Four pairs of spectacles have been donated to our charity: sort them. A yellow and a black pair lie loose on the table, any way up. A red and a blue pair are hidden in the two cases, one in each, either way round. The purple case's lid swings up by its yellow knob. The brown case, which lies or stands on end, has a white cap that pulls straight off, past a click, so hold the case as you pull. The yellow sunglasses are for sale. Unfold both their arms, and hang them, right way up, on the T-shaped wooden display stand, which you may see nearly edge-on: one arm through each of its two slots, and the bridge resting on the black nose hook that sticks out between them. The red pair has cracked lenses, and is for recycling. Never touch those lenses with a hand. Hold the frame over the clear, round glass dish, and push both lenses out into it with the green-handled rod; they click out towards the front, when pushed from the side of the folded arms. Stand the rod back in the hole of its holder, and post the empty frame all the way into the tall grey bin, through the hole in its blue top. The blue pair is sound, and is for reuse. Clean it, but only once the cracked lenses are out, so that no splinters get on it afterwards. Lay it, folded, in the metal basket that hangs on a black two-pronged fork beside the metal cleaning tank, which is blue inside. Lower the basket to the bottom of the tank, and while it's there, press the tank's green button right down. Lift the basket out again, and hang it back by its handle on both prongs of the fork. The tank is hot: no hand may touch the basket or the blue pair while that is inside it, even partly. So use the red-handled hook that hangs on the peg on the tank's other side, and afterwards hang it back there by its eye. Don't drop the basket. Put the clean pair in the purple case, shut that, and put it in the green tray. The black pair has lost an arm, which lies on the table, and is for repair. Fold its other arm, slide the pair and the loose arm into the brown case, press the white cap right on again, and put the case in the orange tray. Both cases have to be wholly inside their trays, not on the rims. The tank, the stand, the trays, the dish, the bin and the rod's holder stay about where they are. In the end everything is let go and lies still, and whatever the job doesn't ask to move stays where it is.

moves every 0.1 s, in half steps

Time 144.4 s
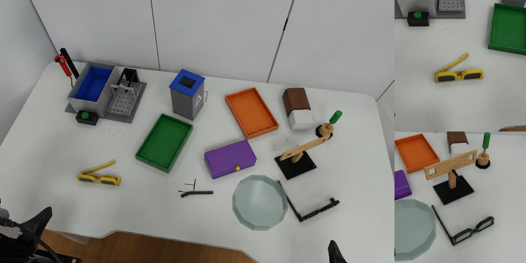C560 R571627263512553584599498487100 L421628285521559578597499475099

R487504520490490502500
R474508540480478503500
R463510558472470504500
R456506568472468504500
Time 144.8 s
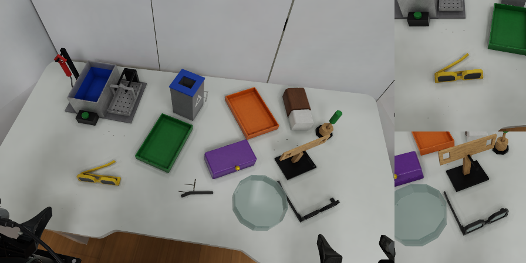C560 R567630268502565576600499498100 L421628285521559578597499475099

R454506572474470504500
R455510576474470504500
R468504556486480502500
R468508556488480504460
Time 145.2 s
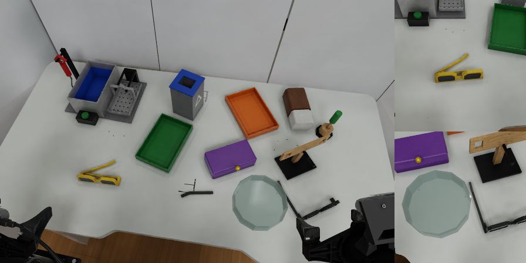C560 R560633277490576565599503513092 L421628285521559578597499475099

R463514562484480504460
R469512559486482504460
R465516562489484506463
R464524566487482506476
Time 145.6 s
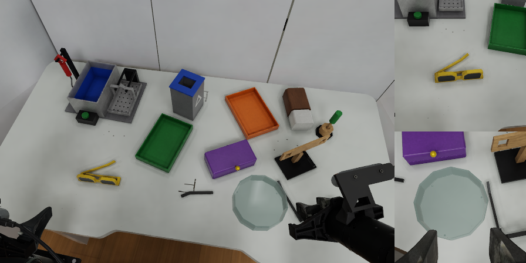C560 R555638285481582554597507522033 L421628285521559578597499475099

R462528571487482506492
R460532571486484504500
R460536571488486504500
R462540571488486504500
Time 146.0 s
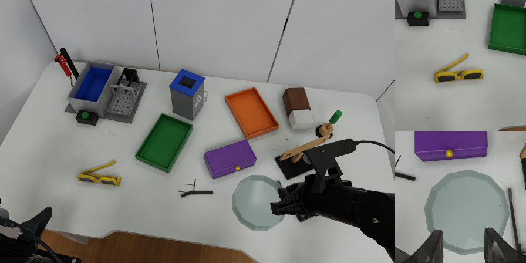C560 R549645295475587542595513530029 L421628285521559578597499475099

R462544569490488504500
R464546568492488503500
R466546568492490503500
R466548566494490503500
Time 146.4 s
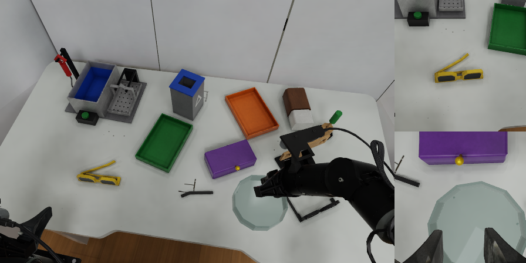C560 R543654304471590533592518534029 L421628285521559578597499475099

R466550566496492503500
R469548561498492502500
R477532546
R482526539500496502500
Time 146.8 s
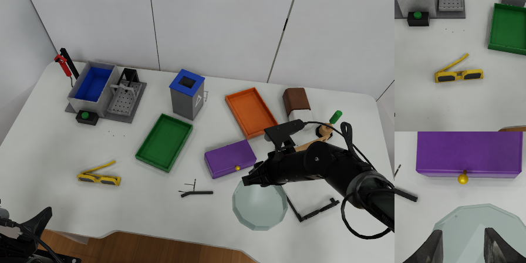C560 R538662312468591528591520537029 L421628285521559578597499475099

R483524535
R485524535502498500500
R487520532502498500500
R490516528
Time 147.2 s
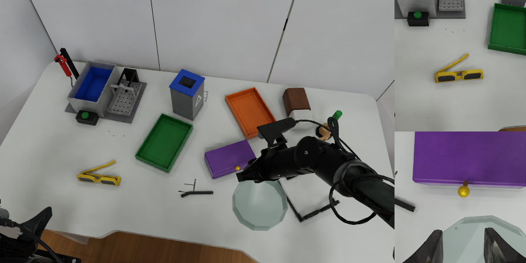C560 R536667315468591527590521537029 L421628285521559578597499475099

R490514526502498500500
R492512524
R492510524
R493510521502498500500
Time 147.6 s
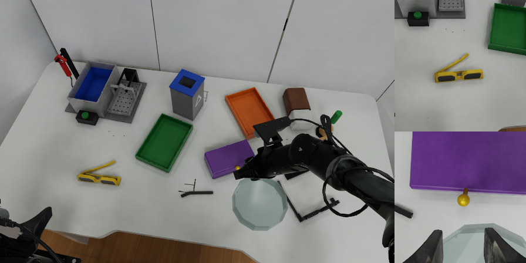C560 R535669317468591526590521538029 L421628285521559578597499475099

R493510521
R495506517
R496502515
R498498512
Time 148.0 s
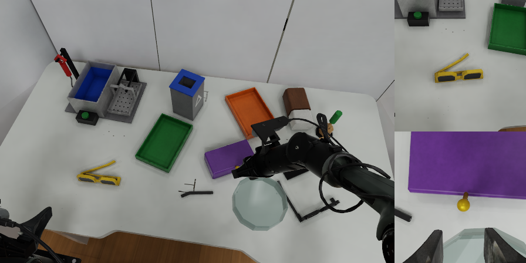C560 R534670318468591525590521538029 L421628285521559578597499475099

R498498512
R498498510
R500498510
R499498508
R499500506
hold
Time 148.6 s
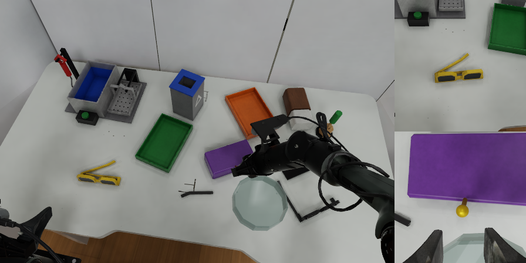C560 R534670319468591526590521539029 L421628285521559578597499475099

hold
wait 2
R494516503500498500500
R489532508500496502500
R491526507
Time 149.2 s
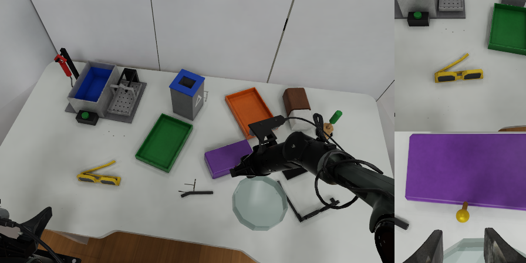C560 R533673320467591526589521540029 L421628285521559578597499475099

R491526505
R489526506498498500500
R489528506
R492520503
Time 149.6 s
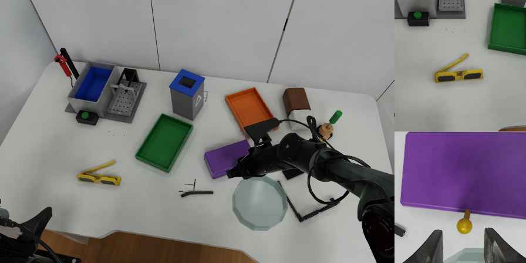C560 R532677321466591525589522541029 L421628285521559578597499475099

R494514503
R495512505
R495514505
R495516505500498500500
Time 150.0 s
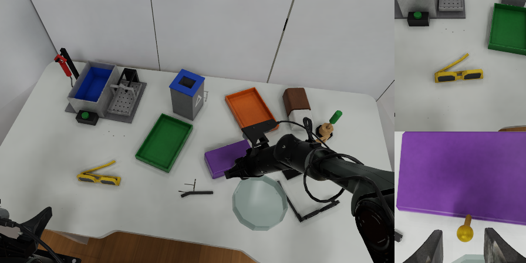C560 R531680322466591525589522541029 L421628285521559578597499475099

R494516503
R494514503
R496508503
hold
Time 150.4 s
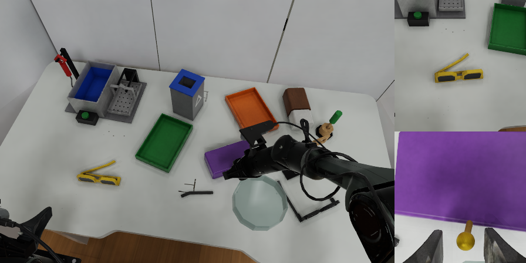C560 R530682322466591524588522541029 L421628285521559578597499475099

hold
hold
R500500498500498500495
R500500498500498500495
R500500498500500500492
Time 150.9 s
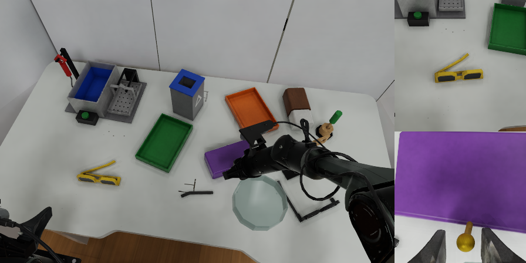C560 R530682323466591525588522542023 L421628285521559578597499475099

R500500498498500500492
R500500498498500500492
R500500498498500500492
R500500498498500500493
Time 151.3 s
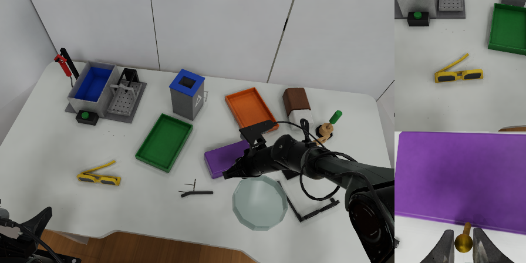C560 R530682323466591525588522542013 L421628285521559578597499475099

R500500498498500500495
R500500498498500500495
R500500498500500500495
R500500500500500500506
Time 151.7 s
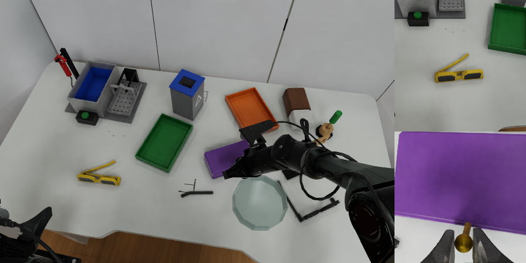C560 R530682323466591525588522542012 L421628285521559578597499475099

hold
hold
hold
R497484507
R496466513
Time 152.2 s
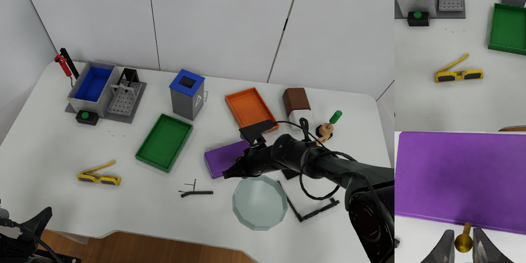C560 R530681323466591524588522541012 L421628285521559578597499475099

R493454523
R490444530
R489442534
R487446536
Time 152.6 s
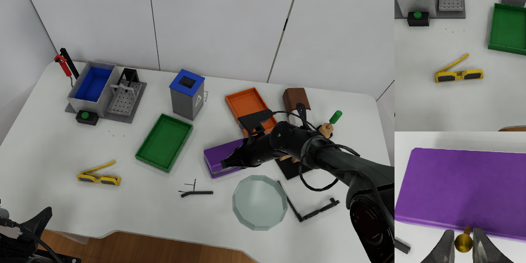C560 R528675327466591523589523541012 L421628285521559578597499475099

R486450539
R484456541
R482466541
R482474543
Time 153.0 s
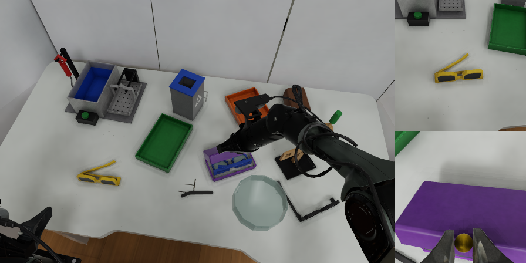C560 R526669334466591523589522541012 L421628285521559578597499475099

R481478547
R480480552
R480484554504500501500
R480490554
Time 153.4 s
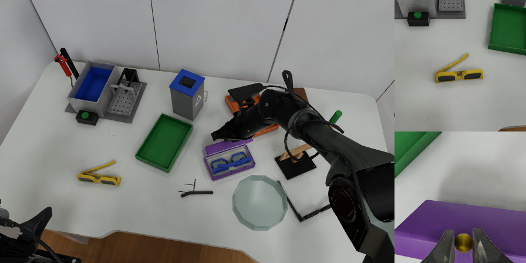C560 R523668342467592522589522541012 L421628285521559578597499475099

R480496554
R480500554
R487500536
R488504530
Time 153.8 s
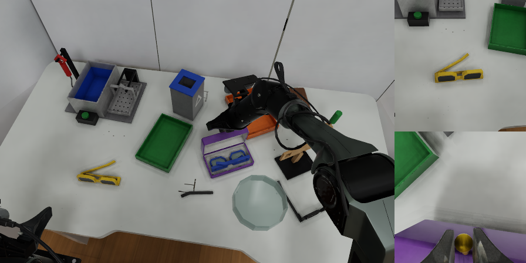C560 R521669350466591523589522541012 L421628285521559578597499475099

R488508528
R488510528
R491506520
R492506515
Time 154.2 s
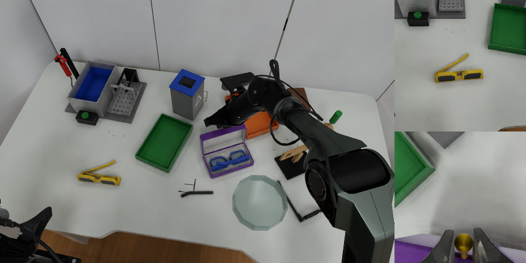C560 R519671354466591524588522541012 L421628285521559578597499475099

R494508513
R492508513
R492508513
R494510511
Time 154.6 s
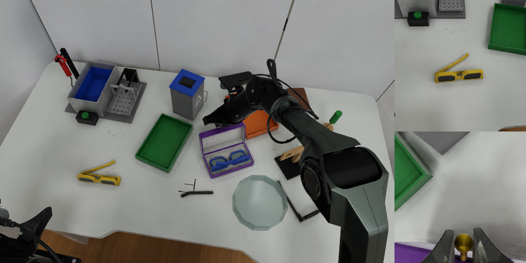C560 R518673356466591524588522541012 L421628285521559578597499475099

R494510511
R495506507
R496504503
hold
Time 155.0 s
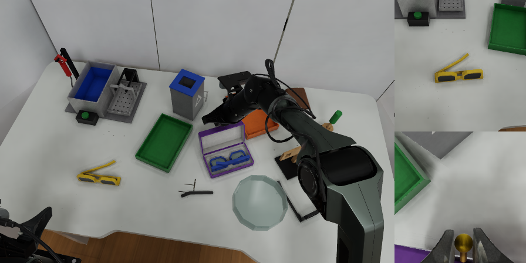C560 R518674357466591524588522541012 L421628285521559578597499475099

hold
R496500499500498500516
R496500499500498500516
R498500498500500500509
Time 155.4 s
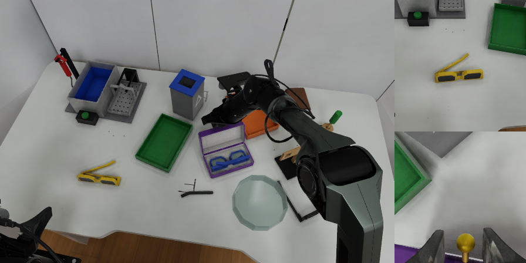C560 R518674357466591524588522541027 L421628285521559578597499475099

hold
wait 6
R516474496502500498500
R529450491
R551442500503504495500
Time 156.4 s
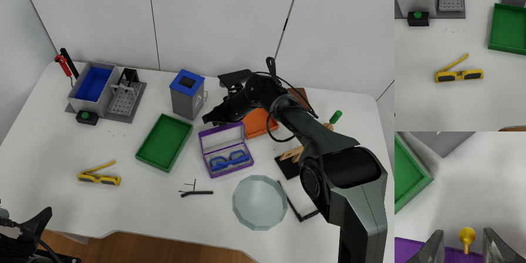C560 R519670356466591525588521542027 L421628285521559578597499475099

R571448511503510495500
R565466514503510495500
R568470520503512495500
R570468523505512493500
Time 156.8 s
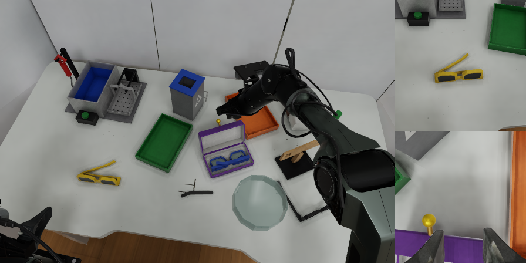C560 R529665359471591528591518537027 L421628285521559578597499475099

R577462529507514493500
R558468523507510495500
R560472523507512495540
R567474526507512495540
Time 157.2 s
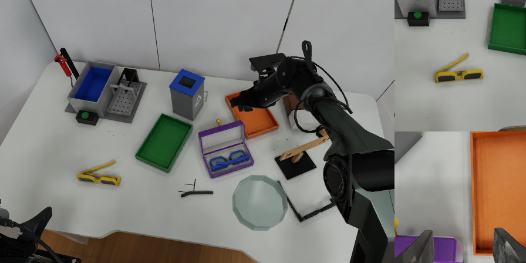C560 R539661363476591533594514532052 L421628285521559578597499475099

R580472532507514495540
R563476525506512497526
R564488522505512495513
R568500524505512495500
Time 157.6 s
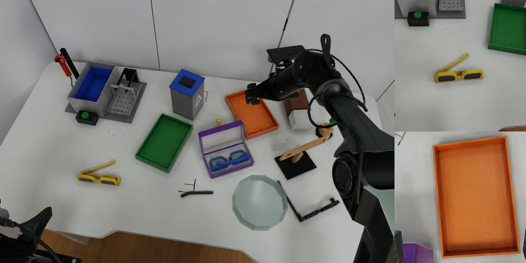C560 R550658367480590538596510525087 L421628285521559578597499475099

R580502530505514493500
R563502527505512495500
R565512528505512495500
R567522530507512495500
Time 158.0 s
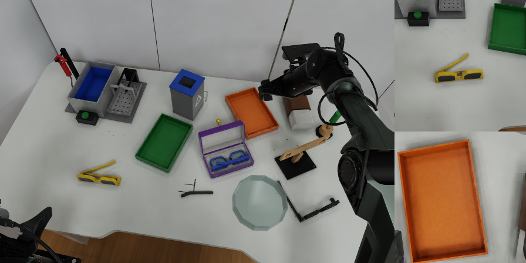C560 R560659370485590541598507519087 L421628285521559578597499475099

R579528536509514495500
R561520529507510495500
R557526528507510495500
R559536529509510495500
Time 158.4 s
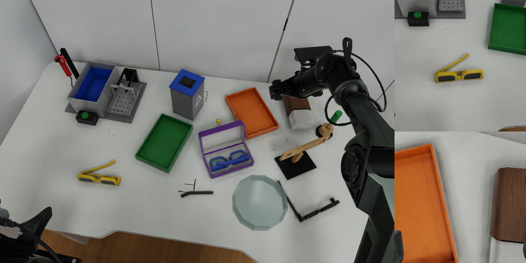C560 R570664374490589544599505513087 L421628285521559578597499475099

R564542533509510495500
R555536526507508495500
R544532522505506495500
R536528521505506495500
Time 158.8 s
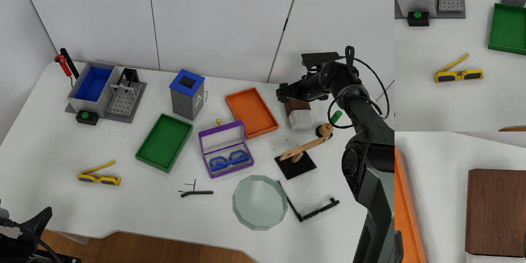C560 R577670377494589546600503508087 L421628285521559578597499475099

R531524519507504495500
R531522517505504495500
R528520514506504497500
R524518512
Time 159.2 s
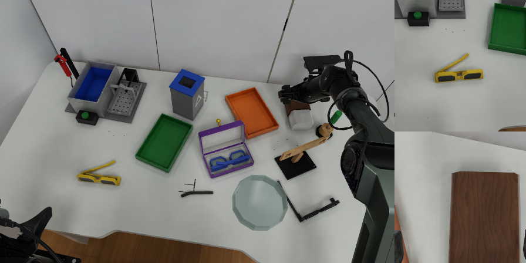C560 R581674379496588547600501506087 L421628285521559578597499475099

R522514513
R520514511504502497500
R518512511
R518510511504504497500
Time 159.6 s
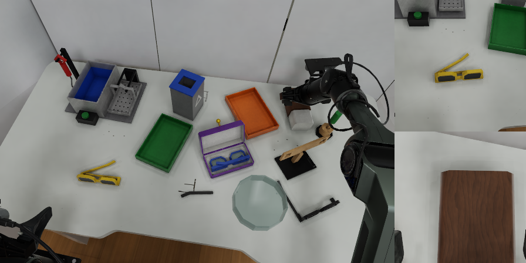C560 R583677379497588547600501505087 L421628285521559578597499475099

R516506512
R514502510
R511500508
R509498507
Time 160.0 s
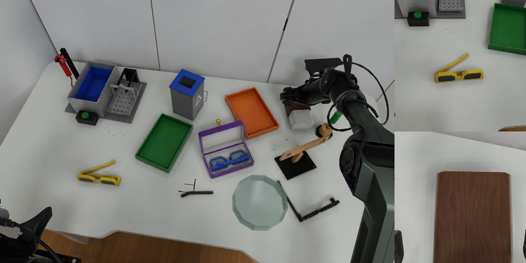C560 R583678380498588548600500505087 L421628285521559578597499475099

R509498507
R509498505
R505500503
hold
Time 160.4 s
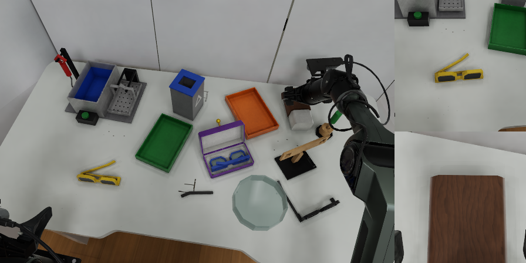C560 R585678380498587549600499504087 L421628285521559578597499475099

hold
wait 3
R502516510
R503530518500500502500
R503536520
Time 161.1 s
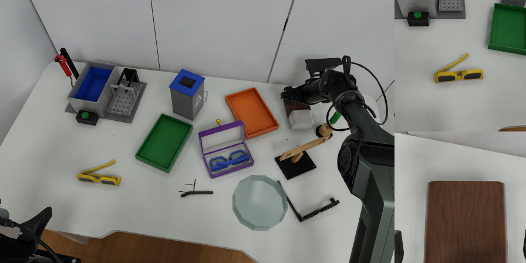C560 R585680382499587549600499504087 L421628285521559578597499475099

R501534518499500504500
R502522512
R499516508
R497516505
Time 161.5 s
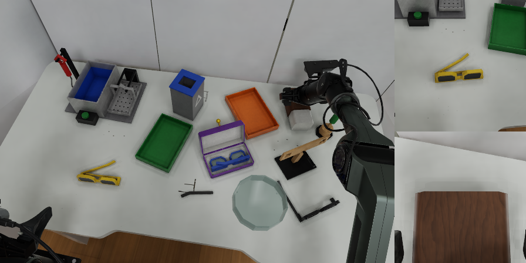C560 R586684385499587550600500504087 L421628285521559578597499475099

R497518505
R496520503
R494520501
R494518501
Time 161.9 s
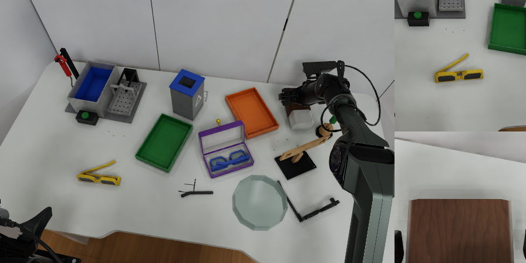C560 R586687387498587550600500504087 L421628285521559578597499475099

R494512499
R493508497
R493504495
R493502495
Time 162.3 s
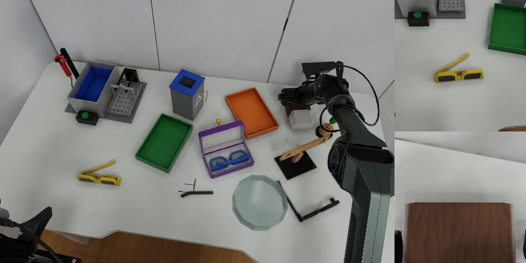C560 R586688387498587550600500504087 L421628285521559578597499475099

R493502493496500503460
R493504493496500503460
R493504495496500503460
R495504495496500503460
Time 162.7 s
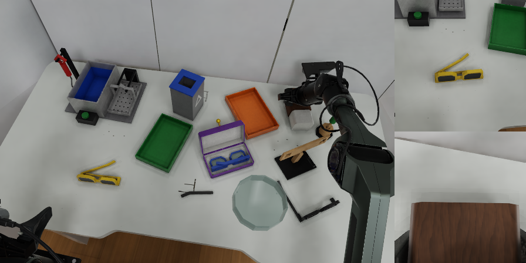C560 R586688387498587550600500504066 L421628285521559578597499475099

R495504495498500502460
R497502496498500500460
R497504496
R497504496
R497502496
R497502496
R500502498
R500502498
hold
R497470496 L520480523507514503500
R495438495499500504490 L539460545513528506500
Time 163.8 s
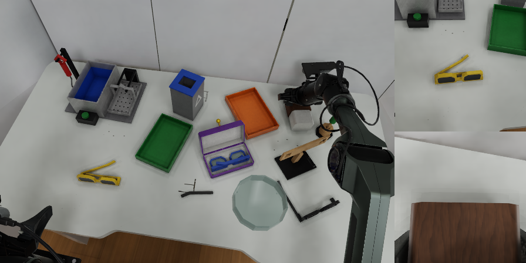C560 R585688386497588547600501504066 L422627286523559578596500472099

R472422490498502512490 L558444564521538507500
R450408492499504520490 L572434570525540506500
R435400500504508526490 L569436566525536504500
R425404499504508528490 L566442559523532505500
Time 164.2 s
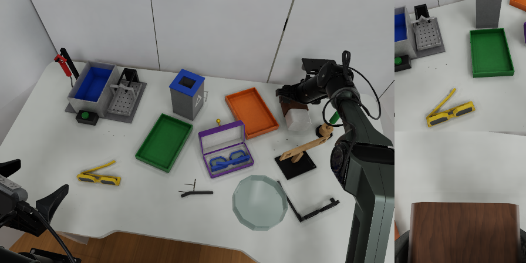C560 R578680381488591540599512500066 L432619297536551578588509453099

R427410499507508529490 L561448551521528503500
R428416495505508530490 L561452551523526503483
R428420493503506530490 L565454553522526501483
R430422493502506528490 L565454553522524501492
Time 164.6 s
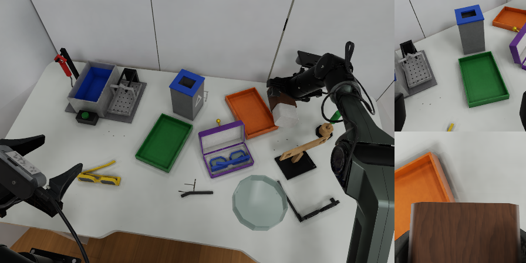C560 R565671378475589538596528495066 L442613305547544577579518441083

R430422493502508528490 L569456552524522500500
R428420493503508530490 L571458554524520500500
R428420491503508530490 L571460554525520502500
R428420491503508530490 L571462556529518504500
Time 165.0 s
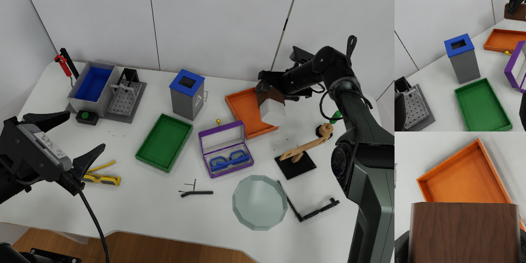C560 R554663374463586535590542490066 L453608313555536575571527435083

R425420489501508530490 L573462553531518503500
R426420491501508532490 L575464551531516501500
R425420489501508532490 L576470549529514502500
R427420489501508532490 L580478548529512504500
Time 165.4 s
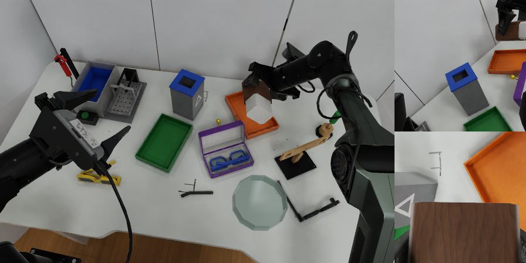C560 R542654371451581533581556484066 L465605321561527575563540434083

R427420489501510532490 L580484548529510504500
R425420489501510532490 L580490544531508507500
R425418487501510532490 L577496541533504507500
R427418489503508532490 L573500539531502507500
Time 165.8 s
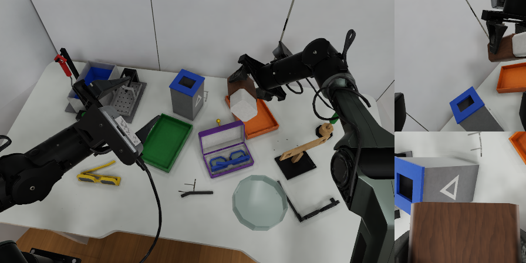C560 R530646367440574531571567477066 L478606328564519574556554438083

R427418489503510532490 L570508534530500510500
R426418491503510532490 L567508528530498510500
R428418493501512532490 L563510525530498510500
R430418495503512532490 L556514520530496510500
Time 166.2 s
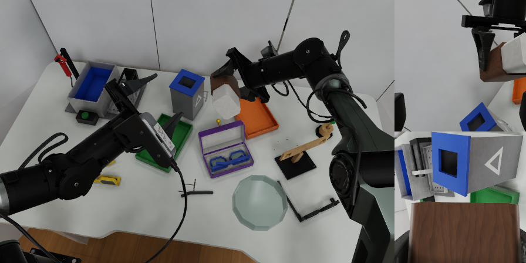C560 R518638363430565530559576471066 L489610333564512576551568447083

R437420498503512530490 L549514513526496508500
R447426500504512528490 L542512510524496508500
R456434503506510523490 L534510509519496505500
R471444507507510517490 L525504506512498502500
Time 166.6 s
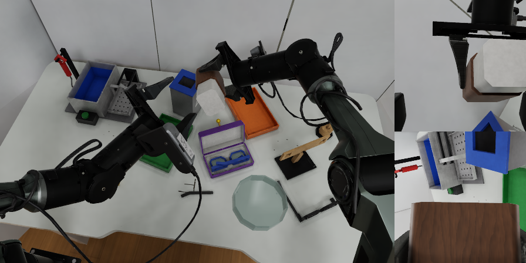C560 R508632360424557530548581467066 L496614334562506578547577457083

R485454510508508511490 L523504503512498502500
R496460513509508507490 L522506501513498504500
R500464514509508507490 L522508501513496504500
R500464514509508505490 L518506501511496504500
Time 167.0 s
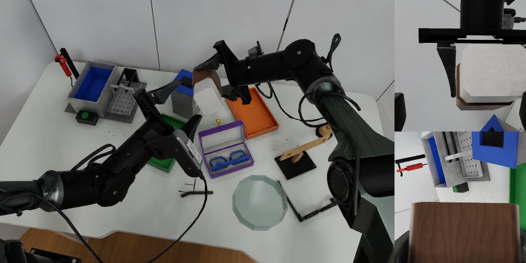C560 R507631360423556531546582466066 L499616334562503579544581462083

R500464514511506504490 L516504502510496502500
R502464514511506504490 L516504502510498502500
R500468512509504505490 L518506499510498502500
R499478508507502503490 L516504500509498503500
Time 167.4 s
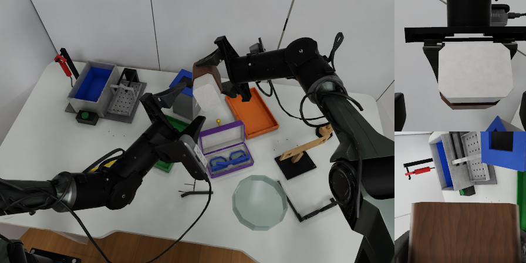C560 R507628361423554534544584467066 L501618334561501579542585467083

R501488506 L510500500
R503492504 L506496501
R500496502 L504496501
L504496501
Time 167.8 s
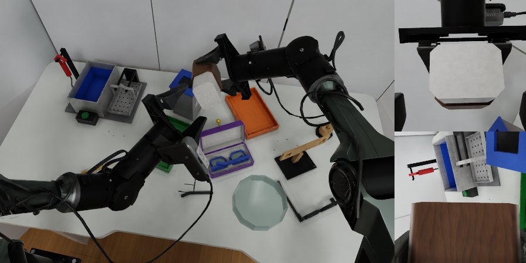C560 R507627362423553535544584468066 L501618334560501580541586468083

L504496501
L504496499
hold
hold
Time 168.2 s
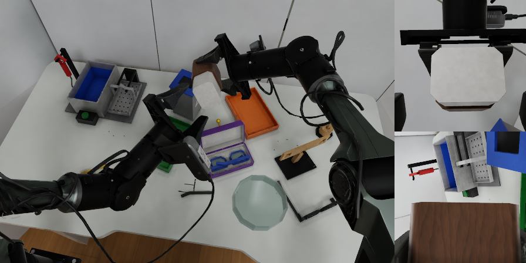C560 R507627362423553535544584469066 L502618334560500580542585469083

hold
hold
L514500512
L524500523498502498500
L529502528
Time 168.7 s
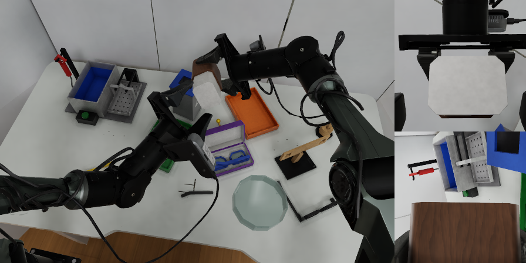C560 R507627362423553535544584469066 L505617336560499580543585469083

L524504523
L519506519
L515506518
L513506516
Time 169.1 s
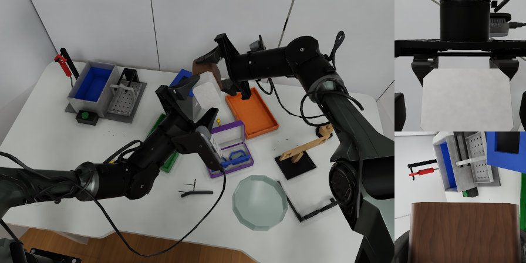C560 R507627362423553535544584469066 L508617339560499580543584468083

L511506517
L510506515
L510504515
L508506511
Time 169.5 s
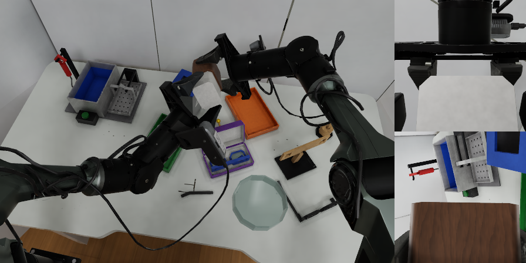C560 R507627362423553535544584469066 L510617341560499580543584468083

L505506507
L503506504
L500504502
L500504502
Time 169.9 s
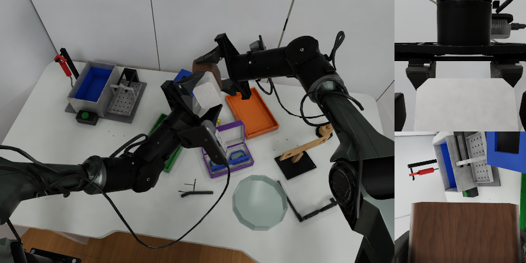C560 R507627362423553535544584469066 L510617342561499580543584468083

L500504502498502502460
L500504502498502500460
L500502500500502500460
L500500500500502500460
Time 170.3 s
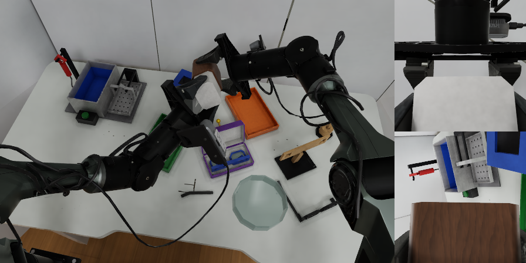C560 R507627362423553535544584469066 L510618342561500579543584467060

L500500500500500500460
L500502500500500500460
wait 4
L498498490
L499494482
L495490466
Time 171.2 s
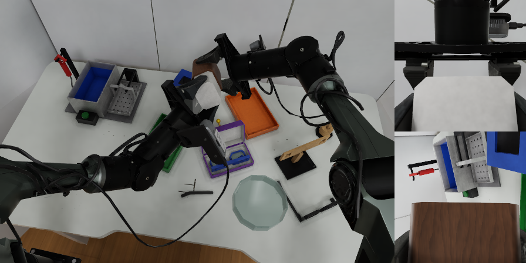C560 R507627362422553534544584469066 L510618341561500579542584467060

L497484452
R503500504 L498482450
R508500511 L503480451
R512500514502508500490 L505480453
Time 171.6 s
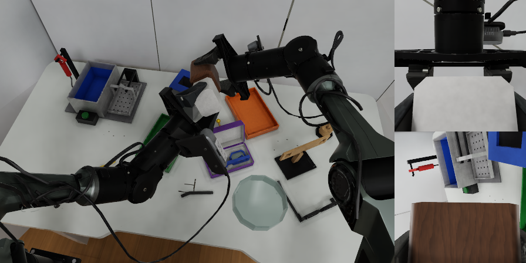C560 R506627361422553534544584469066 L510616335561501579542584467060

R505500507 L498486464
L494484473
R497504494 L494486477
R497504494 L493484479
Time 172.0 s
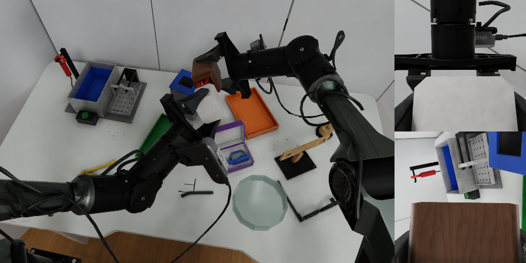C560 R507627362423553536543585468066 L510615331562501579541585466060

R497502494 L493482479
R497502494 L491482481
R497502494 L492482487
R497504494 L491484493
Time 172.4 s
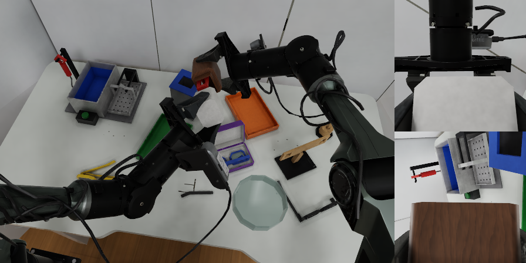C560 R507626362423553536543585468066 L510615329562502579541585466060

R499504496 L491484497
R500504498 L493484497
L493484497
L493484497
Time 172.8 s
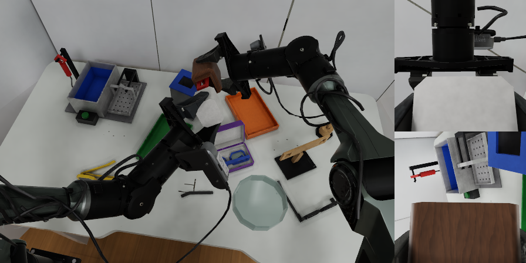C560 R507627362423553536543584468066 L510614328562501579541585466060

L493488497
L496492499
hold
hold
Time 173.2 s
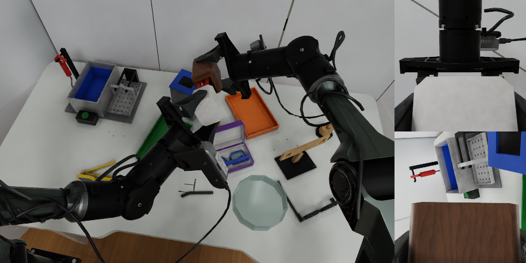C560 R507627362423553536543584468066 L509613328561500579542585468060

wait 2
L478502489493512495490
L456504476488526488490
L445526470480532487490
L447548470472532492490
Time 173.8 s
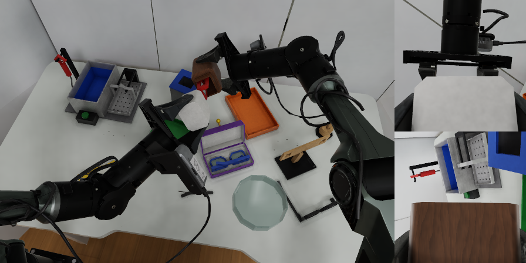C560 R507627362423553536543584468066 L502614325570500572543579457060

L463550473475526498490
L466560477472520502490
L464568479470516505490
L465568481471514507490
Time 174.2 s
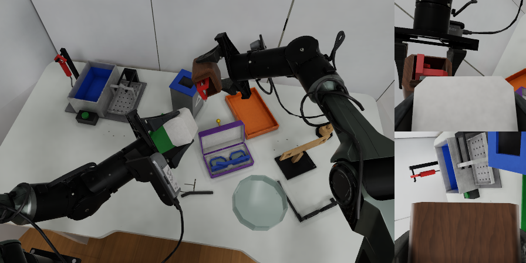C560 R507627362423553536543584468066 L495623321577510563538572442060

L465574481469512509490
L465578481465510509490
L469574485467508509490
L467578485465504511490
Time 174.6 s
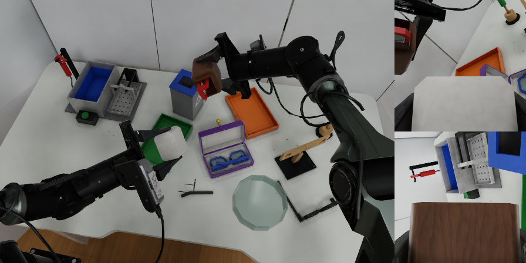C560 R507627362423553536543584468066 L489634318580524556532562428060

L465582485463504512490
L470574487467502511490
L469578485466500513490
L465588485462500516490
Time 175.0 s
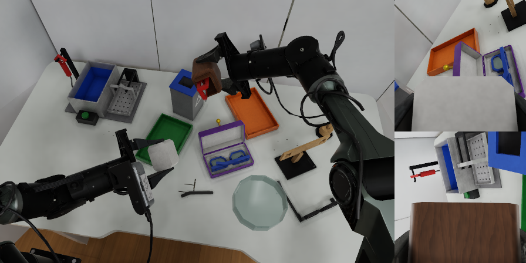C560 R507627362423553536543584468066 L484643315579536550528551419060

L470578488466498515490
L468582487464498516490
L465588485460496518490
L470574488466496515490
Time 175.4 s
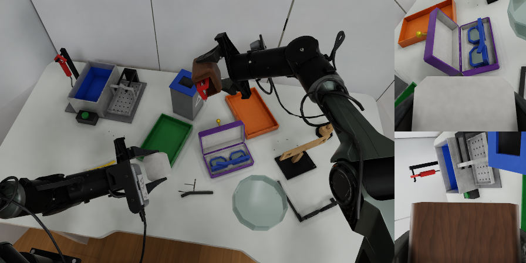C560 R507627362423553536543584468066 L480654313576549543526537411060

L465578485464496516490
L461584484460494518490
L470570487468496515490
L465572483464494518490
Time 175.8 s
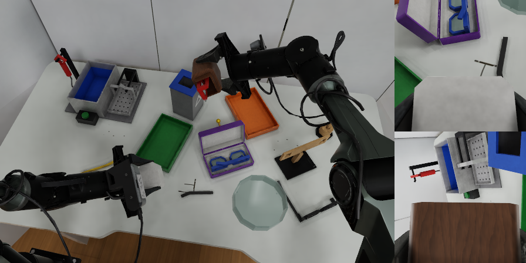C560 R507627362423553536543584468066 L476663311572560534526523406060

L461578482460494518490
L459584484458492519490
L464578487464494518490
L470566492474494514490
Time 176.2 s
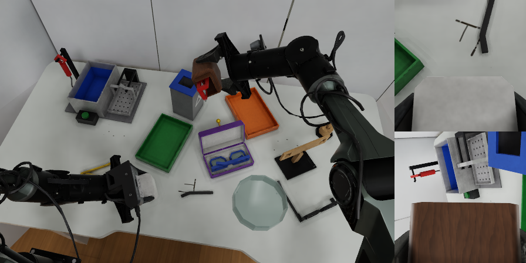C560 R507627362423553536543584468066 L470675308566572523527506404060

L477546497483496511490
L484540500489498508490
L490538504495498507490
L492536503
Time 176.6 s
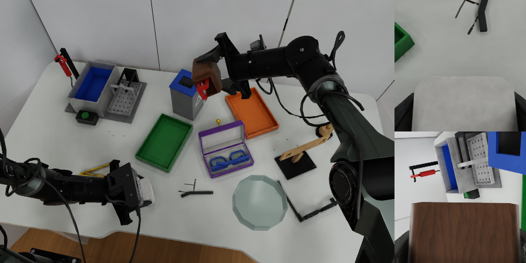C560 R507627362423553536543584468066 L468680307563575520528502404060

L495530505
L497526505
L496526501
L494528499
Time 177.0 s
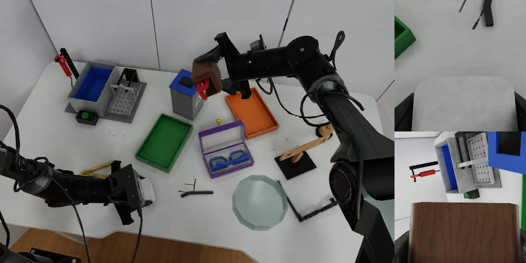C560 R507627362423553536543584468066 L468683308563575521528503404060

L494526499496500503490
L494522499
L493516497
L496512499
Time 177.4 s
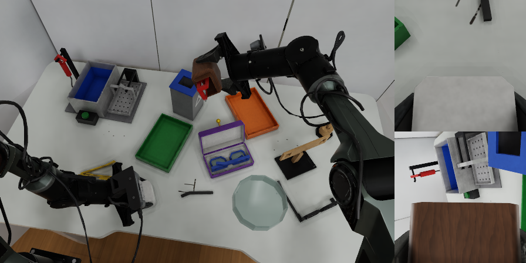C560 R507627362423553536543584468066 L468685308563575519527502404060

L496510501
L494510501496498501516
L494510501496498501516
L496506501498498500513
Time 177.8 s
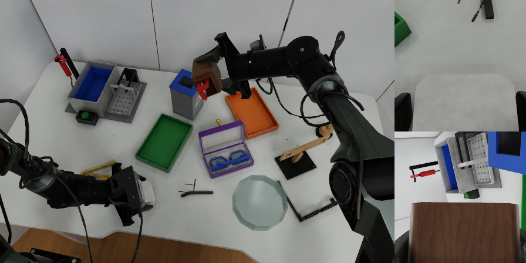C560 R507627362423553536543584468066 L468686308563576519528501404074

L498504500
hold
hold
hold
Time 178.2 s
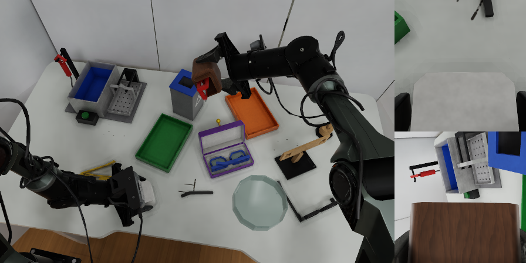C560 R507627362423553536543584468066 L468686308562576519528501404075

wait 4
L481478495
L464454489
L461452484500500502500
L472450488507502509500
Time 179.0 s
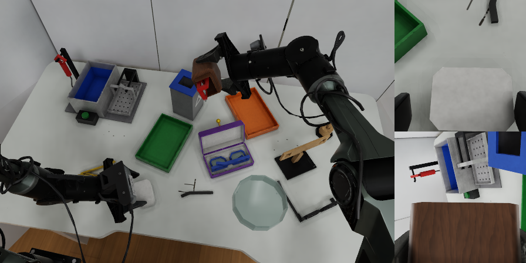C560 R507627362423553536543584468066 L464679309563574522529503404075

L482446499516500514500
R499508494498504490490 L495436519524494514500
R498520488497510478490 L505432530528492514500
R498524484494514475490 L510436537526490514500
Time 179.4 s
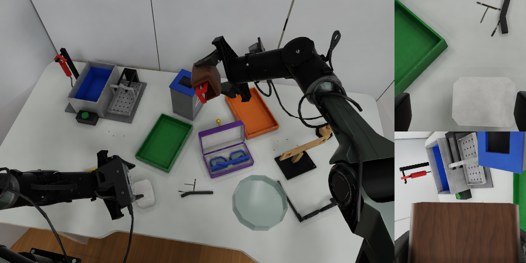C560 R507630360427558535548581466066 L464669311558575533530518406075

R500520486496516472490 L517434544524486512500
R502516490498518472490 L523434547522482509500
R506516489498520472490 L528432550522478509500
R507510495501516480490 L520452537515482506500
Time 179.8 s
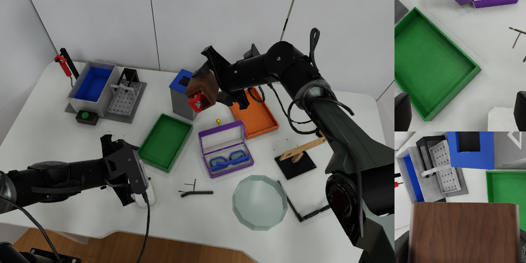C560 R506634357439570537557571459066 L469659319551573546535531412075

R507510495501514480490 L523452533512480502479
R505510495501516478490 L533446531512478500479
R507512493500518474490 L544436536514474500490
R505506495503514479490 L531452530512478500500
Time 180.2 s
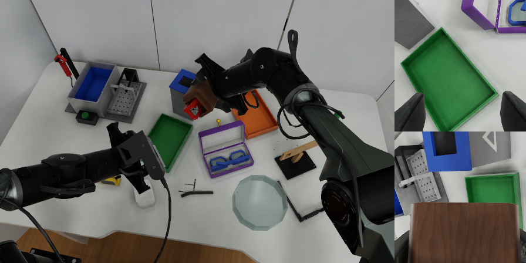C560 R506638354452579538563562453066 L475650324546570555545536418054

R505506495503514479490 L532452521514476498500
R505508495503514477490 L539450516514476496500
R508510497502516475490 L545444513513472494500
R506504497503514479490 L530454513512476496500
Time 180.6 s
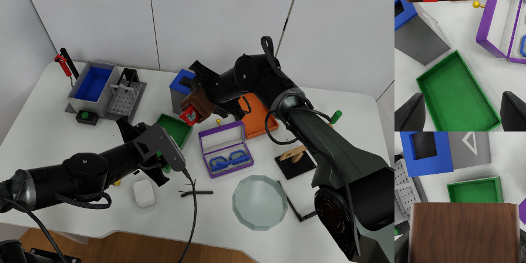C560 R506641352464585539567553448066 L483643326541565564554540426054

R506504497503512481490 L521460507509478495500
R506502499502510484490 L516466500507480495500
R506502501502508484490 L514468496507482493500
R504500501502508486490 L510470496507484493500
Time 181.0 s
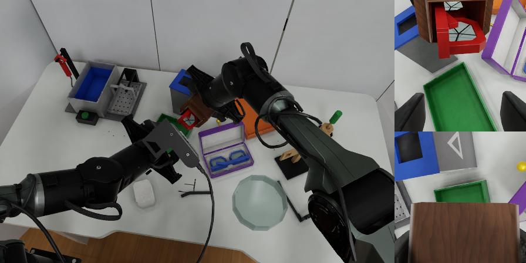C560 R506642350474588540569546444066 L487638326538561570561540432054

R505502503504506487490 L508474499505486495500
R503502504505506491490 L506476501506488497500
R503500506505504491490 L506478499506490497500
R505502505503504491490 L504480499505490495500
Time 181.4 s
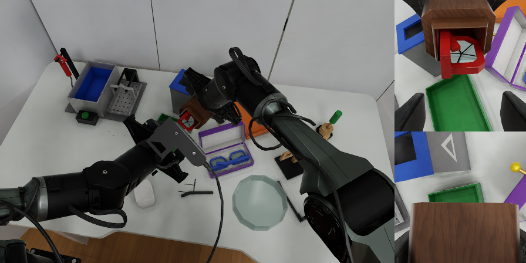C560 R506643350479589540570543442066 L490635325536559573565540435054

R505502503503504491490 L504482499505490495500
R503500506503504491490 L502484500506492497500
R503496508503502495490 L500486502506494499500
R504494510 L497488505504494499500
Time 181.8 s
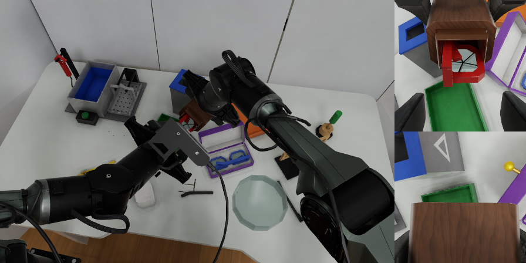C560 R506644349482590539570540441066 L490634324535558574567539437054

R504494510 L497490505504496499500
R504494510 L497490505
R504494510 L496492503
R504494510 L496492503
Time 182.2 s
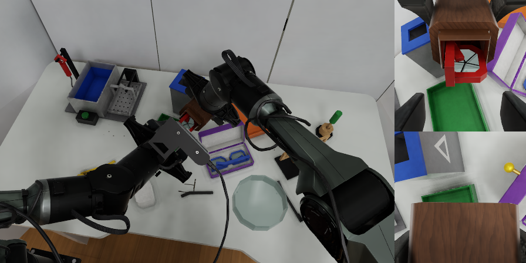C560 R506644349482590540570540441066 L490633325534557575568540438054

R501496508 L498494502
R501498504 L498494502
hold
hold
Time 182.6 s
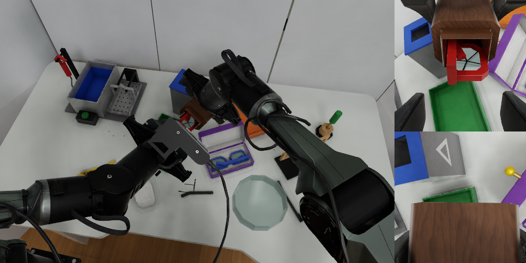C560 R507644350483590541571540442066 L490633325534557575568540439054

hold
L510508513
L520516523502500500500
L524522527
L522524523
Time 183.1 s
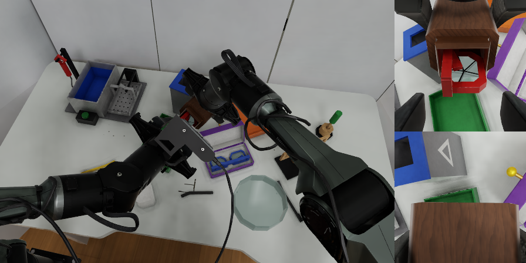C560 R506643350482589541570541442066 L493634328534555576568541440054

L517522520
L513520518
L511518517
L510516515
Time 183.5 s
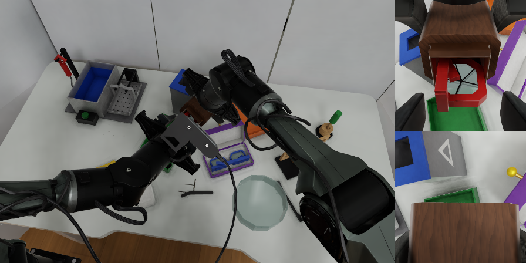C560 R506643350482589541570541442066 L495636331534555576568541440054

L508516515
L508516515
L508514511
L505512505
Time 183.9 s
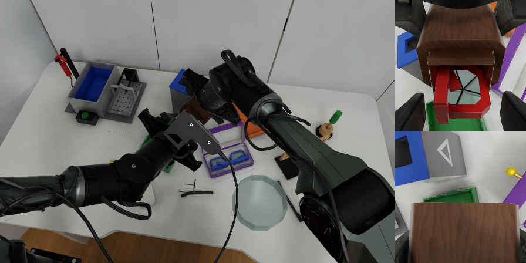C560 R506644350482590541570540442066 L496638333534555576568541440054

L502510502
L502508502
L500508502
L502508502498500500460
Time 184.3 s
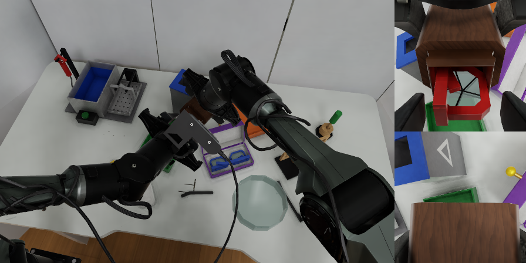C560 R506644350482590541570540442066 L496638333534555576568541440047

L502506500498500500460
L500504500500500500461
L500504500500500500463
L500504498500500500463
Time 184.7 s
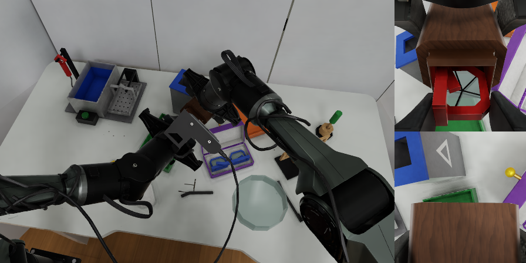C560 R507644350483590541571540442066 L496638333534555576569541440037

L500502498500500502463
hold
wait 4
R498498500 L482494476
L466488453
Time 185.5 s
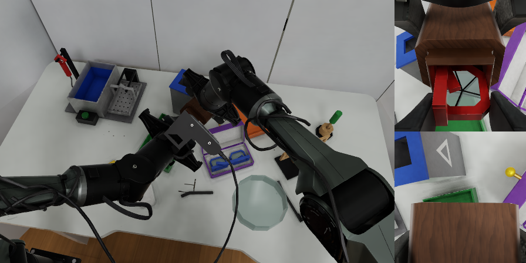C560 R506644350483590541571540442066 L495638332534555576568542440037

L461484443
L456480436
R503498504 L455478430
R503498506 L458480436
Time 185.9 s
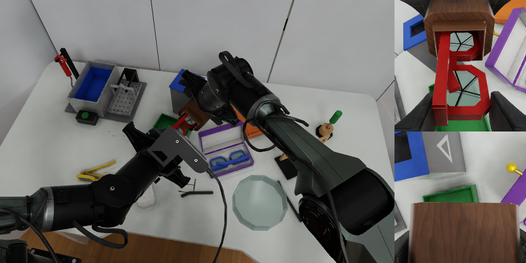C560 R506644349482590540571540442066 L488635322533555577568542440037

R503498506 L456478436
R503498504 L453478432
R503498504 L456480438498500498490
L472488460
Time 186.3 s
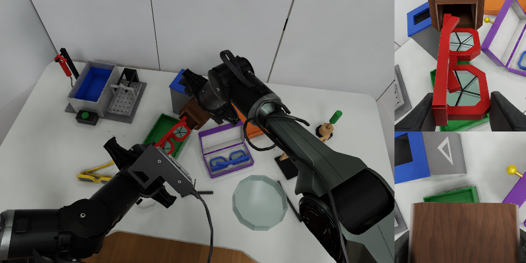C560 R506643350482590541571540442066 L482632312533556576568542440037

L483494482
R530506495499506496490 L491494495
R559510491497510492490 L494492499
R581512489496514490490 L496492499
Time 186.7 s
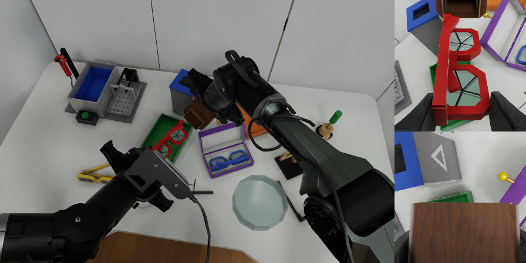C560 R511644350485590541569539439066 L481632310533556576568542440037

R593508486498514488490 L496492499
R595506483498514488490 L496492499
R590506482498514488490 L498496498
R590504478500512488490
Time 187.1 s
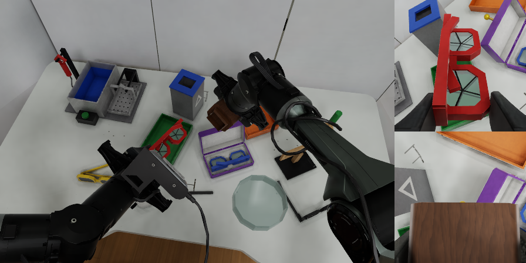C560 R526644348493591541565535433066 L481631310533556576568541440037

R591502474500512488490
R589502474500512488490
R589500472500514488490
R588498468500514488490
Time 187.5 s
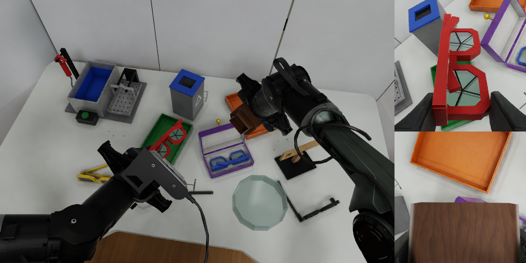C560 R540644345502591542562533428066 L481631310533556576568541440037

R588498464500512488490
R587496462502512488490
R587496460502512488490
R585496461502512488490
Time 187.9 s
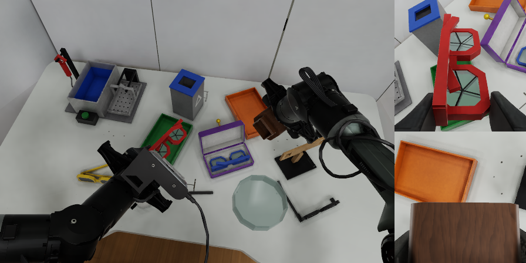C560 R554642339510589544558531424066 L481631310533556576569541440037

R583496459502512488490
R582496455504512487490
R582498453504512487490
R582500453502512486490
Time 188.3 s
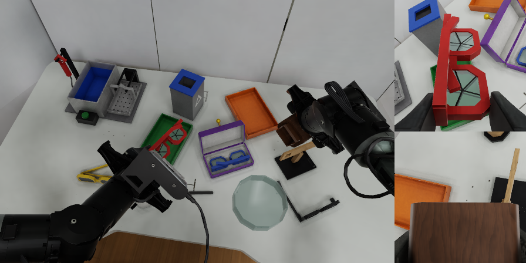C560 R568640333518587546553530421066 L481631310533556576569541440037

R582504455502512486490
R582506455502512486490
R583514459498514484490
R583522461496514484490
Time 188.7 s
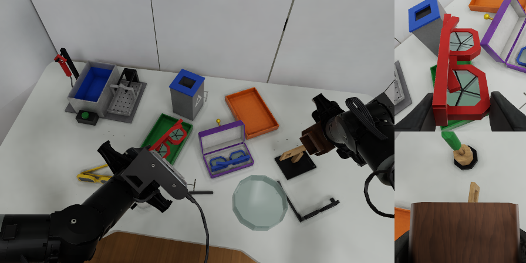C560 R581640327528585545549528417066 L481631310533556576569541440037

R583526463494514485490
R581538471490514487490
R578548480488512488490
R575556486484512488490
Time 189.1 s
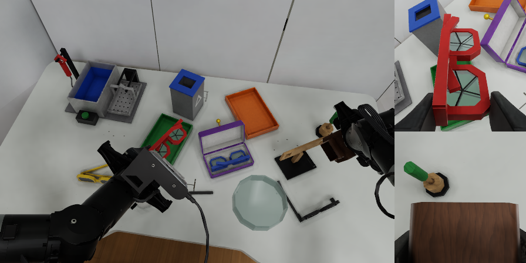C560 R595644324537584540543523413066 L481631310533556576569541440037

R570568493480510491490
R564574498480510491490
R561572505481508493490
R559568515483508495490
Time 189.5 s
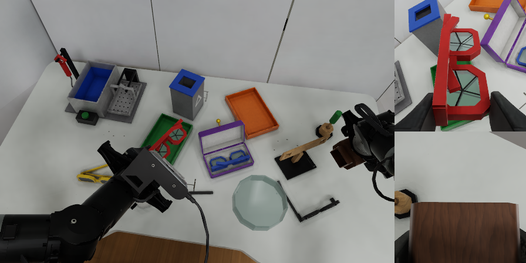C560 R605656324542586529538513408066 L481631310533556576569541440037

R558568519485506494490
R556568520485506494490
R554568522485506496490
R554570522487506496490
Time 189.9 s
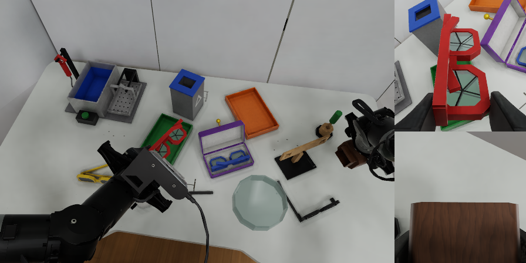C560 R614667329545587522534506406066 L481631310533556576569541440037

R552570522487504496490
R544568520490504498490
R535562515491502497490
R528554510493502497490
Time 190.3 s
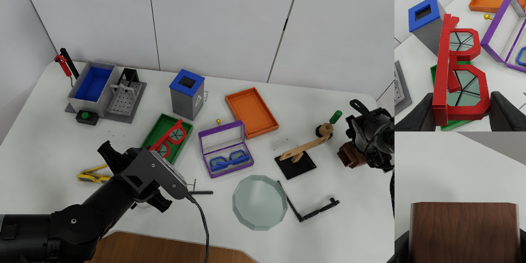C560 R621677333546587518532502405066 L481631310533556576569541440037

R519538505493502497490
R512534500
R506530497
R503530493
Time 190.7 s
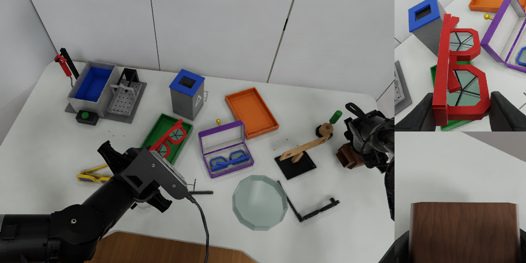C560 R622682334546587517531501405066 L481631310533556576569541440037

R503528491
R503526491
R502528490
R502528488
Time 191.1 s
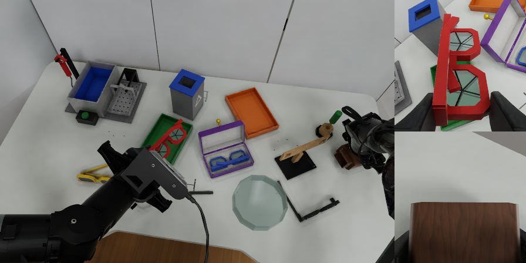C560 R623685335546587517531502405066 L481631310533556576569541440037

R502528488494500499490
R502522486494500499490
R502516486494500499490
R500512486494498499490
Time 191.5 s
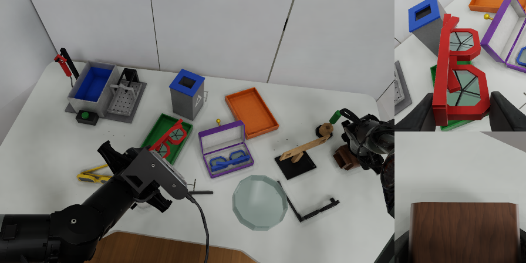C560 R623686335546587518531503405066 L481631310533556576569541440037

R500512484494498499490
R500512484492500499520
R499512482492500499520
R500510484494500499515
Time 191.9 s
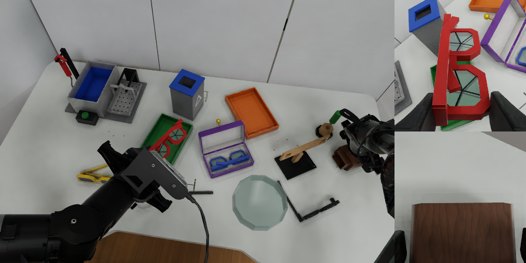C560 R623687335546587518532503405083 L481631310533556576569541440037

R500510486494500499500
R500508490
R499506492
R499504494
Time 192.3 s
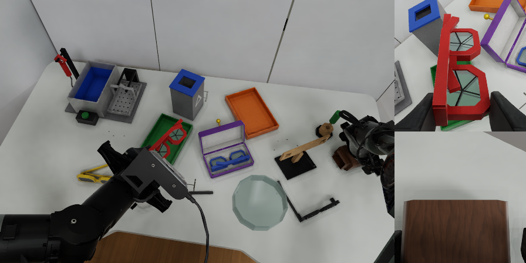C560 R623687334547587517532501405084 L481631310533556576569541440037

R499502496
hold
hold
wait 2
R481470497
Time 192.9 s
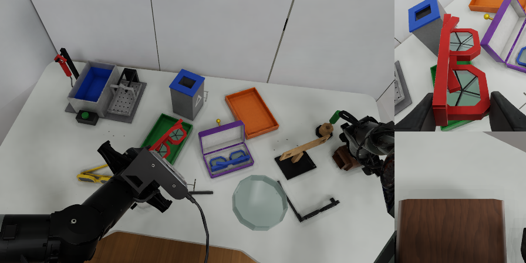C560 R623688333547587516532500405084 L481631310533556576569541440037

R464438491
R461410498508498497500
R463394510513494492500
R465388524520490487500
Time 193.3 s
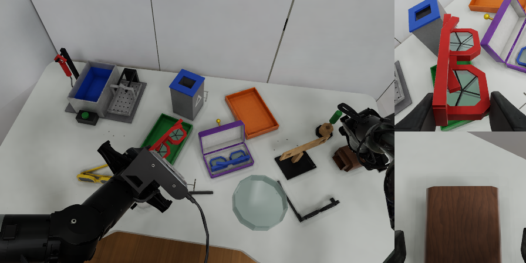C560 R617675334549585520533502406084 L481631310533556576569541440037

R464386532524488482500
R460402543521484479500
R457416549519484477500
R448452555513480478460
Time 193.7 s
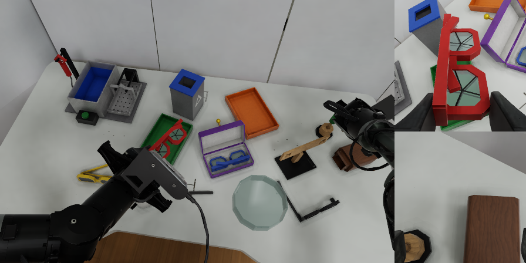C560 R611661340556577532542507409077 L481631310533556576569541440037

R446474557509482478460
R455486551507484481471
R464500542504488485490
R469506535502490488500
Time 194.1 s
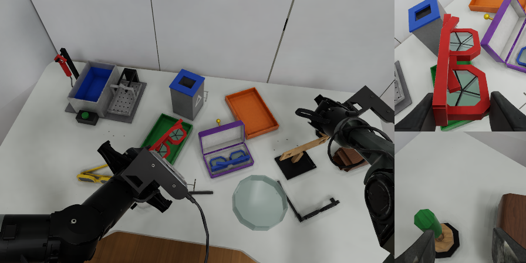C560 R603661347559570539551504414041 L481631310533556576569541440037

R476504530502492490500
R480502525503492491500
R483500523503494493500
R485498521503496495500
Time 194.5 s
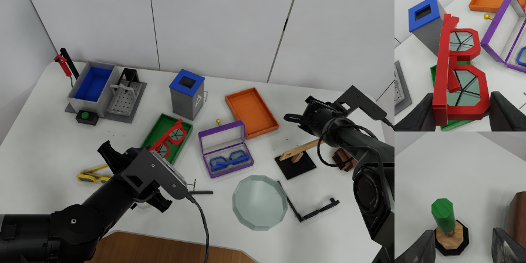C560 R600663350561568541554502416040 L481631310533556576569541440037

R487498520503496495500
R487498518501496496500
R487496520501496496500
R489496518503496495500
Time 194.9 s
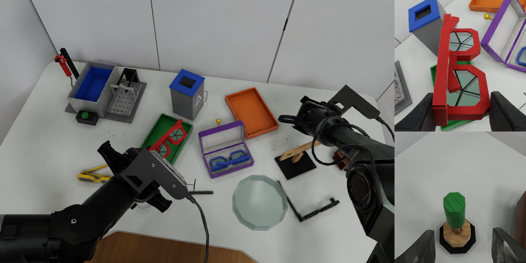C560 R598665351561567541556501417040 L481631310533556576569541440037

R494492513
R498490510
R499492506
R499492506
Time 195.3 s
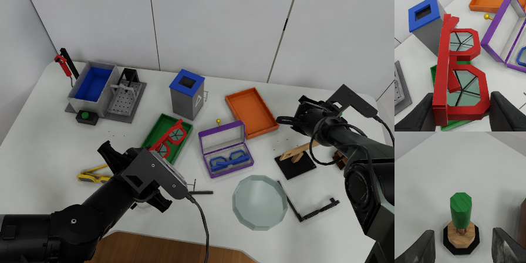C560 R597665352561566543556501417040 L481631310533556576569541440037

R499492506
R499494504
R499494504
R499494504
R500496502
hold
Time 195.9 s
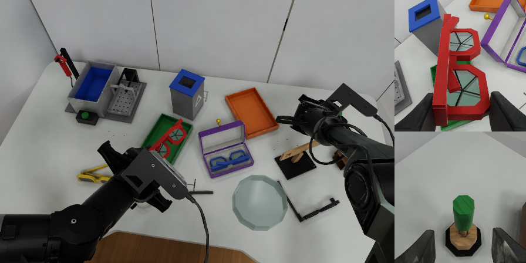C560 R597664353562566543557501418040 L481631310533556576569541440037

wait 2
R509510509
R521520515498498500500
R514520514
R518524513
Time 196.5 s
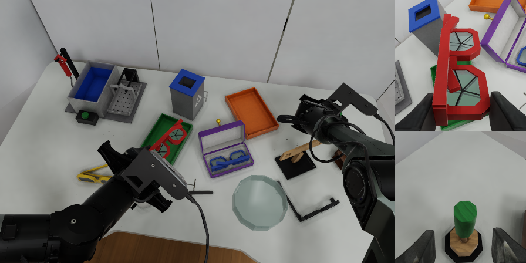C560 R599666354562566543557500418040 L481631310533556576569541440037

R517524516
R517522516498494500500
R512518512
R510516511
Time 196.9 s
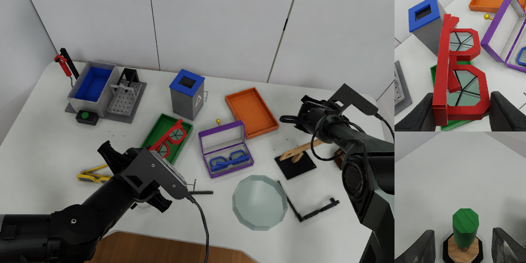C560 R602669356562566543558499418040 L481631310533556576569541440037

R510514511
R510516511
R512516510
R512518512
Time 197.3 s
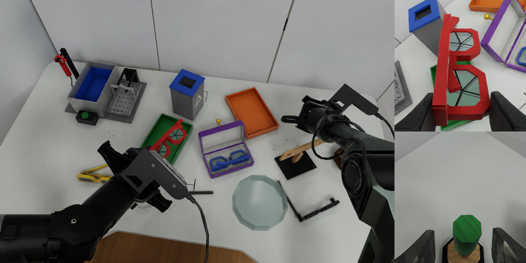C560 R603670357562566543558499419040 L481631310533556576569541440037

R510514511
R505510507
R503508504
R501506504
R501506504
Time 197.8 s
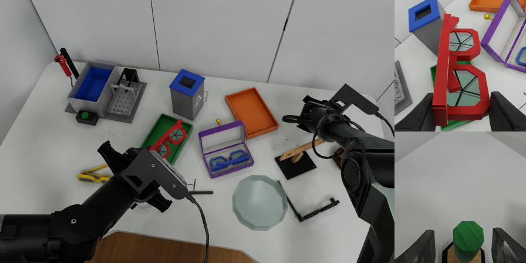C560 R604671358562566543558499419040 L481631310533556576569541440037

R500506502500496502460
R500506502500496502460
R500504500500498502476
R498506498498500502484
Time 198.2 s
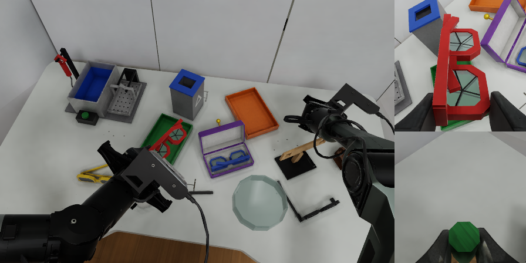C560 R604671359561566545559500419017 L481631310533556576569541440037

R497504496498500500484
R497504496498500500484
R497504496
R498504498
R498504498
R500502498
R500502498
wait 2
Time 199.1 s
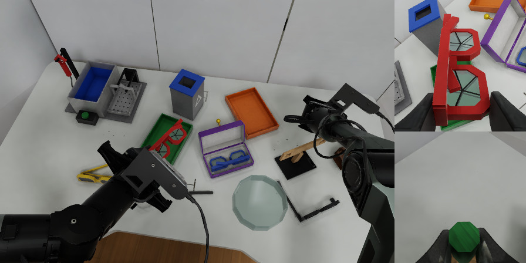C560 R604671359561566545560499420017 L481631310533556576569541440037

hold
R500492498 L522506497489512496490
R500482500 L545512493480524489490
R500472500 L569524485472534486490
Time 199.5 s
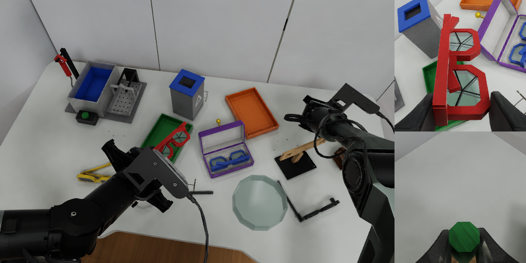C560 R604671358560567544560499420017 L483633310539559571565537434037

R502464502 L584528479469540483490
R505454503 L586538481469540483490
R505446507506500497490 L586548481471540484490
R507448507505500495490 L567534486480528487490
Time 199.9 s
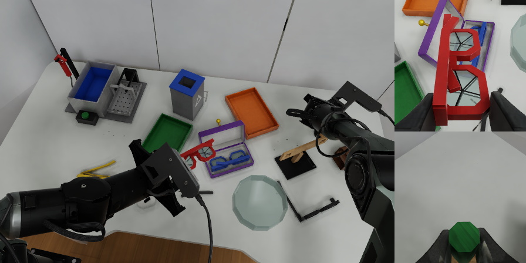C560 R603669357559569543560499420017 L495640307555566551552520417037

R507438507505500495490 L565534486481526485490
R507426507505500495490 L567540488479526483490
R507426507505500495490 L563538488479524483490
R505428505506500497490 L565542486481526481490
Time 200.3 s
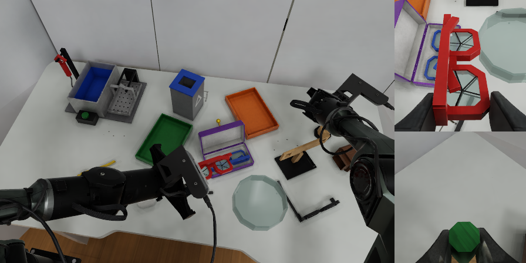C560 R604662358559568543560499420017 L503648305565567535542508409037

R502432502506498497490 L569546487481524479490
R500436500506496497490 L567542490484524478490
R493434493504488497490 L570540493484520474490
R483434484502480498490 L572542495485520470490
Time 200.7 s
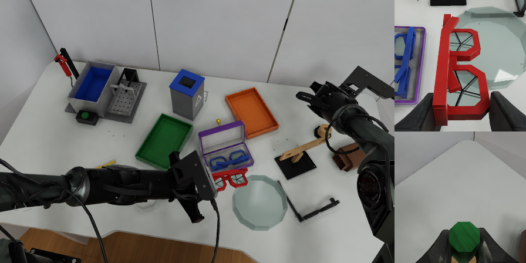C560 R603655357557568545563499422017 L512659303573565519530495405037

R477438479502474498490 L570540495485518468490
R470444478502470500490 L572540495489516465490
R464446479502466500490 L574540497490514463490
R466450477502466500490 L571538499492512463490
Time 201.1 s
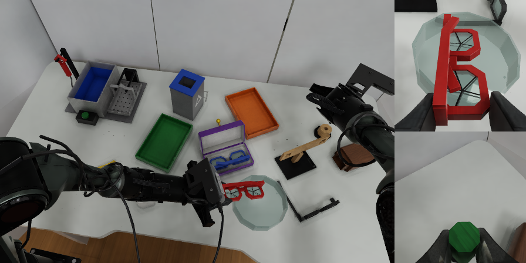C560 R598648352549570552574498433017 L522669300583555506518483403037

R466452475502464500490 L571536501498510458490
R463452471500462502490 L573534501501508453490
R470458476502468500490 L561522505503504457490
R467460473502466500490 L540502510504500471490
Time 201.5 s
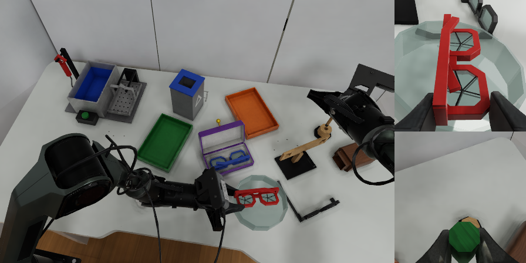C560 R592643347537572559585499448017 L530678300592540501510479403037

R463462467502460502490 L524486508503500481490
R456464462502454502490 L515482508502498488490
R452466463502452502490 L511484506502498490490
R452472463502452502490 L509486507501498492490
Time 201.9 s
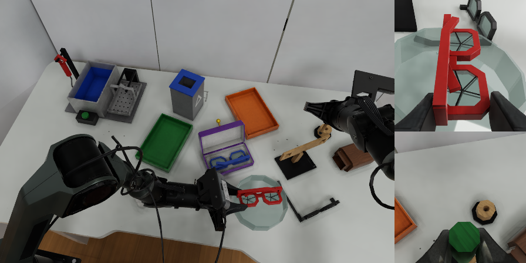C560 R584640340519575564595501470017 L532678300593537501510479403037

R453478461502452500490 L509486507501498492490
R453484461504452499490 L507488505501498492490
R453488461504454501490 L505492503
R453492461502454502490 L502496502
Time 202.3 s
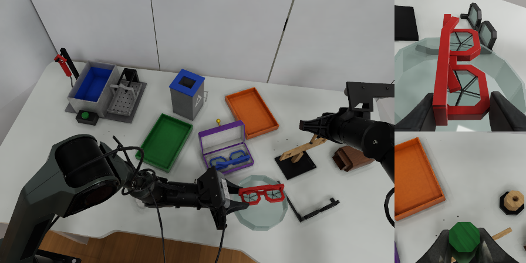C560 R575639333499575566600504497017 L533676300594534502510479403037

R453498457500454502490
R453506455498452502490
R452510453498452500490
R450512453500452502490
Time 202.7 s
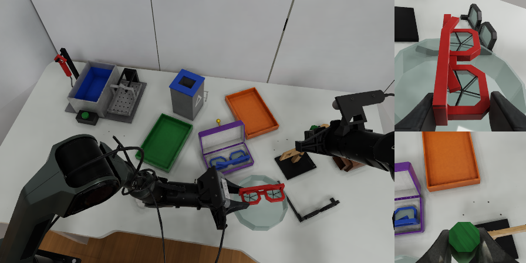C560 R567642326480577561597507523017 L533676301594534502510479403037

R450514451500454502490
R450516451498454502490
R450518451498454502490
R454518454498456502490
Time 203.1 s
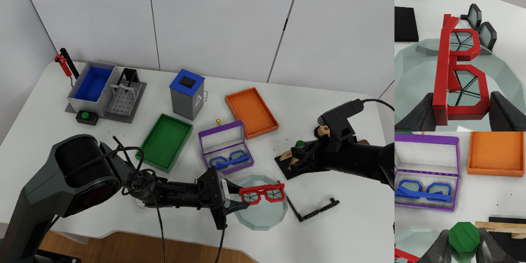C560 R559645318463577552588510547017 L533676300594534502510479403037

R459518460498460502490
R466516465498468502490
R478512477498480502490
R485512480498484502490
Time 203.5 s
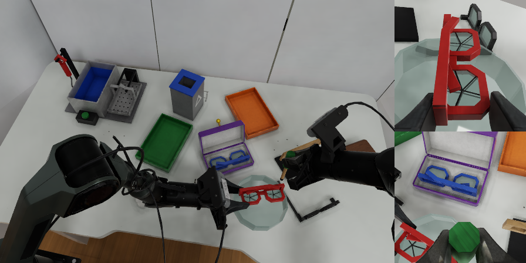C560 R554647313454576546578510561017 L533676300594534502510479403037

R485512482498484502490
R485512482496484501490
R487510482496486501490
R487510484496488503490
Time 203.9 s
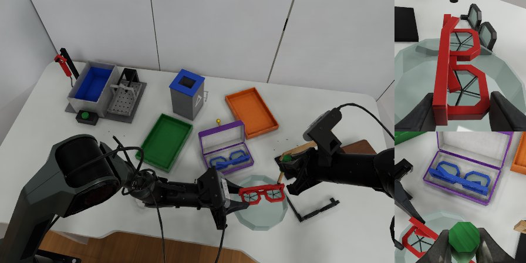C560 R552649312450576542574511567017 L533676300594534502510479403037

R485510482496486501490
R485510482496486501490
R488508486498490500490
R492506487498492500490
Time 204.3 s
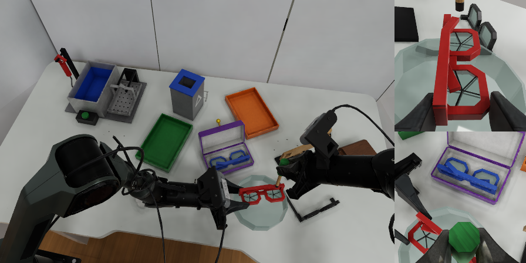C560 R550650310448576539570512570017 L533676300594534502510479403037

R495504491
R497502492
R497502494
R497502494
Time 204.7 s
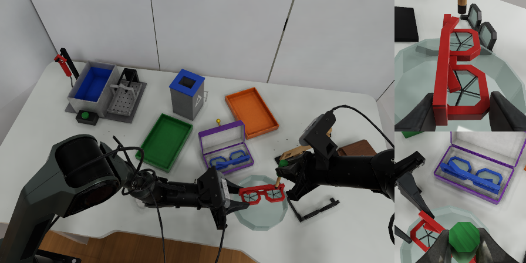C560 R550650309448576538569512571017 L533676300594534502510479403037

R497502496
R497502496
hold
hold
R503518493
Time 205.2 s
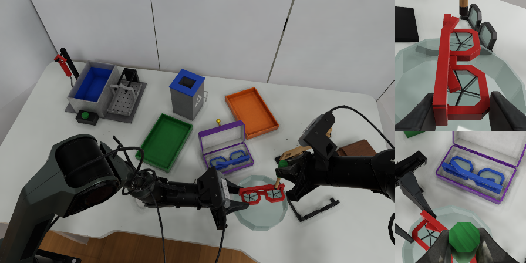C560 R550650309447576537568513572017 L533676300594534502510479403037

R504536489
R504546489
R512544496
R512540502504506499490
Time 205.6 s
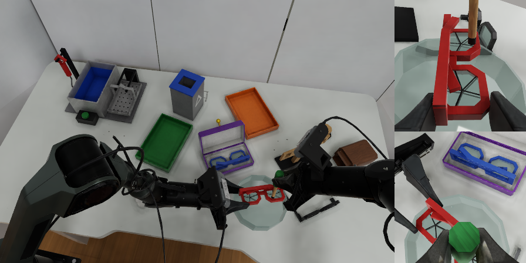C560 R549657306445576534566515573017 L533677300594534502510479403037

R512536502504506499490
R512538502502506498490
R512540500502506498490 L502492502
R514532500501504496490 L504486501
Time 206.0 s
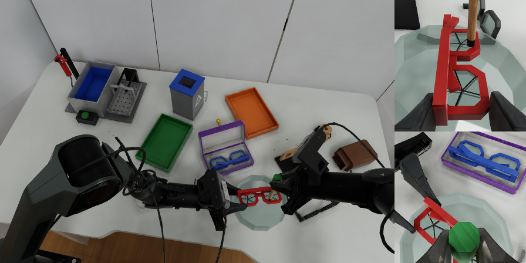C560 R549662306444575536567515573017 L532679300593537502510479403037

R514524500499504494490 L504480501501502494490
R511486506499504494490 L504484501
R506446515
R503430520 L496510501
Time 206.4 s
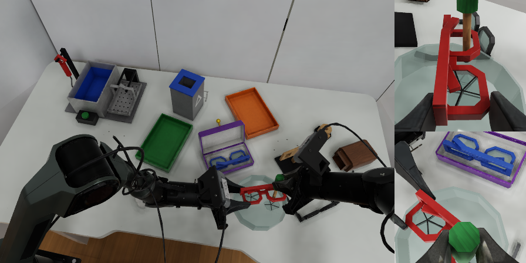C560 R550660306447577536568514572017 L533675300595532502509480402037

R497426519 L496512501
R479444511 L496510501
R464460506 L496508501
R443476501 L496506501
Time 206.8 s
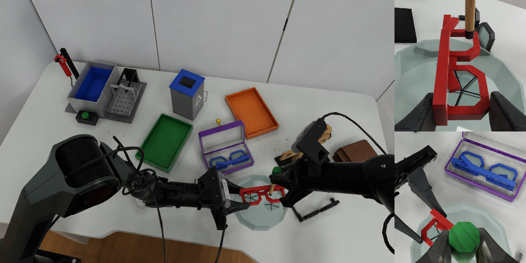C560 R545653306446577534567515572017 L533676300594533501509480403037

R434482502
R450488506504506499490
R468498505504508499490
R481504505504508499490
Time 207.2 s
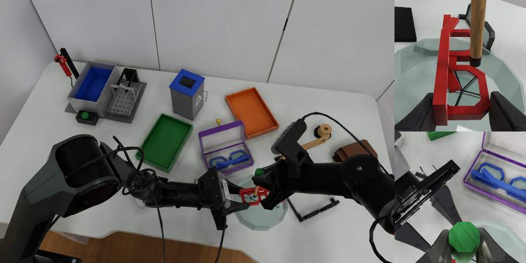C560 R536653305446577533566515573017 L533676300594534501509480402037

R488516504504506499490
R496524503506506499490
R503524504506506499490
R505524505504506499490
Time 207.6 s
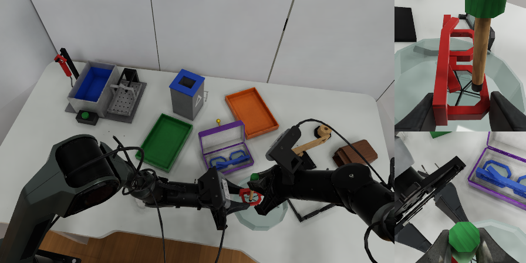C560 R534656304446577535567515573017 L533676300594534501509480402037

R505522505
R505520505
R505512505
R507512505
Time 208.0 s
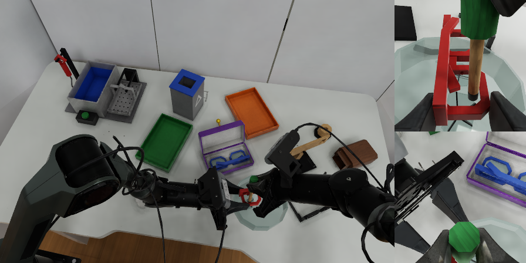C560 R534659304446576535567514573017 L533677300594534501509480403037

R507514505
R507516505
R507516507
R507510507
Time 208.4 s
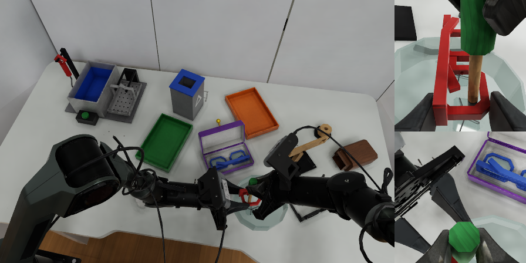C560 R534661303446576535567514573017 L533677300594534501509480403037

R507504507
R509502507
R507500507
R507500507
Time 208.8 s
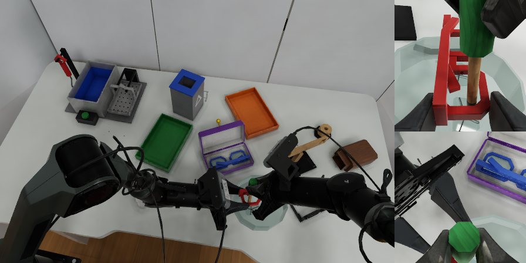C560 R534662303446576535567514573017 L533677300594534501509480403037

R507500507
R507500507
R505500505
R503500504
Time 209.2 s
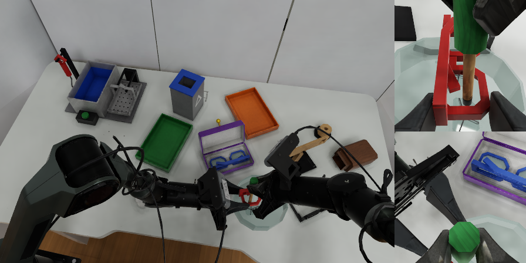C560 R535662304447576537568513572017 L533676300594534501509480403037

hold
hold
hold
R501472506 L502500502
R500446510
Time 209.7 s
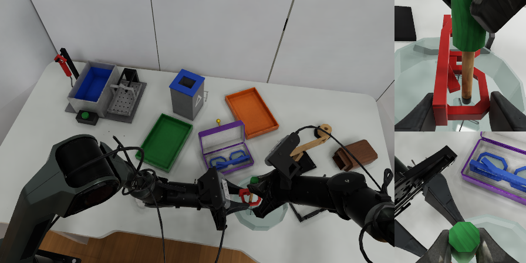C560 R535661305447577537569514571017 L533676300594534501509480403037

R498422514
R496412515
R504416514508500497490
R514422512513504494490
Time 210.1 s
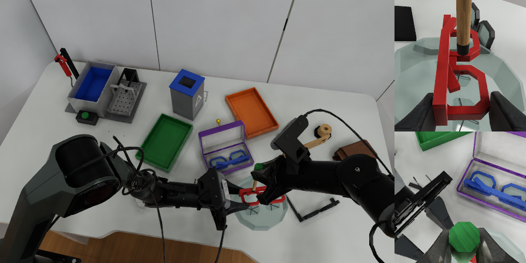C560 R536649308448576539571512570017 L533676300594534501509480403037

R529422516521512491490
R538420520525516490490
R540424524525518490490
R551416531526524488490 L484476539501490496490
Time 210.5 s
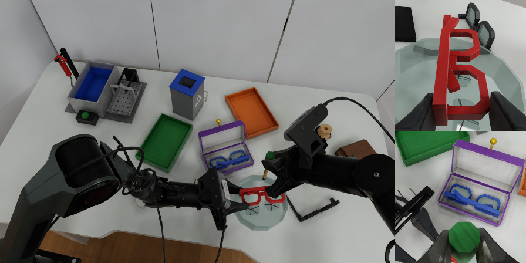C560 R541638310455574551576502564017 L533676300594534502509480402037

R565406539530532487490 L467450576505482493490
R578400545532538487490 L455430602506476489490
R584400548533542489490 L448426609506474489490
R578414545527538490490 L454438592505478491490
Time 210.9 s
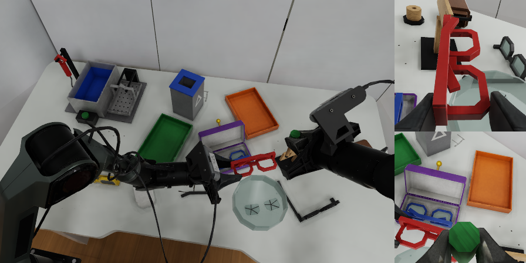C560 R553625317472567568587489547017 L527664318595526516521483404037

R571428540523534492490 L461448575505482493490
R564436537521530493490 L466456566505486493490
R547450527517522495490 L476472542503492495490
R553452530517524495490 L480466544503494495490
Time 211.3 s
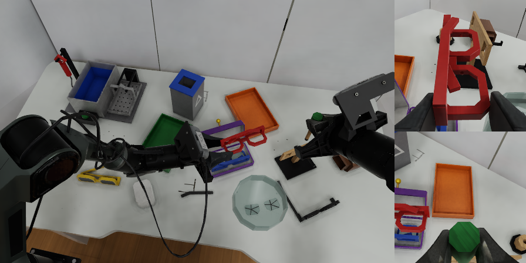C560 R562618322485563577593484532017 L522657328595522524527484405037

R562452537517528495490 L484454551505494493490
R567452540517530495490 L486448553507494493490
R572462548516532498490 L499462535503502495490
R577472551514532498490 L514476512500510498490
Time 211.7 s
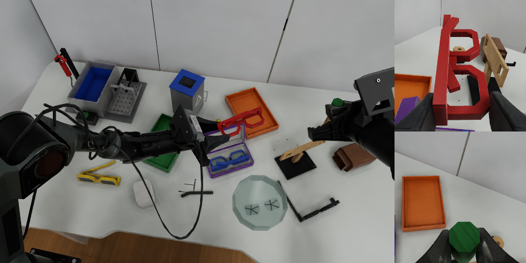C560 R572614328499558581597481515017 L520650336595517526528486405037

R574476549514530498490 L522486499498514500490
R573488551512530498490 L537500480496522503490
R573498553512528498490 L550514470495526505490
R573506555512528500490 L559524461493530507490
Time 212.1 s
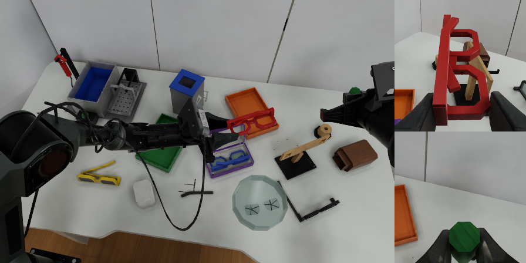C560 R584616335512556582598482497017 L527647334598516514516486402037

R551500541510518498490 L543526467495522507490
R543508540508514501490 L543522475499520508490
R543518544506512501490 L550518484501520508490
R550530551507514503490 L559516489501522508490
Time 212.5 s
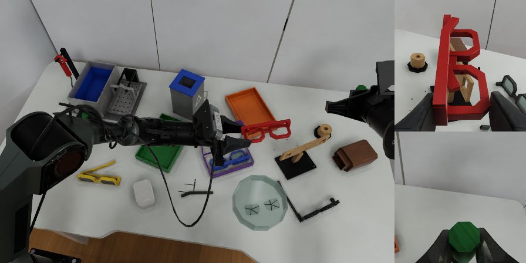C560 R591623341519556580598484488017 L535648330598518501503487401037

R538516539506510501490 L543516489501516506490
R532522538506508501490 L538508508505514505490
R530530540507508503490 L539498528511512504490
R533542545505508505490 L546488546515510504490
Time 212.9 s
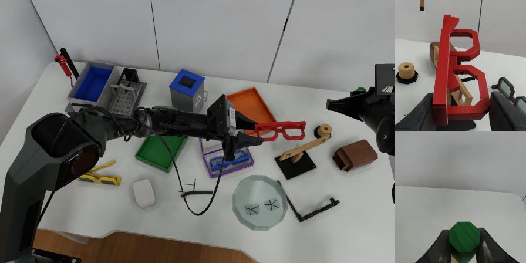C560 R597631346522558578598488482017 L542646332598519492493492401037

R526526536505506503490 L532496536511506504490
R522530535505504503490 L515506520
R520536537503502506490 L504516510
R523550541504504510490 L501518508
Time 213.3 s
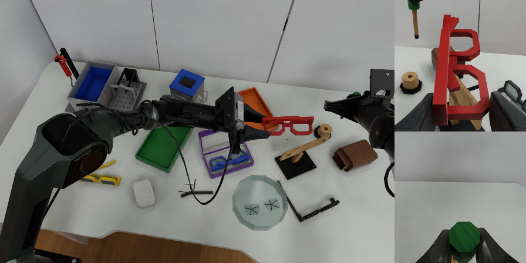C560 R600642350522561576597491479017 L545645334597520489490496401037

R517534532503502506490 L499516508
R512512522505500503490 L499514508
R509496519506498501490 L499510506
R510512523504502499490 L501506504
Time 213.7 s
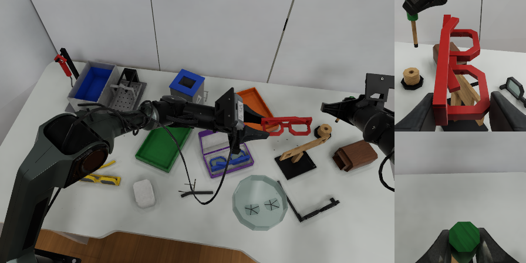C560 R601648353521564574597495477017 L545646335597522490491496400037

R509510521
R508502515
R506486513505500495490
R506478511507500495490
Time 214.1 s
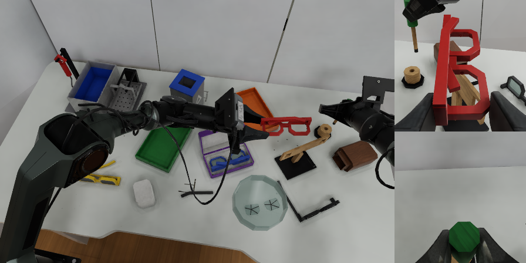C560 R601652353521565573597496476017 L545647335597522491491495400037

R506478511507500495490
R506480511505500495490
R504482510506498497490
R503488506
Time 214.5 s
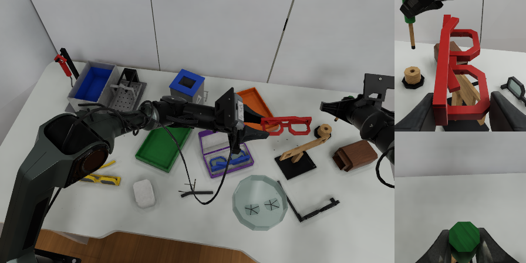C560 R602650355522563575597495476017 L545647335597522491492495400037

R500494502
hold
hold
hold
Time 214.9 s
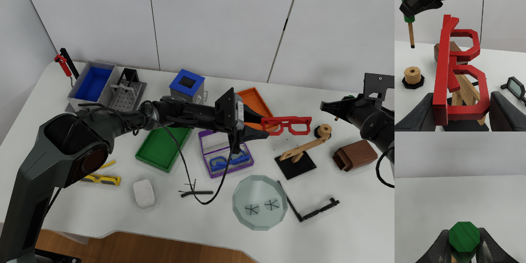C560 R602650355522562575597494477017 L545647335597522491492495400037

hold
R503520506501500504490
R504536510496504503490
R503534508
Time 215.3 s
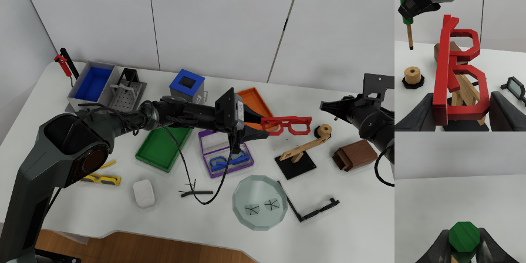C560 R603652356522563575597495475017 L545647335597522491492495400037

R500526502
R498512500
R498508500
R498508500
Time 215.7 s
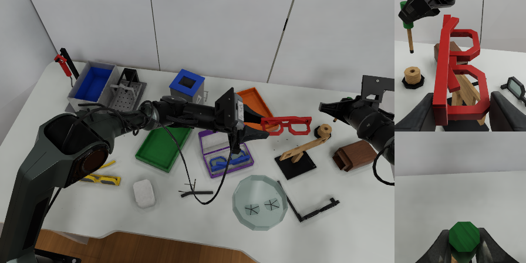C560 R603653356522563574597495475017 L545647335597522491492495400037

R498508500
R498506500
R498504500
hold
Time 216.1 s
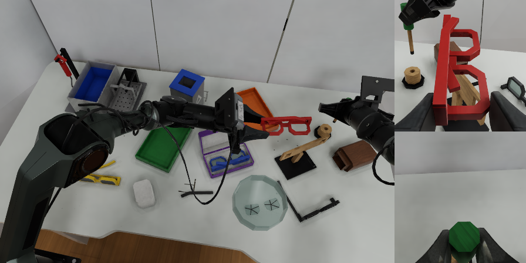C560 R603654356522563574597495475017 L545647335597522491492495400037

hold
hold
R499514504500498502490 L498500500498500498490
R499526506498502502490
R501522506
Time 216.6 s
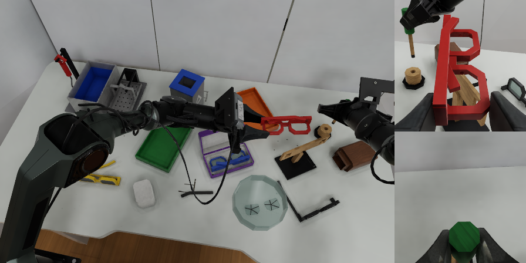C560 R603656356522564573597496474017 L545646335597521491492495400037

R500510502
hold
R498496502
R498496502
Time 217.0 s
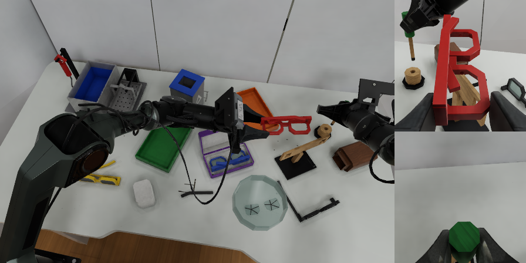C560 R603657356522565573596496473017 L545646335597521491492495400037

hold
hold
hold
hold
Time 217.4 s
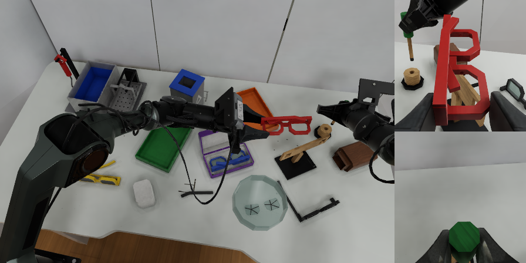C560 R603657356523565573596496474017 L545646335597521491492494401037

R502506502500500502490
R505514503
R505518503501500506490
R505522503501500506490
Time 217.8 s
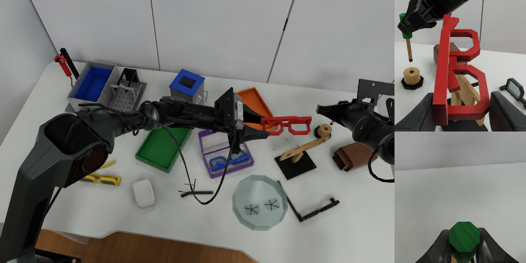C560 R603659357522565573596497473017 L545647335597521491492494401037

R503522504501498506490
R505520503501498506490
R506518501501500506490
R508514497
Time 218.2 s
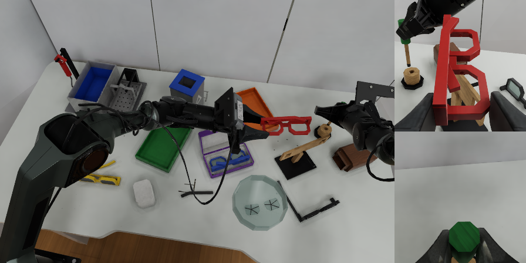C560 R603661358520564574597499474017 L545647335597521491492494401037

R508510497
R508506497
R507508495
R507508495
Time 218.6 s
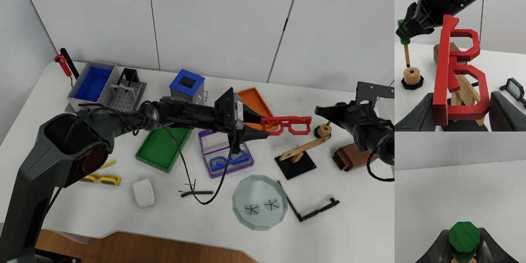C560 R603661358520564574597500474017 L545647335597521491492494401037

R507506495
R505506495
R504504497
R502504498
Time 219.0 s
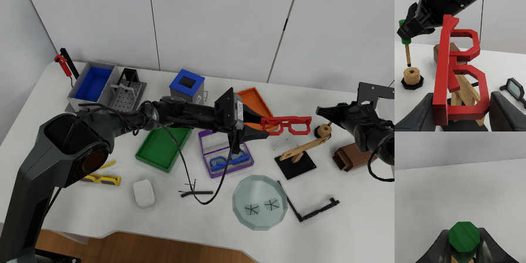C560 R604662358520564574596500473017 L545647335597521491492494401037

hold
hold
hold
R497506494
R495510491
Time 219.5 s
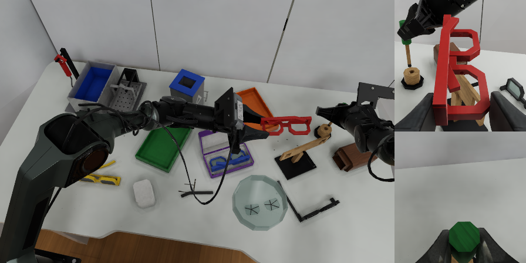C560 R604662358520564574596500474017 L545647335597521491492494401037

R493514491
R493514493
R493514497
R494516499
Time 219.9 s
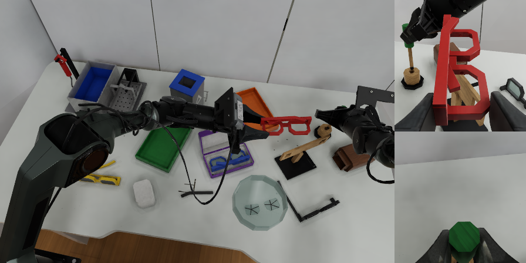C560 R604664357521564574596500473017 L545647335597521491492494401037

R492520499
R492522499
R494520499
R491518497
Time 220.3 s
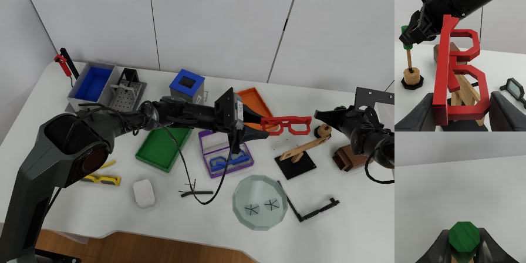C560 R604665358521563575596500473017 L545647335597521491492494401037

R491518493
R491518493494498503490
R491518493494498503490
R493518493494500503490
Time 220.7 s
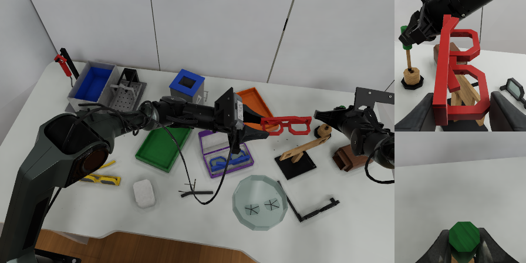C560 R604665358520563575596500474017 L545647335597521491492494401037

R493518493494500503490
R495516493
R497516492
R497514492
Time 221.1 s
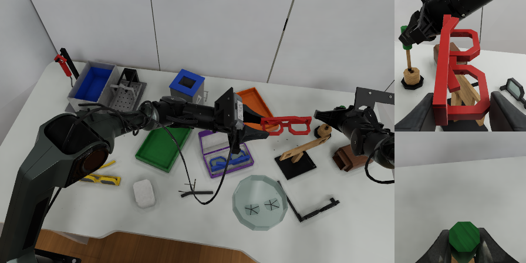C560 R604665358520563575596500473017 L545647335597521491492494401037

R497514492
R497514492
R497512494
R496512490
R496512488
R496512486
R496512486
R496514490
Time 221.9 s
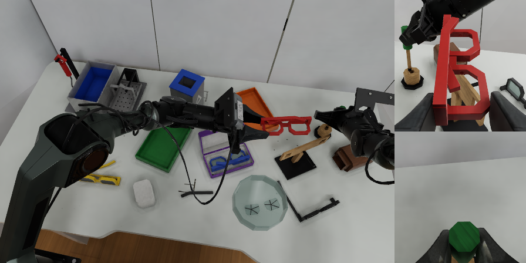C560 R604665357520562576596501473017 L545647335597521491492494401037

R497514496
R497512496
R497512496
R497512496
R497512496
R497510496
R497512496
R497512496
R497512496
R497506496
R497500496
R497494496
R497488496
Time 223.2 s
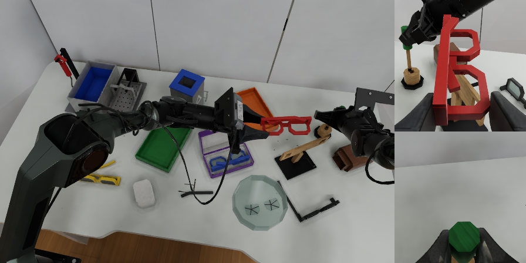C560 R604665357520562575596501474017 L545647335597521491492494401037

R499484496
R499480496
R500478500
R503466508505498495490
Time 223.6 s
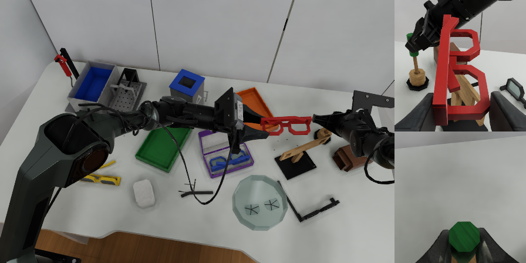C560 R602668354519569570596501473017 L545647335597521491492494401037

R504458516511498494490
R505458517512498496490
R505458517512498496490
R506458515512500496490
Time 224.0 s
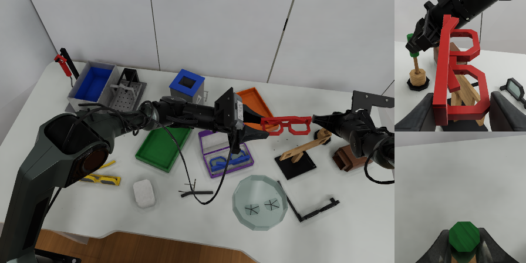C560 R602668354519569570596501473017 L545647335597521491492494401037

R506460515512498496490
R506464515509498495490
R506472513508500499490
R504478512508500499490
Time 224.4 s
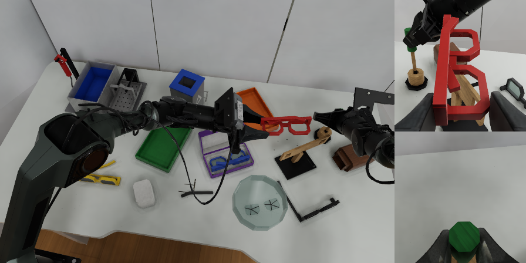C560 R603665356519567572596501474017 L545647335597521491492494401037

R503486508
R503494504
hold
hold
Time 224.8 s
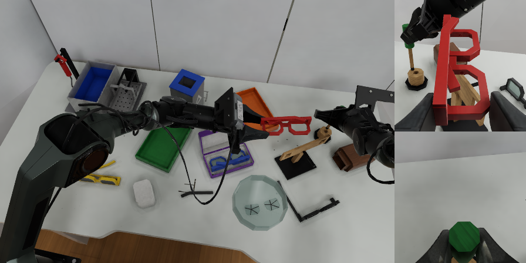C560 R603663356519565573597501474017 L545647335597521491492494401037

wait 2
R497502492
R496504486
R496506484
R495510483
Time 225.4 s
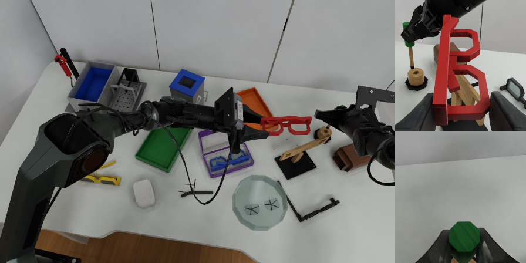C560 R603662356520564574597501474017 L545647335597521491492494401037

R496518484
R496522488
R496520490
R497524492
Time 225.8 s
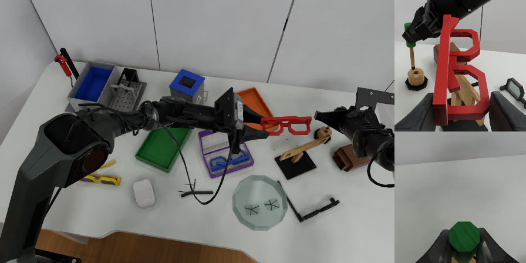C560 R603663355520563575597501474017 L545647335597521491492494401037

R496532490
R496536490
R496534488
R496530488494500503490
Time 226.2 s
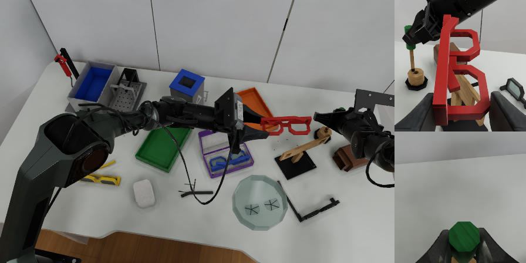C560 R603664356520563575597501474017 L545647335597521491492494401037

R496526490
R496524490
R495524491
R495522491
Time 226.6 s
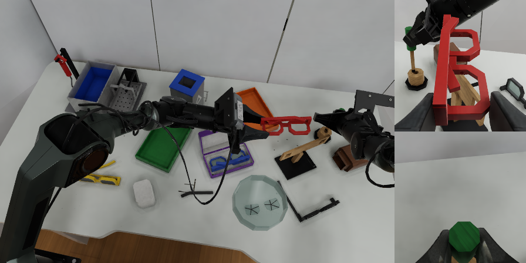C560 R603665355520563575596501474017 L545647335597521491492494401037

R496520490
R497518492
R497516492
R497516492
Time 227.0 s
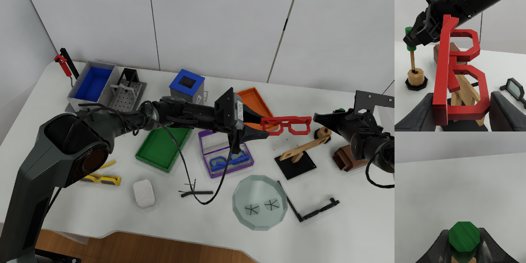C560 R603665355520563575597501474017 L545647335597521491492494401037

R497516492
R496514490
R496514488
R494514487
R494514487
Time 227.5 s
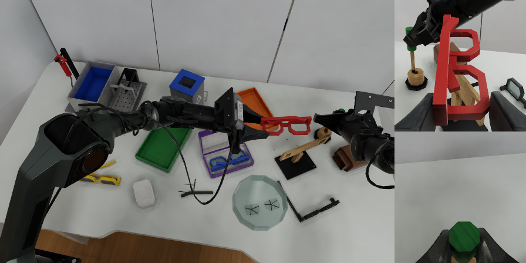C560 R603665355520562576597501474017 L545647335597521491492494401037

R496516490494502501490
R497516496494502501490
R497516496494500501490
R497516494494500501490
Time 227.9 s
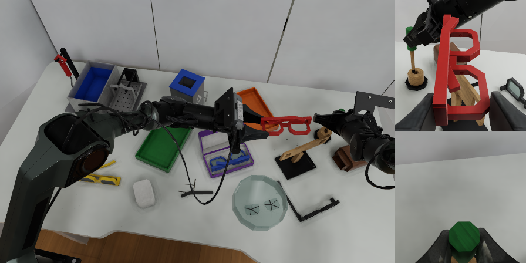C560 R603665355520562576596501474017 L545647335597521491492494401037

R497516494494500501490
R497516494494500501490
R497516494494500501490
R497516494494500501490
R497514494494500501490
R497514496494500501490
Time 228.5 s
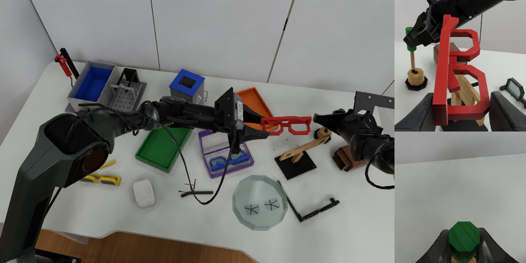C560 R603665355520562576597501474017 L545647335597521491492494401037

R497508496494500501490
R497502496494500501490
R497496494494500501490
R499490496
R499484496
R499480496
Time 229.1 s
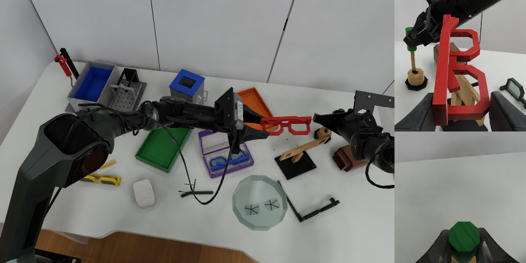C560 R602665355519564574597501474017 L545647335597521491492494401037

R499480496
R500476502
R502466510508500497490
R502464510508500497490
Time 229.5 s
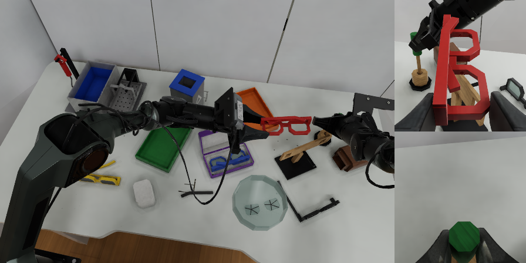C560 R602667353519567571596501473017 L545647335597521491492494401037

R500464510508498497490
R502466510508500499490
R502468512508500499490
R502472512508500499490
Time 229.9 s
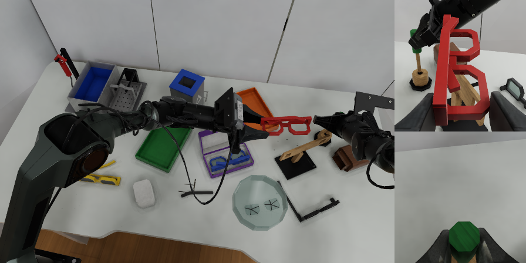C560 R602665353519567572596501473017 L545647335597521491492494401037

R502480510506498497490
R501484508
R501490506
R501496504
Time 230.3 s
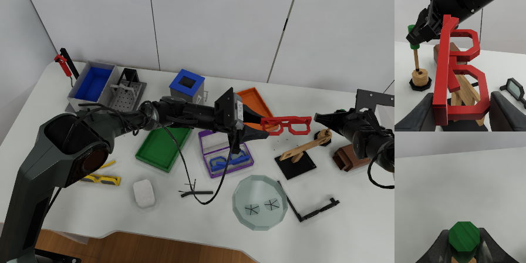C560 R602663354520565573596501473017 L545647335597521491492494401037

hold
hold
hold
R499500494
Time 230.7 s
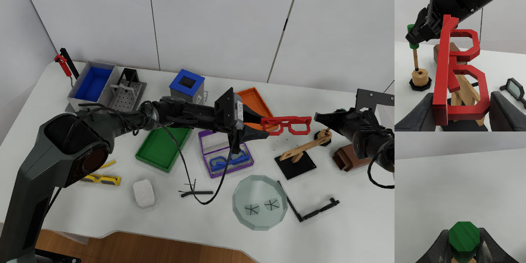C560 R602663354520565573596501474017 L545647335597521491492494401037

R496502488
R496506484
R495510483
R498518484
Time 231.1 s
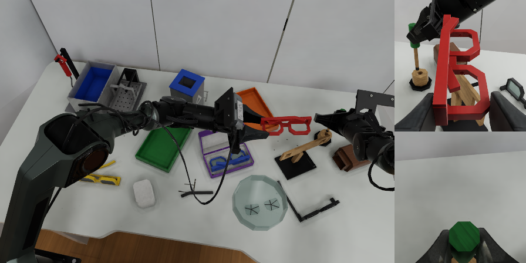C560 R602663353519564574597500474017 L545647335597521491492494401037

R498522488
R498520490
R499524492
R498532490
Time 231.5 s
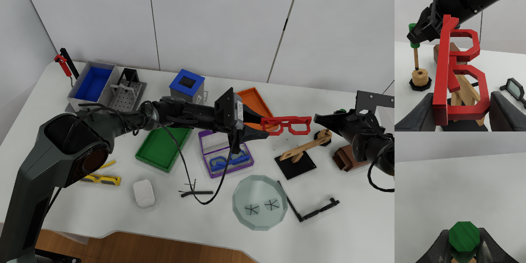C560 R602663353520563575597500474017 L545647335597521491492494401037

R498536490
R498534488494502503490
R498528490494502503490
R498524490
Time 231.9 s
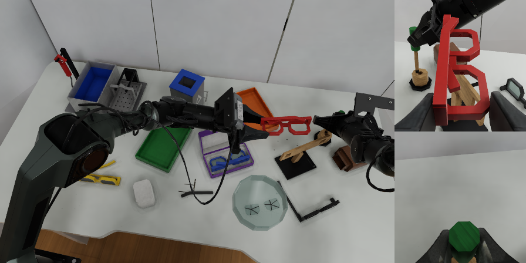C560 R602664353520563575597501474017 L545647335597521491492494401037

R498522490
R498522490
R498522490
R498520490
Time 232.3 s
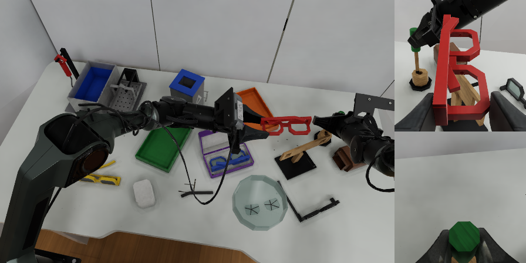C560 R602665353520563575597501474017 L545647335597521491492494401037

R499518492
R499516492
R499516492
R499514492
R499514494
R498514490
R498514488
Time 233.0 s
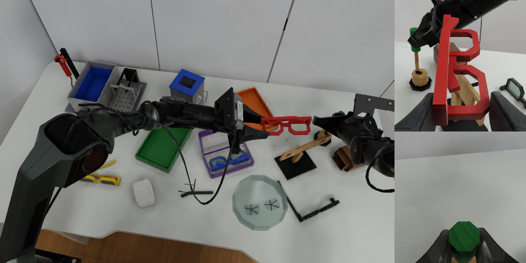C560 R602665353520562576597501474017 L545647335597521491492494401037

R498514486
R498514486
R498514490
R499514496
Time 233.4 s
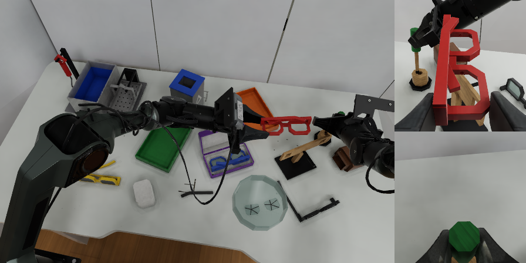C560 R602665353520562576597501474017 L545647335597521491492494401037

R499514496494500501490
R499514494494500501490
R499514494494500501490
R499514494494500501490
R499514494494500501490
R499514496494500503490
R499514494494500503490
R499514494494502503490
R499514496494500501490
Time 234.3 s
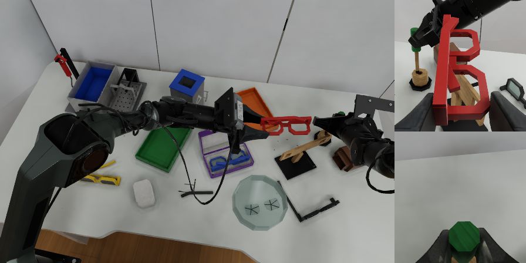C560 R602665353520562576596502474017 L545647335597521491492494401037

R499514496494500501490
R499508496494500501490
R499502496494500501490
R499498496494500501490
R499492494494500501490
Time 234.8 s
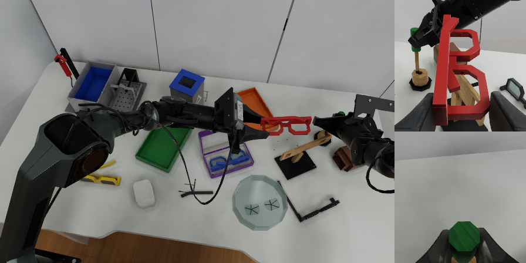C560 R602665353520562576597501474017 L545647335597521491492494401037

R499486494
R499482494
R501482496
R500480500
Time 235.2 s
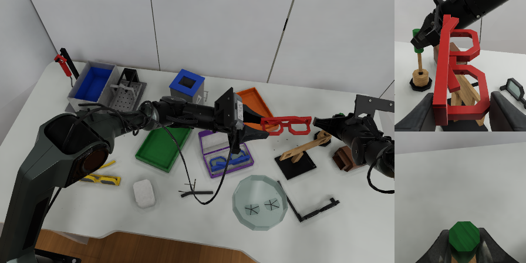C560 R601665352519565574596502474017 L545647335597521491492494401037

R502480502
R503480504
R503480504
R503480504
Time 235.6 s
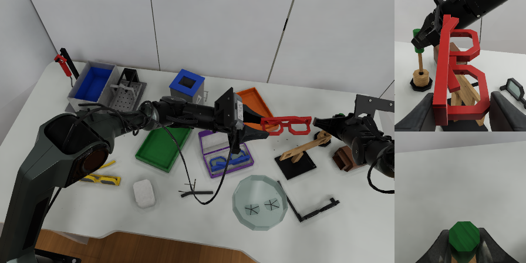C560 R601665351519565573596502473017 L545647335597521491492494401037

R503480504
R501482506
R501484508
R501486508
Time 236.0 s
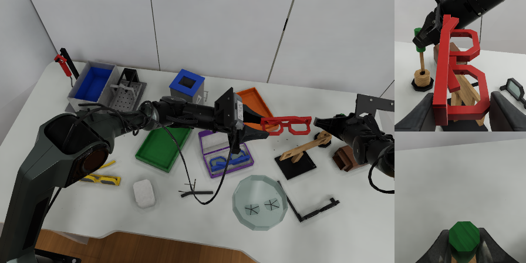C560 R602665351519566572596501473017 L545647335597521491492494401037

R499486508
R499488506
R499492506
R499496504
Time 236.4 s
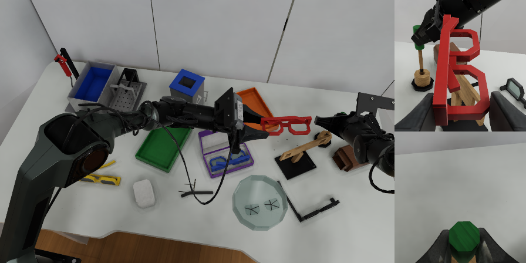C560 R602663351520565573596501473017 L545647335597521491492494401037

R498498502
R500498502
hold
hold
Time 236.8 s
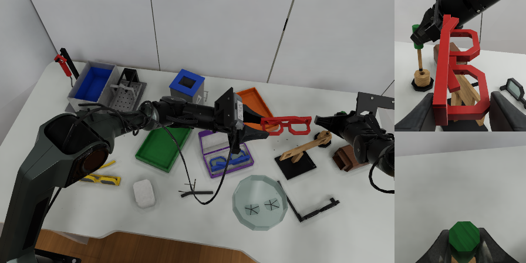C560 R602663352520565574597501474017 L545647335597521491492494401037

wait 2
R500504498
R498508498
R497510496
R499514492
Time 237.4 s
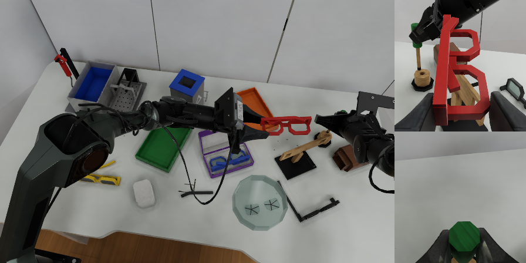C560 R602662352520564575596501473017 L545647335597521491492494401037

R499516492
R498516490
R497514492
R497516492
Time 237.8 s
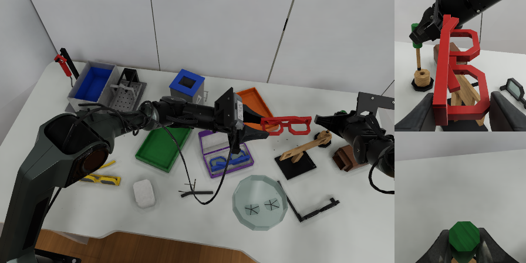C560 R602663352520563575596502473017 L545647335597521491492494401037

R497514492
R499514492
R499512494
R499510496
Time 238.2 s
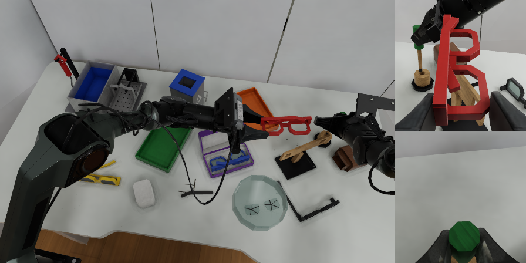C560 R602663351520564574596501473017 L545647335597521491492494401037

R500508498
R500506498
hold
hold
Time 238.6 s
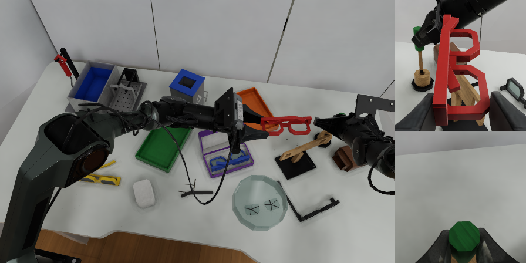C560 R601664351519564574596501473017 L545647335597521491492494401037

hold
R500502498
hold
R500504498
R500506500
R500508500
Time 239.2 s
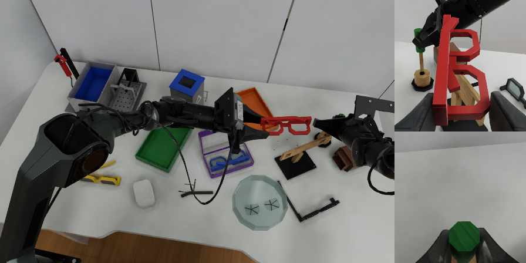C560 R601665351519565574597501474017 L545647335597521491492494401037

R502510500
R502510500
R502512500
R502508500
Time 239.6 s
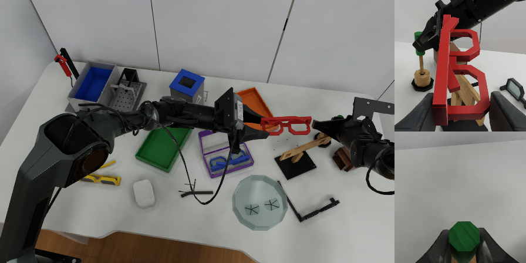C560 R601667351519565574597501474017 L545647335597521491492494401037

hold
hold
hold
hold
R503502506
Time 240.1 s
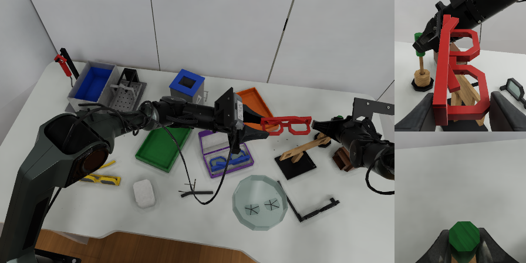C560 R601667351519565574597501474017 L545647335597521491492494401037

R506502511
R506504515
R509500519
R509498521
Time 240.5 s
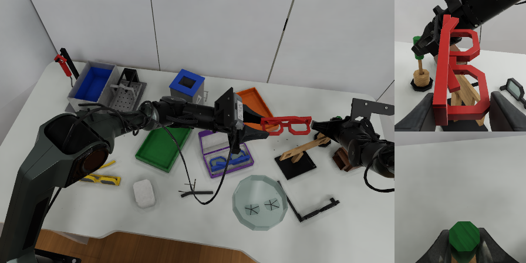C560 R602669352519565573597501474017 L545647335597521491492494401037

R510496523
R510498523
R510498523
R509496519
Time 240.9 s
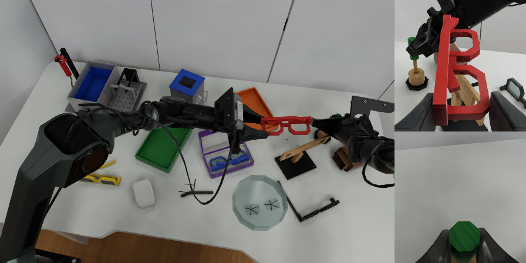C560 R603670355519565574596502474017 L545647335597521491492494401037

R509498519
R509498519
R508498515
R506496511
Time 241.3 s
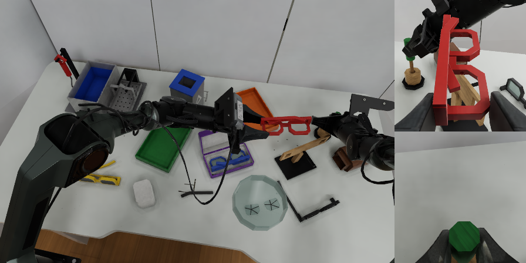C560 R603671357519565574596502474017 L545647335597521491492494401037

R505494507
R505494505
R505492505
R505492505
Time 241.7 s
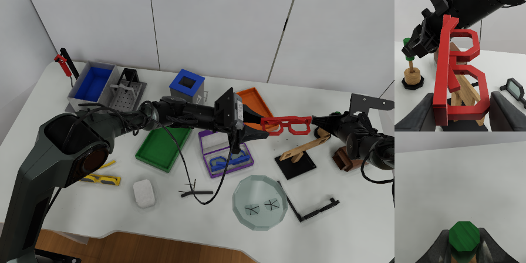C560 R603671357519565574596502474017 L545647335597521491492494401037

R505494505
R505496503
R502496502
hold
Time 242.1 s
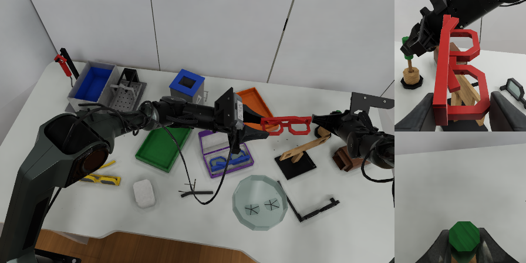C560 R604671358519565574596501474017 L545647335597521491492494401037

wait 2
R502498500500502500522 L498488510491490497490
R502498500500502500522 L493474519481482493490
R498474486500500500516 L490466526476478492490
R491448471 L490458528476476490490
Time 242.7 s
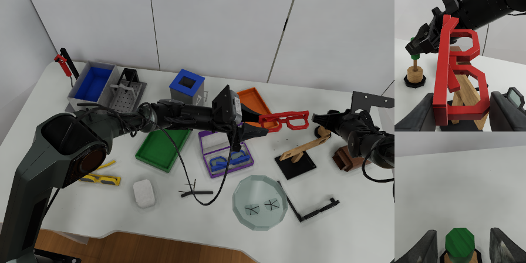C560 R604668357520564574596501473037 L544645337598518497499485401037

R490438463 L490458526480478491490
R501438467501508504500 L488456528478476491490
R514444474499514508500 L487454530474474490490
R522440482500520516500 L487454530472472488490
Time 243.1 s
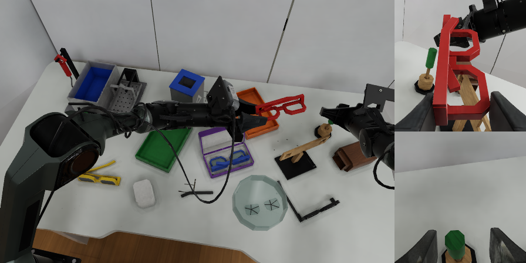C560 R605657353522564574595504469037 L542640342599513508512471405037

R523430492503530520500 L487452530472472488490
R518444497503518520500 L491466522483482493490
R510460498502510516500 L496474511489488496490
R492454499503506522500 L495470509487486494490
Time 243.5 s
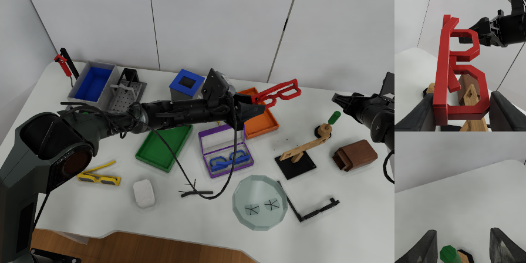C560 R608648353525565572590513458037 L540636346598511518521460411037

R478436503507510531500 L494464515481482493490
R477436506506510527500 L496464513483484493490
R462436506507506529488 L494462513483484493490
R446440506505504532488 L492462513483482493490
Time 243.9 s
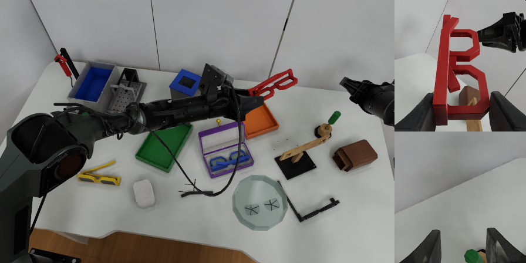C560 R605639354519566573584527453029 L539632349596510527528451418037

R438444506503502532494 L494464513483482493490
R428446507501498534500 L494462513480482491490
R422448506502496536500 L492462513480482491490
R420452506501494534500 L492464513480482491490
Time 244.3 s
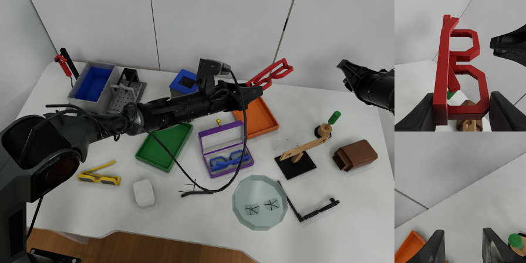C560 R595630356507567574578542453026 L537628353593509537535441427037

R416454505500492536500 L497472507489488494490
R412454506498490537500 L500480500495494497490
R416458505497490535500 L501486496
R413460503495488535500 L503486493
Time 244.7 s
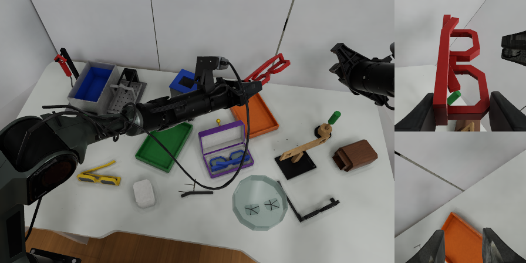C560 R583622357492568573570556456026 L537627354591509540537437432037

R413464501495486535500 L503486491
R423472500495488531500 L503486491
R431482499492488530500 L503488493
R439490497490488528500 L501492496
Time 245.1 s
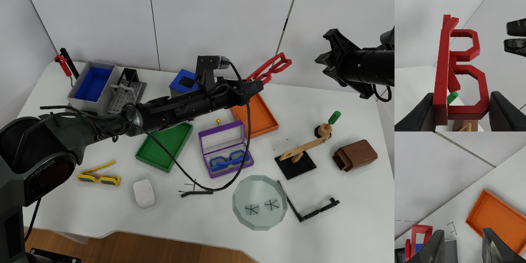C560 R572616358477567571563566458026 L537625353591509540536437431037

R445492496490488526500
R451494495492490524500
R463498498493492517500
R469500497492492515500
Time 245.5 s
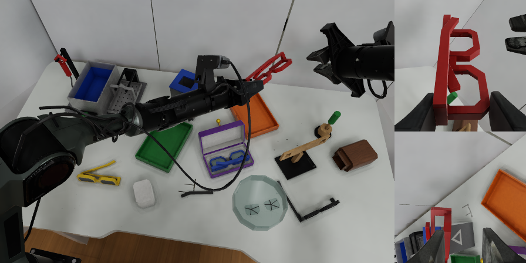C560 R567614357467566568557571458026 L537625353591509540536437431037

R471500496492492515500
R469500495493492517500
R471500494491494518500
R475500494491494518500
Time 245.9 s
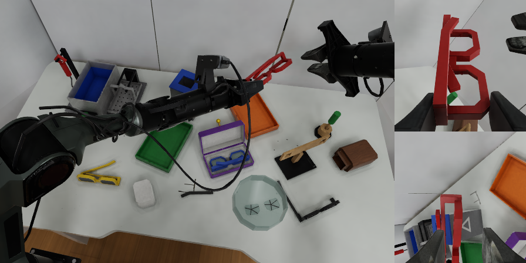C560 R563613357460566564553573458026 L537625353591509540536437431037

R477500493491494518500
R483502495494496513500
R487504496497496509500
R492504499
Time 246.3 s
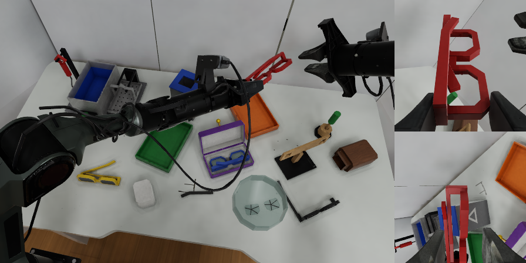C560 R561613356456565562549575457026 L537625353591509540536437431037

R492506499
R494508499
R494508499
R494508499
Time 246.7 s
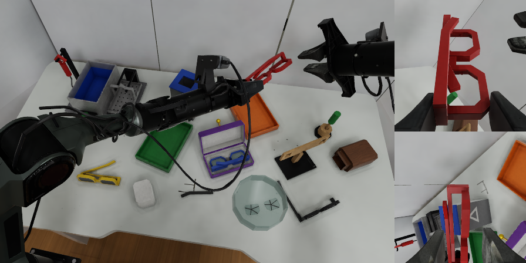C560 R561613356455564562549576457026 L537625353591509540536437431037

R496506499
R498504498
R498504498
R498504498
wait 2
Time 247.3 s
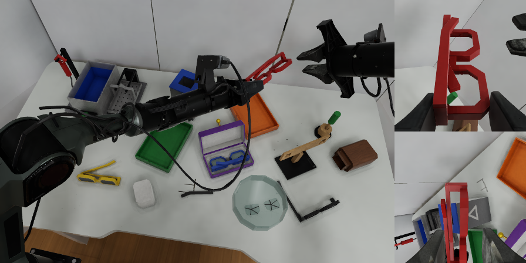C560 R560614356454565561549576457026 L537625353591509540536437431037

hold
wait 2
R492510515
R486520526498500502500
R485524533
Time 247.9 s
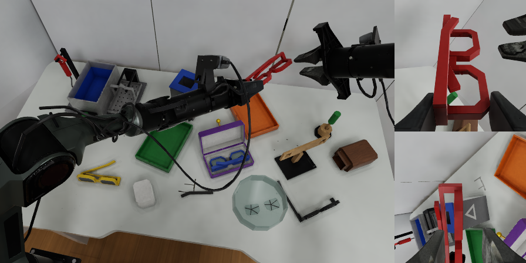C560 R559617357454566559549575455026 L537625353591509540536437431037

R485518535503502504500
R492504528505504503500
R494498525506504501500
R495496523506502501500
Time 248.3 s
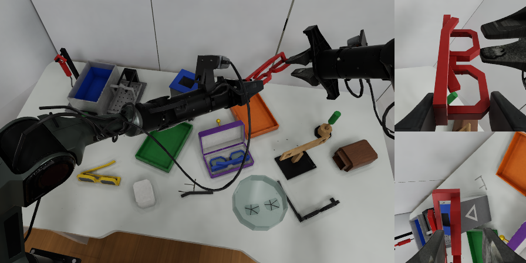C560 R557621360452565559548575455026 L537625353591509540536437431037

R495498523506502499500
R495498521
R495498521506502499500
R493498521
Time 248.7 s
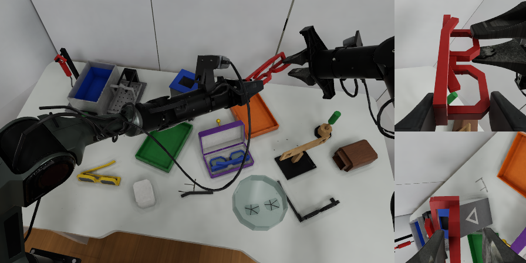C560 R556623362452565559547576454026 L537625353591509540536437431037

R497494519506502499500
R498490514506502499500
R502486512506502499500
R502486510506502499500
R502486510
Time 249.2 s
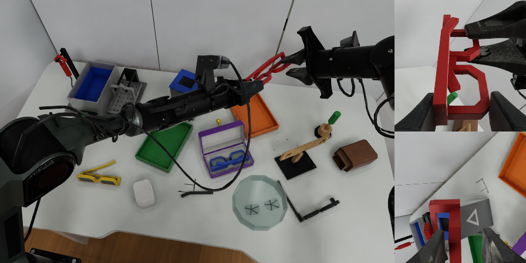C560 R555623363452565559547576455026 L537625353591509540536437431037

R502486510506502499474
R501488508504502499474
R501494506502502500489
R503498504502502500493
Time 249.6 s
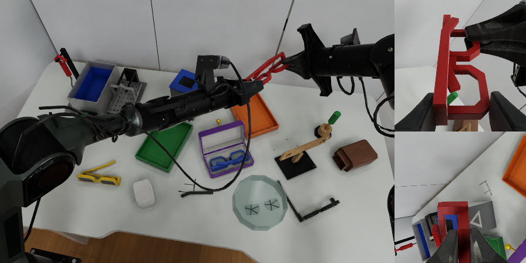C560 R555622364452564560547576456008 L537625353591509540536437431037

R505498503500502500493
R504498501500502498493
R502498502
hold
hold
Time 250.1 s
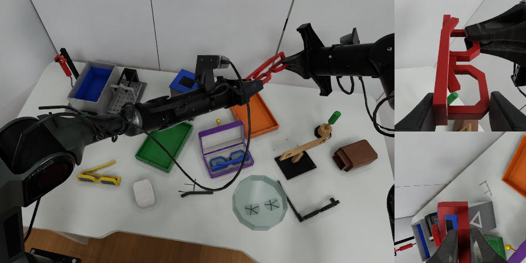C560 R555622364453564560547576456008 L537625353591509540536437431037

hold
hold
L502500500498500500516
R502498502 L502502502500502500516
L474500490500500500513
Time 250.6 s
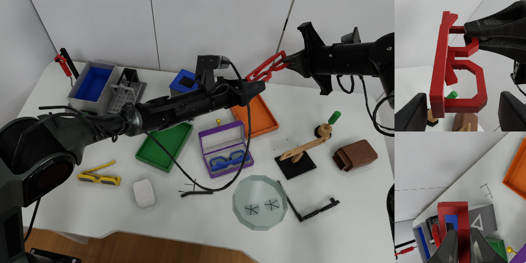C560 R555621365454564562547576455008 L537625353591509540536437431052

R497500496 L446498478
R495504495 L442496481
R482496501506498487493 L437496498496496501500
R467488507514500474493 L431498513492494503500
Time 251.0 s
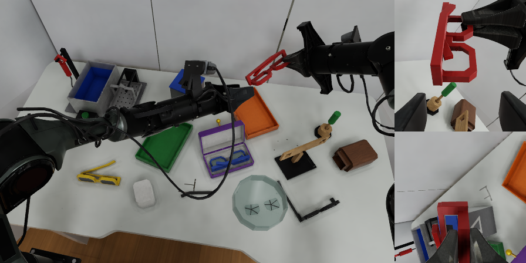C560 R555621366456565563550575457008 L529625349591510540537437432052

R461484510519502467493 L421506524489492506500
R463480510521504468493 L414512530487490506500
R473484510520504473493 L416516531485488506500
R475488510520504475493 L416518531483488507500
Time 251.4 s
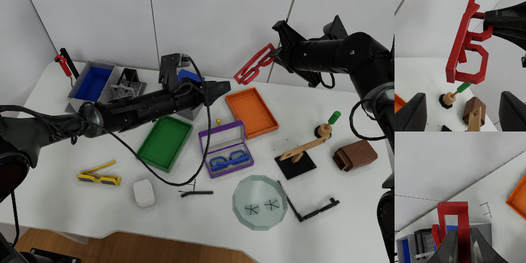C560 R547619368468564570563570466008 L515625353589515544542433439052

R475490510520502475493 L414518534483486507500
R475490510521502477493 L416518531483486507500
R471490511523498476493 L414520534485484508500
R471490511525496476493 L412520534485484508500
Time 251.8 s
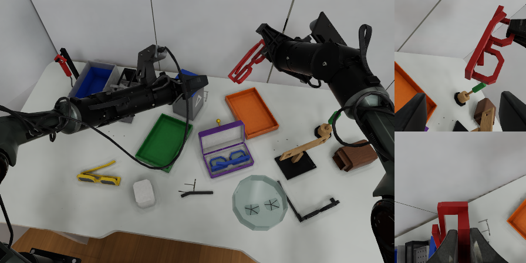C560 R543618370476559577572564474008 L502627358585521549548429448052

R471490511525496478493 L414520532485484508500
R469492511525494478493 L412520532483482507500
R469492511525492480493 L410522532483480507500
R469494511525492480493 L412522532485480506500
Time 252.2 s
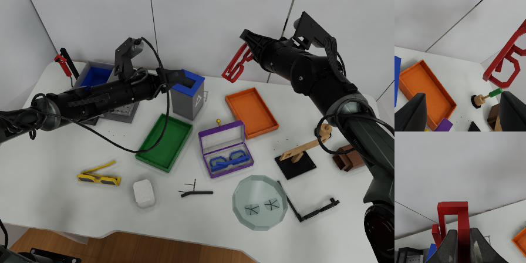C560 R537618372479551583581557485008 L489628363579527554554427458052

R462496514529486479493 L439518522489486506500
R454500515533482477493 L467512511492492503500
R448508518535476476493 L485508506
R442514519533480475493 L490508504
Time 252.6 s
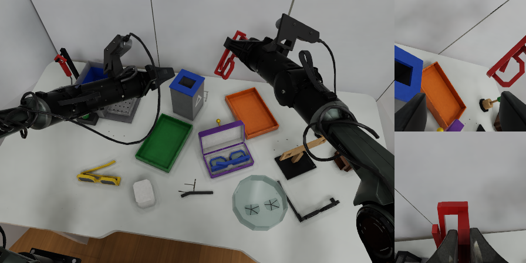C560 R529617375475538589588547504008 L484629365577530556556426463052

R461514512522488484493 L490506504
R483512505513492494493 L490506504
R498508500504490499493 L492506503
R502506502500490500493 L494506503
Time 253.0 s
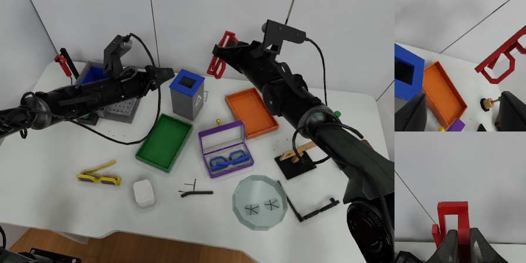C560 R525618376472532591590542512008 L483630365577531556557426463052

R500508502500490500493 L496504503
R481514509507478495493
R462518514517468491493
R448518516523460490493
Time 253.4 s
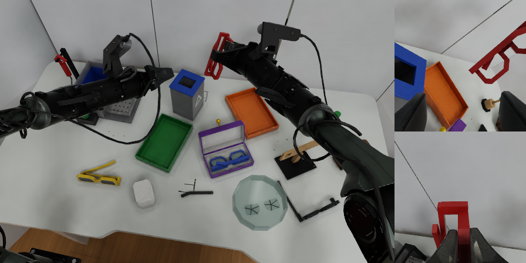C560 R521620378462528588589539526008 L483630365576531557557426464052

R446512516527458490493
R448506516527456490493
R450506516527456490493
R452506514525454490493
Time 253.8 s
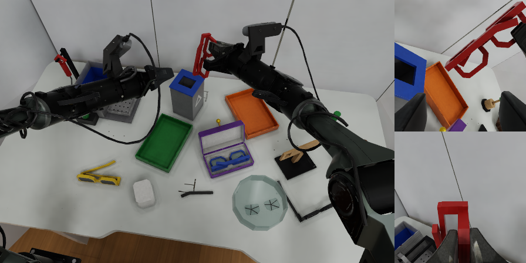C560 R512622381442518579580529552008 L483630365576531557557426464052

R453508513523454490493
R455506511523456490493
R459506510522456488493
R461508508524458488493
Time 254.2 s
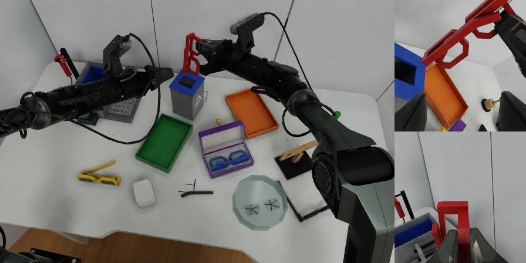C560 R503623384424512564565516575008 L483630365576531557557426464052

R465510507524460486493
R478510503515474492493
R490516502509484495493
R497520505506492497493
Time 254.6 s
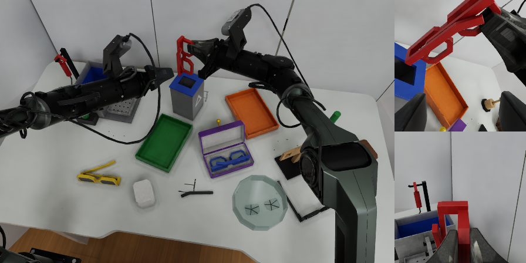C560 R498625384415511551552505585008 L483630365576531557557426464052

R499520506506494497493
R501520506506494497493
R501518506506494497493
R501516506506494497493
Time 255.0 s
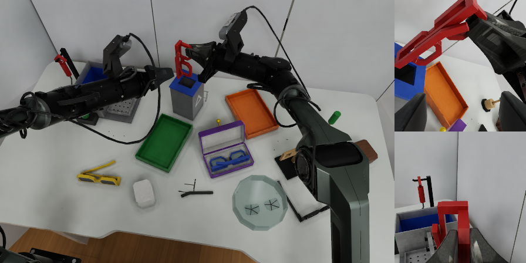C560 R497629385413511548548502587008 L483630365576531557557426464052

R503516506506496497493
R503514506506496497493
R505508505
R507504505
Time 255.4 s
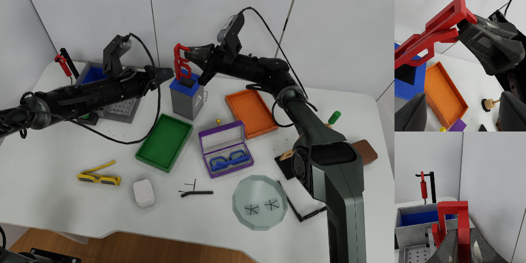C560 R496631385412511546546499589008 L483630365576531557557426464052

R509500505
R509498505
R509498505
R507500505
R507500503
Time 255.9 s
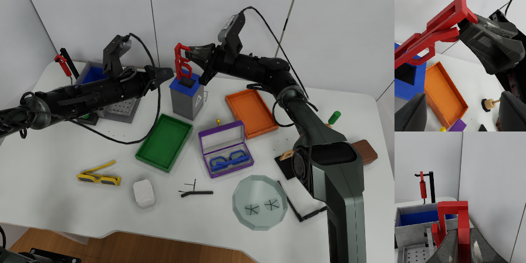C560 R497631385412511546546499589008 L483630365576531557557426464052

R504500501
hold
hold
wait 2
R502506500498502500493
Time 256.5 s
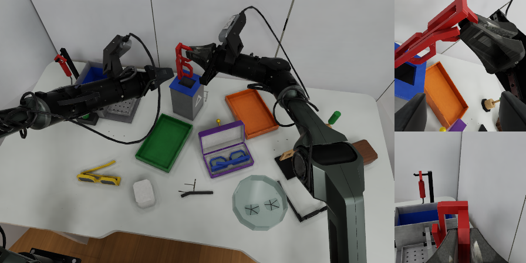C560 R497631385412511546546499589008 L483630365576531557557426464052

R506510501
R506512501498504500493
R507510503
R507510503
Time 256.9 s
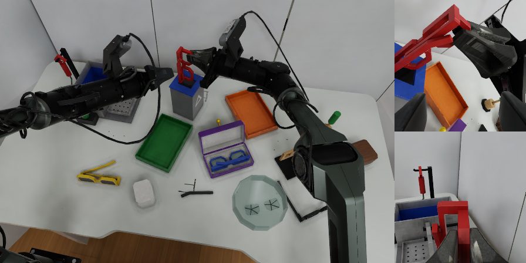C560 R498634385412511546547499589008 L483630365576531557557426464052

R505504503
R505508503
R503512504
R503514504
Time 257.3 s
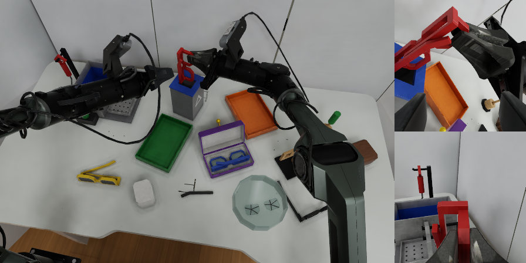C560 R498635385412511547547499588008 L483630365576531557557426464052

R503518504
R503524504
R503526504
R501526504
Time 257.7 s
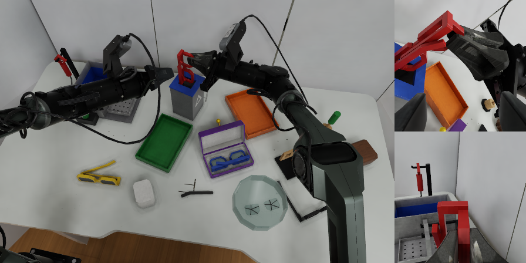C560 R498637385412511547547498588008 L483630365576531557557426464052

R501526504
R500524502
R500524502
R500524502
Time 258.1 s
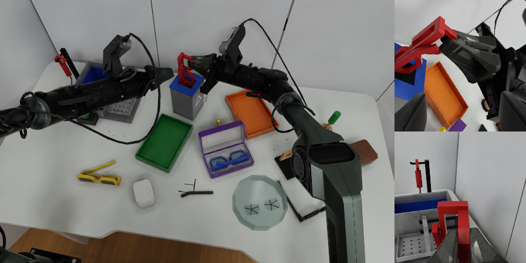C560 R498640385413511547547498588008 L483630365576531557557426464052

R500524502
R500524500
R500526500
R500524500
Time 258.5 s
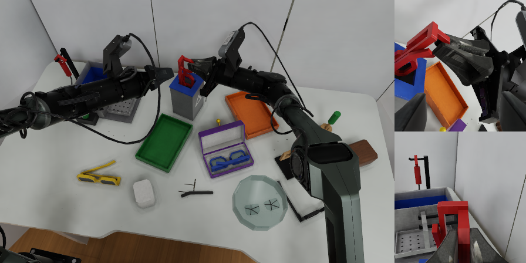C560 R498643385413511548548498588008 L483630365576531557557426464052

R500524500
R500524500
R500522500
R500524500
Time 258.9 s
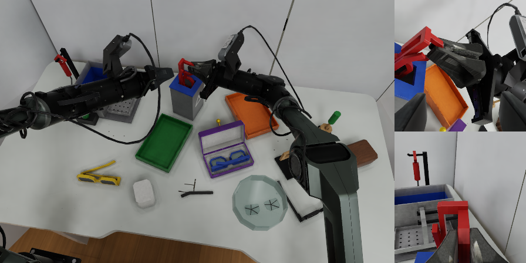C560 R498645386413511548548498588008 L483630365576531557557426464052

R500524498
R500522498
R500522498
R500522498
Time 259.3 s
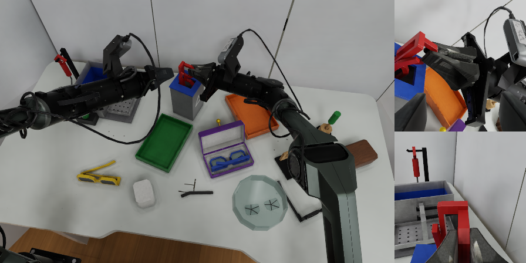C560 R498648386413511548548498588008 L483630365576531557557426464052

R500522498
R500524498
R500524498
R500524498
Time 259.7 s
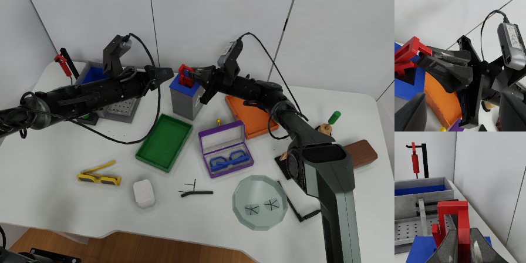C560 R498651386413511548548498588008 L483630365576531557557426464052

R500516498
R500510498
R500506498
R500506498
R500506498
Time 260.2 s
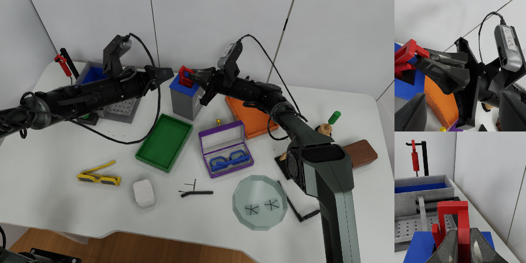C560 R498652386413511548548499588008 L483630365576531557557426464052

R500504498
hold
hold
hold
hold
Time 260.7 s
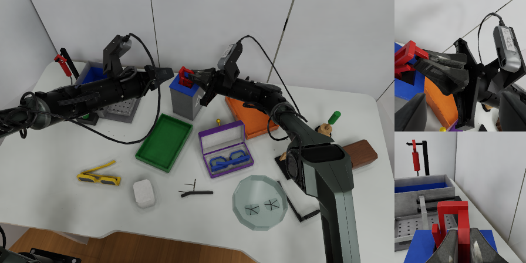C560 R498653385413511547548499588008 L483630365576531557557426464052

R500500500498500500514 L509522480509510509500
R500500500498500500514 L519544463519518515500
R500500502498500500510 L521542464519518515500
R524490486 L524542460518520513500
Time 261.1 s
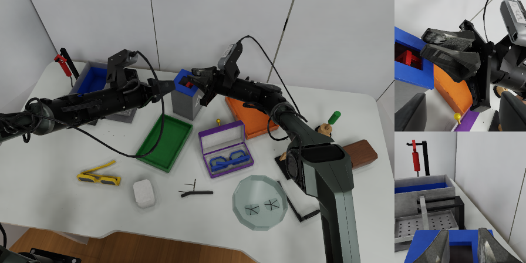C560 R498653385413511547548500588020 L484637361577534554560434455052

R546478471498502498500 L530540457520522513500
R554474467 L528538457520520513500
R551454464495514497500 L531544455523522515500
R544444455491522493500 L533548450523524517500
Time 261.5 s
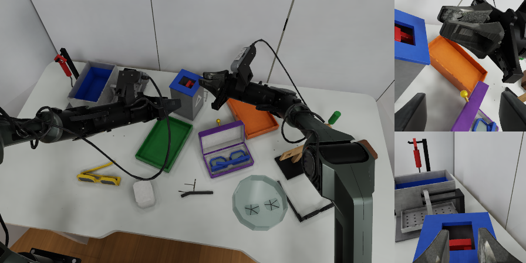C560 R507650379415515550551505586020 L488645354580536548560446441052

R529454463491520493500 L528538459520520513500
R530456461493524491500 L528538457520520513470
R535460454492530487500 L529542455523522515470
R532468457492528487500 L528538459518520511483
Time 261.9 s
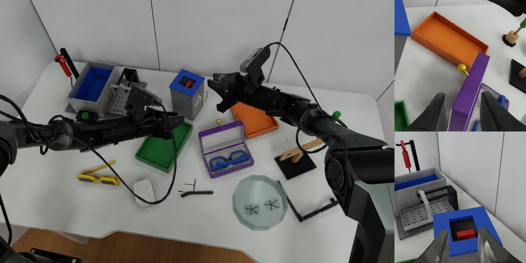C560 R513643371423522560563507577020 L492653347582540542557459429023

R533466452494528485500 L528542457518520513500
R536468446494530485500 L529544455520522513500
R534474448494526485500 L526540458520520513500
R538476446495526483500 L528540457520520513500
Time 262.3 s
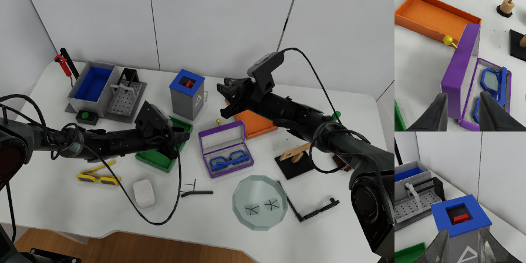C560 R519637362435529570574505567020 L495661340582544536551471419022

R541478441493528483500 L527542455520520513500
R541482441493526483500 L526540458520520513500
R543486439493526483500 L526540458520520513500
R546490434493526481500 L526540458520520513500
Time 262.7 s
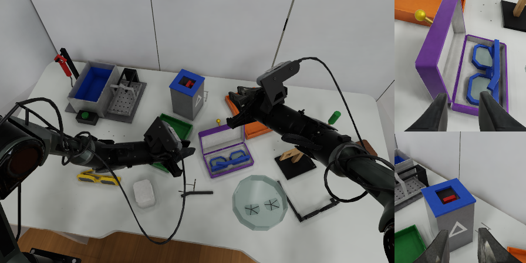C560 R526634352449537577584501555020 L499669333582548532543485411022

R546494432491526481500 L528540457518520513500
R548498430491524481500 L526542458518520513500
R549500428489524481500 L526544458520518513500
R551504427489524481500 L526544458520518513500
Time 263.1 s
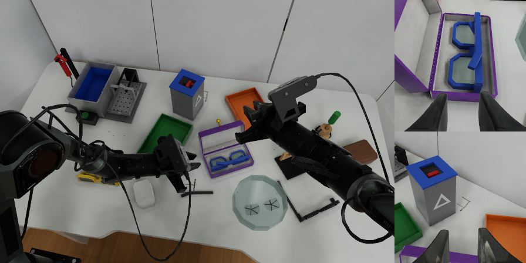C560 R534633340464545581590495543020 L503677326581552527533498406022

R553506425487522484500 L518528471513512508500
R553510425485522484500 L512510484507506503500
R553510425484520486500 L505498493
R553512425484520486500 L503496495
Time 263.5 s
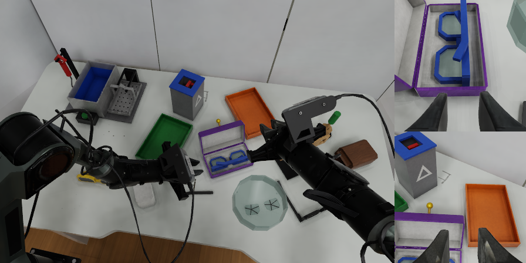C560 R543634327478553582595491531020 L504680324580554526529503404022

R553512425482518487500 L504496497
R553514423478516489500 L504496497
R534512444483508493500 L504496497
R534514444485510494500 L504496497
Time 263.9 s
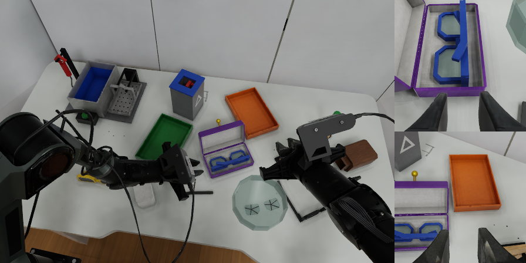C560 R550635316487561578597490524020 L504680323580554526529503404022

R541514437485512494500 L502496498
R549516428483516495500
R536514448485512496500
R538514446486514498500
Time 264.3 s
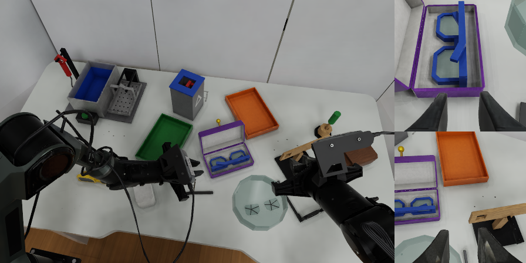C560 R556636307493566575598491517020 L504680323580554526529503404022

R543510439486516500500
R549512426482518501500
R536512444486512500500
R536512444484514502500
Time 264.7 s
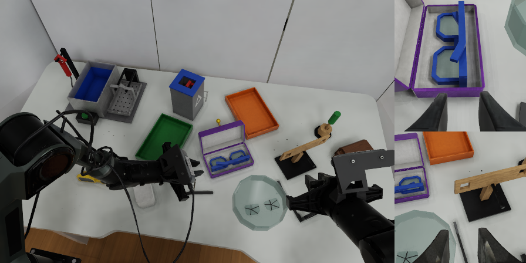C560 R562637297499571570600494508020 L504680323580554526529503404022

R537512440484518502500
R539510437484520504500
R532512446486516502500
R527508455490514504500
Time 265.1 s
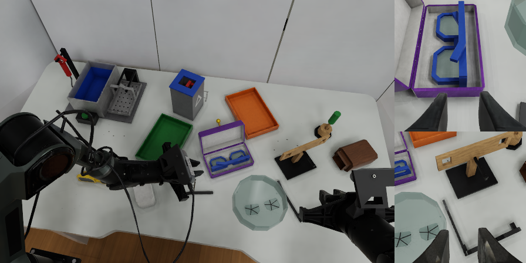C560 R568638289504575566600497497020 L504680323580554526529503404022

R522506460492514503500
R519504465492512501500
R516502471494510501500
R516502475494510501500
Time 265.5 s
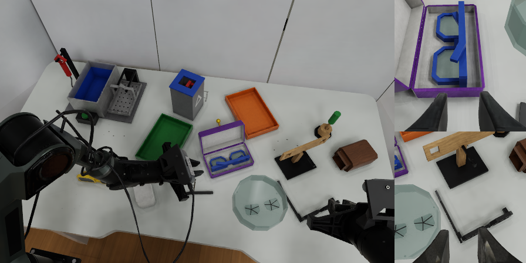C560 R571638284507576564600499490020 L504679323580554526529503404022

R515502477496510503500
R513500480496506501500
R511500480496506501500
R509502480494504501500
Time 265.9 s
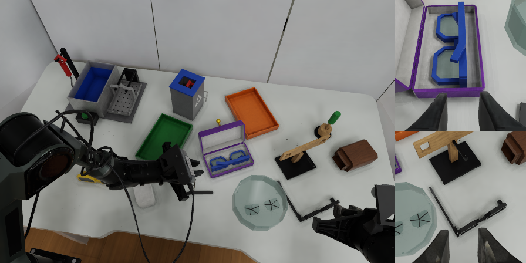C560 R573638281509577563599501485020 L504679323580554526529503404022

R506502485
R503500491
R499498496
R501496496
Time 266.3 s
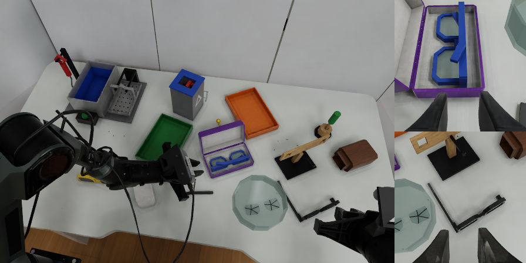C560 R573638280509578562599502484020 L504679323580554526529503404022

R501498496
R501496496
R502496498
R502496500
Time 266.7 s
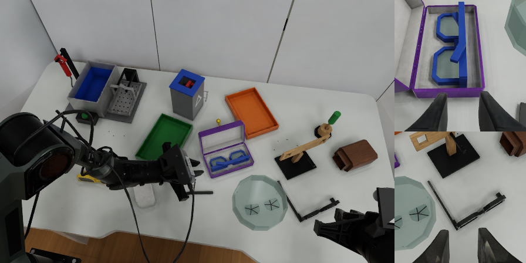C560 R573638280508579561599502484020 L504679323580554526529503404022

R502496502
hold
hold
hold
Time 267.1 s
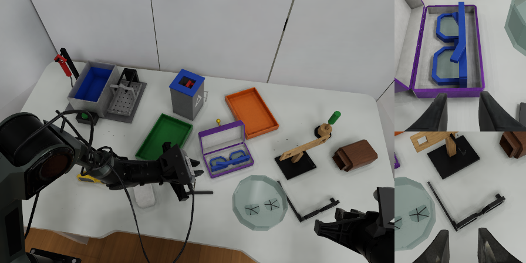C560 R573638280509579561599501485020 L504679323580554526529503404022

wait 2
L519508505
L532514509498502498500
L539520514
L535524515
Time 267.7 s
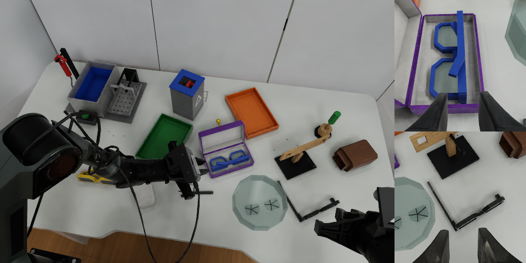C560 R573638280509579561599501485020 L509680324582552525528503404022

L522522509
L515522508
L513522508
L516522510
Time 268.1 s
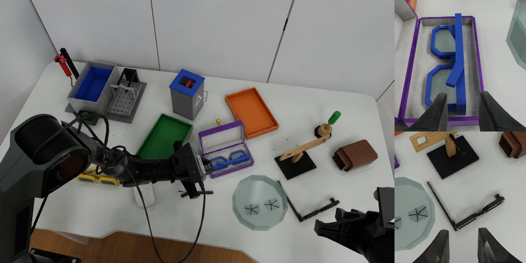C560 R573638280509579561599501485020 L512682325582552525527503404022

L516522510
L514522510
L513522508
L509520507
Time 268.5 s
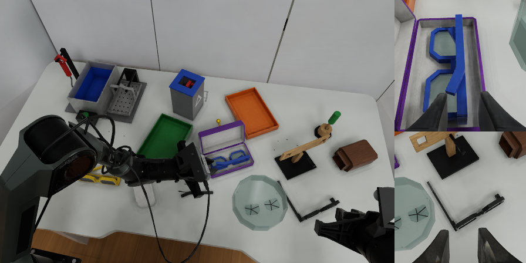C560 R573638280509579561599501485020 L514683326582552525527503404022

L505516505
L501514506
L501514504
L501514504
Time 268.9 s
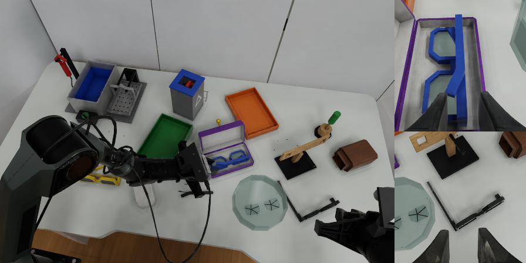C560 R573638280509579561599501485020 L515684326582552525528503404022

L501512504496498503478
L500510502496498501478
L500506502498498500493
L498506500
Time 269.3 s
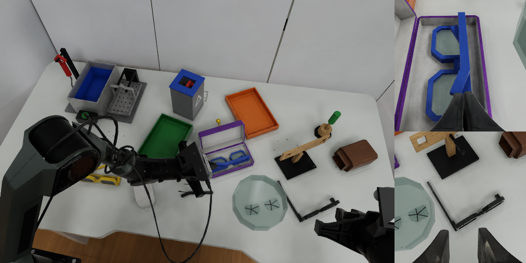C560 R573638280509579561599501485020 L515684327581552525529502404000

L498506500
L498504498
L498504498
L498504498
hold
L498504498
L498504498
L498504498
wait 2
L498502498500502502522
L500502500500502500522
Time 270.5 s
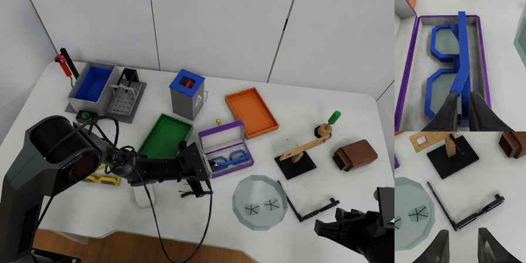C560 R573638280509579561599501485020 L515684327581552525529502404014

L483492495500500500514
L470484490
L463478485
L473476494
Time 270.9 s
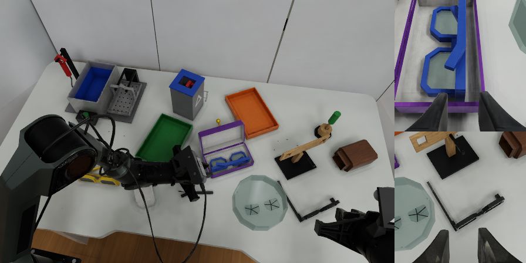C560 R573638280509579561599501485020 L510686324580555524529500404022

L486462500505502495500
L490458502505502493500
L490460500505502493500
L492462499505502493500
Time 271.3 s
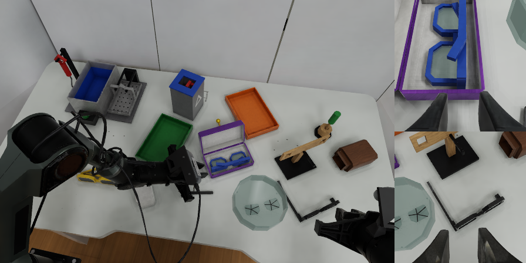C560 R573638280509579561599501485020 L507684323579556524529500404022

L492462499505502493500
L494460499505502493500
L494460501505502493500
L496464501505502493500
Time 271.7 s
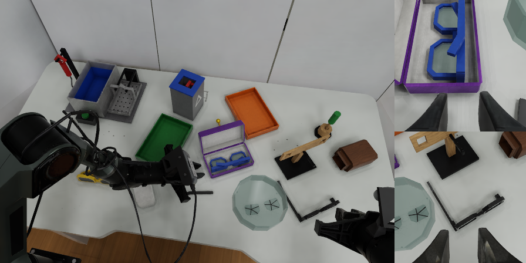C560 R573638280509579561599501485020 L505682322579556524528501404022

L500470502503500491500
L505472503503500491500
L507472505503500491500
L507472505505500491500
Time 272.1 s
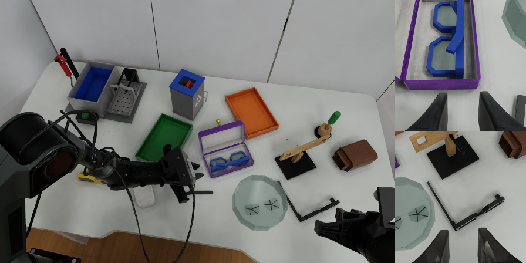C560 R573638280509579561599501485020 L504682322579556524528501404022

L507470505505500491500
L507476505503502493500
L505484503
L502492502
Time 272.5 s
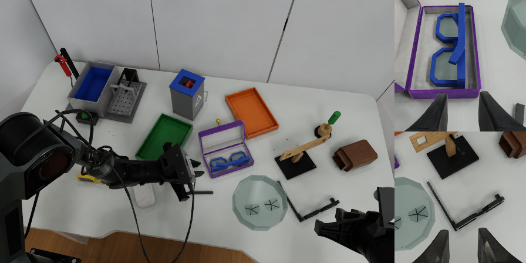C560 R573638280509579561599501485020 L505679322581554524528501404022

L502496502
hold
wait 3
L517508507
L530514513
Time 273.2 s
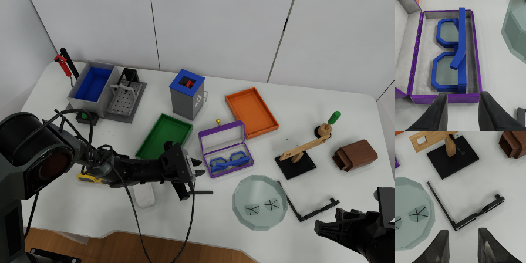C560 R573638280509579561599501485020 L506678324582552525528502404022

L535522515500502500500
L528530510
L517528503497502505500
L512528500495500505500
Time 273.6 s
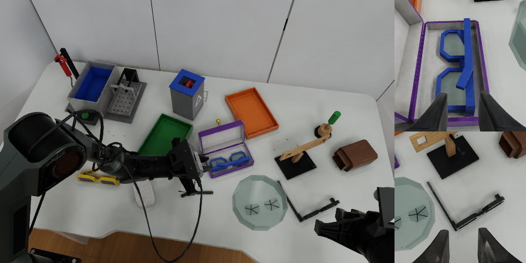C560 R573638280509579561599501485020 L511680326583551524527502404022

L512528498497500505500
L514528496497500505500
L514528496497500507500
L512526500497500507500
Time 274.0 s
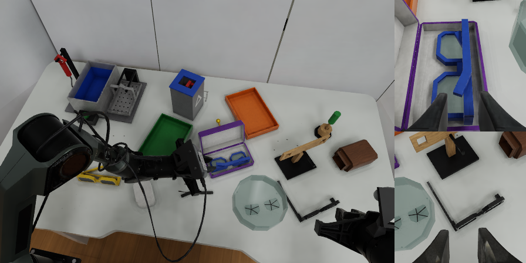C560 R573638280509579561599501485020 L513681327583551524526502404022

L512526500
L506524499
L501522496
L499520496
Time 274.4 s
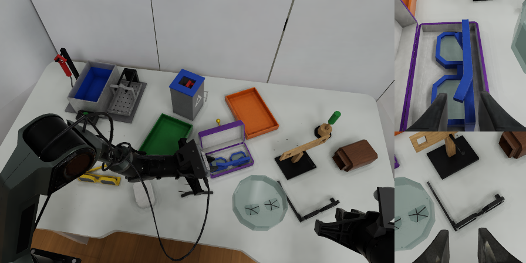C560 R573638280509579561599501485020 L515682327583551523526502403022

L497520496
L497518496
L497516496498498502478
L500508498498498502478
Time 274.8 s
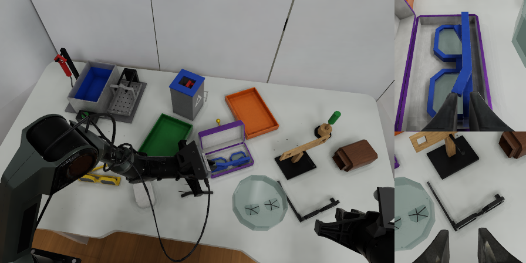C560 R573638280509579561599501485020 L515684327582553523527501404004

L500504500500500500492
hold
hold
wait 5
L498500500500500500522
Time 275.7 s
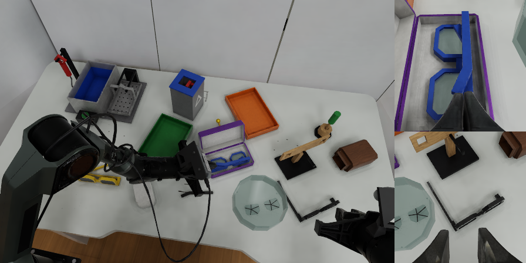C560 R573638280509579561599501485020 L515684327582553523527501404004

L498500500500500500522
L483492495500500502514
L470482490
L464476487
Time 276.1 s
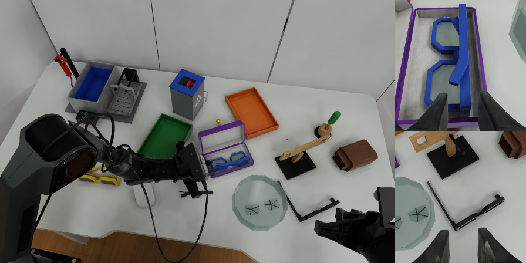C560 R573638280509579561599501485020 L512685325581554523526501404021

L473474494
L479474495
L483474495
L483474493
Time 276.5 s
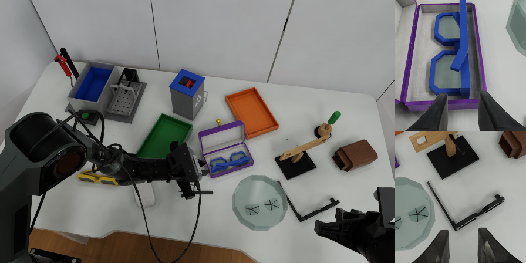C560 R573638280509579561599501485020 L508683324581555523526501404021

L483474495
L485476494
L485476494
L485476494
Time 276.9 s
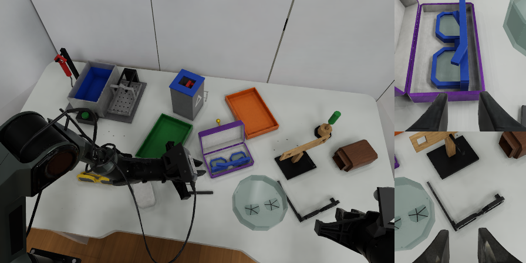C560 R573638280509579561599501485020 L506681324581555523526501404021

L489478496
L493482497
L498484498
L500486498
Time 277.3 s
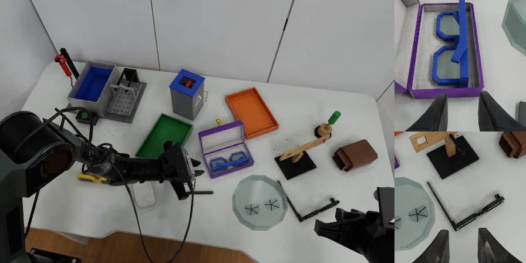C560 R573638280509579561599501485020 L505680323581555523526501404021

L500486500
L500486500
L500490500
L500494500
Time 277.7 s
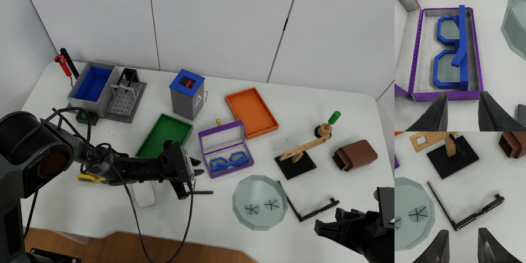C560 R573638280509579561599501485020 L505679323581553523526501404021

hold
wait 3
L513508504
L528516508
L524516508
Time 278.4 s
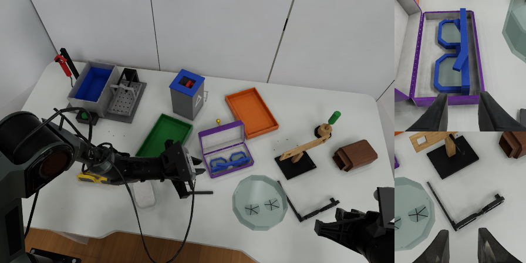C560 R573638280509579561599501485020 L506679324582553523526502404021

L528520508
L528524508
L528524510
L519520507
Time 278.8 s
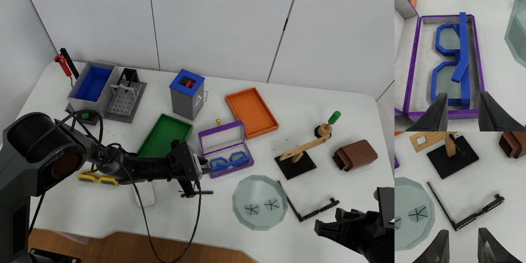C560 R573638280509579561599501485020 L510681325582552523526501404021

L515520506
L515520506
L517522507
L517522507
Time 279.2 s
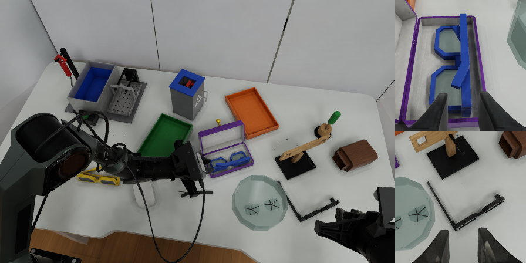C560 R573638280509579561599501485020 L512682326582552523526502404021

L517522505
L515520504
L510516502
L507514503
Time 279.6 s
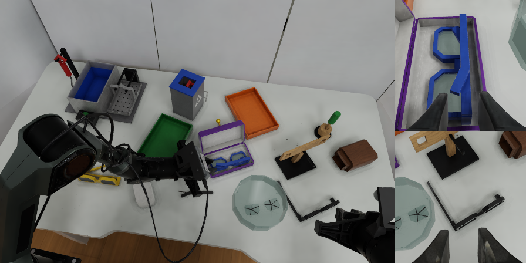C560 R573638280509579561599501485020 L514683326582552523526502404021

L503512504
L503512504
L503514504
L502512502
L502510502
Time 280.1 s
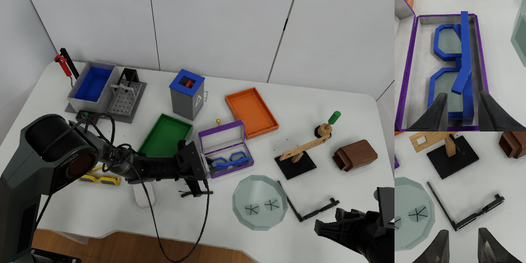C560 R573638280509579561599501485020 L514684326582553523527502404021

L502506500
hold
hold
hold
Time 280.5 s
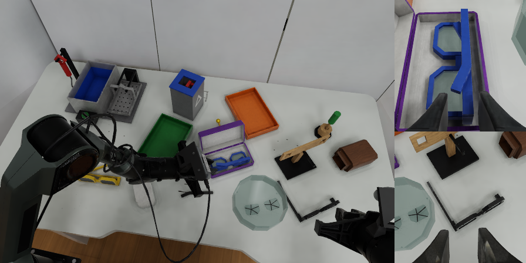C560 R573638280509579561599501485020 L514685326581553523527501404021

hold
L502504500498502498500
L502506498
L502510498498502498493
L504508497498502498493
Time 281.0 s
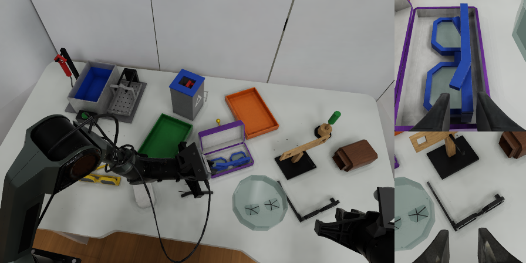C560 R573638280509579561599501485020 L514687326581554523527500404017

L504502497
L504496497
L504494497502502498485
L502494498502502498485
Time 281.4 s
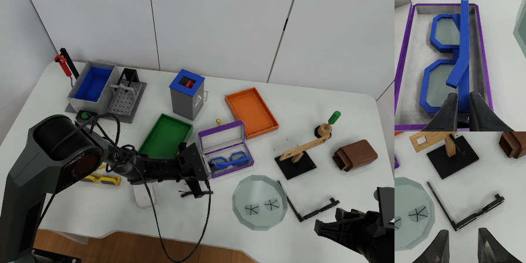C560 R573638280509579561599501485020 L514687326581554522527499404008

L504494497502504498493
L502496498502502498493
L502496500502502498493
L502496500
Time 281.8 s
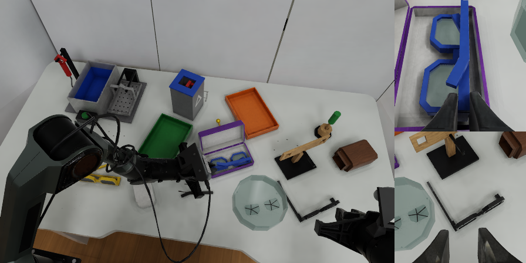C560 R573638280509579561599501485020 L515687326582554522526499404008

hold
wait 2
L498484500
L498468500
L498456500
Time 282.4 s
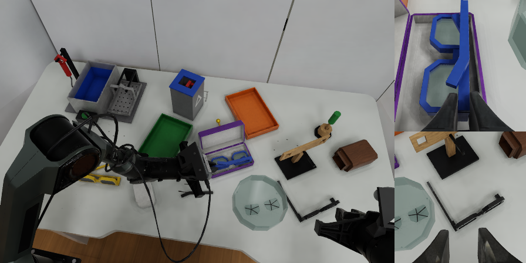C560 R573638280509579561599501485020 L515684326582553522525500403008

L496450501
L494468499
L492486499
L492498499
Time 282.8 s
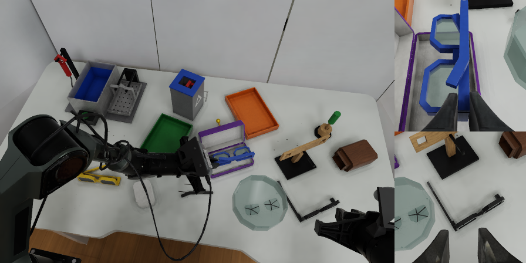C560 R573638280509579561599501485020 L516679326583552522525500403008

L492500499
L492500499
L494498499
L494498499
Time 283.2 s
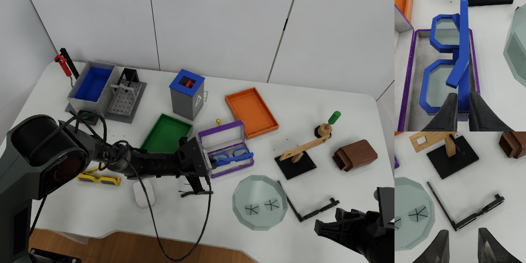C560 R573638280509579561599501485020 L515679326582553522525500403008

L496498501
hold
hold
hold
L477460510503492495493
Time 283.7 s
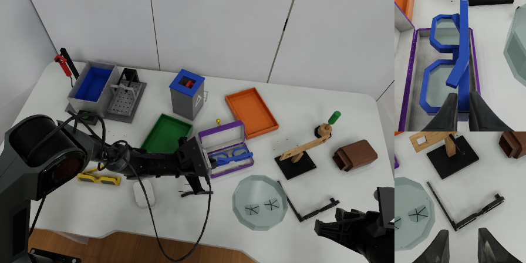C560 R573638280509579561599501485020 L515678326582553522526500403008

L456420517507482493493
L439394526513474490493
L430386533514470488493
L420392535514468488493
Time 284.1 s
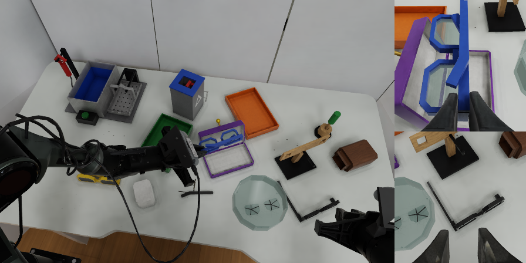C560 R573638280509579561599501485020 L505661329581547536538504408008

L414396536514466488493
L407406539514462488493
L401412542512460486493
L405436539508460489493
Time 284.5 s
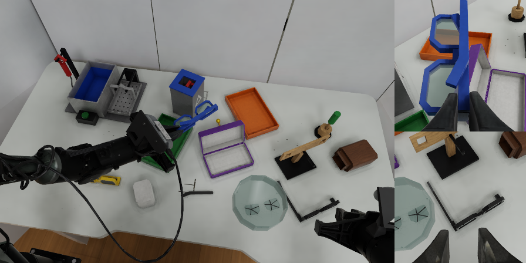C560 R573638280509579561599501485020 L490644335574537555557507418008

L410458536505462491493
L418472533503466495493
L420488535500466498493
L418500535496466499493
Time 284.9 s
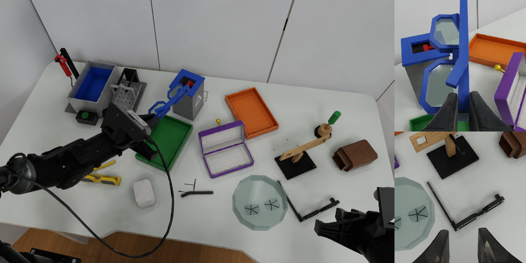C560 R573638280509579561599501485020 L476640340563534570572506431008

L424508532494468499493
L426522530490470500493
L428532529488470502493
L431536527488470502493
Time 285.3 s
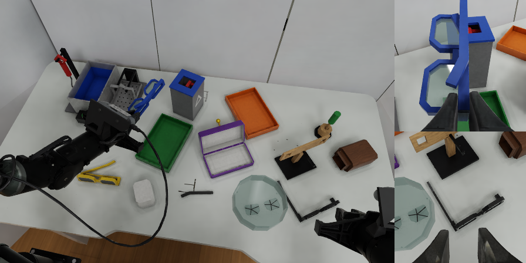C560 R573638280509579561599501485020 L464643345550538578583502445008

L435548526484472504493
L435560526483472507493
L439568524479474507493
L441574521479476507493
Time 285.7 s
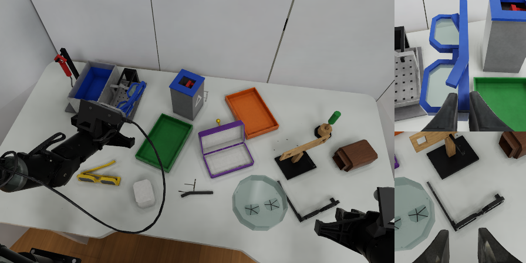C560 R573638280509579561599501485020 L453651349537546581591500458008

L443578521477476506493
L448574520479478505493
L464554516484484504493
L472544516488488504493
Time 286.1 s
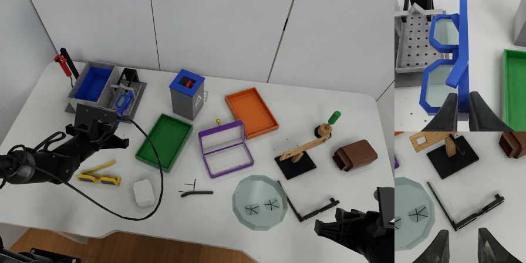C560 R573638280509579561599501485020 L445661350527556578595498469008

L476538518490488504493
L476538518490490504493
L480534517490490504493
L484528515492492503493
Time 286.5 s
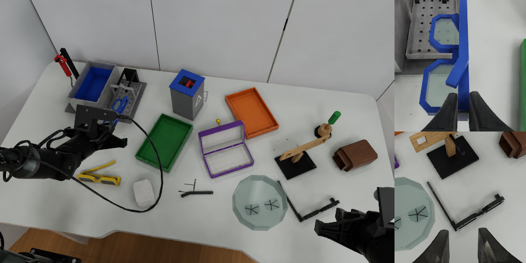C560 R573638280509579561599501485020 L442667352522561576597498474008

L488524512494494503493
L490522512496496503493
L490520512496496503493
L490520512496496503493
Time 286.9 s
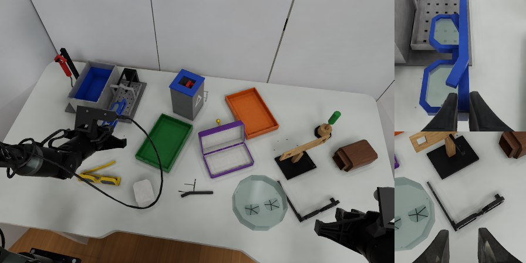C560 R573638280509579561599501485020 L440670352519563575597498476008

L490518514496494503493
L494514511
L496510511
L499506508
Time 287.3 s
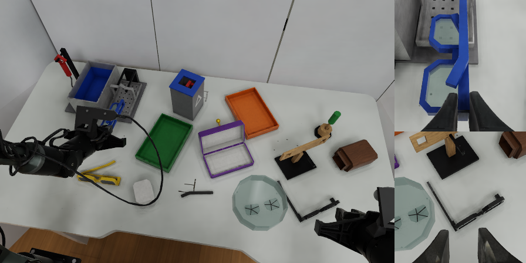C560 R573638280509579561599501485020 L439671353517564574598498478008

L499506508
L499506506
L499506506
L499504506
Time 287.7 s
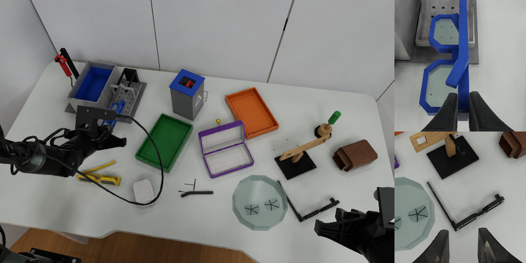C560 R573638280509579561599501485020 L439672353517565574598499479008

L501502504
hold
hold
hold
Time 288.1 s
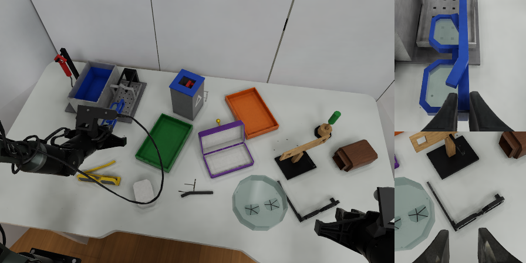C560 R573638280509579561599501485020 L439672354517565574598499479008

hold
hold
L501516522502502500493
L505532544
L507528558
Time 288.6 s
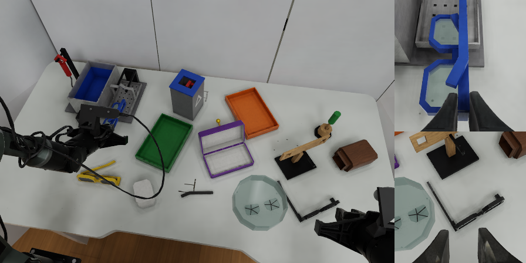C560 R573638280509579561599501485020 L439676357516566574598499479008

L511514561
L512504567
L515504569
L514506567500502498493
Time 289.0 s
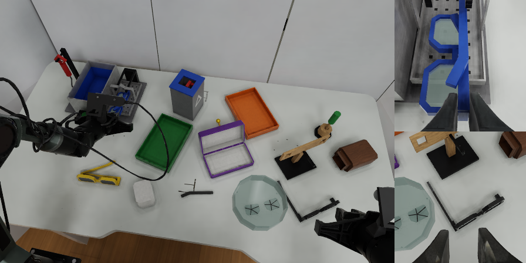C560 R573638280509579561599501485020 L441678369517564575598499479008

L513506559
L509504545
L507504535
L507506529
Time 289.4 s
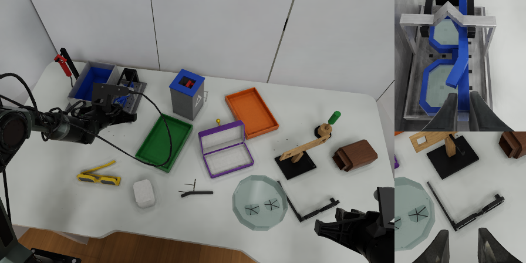C560 R573638280509579561599501485020 L442678378518564575598499478008

L505504519
L504508510506502499493
L503512504510502498493
L502510502510502498493
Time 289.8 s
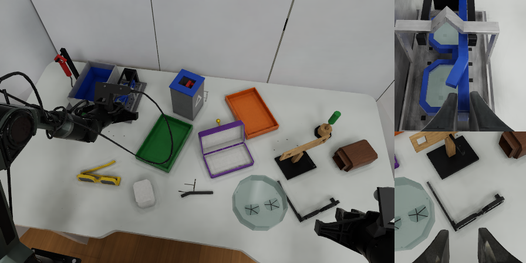C560 R573638280509579561599501485020 L443680380518562577598499478008

L502510498510502496493
L501512494512502496493
L501514494514500496493
L501514492514500496493
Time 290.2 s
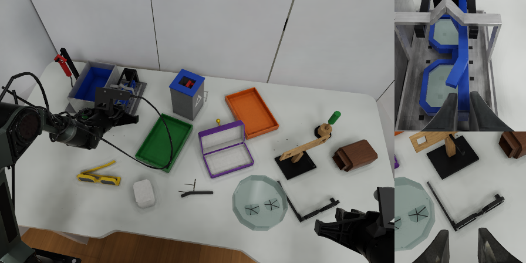C560 R573638280509579561599501485020 L443683380519557580597499478008

L501508494510500496493
L499502494
L499500496502500500514
L501500494500500500514
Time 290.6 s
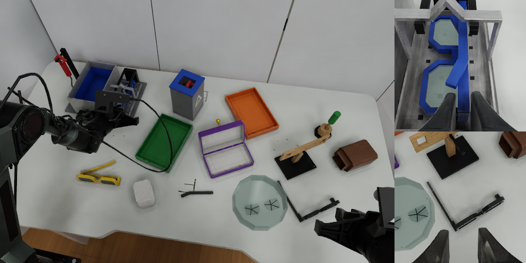C560 R573638280509579561599501485020 L443683380519554582597499478015

L501500494500502500510
L499500494
L499500494
hold
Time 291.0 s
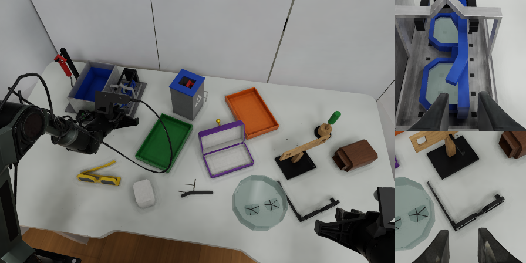C560 R573638280509579561599501485020 L443684379519554582597499477020

hold
hold
hold
hold
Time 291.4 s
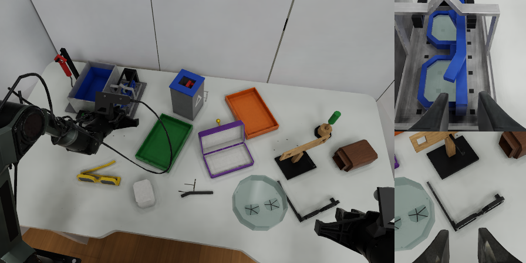C560 R573638280509579561599501485020 L443684379520555581597499477020

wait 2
L492478473
L485460442
L482446446
L483442466502498500500
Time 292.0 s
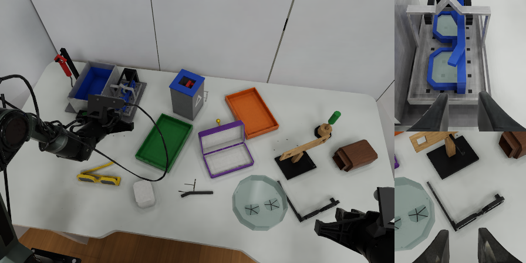C560 R573638280509579561599501485020 L441677372520554582597499477020

L473420496506498499500
L465404509504500499500
L452396518504500499500
L445394525506500499500
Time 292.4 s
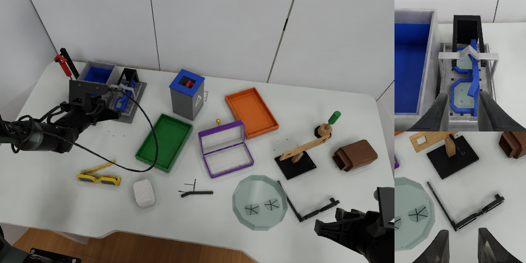C560 R573638280509579561599501485020 L434660373520550584597499478020

L438416532510502500518
L435438536510502500518
L448464530508502501508
L446490533508500499500
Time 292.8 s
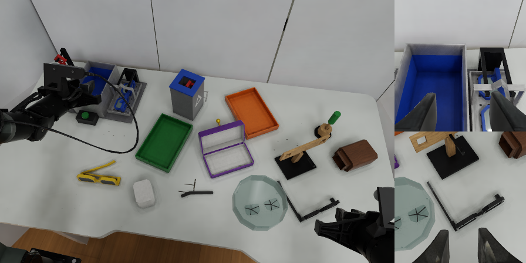C560 R573638280509579561599501485020 L424650378521545587597500477038

L437506538512500498500
L438518542514502498500
L436530542514502498500
L439534540514502498500
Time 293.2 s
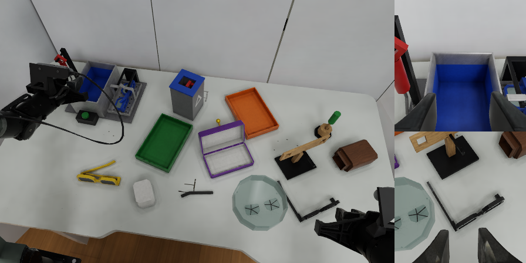C560 R573638280509579561599501485020 L413653384521538590597500477038

L445534537512502498500
L456528531510502500500
L464516528508502501500
L467508525508502501500
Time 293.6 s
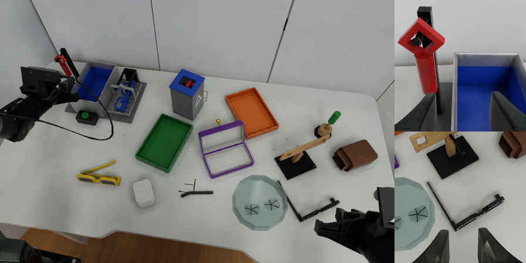C560 R573638280509579561599501485020 L406657388522533592597500477038

L469506523508502501500
L475506520
L478506516
L480506515504500499500
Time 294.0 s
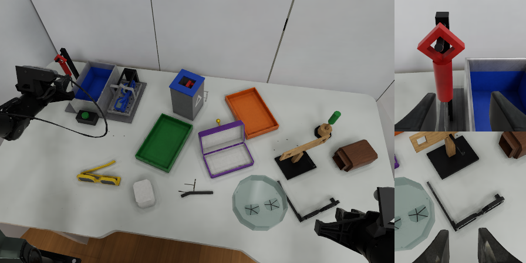C560 R573638280509579561599501485020 L402657390523530593597501476038

L482506515
L482506515
L482506515504500499500
L488506512
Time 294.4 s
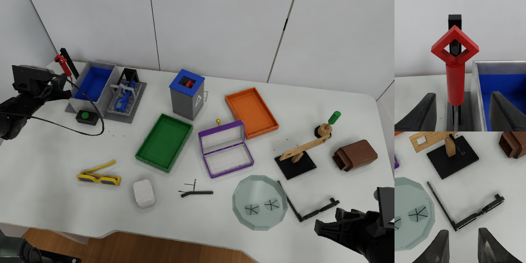C560 R573638280509579561599501485020 L399657392523528593597501476038

L493506507
L495506507
L497506507
L497506507
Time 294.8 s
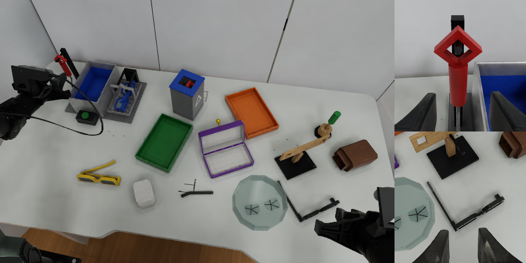C560 R573638280509579561599501485020 L399657392523527593597501476038

L497506507
L497506505
L498504502
hold
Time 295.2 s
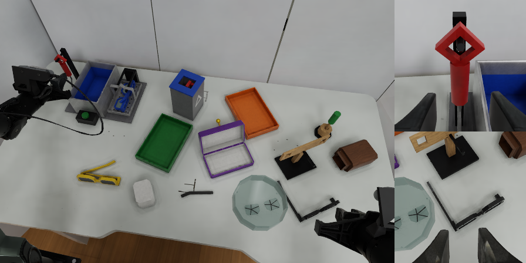C560 R573638280509579561599501485020 L399658393523528593597501476038

hold
hold
L502502516
L505506532
L504508526
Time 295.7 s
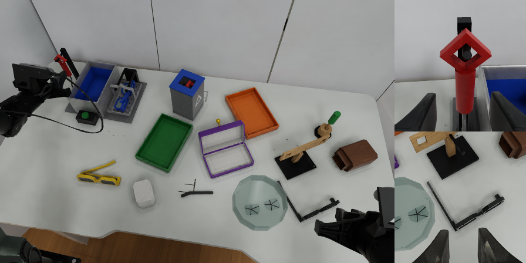C560 R573638280509579561599501485020 L398658395523526594597502475038

L506512525498496498500
L508514525
L508514527
L505510517
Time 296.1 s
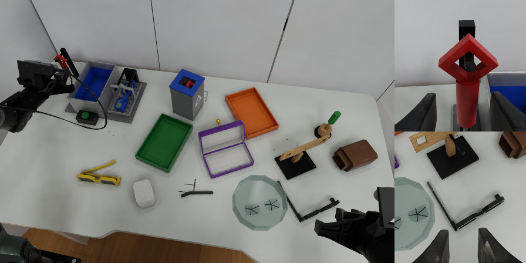C560 R573638280509579561599501485020 L399659400522526594597502476038

L504510516
L504510516
L507510517
L507510517
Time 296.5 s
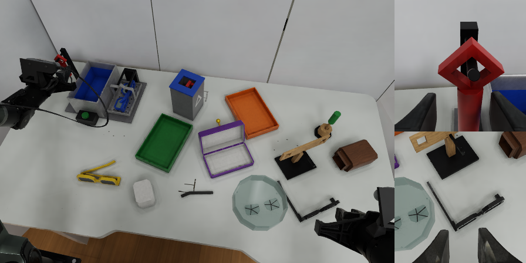C560 R573638280509579561599501485020 L399660402522526594597502476038

L507510517
L504508512
L503506506
L502506502
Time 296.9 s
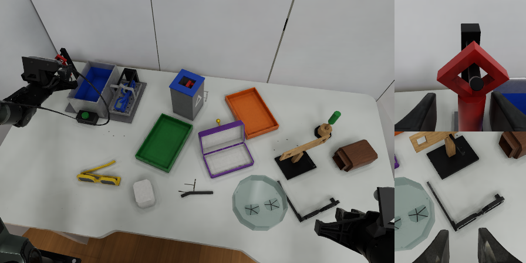C560 R573638280509579561599501485020 L400660404522526594597502477038

L504506501
L504506501
L502504502498498498462
L500502500498498500462
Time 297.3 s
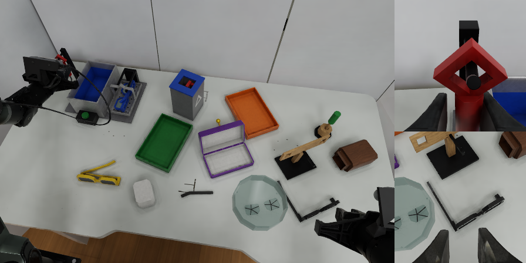C560 R573638280509579561599501485020 L400661404522527594597501477020

L500500500498498500478
L496502499498498500484
L496502499500500500484
L496502499500500500484
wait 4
L502494500
L502488500498504500490
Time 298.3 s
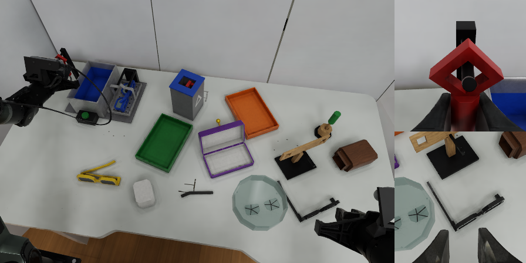C560 R573638280509579561599501485020 L401661404522527594597500477017

L501488492
L498488486
L493486471
L491484455
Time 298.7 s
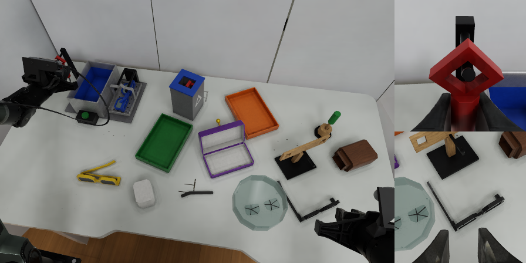C560 R573638280509579561599501485020 L400661402523529593597500476017

L491478453
L491474457505500503490
L496438450509494505490
L499398443515490504490
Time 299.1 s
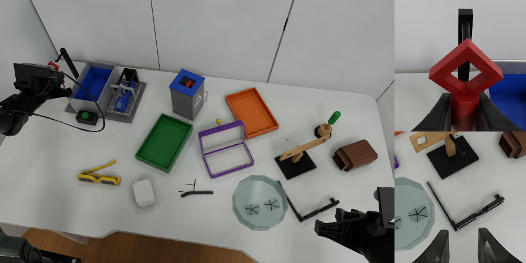C560 R573638280509579561599501485020 L398657393520530593598500479016

L499366439523486505490
L499358441525484506490
L503358443529482506490
L510358446529482506490
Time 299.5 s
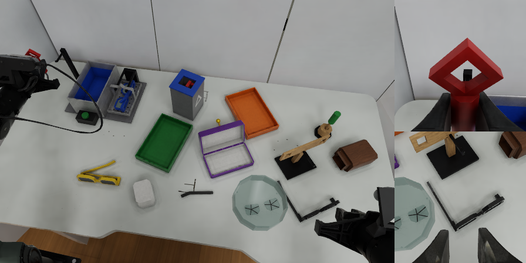C560 R573638280509579561599501485020 L397634384510518598599505489016

L520368458529486504490
L528378469529488502490
L547420491520494499490
L562454507514498496490
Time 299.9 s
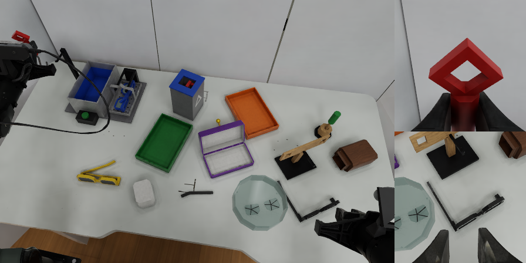C560 R573638280509579561599501485020 L403618381504505600600506496016

L569498516503502495490
L570522518495506497490
L570540522491508497490
L549532517494506499490
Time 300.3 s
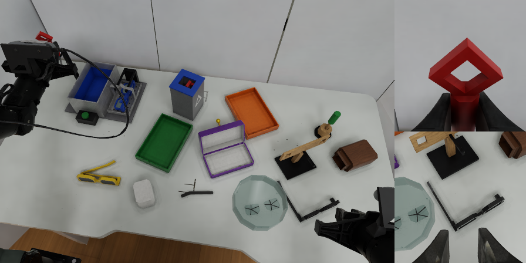C560 R573638280509579561599501485020 L414622383507508599600503492016

L547534513494506501490
L550540512494508501490
L561550513490510502490
L548536509494508501490
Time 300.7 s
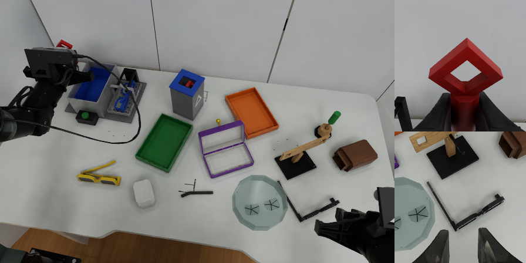C560 R573638280509579561599501485020 L422631385512515598599502488016

L547536505494508501490
L551542504492508501490
L557548503490510502490
L545538503494508503490
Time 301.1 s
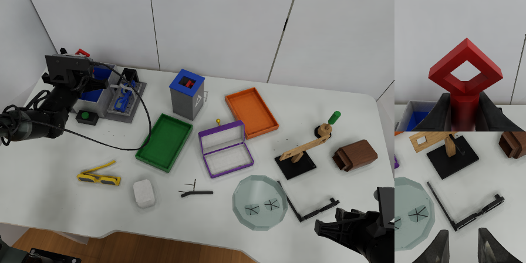C560 R573638280509579561599501485020 L430639385516521596599501483016

L539532502496508503490
L535526501496508503490
L535520501498506502490
L531516501500506502490
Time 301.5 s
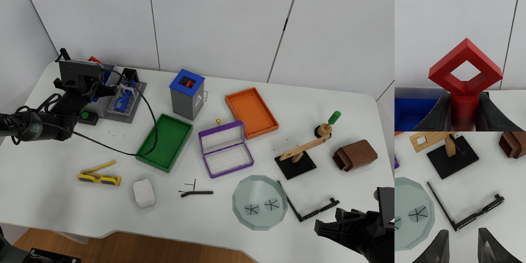C560 R573638280509579561599501485020 L435645384519526595598501480016

L527512502500506502490
L521508503
L519502503502504500490
L518502501
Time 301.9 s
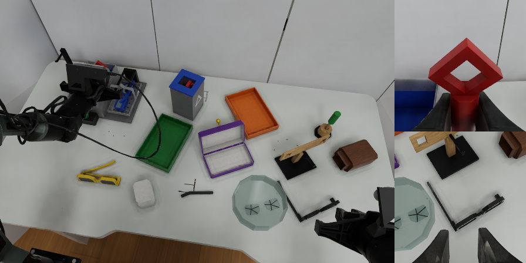C560 R573638280509579561599501485020 L438649384521529594598501478016

L518500501502504500490
L519502503
L515498504
L510496502
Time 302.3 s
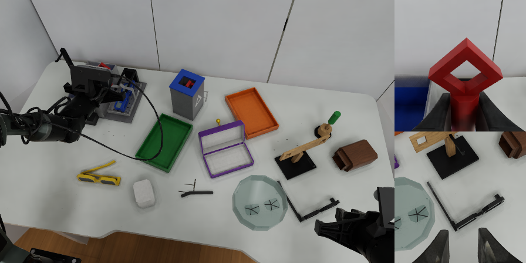C560 R573638280509579561599501485020 L439651384522530593597500477016

L507492503
L507488503
L507488503
L507488503
L505490503
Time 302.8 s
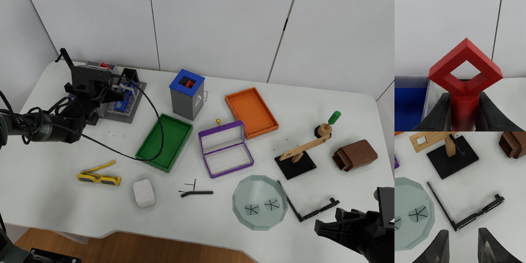C560 R573638280509579561599501485020 L440650384522529593597500477016

L503492504
L502496502
hold
hold
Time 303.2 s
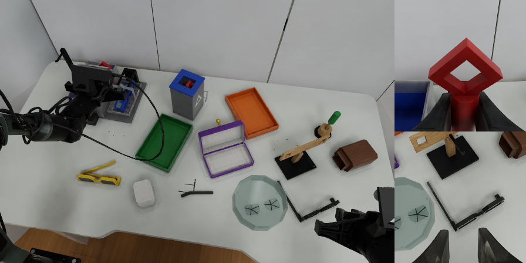C560 R573638280509579561599501485020 L440649384522528593597501476016

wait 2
L502512516
L507522533498500498490
L508520541
L510512539
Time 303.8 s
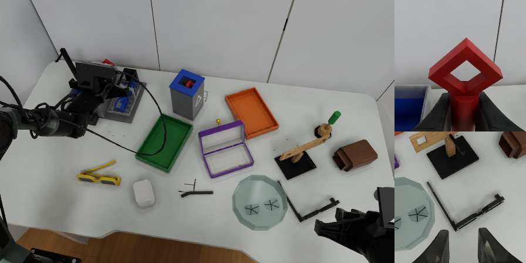C560 R573638280509579561599501485020 L441652389522527594597501477016

L510508537
L510506537
L506506525
L504504514
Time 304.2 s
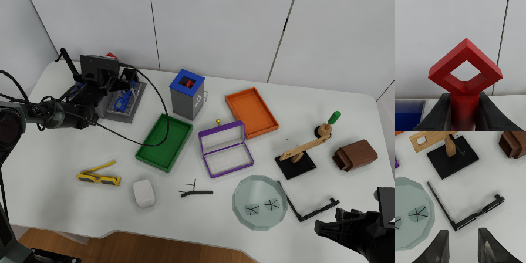C560 R573638280509579561599501485020 L443652395522527594597501477016

L502494502
L500484498
L501474496
L501462496
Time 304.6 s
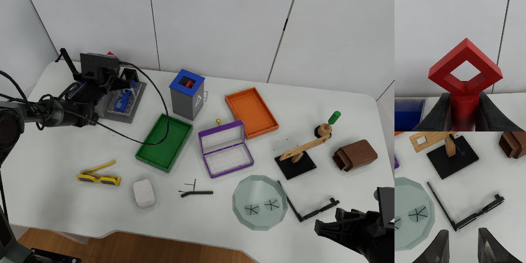C560 R573638280509579561599501485020 L443651395522529593597500477016

L501460494
L501466494
L499476478
L494482462
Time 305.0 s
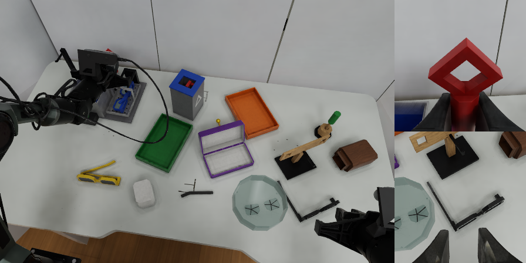C560 R573638280509579561599501485020 L442648394522530593597500477017

L489482443
L485484429
L484488422
L484486424
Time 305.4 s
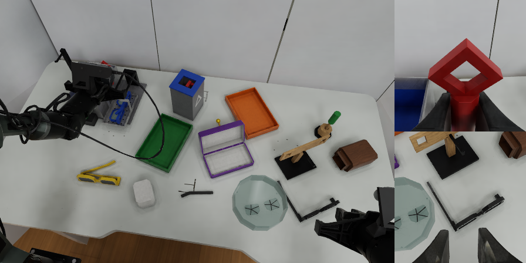C560 R573638280509579561599501485020 L440649382522532592597500476017

L485476429506500499490
L484472434508500499490
L486462450508500499490
L491456465508500499490
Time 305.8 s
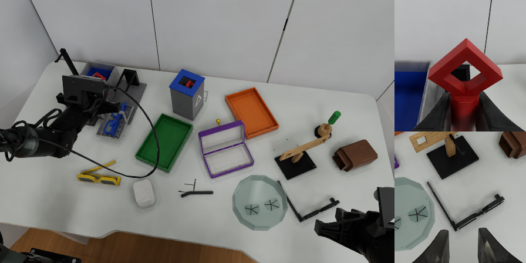C560 R573638280509579561599501485020 L439647372523532592597500476017

L493426481508500499490
L495402491
L489394506
L481392521
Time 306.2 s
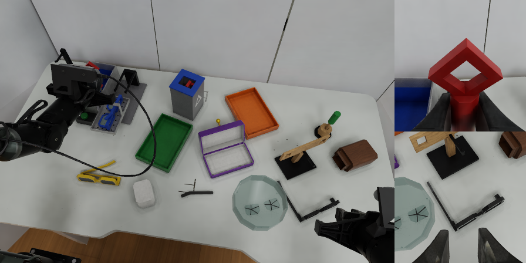C560 R573638280509579561599501485020 L438634371523530593597500476017

L468418543
L457444559
L462466553
L462484554
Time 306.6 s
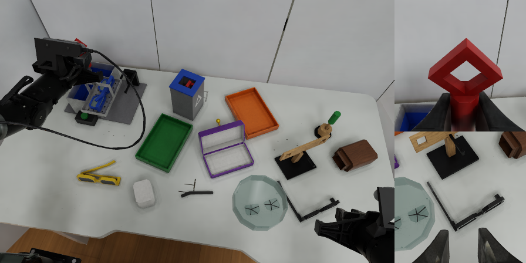C560 R573638280509579561599501485020 L432626380523529593597500476017

L457492561
L464492554
L462490554
L462488553
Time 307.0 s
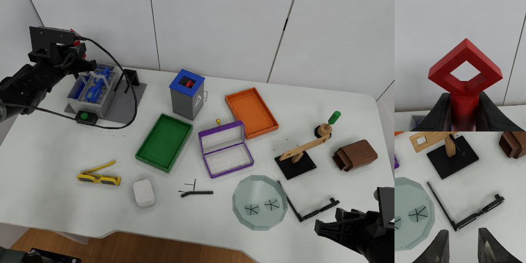C560 R573638280509579561599501485020 L427627389523529593597500476017

L465488550
L471488537
L474488530
L476488526
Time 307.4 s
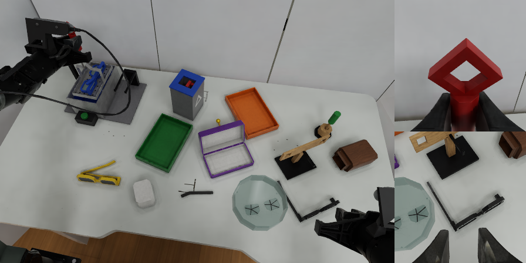C560 R573638280509579561599501485020 L423627396524529593597500475017

L479488523
L479488519
L482488515
L485494510
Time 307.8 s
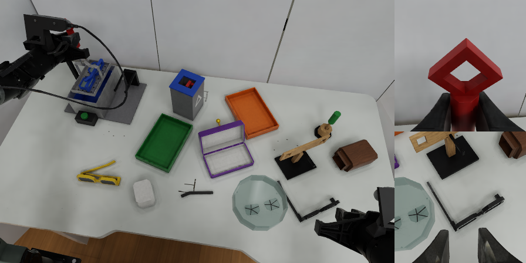C560 R573638280509579561599501485020 L421627399524529593597499475017

L489498506
L491502505
L490500504
L490492504
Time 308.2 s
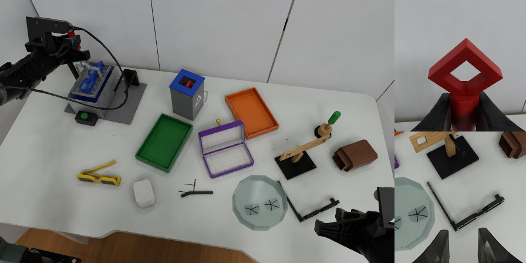C560 R573638280509579561599501485020 L420630400523531592597500476017

L492488501
L494486501
L494484501
L494486501
L494486501
L494486499
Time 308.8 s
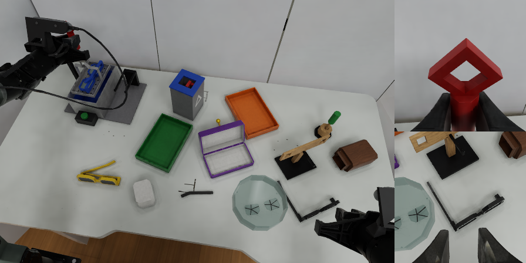C560 R573638280509579561599501485020 L420630400523530593597500476017

L496488499
L498490500
L500492500
L500492500
L500492500
L500492500
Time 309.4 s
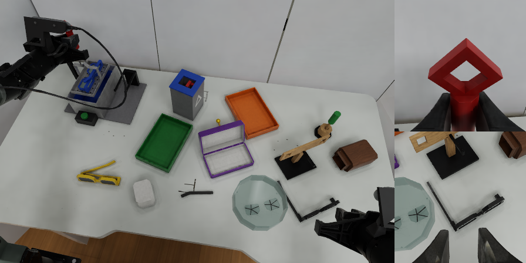C560 R573638280509579561599501485020 L419629400523529593597500476017

L500494500
hold
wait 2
L500520500
L500544500
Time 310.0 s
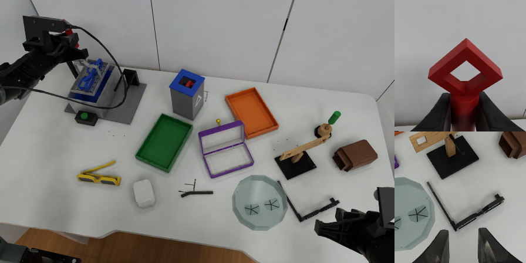C560 R573638280509579561599501485020 L419628400523528593597499476017

L500564498
L498588498
L497596496494498503490
L497594496494498501490
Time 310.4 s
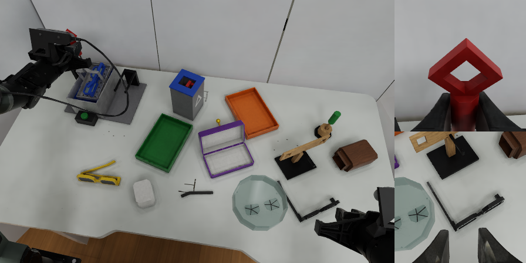C560 R573638280509579561599501485020 L418637400522526594597500477017

L499586496
L503576495
L503566495
L503562493
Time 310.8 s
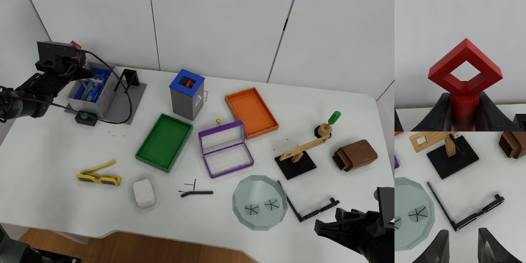C560 R573638280509579561599501485020 L418646400522527594597500478017

L503554493
L503548491
L499538482
L497534470
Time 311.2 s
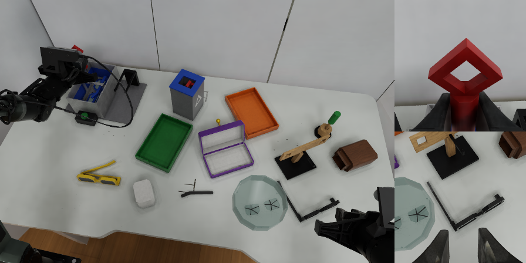C560 R573638280509579561599501485020 L419649400522526594597500477017

L496534458494502503490
L492530451492500503490
L494518458492500503490
L495510466492500501490
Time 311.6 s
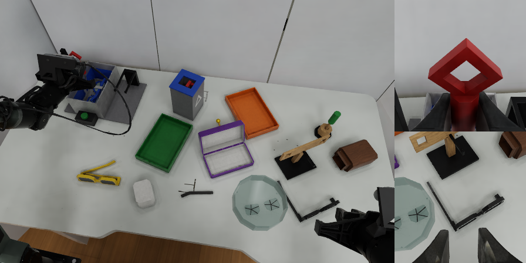C560 R573638280509579561599501485020 L418649394523525594597500477017

L495478470492500501490
L493452471492500501490
L491460453490500502490
L489476439492502501490
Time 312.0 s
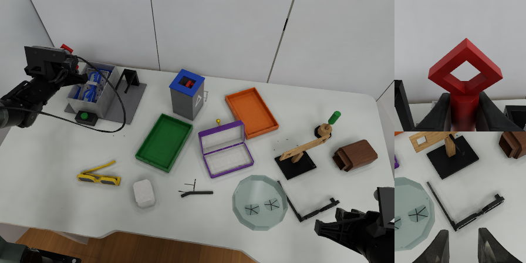C560 R573638280509579561599501485020 L416639390522525594597500477017

L486504421490502504490
L484522411490502504490
L485526413492502501490
L490532433492502501490
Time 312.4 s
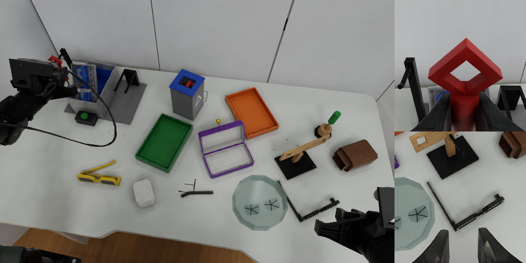C560 R573638280509579561599501485020 L413638377522527594597500477017

L495540452490502502490
L502560475486502504490
L504574489484502504490
L506582497483502505490
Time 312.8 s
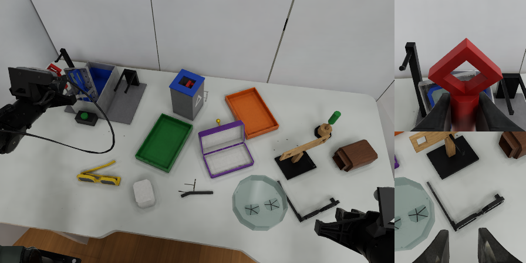C560 R573638280509579561599501485020 L412642374522529593597500477017

L504584497480500503490
L503564495484500502490
L506556499488500502490
L506556501490502502490
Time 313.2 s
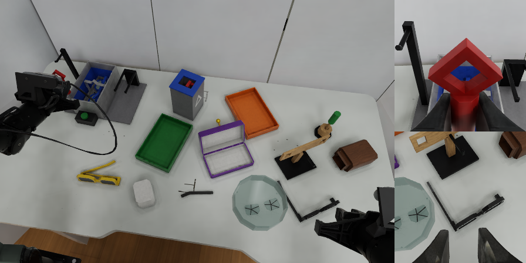C560 R573638280509579561599501485020 L412648375521533592597500478017

L508556501490502502490
L508552501490502502490
L508548501490502502490
L508548501492502501490
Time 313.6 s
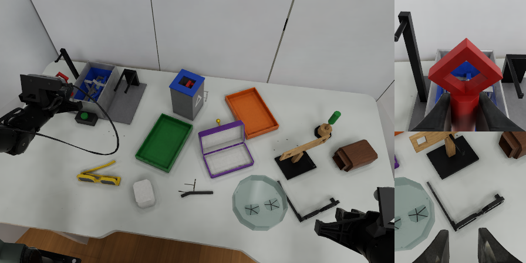C560 R573638280509579561599501485020 L412652376521533592597500477017

L508548499492502501490
L508544497492502501490
L507538495490502502490
L507534495490502502490
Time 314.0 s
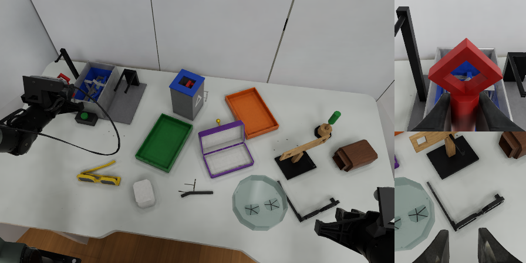C560 R573638280509579561599501485020 L412653377521533592597500477017

L509534493490502502490
L507534493490502502490
L507534493490502502490
L505530493492500501490
L503520493494500501490
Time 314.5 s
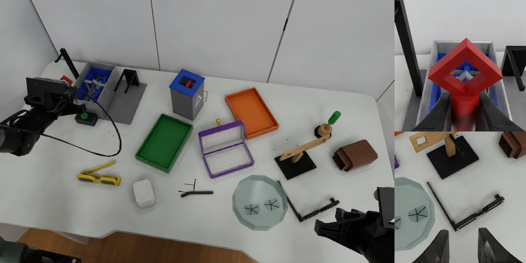C560 R573638280509578561599501485020 L413656377522535591597500477017

L501514494
L499510494
L499506496
L499506496
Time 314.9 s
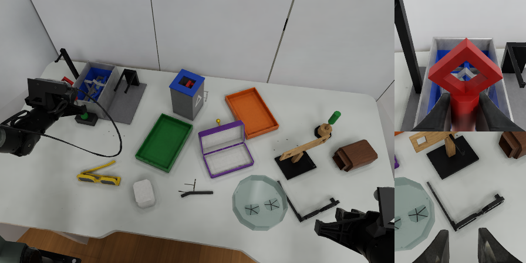C560 R573638280509578561599501485020 L413657377522536591597500477017

L499504496
hold
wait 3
L500504500
L502510498500502500490
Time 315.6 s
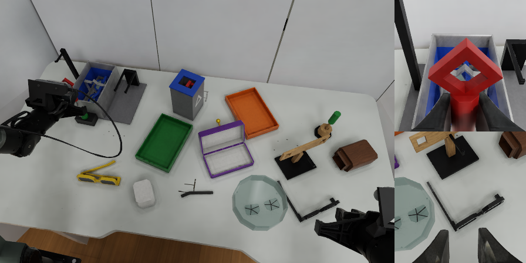C560 R573638280509578561599501485020 L413658376522537590597500477017

L503512495
L502512498
L502510500
L502512500
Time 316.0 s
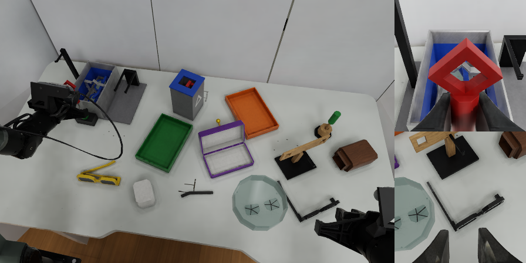C560 R573638280509578561599501485020 L414660376523537590597500475017

L500516500
L500520500
L498518498
L498522498
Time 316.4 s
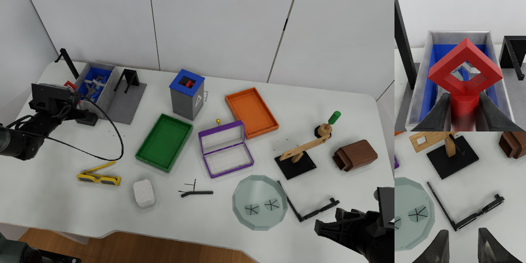C560 R573638280509578561599501485020 L414660376523535591597500475017

L497528496
L500500500500500500490
L500500500500500500490
L500504498
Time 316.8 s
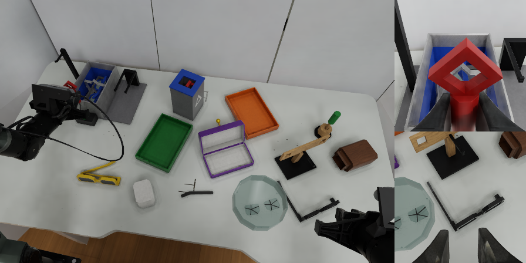C560 R573638280509578561599501485020 L414660377523533591597501475017

L500504498
L498488498
L498472498
L498476498
L500486498
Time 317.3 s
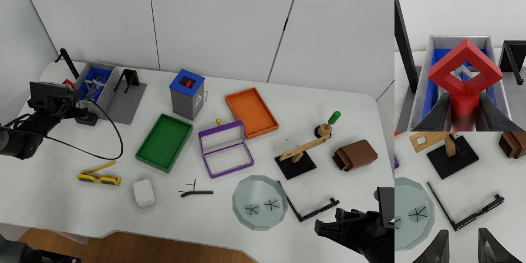C560 R573638280509578561599501485020 L414659376523535591597500476017

L500488500
L502488502
L502486502
L500486502
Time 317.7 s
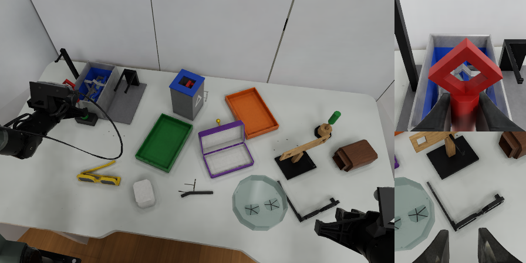C560 R573638280509578561599501485020 L414658376523535591597500476017

L500488502
L500494502
hold
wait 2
L496454488504500499490
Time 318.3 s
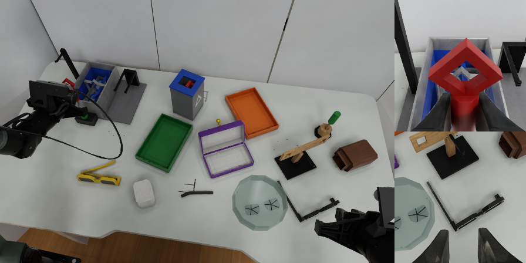C560 R573638280509578561599501485020 L414657376523534591597500475017

L494410477508500497490
L494404477510500496490
L497422480507500495490
L504460512
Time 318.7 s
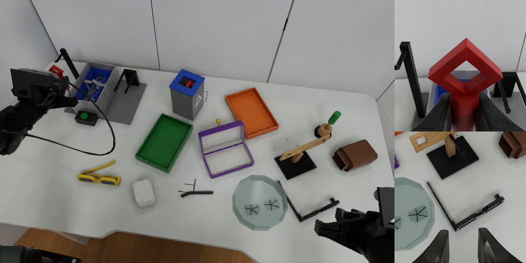C560 R573638280509578561599501485020 L413641374524528593597500475017

L511482543
L515494569
L521504582
L517512568
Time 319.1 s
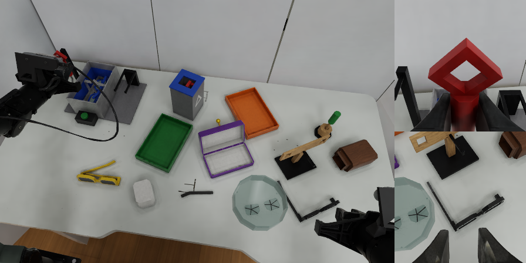C560 R573638280509578561599501485020 L415638384524528593597501475017

L513532555498502498490
L510544541498504498490
L509544531
L509538521500504498490
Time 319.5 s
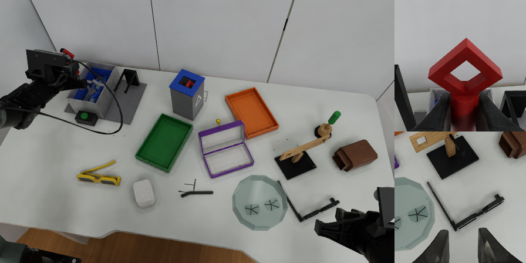C560 R573638280509578561599501485020 L416645390525530592596500474017

L509530517502506498490
L508528515504506499490
L506524511
L505522509
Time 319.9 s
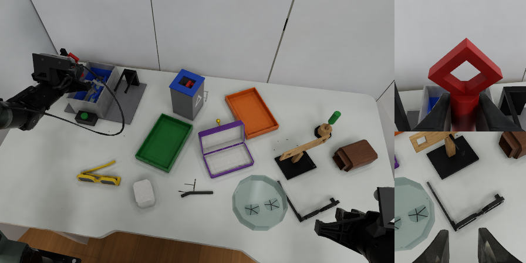C560 R573638280509578561599501485020 L417649392528530591596500471017

L504520510502504500490
L502518510
L502518510
L503516508
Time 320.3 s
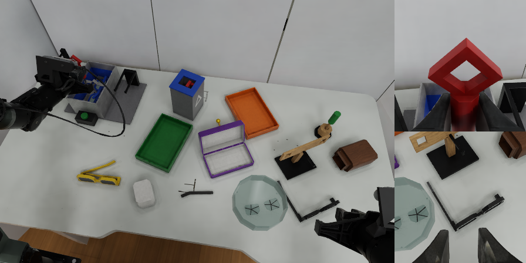C560 R573638280509578561599501485020 L418652392529530591595499470017

L501512506
L501506504
L501502504
L501502504
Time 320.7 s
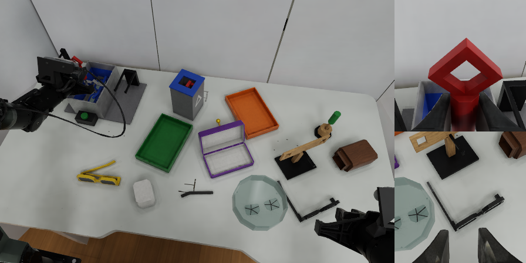C560 R573638280509578561599501485020 L418653393529530591595500469017

L499504504
L499502504
hold
hold
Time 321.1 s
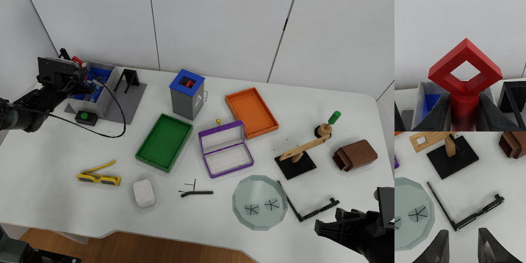C560 R573638280509578561599501485020 L418653393529529591595500469017

hold
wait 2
L501504508
L502506516500498500490
L507504529
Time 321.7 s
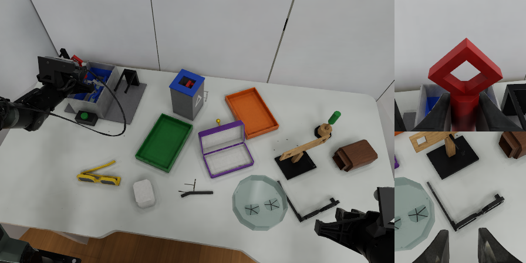C560 R573638280509578561599501485020 L418653395529528592595500470017

L512502537
L513504532
L512506524
L508500513
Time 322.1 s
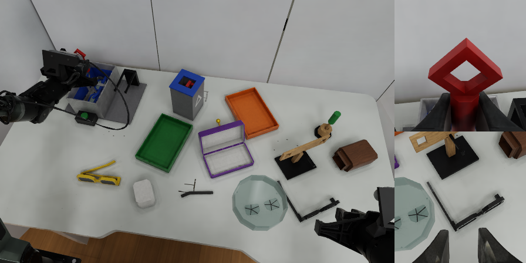C560 R573638280509578561599501485020 L419653400528527592596501470017

L507494505
L504484499
L504476497
L503462493498496502490
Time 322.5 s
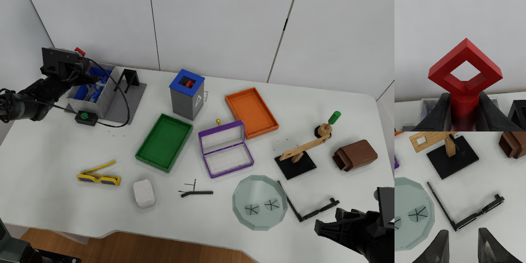C560 R573638280509578561599501485020 L419651401527529592596499472017

L499456492500494502490
L501448492500494502490
L498442490
L501424492
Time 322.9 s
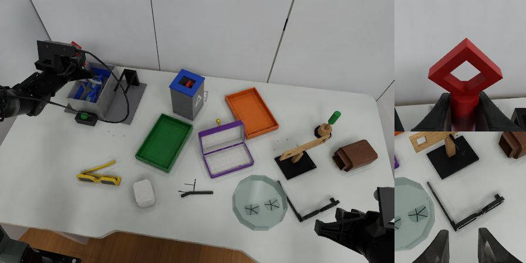C560 R573638280509578561599501485020 L418645400524530592597500475017

L505408493502498498490
L508398497
L508394499
L511408494
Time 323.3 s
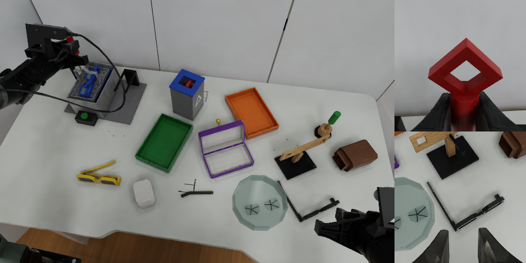C560 R573638280509578561599501485020 L418633400523530592597499476017

L514428488
L527452465
L536466446
L546478428
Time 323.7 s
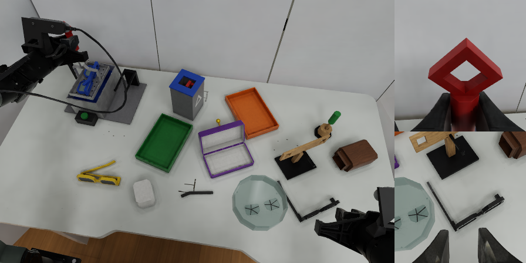C560 R573638280509578561599501485020 L422627395524530592597499476017

L549484422
L536484442
L536482442
L539482435
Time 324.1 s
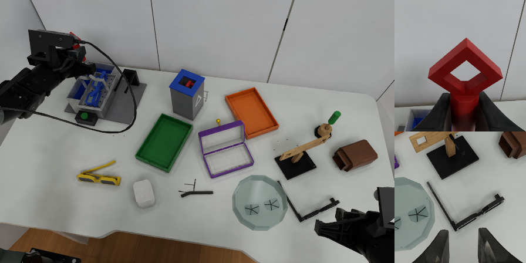C560 R573638280509578561599501485020 L428627384524530592597499476017

L534484444
L535488440
L538492433
L532492444
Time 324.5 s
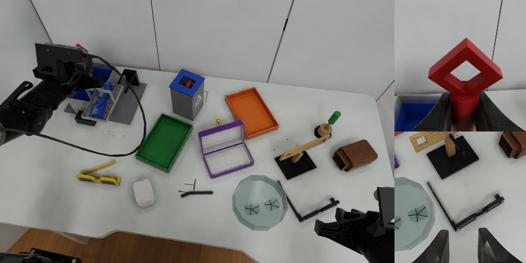C560 R573638280509578561599501485020 L434627374523531592597500475017

L526512458
L523532464
L516552475
L510566488
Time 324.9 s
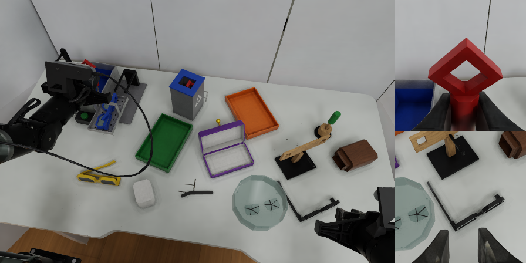C560 R573638280509578561599501485020 L437635369523531592597500476017

L505548495
L506538499
L509534503
L511524519
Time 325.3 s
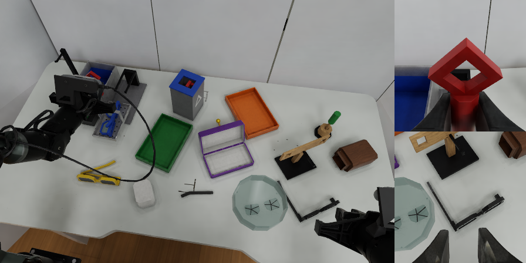C560 R573638280509578561599501485020 L437644369523531592597500476017

L511514533
L513498547
L514486550
L513484547
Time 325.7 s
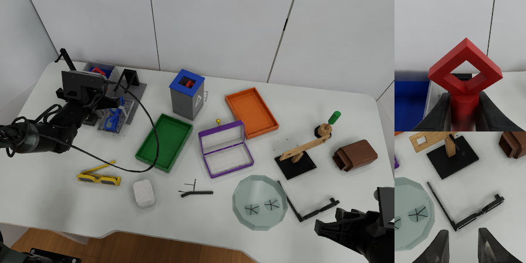C560 R573638280509578561599501485020 L438646376523530593597500476017

L511490529
L510492523
L509492521
L509492521
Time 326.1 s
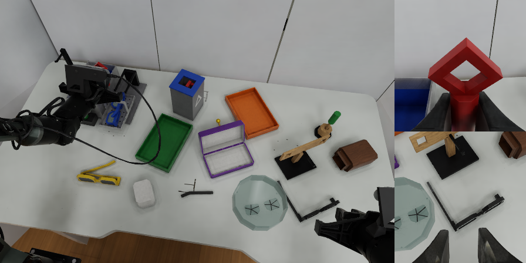C560 R573638280509578561599501485020 L439646380523530593597501476017

L509490519
L509490519
L509490519
L509490519
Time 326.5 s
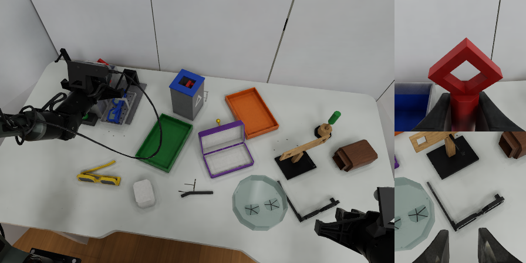C560 R573638280509578561599501485020 L440646383523530593597500476017

L508490513
L507490507
L506490501
L506490501
L506490501
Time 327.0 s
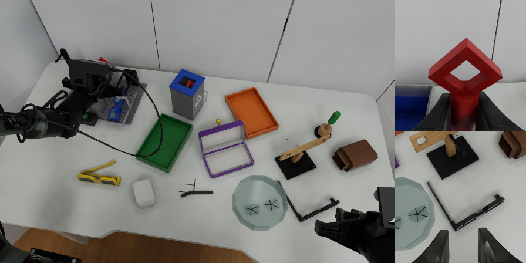C560 R573638280509578561599501485020 L440646385523530593597500476017

L506490501
L504492501
L502492500
L502494500
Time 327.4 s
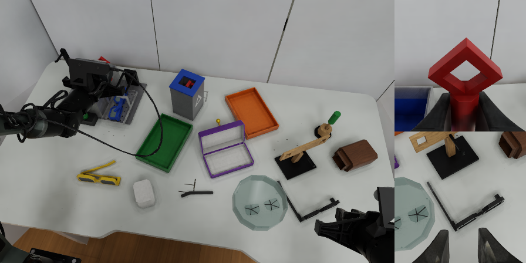C560 R573638280509578561599501485020 L440646385523530593597500476017

L502494500
L500494500
L500496500
L500496500
L500496500
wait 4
L504500516
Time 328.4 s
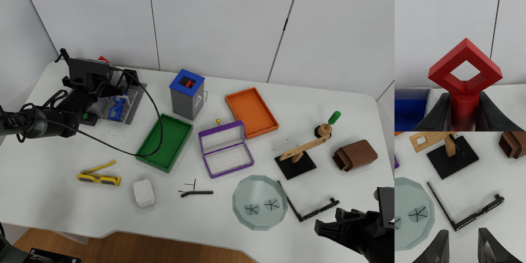C560 R573638280509578561599501485020 L440645385523529593597500475017

L507500529498500500490
L510502541
L511514543
L509520533494502499490
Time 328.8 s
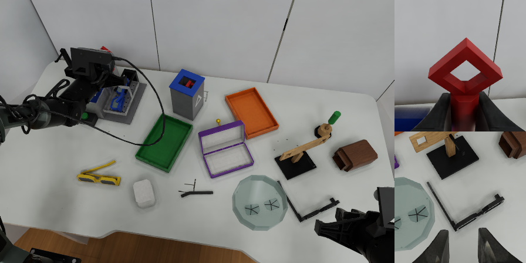C560 R573638280509578561599501485020 L442643392524528593597500475017

L508522525494502499490
L504528516494500501490
L499534508
L498542502
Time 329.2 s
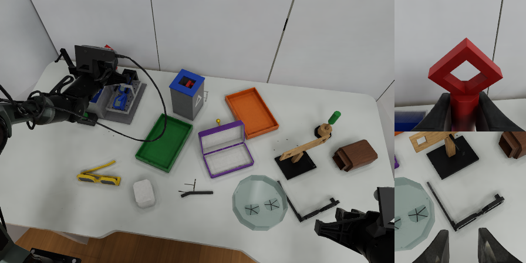C560 R573638280509578561599501485020 L443645394525529592597500474017

L498546502
L498546502
L498546500
L497536494
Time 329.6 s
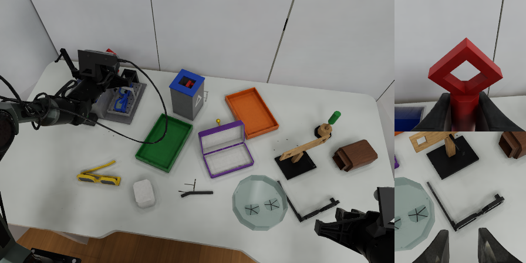C560 R573638280509578561599501485020 L443648395525528593597500474017

L494536487
L491536469494500501490
L487536453492500501490
L484530452492498501490
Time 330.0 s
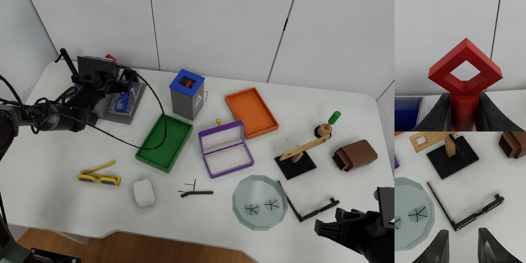C560 R573638280509578561599501485020 L443650391525528593597499474017

L485518458494498501490
L483494458
L480478452494498503490
L466470438494496503490
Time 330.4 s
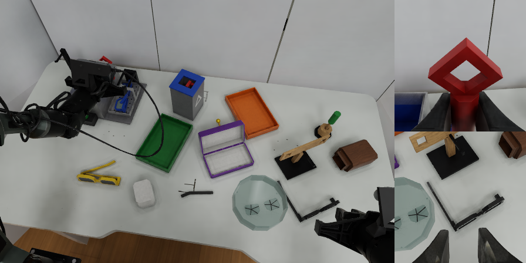C560 R573638280509578561599501485020 L441644384525526593597499474017

L454474428494496503490
L438492427492492501490
L429506432490490502490
L427512436490488502490
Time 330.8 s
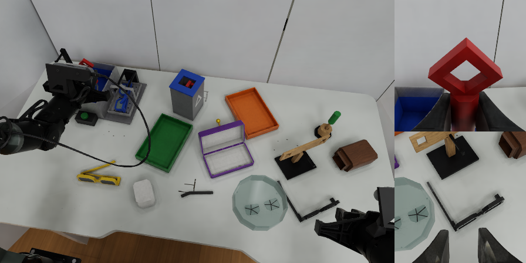C560 R573638280509578561599501485020 L432637374522525594597500478017

L423522445490486502490
L418530452488484502490
L414536457488482502490
L414542467486482500490
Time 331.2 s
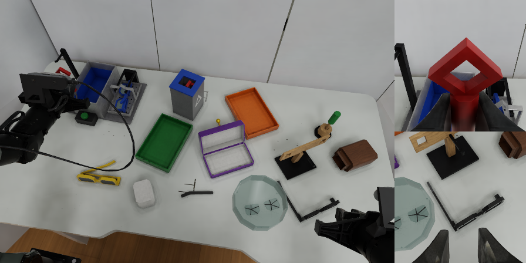C560 R573638280509578561599501485020 L419638367513527595599500487017

L413548477486484500490
L414554481486484498490
L420562492485486496490
L423572502483488495490
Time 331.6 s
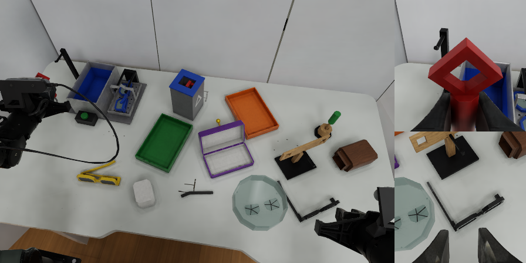C560 R573638280509578561599501485020 L405642366505530595600500495017

L425576510481490495490
L434572529485498496490
L444570543489502496490
L458566543491506495490
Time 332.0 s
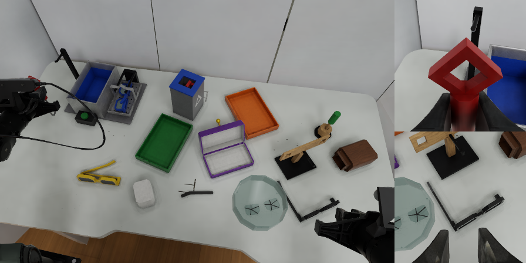C560 R573638280509578561599501485020 L394650372504534594600498496017

L478558554495512497490
L496552563498518498490
L504546564498518498490
L502540540496512499490
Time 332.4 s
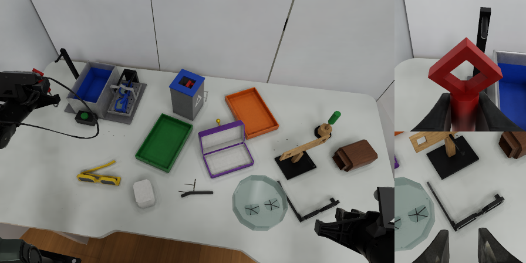C560 R573638280509578561599501485020 L393654383512533594599498488017

L511534531498512498490
L516532528498512498490
L518528528498512498490
L518528524498510498490
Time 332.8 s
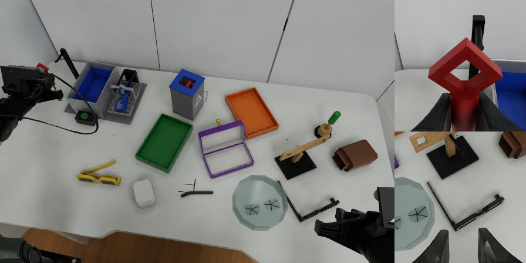C560 R573638280509578561599501485020 L394655389518530593598499481017

L517528518496508499490
L514530514496506499490
L512530510496506499490
L510530511496504499490
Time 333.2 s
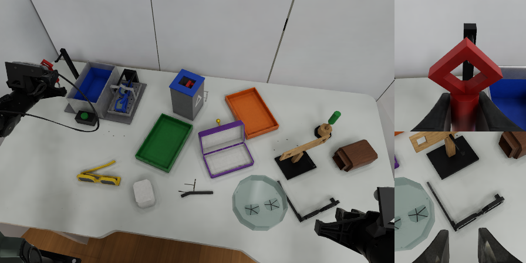C560 R573638280509578561599501485020 L396655392522529593597500477017

L510530511496504499490
L512528510496504499490
L507528503494504499490
L504530499494502499490
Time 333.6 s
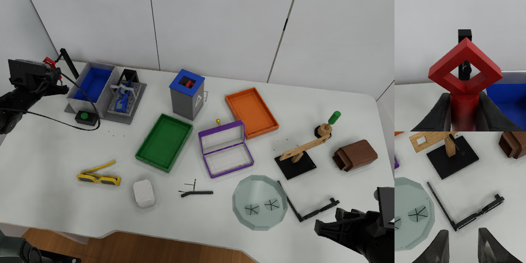C560 R573638280509578561599501485020 L398655394524528593597501474017

L501530496493500497490
L499530496493498497490
L499530494493498497490
L499530494493498497490
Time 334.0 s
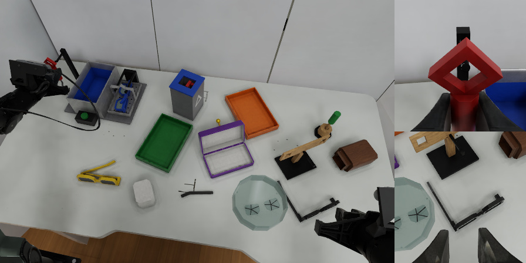C560 R573638280509578561599501485020 L398656394525528593596501474017

L499526496494498499490
L499518496
L499510496
L499508496
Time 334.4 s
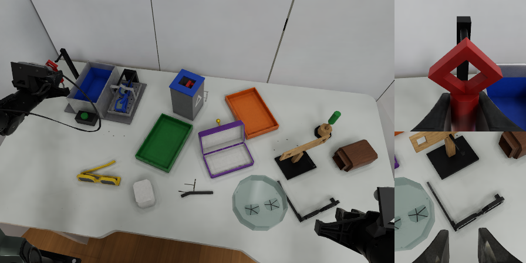C560 R573638280509578561599501485020 L398658394525529592597500474017

L500506498
L500504498
hold
hold
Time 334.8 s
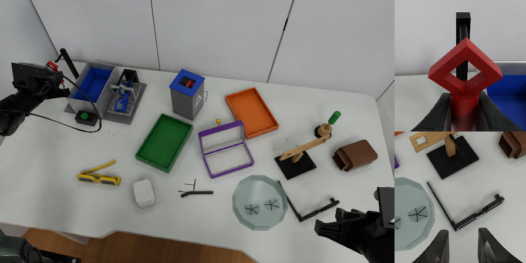C560 R573638280509578561599501485020 L398658394524530592597500474017

hold
hold
hold
L504498512
L508498523502500498490
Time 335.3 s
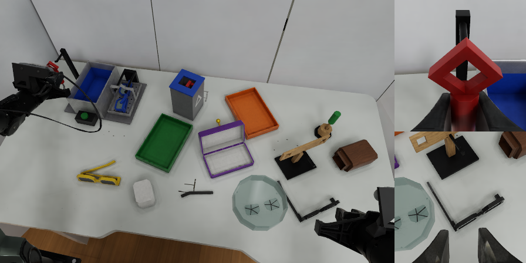C560 R573638280509578561599501485020 L399659394524531592597500474017

L509498533
L508498539
L503496530
L502496526
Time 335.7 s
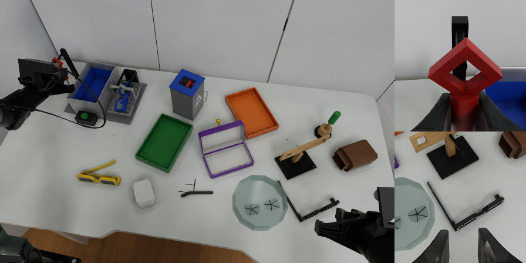C560 R573638280509578561599501485020 L400660399525531592597500474017

L502496524
L502494526
L501494522
L501494518
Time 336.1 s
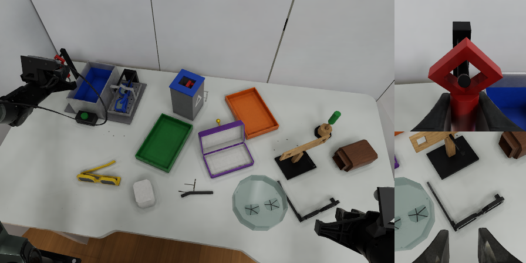C560 R573638280509578561599501485020 L401660402525531592597500474017

L501496518
L500500514
L500506512
L497504509
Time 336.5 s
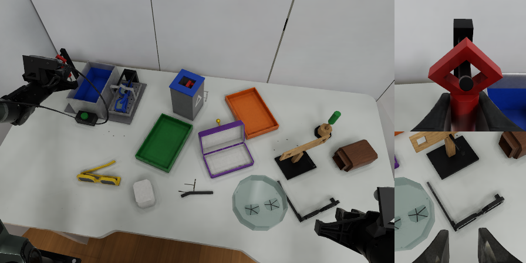C560 R573638280509578561599501485020 L401661403524531592597499475017

L499498506
L499496506504502499522
L499496504504502499522
L499496504504500499516
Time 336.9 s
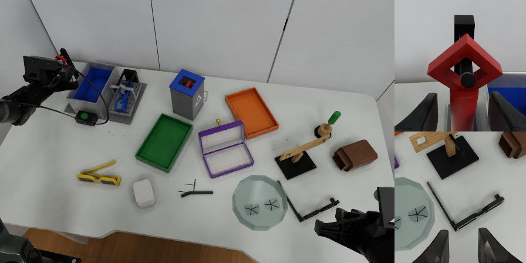C560 R573638280509578561599501485020 L401662403525531592597499475037

L499494504
L499492504
L499494504
L498496502
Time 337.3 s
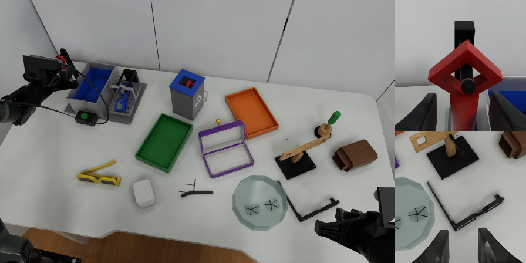C560 R573638280509578561599501485020 L401661404525529592597499474037

hold
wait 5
L493494471
L487486443
L489482439
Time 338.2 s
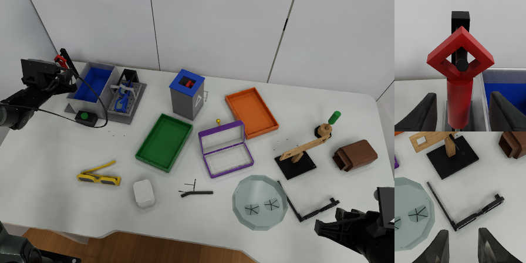C560 R573638280509578561599501485020 L400661399525530592597498475037

L500482447498500502500
L517488455494500503500
L546492454488498504500
L568494455484496504500
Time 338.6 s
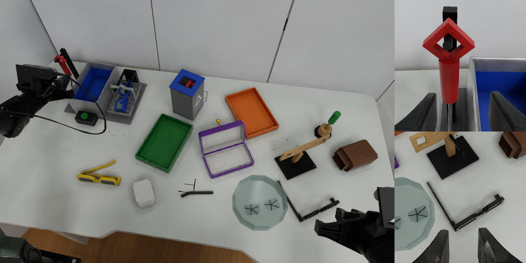C560 R573638280509578561599501485020 L403659392523533592597498476037

L574496456483496505500
L574494456481494505500
L574492454479492505500
L576490452477492506500
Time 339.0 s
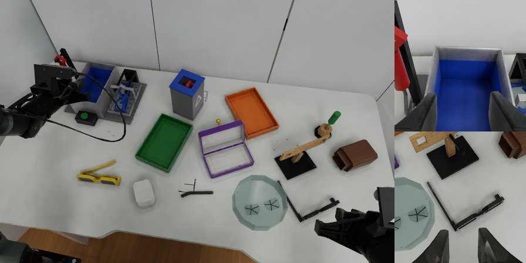C560 R573638280509578561599501485020 L416657385519542589598499479037

L575502450476492504484
L573512450476492504484
L573520450476492504492
L568536453479494505500
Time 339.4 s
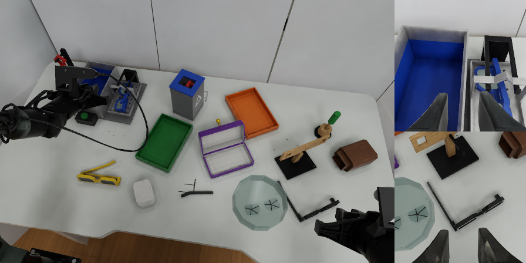C560 R573638280509578561599501485020 L428658379515552584599499483022

L562550454481494505500
L552556459483494505500
L536546468486496502500
L526548474488498502500
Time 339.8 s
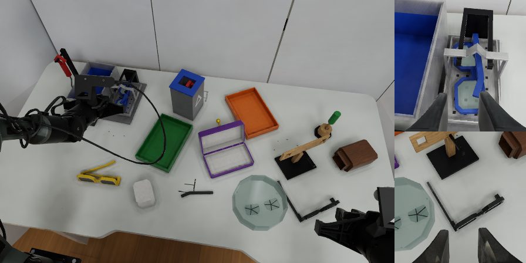C560 R573638280509578561599501485020 L436664374511558581599499487021

L523546478490500502500
L523546480492500503500
L519540481492500503500
L516532483494500501500
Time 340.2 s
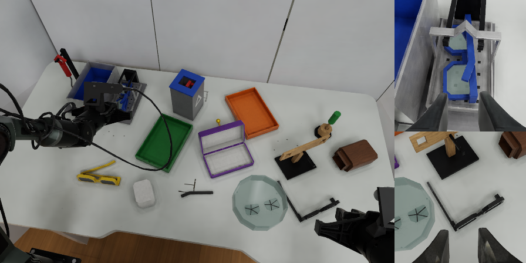C560 R573638280509578561599501485020 L440670372510561579599500487021

L512526486
L512524486496500501500
L512524486
L512524486494500501500
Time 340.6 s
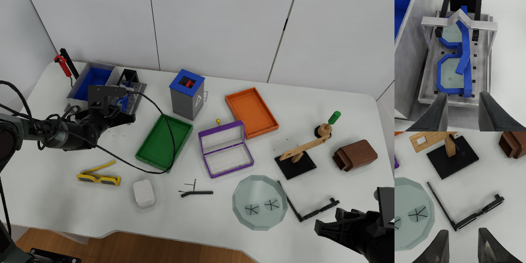C560 R573638280509578561599501485020 L441673372510561578599500488021

L510524486494500501500
L508518487
L506512489
L505508491
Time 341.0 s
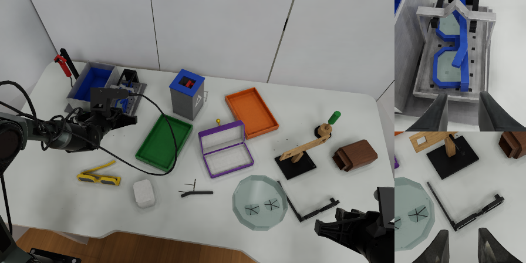C560 R573638280509578561599501485020 L442674371509562578599499489021

L505508491
L503508491
L503508491
L501504494
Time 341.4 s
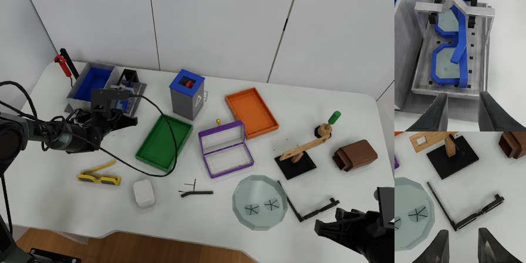C560 R573638280509578561599501485020 L442675370509563577599500488021

hold
hold
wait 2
L502510514
L504520528
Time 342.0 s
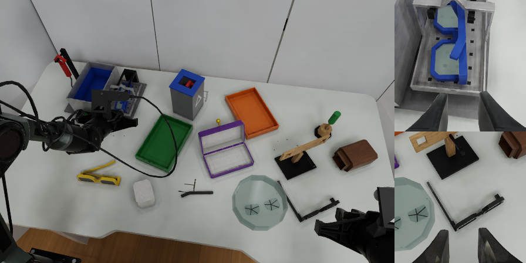C560 R573638280509578561599501485020 L442677370509564576599500488021

L504516526
L503510530
L501508532
L501510534
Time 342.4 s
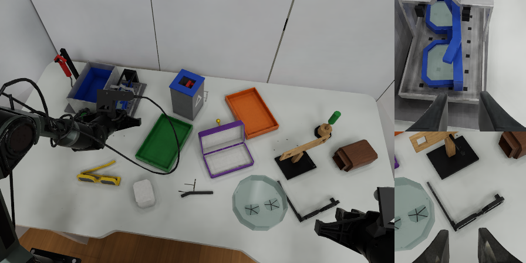C560 R573638280509578561599501485020 L444680373510565576599500487021

L500504526
L497502523
L499502522
L500504524
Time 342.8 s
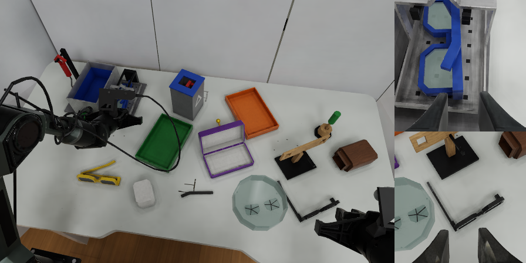C560 R573638280509578561599501485020 L444682375510564576599500487021

L500504524502496500500
L498504525
L497502523
L497500517
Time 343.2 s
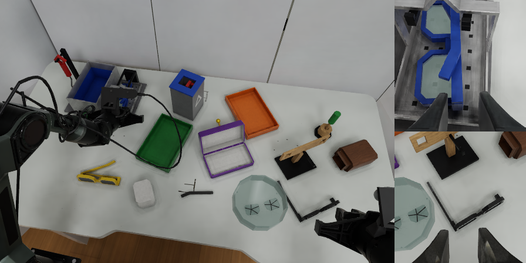C560 R573638280509578561599501485020 L444684378509564576599501487021

L496498511
L495496509
L495496509
L495496509502498498479
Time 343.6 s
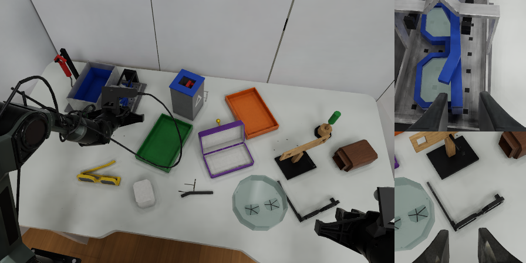C560 R573638280509578561599501485020 L445683379509564577599501488015

L497498505500498500479
L498500502500500500493
L498500502500500500493
L500500502500500500493
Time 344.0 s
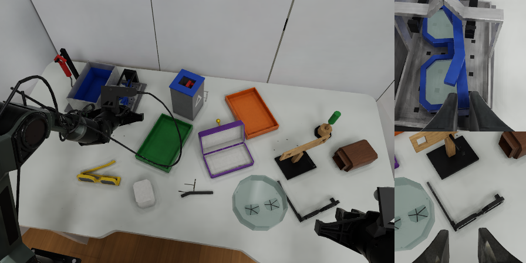C560 R573638280509578561599501485020 L444683379509564577599501488008

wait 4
L500490498492506501493
L499480496486512502493
L499474494480516503493
L501468494480518503493
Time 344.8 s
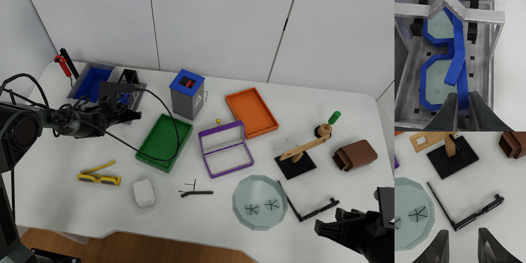C560 R573638280509578561599501485020 L443682379512570570599500483008

L503472491488514504493
L502476488494508501493
L499480466
L493482444
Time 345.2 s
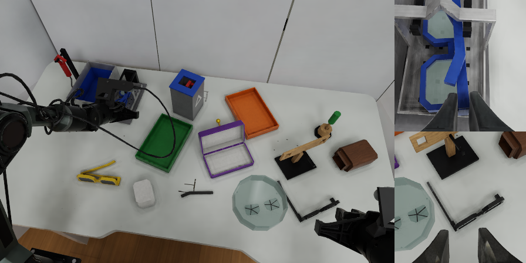C560 R573638280509578561599501485020 L443679375514574566598500479008

L489486429
L491486429
L496482432
L496482434506502499493
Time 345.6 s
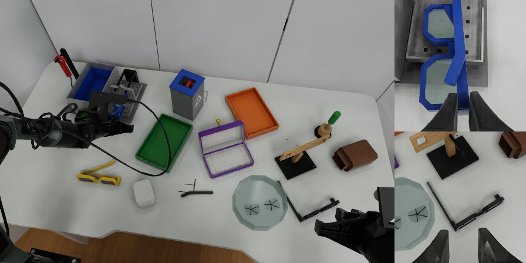C560 R573638280509578561599501485020 L440679363514575565598500479008

L496472438506502499493
L497462442506502499493
L511456454508506499493
L521458464510510498493
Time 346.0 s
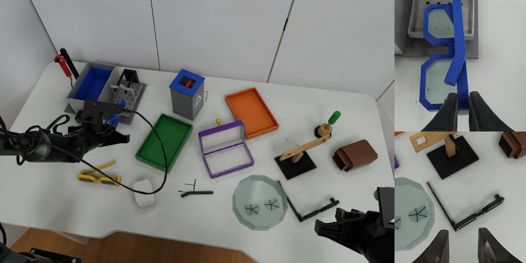C560 R573638280509578561599501485020 L440674354515574566597500477008

L550448468516524498493
L574438466520534497493
L590422466525540494493
L594414467529542493493
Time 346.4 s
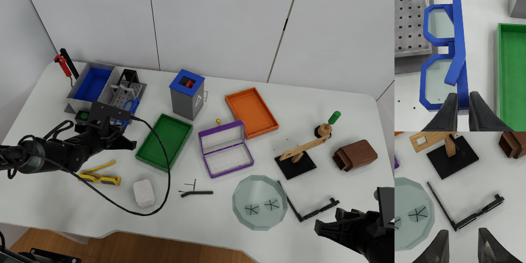C560 R573638280509578561599501485020 L451665349528567569592502461008

L594410467531540491493
L594408465533540489493
L593408463530540487493
L595410463530542487493
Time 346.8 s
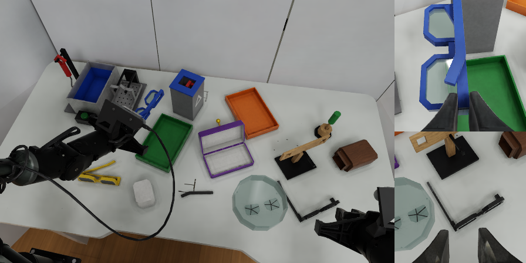C560 R573638280509578561599501485020 L466652344546555570581506442008

L591424464524540488493
L588432466522538488493
L579440474519532489493
L581454471515532492493
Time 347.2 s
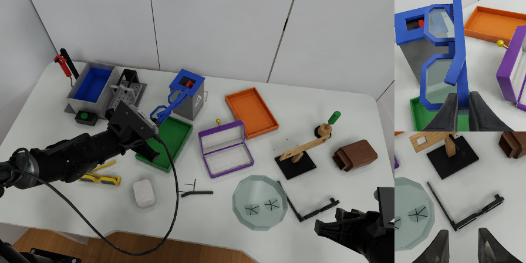C560 R573638280509578561599501485020 L479644339561547564568510427008

L586468468511534494493
L580480469509532495493
L577508472504532499493
L575530472498530502493
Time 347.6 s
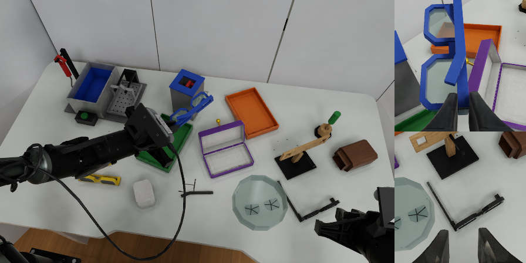C560 R573638280509578561599501485020 L491644335571545554555512417008

L576540470494530503493
L568550471493528505493
L563556474491526505493
L557562475491524505493
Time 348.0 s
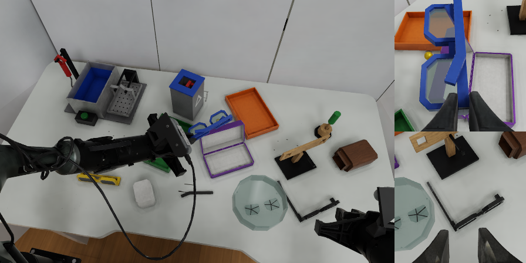C560 R573638280509578561599501485020 L501654332575552541542510410008

L542542481494516501493
L538544482492516501493
L540550482492516503493
L544558481490516504493
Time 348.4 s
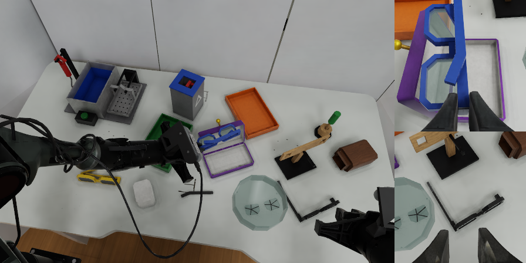C560 R573638280509578561599501485020 L506664330576557532534507406008

L536544482492514503493
L528536486494510501493
L526532488494510499493
L524530488494508499493
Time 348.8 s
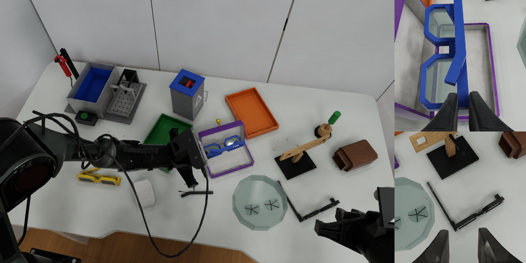C560 R573638280509578561599501485020 L509673329575561526529505405008

L522524486496508499493
L520518487496506499493
L519512489498506498493
L517510489498506498493
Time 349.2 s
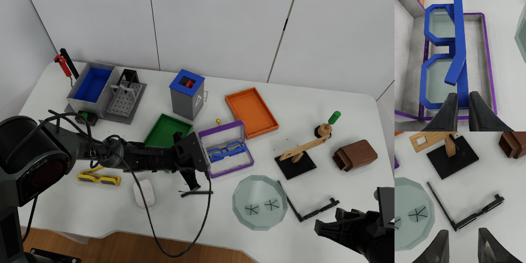C560 R573638280509578561599501485020 L511677328574563523527503404008

L517508489497506496493
L517508489497506496493
L517508489497506496493
L515502492497504496493
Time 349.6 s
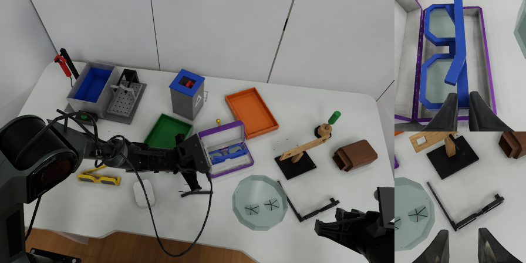C560 R573638280509578561599501485020 L512680327574564521526502403008

L513496492
L511494492
L511492492
L509494491
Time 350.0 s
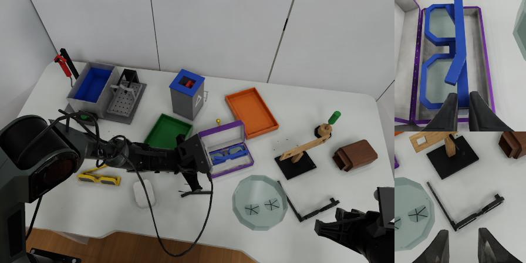C560 R573638280509578561599501485020 L512680327575563521526501403008

L509494493
L505494495
hold
hold
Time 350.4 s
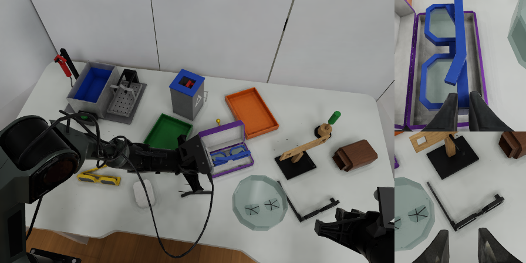C560 R573638280509578561599501485020 L513680326576562520525501403008

hold
L500510500
L502520500
L502524500
L500520502
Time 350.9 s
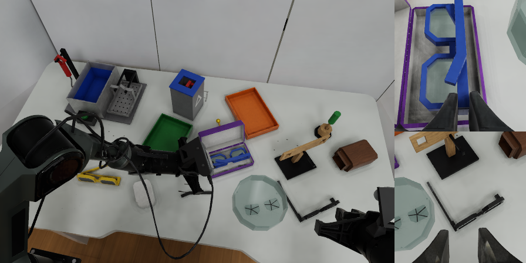C560 R573638280509578561599501485020 L513682326576563519524500403008

L501514504
L503514504
L503516504500498502493
L503518504
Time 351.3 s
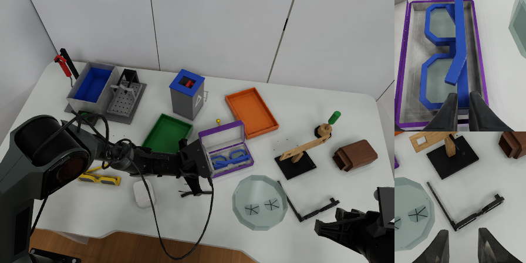C560 R573638280509578561599501485020 L514685326576563519524500403008

L501518504
L499514504
L498508502
L500502502502498500514
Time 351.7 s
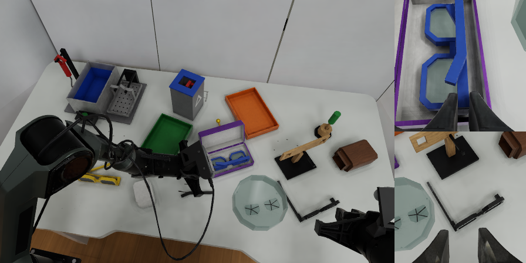C560 R573638280509578561599501485020 L514687326575563519524501403009

L500500502502498500512
L500502502500498500508
L498504502
L496504503
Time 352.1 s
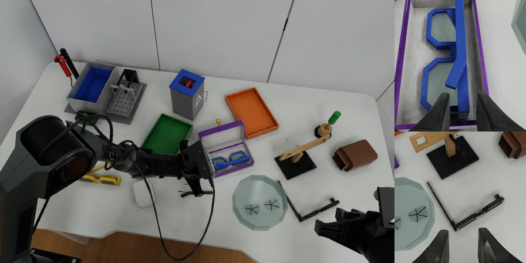C560 R573638280509578561599501485020 L514686326575563520525501403019

L496504503
L498504500
L498504502
L498502500
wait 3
R483506523498494500500 L477486495
R465512548496490503500 L456468491
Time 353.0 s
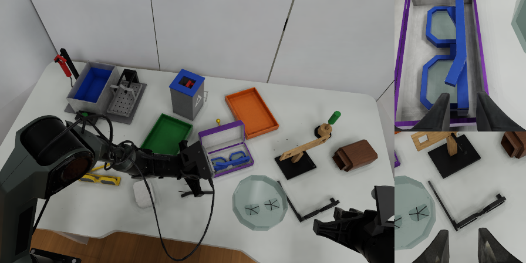C560 R572639281507580560599501487020 L513686325575563520525500403019

R454514566497486505500 L439456487
R468506554500492502500 L454462491
R468506556498490502500 L453462497
R461512563497488505500 L444458505
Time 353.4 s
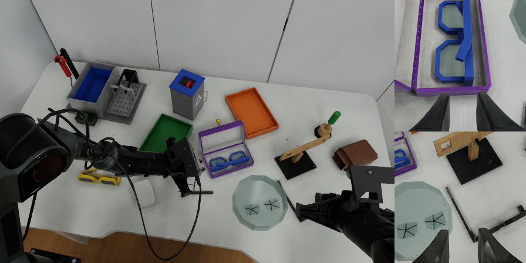C560 R566642290502582558600502493020 L504680325574564521526500404019

R454516572495484505500 L434452504
R462510554499488504500 L450462502
R460510555497486505500 L450462502
R457514559495486505500 L442458503
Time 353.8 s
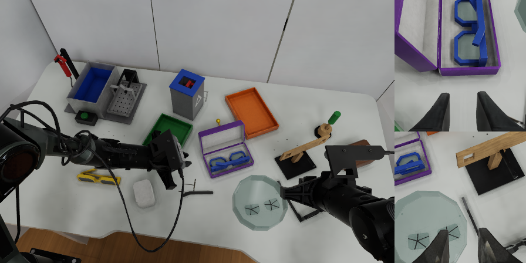C560 R560645300497584554600504500020 L495674327574563521527501404019

R448514569495484505500 L432452504
R460512553497488505500 L446462502
R458510553497486505507 L471478494
R455512560495484505507 L490490489
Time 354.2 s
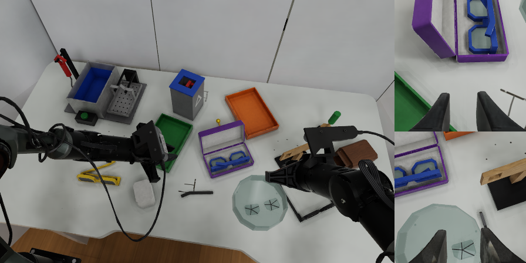C560 R554648309491586550600506507025 L487669330575563521527501404019

R448516569493482507500 L498494488
R459512551497488505500 L498494490
R459512551497488505500 L499494492
R454514558495486505500 L499496494
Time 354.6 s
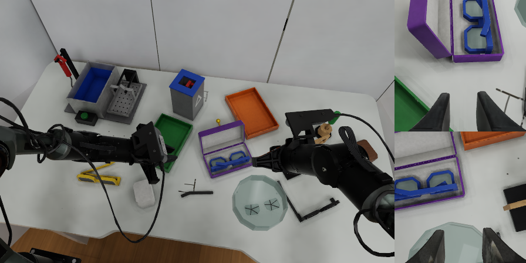C560 R547651318486588546599509514027 L487668328575563520526501403019

R448516569493482505500 L499498496
R459512549495486505500
R458514545493486505500
R455518547491484505500
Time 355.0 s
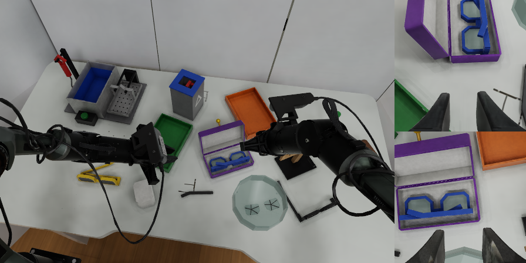C560 R541653329480589542597512521027 L487668328576562520525500403019

R446520559491482505500
R459516539492486503500
R457516539490486504500
R455516547490484504500
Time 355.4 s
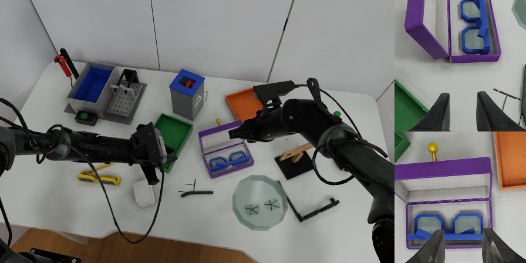C560 R535656338476590537595514528027 L487668328576562520525500403019

R450518554489484506500
R459514539491486505500
R464512530492488503500
R466510526492488503500
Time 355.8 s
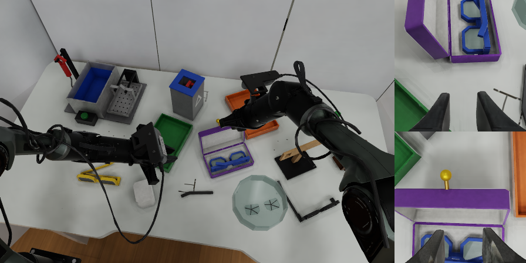C560 R529659346472591532593517533027 L487668328576562520525500403019

R467508525492490503500
R471508519492490503500
R476506514494492503500
R479504509496492503500
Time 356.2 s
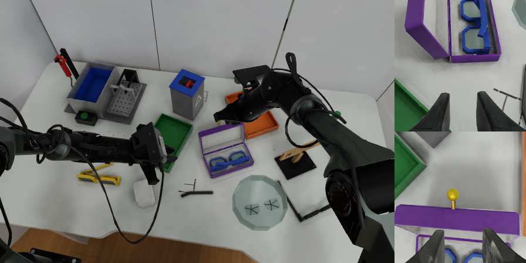C560 R526661351470591528591519536027 L487668328576562520525500403019

R481504507496494503500
R481502507496494503500
R481502507494494503500
R481502507494494503500
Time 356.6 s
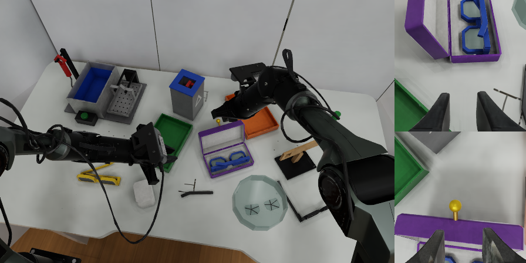C560 R524661354469591527590520538027 L487668328576562520525500403019

R484502500496494503500
R487500496
R489498494
R489498494
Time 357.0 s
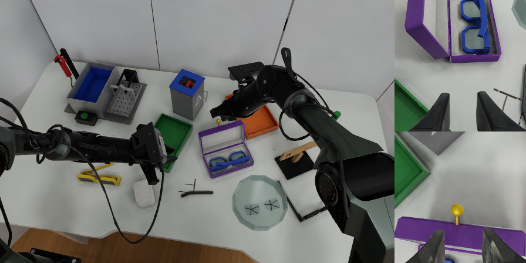C560 R523662354468591526590521539027 L487668328576562520525500403019

R491498493
R491498493
R491498495
R495498497
hold
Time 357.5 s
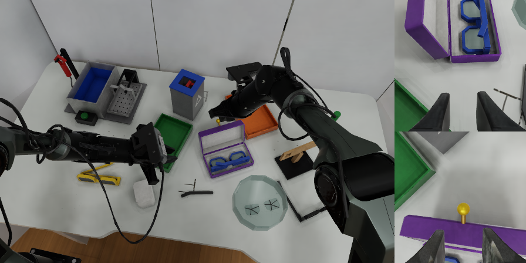C560 R522661353467591525589522539027 L487668328576562520525500403019

hold
hold
R495518505
R487532510
R489528510
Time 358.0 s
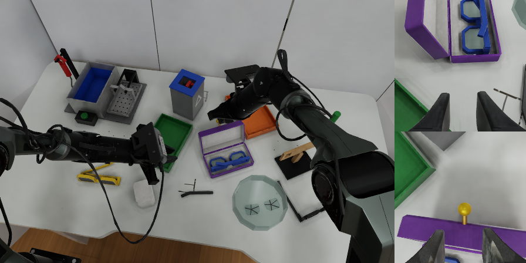C560 R521665353467592523589522540027 L487668328576562520525500403019

R488528514
R489524518
R489524520
R492516515
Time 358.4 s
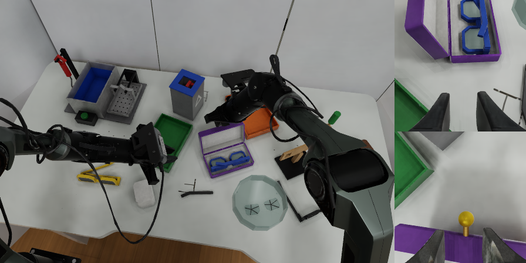C560 R520669354467592523589522540027 L487668328576562520525500403019

R494512513
R494510515
R492512515
R494514515
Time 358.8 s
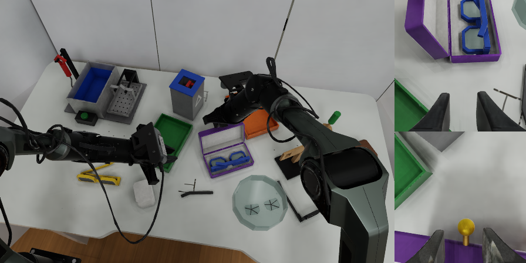C560 R519672355467592523589522540027 L487668328576562520525500403019

R492512513
R494510513
R496506511
R498502510
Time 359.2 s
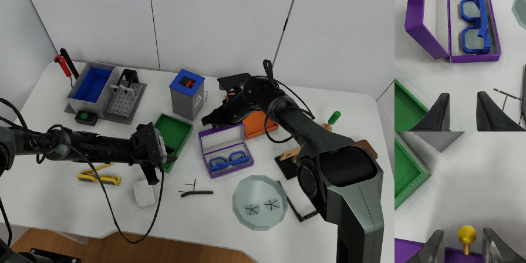C560 R518674356467592523589522540027 L487668328576562520525500403019

R500498510
R499498508
R499498508506502499495
R499498508506502499495
R499498506504502499492
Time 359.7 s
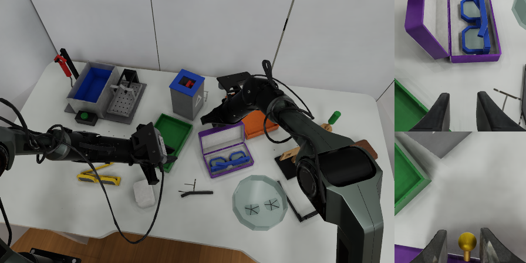C560 R517674357467591525589521540021 L487668328576562520525500403019

R502500502500500500492
R504500499500500498492
R504502499500500498493
R502502498500500500494
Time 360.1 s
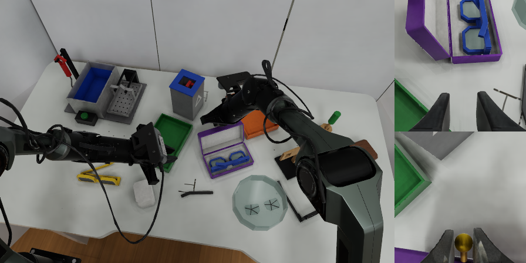C560 R517674357467591525589521540013 L487668328576562520525500403019

R502500498500500500495
R502500498500500500495
R502500498500500500495
R502500498500500500506
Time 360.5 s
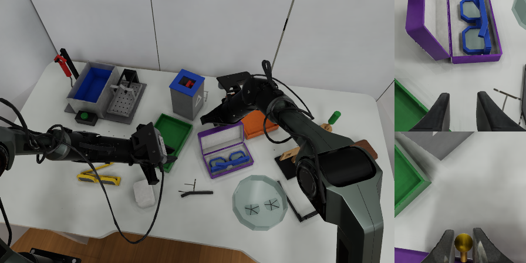C560 R517674357467591526589521540012 L487668328576562520525500403019

hold
hold
hold
R504488485
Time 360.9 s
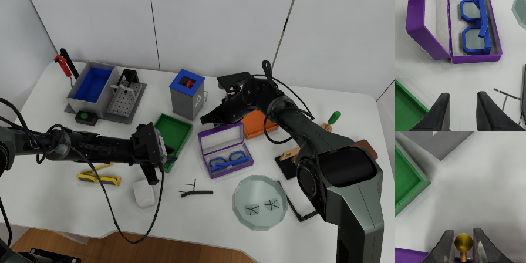C560 R518673357467591526589521539012 L487668328576562520525500403019

R508476472
R511470464
R512466462
R514472457
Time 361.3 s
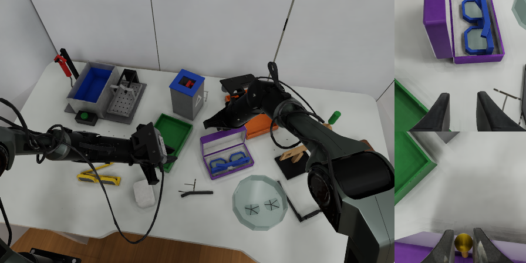C560 R520669350468591525589521540012 L487668328576562520525500403019

R513476455
R513482455
R514486457500500502500
R514494457
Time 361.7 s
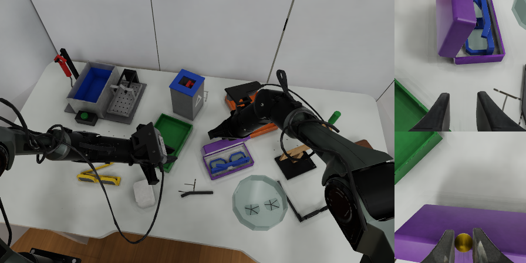C560 R522668341468592524589521540012 L487668328576562520525500403019

R514500457
R514506459
R514512459
R512518462
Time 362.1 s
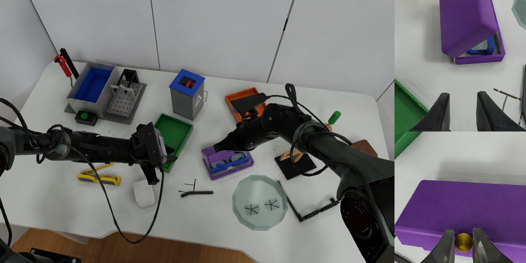C560 R525670333468592524589521541012 L487668328576562520525500403019

R511524464
R509530466
R507534469
R506536475
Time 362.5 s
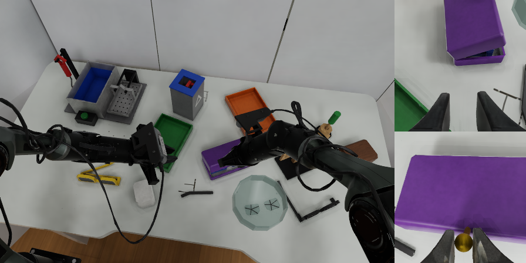C560 R527675326467592523589521541012 L487668328576562520525500403019

R505532483
R502526490
R501514496
R500514498
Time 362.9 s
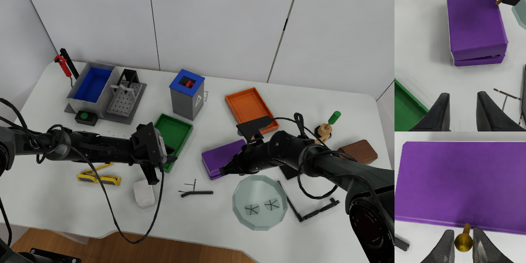C560 R528679324467591525589521541012 L487668328576562520525500403019

R500516498
R502520498
R502522498
R501522496
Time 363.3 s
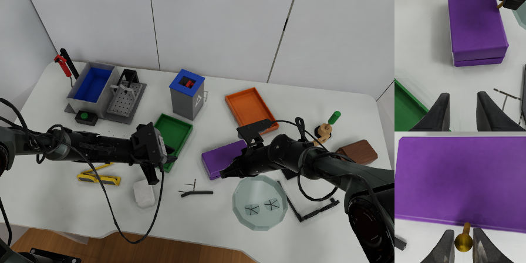C560 R528681323467591525589521541012 L487668328576562520525500403019

R502522498
R500516500
R500512502
R500512500
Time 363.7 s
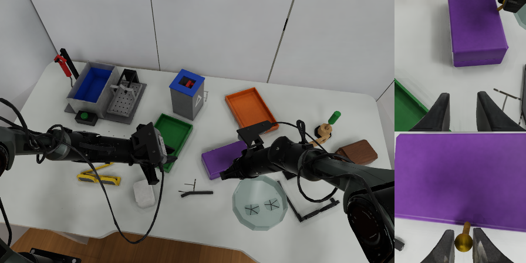C560 R528682322466591526589521541012 L487668328576562520525500403019

R500512500
R502512500
R502512500496502499516
R502510500496502499516
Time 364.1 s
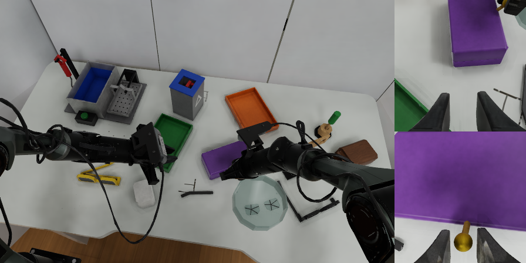C560 R528683322466591525589522540023 L487668328576562520525500403019

R500508500498502498509
R499496504
R499492506
R499492506
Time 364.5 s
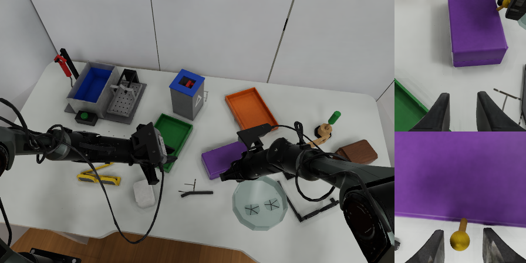C560 R529684322467591524589522539027 L487668328576562520525500403019

R499492504
R499494504
R499494504
R499494504
R499494504
R498496502
R498496502
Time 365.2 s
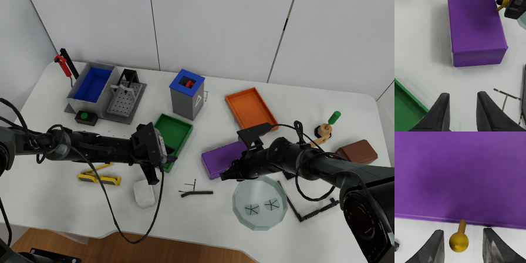C560 R529684322467591524589521539027 L487668328576562520525500403019

hold
hold
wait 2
R511474492 L527512502500500502500
R520446485 L551524502
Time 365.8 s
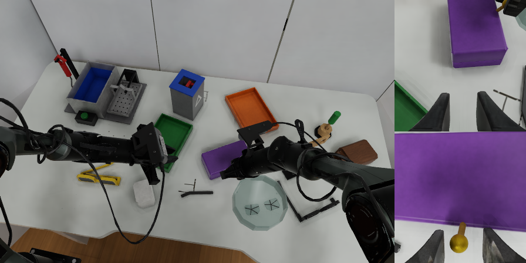C560 R529681323467591527589520540027 L489669328576562520525500403019

R521434479 L561530505498498502500
R525432476 L566536508
R525430478494500499500 L568538510499494504500
R522432484 L566536510499494504500
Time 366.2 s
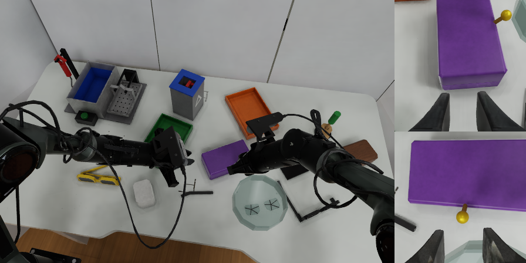C560 R532668321467591526589521540027 L499674328575563520526500403019

R524428488 L568538510501494504540
R528426487 L570540509500492502540
R530430485 L566538508500492502540
R538434484 L542526508500496502540
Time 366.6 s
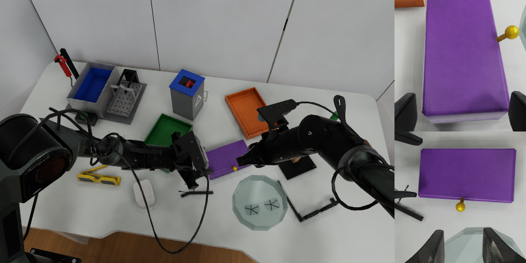C560 R536655320467591526589521540027 L510679329574564522528500404075

R546436483 L519516507500496502527
R536458484 L507508505500498502510
R544484483 L505508503
R554506482 L504508501
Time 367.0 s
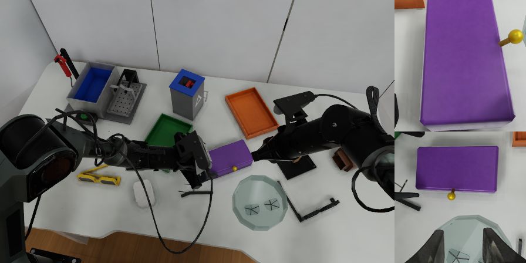C560 R543648319468591527590520539027 L511680329574564523529500404093

R562534480 L504506501
R555554477494496501500 L504504501
R545562479494498503500
R531546489
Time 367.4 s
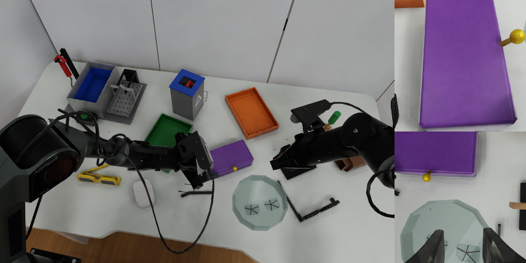C560 R553653316468591525589520540027 L512681329573564523529501404094

R525544492
R523542492
R523544490
R519540491
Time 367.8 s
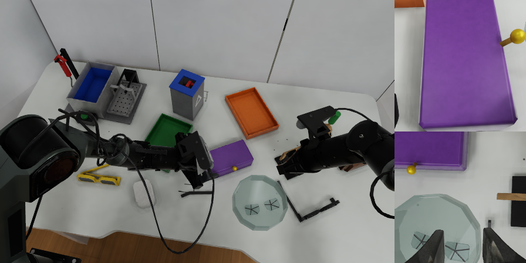C560 R557658315468591526589520540027 L512681329573564523529501404094

R515536492
R511532492
R511530490
R511528490
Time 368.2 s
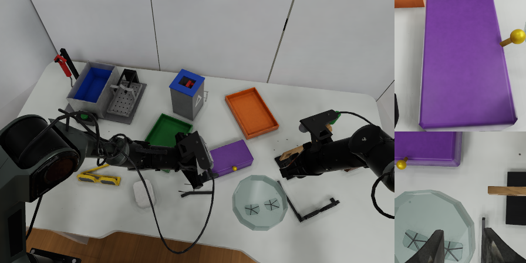C560 R559661315468591526589520541027 L512681329573564523529501404094

R511528490
R509526491
R505522491
R501520492
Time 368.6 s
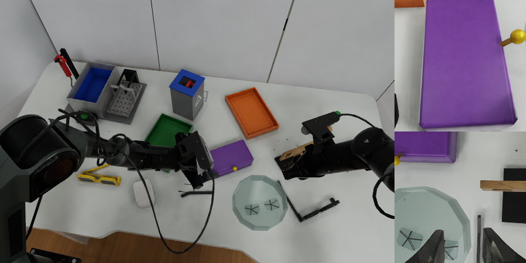C560 R560662315468591526589520541027 L512681329573564523529501404094

R499518492
R499516492
R499516492
R499516492
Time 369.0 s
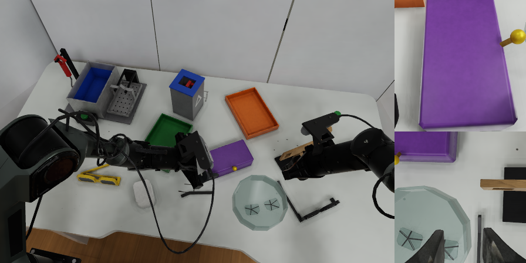C560 R560663314467591525589521540027 L512681329573564523529501404094

R499512494
R500506498
hold
hold
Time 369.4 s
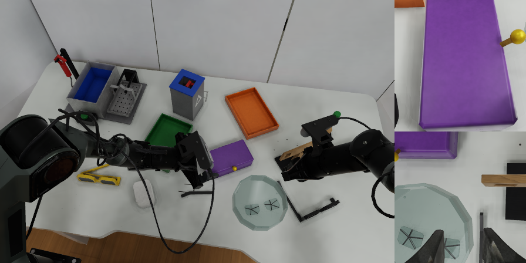C560 R560664314467591524589522540027 L512681329573564523529501404094

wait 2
L510516502498498500500
L521528503498494500500
L525532502498494500500
L521528503
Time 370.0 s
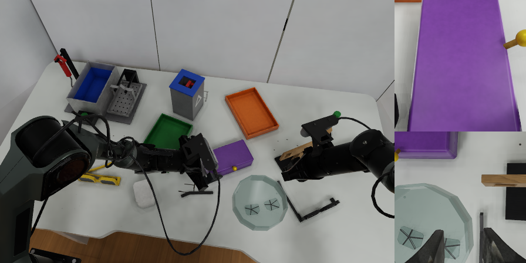C560 R560664314467591524589522540027 L515685330573565524532499405094

L517522505
L515516508
L513512506
L513510506
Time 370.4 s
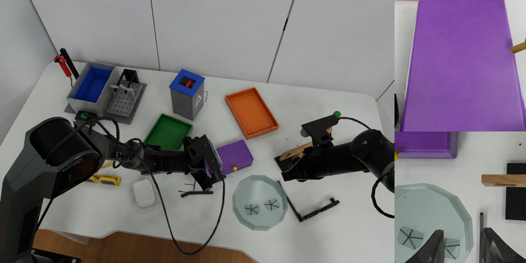C560 R560664314467591524589522540027 L517688331572565524532499405094

L513510504
L513512504502500500500
L509510503
L505506503
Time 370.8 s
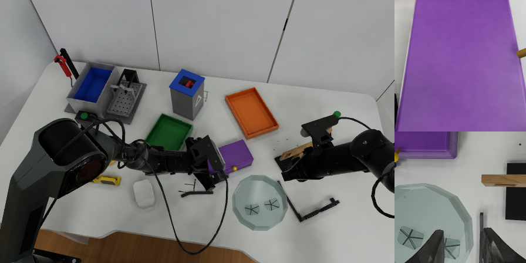C560 R560664314467591524589522540027 L519690331572565524533499406094

hold
hold
hold
L502498500500500500460
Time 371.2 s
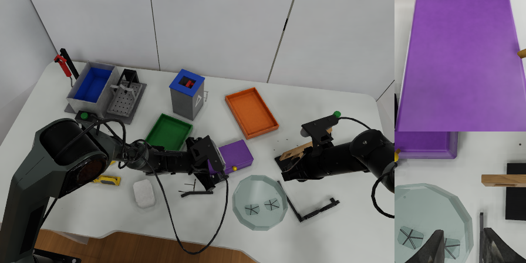C560 R560664314467591524589522540027 L519690331572565524533499405086

L502498500500500500460
L500498500500500500460
L500500500500500500460
L500500500500500500460
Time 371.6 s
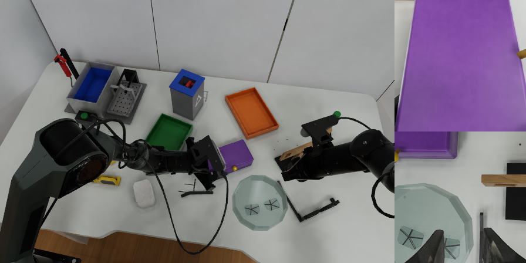C560 R560664314467591524589522540027 L519690331572565524533499405074

L500500500500500500460
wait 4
L498470500
L494442501500498500490
L475438508500486498490
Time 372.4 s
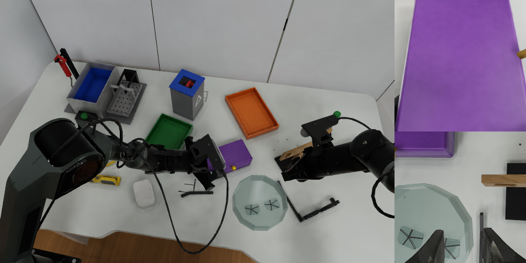C560 R560664314467591524589522540027 L518688331570567525534499406074

L462438516501478496490
L445446525503470493490
L432452533503462493490
L448458528505470493490
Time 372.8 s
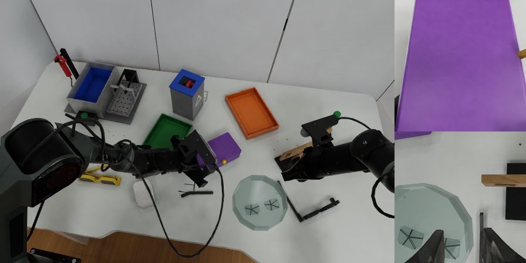C560 R560664314467591524589522540027 L509683333564568535548499412074

L444456533505468493490
L437452536505464491490
L448456530507470491490
L442458531507468493490
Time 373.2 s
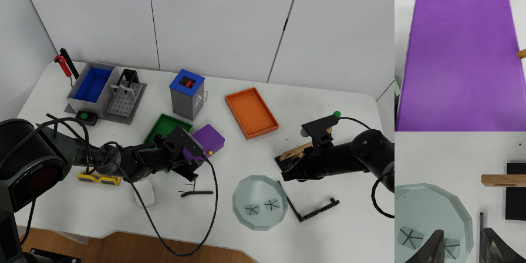C560 R560664314467591524589522540027 L498681336557569545563499423074

L435458536507464493490
L450460532509472493490
L447468535509470493490
L445474535511468492490
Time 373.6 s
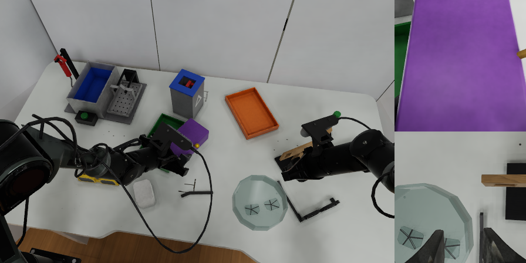C560 R560664314467591524589522540027 L489680339548569554575499434074

L447474535511470492490
L454480531511474492490
L464482530511478492490
L472484527511482494490
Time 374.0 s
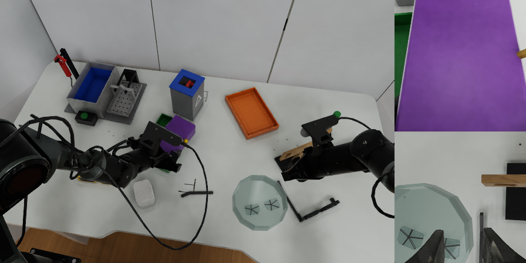C560 R560664314467591524589522540027 L481680342541569560584499445074

L475486524511486494490
L479490521510488496490
L481492519508490497490
L481492519508490497490
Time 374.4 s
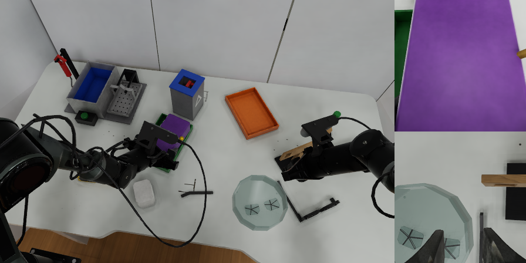C560 R560664314467591524589522540027 L478681343537568563587499450074

L481492519510490496490
L482492517510490496490
L488488516510494496490
L492484513508496497490
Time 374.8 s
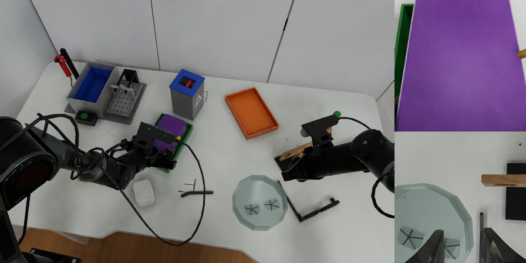C560 R560664314467591524589522540027 L476682344535568565589499454074

L496482513508498497490
L496484513508498497490
L496482513508498497490
L498484512508498497490
L500484510508498497490
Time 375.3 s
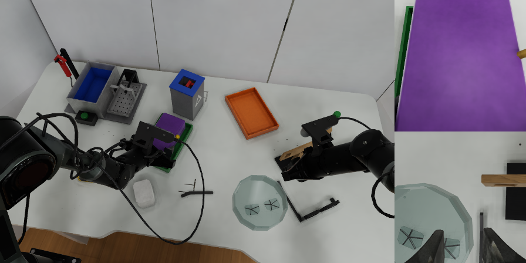C560 R560664314467591524589522540027 L476682345534567566589499454074

L501486508506500497490
L501490504
L500494502
L500494502
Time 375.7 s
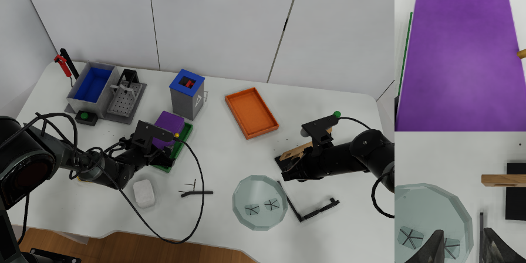C560 R560664314467591524589522540027 L475681345535566567589499455074

L502496500
hold
hold
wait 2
L502512502
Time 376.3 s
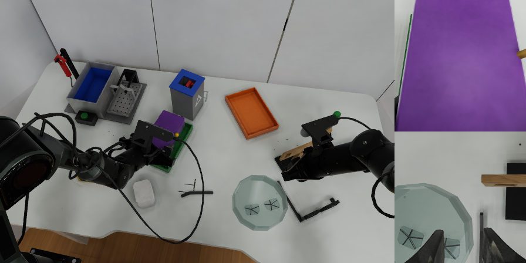C560 R560664314467591524589522540027 L475680345535565567589499455074

L502522502
L500522502
L500528500
L502528500
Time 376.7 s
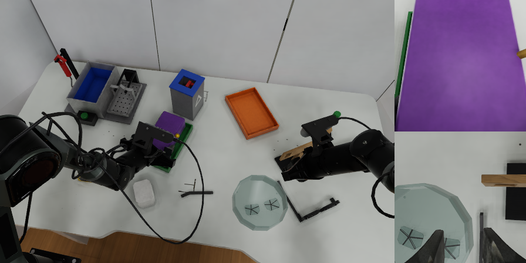C560 R560664314467591524589522540027 L476683346535565568589499455074

L502528500
L502522500
L502520502
L502522502
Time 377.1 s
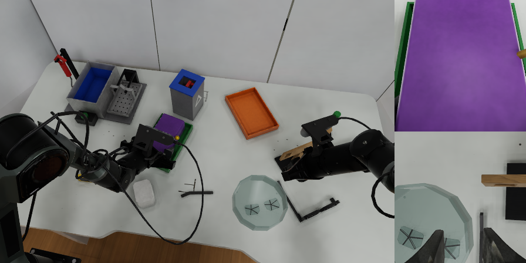C560 R560664314467591524589522540027 L475685345535565568589499455074

L503524504500500502490
L503522504
L505516503
L505510503
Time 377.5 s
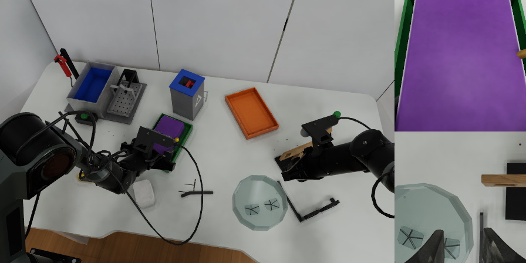C560 R560664314467591524589522540027 L475688345534565568589500455074

L505508503
L505506503
L505506503498500502514
L505508503498500502507
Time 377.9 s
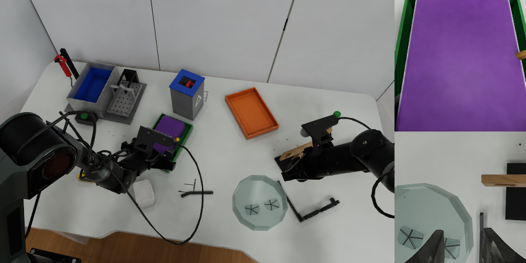C560 R560664314467591524589522540027 L476687346535564568589499455079

L504508501
L497514492
L494516489494500503500
L495516491494500503500
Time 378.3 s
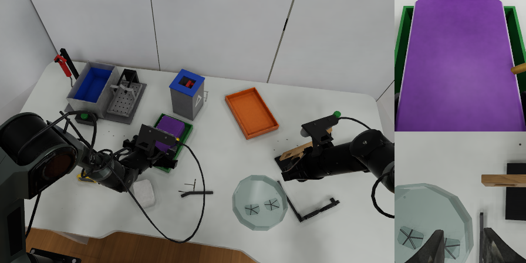C560 R560664314467591524589522540027 L477687347535563569589500455081

L495514491
L495510493
L497506494
L497506494
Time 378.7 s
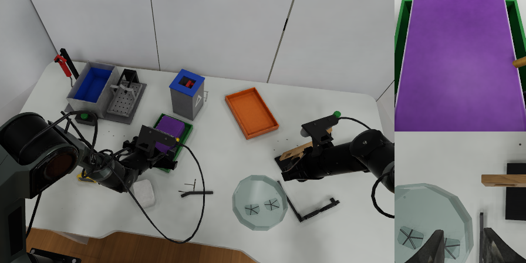C560 R560664314467591524589522540027 L476688347535564568589500455081

L497504496
L497502496
hold
hold
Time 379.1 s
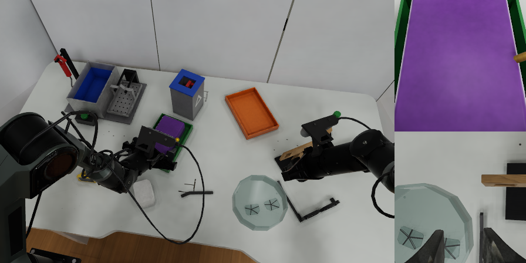C560 R560664314467591524589522540027 L476688346535565568589500455081

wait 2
R502468514506498497500 L484474474
R505436530514498496500 L469450446
R507428545512498498500 L480434446504502497500
R508436549 L500432460505504493500
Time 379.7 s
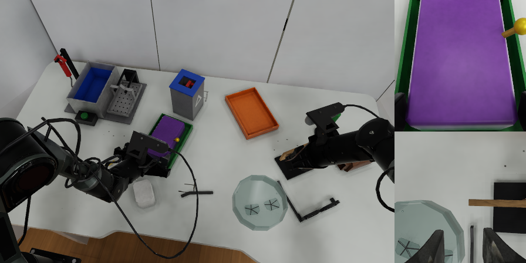C560 R562656320468590530590519540027 L472682338535565567589499455081

R509458547496498501500 L526428474506510487500
R510478541490498500500 L541426475506514485500
R512488537486500500500 L549422476505516481500
R507494521490498500500 L536446484504512487500
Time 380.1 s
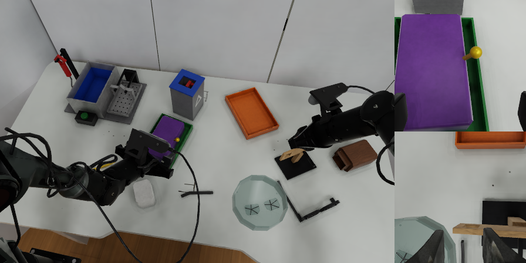C560 R563652328467591527590520539027 L478671334544561566586493450081

R503496508494498499500 L538446482504514487500
L545440479504516487500
L555426475505518483500
L542442485506514487500
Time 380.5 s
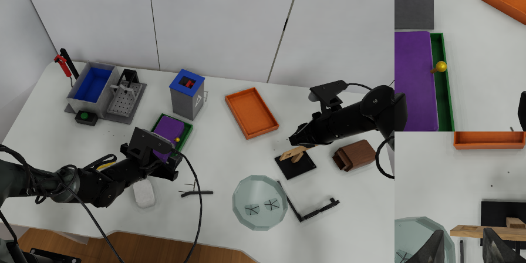C560 R564652329467591526590521539027 L484664330553557563581488443081

L547438487506514487460
L552432484508516485460
L562420480507520483461
L547438487506514487480
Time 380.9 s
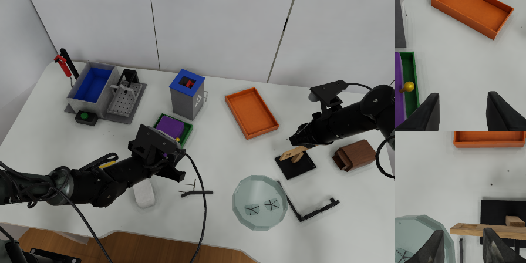C560 R564652329468591525589521540027 L491655327561552559576483437030

L548438484506514489492
L556434481506516489500
L565424476506520487500
L548440484506516489500
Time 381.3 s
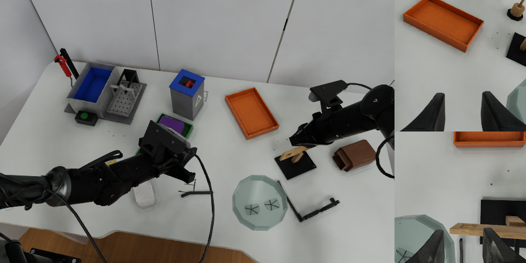C560 R564652329468591525589521540027 L499648323568549554569480431025

L548442482507516491500
L555440477505518491500
L569430473507520491500
L552442482505514493500
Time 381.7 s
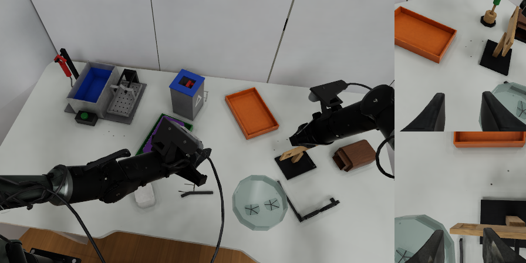C560 R564652329468591525589521540027 L508641320575546548562478424025

L554448480505514495500
L561450474505516495500
L572444469505520495500
L553460478504516497500
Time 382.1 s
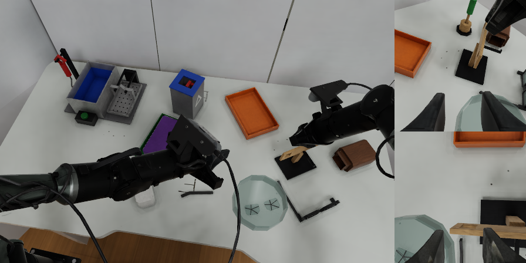C560 R564652329468591525589521540027 L517634315579544542555478419025

L555474477502514502500
L564482472503516504500
L578480466503518506500
L555482477503512504500
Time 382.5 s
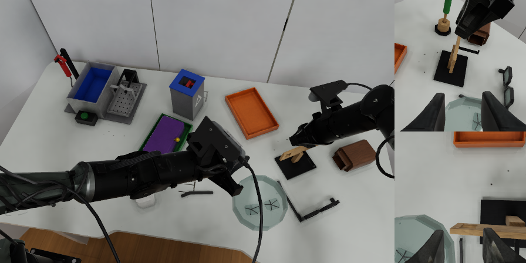C560 R564652329468591525589521540027 L527633310582546535548479415025

L557494477503512506500
L565504474503512508500
L576508468504514510500
L576518466504514514500
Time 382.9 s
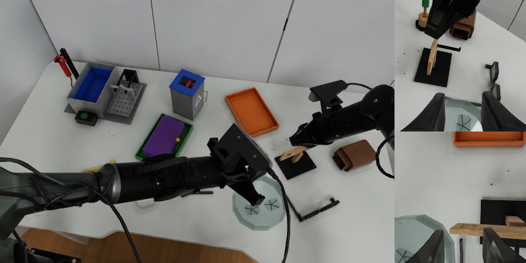C560 R564652329468591525589521540027 L537635305581551529543481412025

L574528468504512514500
L572534471506512515500
L569540473506510515500
L565544474506508513500
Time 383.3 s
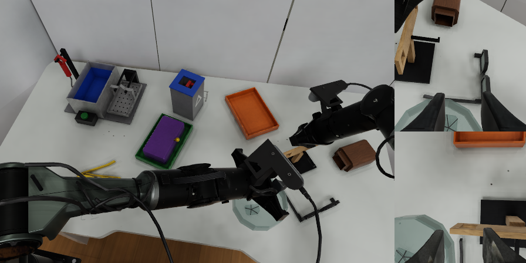C560 R564652329468591525589521540027 L549643299577559524539486409025

L561546476506506513500
L557552479506504511500
L556554481506504511500
L554554482506504511500
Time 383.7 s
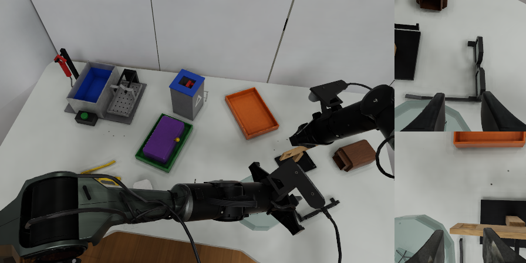C560 R564652329468591525589521540027 L558655295573565523538490408025

L552556482508504511500
L550558484508502511500
L545554487507502509500
L533534491507502505500
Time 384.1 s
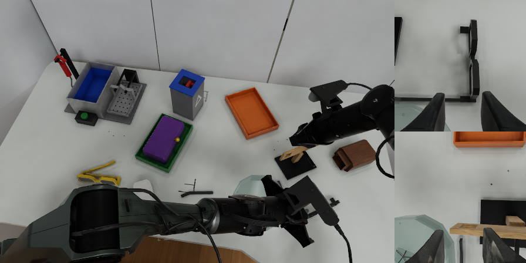C560 R564652329468591525589521540027 L565667292568569524537495407025

L527526494507502503500
L526518496
L526516498506500499500
L522514499
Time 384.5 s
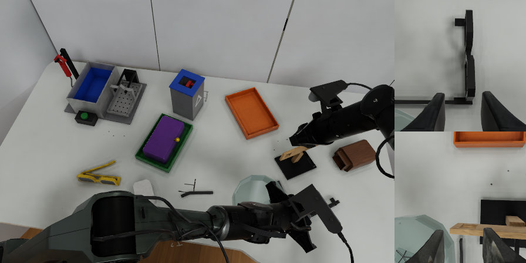C560 R564652329468591525589521540027 L568673290567571524537497407025

L520510499504502501500
L518504499
L516502502
L514502500
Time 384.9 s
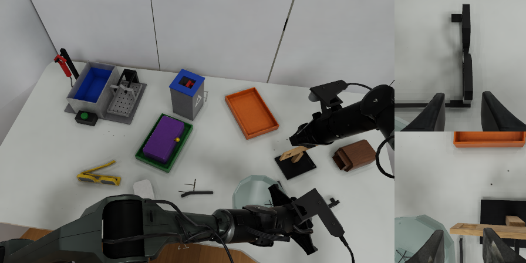C560 R564652329468591525589521540027 L569677290566571525536499407025

L514502500504500499500
L514500500
L512494500
L510488502
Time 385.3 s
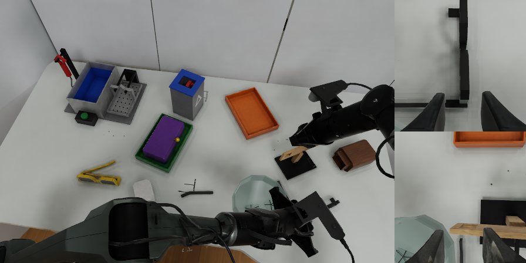C560 R564652329468591525589521540027 L570679289565572525537499407025

L509486505
L509484505
L509484505
L509484505
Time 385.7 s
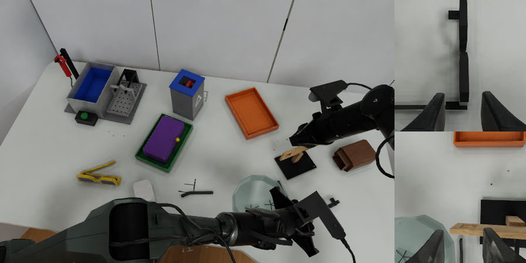C560 R564652329468591525589521540027 L571678289565572525537499407025

L507488503
L502494502
hold
hold
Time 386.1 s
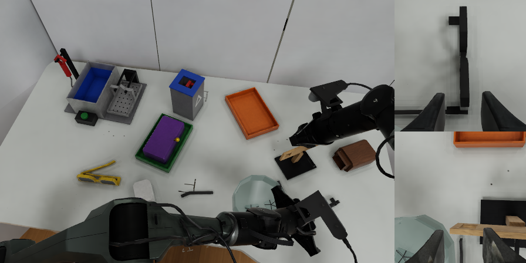C560 R564652329468591525589521540027 L571677289566571526536500407025

hold
L515512504
L525524506
L530530508
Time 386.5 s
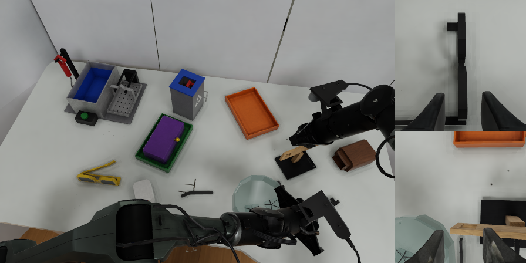C560 R564652329468591525589521540027 L574679290566570526536500407025

L524532508
L515524508
L511518508
L512514510
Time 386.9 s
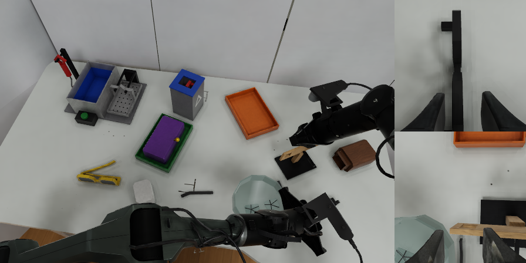C560 R564652329468591525589521540027 L578683290566571526535501406025

L512514510
L510516511
L510516513
L510516513
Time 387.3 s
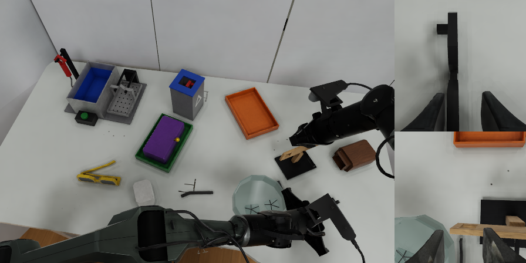C560 R564652329468591525589521540027 L580685290566571525535501406025

L505512509
L501508508
L499504508
L499502508
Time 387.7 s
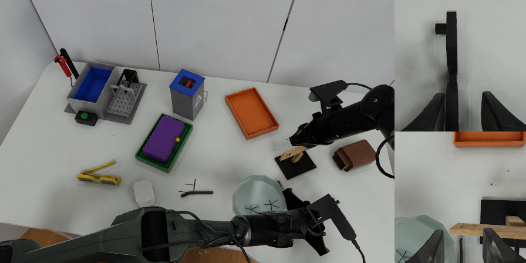C560 R564652329468591525589521540027 L580686290566571525535501406025

L499502506
L497502507500500500475
L499502506500500500475
L498502502500500500489
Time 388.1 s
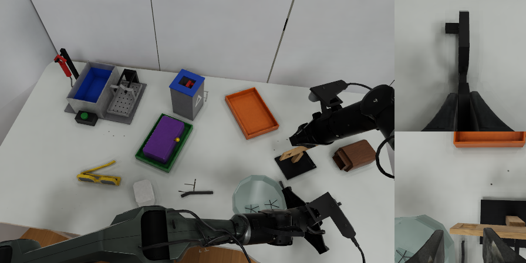C560 R564652329468591525589521540027 L580686291566571526535501406008

L500502500500500500493
L500502500500500500493
L500502500500500500493
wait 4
L496472499
L492442499
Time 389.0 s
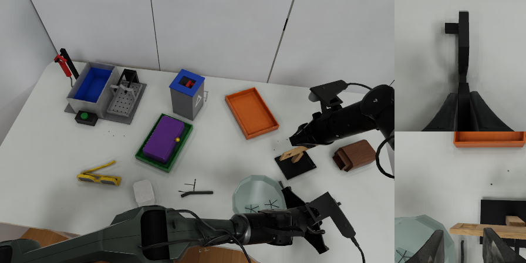C560 R564652329468591525589521540027 L580686291565571525536501407007

L492436499
L478420501498496500493
L460414502494494503493
L454422503492492503493
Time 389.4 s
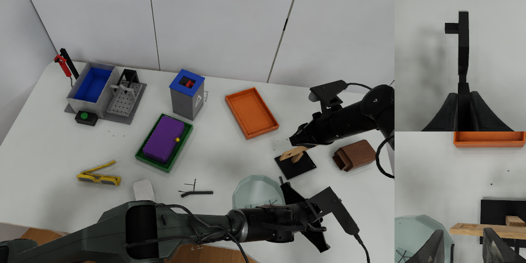C560 R564652329468591525589521540027 L576676291564573525537500407007

L448424504490492504493
L442426505490490504493
L436424504490490504493
L456442503494494501493
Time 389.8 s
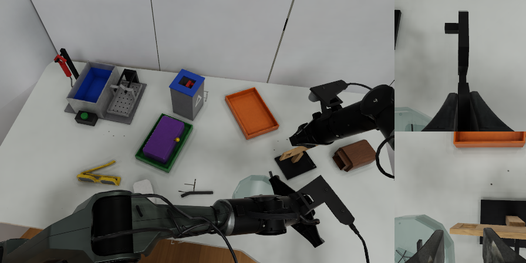C560 R564652329468591525589521540027 L567666292560576525541497409007

L456442501492492499493
L449438500492492499493
L437432500490490500493
L456442501491492497493
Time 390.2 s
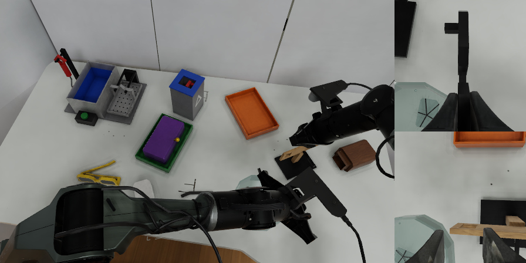C560 R564652329468591525589521540027 L559658292559577524545493411007

L454442501491490497493
L445442500490488498493
L433436500488486498493
L454448501491490497493
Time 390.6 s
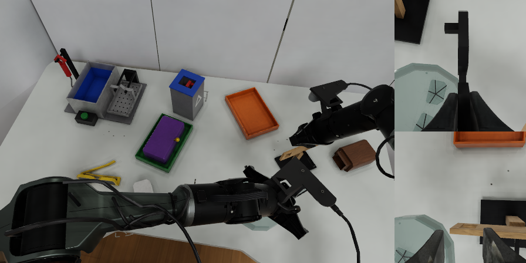C560 R564652329468591525589521540027 L550649292558578523550489414007

L452446501489490496493
L441444499487488496493
L429440499485486496493
L449452500491490495493
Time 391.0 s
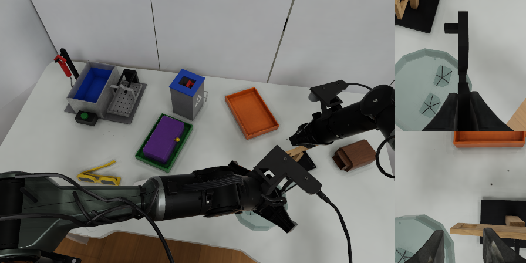C560 R564652329468591525589521540027 L542642293558578522554483418007

L449452500489488494493
L441450499487486494493
L429444499483484495493
L447456500487488494493
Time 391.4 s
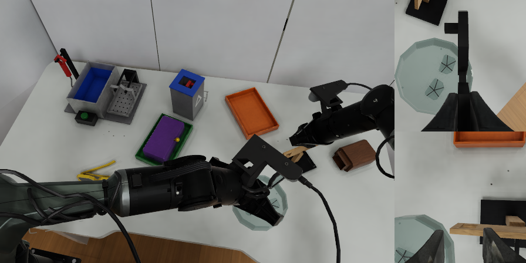C560 R564652329468591525589521540027 L533634293559578521559476423007

L445458500485486494493
L435458500481482493493
L427456499479480493493
R492472499516500498500 L422456504474474492493
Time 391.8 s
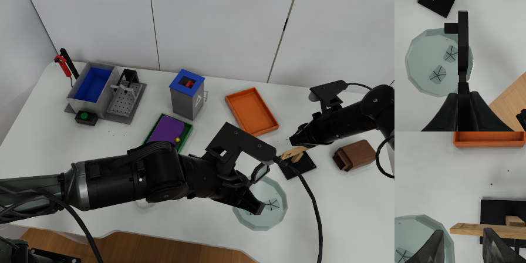C560 R564651329468591525589521540027 L523628294559578519566467432008

R484444498529500493500 L420460506469470493493
R477424497541498492500 L427472511465468495493
R474416502547498493500 L437482512463468496493
R472418500549498492500 L452494516463470498493
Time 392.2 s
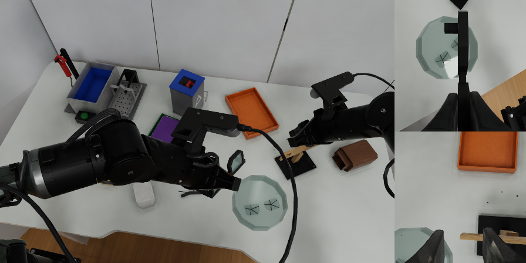C560 R560640328471586543589508544027 L512624297558580516575454453008

R472420500549498492500 L463500520461470498493
R472422500547500493495 L478506526461470498493
R472424500547500493495 L488506530461470498493
R469428499548500495492 L506508540461472498493
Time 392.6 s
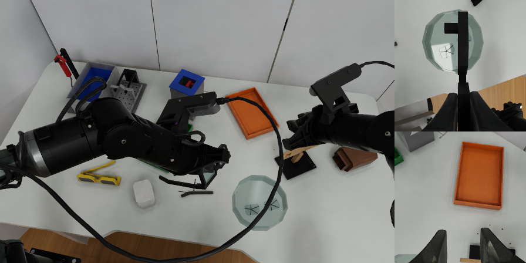C560 R555628328474573563588493546022 L508626302556582509581446477008

R467430499550498494492 L517512546461472498493
R465434497550498494492 L531512554461474496493
R465438497548500495493 L540510561461474494493
R478456499534502497494 L531504544473482494493
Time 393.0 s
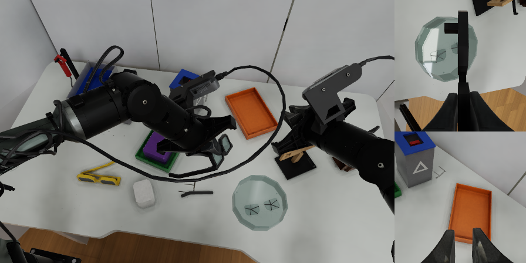C560 R548618327473556578587478545010 L512629313557582501582443503008

R478464499530502497495 L533500543476486492493
R475470496530500497495 L540494550478488489493
R473470494532500497495 L550492559478486487493
R467476493534500495500 L550488563482488487493
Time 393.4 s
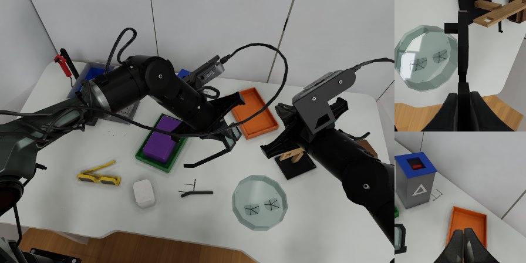C560 R542614327473545585585471543000 L519630323561579497578440516008

R461482494533500493500 L552484563485490484493
R456486493535500493500 L552482563487492482493
R473488494525504494500 L536484539490496487493
R473502494522506488506 L534482537494496487493
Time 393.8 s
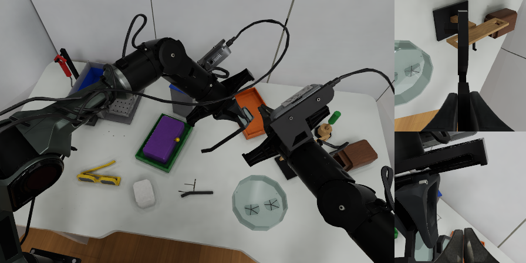C560 R534613326470531590582461541000 L527629334568574497572435524008

R469518495520508485500 L539476545495498483493
R458532492521506481500 L549470557497498478493
R473528496516506485500 L536476537498498484493
R475534496513506482500 L517484516497500492493
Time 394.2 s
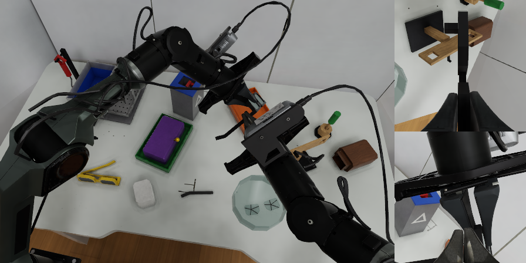C560 R527616324473524593579450536000 L533627342574567498566429526008

R473538496513506480500 L504488499
R471542494512506476500 L503488491
R481534497511506480500 L503490491
R490528498509506482500 L503490491
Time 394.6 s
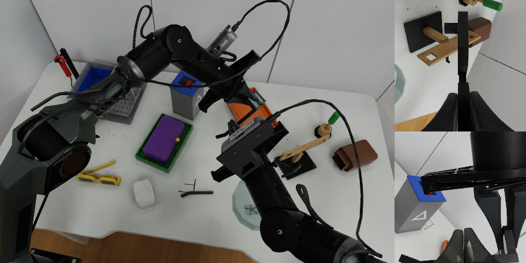C560 R520622323476522595573440532000 L533627342574567497565429527008

R493524497508506485500 L503490493
R495524497508506487500 L501494496
R497522496506504487500 L502496498
R500518498506504489500
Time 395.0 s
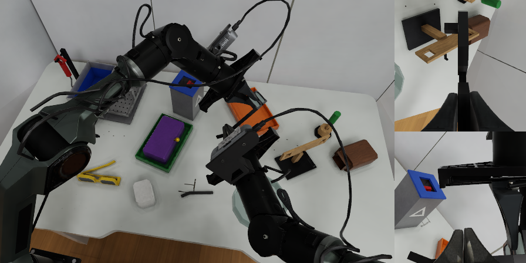C560 R518625323479520596569434530000 L533626342574567496565429527008

R500516498506504489500
R500516498506504489500
R500516498504504489500
R502512498505504491500
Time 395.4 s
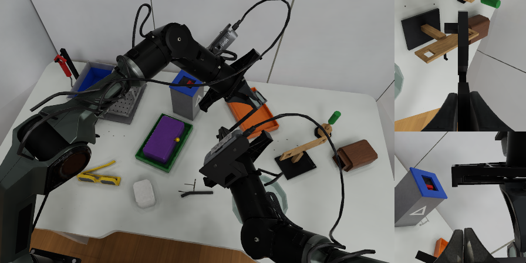C560 R516628323480519596566430528000 L533626342574567497565429526008

R506508499503504493500
R510504498503504495500
R510502500
R510502500
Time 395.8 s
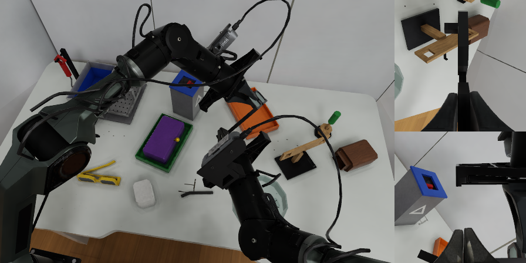C560 R516628323480519596565429527000 L533625342574567497565429526008

R510502500
R510502498
R506502499
hold
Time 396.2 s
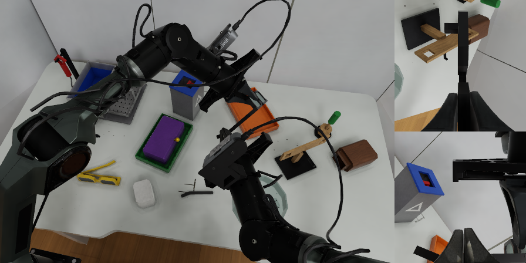C560 R517628323482518597565428526000 L533625342574567496565429526008

hold
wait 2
R510516513500500502500
R518530528501500504500
R524538537501500506500
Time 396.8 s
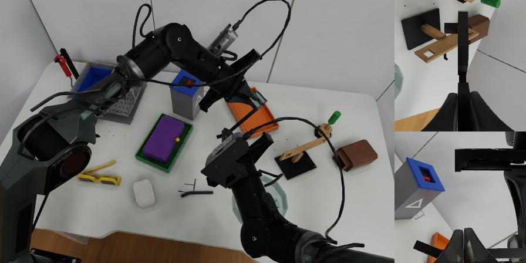C560 R519632325482519597565429526000 L533626342574567496565429526008

R523538541501498508500
R525530545503498506500
R527524546
R533516545
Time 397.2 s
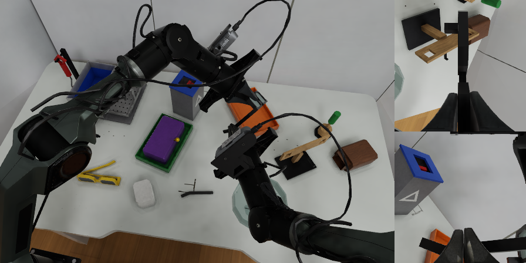C560 R524638332481518597566429526000 L533626342574567496565429527008

R535506541
R527496532
R523490529
R518488526
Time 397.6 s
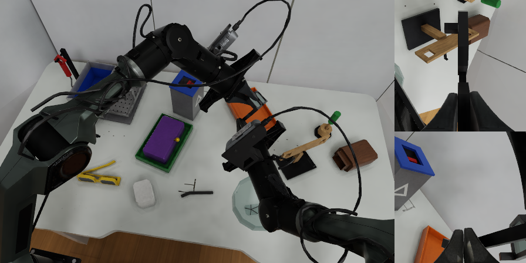C560 R529639336481518597566429526000 L534626342574567496565429526008

R518488524
R515490520
R515488518
R513484516
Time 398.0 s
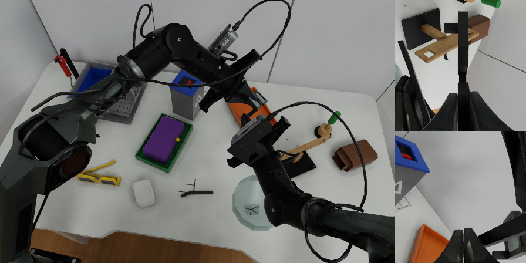C560 R531639339481519596566430526000 L534626342574567496565429526008

R513482516
R515480516
R512480514
R508480511
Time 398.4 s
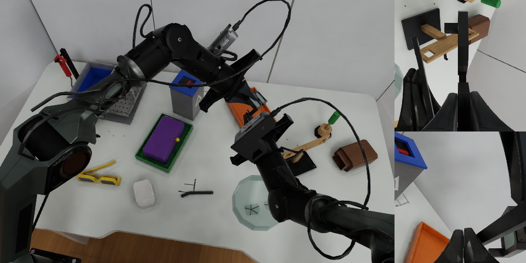C560 R533639340481520596566430527000 L534626342574567496565429526008

R503480508
R501480508
R501480508
R501480508
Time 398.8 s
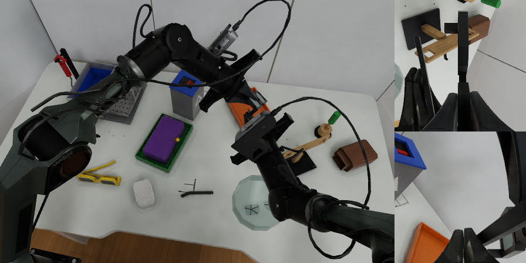C560 R533639340481519596566430527000 L534626342574567496565429526008

R501482506
R501488504
R500492502
R500494502
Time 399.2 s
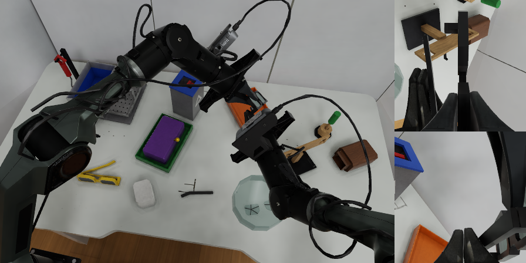C560 R533638341481519596567430527000 L534626342574567496565429527008

R500494502
R500496500
hold
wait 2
R504494501
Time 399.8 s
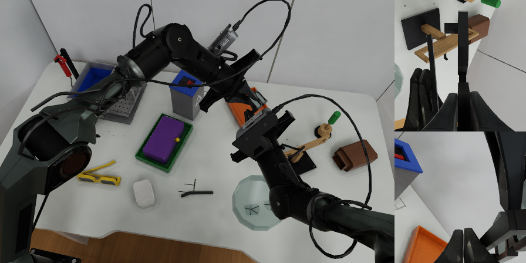C560 R533637341481518596567430527000 L534626342574567496565429527008

R507490503
R511488504
R511490504
R507494503
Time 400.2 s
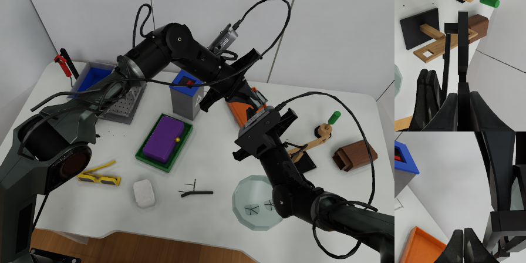C560 R534636341480518596566430527000 L534625342575566497565429527008

R507496503
R505496503
R505496503
R505496503
R505496503
R505496503
R504496501
R504496501
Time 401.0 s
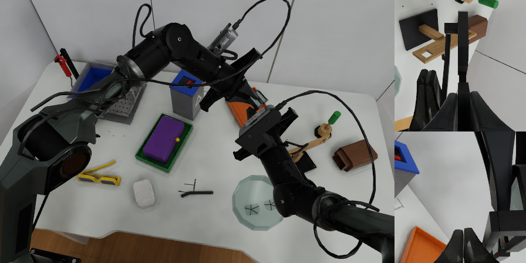C560 R534636341480519596566430527000 L534625342575566497564428527008

R504498501
R504498501
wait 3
R492510477
R485522456
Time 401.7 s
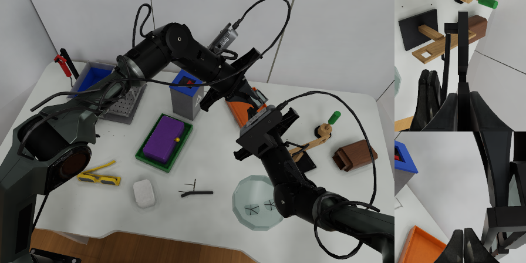C560 R535635341481518597567431526000 L534625342575566497565428527008

R499526454493502509500
R513534464484502515500
R529538475475504524500 L503498506
R542540481470506531500 L503498504
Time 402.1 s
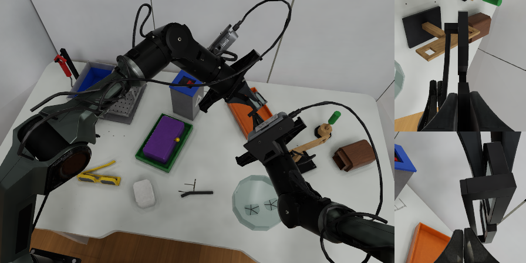C560 R539635337483519597577440525000 L533626341574567496566429526008

R550534484469508535500 L501498504
R548536482467508535500 L503498504
R546534481467510535540 L503498504
R548530480467512535540 L503496504
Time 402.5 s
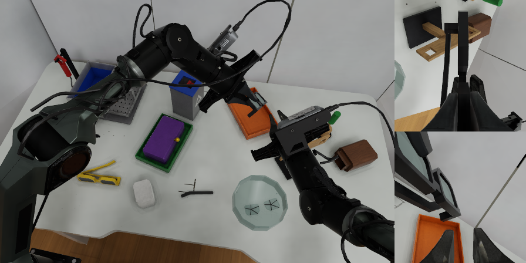C560 R549635336487526596590463522023 L533626341574567496566429526008

R550520482469514537540 L501498504
R552512486473516537540
R552506486475518534540
R555504487475520534524
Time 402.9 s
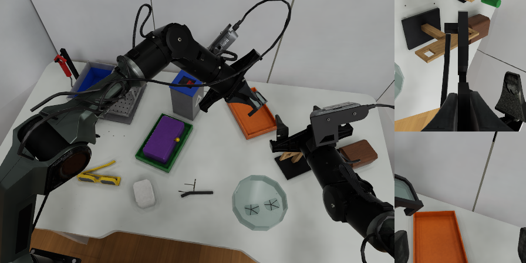C560 R560632335492532594598487512083 L533626342574567496565429526008

R557504487475522532508
R559506487475524532500
R559510487474526528500
R561512489474530528500
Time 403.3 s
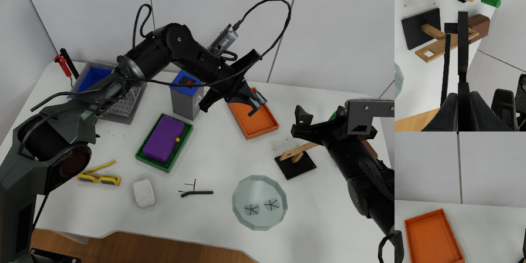C560 R571628335500538592600508497087 L533626342574567496565429526008

R561518489474532526500
R563524488473534524500
R563532488471534523500
R563538486471534523500
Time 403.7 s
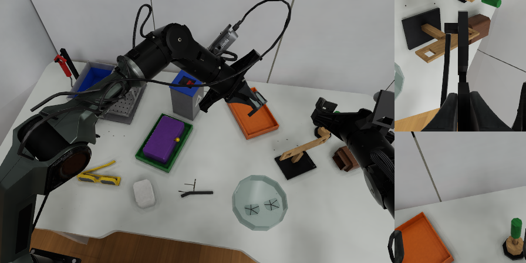C560 R582626334513546588594521475087 L533626342574567496565429526008

R561550487469534523500
R557562487467534523500
R553576488465534522500
R551582488465536520500
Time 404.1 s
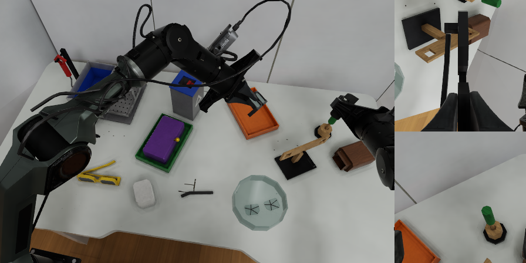C560 R592630334523557579583531453087 L533626342574567496565429526008

R553592488464538516500
R552596486462538514500
R552604484461538510500
R550608482461538508500
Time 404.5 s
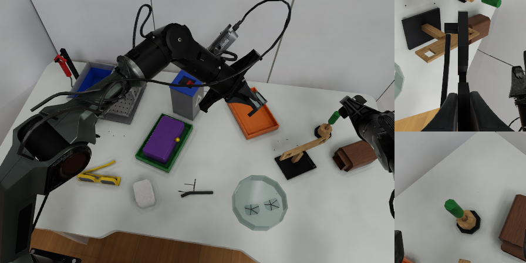C560 R601640334533570563567530432087 L533626342574567496565429526008

R534586483468526505500
R531586481470524501500
R531592481468526501500
R529590481470524501500
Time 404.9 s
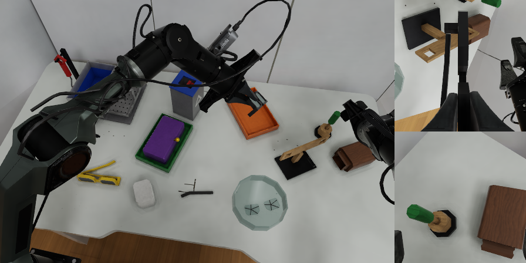C560 R606651334540577550554525419087 L533626342574567496565429526008

R529596479467524499500
R531598479467522497500
R531598479467524495500
R521576477473516496500
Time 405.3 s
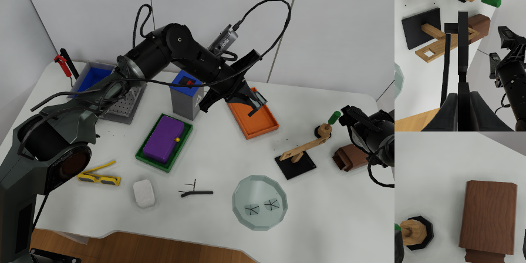C560 R611663334544582537542517411087 L533626342574567496565429526008

R516566475475512494500
R513562478477510493500
R513560478477510493500
R510558476477508495500
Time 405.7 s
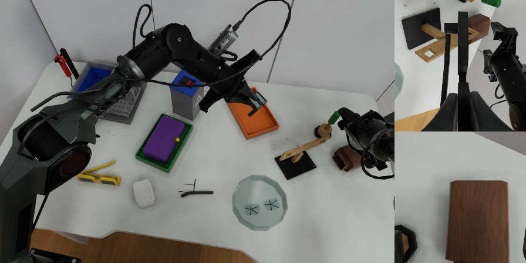C560 R614669334547583530536512407087 L533626342574567496565429526008

R508550476477506495500
R507544477479504495500
R507540477481504495500
R504540475481504495500
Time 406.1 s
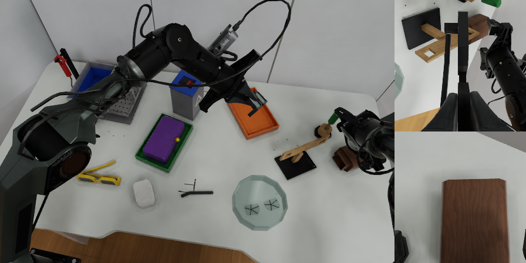C560 R615673334548584526533510406087 L533626342574567496565429526008

R504540475481504495500
R506540475479504495500
R504534475481502495500
R502526475483500495500
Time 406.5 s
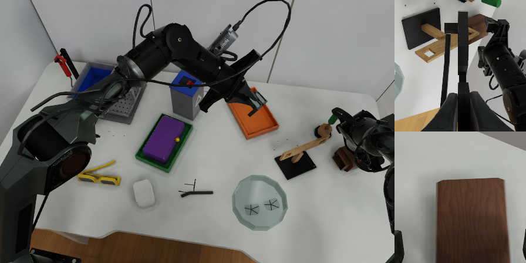C560 R616676334549584523531508405087 L533626342574567496565429526008

R500524474483500495500
R500522474483498495500
R498522474483498495500
R498522476483498497500
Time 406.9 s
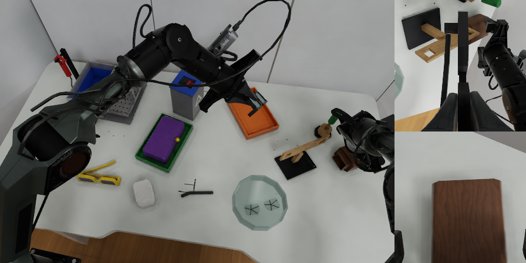C560 R616676333550584521530506405087 L533626342574567496565429526008

R497518480487498496500
R496514486491498497500
R495508491
R495506493
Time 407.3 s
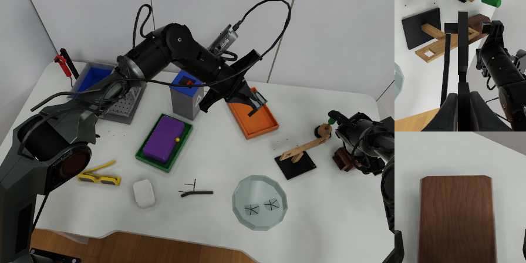C560 R616678331551584518531501405087 L533626342574567496565429526008

R497504494
hold
hold
hold
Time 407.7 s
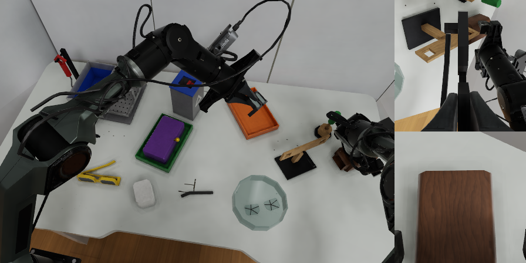C560 R615678331551584517531500405087 L533626342574567496565429526008

hold
R512516510500498500500
R521530517500496502500
R526534522502494502500
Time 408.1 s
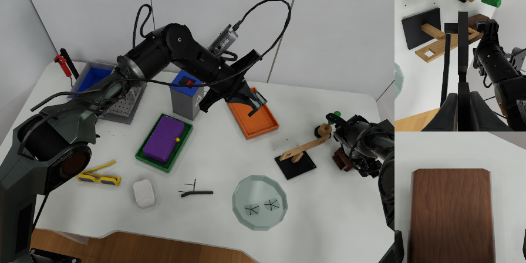C560 R617682330551585516532498405087 L533626342574567496565429526008

R525528529504494501500
R518514528506494501500
R516510524506496501500
R515508520506496501500
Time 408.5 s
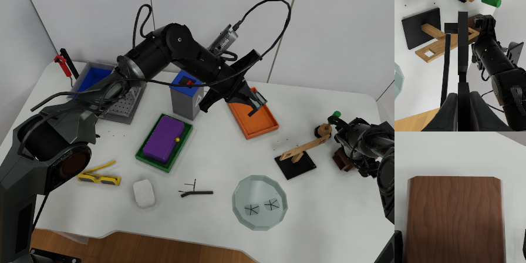C560 R619686332550585517533499406087 L533626342574567496565429526008

R515508520
R513508520
R513508520
R513508518
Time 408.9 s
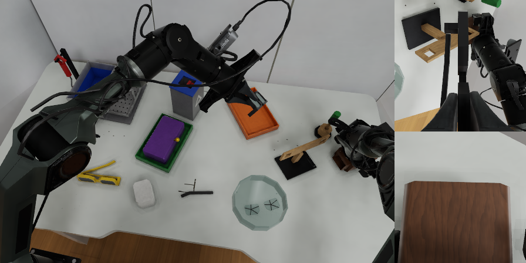C560 R621689333550585517535498406087 L533626342574567496565429526008

R513506518
R511502517
R508496515
R506494515
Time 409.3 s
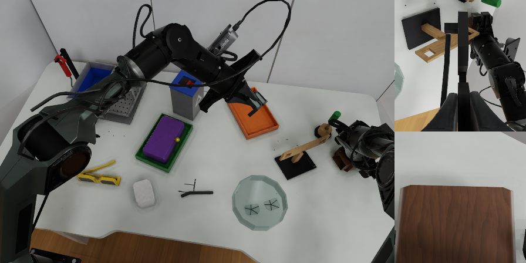C560 R622690333550585517535499406087 L533626342574567496565429526008

R504494516
R504494516506500499460
R504494516506500499460
R504494512504500499460
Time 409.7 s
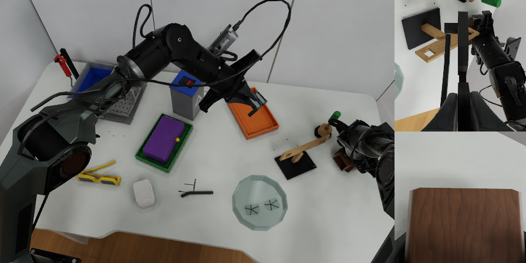C560 R622690334550585518535500406066 L533626342574567496565429526008

R503496506502500500460
R501498506502500500460
R501498504502500502460
hold
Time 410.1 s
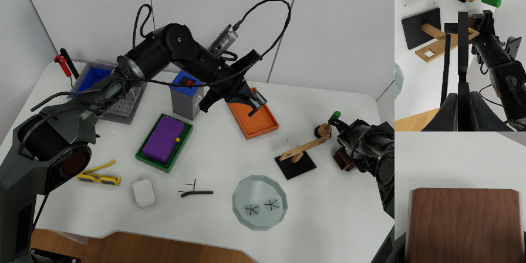C560 R622690335550585519535501406066 L533626342574567496565429526008

hold
hold
hold
R500470498
R499444494498502502490 L502500500
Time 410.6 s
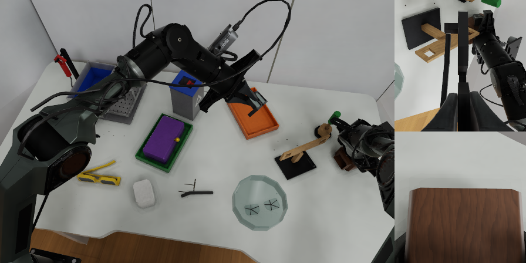C560 R622688335549585519535501406066 L533626342574567496565429526008

R501448480497508507490
R505462465494514511490
R491478443493518521490
R475480429492522530490
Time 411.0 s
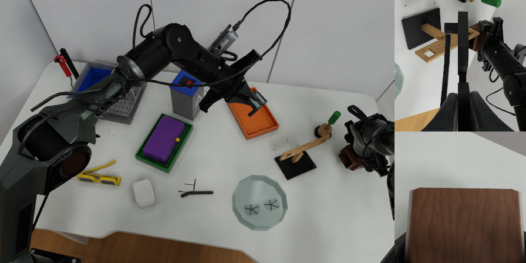C560 R622682331543589515528503404066 L533626342574567496565429526008

R444460426497516535490 L475466506500488500493
R420444425502512536490 L447434512500476500493
R414438440507504529490 L444428503500476500493
R418442456508498523490 L453434497502482500493
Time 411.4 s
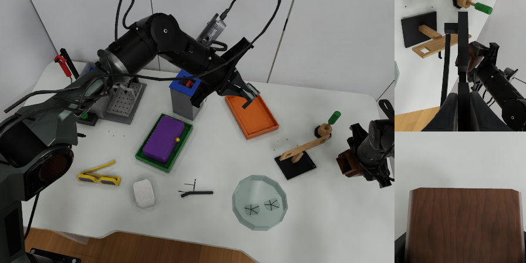C560 R611673321527595516520511403066 L527617342575566503562429533008

R422448466509494519490 L464454487502488502493
R421452472509492519490 L472474464503494504493
R417454474509490517490 L479482443
R417454474509488517490 L485484427503502504493
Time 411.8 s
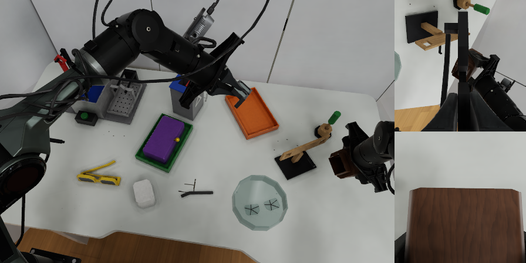C560 R599664318518596523522519404066 L522612336574567506562429535008

R415456477511486517490 L487490419505504503493
R414458479511484517490 L487498417505504503493
R412462481510484515490 L487504415505504503493
R410466484510482515490 L487512417505504503493
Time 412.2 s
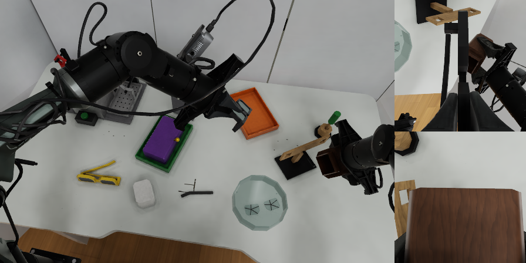C560 R587656316508594532527529408066 L520611322573568505564430532008

R408470484508480515490 L487520419505504503493
R408472484509478517490 L488524421504504501493
R406478484505476517490 L488530423504504501493
R403486487503476518490 L488536425504504501493
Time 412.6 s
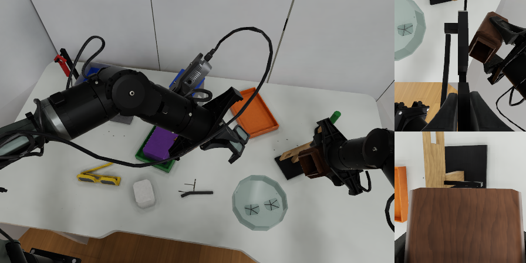C560 R572650315496593538535537414066 L518615308572569504565430530008

R403490487501474518490 L489540427505504503493
R403502487497474519490 L489546431505504503493
R403512489493474517490 L490548433504502501493
R403518489491474518490 L488550435504502501493
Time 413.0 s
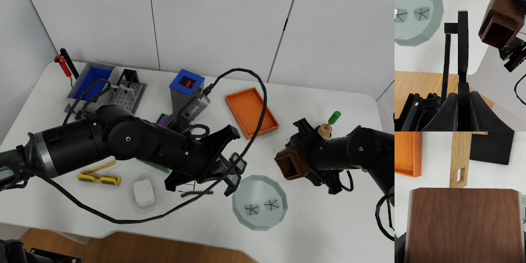C560 R558650315482592536543540419066 L516623296571570503567431528008

R408534492484476517490 L492540451
R412544495480478515490 L495532468504502501493
R421546498480480513490 L499522480
R443532497485486508490 L500514486
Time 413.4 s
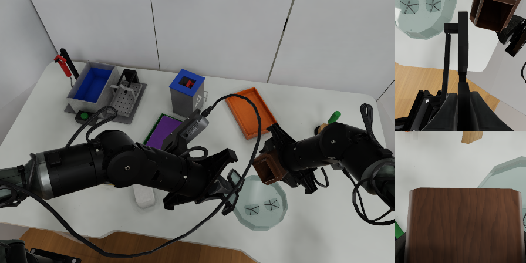C560 R545656314472593525549536421066 L516629290570571503568432527008

R455530497487488506490 L503514495
R461530496489490506490 L505512503
R465530497489492506490 L505514505
R469526497489492506490 L505518505
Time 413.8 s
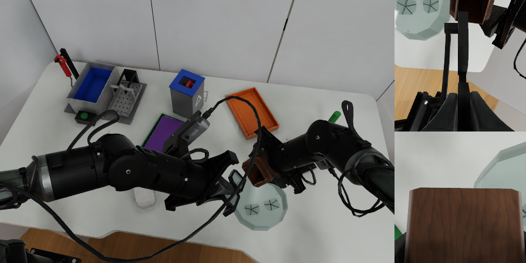C560 R540661315469593518552533421066 L516629290571570504567430526008

R473520498491494505490 L505520505
R477518495492494503490 L505520505
R477516495492494503490 L503520506
R479516495492496503490 L503518506
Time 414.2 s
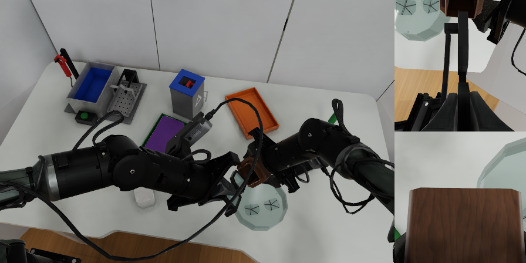C560 R537664315467593515553531421066 L517631291571570503567430525008

R479514495492496503490 L503518506
R481514495492496503490 L503518506
R483510495494496503490 L503516504
R487506494 L500514502
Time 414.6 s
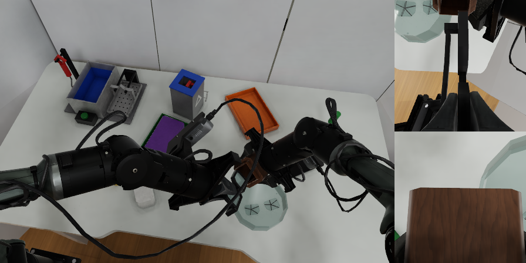C560 R536665316467593513553530421066 L518631291571570503567430525008

R491502493 L500512502
R491502493 L500512502
R491502493 L500512500
R493502493 L500510500
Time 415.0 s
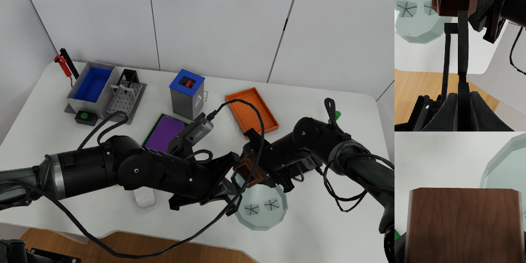C560 R535666315466593512554530421066 L518632291571570503567431526008

R495500495 L498506500
L498504500
hold
hold
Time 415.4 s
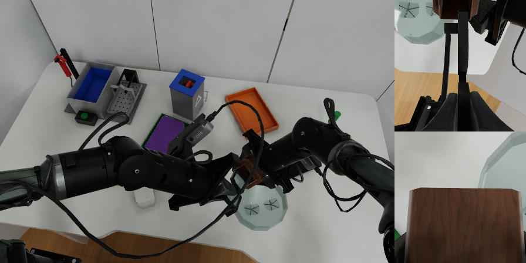C560 R535666315466593511554530421066 L518633291571571503568431525008

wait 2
L503504506502502500493
L504508510
L506510511502504498493
L505510509
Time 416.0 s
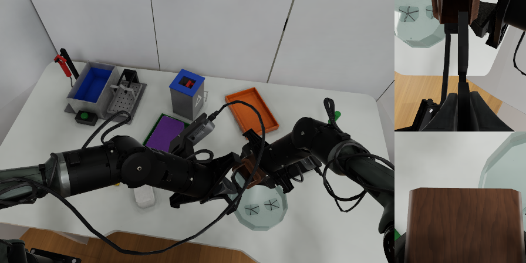C560 R535665315466593511554530421066 L518634292571570503568431523008

L507510509
L507510509
L508510511
L507506509500502498493
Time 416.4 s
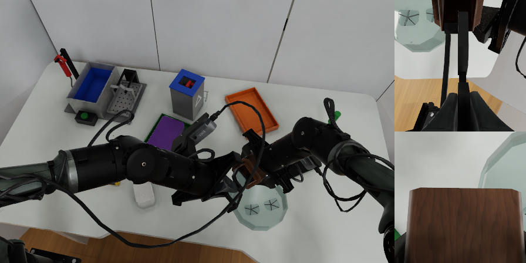C560 R535665315466593511554530421066 L519637294571570502568431523008

L509506507
L511506508
L509502507
L510500502495502497493
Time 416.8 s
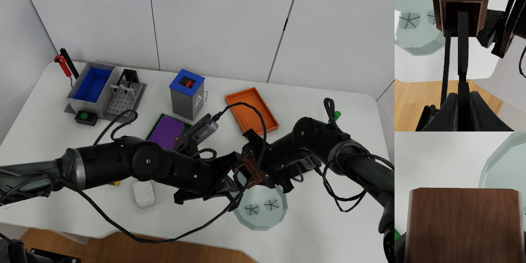C560 R535665315466593511554530421066 L520639295571570501569431522008

L512496500495504495493
L512494502491508495493
L510492502489510496493
L507490505487514494493
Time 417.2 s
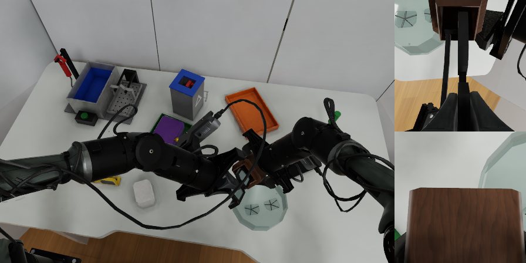C560 R535665315466593511554530421066 L521639296572569497568430523008

L505490505485516494493
L505488503485514494493
L505486503487514494493
L505486503489512494493
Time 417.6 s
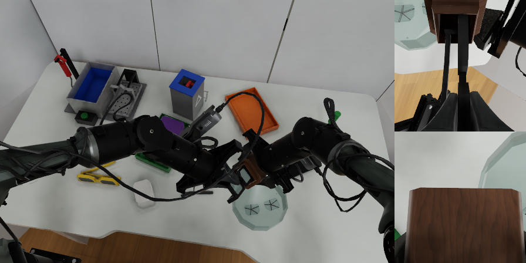C560 R535665315466593511554530421066 L521639299573567488568430523008

L509490505491512495493
L509494505491508497493
L509496505493506497493
L509498505495504497493
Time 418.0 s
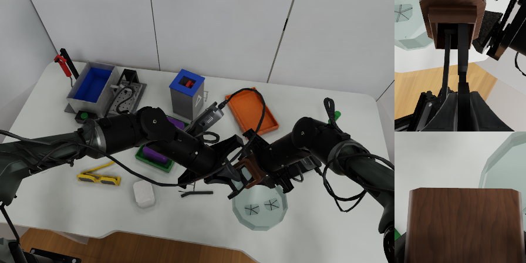C560 R535665315466593511554530421066 L522640301573566484568430523008

L509500505497504496493
L509498503
L507500503
L507500505
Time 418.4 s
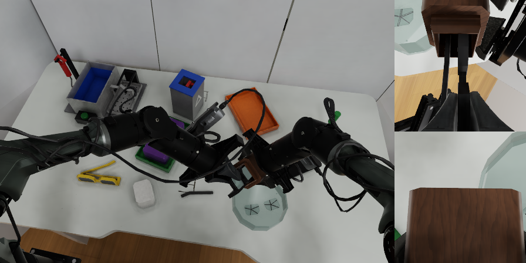C560 R535665315466593511554530421066 L523642302573566483568430523008

L509502505
L511500506
L513500506
L513498508
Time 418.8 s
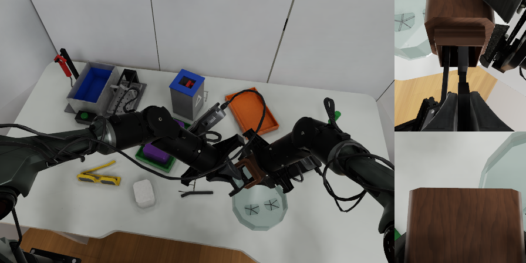C560 R535665315466593512554530421066 L524644303573566483568431523008

L513500508
L513500508
L513500508
L515498508
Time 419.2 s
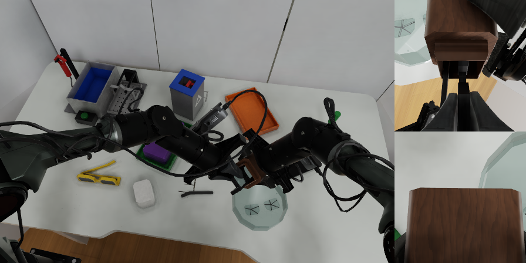C560 R535665315466593512554530421066 L525647305573566482568431523008

L515498508
L513498508
L513500508
L513500508
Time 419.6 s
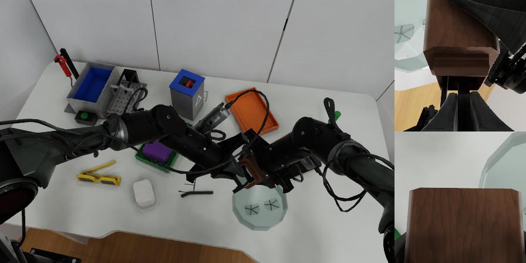C560 R535665315466593512554530421066 L526649306573566482568431523008

L515500508
L513496506
L511492504
L509490503
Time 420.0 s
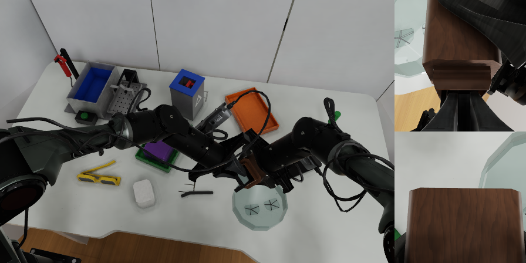C560 R535665315466593511554530421066 L527650307573566482568431523008

L506488501
L506488499
L506488499
L506488499
L504490499
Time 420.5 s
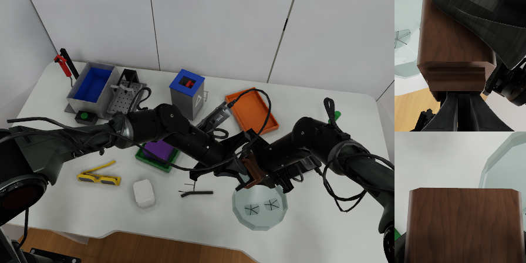C560 R535665315466593511554530421066 L528649308574565482568430523008

L502492500
L502496498
hold
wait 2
L500498498498500500514
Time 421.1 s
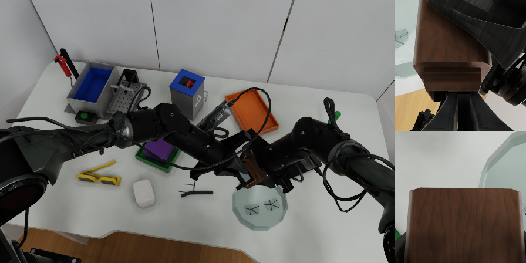C560 R535665315466593512554530421066 L528649308574565482567430523009

L500498498498500500513
L478478499500500500509
L458452502
L453448499
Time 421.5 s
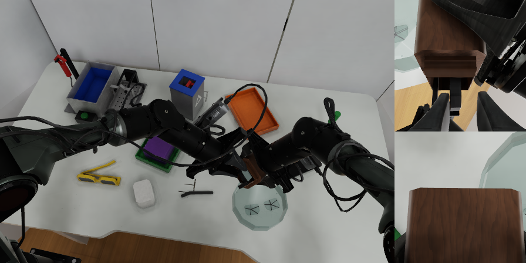C560 R534665315466593512554530421066 L525644308575564482566429524019

L459474498505510503500
L467504495507518509500
R524482496500506500490 L475522494512526512500
R545462489500512500490 L481528495516528512500
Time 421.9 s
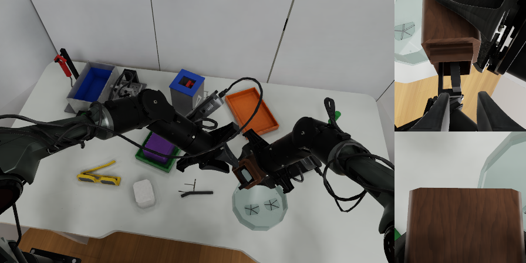C560 R535664314465593511553529421066 L521642308572566479569429515019

R561448487500516500490 L486534498516530512500
R574450484500520500490 L488538498516530512500
R582460481500520498490 L488538498516530512500
R584468479500520498490 L488536500516530512500
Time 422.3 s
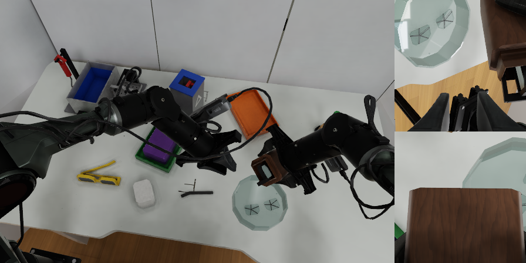C560 R547657312466593515544530415066 L520646308565571474573432497019

R586480479500522498490 L488536500516530512509
R588488478502522498490 L486536500516530512509
R588494478502522498490 L486536498516528512500
R588492478502520498490 L488536498516530512500
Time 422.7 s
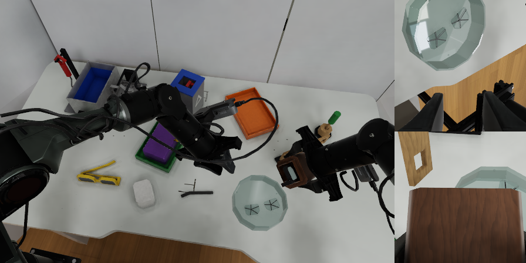C560 R561655309469593519533529410066 L519649309558576471574436481028

R588488478502520498490 L489536496516530512500
R586486479502520500490 L489536496516530512500
R556488485502514500490 L487540496518536513500
R527492490500506500490 L487544496521540515500
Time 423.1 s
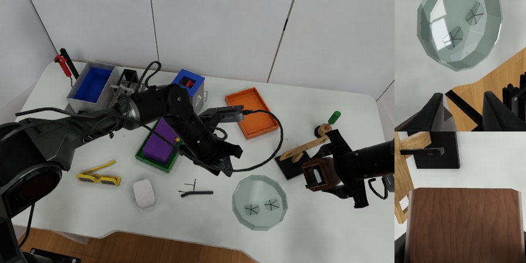C560 R573654307471593521525529407066 L518653309550581470572442463028

R508494497 L485546496523544515500
R502494498 L485548496523544515500
R504492499 L485548496524544514500
R504492501 L486546498525544516500
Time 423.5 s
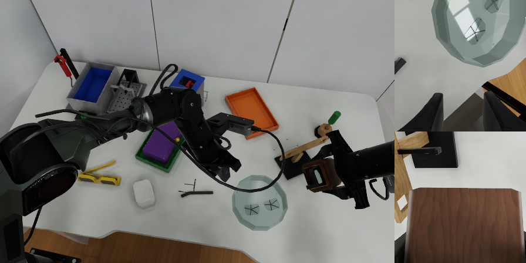C560 R573654306471593521525528407066 L517659309537588470564452440028

R504494501 L486546498525544516500
R502496502 L486546498523544517500
R502496502 L484546500523544517500
L484546500525544516500
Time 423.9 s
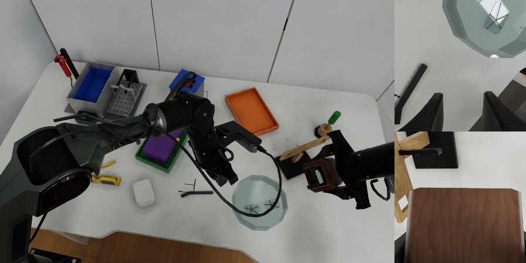C560 R573654306471593521524529407066 L516665309524594475550465421028

L484544500524544514500
L486544500524544514500
L486544504524542514500
L489544506524542514500
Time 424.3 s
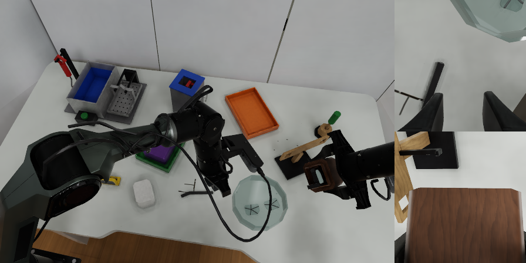C560 R573654306471593521524529407066 L513671308512598482531479408028

L491532505518530511500
L495530505518528509500
L495528507517526507500
L495530507517526507500
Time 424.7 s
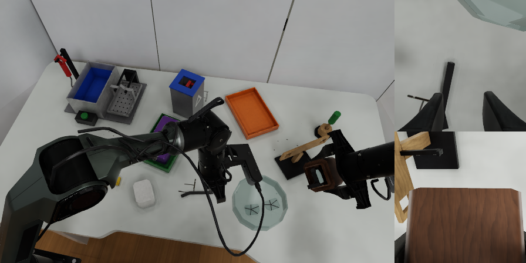C560 R573654306471593522524529407066 L513674309506599489517488402028

L495524505513518506500
L492526503511518506500
L490528502511520508500
L488532500514522510500
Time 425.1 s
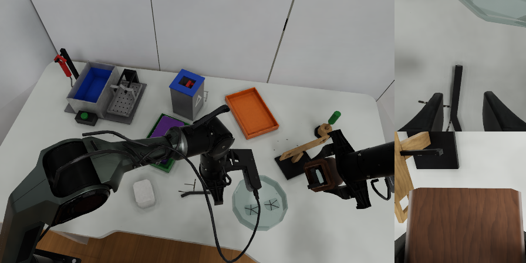C560 R573654306471593522524529407066 L513676310503600494508494400028

L488532500514522510500
L490526500509516509500
L492520499505510505500
L492516499503506504500
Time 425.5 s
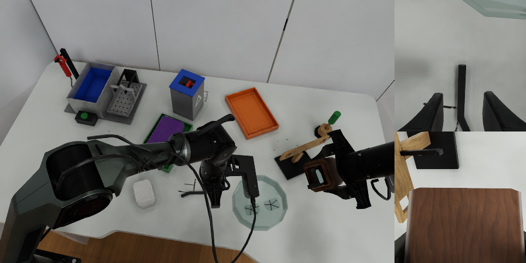C560 R573654306471593522524529407066 L512678310501600498501498400028

L492516499
L492514499
L492514499
L494512499
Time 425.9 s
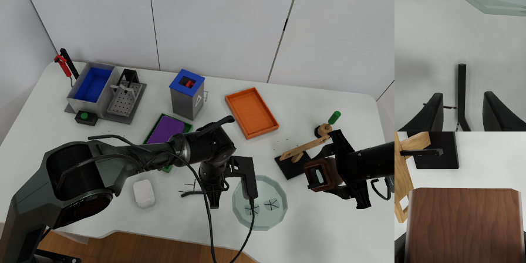C560 R573654306471593522524529407066 L512679310500600498500498400028

L496508499
L498504500
hold
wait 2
L502520500
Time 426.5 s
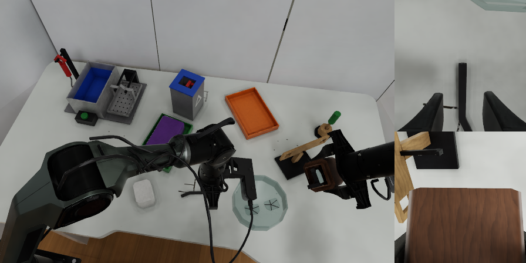C560 R573654306471593522524529407066 L511680310499600499499499400028

L502538500
L502534500
L502534500
L502532500
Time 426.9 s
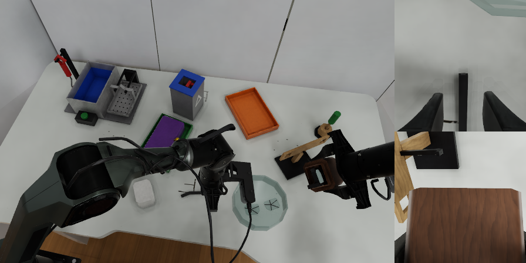C560 R573654306471593522524529407066 L511686310499600499499499400028

L502532500
L500522498
L500518500
L502516500
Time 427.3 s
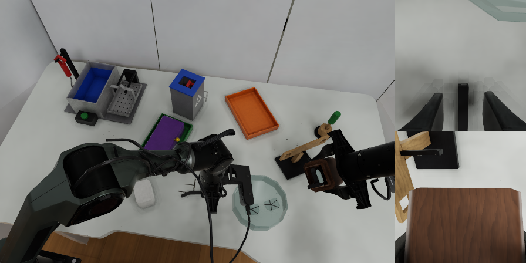C560 R573654306471593522524529407066 L512690309499600499499499400028

L502516500
L500518500
L500518498
L500518498
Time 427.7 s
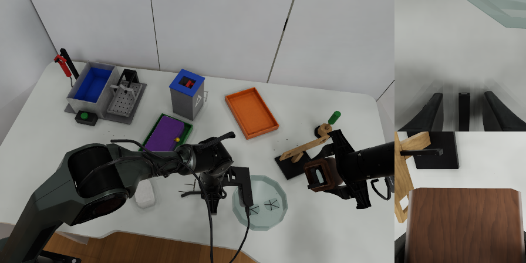C560 R573654306471593522524529407066 L512693309499600499499499400028

L500512500
L500510500
L500510500
L500510500
L500510500
L500510500500500500472
L500508500500500500472
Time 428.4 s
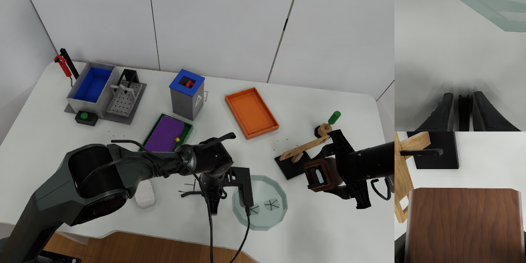C560 R573654306471593522524529407066 L512693309500600499498499400010

L498510498498500502487
L496510501498498502494
L496508501498498502494
L498508500500498502494
L498508500
L498508500
L498508500
L498508500
L498508500
L498508500
L498508500
L498508500
L499480496500500500494
L499450492500502500494
L508438472505510495494
L519424453512518488494
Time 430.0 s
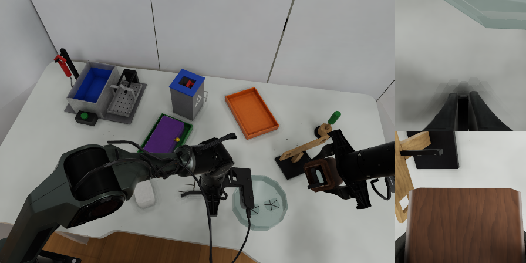C560 R573654306471593522524529407066 L512689307500600500496500400007

L530416443519522479494
L536414444522524472494
L531428463518518475494
L530422471518514471494
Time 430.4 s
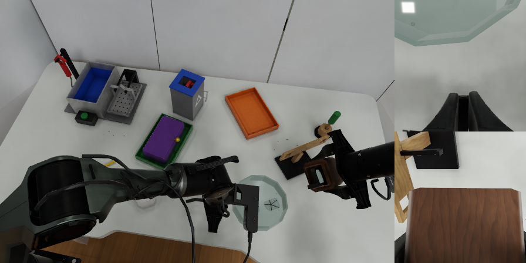C560 R573654306471593522524529407066 L516680298512599509483511402007

L531414475519514467494
L526424482516510471494
L528414486515510467494
L525406490515508465494
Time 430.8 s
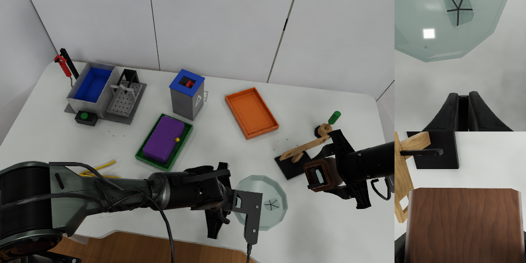C560 R573654306471593522524529407066 L520670295527595516478522405007

L521418493513506470494
L522410499515506465494
L520404501515506463494
L517412503513504468494
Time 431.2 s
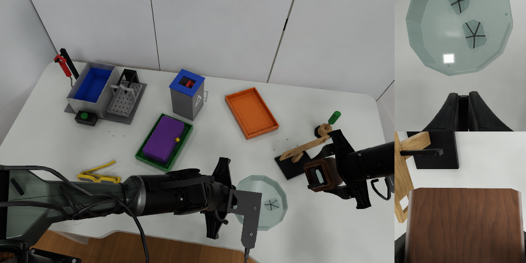C560 R573654306471593522524529407066 L522659295543588522479533408007

R469500509504496510490 L515412506511504468494
R440498517505492517490 L513412508511502466494
R416498521506488525490 L512406510513502464494
R437504514503490518490 L508426511510500472494
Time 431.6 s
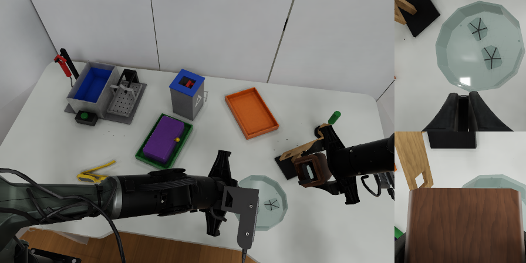C560 R565652309463590524525535410066 L525648295557578525482542411007

R435508512501490520490 L506424515510500472494
R427510513501490522490 L503418518510500472494
R414510517502488526490 L501406522511500466494
R435510510501490520490 L501424518508500472494
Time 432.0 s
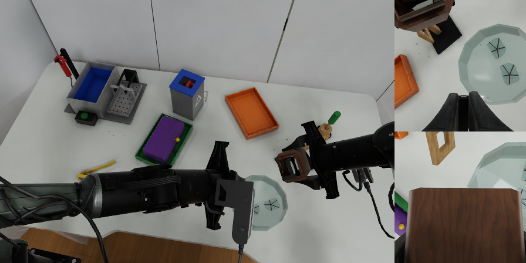C560 R554651312451584524527540412066 L525639298566569528487548413007

R437510512501492520490 L499424518510500472494
R429512515501490522490 L495418521512500472494
R416512517502488526490 L493406523513500466494
R437510512501492518490 L495422519510498474494
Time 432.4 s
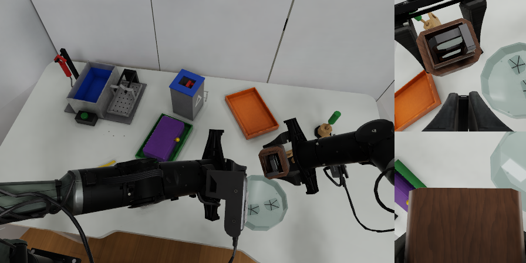C560 R543651315440577522527545415066 L525630301575558531493554416007

R437508514501492518490 L491422518510500472494
R430508517501490522490 L485418521512500470494
R417506523504488526490 L481408521513500466494
R409502524506488527490 L475404520515500463494
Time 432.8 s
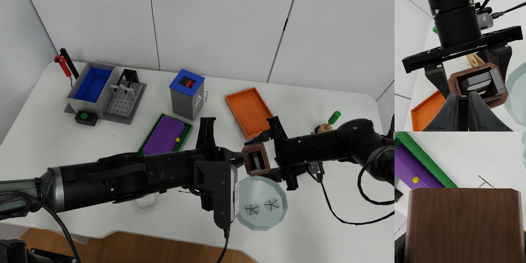C560 R532652317430569519526550417066 L523621304582546534500560420007

R409500526506488527490 L466406515515502463494
R409500526506488527490 L461410512517502465494
R409500526505488530490 L451426499513504468494
R408498522505486530490 L444440489512506470494
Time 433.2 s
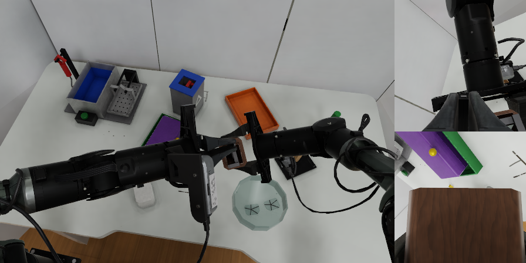C560 R518652322420557517523557421066 L517612305589530536508565425007

R408496520505486530490 L436452480510508472494
R405494517505484530490 L444466476508508476494
R405492517505484532490 L454474475505506481494
R411492514505486530490 L462480478504504485494
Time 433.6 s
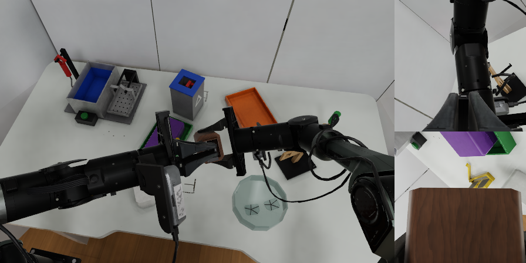C560 R503652326411544513520563425066 L509611302592520532511567427007

R434494508501488522490 L472480486502502490494
R446494504501490520490 L479484497503502491494
R450494504501490518490 L484488504503500491494
R454496503500492516490 L487488506501500492494
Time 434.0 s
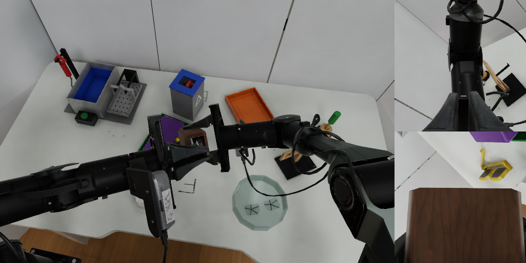C560 R495652329407535510517566427066 L506612301593518531511568427007

R458494501500492514490 L489488508501500494494
R463494498500492514490 L489488508501500494494
R469496497500492512490 L491490505
R473496496500494510490 L493492505
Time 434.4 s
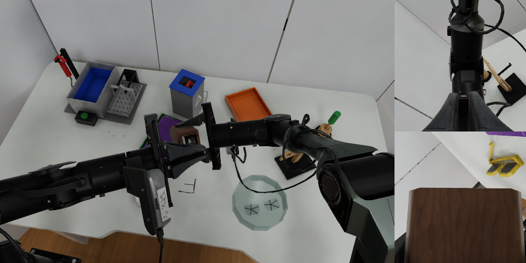C560 R490651330405531508516568428066 L505612302594517531511569428007

R475496496500494510490 L495492505
R473496496500494510490 L495494505
R475496496500494510490 L495494505
R481496493499494508490 L495492505
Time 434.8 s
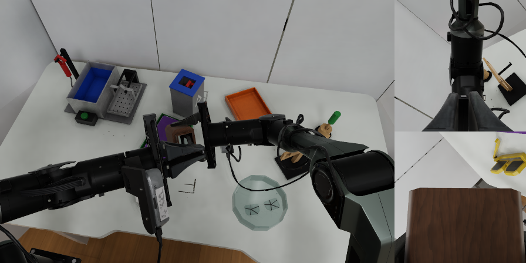C560 R488651331404528507515569429066 L504613302594517531512569428007

R487496492499496506490 L497492505
R491496491499496504490 L498490502
R491496491497496505490 L498490502
R491496491497496505490 L498490502
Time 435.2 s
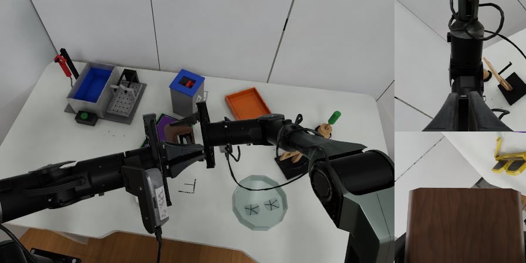C560 R487651331404527507514569429066 L504613302594517531511569428007

R491498491497496505490 L496490503
R493498491 L498490502
R495498495 L498490502
L498492500
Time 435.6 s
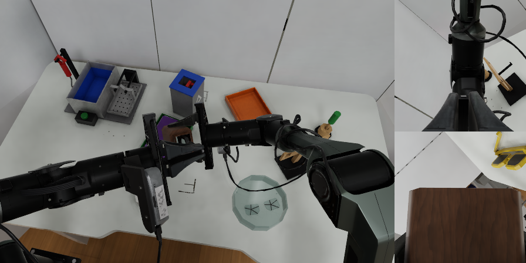C560 R486651330403526505514569429066 L504613303594516531512568428007

L498492500
L500492500
L500492500
L500494500
L500494500
L500496500
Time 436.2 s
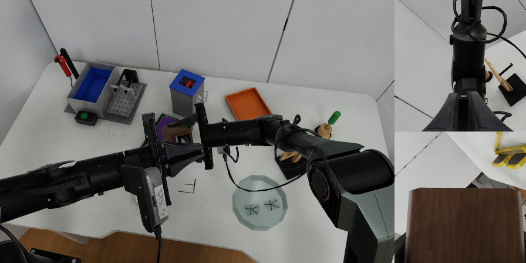C560 R486651330403525505514569429066 L504612303594516531513568428007

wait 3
L496502503
L493506505
L491512505502502498494
L490516502
L492522501
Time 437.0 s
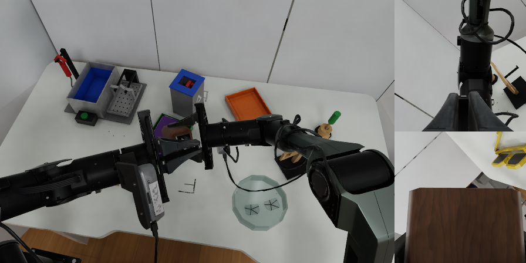C560 R486651330403525505514569429066 L502611304594512532515568428007

L493528505
L495532507
L497532505497502507494
L497532505497502507494
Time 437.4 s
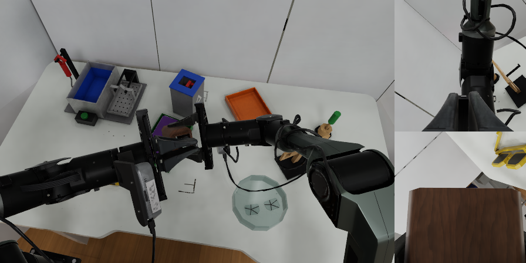C560 R486651330403525505514569429066 L501612305594512531515569429007

L497532505497502505494
L497536507497502505494
L497536507497502505494
L495536507499502506494
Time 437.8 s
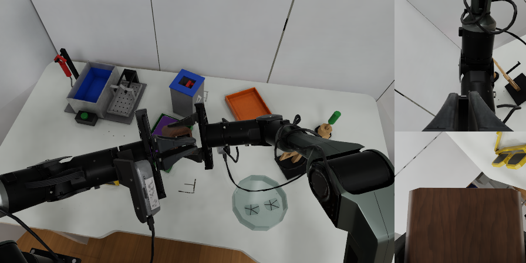C560 R486651330403525505514569429066 L500614307594511531516568428007

L495534507499502506494
L495536507499502506494
L495536507499502506494
L495536507499502506494
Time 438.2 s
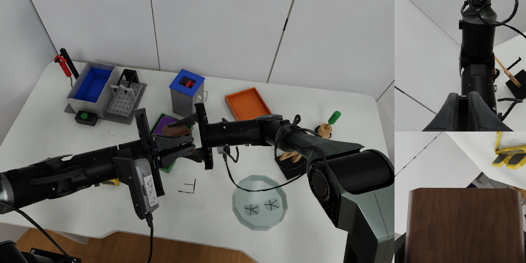C560 R486651330403525505514569429066 L499616309594511532516568428007

L497536507499502506494
L497536507499502506494
L497534505499502506494
L495534505499502506494
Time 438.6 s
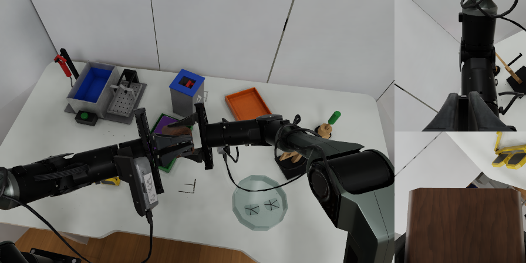C560 R486651330403525505514569429066 L499618311594512532516568429007

L494534503499502504494
L494536503497502505494
L495536505497502507494
L495536505497502507494
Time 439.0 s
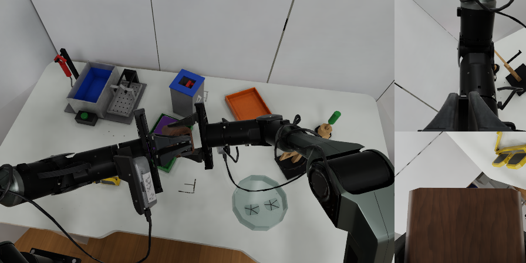C560 R486651330403525505514568428066 L498620312594512531515568428007

L495536507499502506494
L495538507
L495536507
L493534507
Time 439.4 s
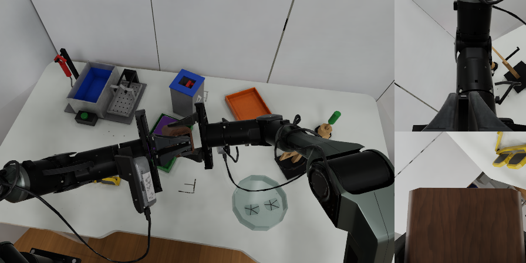C560 R486651330403525505514568428066 L498623313595512530515568428007

L491534509
L492534511
L490534514
L490534516499498506494
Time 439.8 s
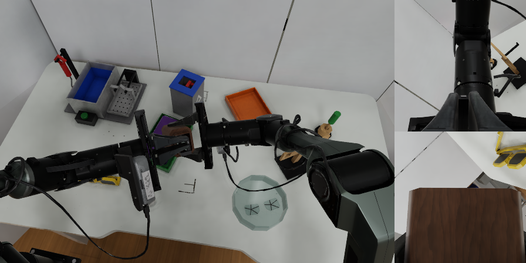C560 R486651330403525505514568428066 L497626314594512530514568428007

L492532511
L492530511
L492530511
L491530509
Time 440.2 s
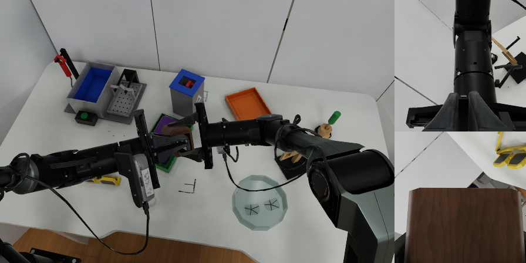C560 R486651330403525505514568428066 L496628316594513531514568428007

L491528509
L491528509
L491528509
L494528511
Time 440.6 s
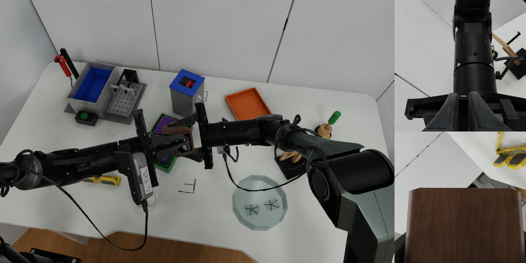C560 R486651330403525505514569429066 L495630318594513531514568428007

L493526509
L497520505
L498516500
L500514498
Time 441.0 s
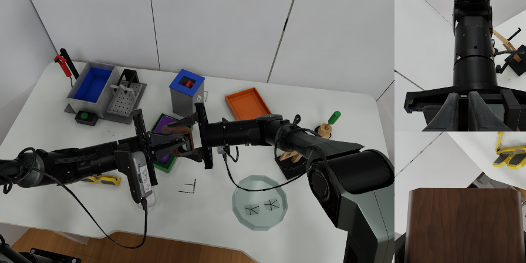C560 R486651330403525505514569429066 L494632319594513531514568428007

L500514498
L500514498
L500514498
L500512498
L499508496
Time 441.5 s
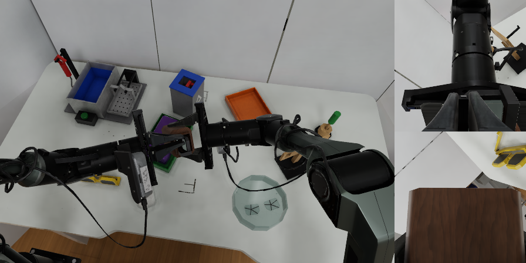C560 R486651330403525505514569429066 L494633319594514531514568428007

L501504496
L502502498
L500502498
L500502500498500500514
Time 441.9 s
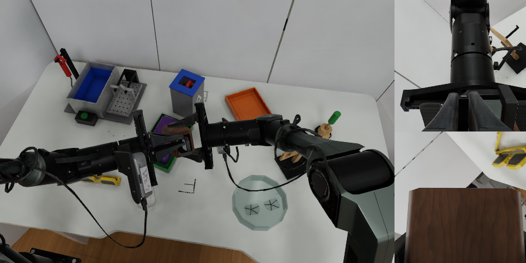C560 R486651330403525505514569429066 L494633319594514531513569428008

L500502500498500500508
L475492484
L451482469
L457482472
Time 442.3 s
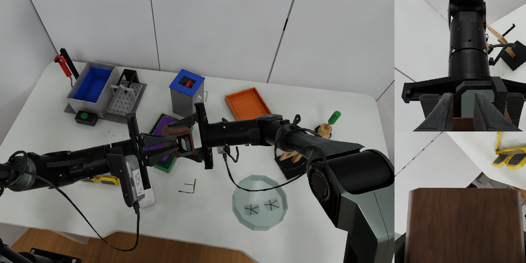C560 R486651330403525505514569429066 L490632317594515531513568428014

L468494477496500501500
L475506484490498504500
L467526483479492509500
L459544484470488513500
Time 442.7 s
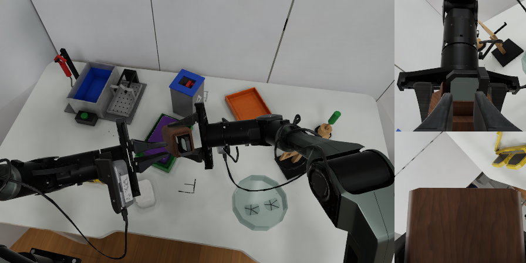C560 R486651330403525505514569429066 L485634314593519531513562423014

L453558487462484518500
L453562487461484520500
L451560485461484520540
L451560485461484520540
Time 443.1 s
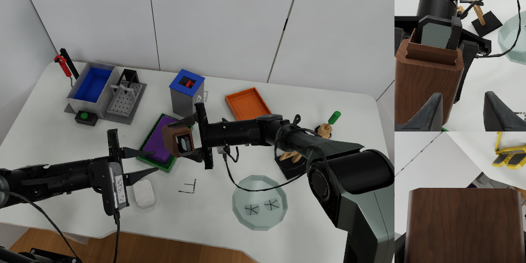C560 R486651330403525505514569429066 L477644311588536532514545412039

L451562485461484520540
L451564485461484520533
L451568485463484520520
L449574484463484520506
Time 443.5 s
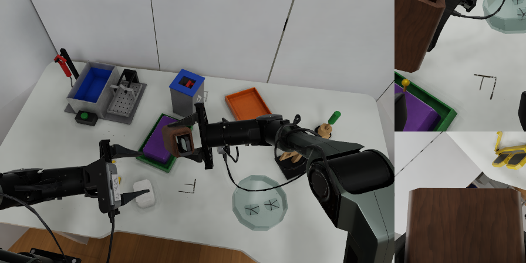C560 R486651330403525505514569429066 L470654309581551530518527405081

L451580485463484520500
L457582486464486518500
L464570489472488514500
L470560490479490511500
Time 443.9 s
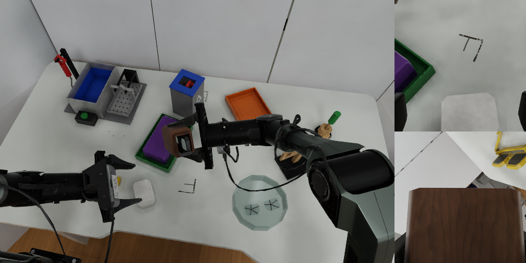C560 R486651330403525505514569429066 L464665307574563524523510403081

L476550492483492511500
L479544493487494510500
L481538497491494507500
L484532498493494507500
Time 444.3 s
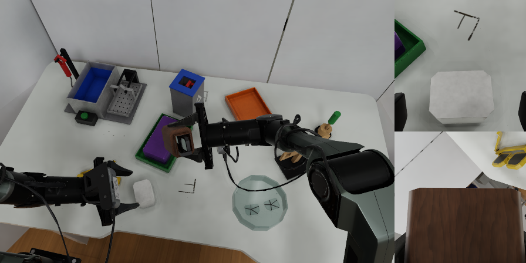C560 R486651330403525505514569429066 L461672306571567521526504403081

L488526498495496507500
L488524498495496507500
L488524498493496505500
L488524498493496505500
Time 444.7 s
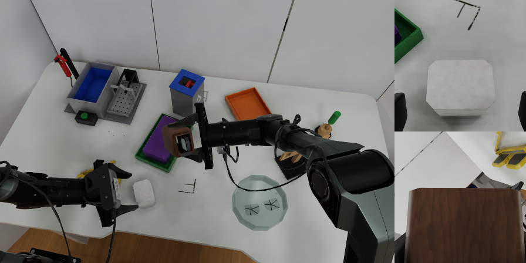C560 R486651330403525505514569429066 L460675306570569520527501404081

L488520498495496505500
L492514499497498505500
L492508501
L494506501
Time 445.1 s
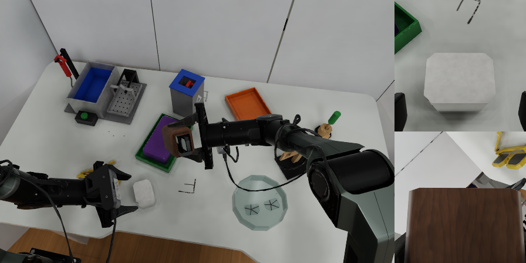C560 R486651330403525505514569429066 L460676305569570519527499404081

L494506501
L494506501
L496504501
hold
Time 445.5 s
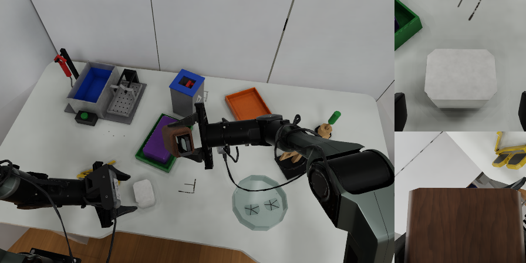C560 R486651330403525505514569429066 L459677305568571519528499404081

hold
hold
hold
L513512504
L524524508
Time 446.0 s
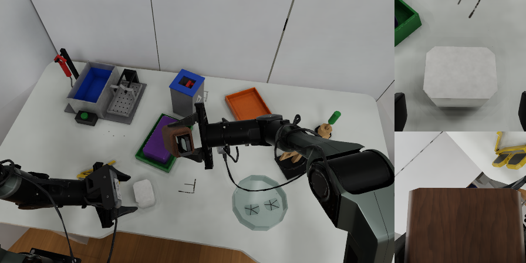C560 R486651330403525505514569429066 L460679305568571519528498404081

L520518509
L523516515506500499500
L526514514506500497500
L528514514506502497500
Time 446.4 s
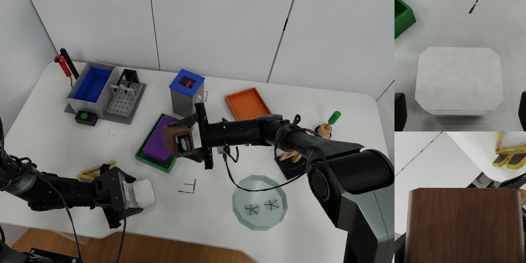C560 R486651330403525505514569429066 L462683306566572519528499404081

L520506513505502495500
L518502513
L520502511
L522504511
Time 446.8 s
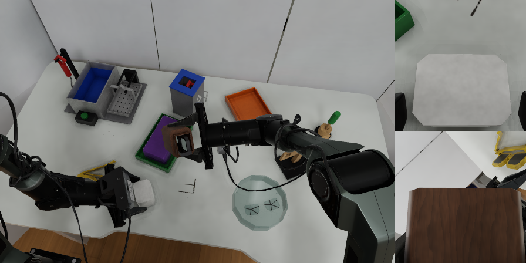C560 R486651330403525505514569429066 L464685307567572519528499404081

L520504511
L520504511
L518504509
L515500508
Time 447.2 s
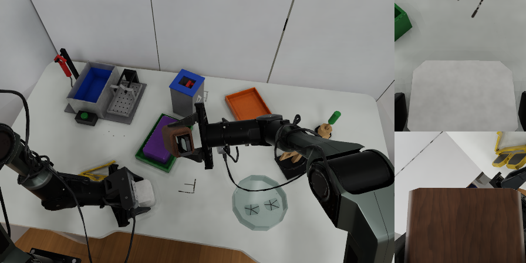C560 R486651330403525505514569429066 L466687307567572519528499404081

L511496508
L509492507
L509492507
L509494505504500497460
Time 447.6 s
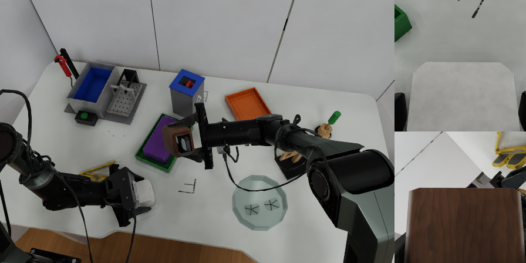C560 R486651330403525505514569429066 L466687308567572519528499404074

L509492507504500497460
L507494505504500497460
L505494503502500498460
L503496504502500498460
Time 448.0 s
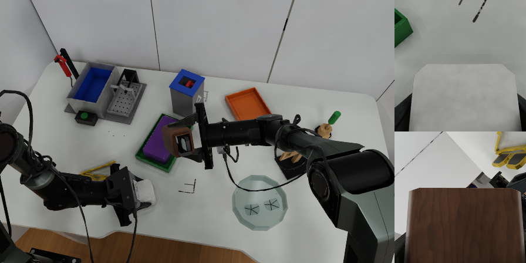C560 R486651330403525505514569429066 L467687308567571519528500404060

L502496502502500500460
hold
hold
hold
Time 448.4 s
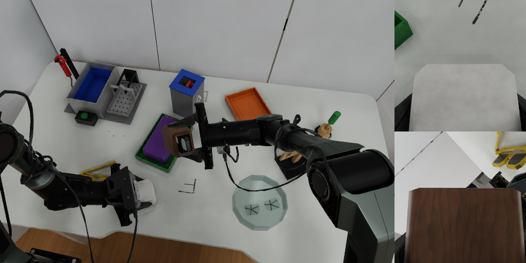C560 R486651330403525505514569429066 L468686308568571520528500404060

hold
R504492516503504491490 L500470502504502499490
R507484529506508485490 L500440502508502499490
R511478543509512478490 L500426498508502499490
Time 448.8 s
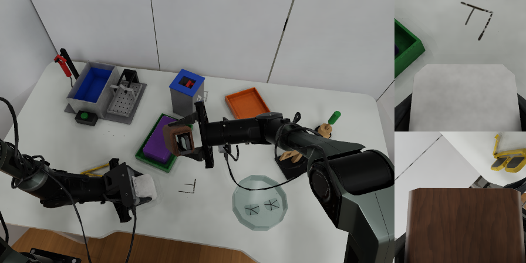C560 R486651332405529507516567428066 L468679310569568523528505404060

R515468554512514474490 L499424496514502498490
R515462560513516470490 L501424494522502497490
R514468550512514474490 L501444494520502497490
R514468552514514474490 L501444496524502496490
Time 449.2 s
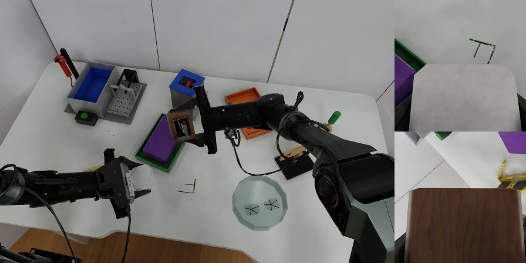C560 R488647339410542514521568429066 L470666311572562531526517405060

R517466556516514471490 L502438500528502496490
R516468550514514476490 L502448500524500496490
R518464554514516474490 L503444504523500494490
R519460560516518471490 L505436505525500494490
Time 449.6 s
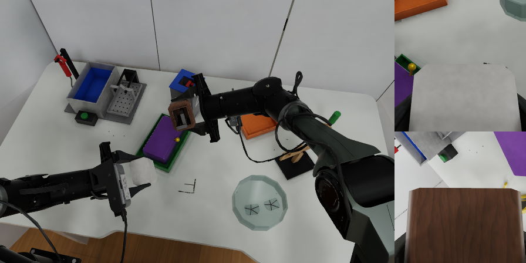C560 R490644345417553519527567431066 L471654311575553539525532409060

R517462556514516476490 L503444506523500494490
R519460558516518475490 L505440507523500494490
R519460560518518475490 L508432513527500494490
R517462558517518477490 L508432515525498494490
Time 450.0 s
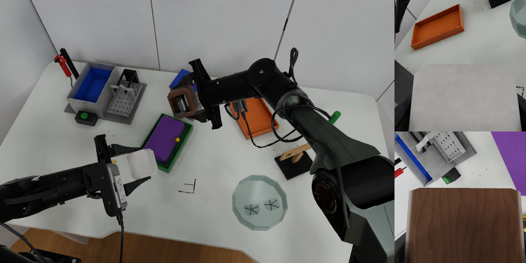C560 R492639351427563526533566433066 L473644312578543545525544414060

R513472547514514486490 L513426518525498492490
R511484533511510492490 L516422522525498492490
R508490525510506496490 L516418524527498492490
R505490521508506499490 L520418527525498492490
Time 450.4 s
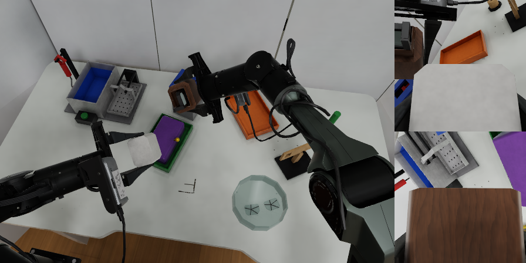C560 R493638354430566529534566433066 L476631315580531550527556422060

R503488522510506498490 L525420531523498492490
R503486522510506498490 L528422534521498493490
R503488520508504499490 L535430541517496495490
R502490514506504499490 L542444546512496498490
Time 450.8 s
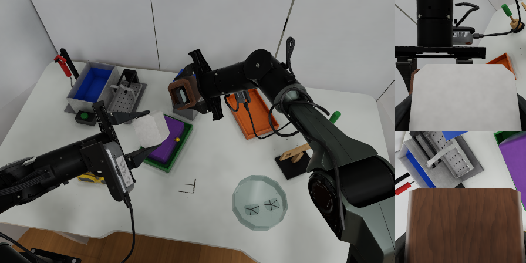C560 R493637356431565532533567434066 L481617319582521553529565430060

R501496508 L542460546506494501490
L532476539503494504490
L528484534503494504490
L523488533
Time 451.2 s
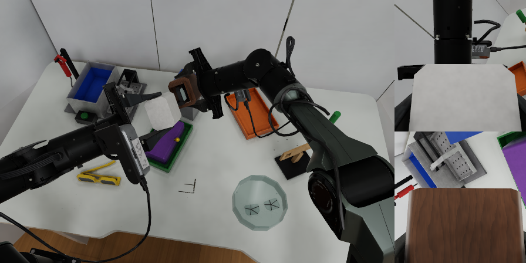C560 R493637357432565533533568434066 L487611325581519555530568433060

L521492529500496502490
L514498522
L509508521
L505514521
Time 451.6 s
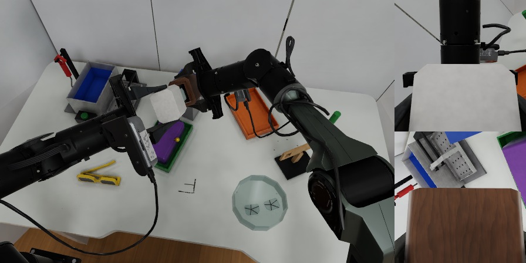C560 R493637357432565533533568434066 L490610328581519556530569434060

L505516521
L506512523
L506510523
L506508523
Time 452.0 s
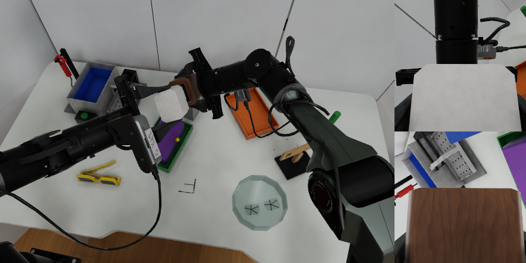C560 R493637357432565533533568434066 L491613330581520556529569433060

L503506518
L502504514
L500500510
L500500510
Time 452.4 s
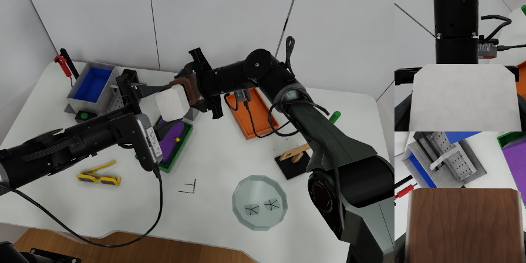C560 R493637357432565533533568434066 L491613330581520556529569433060

L500500510
L502500510
L501500506
L501500504
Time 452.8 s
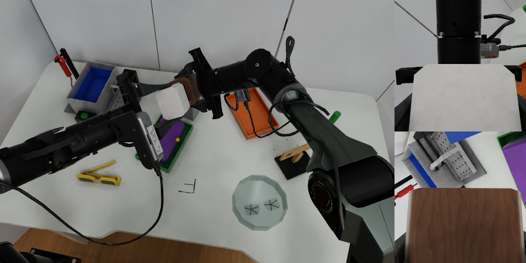C560 R493637357432565533533568434066 L491613331580520556530569434060

hold
hold
hold
hold
L501506504502500498490
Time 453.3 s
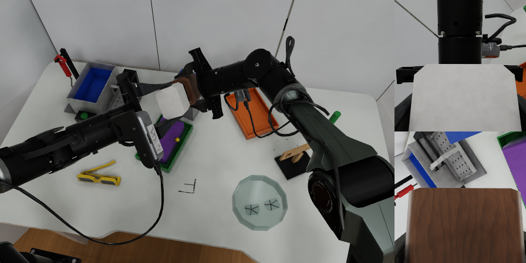C560 R493637357432565533533568434066 L491613332580519556530568433060

L499510508
L500514510504498497490
L499516508
L497520507502498500490
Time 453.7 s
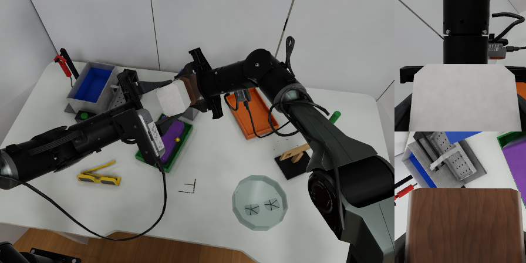C560 R493637357432565533533568434066 L492614334580516557533568435060

L497522507
L497524507502498500490
L499522506
L499522504508500499490
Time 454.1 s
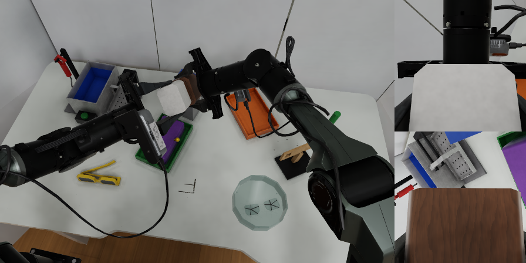C560 R493637357432565533533568434066 L492616336580515558535568436060

L497522505512502496490
L497522505516502496490
L498518502514502496490
L498516502514502496490
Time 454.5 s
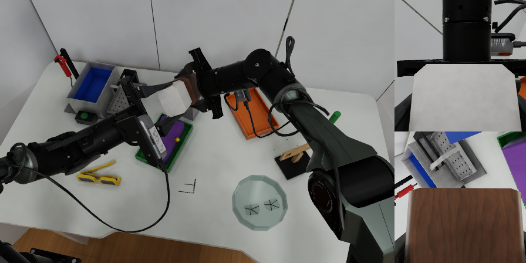C560 R493637357432565533533568434066 L492618337581508558537571440060

L498518502512502498490
L498516502510502498490
L501516504
L501516506
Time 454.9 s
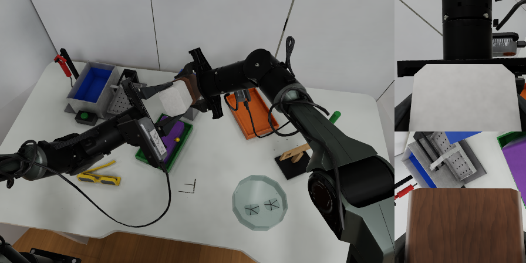C560 R493637357432565533533568434066 L492620338582503558537573443060

L501514504
L503504504
L505494505
L505492505
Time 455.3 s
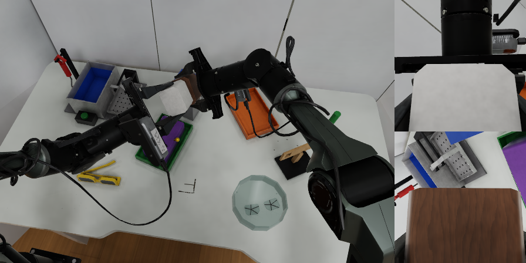C560 R493636357432565533533568434066 L492621340581503558538573443060

L505494505498500502490
L507492505497500505490
R499502494 L507496509485498510490
R497502494 L508498513474496514490
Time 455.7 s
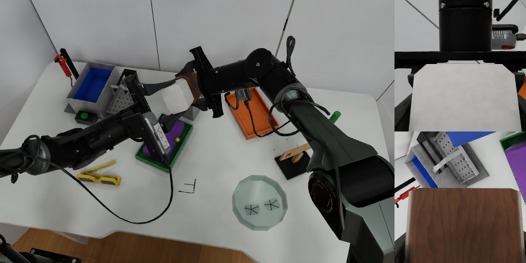C560 R494636358432565534532569435066 L493621341581510558536571439060

R497504494 L504498512476496512490
R497502492 L501498508481496509490
R495500493 L497504505489496506490
R495500495 L497508505494498503490
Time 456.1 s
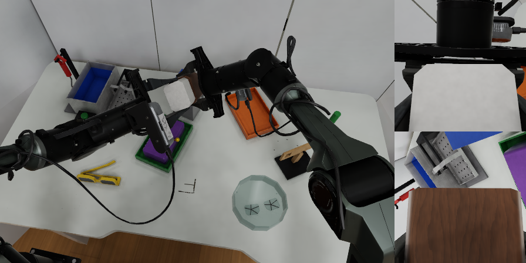C560 R494637358432565535532568435066 L494622342579519558534566433060

R495500495 L497508505
R495500495 L499510508
R495500495 L500514512
R495500497 L500516514
R497498496 L500512512
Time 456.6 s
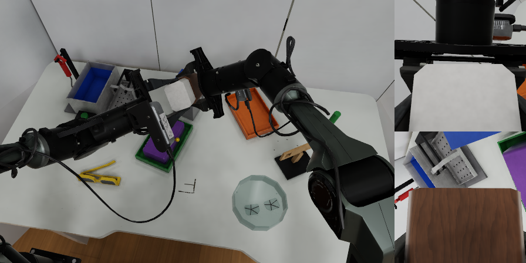C560 R494637358432565534533568435066 L494623344579519558534566433060

R497498496 L499508508
R495496497 L499508506
R495496497 L497508507
R495496497 L497506507
R495496497 L497506507
R495496497 L497506507
R495496497 L497506507
R495496497 L497506505
R495496497 L496502499
R495496497 L495496495
R495496497 L495498495
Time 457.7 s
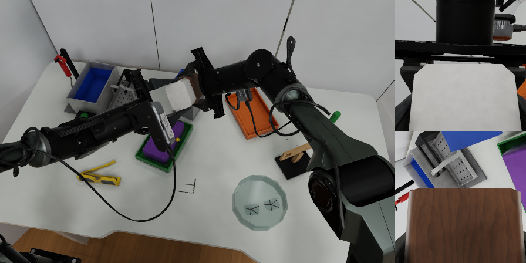C560 R494637358433565535532568434066 L494623344579519558533566433060

R495496497 L495498495
R495496497 L495498495500498502520
R495498497 L495498495500498502520
R498498498 L495498495500498502516
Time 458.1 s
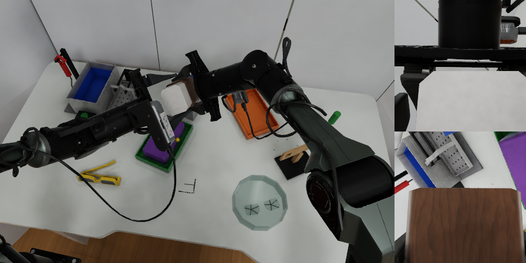C560 R490637354431566529535567434066 L494623344579519558534566433078

R515496516502506502490 L497500494
R527496528506510501490 L497500494
R529496528506510499490 L497500494
R521498521504508499490 L497502496
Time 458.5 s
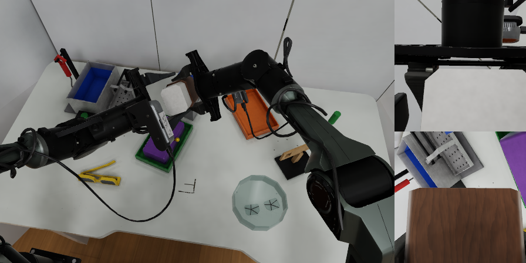C560 R492637355431565531534567434066 L493622344578519559534566433079

R510498511 L477500479
R503500504 L454494463
R521500521505494493490 L461494468
R544500538512488484490 L481496483
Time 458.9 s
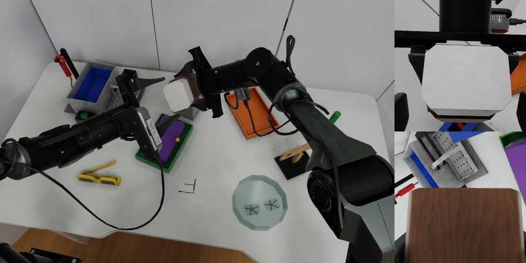C560 R494635358431565533534569436066 L488622340578520560534566434079

R562504549513484480490 L497498492
R572522549512480474490 L501500496
R574534545512476470490 L503500495
R557536530508478474490 L503500495
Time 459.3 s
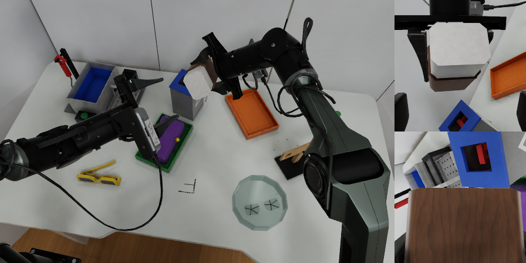C560 R506635368436569534548570448066 L487622340578520560534566433079

R554542524510476472490 L504498497
R557546526513474470490
R558554523517470465490
R560562521517470463490
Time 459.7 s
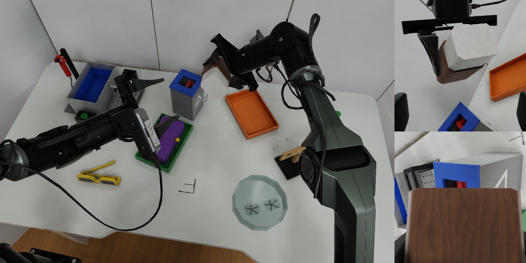C560 R515641374443575533565566462066 L488622339578519559534566433079

R557570515517470463490
R550574512517470463490
R546576509519470465490
R542580510519472465490
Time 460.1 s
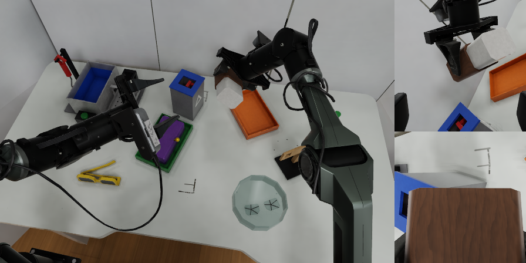C560 R523651376452581533581555482066 L488622339578519559534566433079

R542584510521472464490
R542574510523472464490
R542568512525472464490
R540564512525472464490
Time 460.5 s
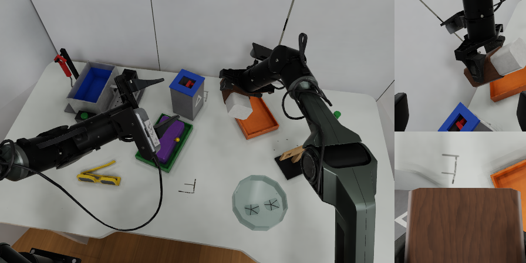C560 R530663377462585536591541501066 L488622339578519559534566433079

R543562516525472464490
R543562518523472464490
R544558522521474464490
R542554522519476469490
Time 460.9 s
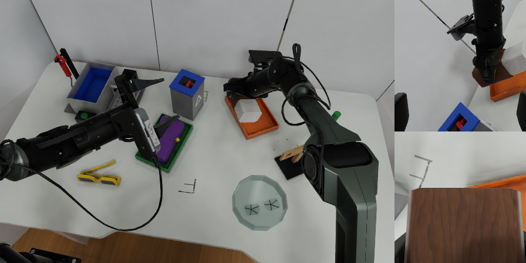C560 R536670380470585543595523520066 L488622339578519559534566433079

R537552519514480474490
R533548515509484478490
R528540512507488481490
R524532512506490485490
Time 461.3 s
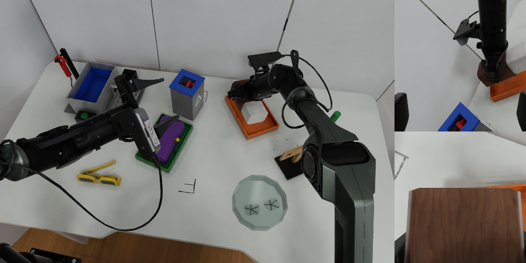C560 R540675383475585547595512529066 L488622339578519559534566433079

R520526513506490487490
R518524511504492489490
R518522511504492489490
R518518511504492489490
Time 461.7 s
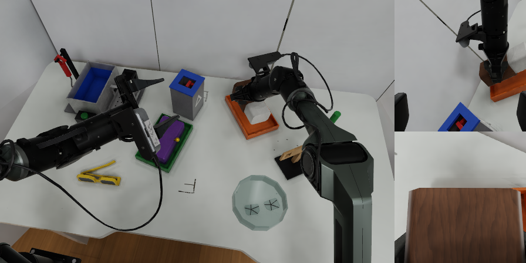C560 R542678385477585548594507534066 L488622339578519559534566433079

R516516512504494489490
R511514508503496491490
R509512505503498493490
R507512503
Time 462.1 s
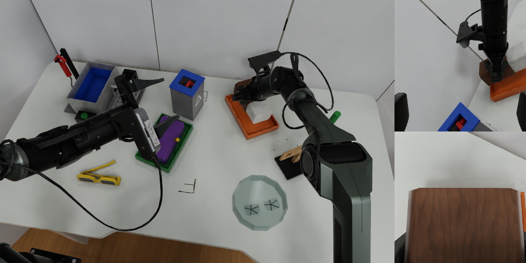C560 R544678386478584549594504535066 L488622339578519559534566433079

R504512501
R506514499
R504514497
R504514497
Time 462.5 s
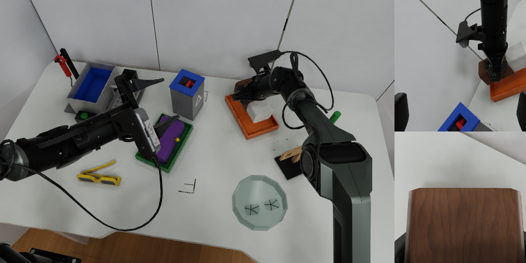C560 R544678387479584550593502536066 L488622339578519559534566433079

R502512498
R502510498
R500506498
hold
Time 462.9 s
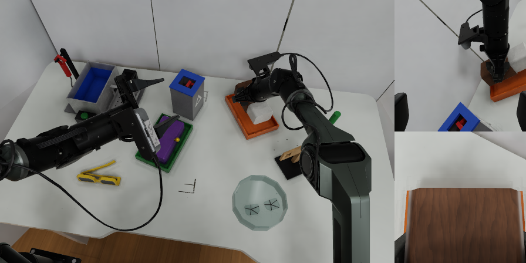C560 R544680386479585549593502536066 L488622339578519559534566433079

hold
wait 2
R500510500
R500520500
R500526500
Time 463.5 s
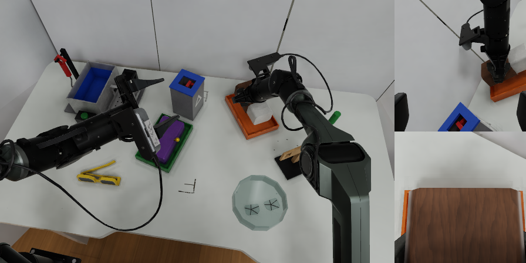C560 R544681386480585549593501536066 L488622339578519559534566433079

R500522498
R500518498
R500514500
R500514500
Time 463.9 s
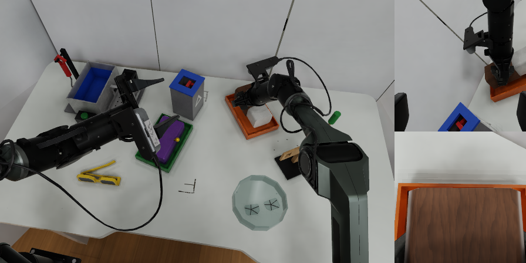C560 R545685386480585549593500537066 L488622339578519559534566433079

R500518500
R500520500498502500490
R500514500
R500506500
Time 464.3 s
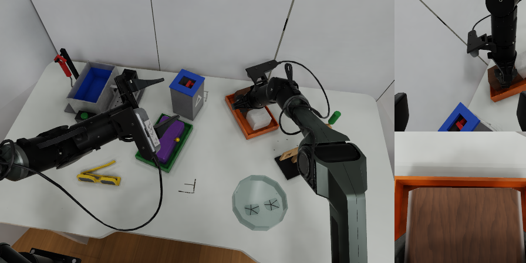C560 R545688385480585548593501537066 L488621339578519559534566433079

hold
hold
hold
R498498500500500502514
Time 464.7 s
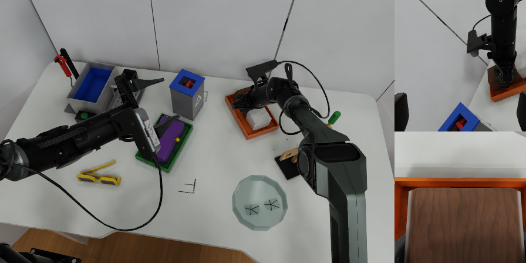C560 R545688386480585549593501536066 L488621339578519559534566433079

R498498500500500502514
R498498500500500500511
hold
hold
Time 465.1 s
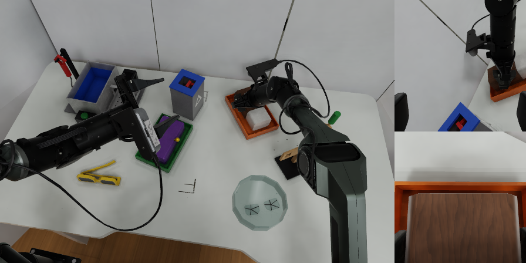C560 R545687386480585549593501536078 L488621339578519559534566433079

R499504496
R499504496
R499504496
R499504496
R500502498
R500504498
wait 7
R506482485 L483522493494494515500
R510462472 L467544485490488528500
R513444466 L452562479486484541500
R517434467 L447570472485484545500
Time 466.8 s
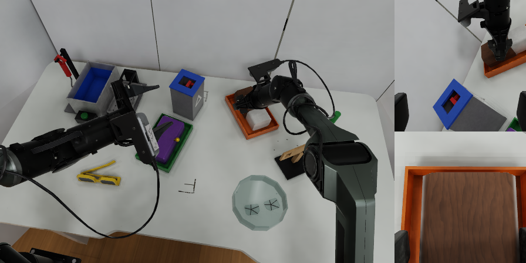C560 R546682381481586547593501536078 L483628338571533562529567432079

R515452481 L443572472485484547500
R509474495 L443572470485486547500
R507490503 L443570470483488545460
R505498503 L442568468481488545460
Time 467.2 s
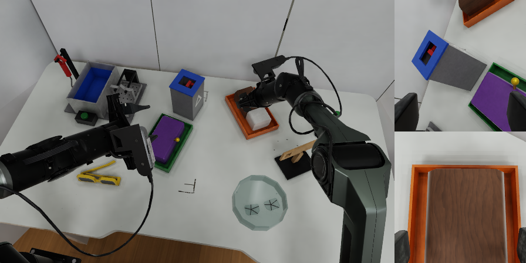C560 R547677379481586548593501536078 L475639334555555563517567428054

R505498503 L443566470481490545462
R505498503 L443566470479490548481
R503498504 L445560472479492546493
R502498502 L449556471476492544500
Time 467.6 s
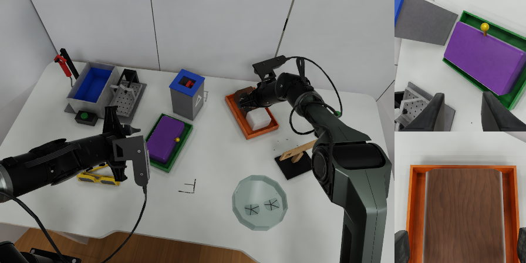C560 R547677379481585548593501536078 L466649330536573559505561421026

L451556473476494544500
L451558473475494546500
L454556475475494546500
L454552475475494544500
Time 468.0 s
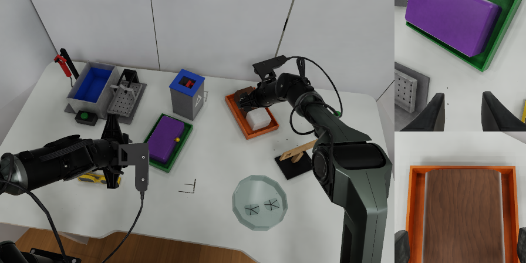C560 R547677379481585549593501536078 L459657327514586549494550414026

L456550475475494544500
L456548475473496545500
L456546475473496545500
L455544473471496545500
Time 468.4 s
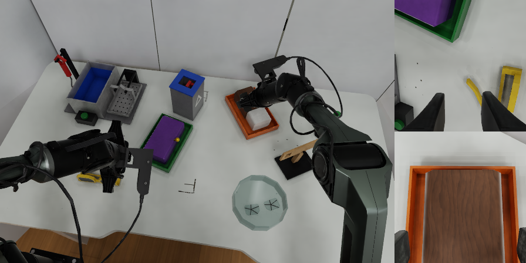C560 R547677379481585549593501536078 L453665324492593537487536407026

L457542472470496543500
L460538474470496543500
L470526478479496532500
L472522478480498529500
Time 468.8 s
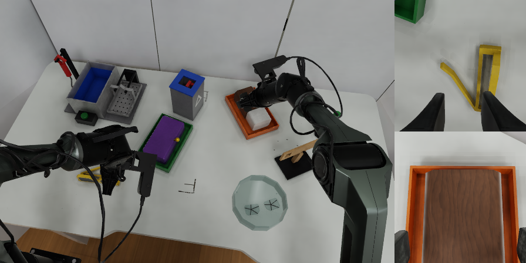C560 R547677379481585549593501536078 L448671322474593524484520403026

L473520480482498527500
L473520480482498527500
L479512481485498521500
L481510483487498518500
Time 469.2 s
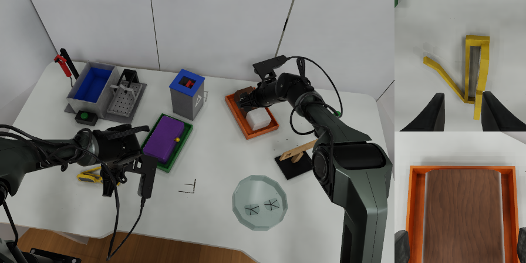C560 R547677379481585549593501536078 L446674320463591517485512402026

L481508483487498518500
L479510483485498519500
L479510483485500521500
L479510483485500521500
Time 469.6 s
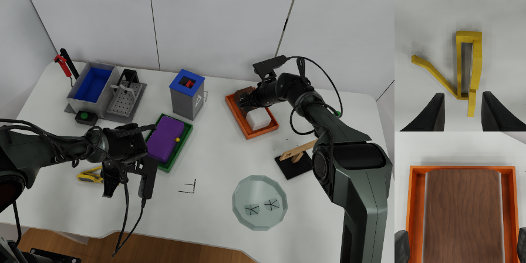C560 R547677379481585549593501536078 L444676319456589511486505401026

L481506485486500516500
L486502486490500512500
L490498487493500507500
L490498489495500507500
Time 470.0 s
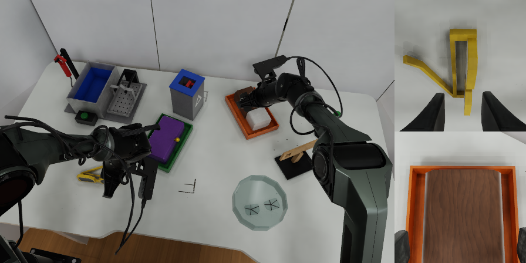C560 R547677379481585549593501536078 L443677319453588508486502401026

L490496489495500507500
L490496489495500505500
L493498491
L497498494
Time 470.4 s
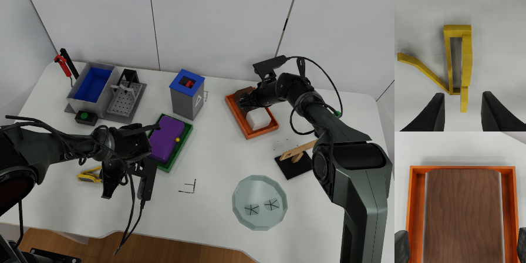C560 R547677379481585549593501536078 L442677318451587507486500401026

L497498496
hold
hold
hold
L492520499
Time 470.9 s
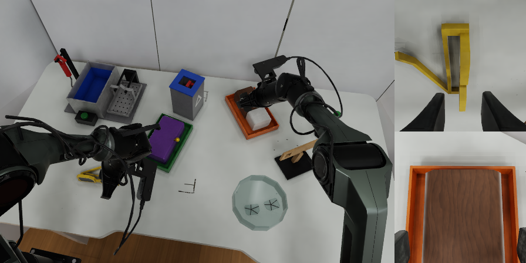C560 R547677379481585549593501536078 L442677318451587506486499401026

L484536500
L480546501
L481544505
L485532506
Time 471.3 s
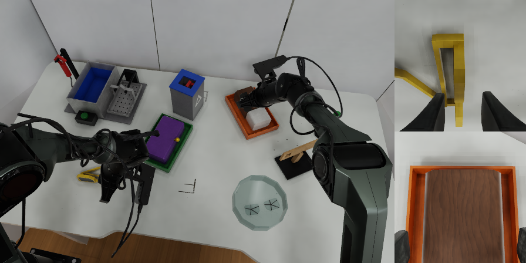C560 R547677379481585549593501536078 L440682317451587505485498401026

L487526506
L487522506
L487522506
L487522506
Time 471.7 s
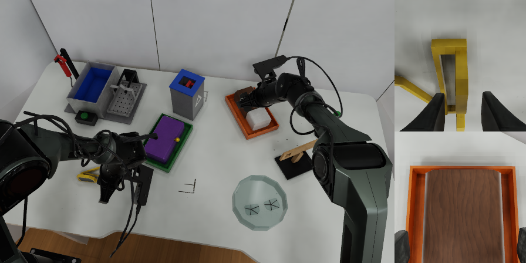C560 R547677379481585549593501536078 L438685317451587506485498401026

L486522504
L486522504
L490518504
L492512503
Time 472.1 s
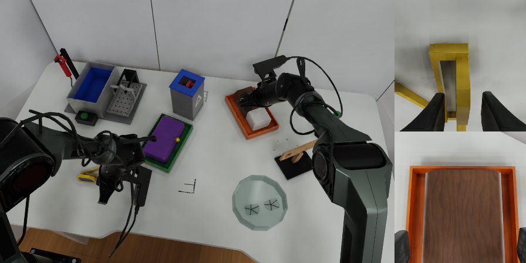C560 R547677379481585549593501536078 L437687318451587506485498401026

L494508503
L494506503
L494506501
L496506501500500500474
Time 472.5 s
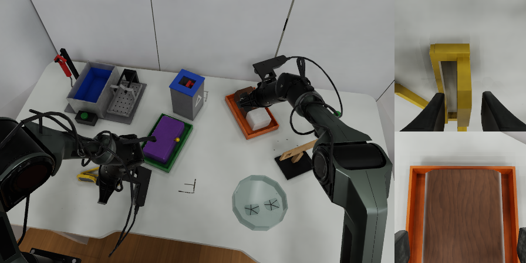C560 R547677379481585549593501536078 L437688318451587506485499401018

L496506501500502500474
L498504502500502500489
L498502500500500500493
L500502500500500498493
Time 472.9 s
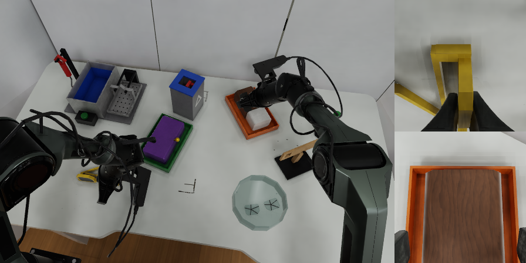C560 R547677379481585549593501536078 L436688318451587506485499401008

L500502500500500498493
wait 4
R482472472507496493500 L502468498499500496493
R463446443514494484500 L506432497499502494493
R446428425523488480500 L525414494497504480493
R433422419529482481500 L541412488495506468493
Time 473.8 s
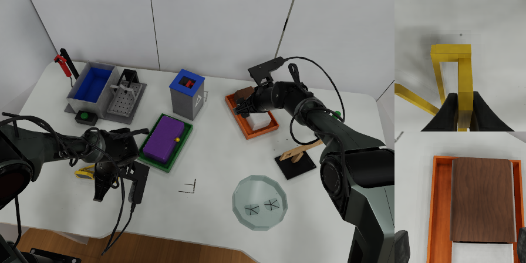C560 R542669370485583554592491539078 L438680318456590506483499401008

R440436426530480485500 L549426488494506462493
R449448433527480490500 L551438490496506464493
R456456440525482492500 L547446491497506466493
R456460440524480496510 L547446491497506466493
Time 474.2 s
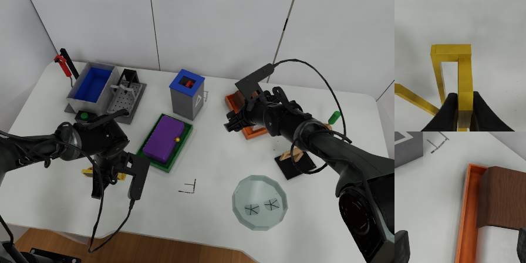C560 R534659358483575564586479547080 L445672315474597505480499402008

R452460439524478500510 L549444492496506464493
R450464441522478501505 L549446492497506466493
R450466441521476505500 L551442492496506464493
R450466437521474507500 L553440490496506464493
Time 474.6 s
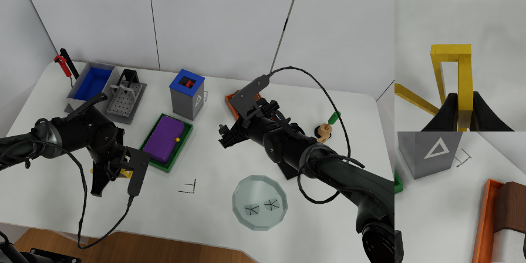C560 R528653347475566571581474553087 L451665314492600502478501403008

R455470442519474507500 L549444490497506466493
R450470441516470512500 L551442490498508464493
R447470435514468514500 L553438490498508462493
R453474443512472512500 L547442491499508466493
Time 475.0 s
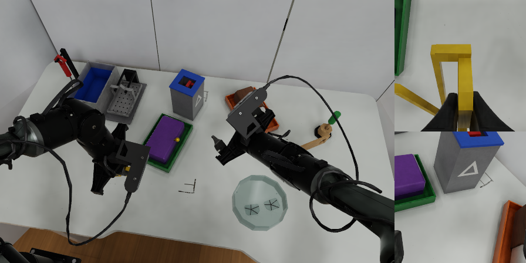C560 R521648338460557572573473562087 L458658312510599500475503403008

R452474441512472514500 L551438490498508464493
R449474435510470515500 L555434487498508460493
R455480442508472513500 L549440490498508464493
R452478441506470515500 L551436490498508462493
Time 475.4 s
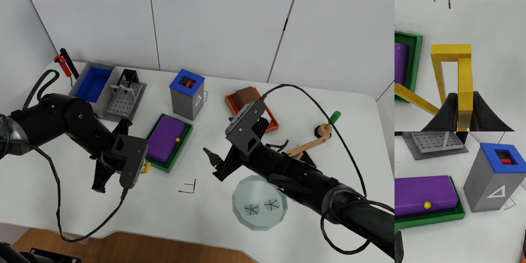C560 R514644328446549568566474571087 L465651311528596497473505404008

R451476435507468517500 L555432487498508460493
R459482444504472514500 L549438488499508466493
R456480440502470514500 L553434488498508462493
R453476434500468516500 L557428487498508458493
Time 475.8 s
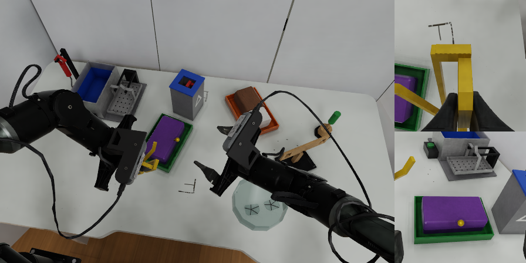C560 R507640319431541560556477580087 L471645309544590493472507404008

R463482447500474514500 L547436489498508464493
R463482447500472512500 L549434488500508464493
R466484451500472510500 L547434489501508465493
R468484450498474510500 L545434489501508465493
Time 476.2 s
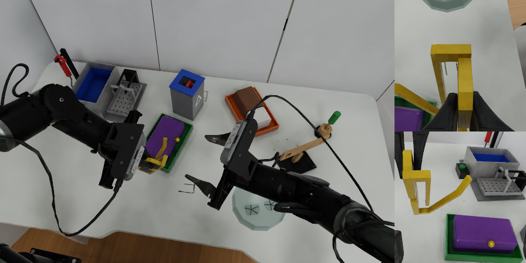C560 R501636311420535549544480587087 L478638308558581490470510405008

R478490465497480509500 L535444491502506473493
R483492470497484507500 L523458492503504481493
R486494474497486505500 L513466494502504490493
R486494476497486505500 L510470496503504491493
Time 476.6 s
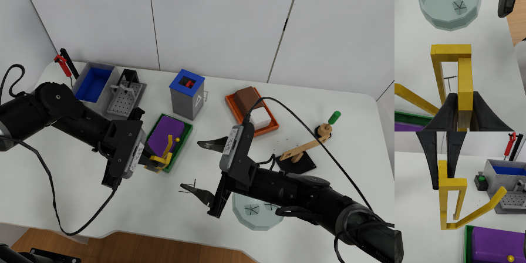C560 R498634306415532541537482591087 L480635308563577489470512405008

R487496480496488503500 L510472496503502491493
R487496482498488502500 L510474496503502493493
R489494483498490502500 L508478497503502493493
R488492486499490504500 L506486497
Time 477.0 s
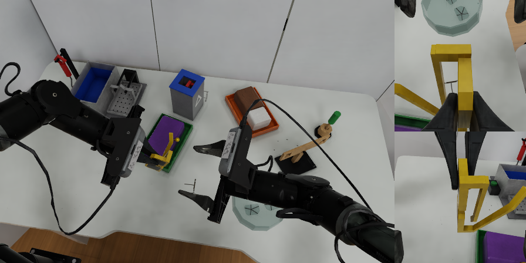C560 R497633303412531536532484593087 L481633307565575490470513406008

R488492486499490504500 L504492497
R491494491500492502500
R493496495
R496498499
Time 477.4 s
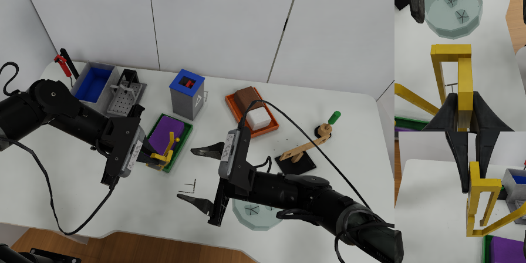C560 R496632301410530533529485594087 L481632307566575490470514406008

R496498501
R496498503
R496498503
R496498503
hold
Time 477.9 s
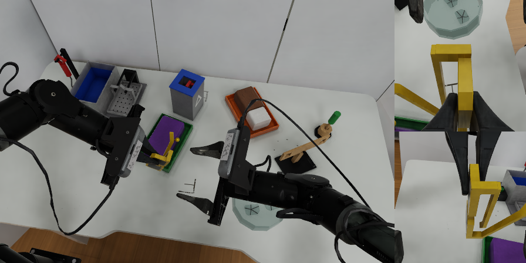C560 R496632301410529532529484594087 L481632307566575490470514406008

hold
hold
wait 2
R479512509
R461520520
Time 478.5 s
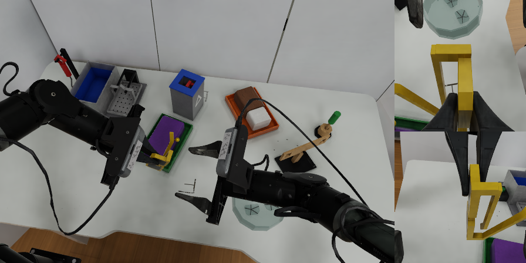C560 R494633302410529531528485595087 L481632307566575490470514406008

R457518523
R467516523500504500500
R475512520
R476510518
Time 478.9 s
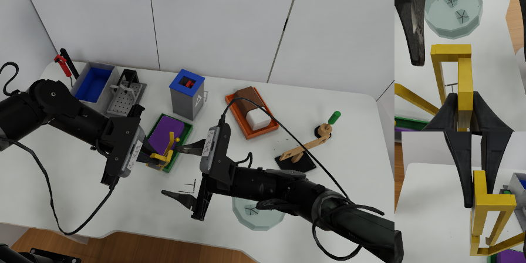C560 R487635304409529530527486595087 L481632307566575490470514406008

R476510518
R476510518
R486508514
R496506511
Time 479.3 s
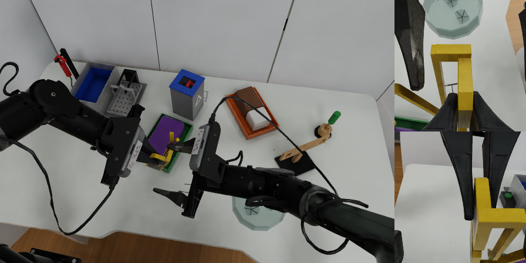C560 R483636305409529530527486595087 L481632307566575490470514406008

R500512516
R499520520
R497526523
R498526525
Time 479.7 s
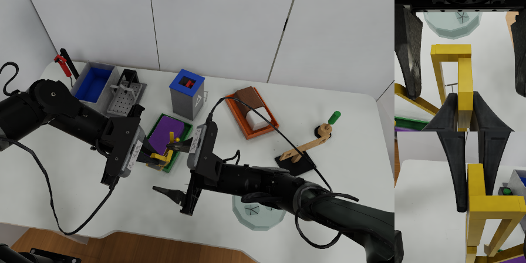C560 R483639308410530531528486595087 L481632307566575490470514406008

R495534531
R492542540
R493546546
R495546545
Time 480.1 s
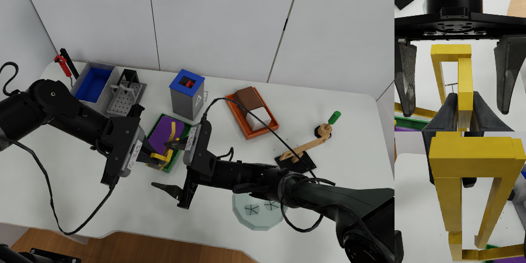C560 R480647313410530530527486595087 L481632307566575490470514406008

R496542541
R498538537
R502522524
R504512516
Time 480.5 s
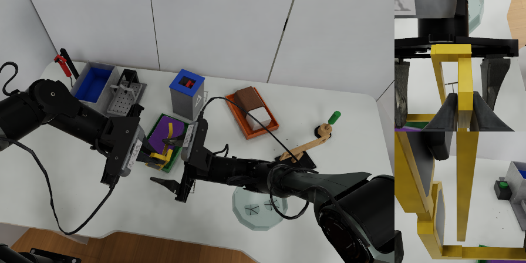C560 R479651317409528530527485595087 L481632308566575490471514405008

R530496499
R553480488
R560474481
R551470476
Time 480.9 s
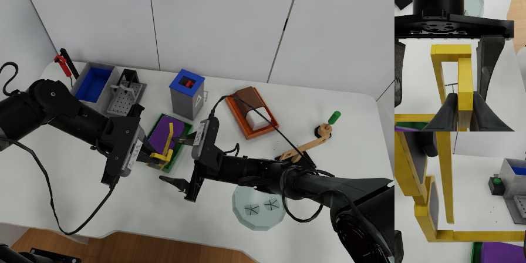C560 R485648317410529532529485595087 L481632308566575490470514406008

R531476463
R515480455
R505480439
R498482434
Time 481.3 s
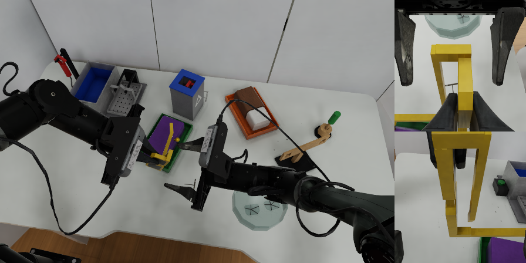C560 R488644309410529531528486595087 L481632307566575490470514406008

R497486444
R499490454
R502492461
R503492465
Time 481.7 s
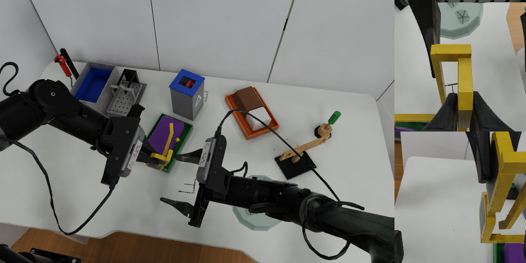C560 R486642302409529531528486595087 L481632307566575490470514406008

R503494469
R503498479
R502500486
R499502492
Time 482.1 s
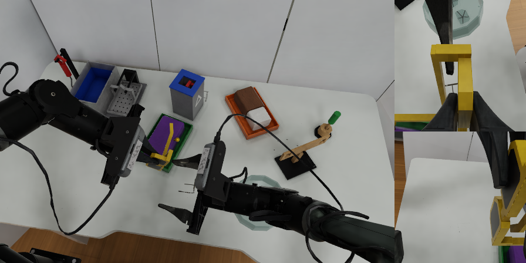C560 R486641299409529531528486595087 L481632307566575490470514406008

R495504495
R492504499
R490506502
R491508505
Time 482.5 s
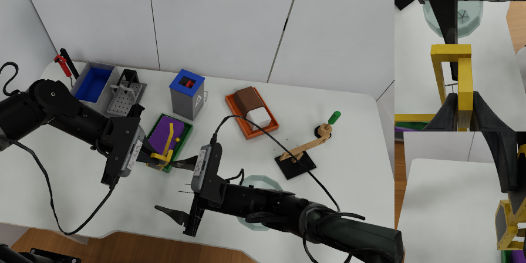C560 R484641298409529531528486595087 L481632307566575490470514406008

R495506507
R499504504
R503502504
R502502502
R503504504
R502502502
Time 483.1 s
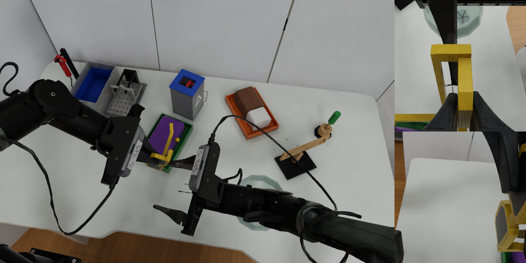C560 R483642299410529532528486595087 L481632307566575490470514406008

hold
hold
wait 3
R494500503
R489500506
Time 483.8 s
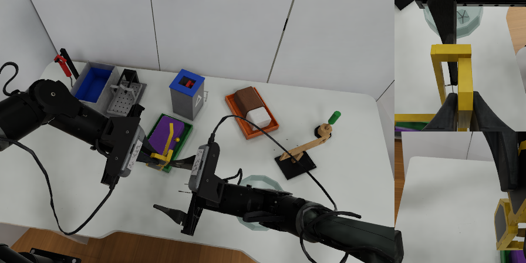C560 R483642299410529532529485595087 L481632307566575490470514406008

R479502507
R475506510
R481508507
R491506505
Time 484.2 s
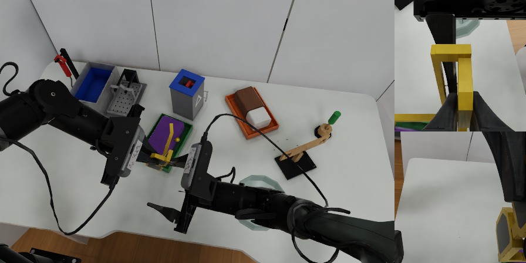C560 R480642300410529532529485595087 L481632307566575490470514406008

R502496510
R508486515
R511480517
R515474520
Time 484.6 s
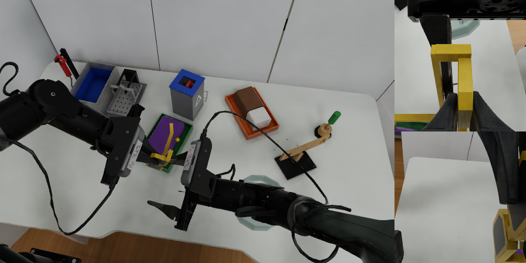C560 R480642301410530531528485595087 L481632307566575490470514406008

R521458531
R528446540
R531440544
R529438542
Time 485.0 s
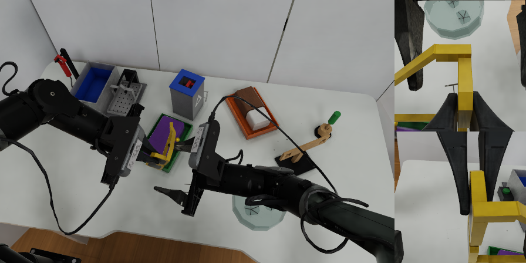C560 R484635307410531532529487595087 L481632308566574491470515406008

R526442536
R523446531
R513462518
R505474507 L500504498
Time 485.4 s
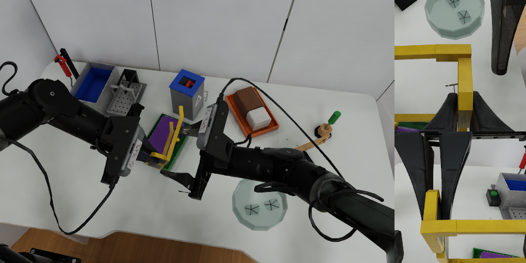C560 R488630313411531533530486595087 L481631308566574491470515406008

R510486496503496504500
R517490493505496503500
R521494493
R521500489
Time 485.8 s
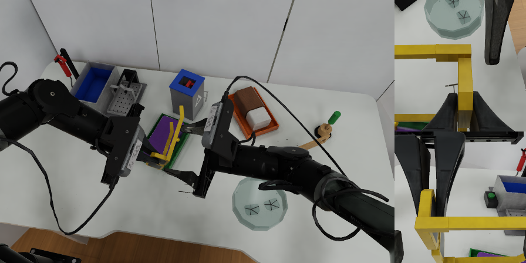C560 R490629313410530533530485594087 L481632308566574491470515406008

R518504487
R518506487
R518506487
R514506488
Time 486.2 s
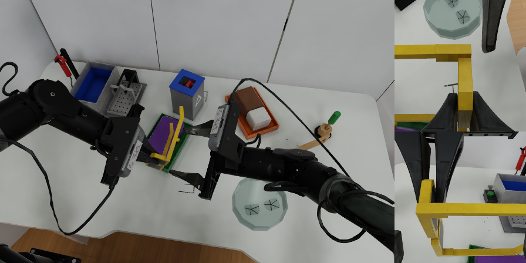C560 R492630312410529533530485594087 L481632307566574490470514406008

R511504490
R507502491
R505500491
R502500490
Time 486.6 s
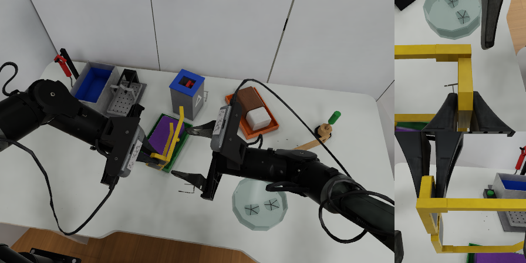C560 R493630312410529533529485594087 L481632307566574490470514406008

R502500490
R503500491
R501500496
hold
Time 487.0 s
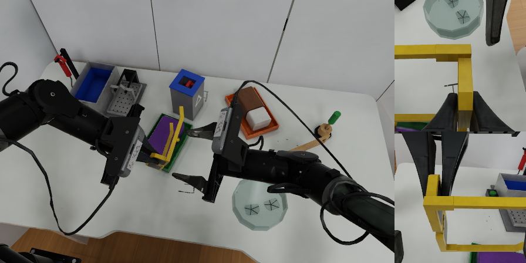C560 R493630311410529532528485595087 L481632307566574490470514406008

hold
hold
R525494492
R552488482504500497500
R557492475513502494500 L521484493511502494493
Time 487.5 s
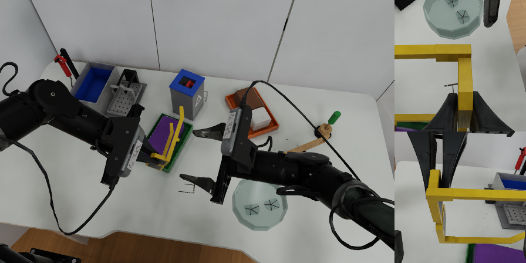C560 R499629310410529533529482594087 L481632307566574490470514406008

R551500474521504493500 L544468485522506486493
R528504484517502493500 L539470490520504487493
R522504488519504493500 L542464496524502484493
R521502493521504495500 L542462494524500484493
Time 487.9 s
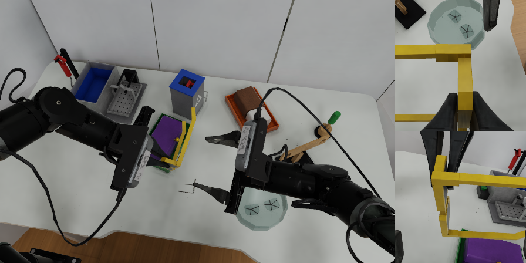C560 R504629306412529536528471592087 L488629304570571493466524409008

R521502493521506493500 L543460493524500484493
R514502498514504496500 L528468500518498487493
R512500500512504496460 L522472501515498490493
R514502502510506496460 L522472499515500490493
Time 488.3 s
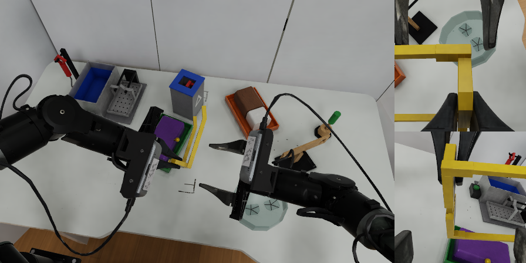C560 R506630304413529539527462588063 L493626302573568498466533412008

R514502500510506498460 L522472499515500490493
R512502502508506499472 L520472499513500490493
R510502502508504499485 L516474502513498492493
R509500503508504499500 L516474502513498492493
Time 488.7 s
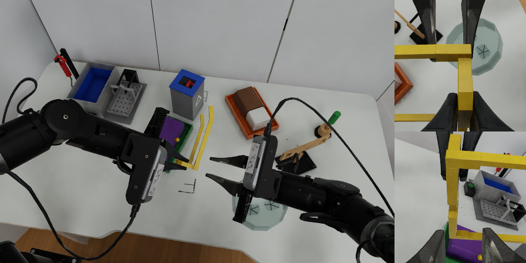C560 R508630303414528542528456586026 L496624301575566500466538414008

R508500501508504499500 L516472502513498490493
R508500501506504499500 L514474502511498490493
R506500501 L509476505509498493493
R503498504 L505480505507496495493
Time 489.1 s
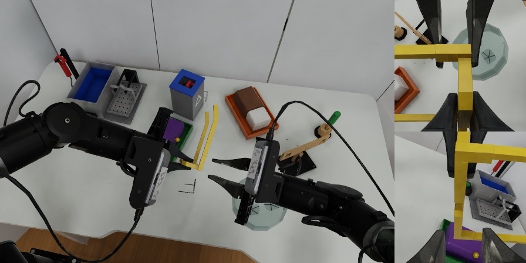C560 R509630303414527544527453584026 L498623301576564501466542416008

R501498504 L503482506505496495493
R501498504 L501482506505496495493
R501498504 L501484506505496495493
L501484506505496495493
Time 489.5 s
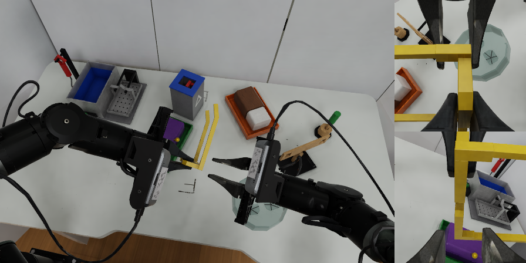C560 R509630303414527544528453584026 L498622301577564503467543416008

L501488504
L500492502
hold
hold
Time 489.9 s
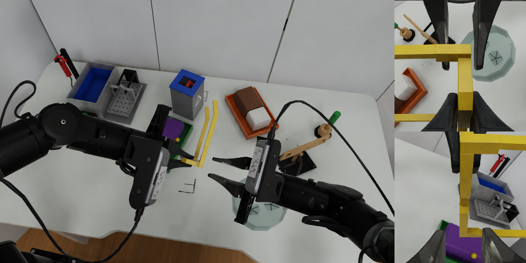C560 R509630303415527545529453583026 L498621301578563504468545416008

hold
hold
R487506508
R472508516
R476508516
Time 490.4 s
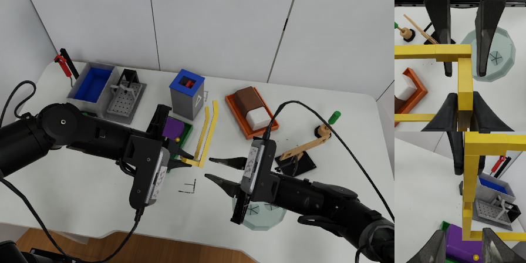C560 R507631304415527544529454584026 L498621301578563504469545416008

R477508520
R475506522500500502500
R475506522
R482502517
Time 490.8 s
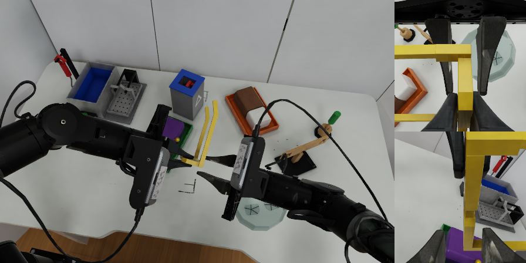C560 R504632306414527544529455584026 L498621301578563504469545416008

R484500517
R484502515
R482502517
R482504517
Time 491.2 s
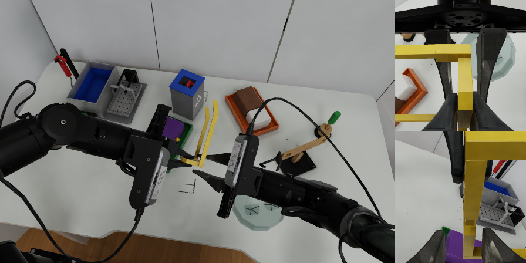C560 R501633307415527544530455584026 L498621301578563504469545416008

R482502517
R486502514
R490500512
R493500509
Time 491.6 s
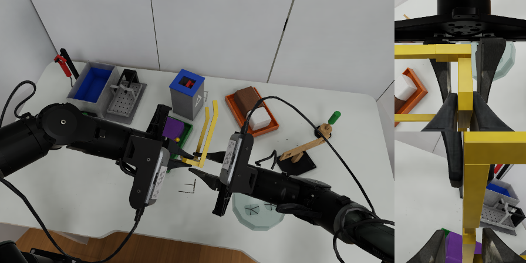C560 R500633308415527545530455584026 L498621301578563504469545416008

R495498509
R497498507
R497498507502500502474
R497500507502500502474
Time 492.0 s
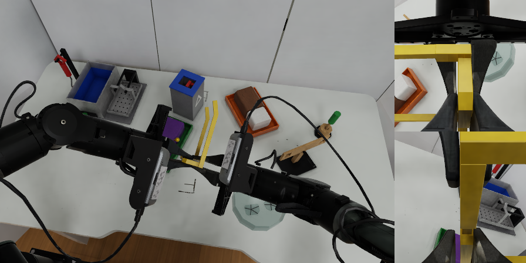C560 R500633309415527545530454584009 L498621301578563504469545416008

R497498507502500502489
R496498503502500500493
R498498500500500500493
R498500500500500500493
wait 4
L502500500500500500516
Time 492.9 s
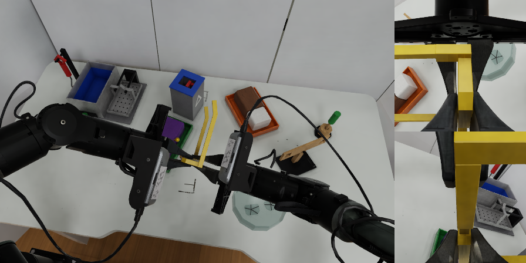C560 R499633309415526545530454584008 L498621302578563505469545416009

L502500500500500500516
L477482497500500500511
L451464499
L441458497
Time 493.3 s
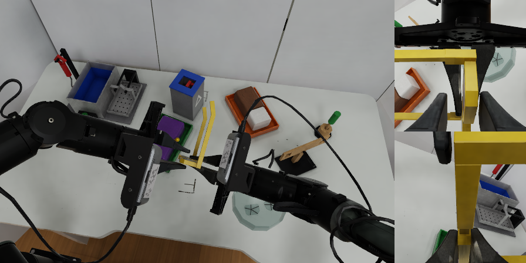C560 R499634309415526545530454584008 L495617301579561505470545416022

R525508518500508498493 L457476497
R546520535497516494493 L476494500
R564528549497522492493 L486504504
R550524535497516492493 L491506505
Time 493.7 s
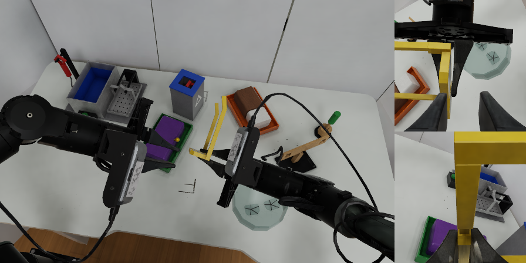C560 R505636314419529551536454581008 L492614300579561504470545416022

R555522530498518490493 L492506503
R567520526500520490493 L493506505
R581522528502526486493 L494504503
R559516517500518490493 L496502503
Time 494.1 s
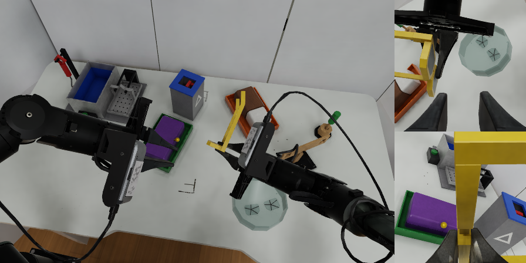C560 R515639320428533560542452577008 L491614301578562505469545416022

R564510508502520488493
R574504505506522485493
R581506502507524483493
R587504497507526481493
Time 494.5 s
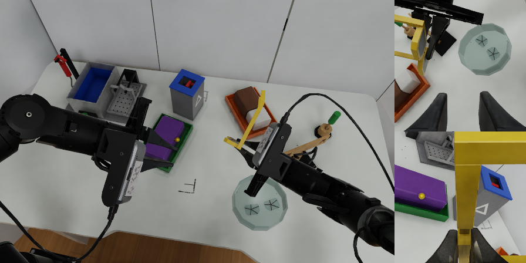C560 R527640322438536570546445570008 L491614301578562505469545416022

R590502492509528478493
R579500490507524481493
R578500484508524476493
R582498479508526474493
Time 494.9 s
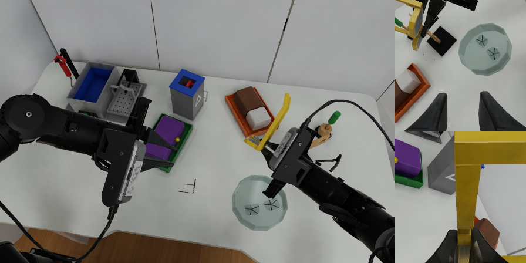C560 R540639321453539579548436560008 L491614301578562505469545416022

R568500481507522479493
R571500477506522475493
R579498474506524473493
R563500476505520477493
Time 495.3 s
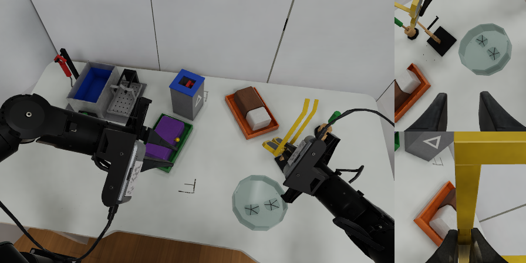C560 R552637318469541586545426551008 L491614301578562505469545416022

R565502474504520475493
R572500469503522469493
R557502473503518477493
R560504470500520474493
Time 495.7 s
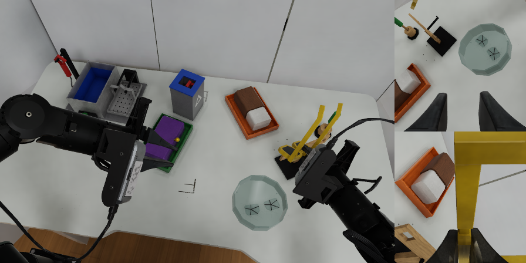C560 R562636314484542590538419544008 L491614301578562505469545416022

R567506465499522468493
R579508459496524462493
R581512459492526459493
R577516460488524459493
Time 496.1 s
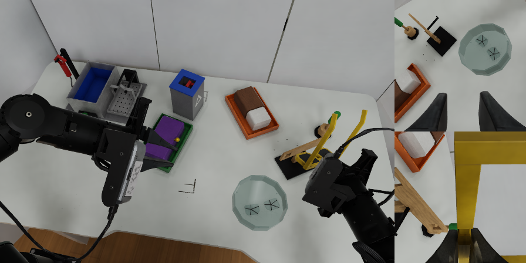C560 R574636309504544590525413542008 L491614301578562505469545416022

R573520460483522458493
R567528461478518461493
R561532464474514462493
R554534469468510462493
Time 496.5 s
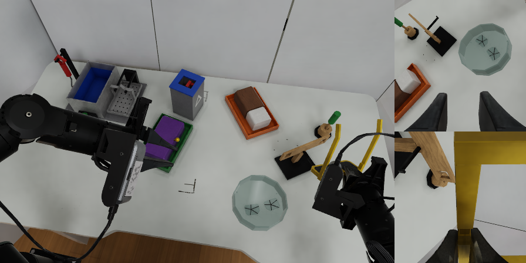C560 R584640303521552583510415551008 L491614301578562505469545416022

R547532475466508463493
R542534481464506465493
R538534486465504467493
R535536491463500471493
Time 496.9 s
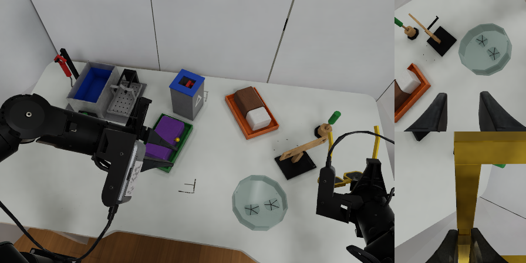C560 R590645301533562571495426567008 L491614301578562505469545416022

R531538493460496474493
R525540494458492476493
R519542495456492478493
R516542498456492478493
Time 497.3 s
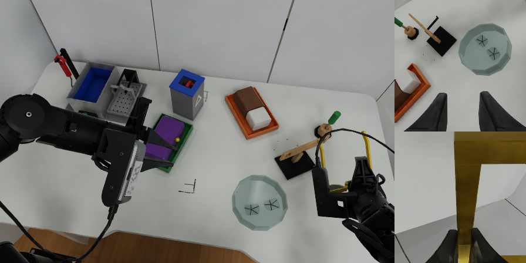C560 R594653300539573556484446583008 L491614301578562505469545416022

R516542498456490478493
R514544500455488481493
R512544500455488483493
R508542501457488484493
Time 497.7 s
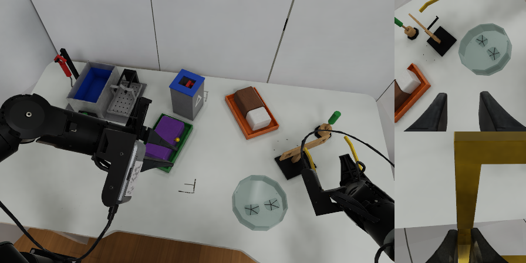C560 R595660302542581540473469591008 L491614301578562505469545416022

R508536499463490485493
R508530499470492487493
R506524499474492488493
R506520499478494489493
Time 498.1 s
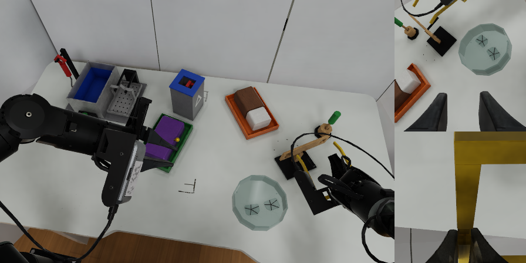C560 R595665303546584529467486593008 L491614301578562505469545416022

R506518499480494491493
R506516499481496493493
R506516497481496493493
R505512495485496492493
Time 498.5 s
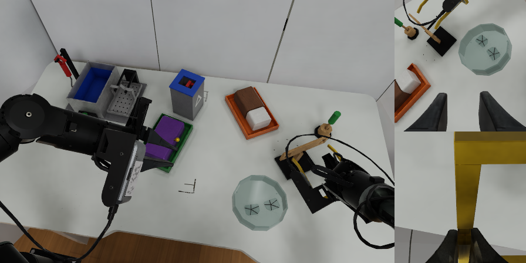C560 R595668303547585522464496593008 L491614301578562505469545416022

R505508495491498493493
R505502495495498495493
R507498495
R507498495
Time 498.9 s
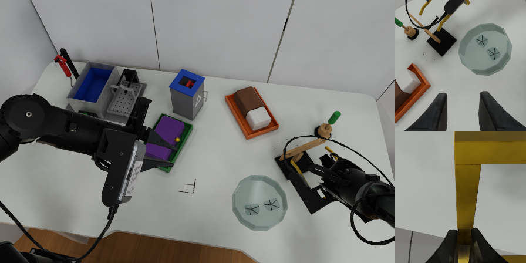C560 R595669303547585521463498593008 L491614301578562505469545416022

R507498495
R507498495
R506500497
R502500498
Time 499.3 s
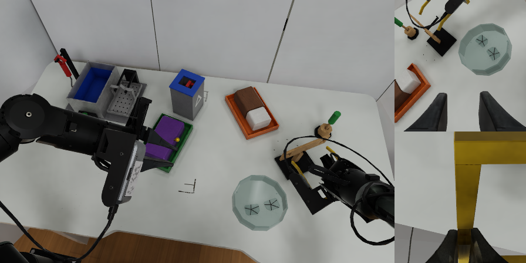C560 R595668303549585521462499592008 L491614301578562505469545416022

hold
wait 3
R499500504
R495500509498500502493
R494500515
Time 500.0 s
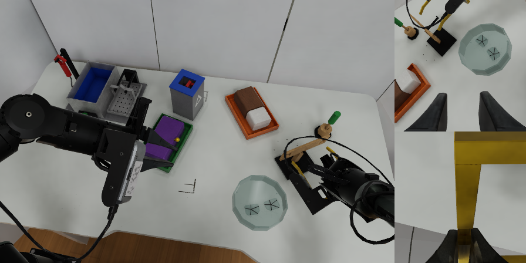C560 R595669303549585520462500593008 L491614301578562505469545416022

R495498517
R493498519
R493498519
R491498520
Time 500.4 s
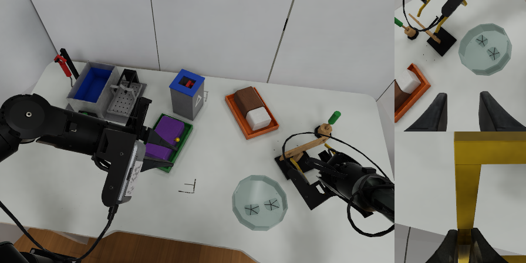C560 R595668306549585520462500592008 L491614301578562505469545416022

R493498517
R493500517
R491500520
R491500520
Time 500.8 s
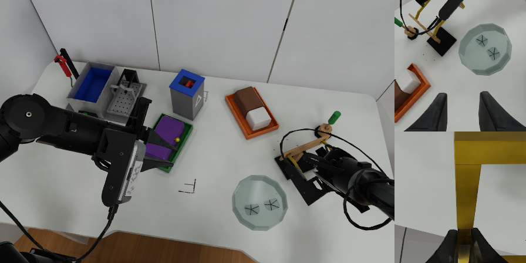C560 R594669308549585520462501592008 L491614301578562505469545416022

R491500520
R492500515
R492502515
R493502517
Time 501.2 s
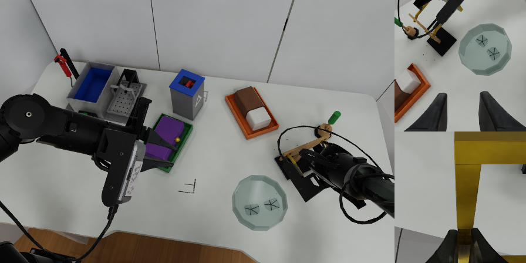C560 R593669311549585520461501592008 L491614301578562505469545416022

R493502519
R491502520
R491502520
R493500517
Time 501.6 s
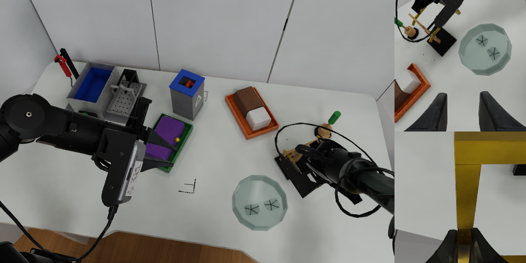C560 R592670313549585520461501592008 L491614301578562505469545416022

R493500517
R491500518
R491500520
R491498520
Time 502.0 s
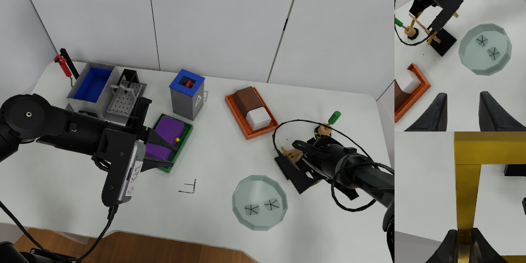C560 R591670316549585520461501592008 L491614301578562505469545416022

R491498520
R493498517
R491500518
R491500518
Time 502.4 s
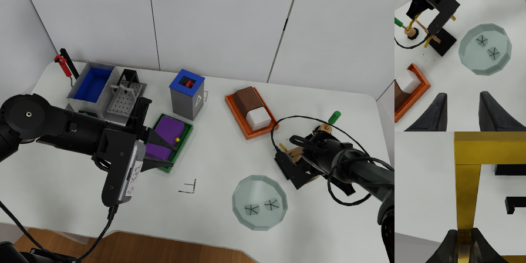C560 R590670318549585520462501592008 L491614301578562505469545416022

R491498520
R491498520
R491498520
R491498518
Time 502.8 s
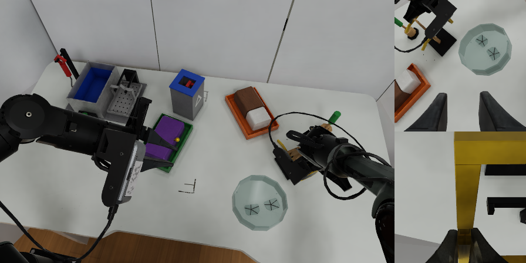C560 R589670321549585519462501593008 L491614301578562505469545416022

R491498518
R491498518
R491498520
R491496520
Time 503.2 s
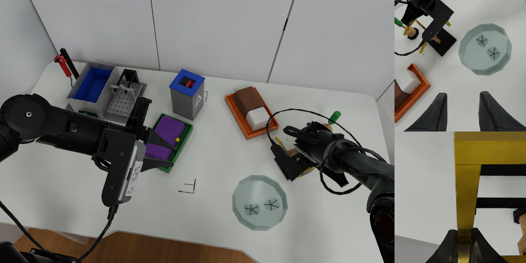C560 R588670323549585519462501593008 L491614301578562505469545416022

R491496520
R491498518
R492500515
R494502511
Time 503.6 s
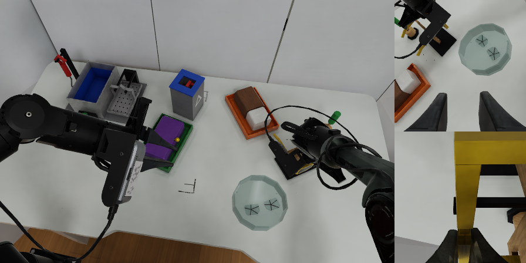C560 R587670326549585519462501593008 L491614301578562505469545416022

R495506509
R495510507
R495510507
R495506509
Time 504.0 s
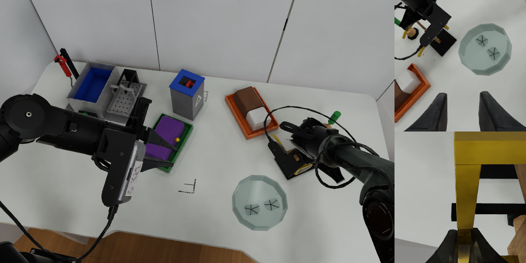C560 R587671326549585519463501593008 L491614301578562505469545416022

R495504509
R497504507
R497504507
R495504507
R495504507
R497504505
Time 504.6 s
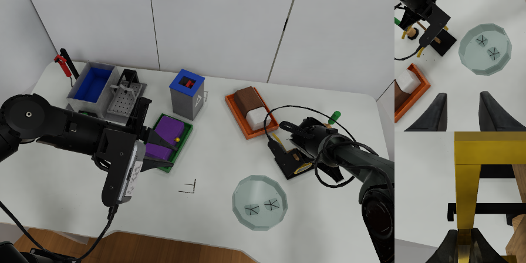C560 R587671326549585519463501593008 L491614301578562505469545416022

R498504502
hold
hold
R500500500
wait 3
R498500500500500500514
R498500500500500500513
R481468493500500500509
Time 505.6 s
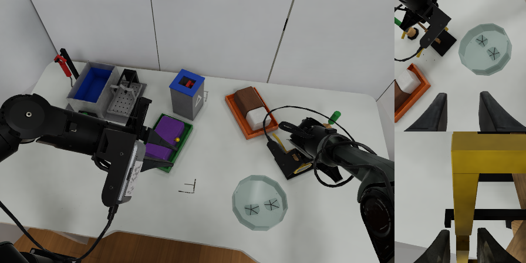C560 R586672327549585519462501593019 L491614301578562505469545416022

R467430483
R475426480500504500500
R493436479500508498500
R534460472500516498500
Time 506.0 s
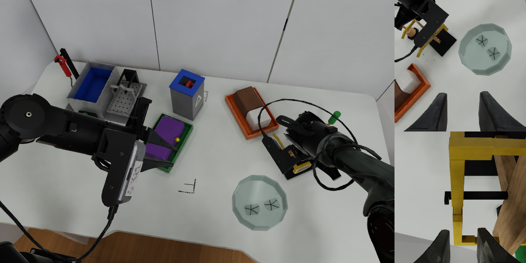C560 R582664325548586519462500593019 L491614301578562505469545416022

R565474466500524498500
R564480470500524498500
R571486463498526498500
R575490460496526499500
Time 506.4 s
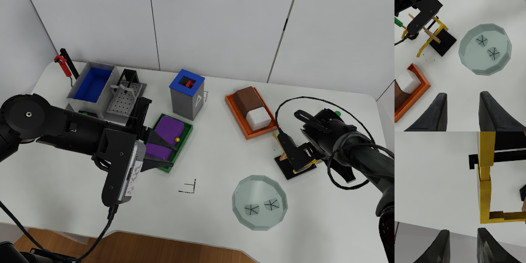C560 R592662322550585514474499596019 L491614301578562505469545416022

R578490457498528498500
R557490465498520498500
R548490468498518498500
R544490471498516498500
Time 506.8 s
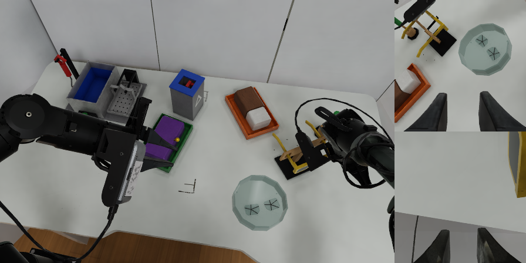C560 R601662318551585508484500599019 L491614301578562505469545416022

R542490471498516498500
R536490474498514498500
R531490477500512498500
R525490480500512498500
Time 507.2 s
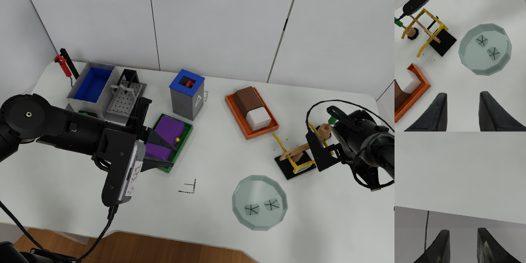C560 R606662316552585505490500599019 L491614301578562505469545416022

R524490482500510498500
R524490484500510498500
R524490484498510498500
R522490484500510498500
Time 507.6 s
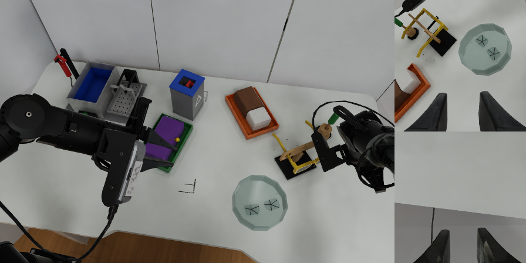C560 R609662315552585503493500600019 L491614301578562505469545416022

R516490487500508498500
R511490490500506498500
R507490491
R507492491
R507490491
R507490491
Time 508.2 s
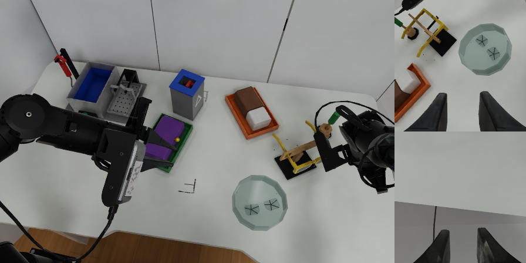C560 R610662314552585503494500600019 L491614301578562505469545416022

R507492491
R505492493
R502492498
R502494500
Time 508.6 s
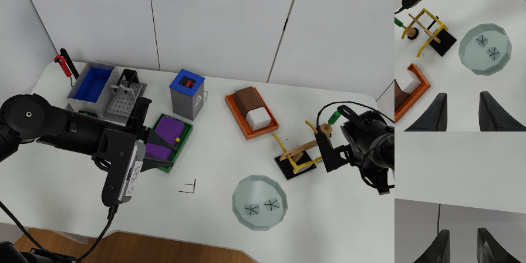C560 R611661313553585501496501600019 L491614301578562505469545416022

hold
hold
hold
hold
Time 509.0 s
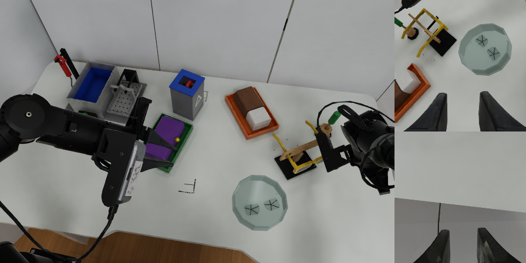C560 R611661313553585502496501600019 L491614301578562505469545416022

hold
hold
hold
hold
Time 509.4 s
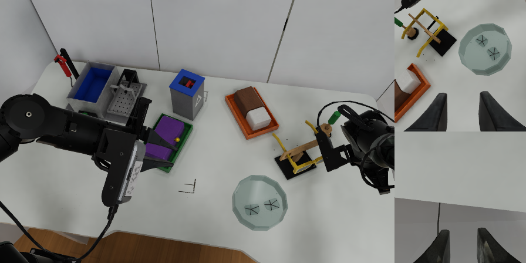C560 R611661313553585502496500600019 L491614301578562505469545416022

hold
hold
hold
hold
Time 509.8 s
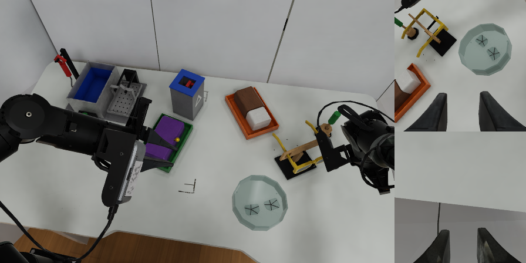C560 R611661313553585502496500600019 L491614301578562505469545416022

done
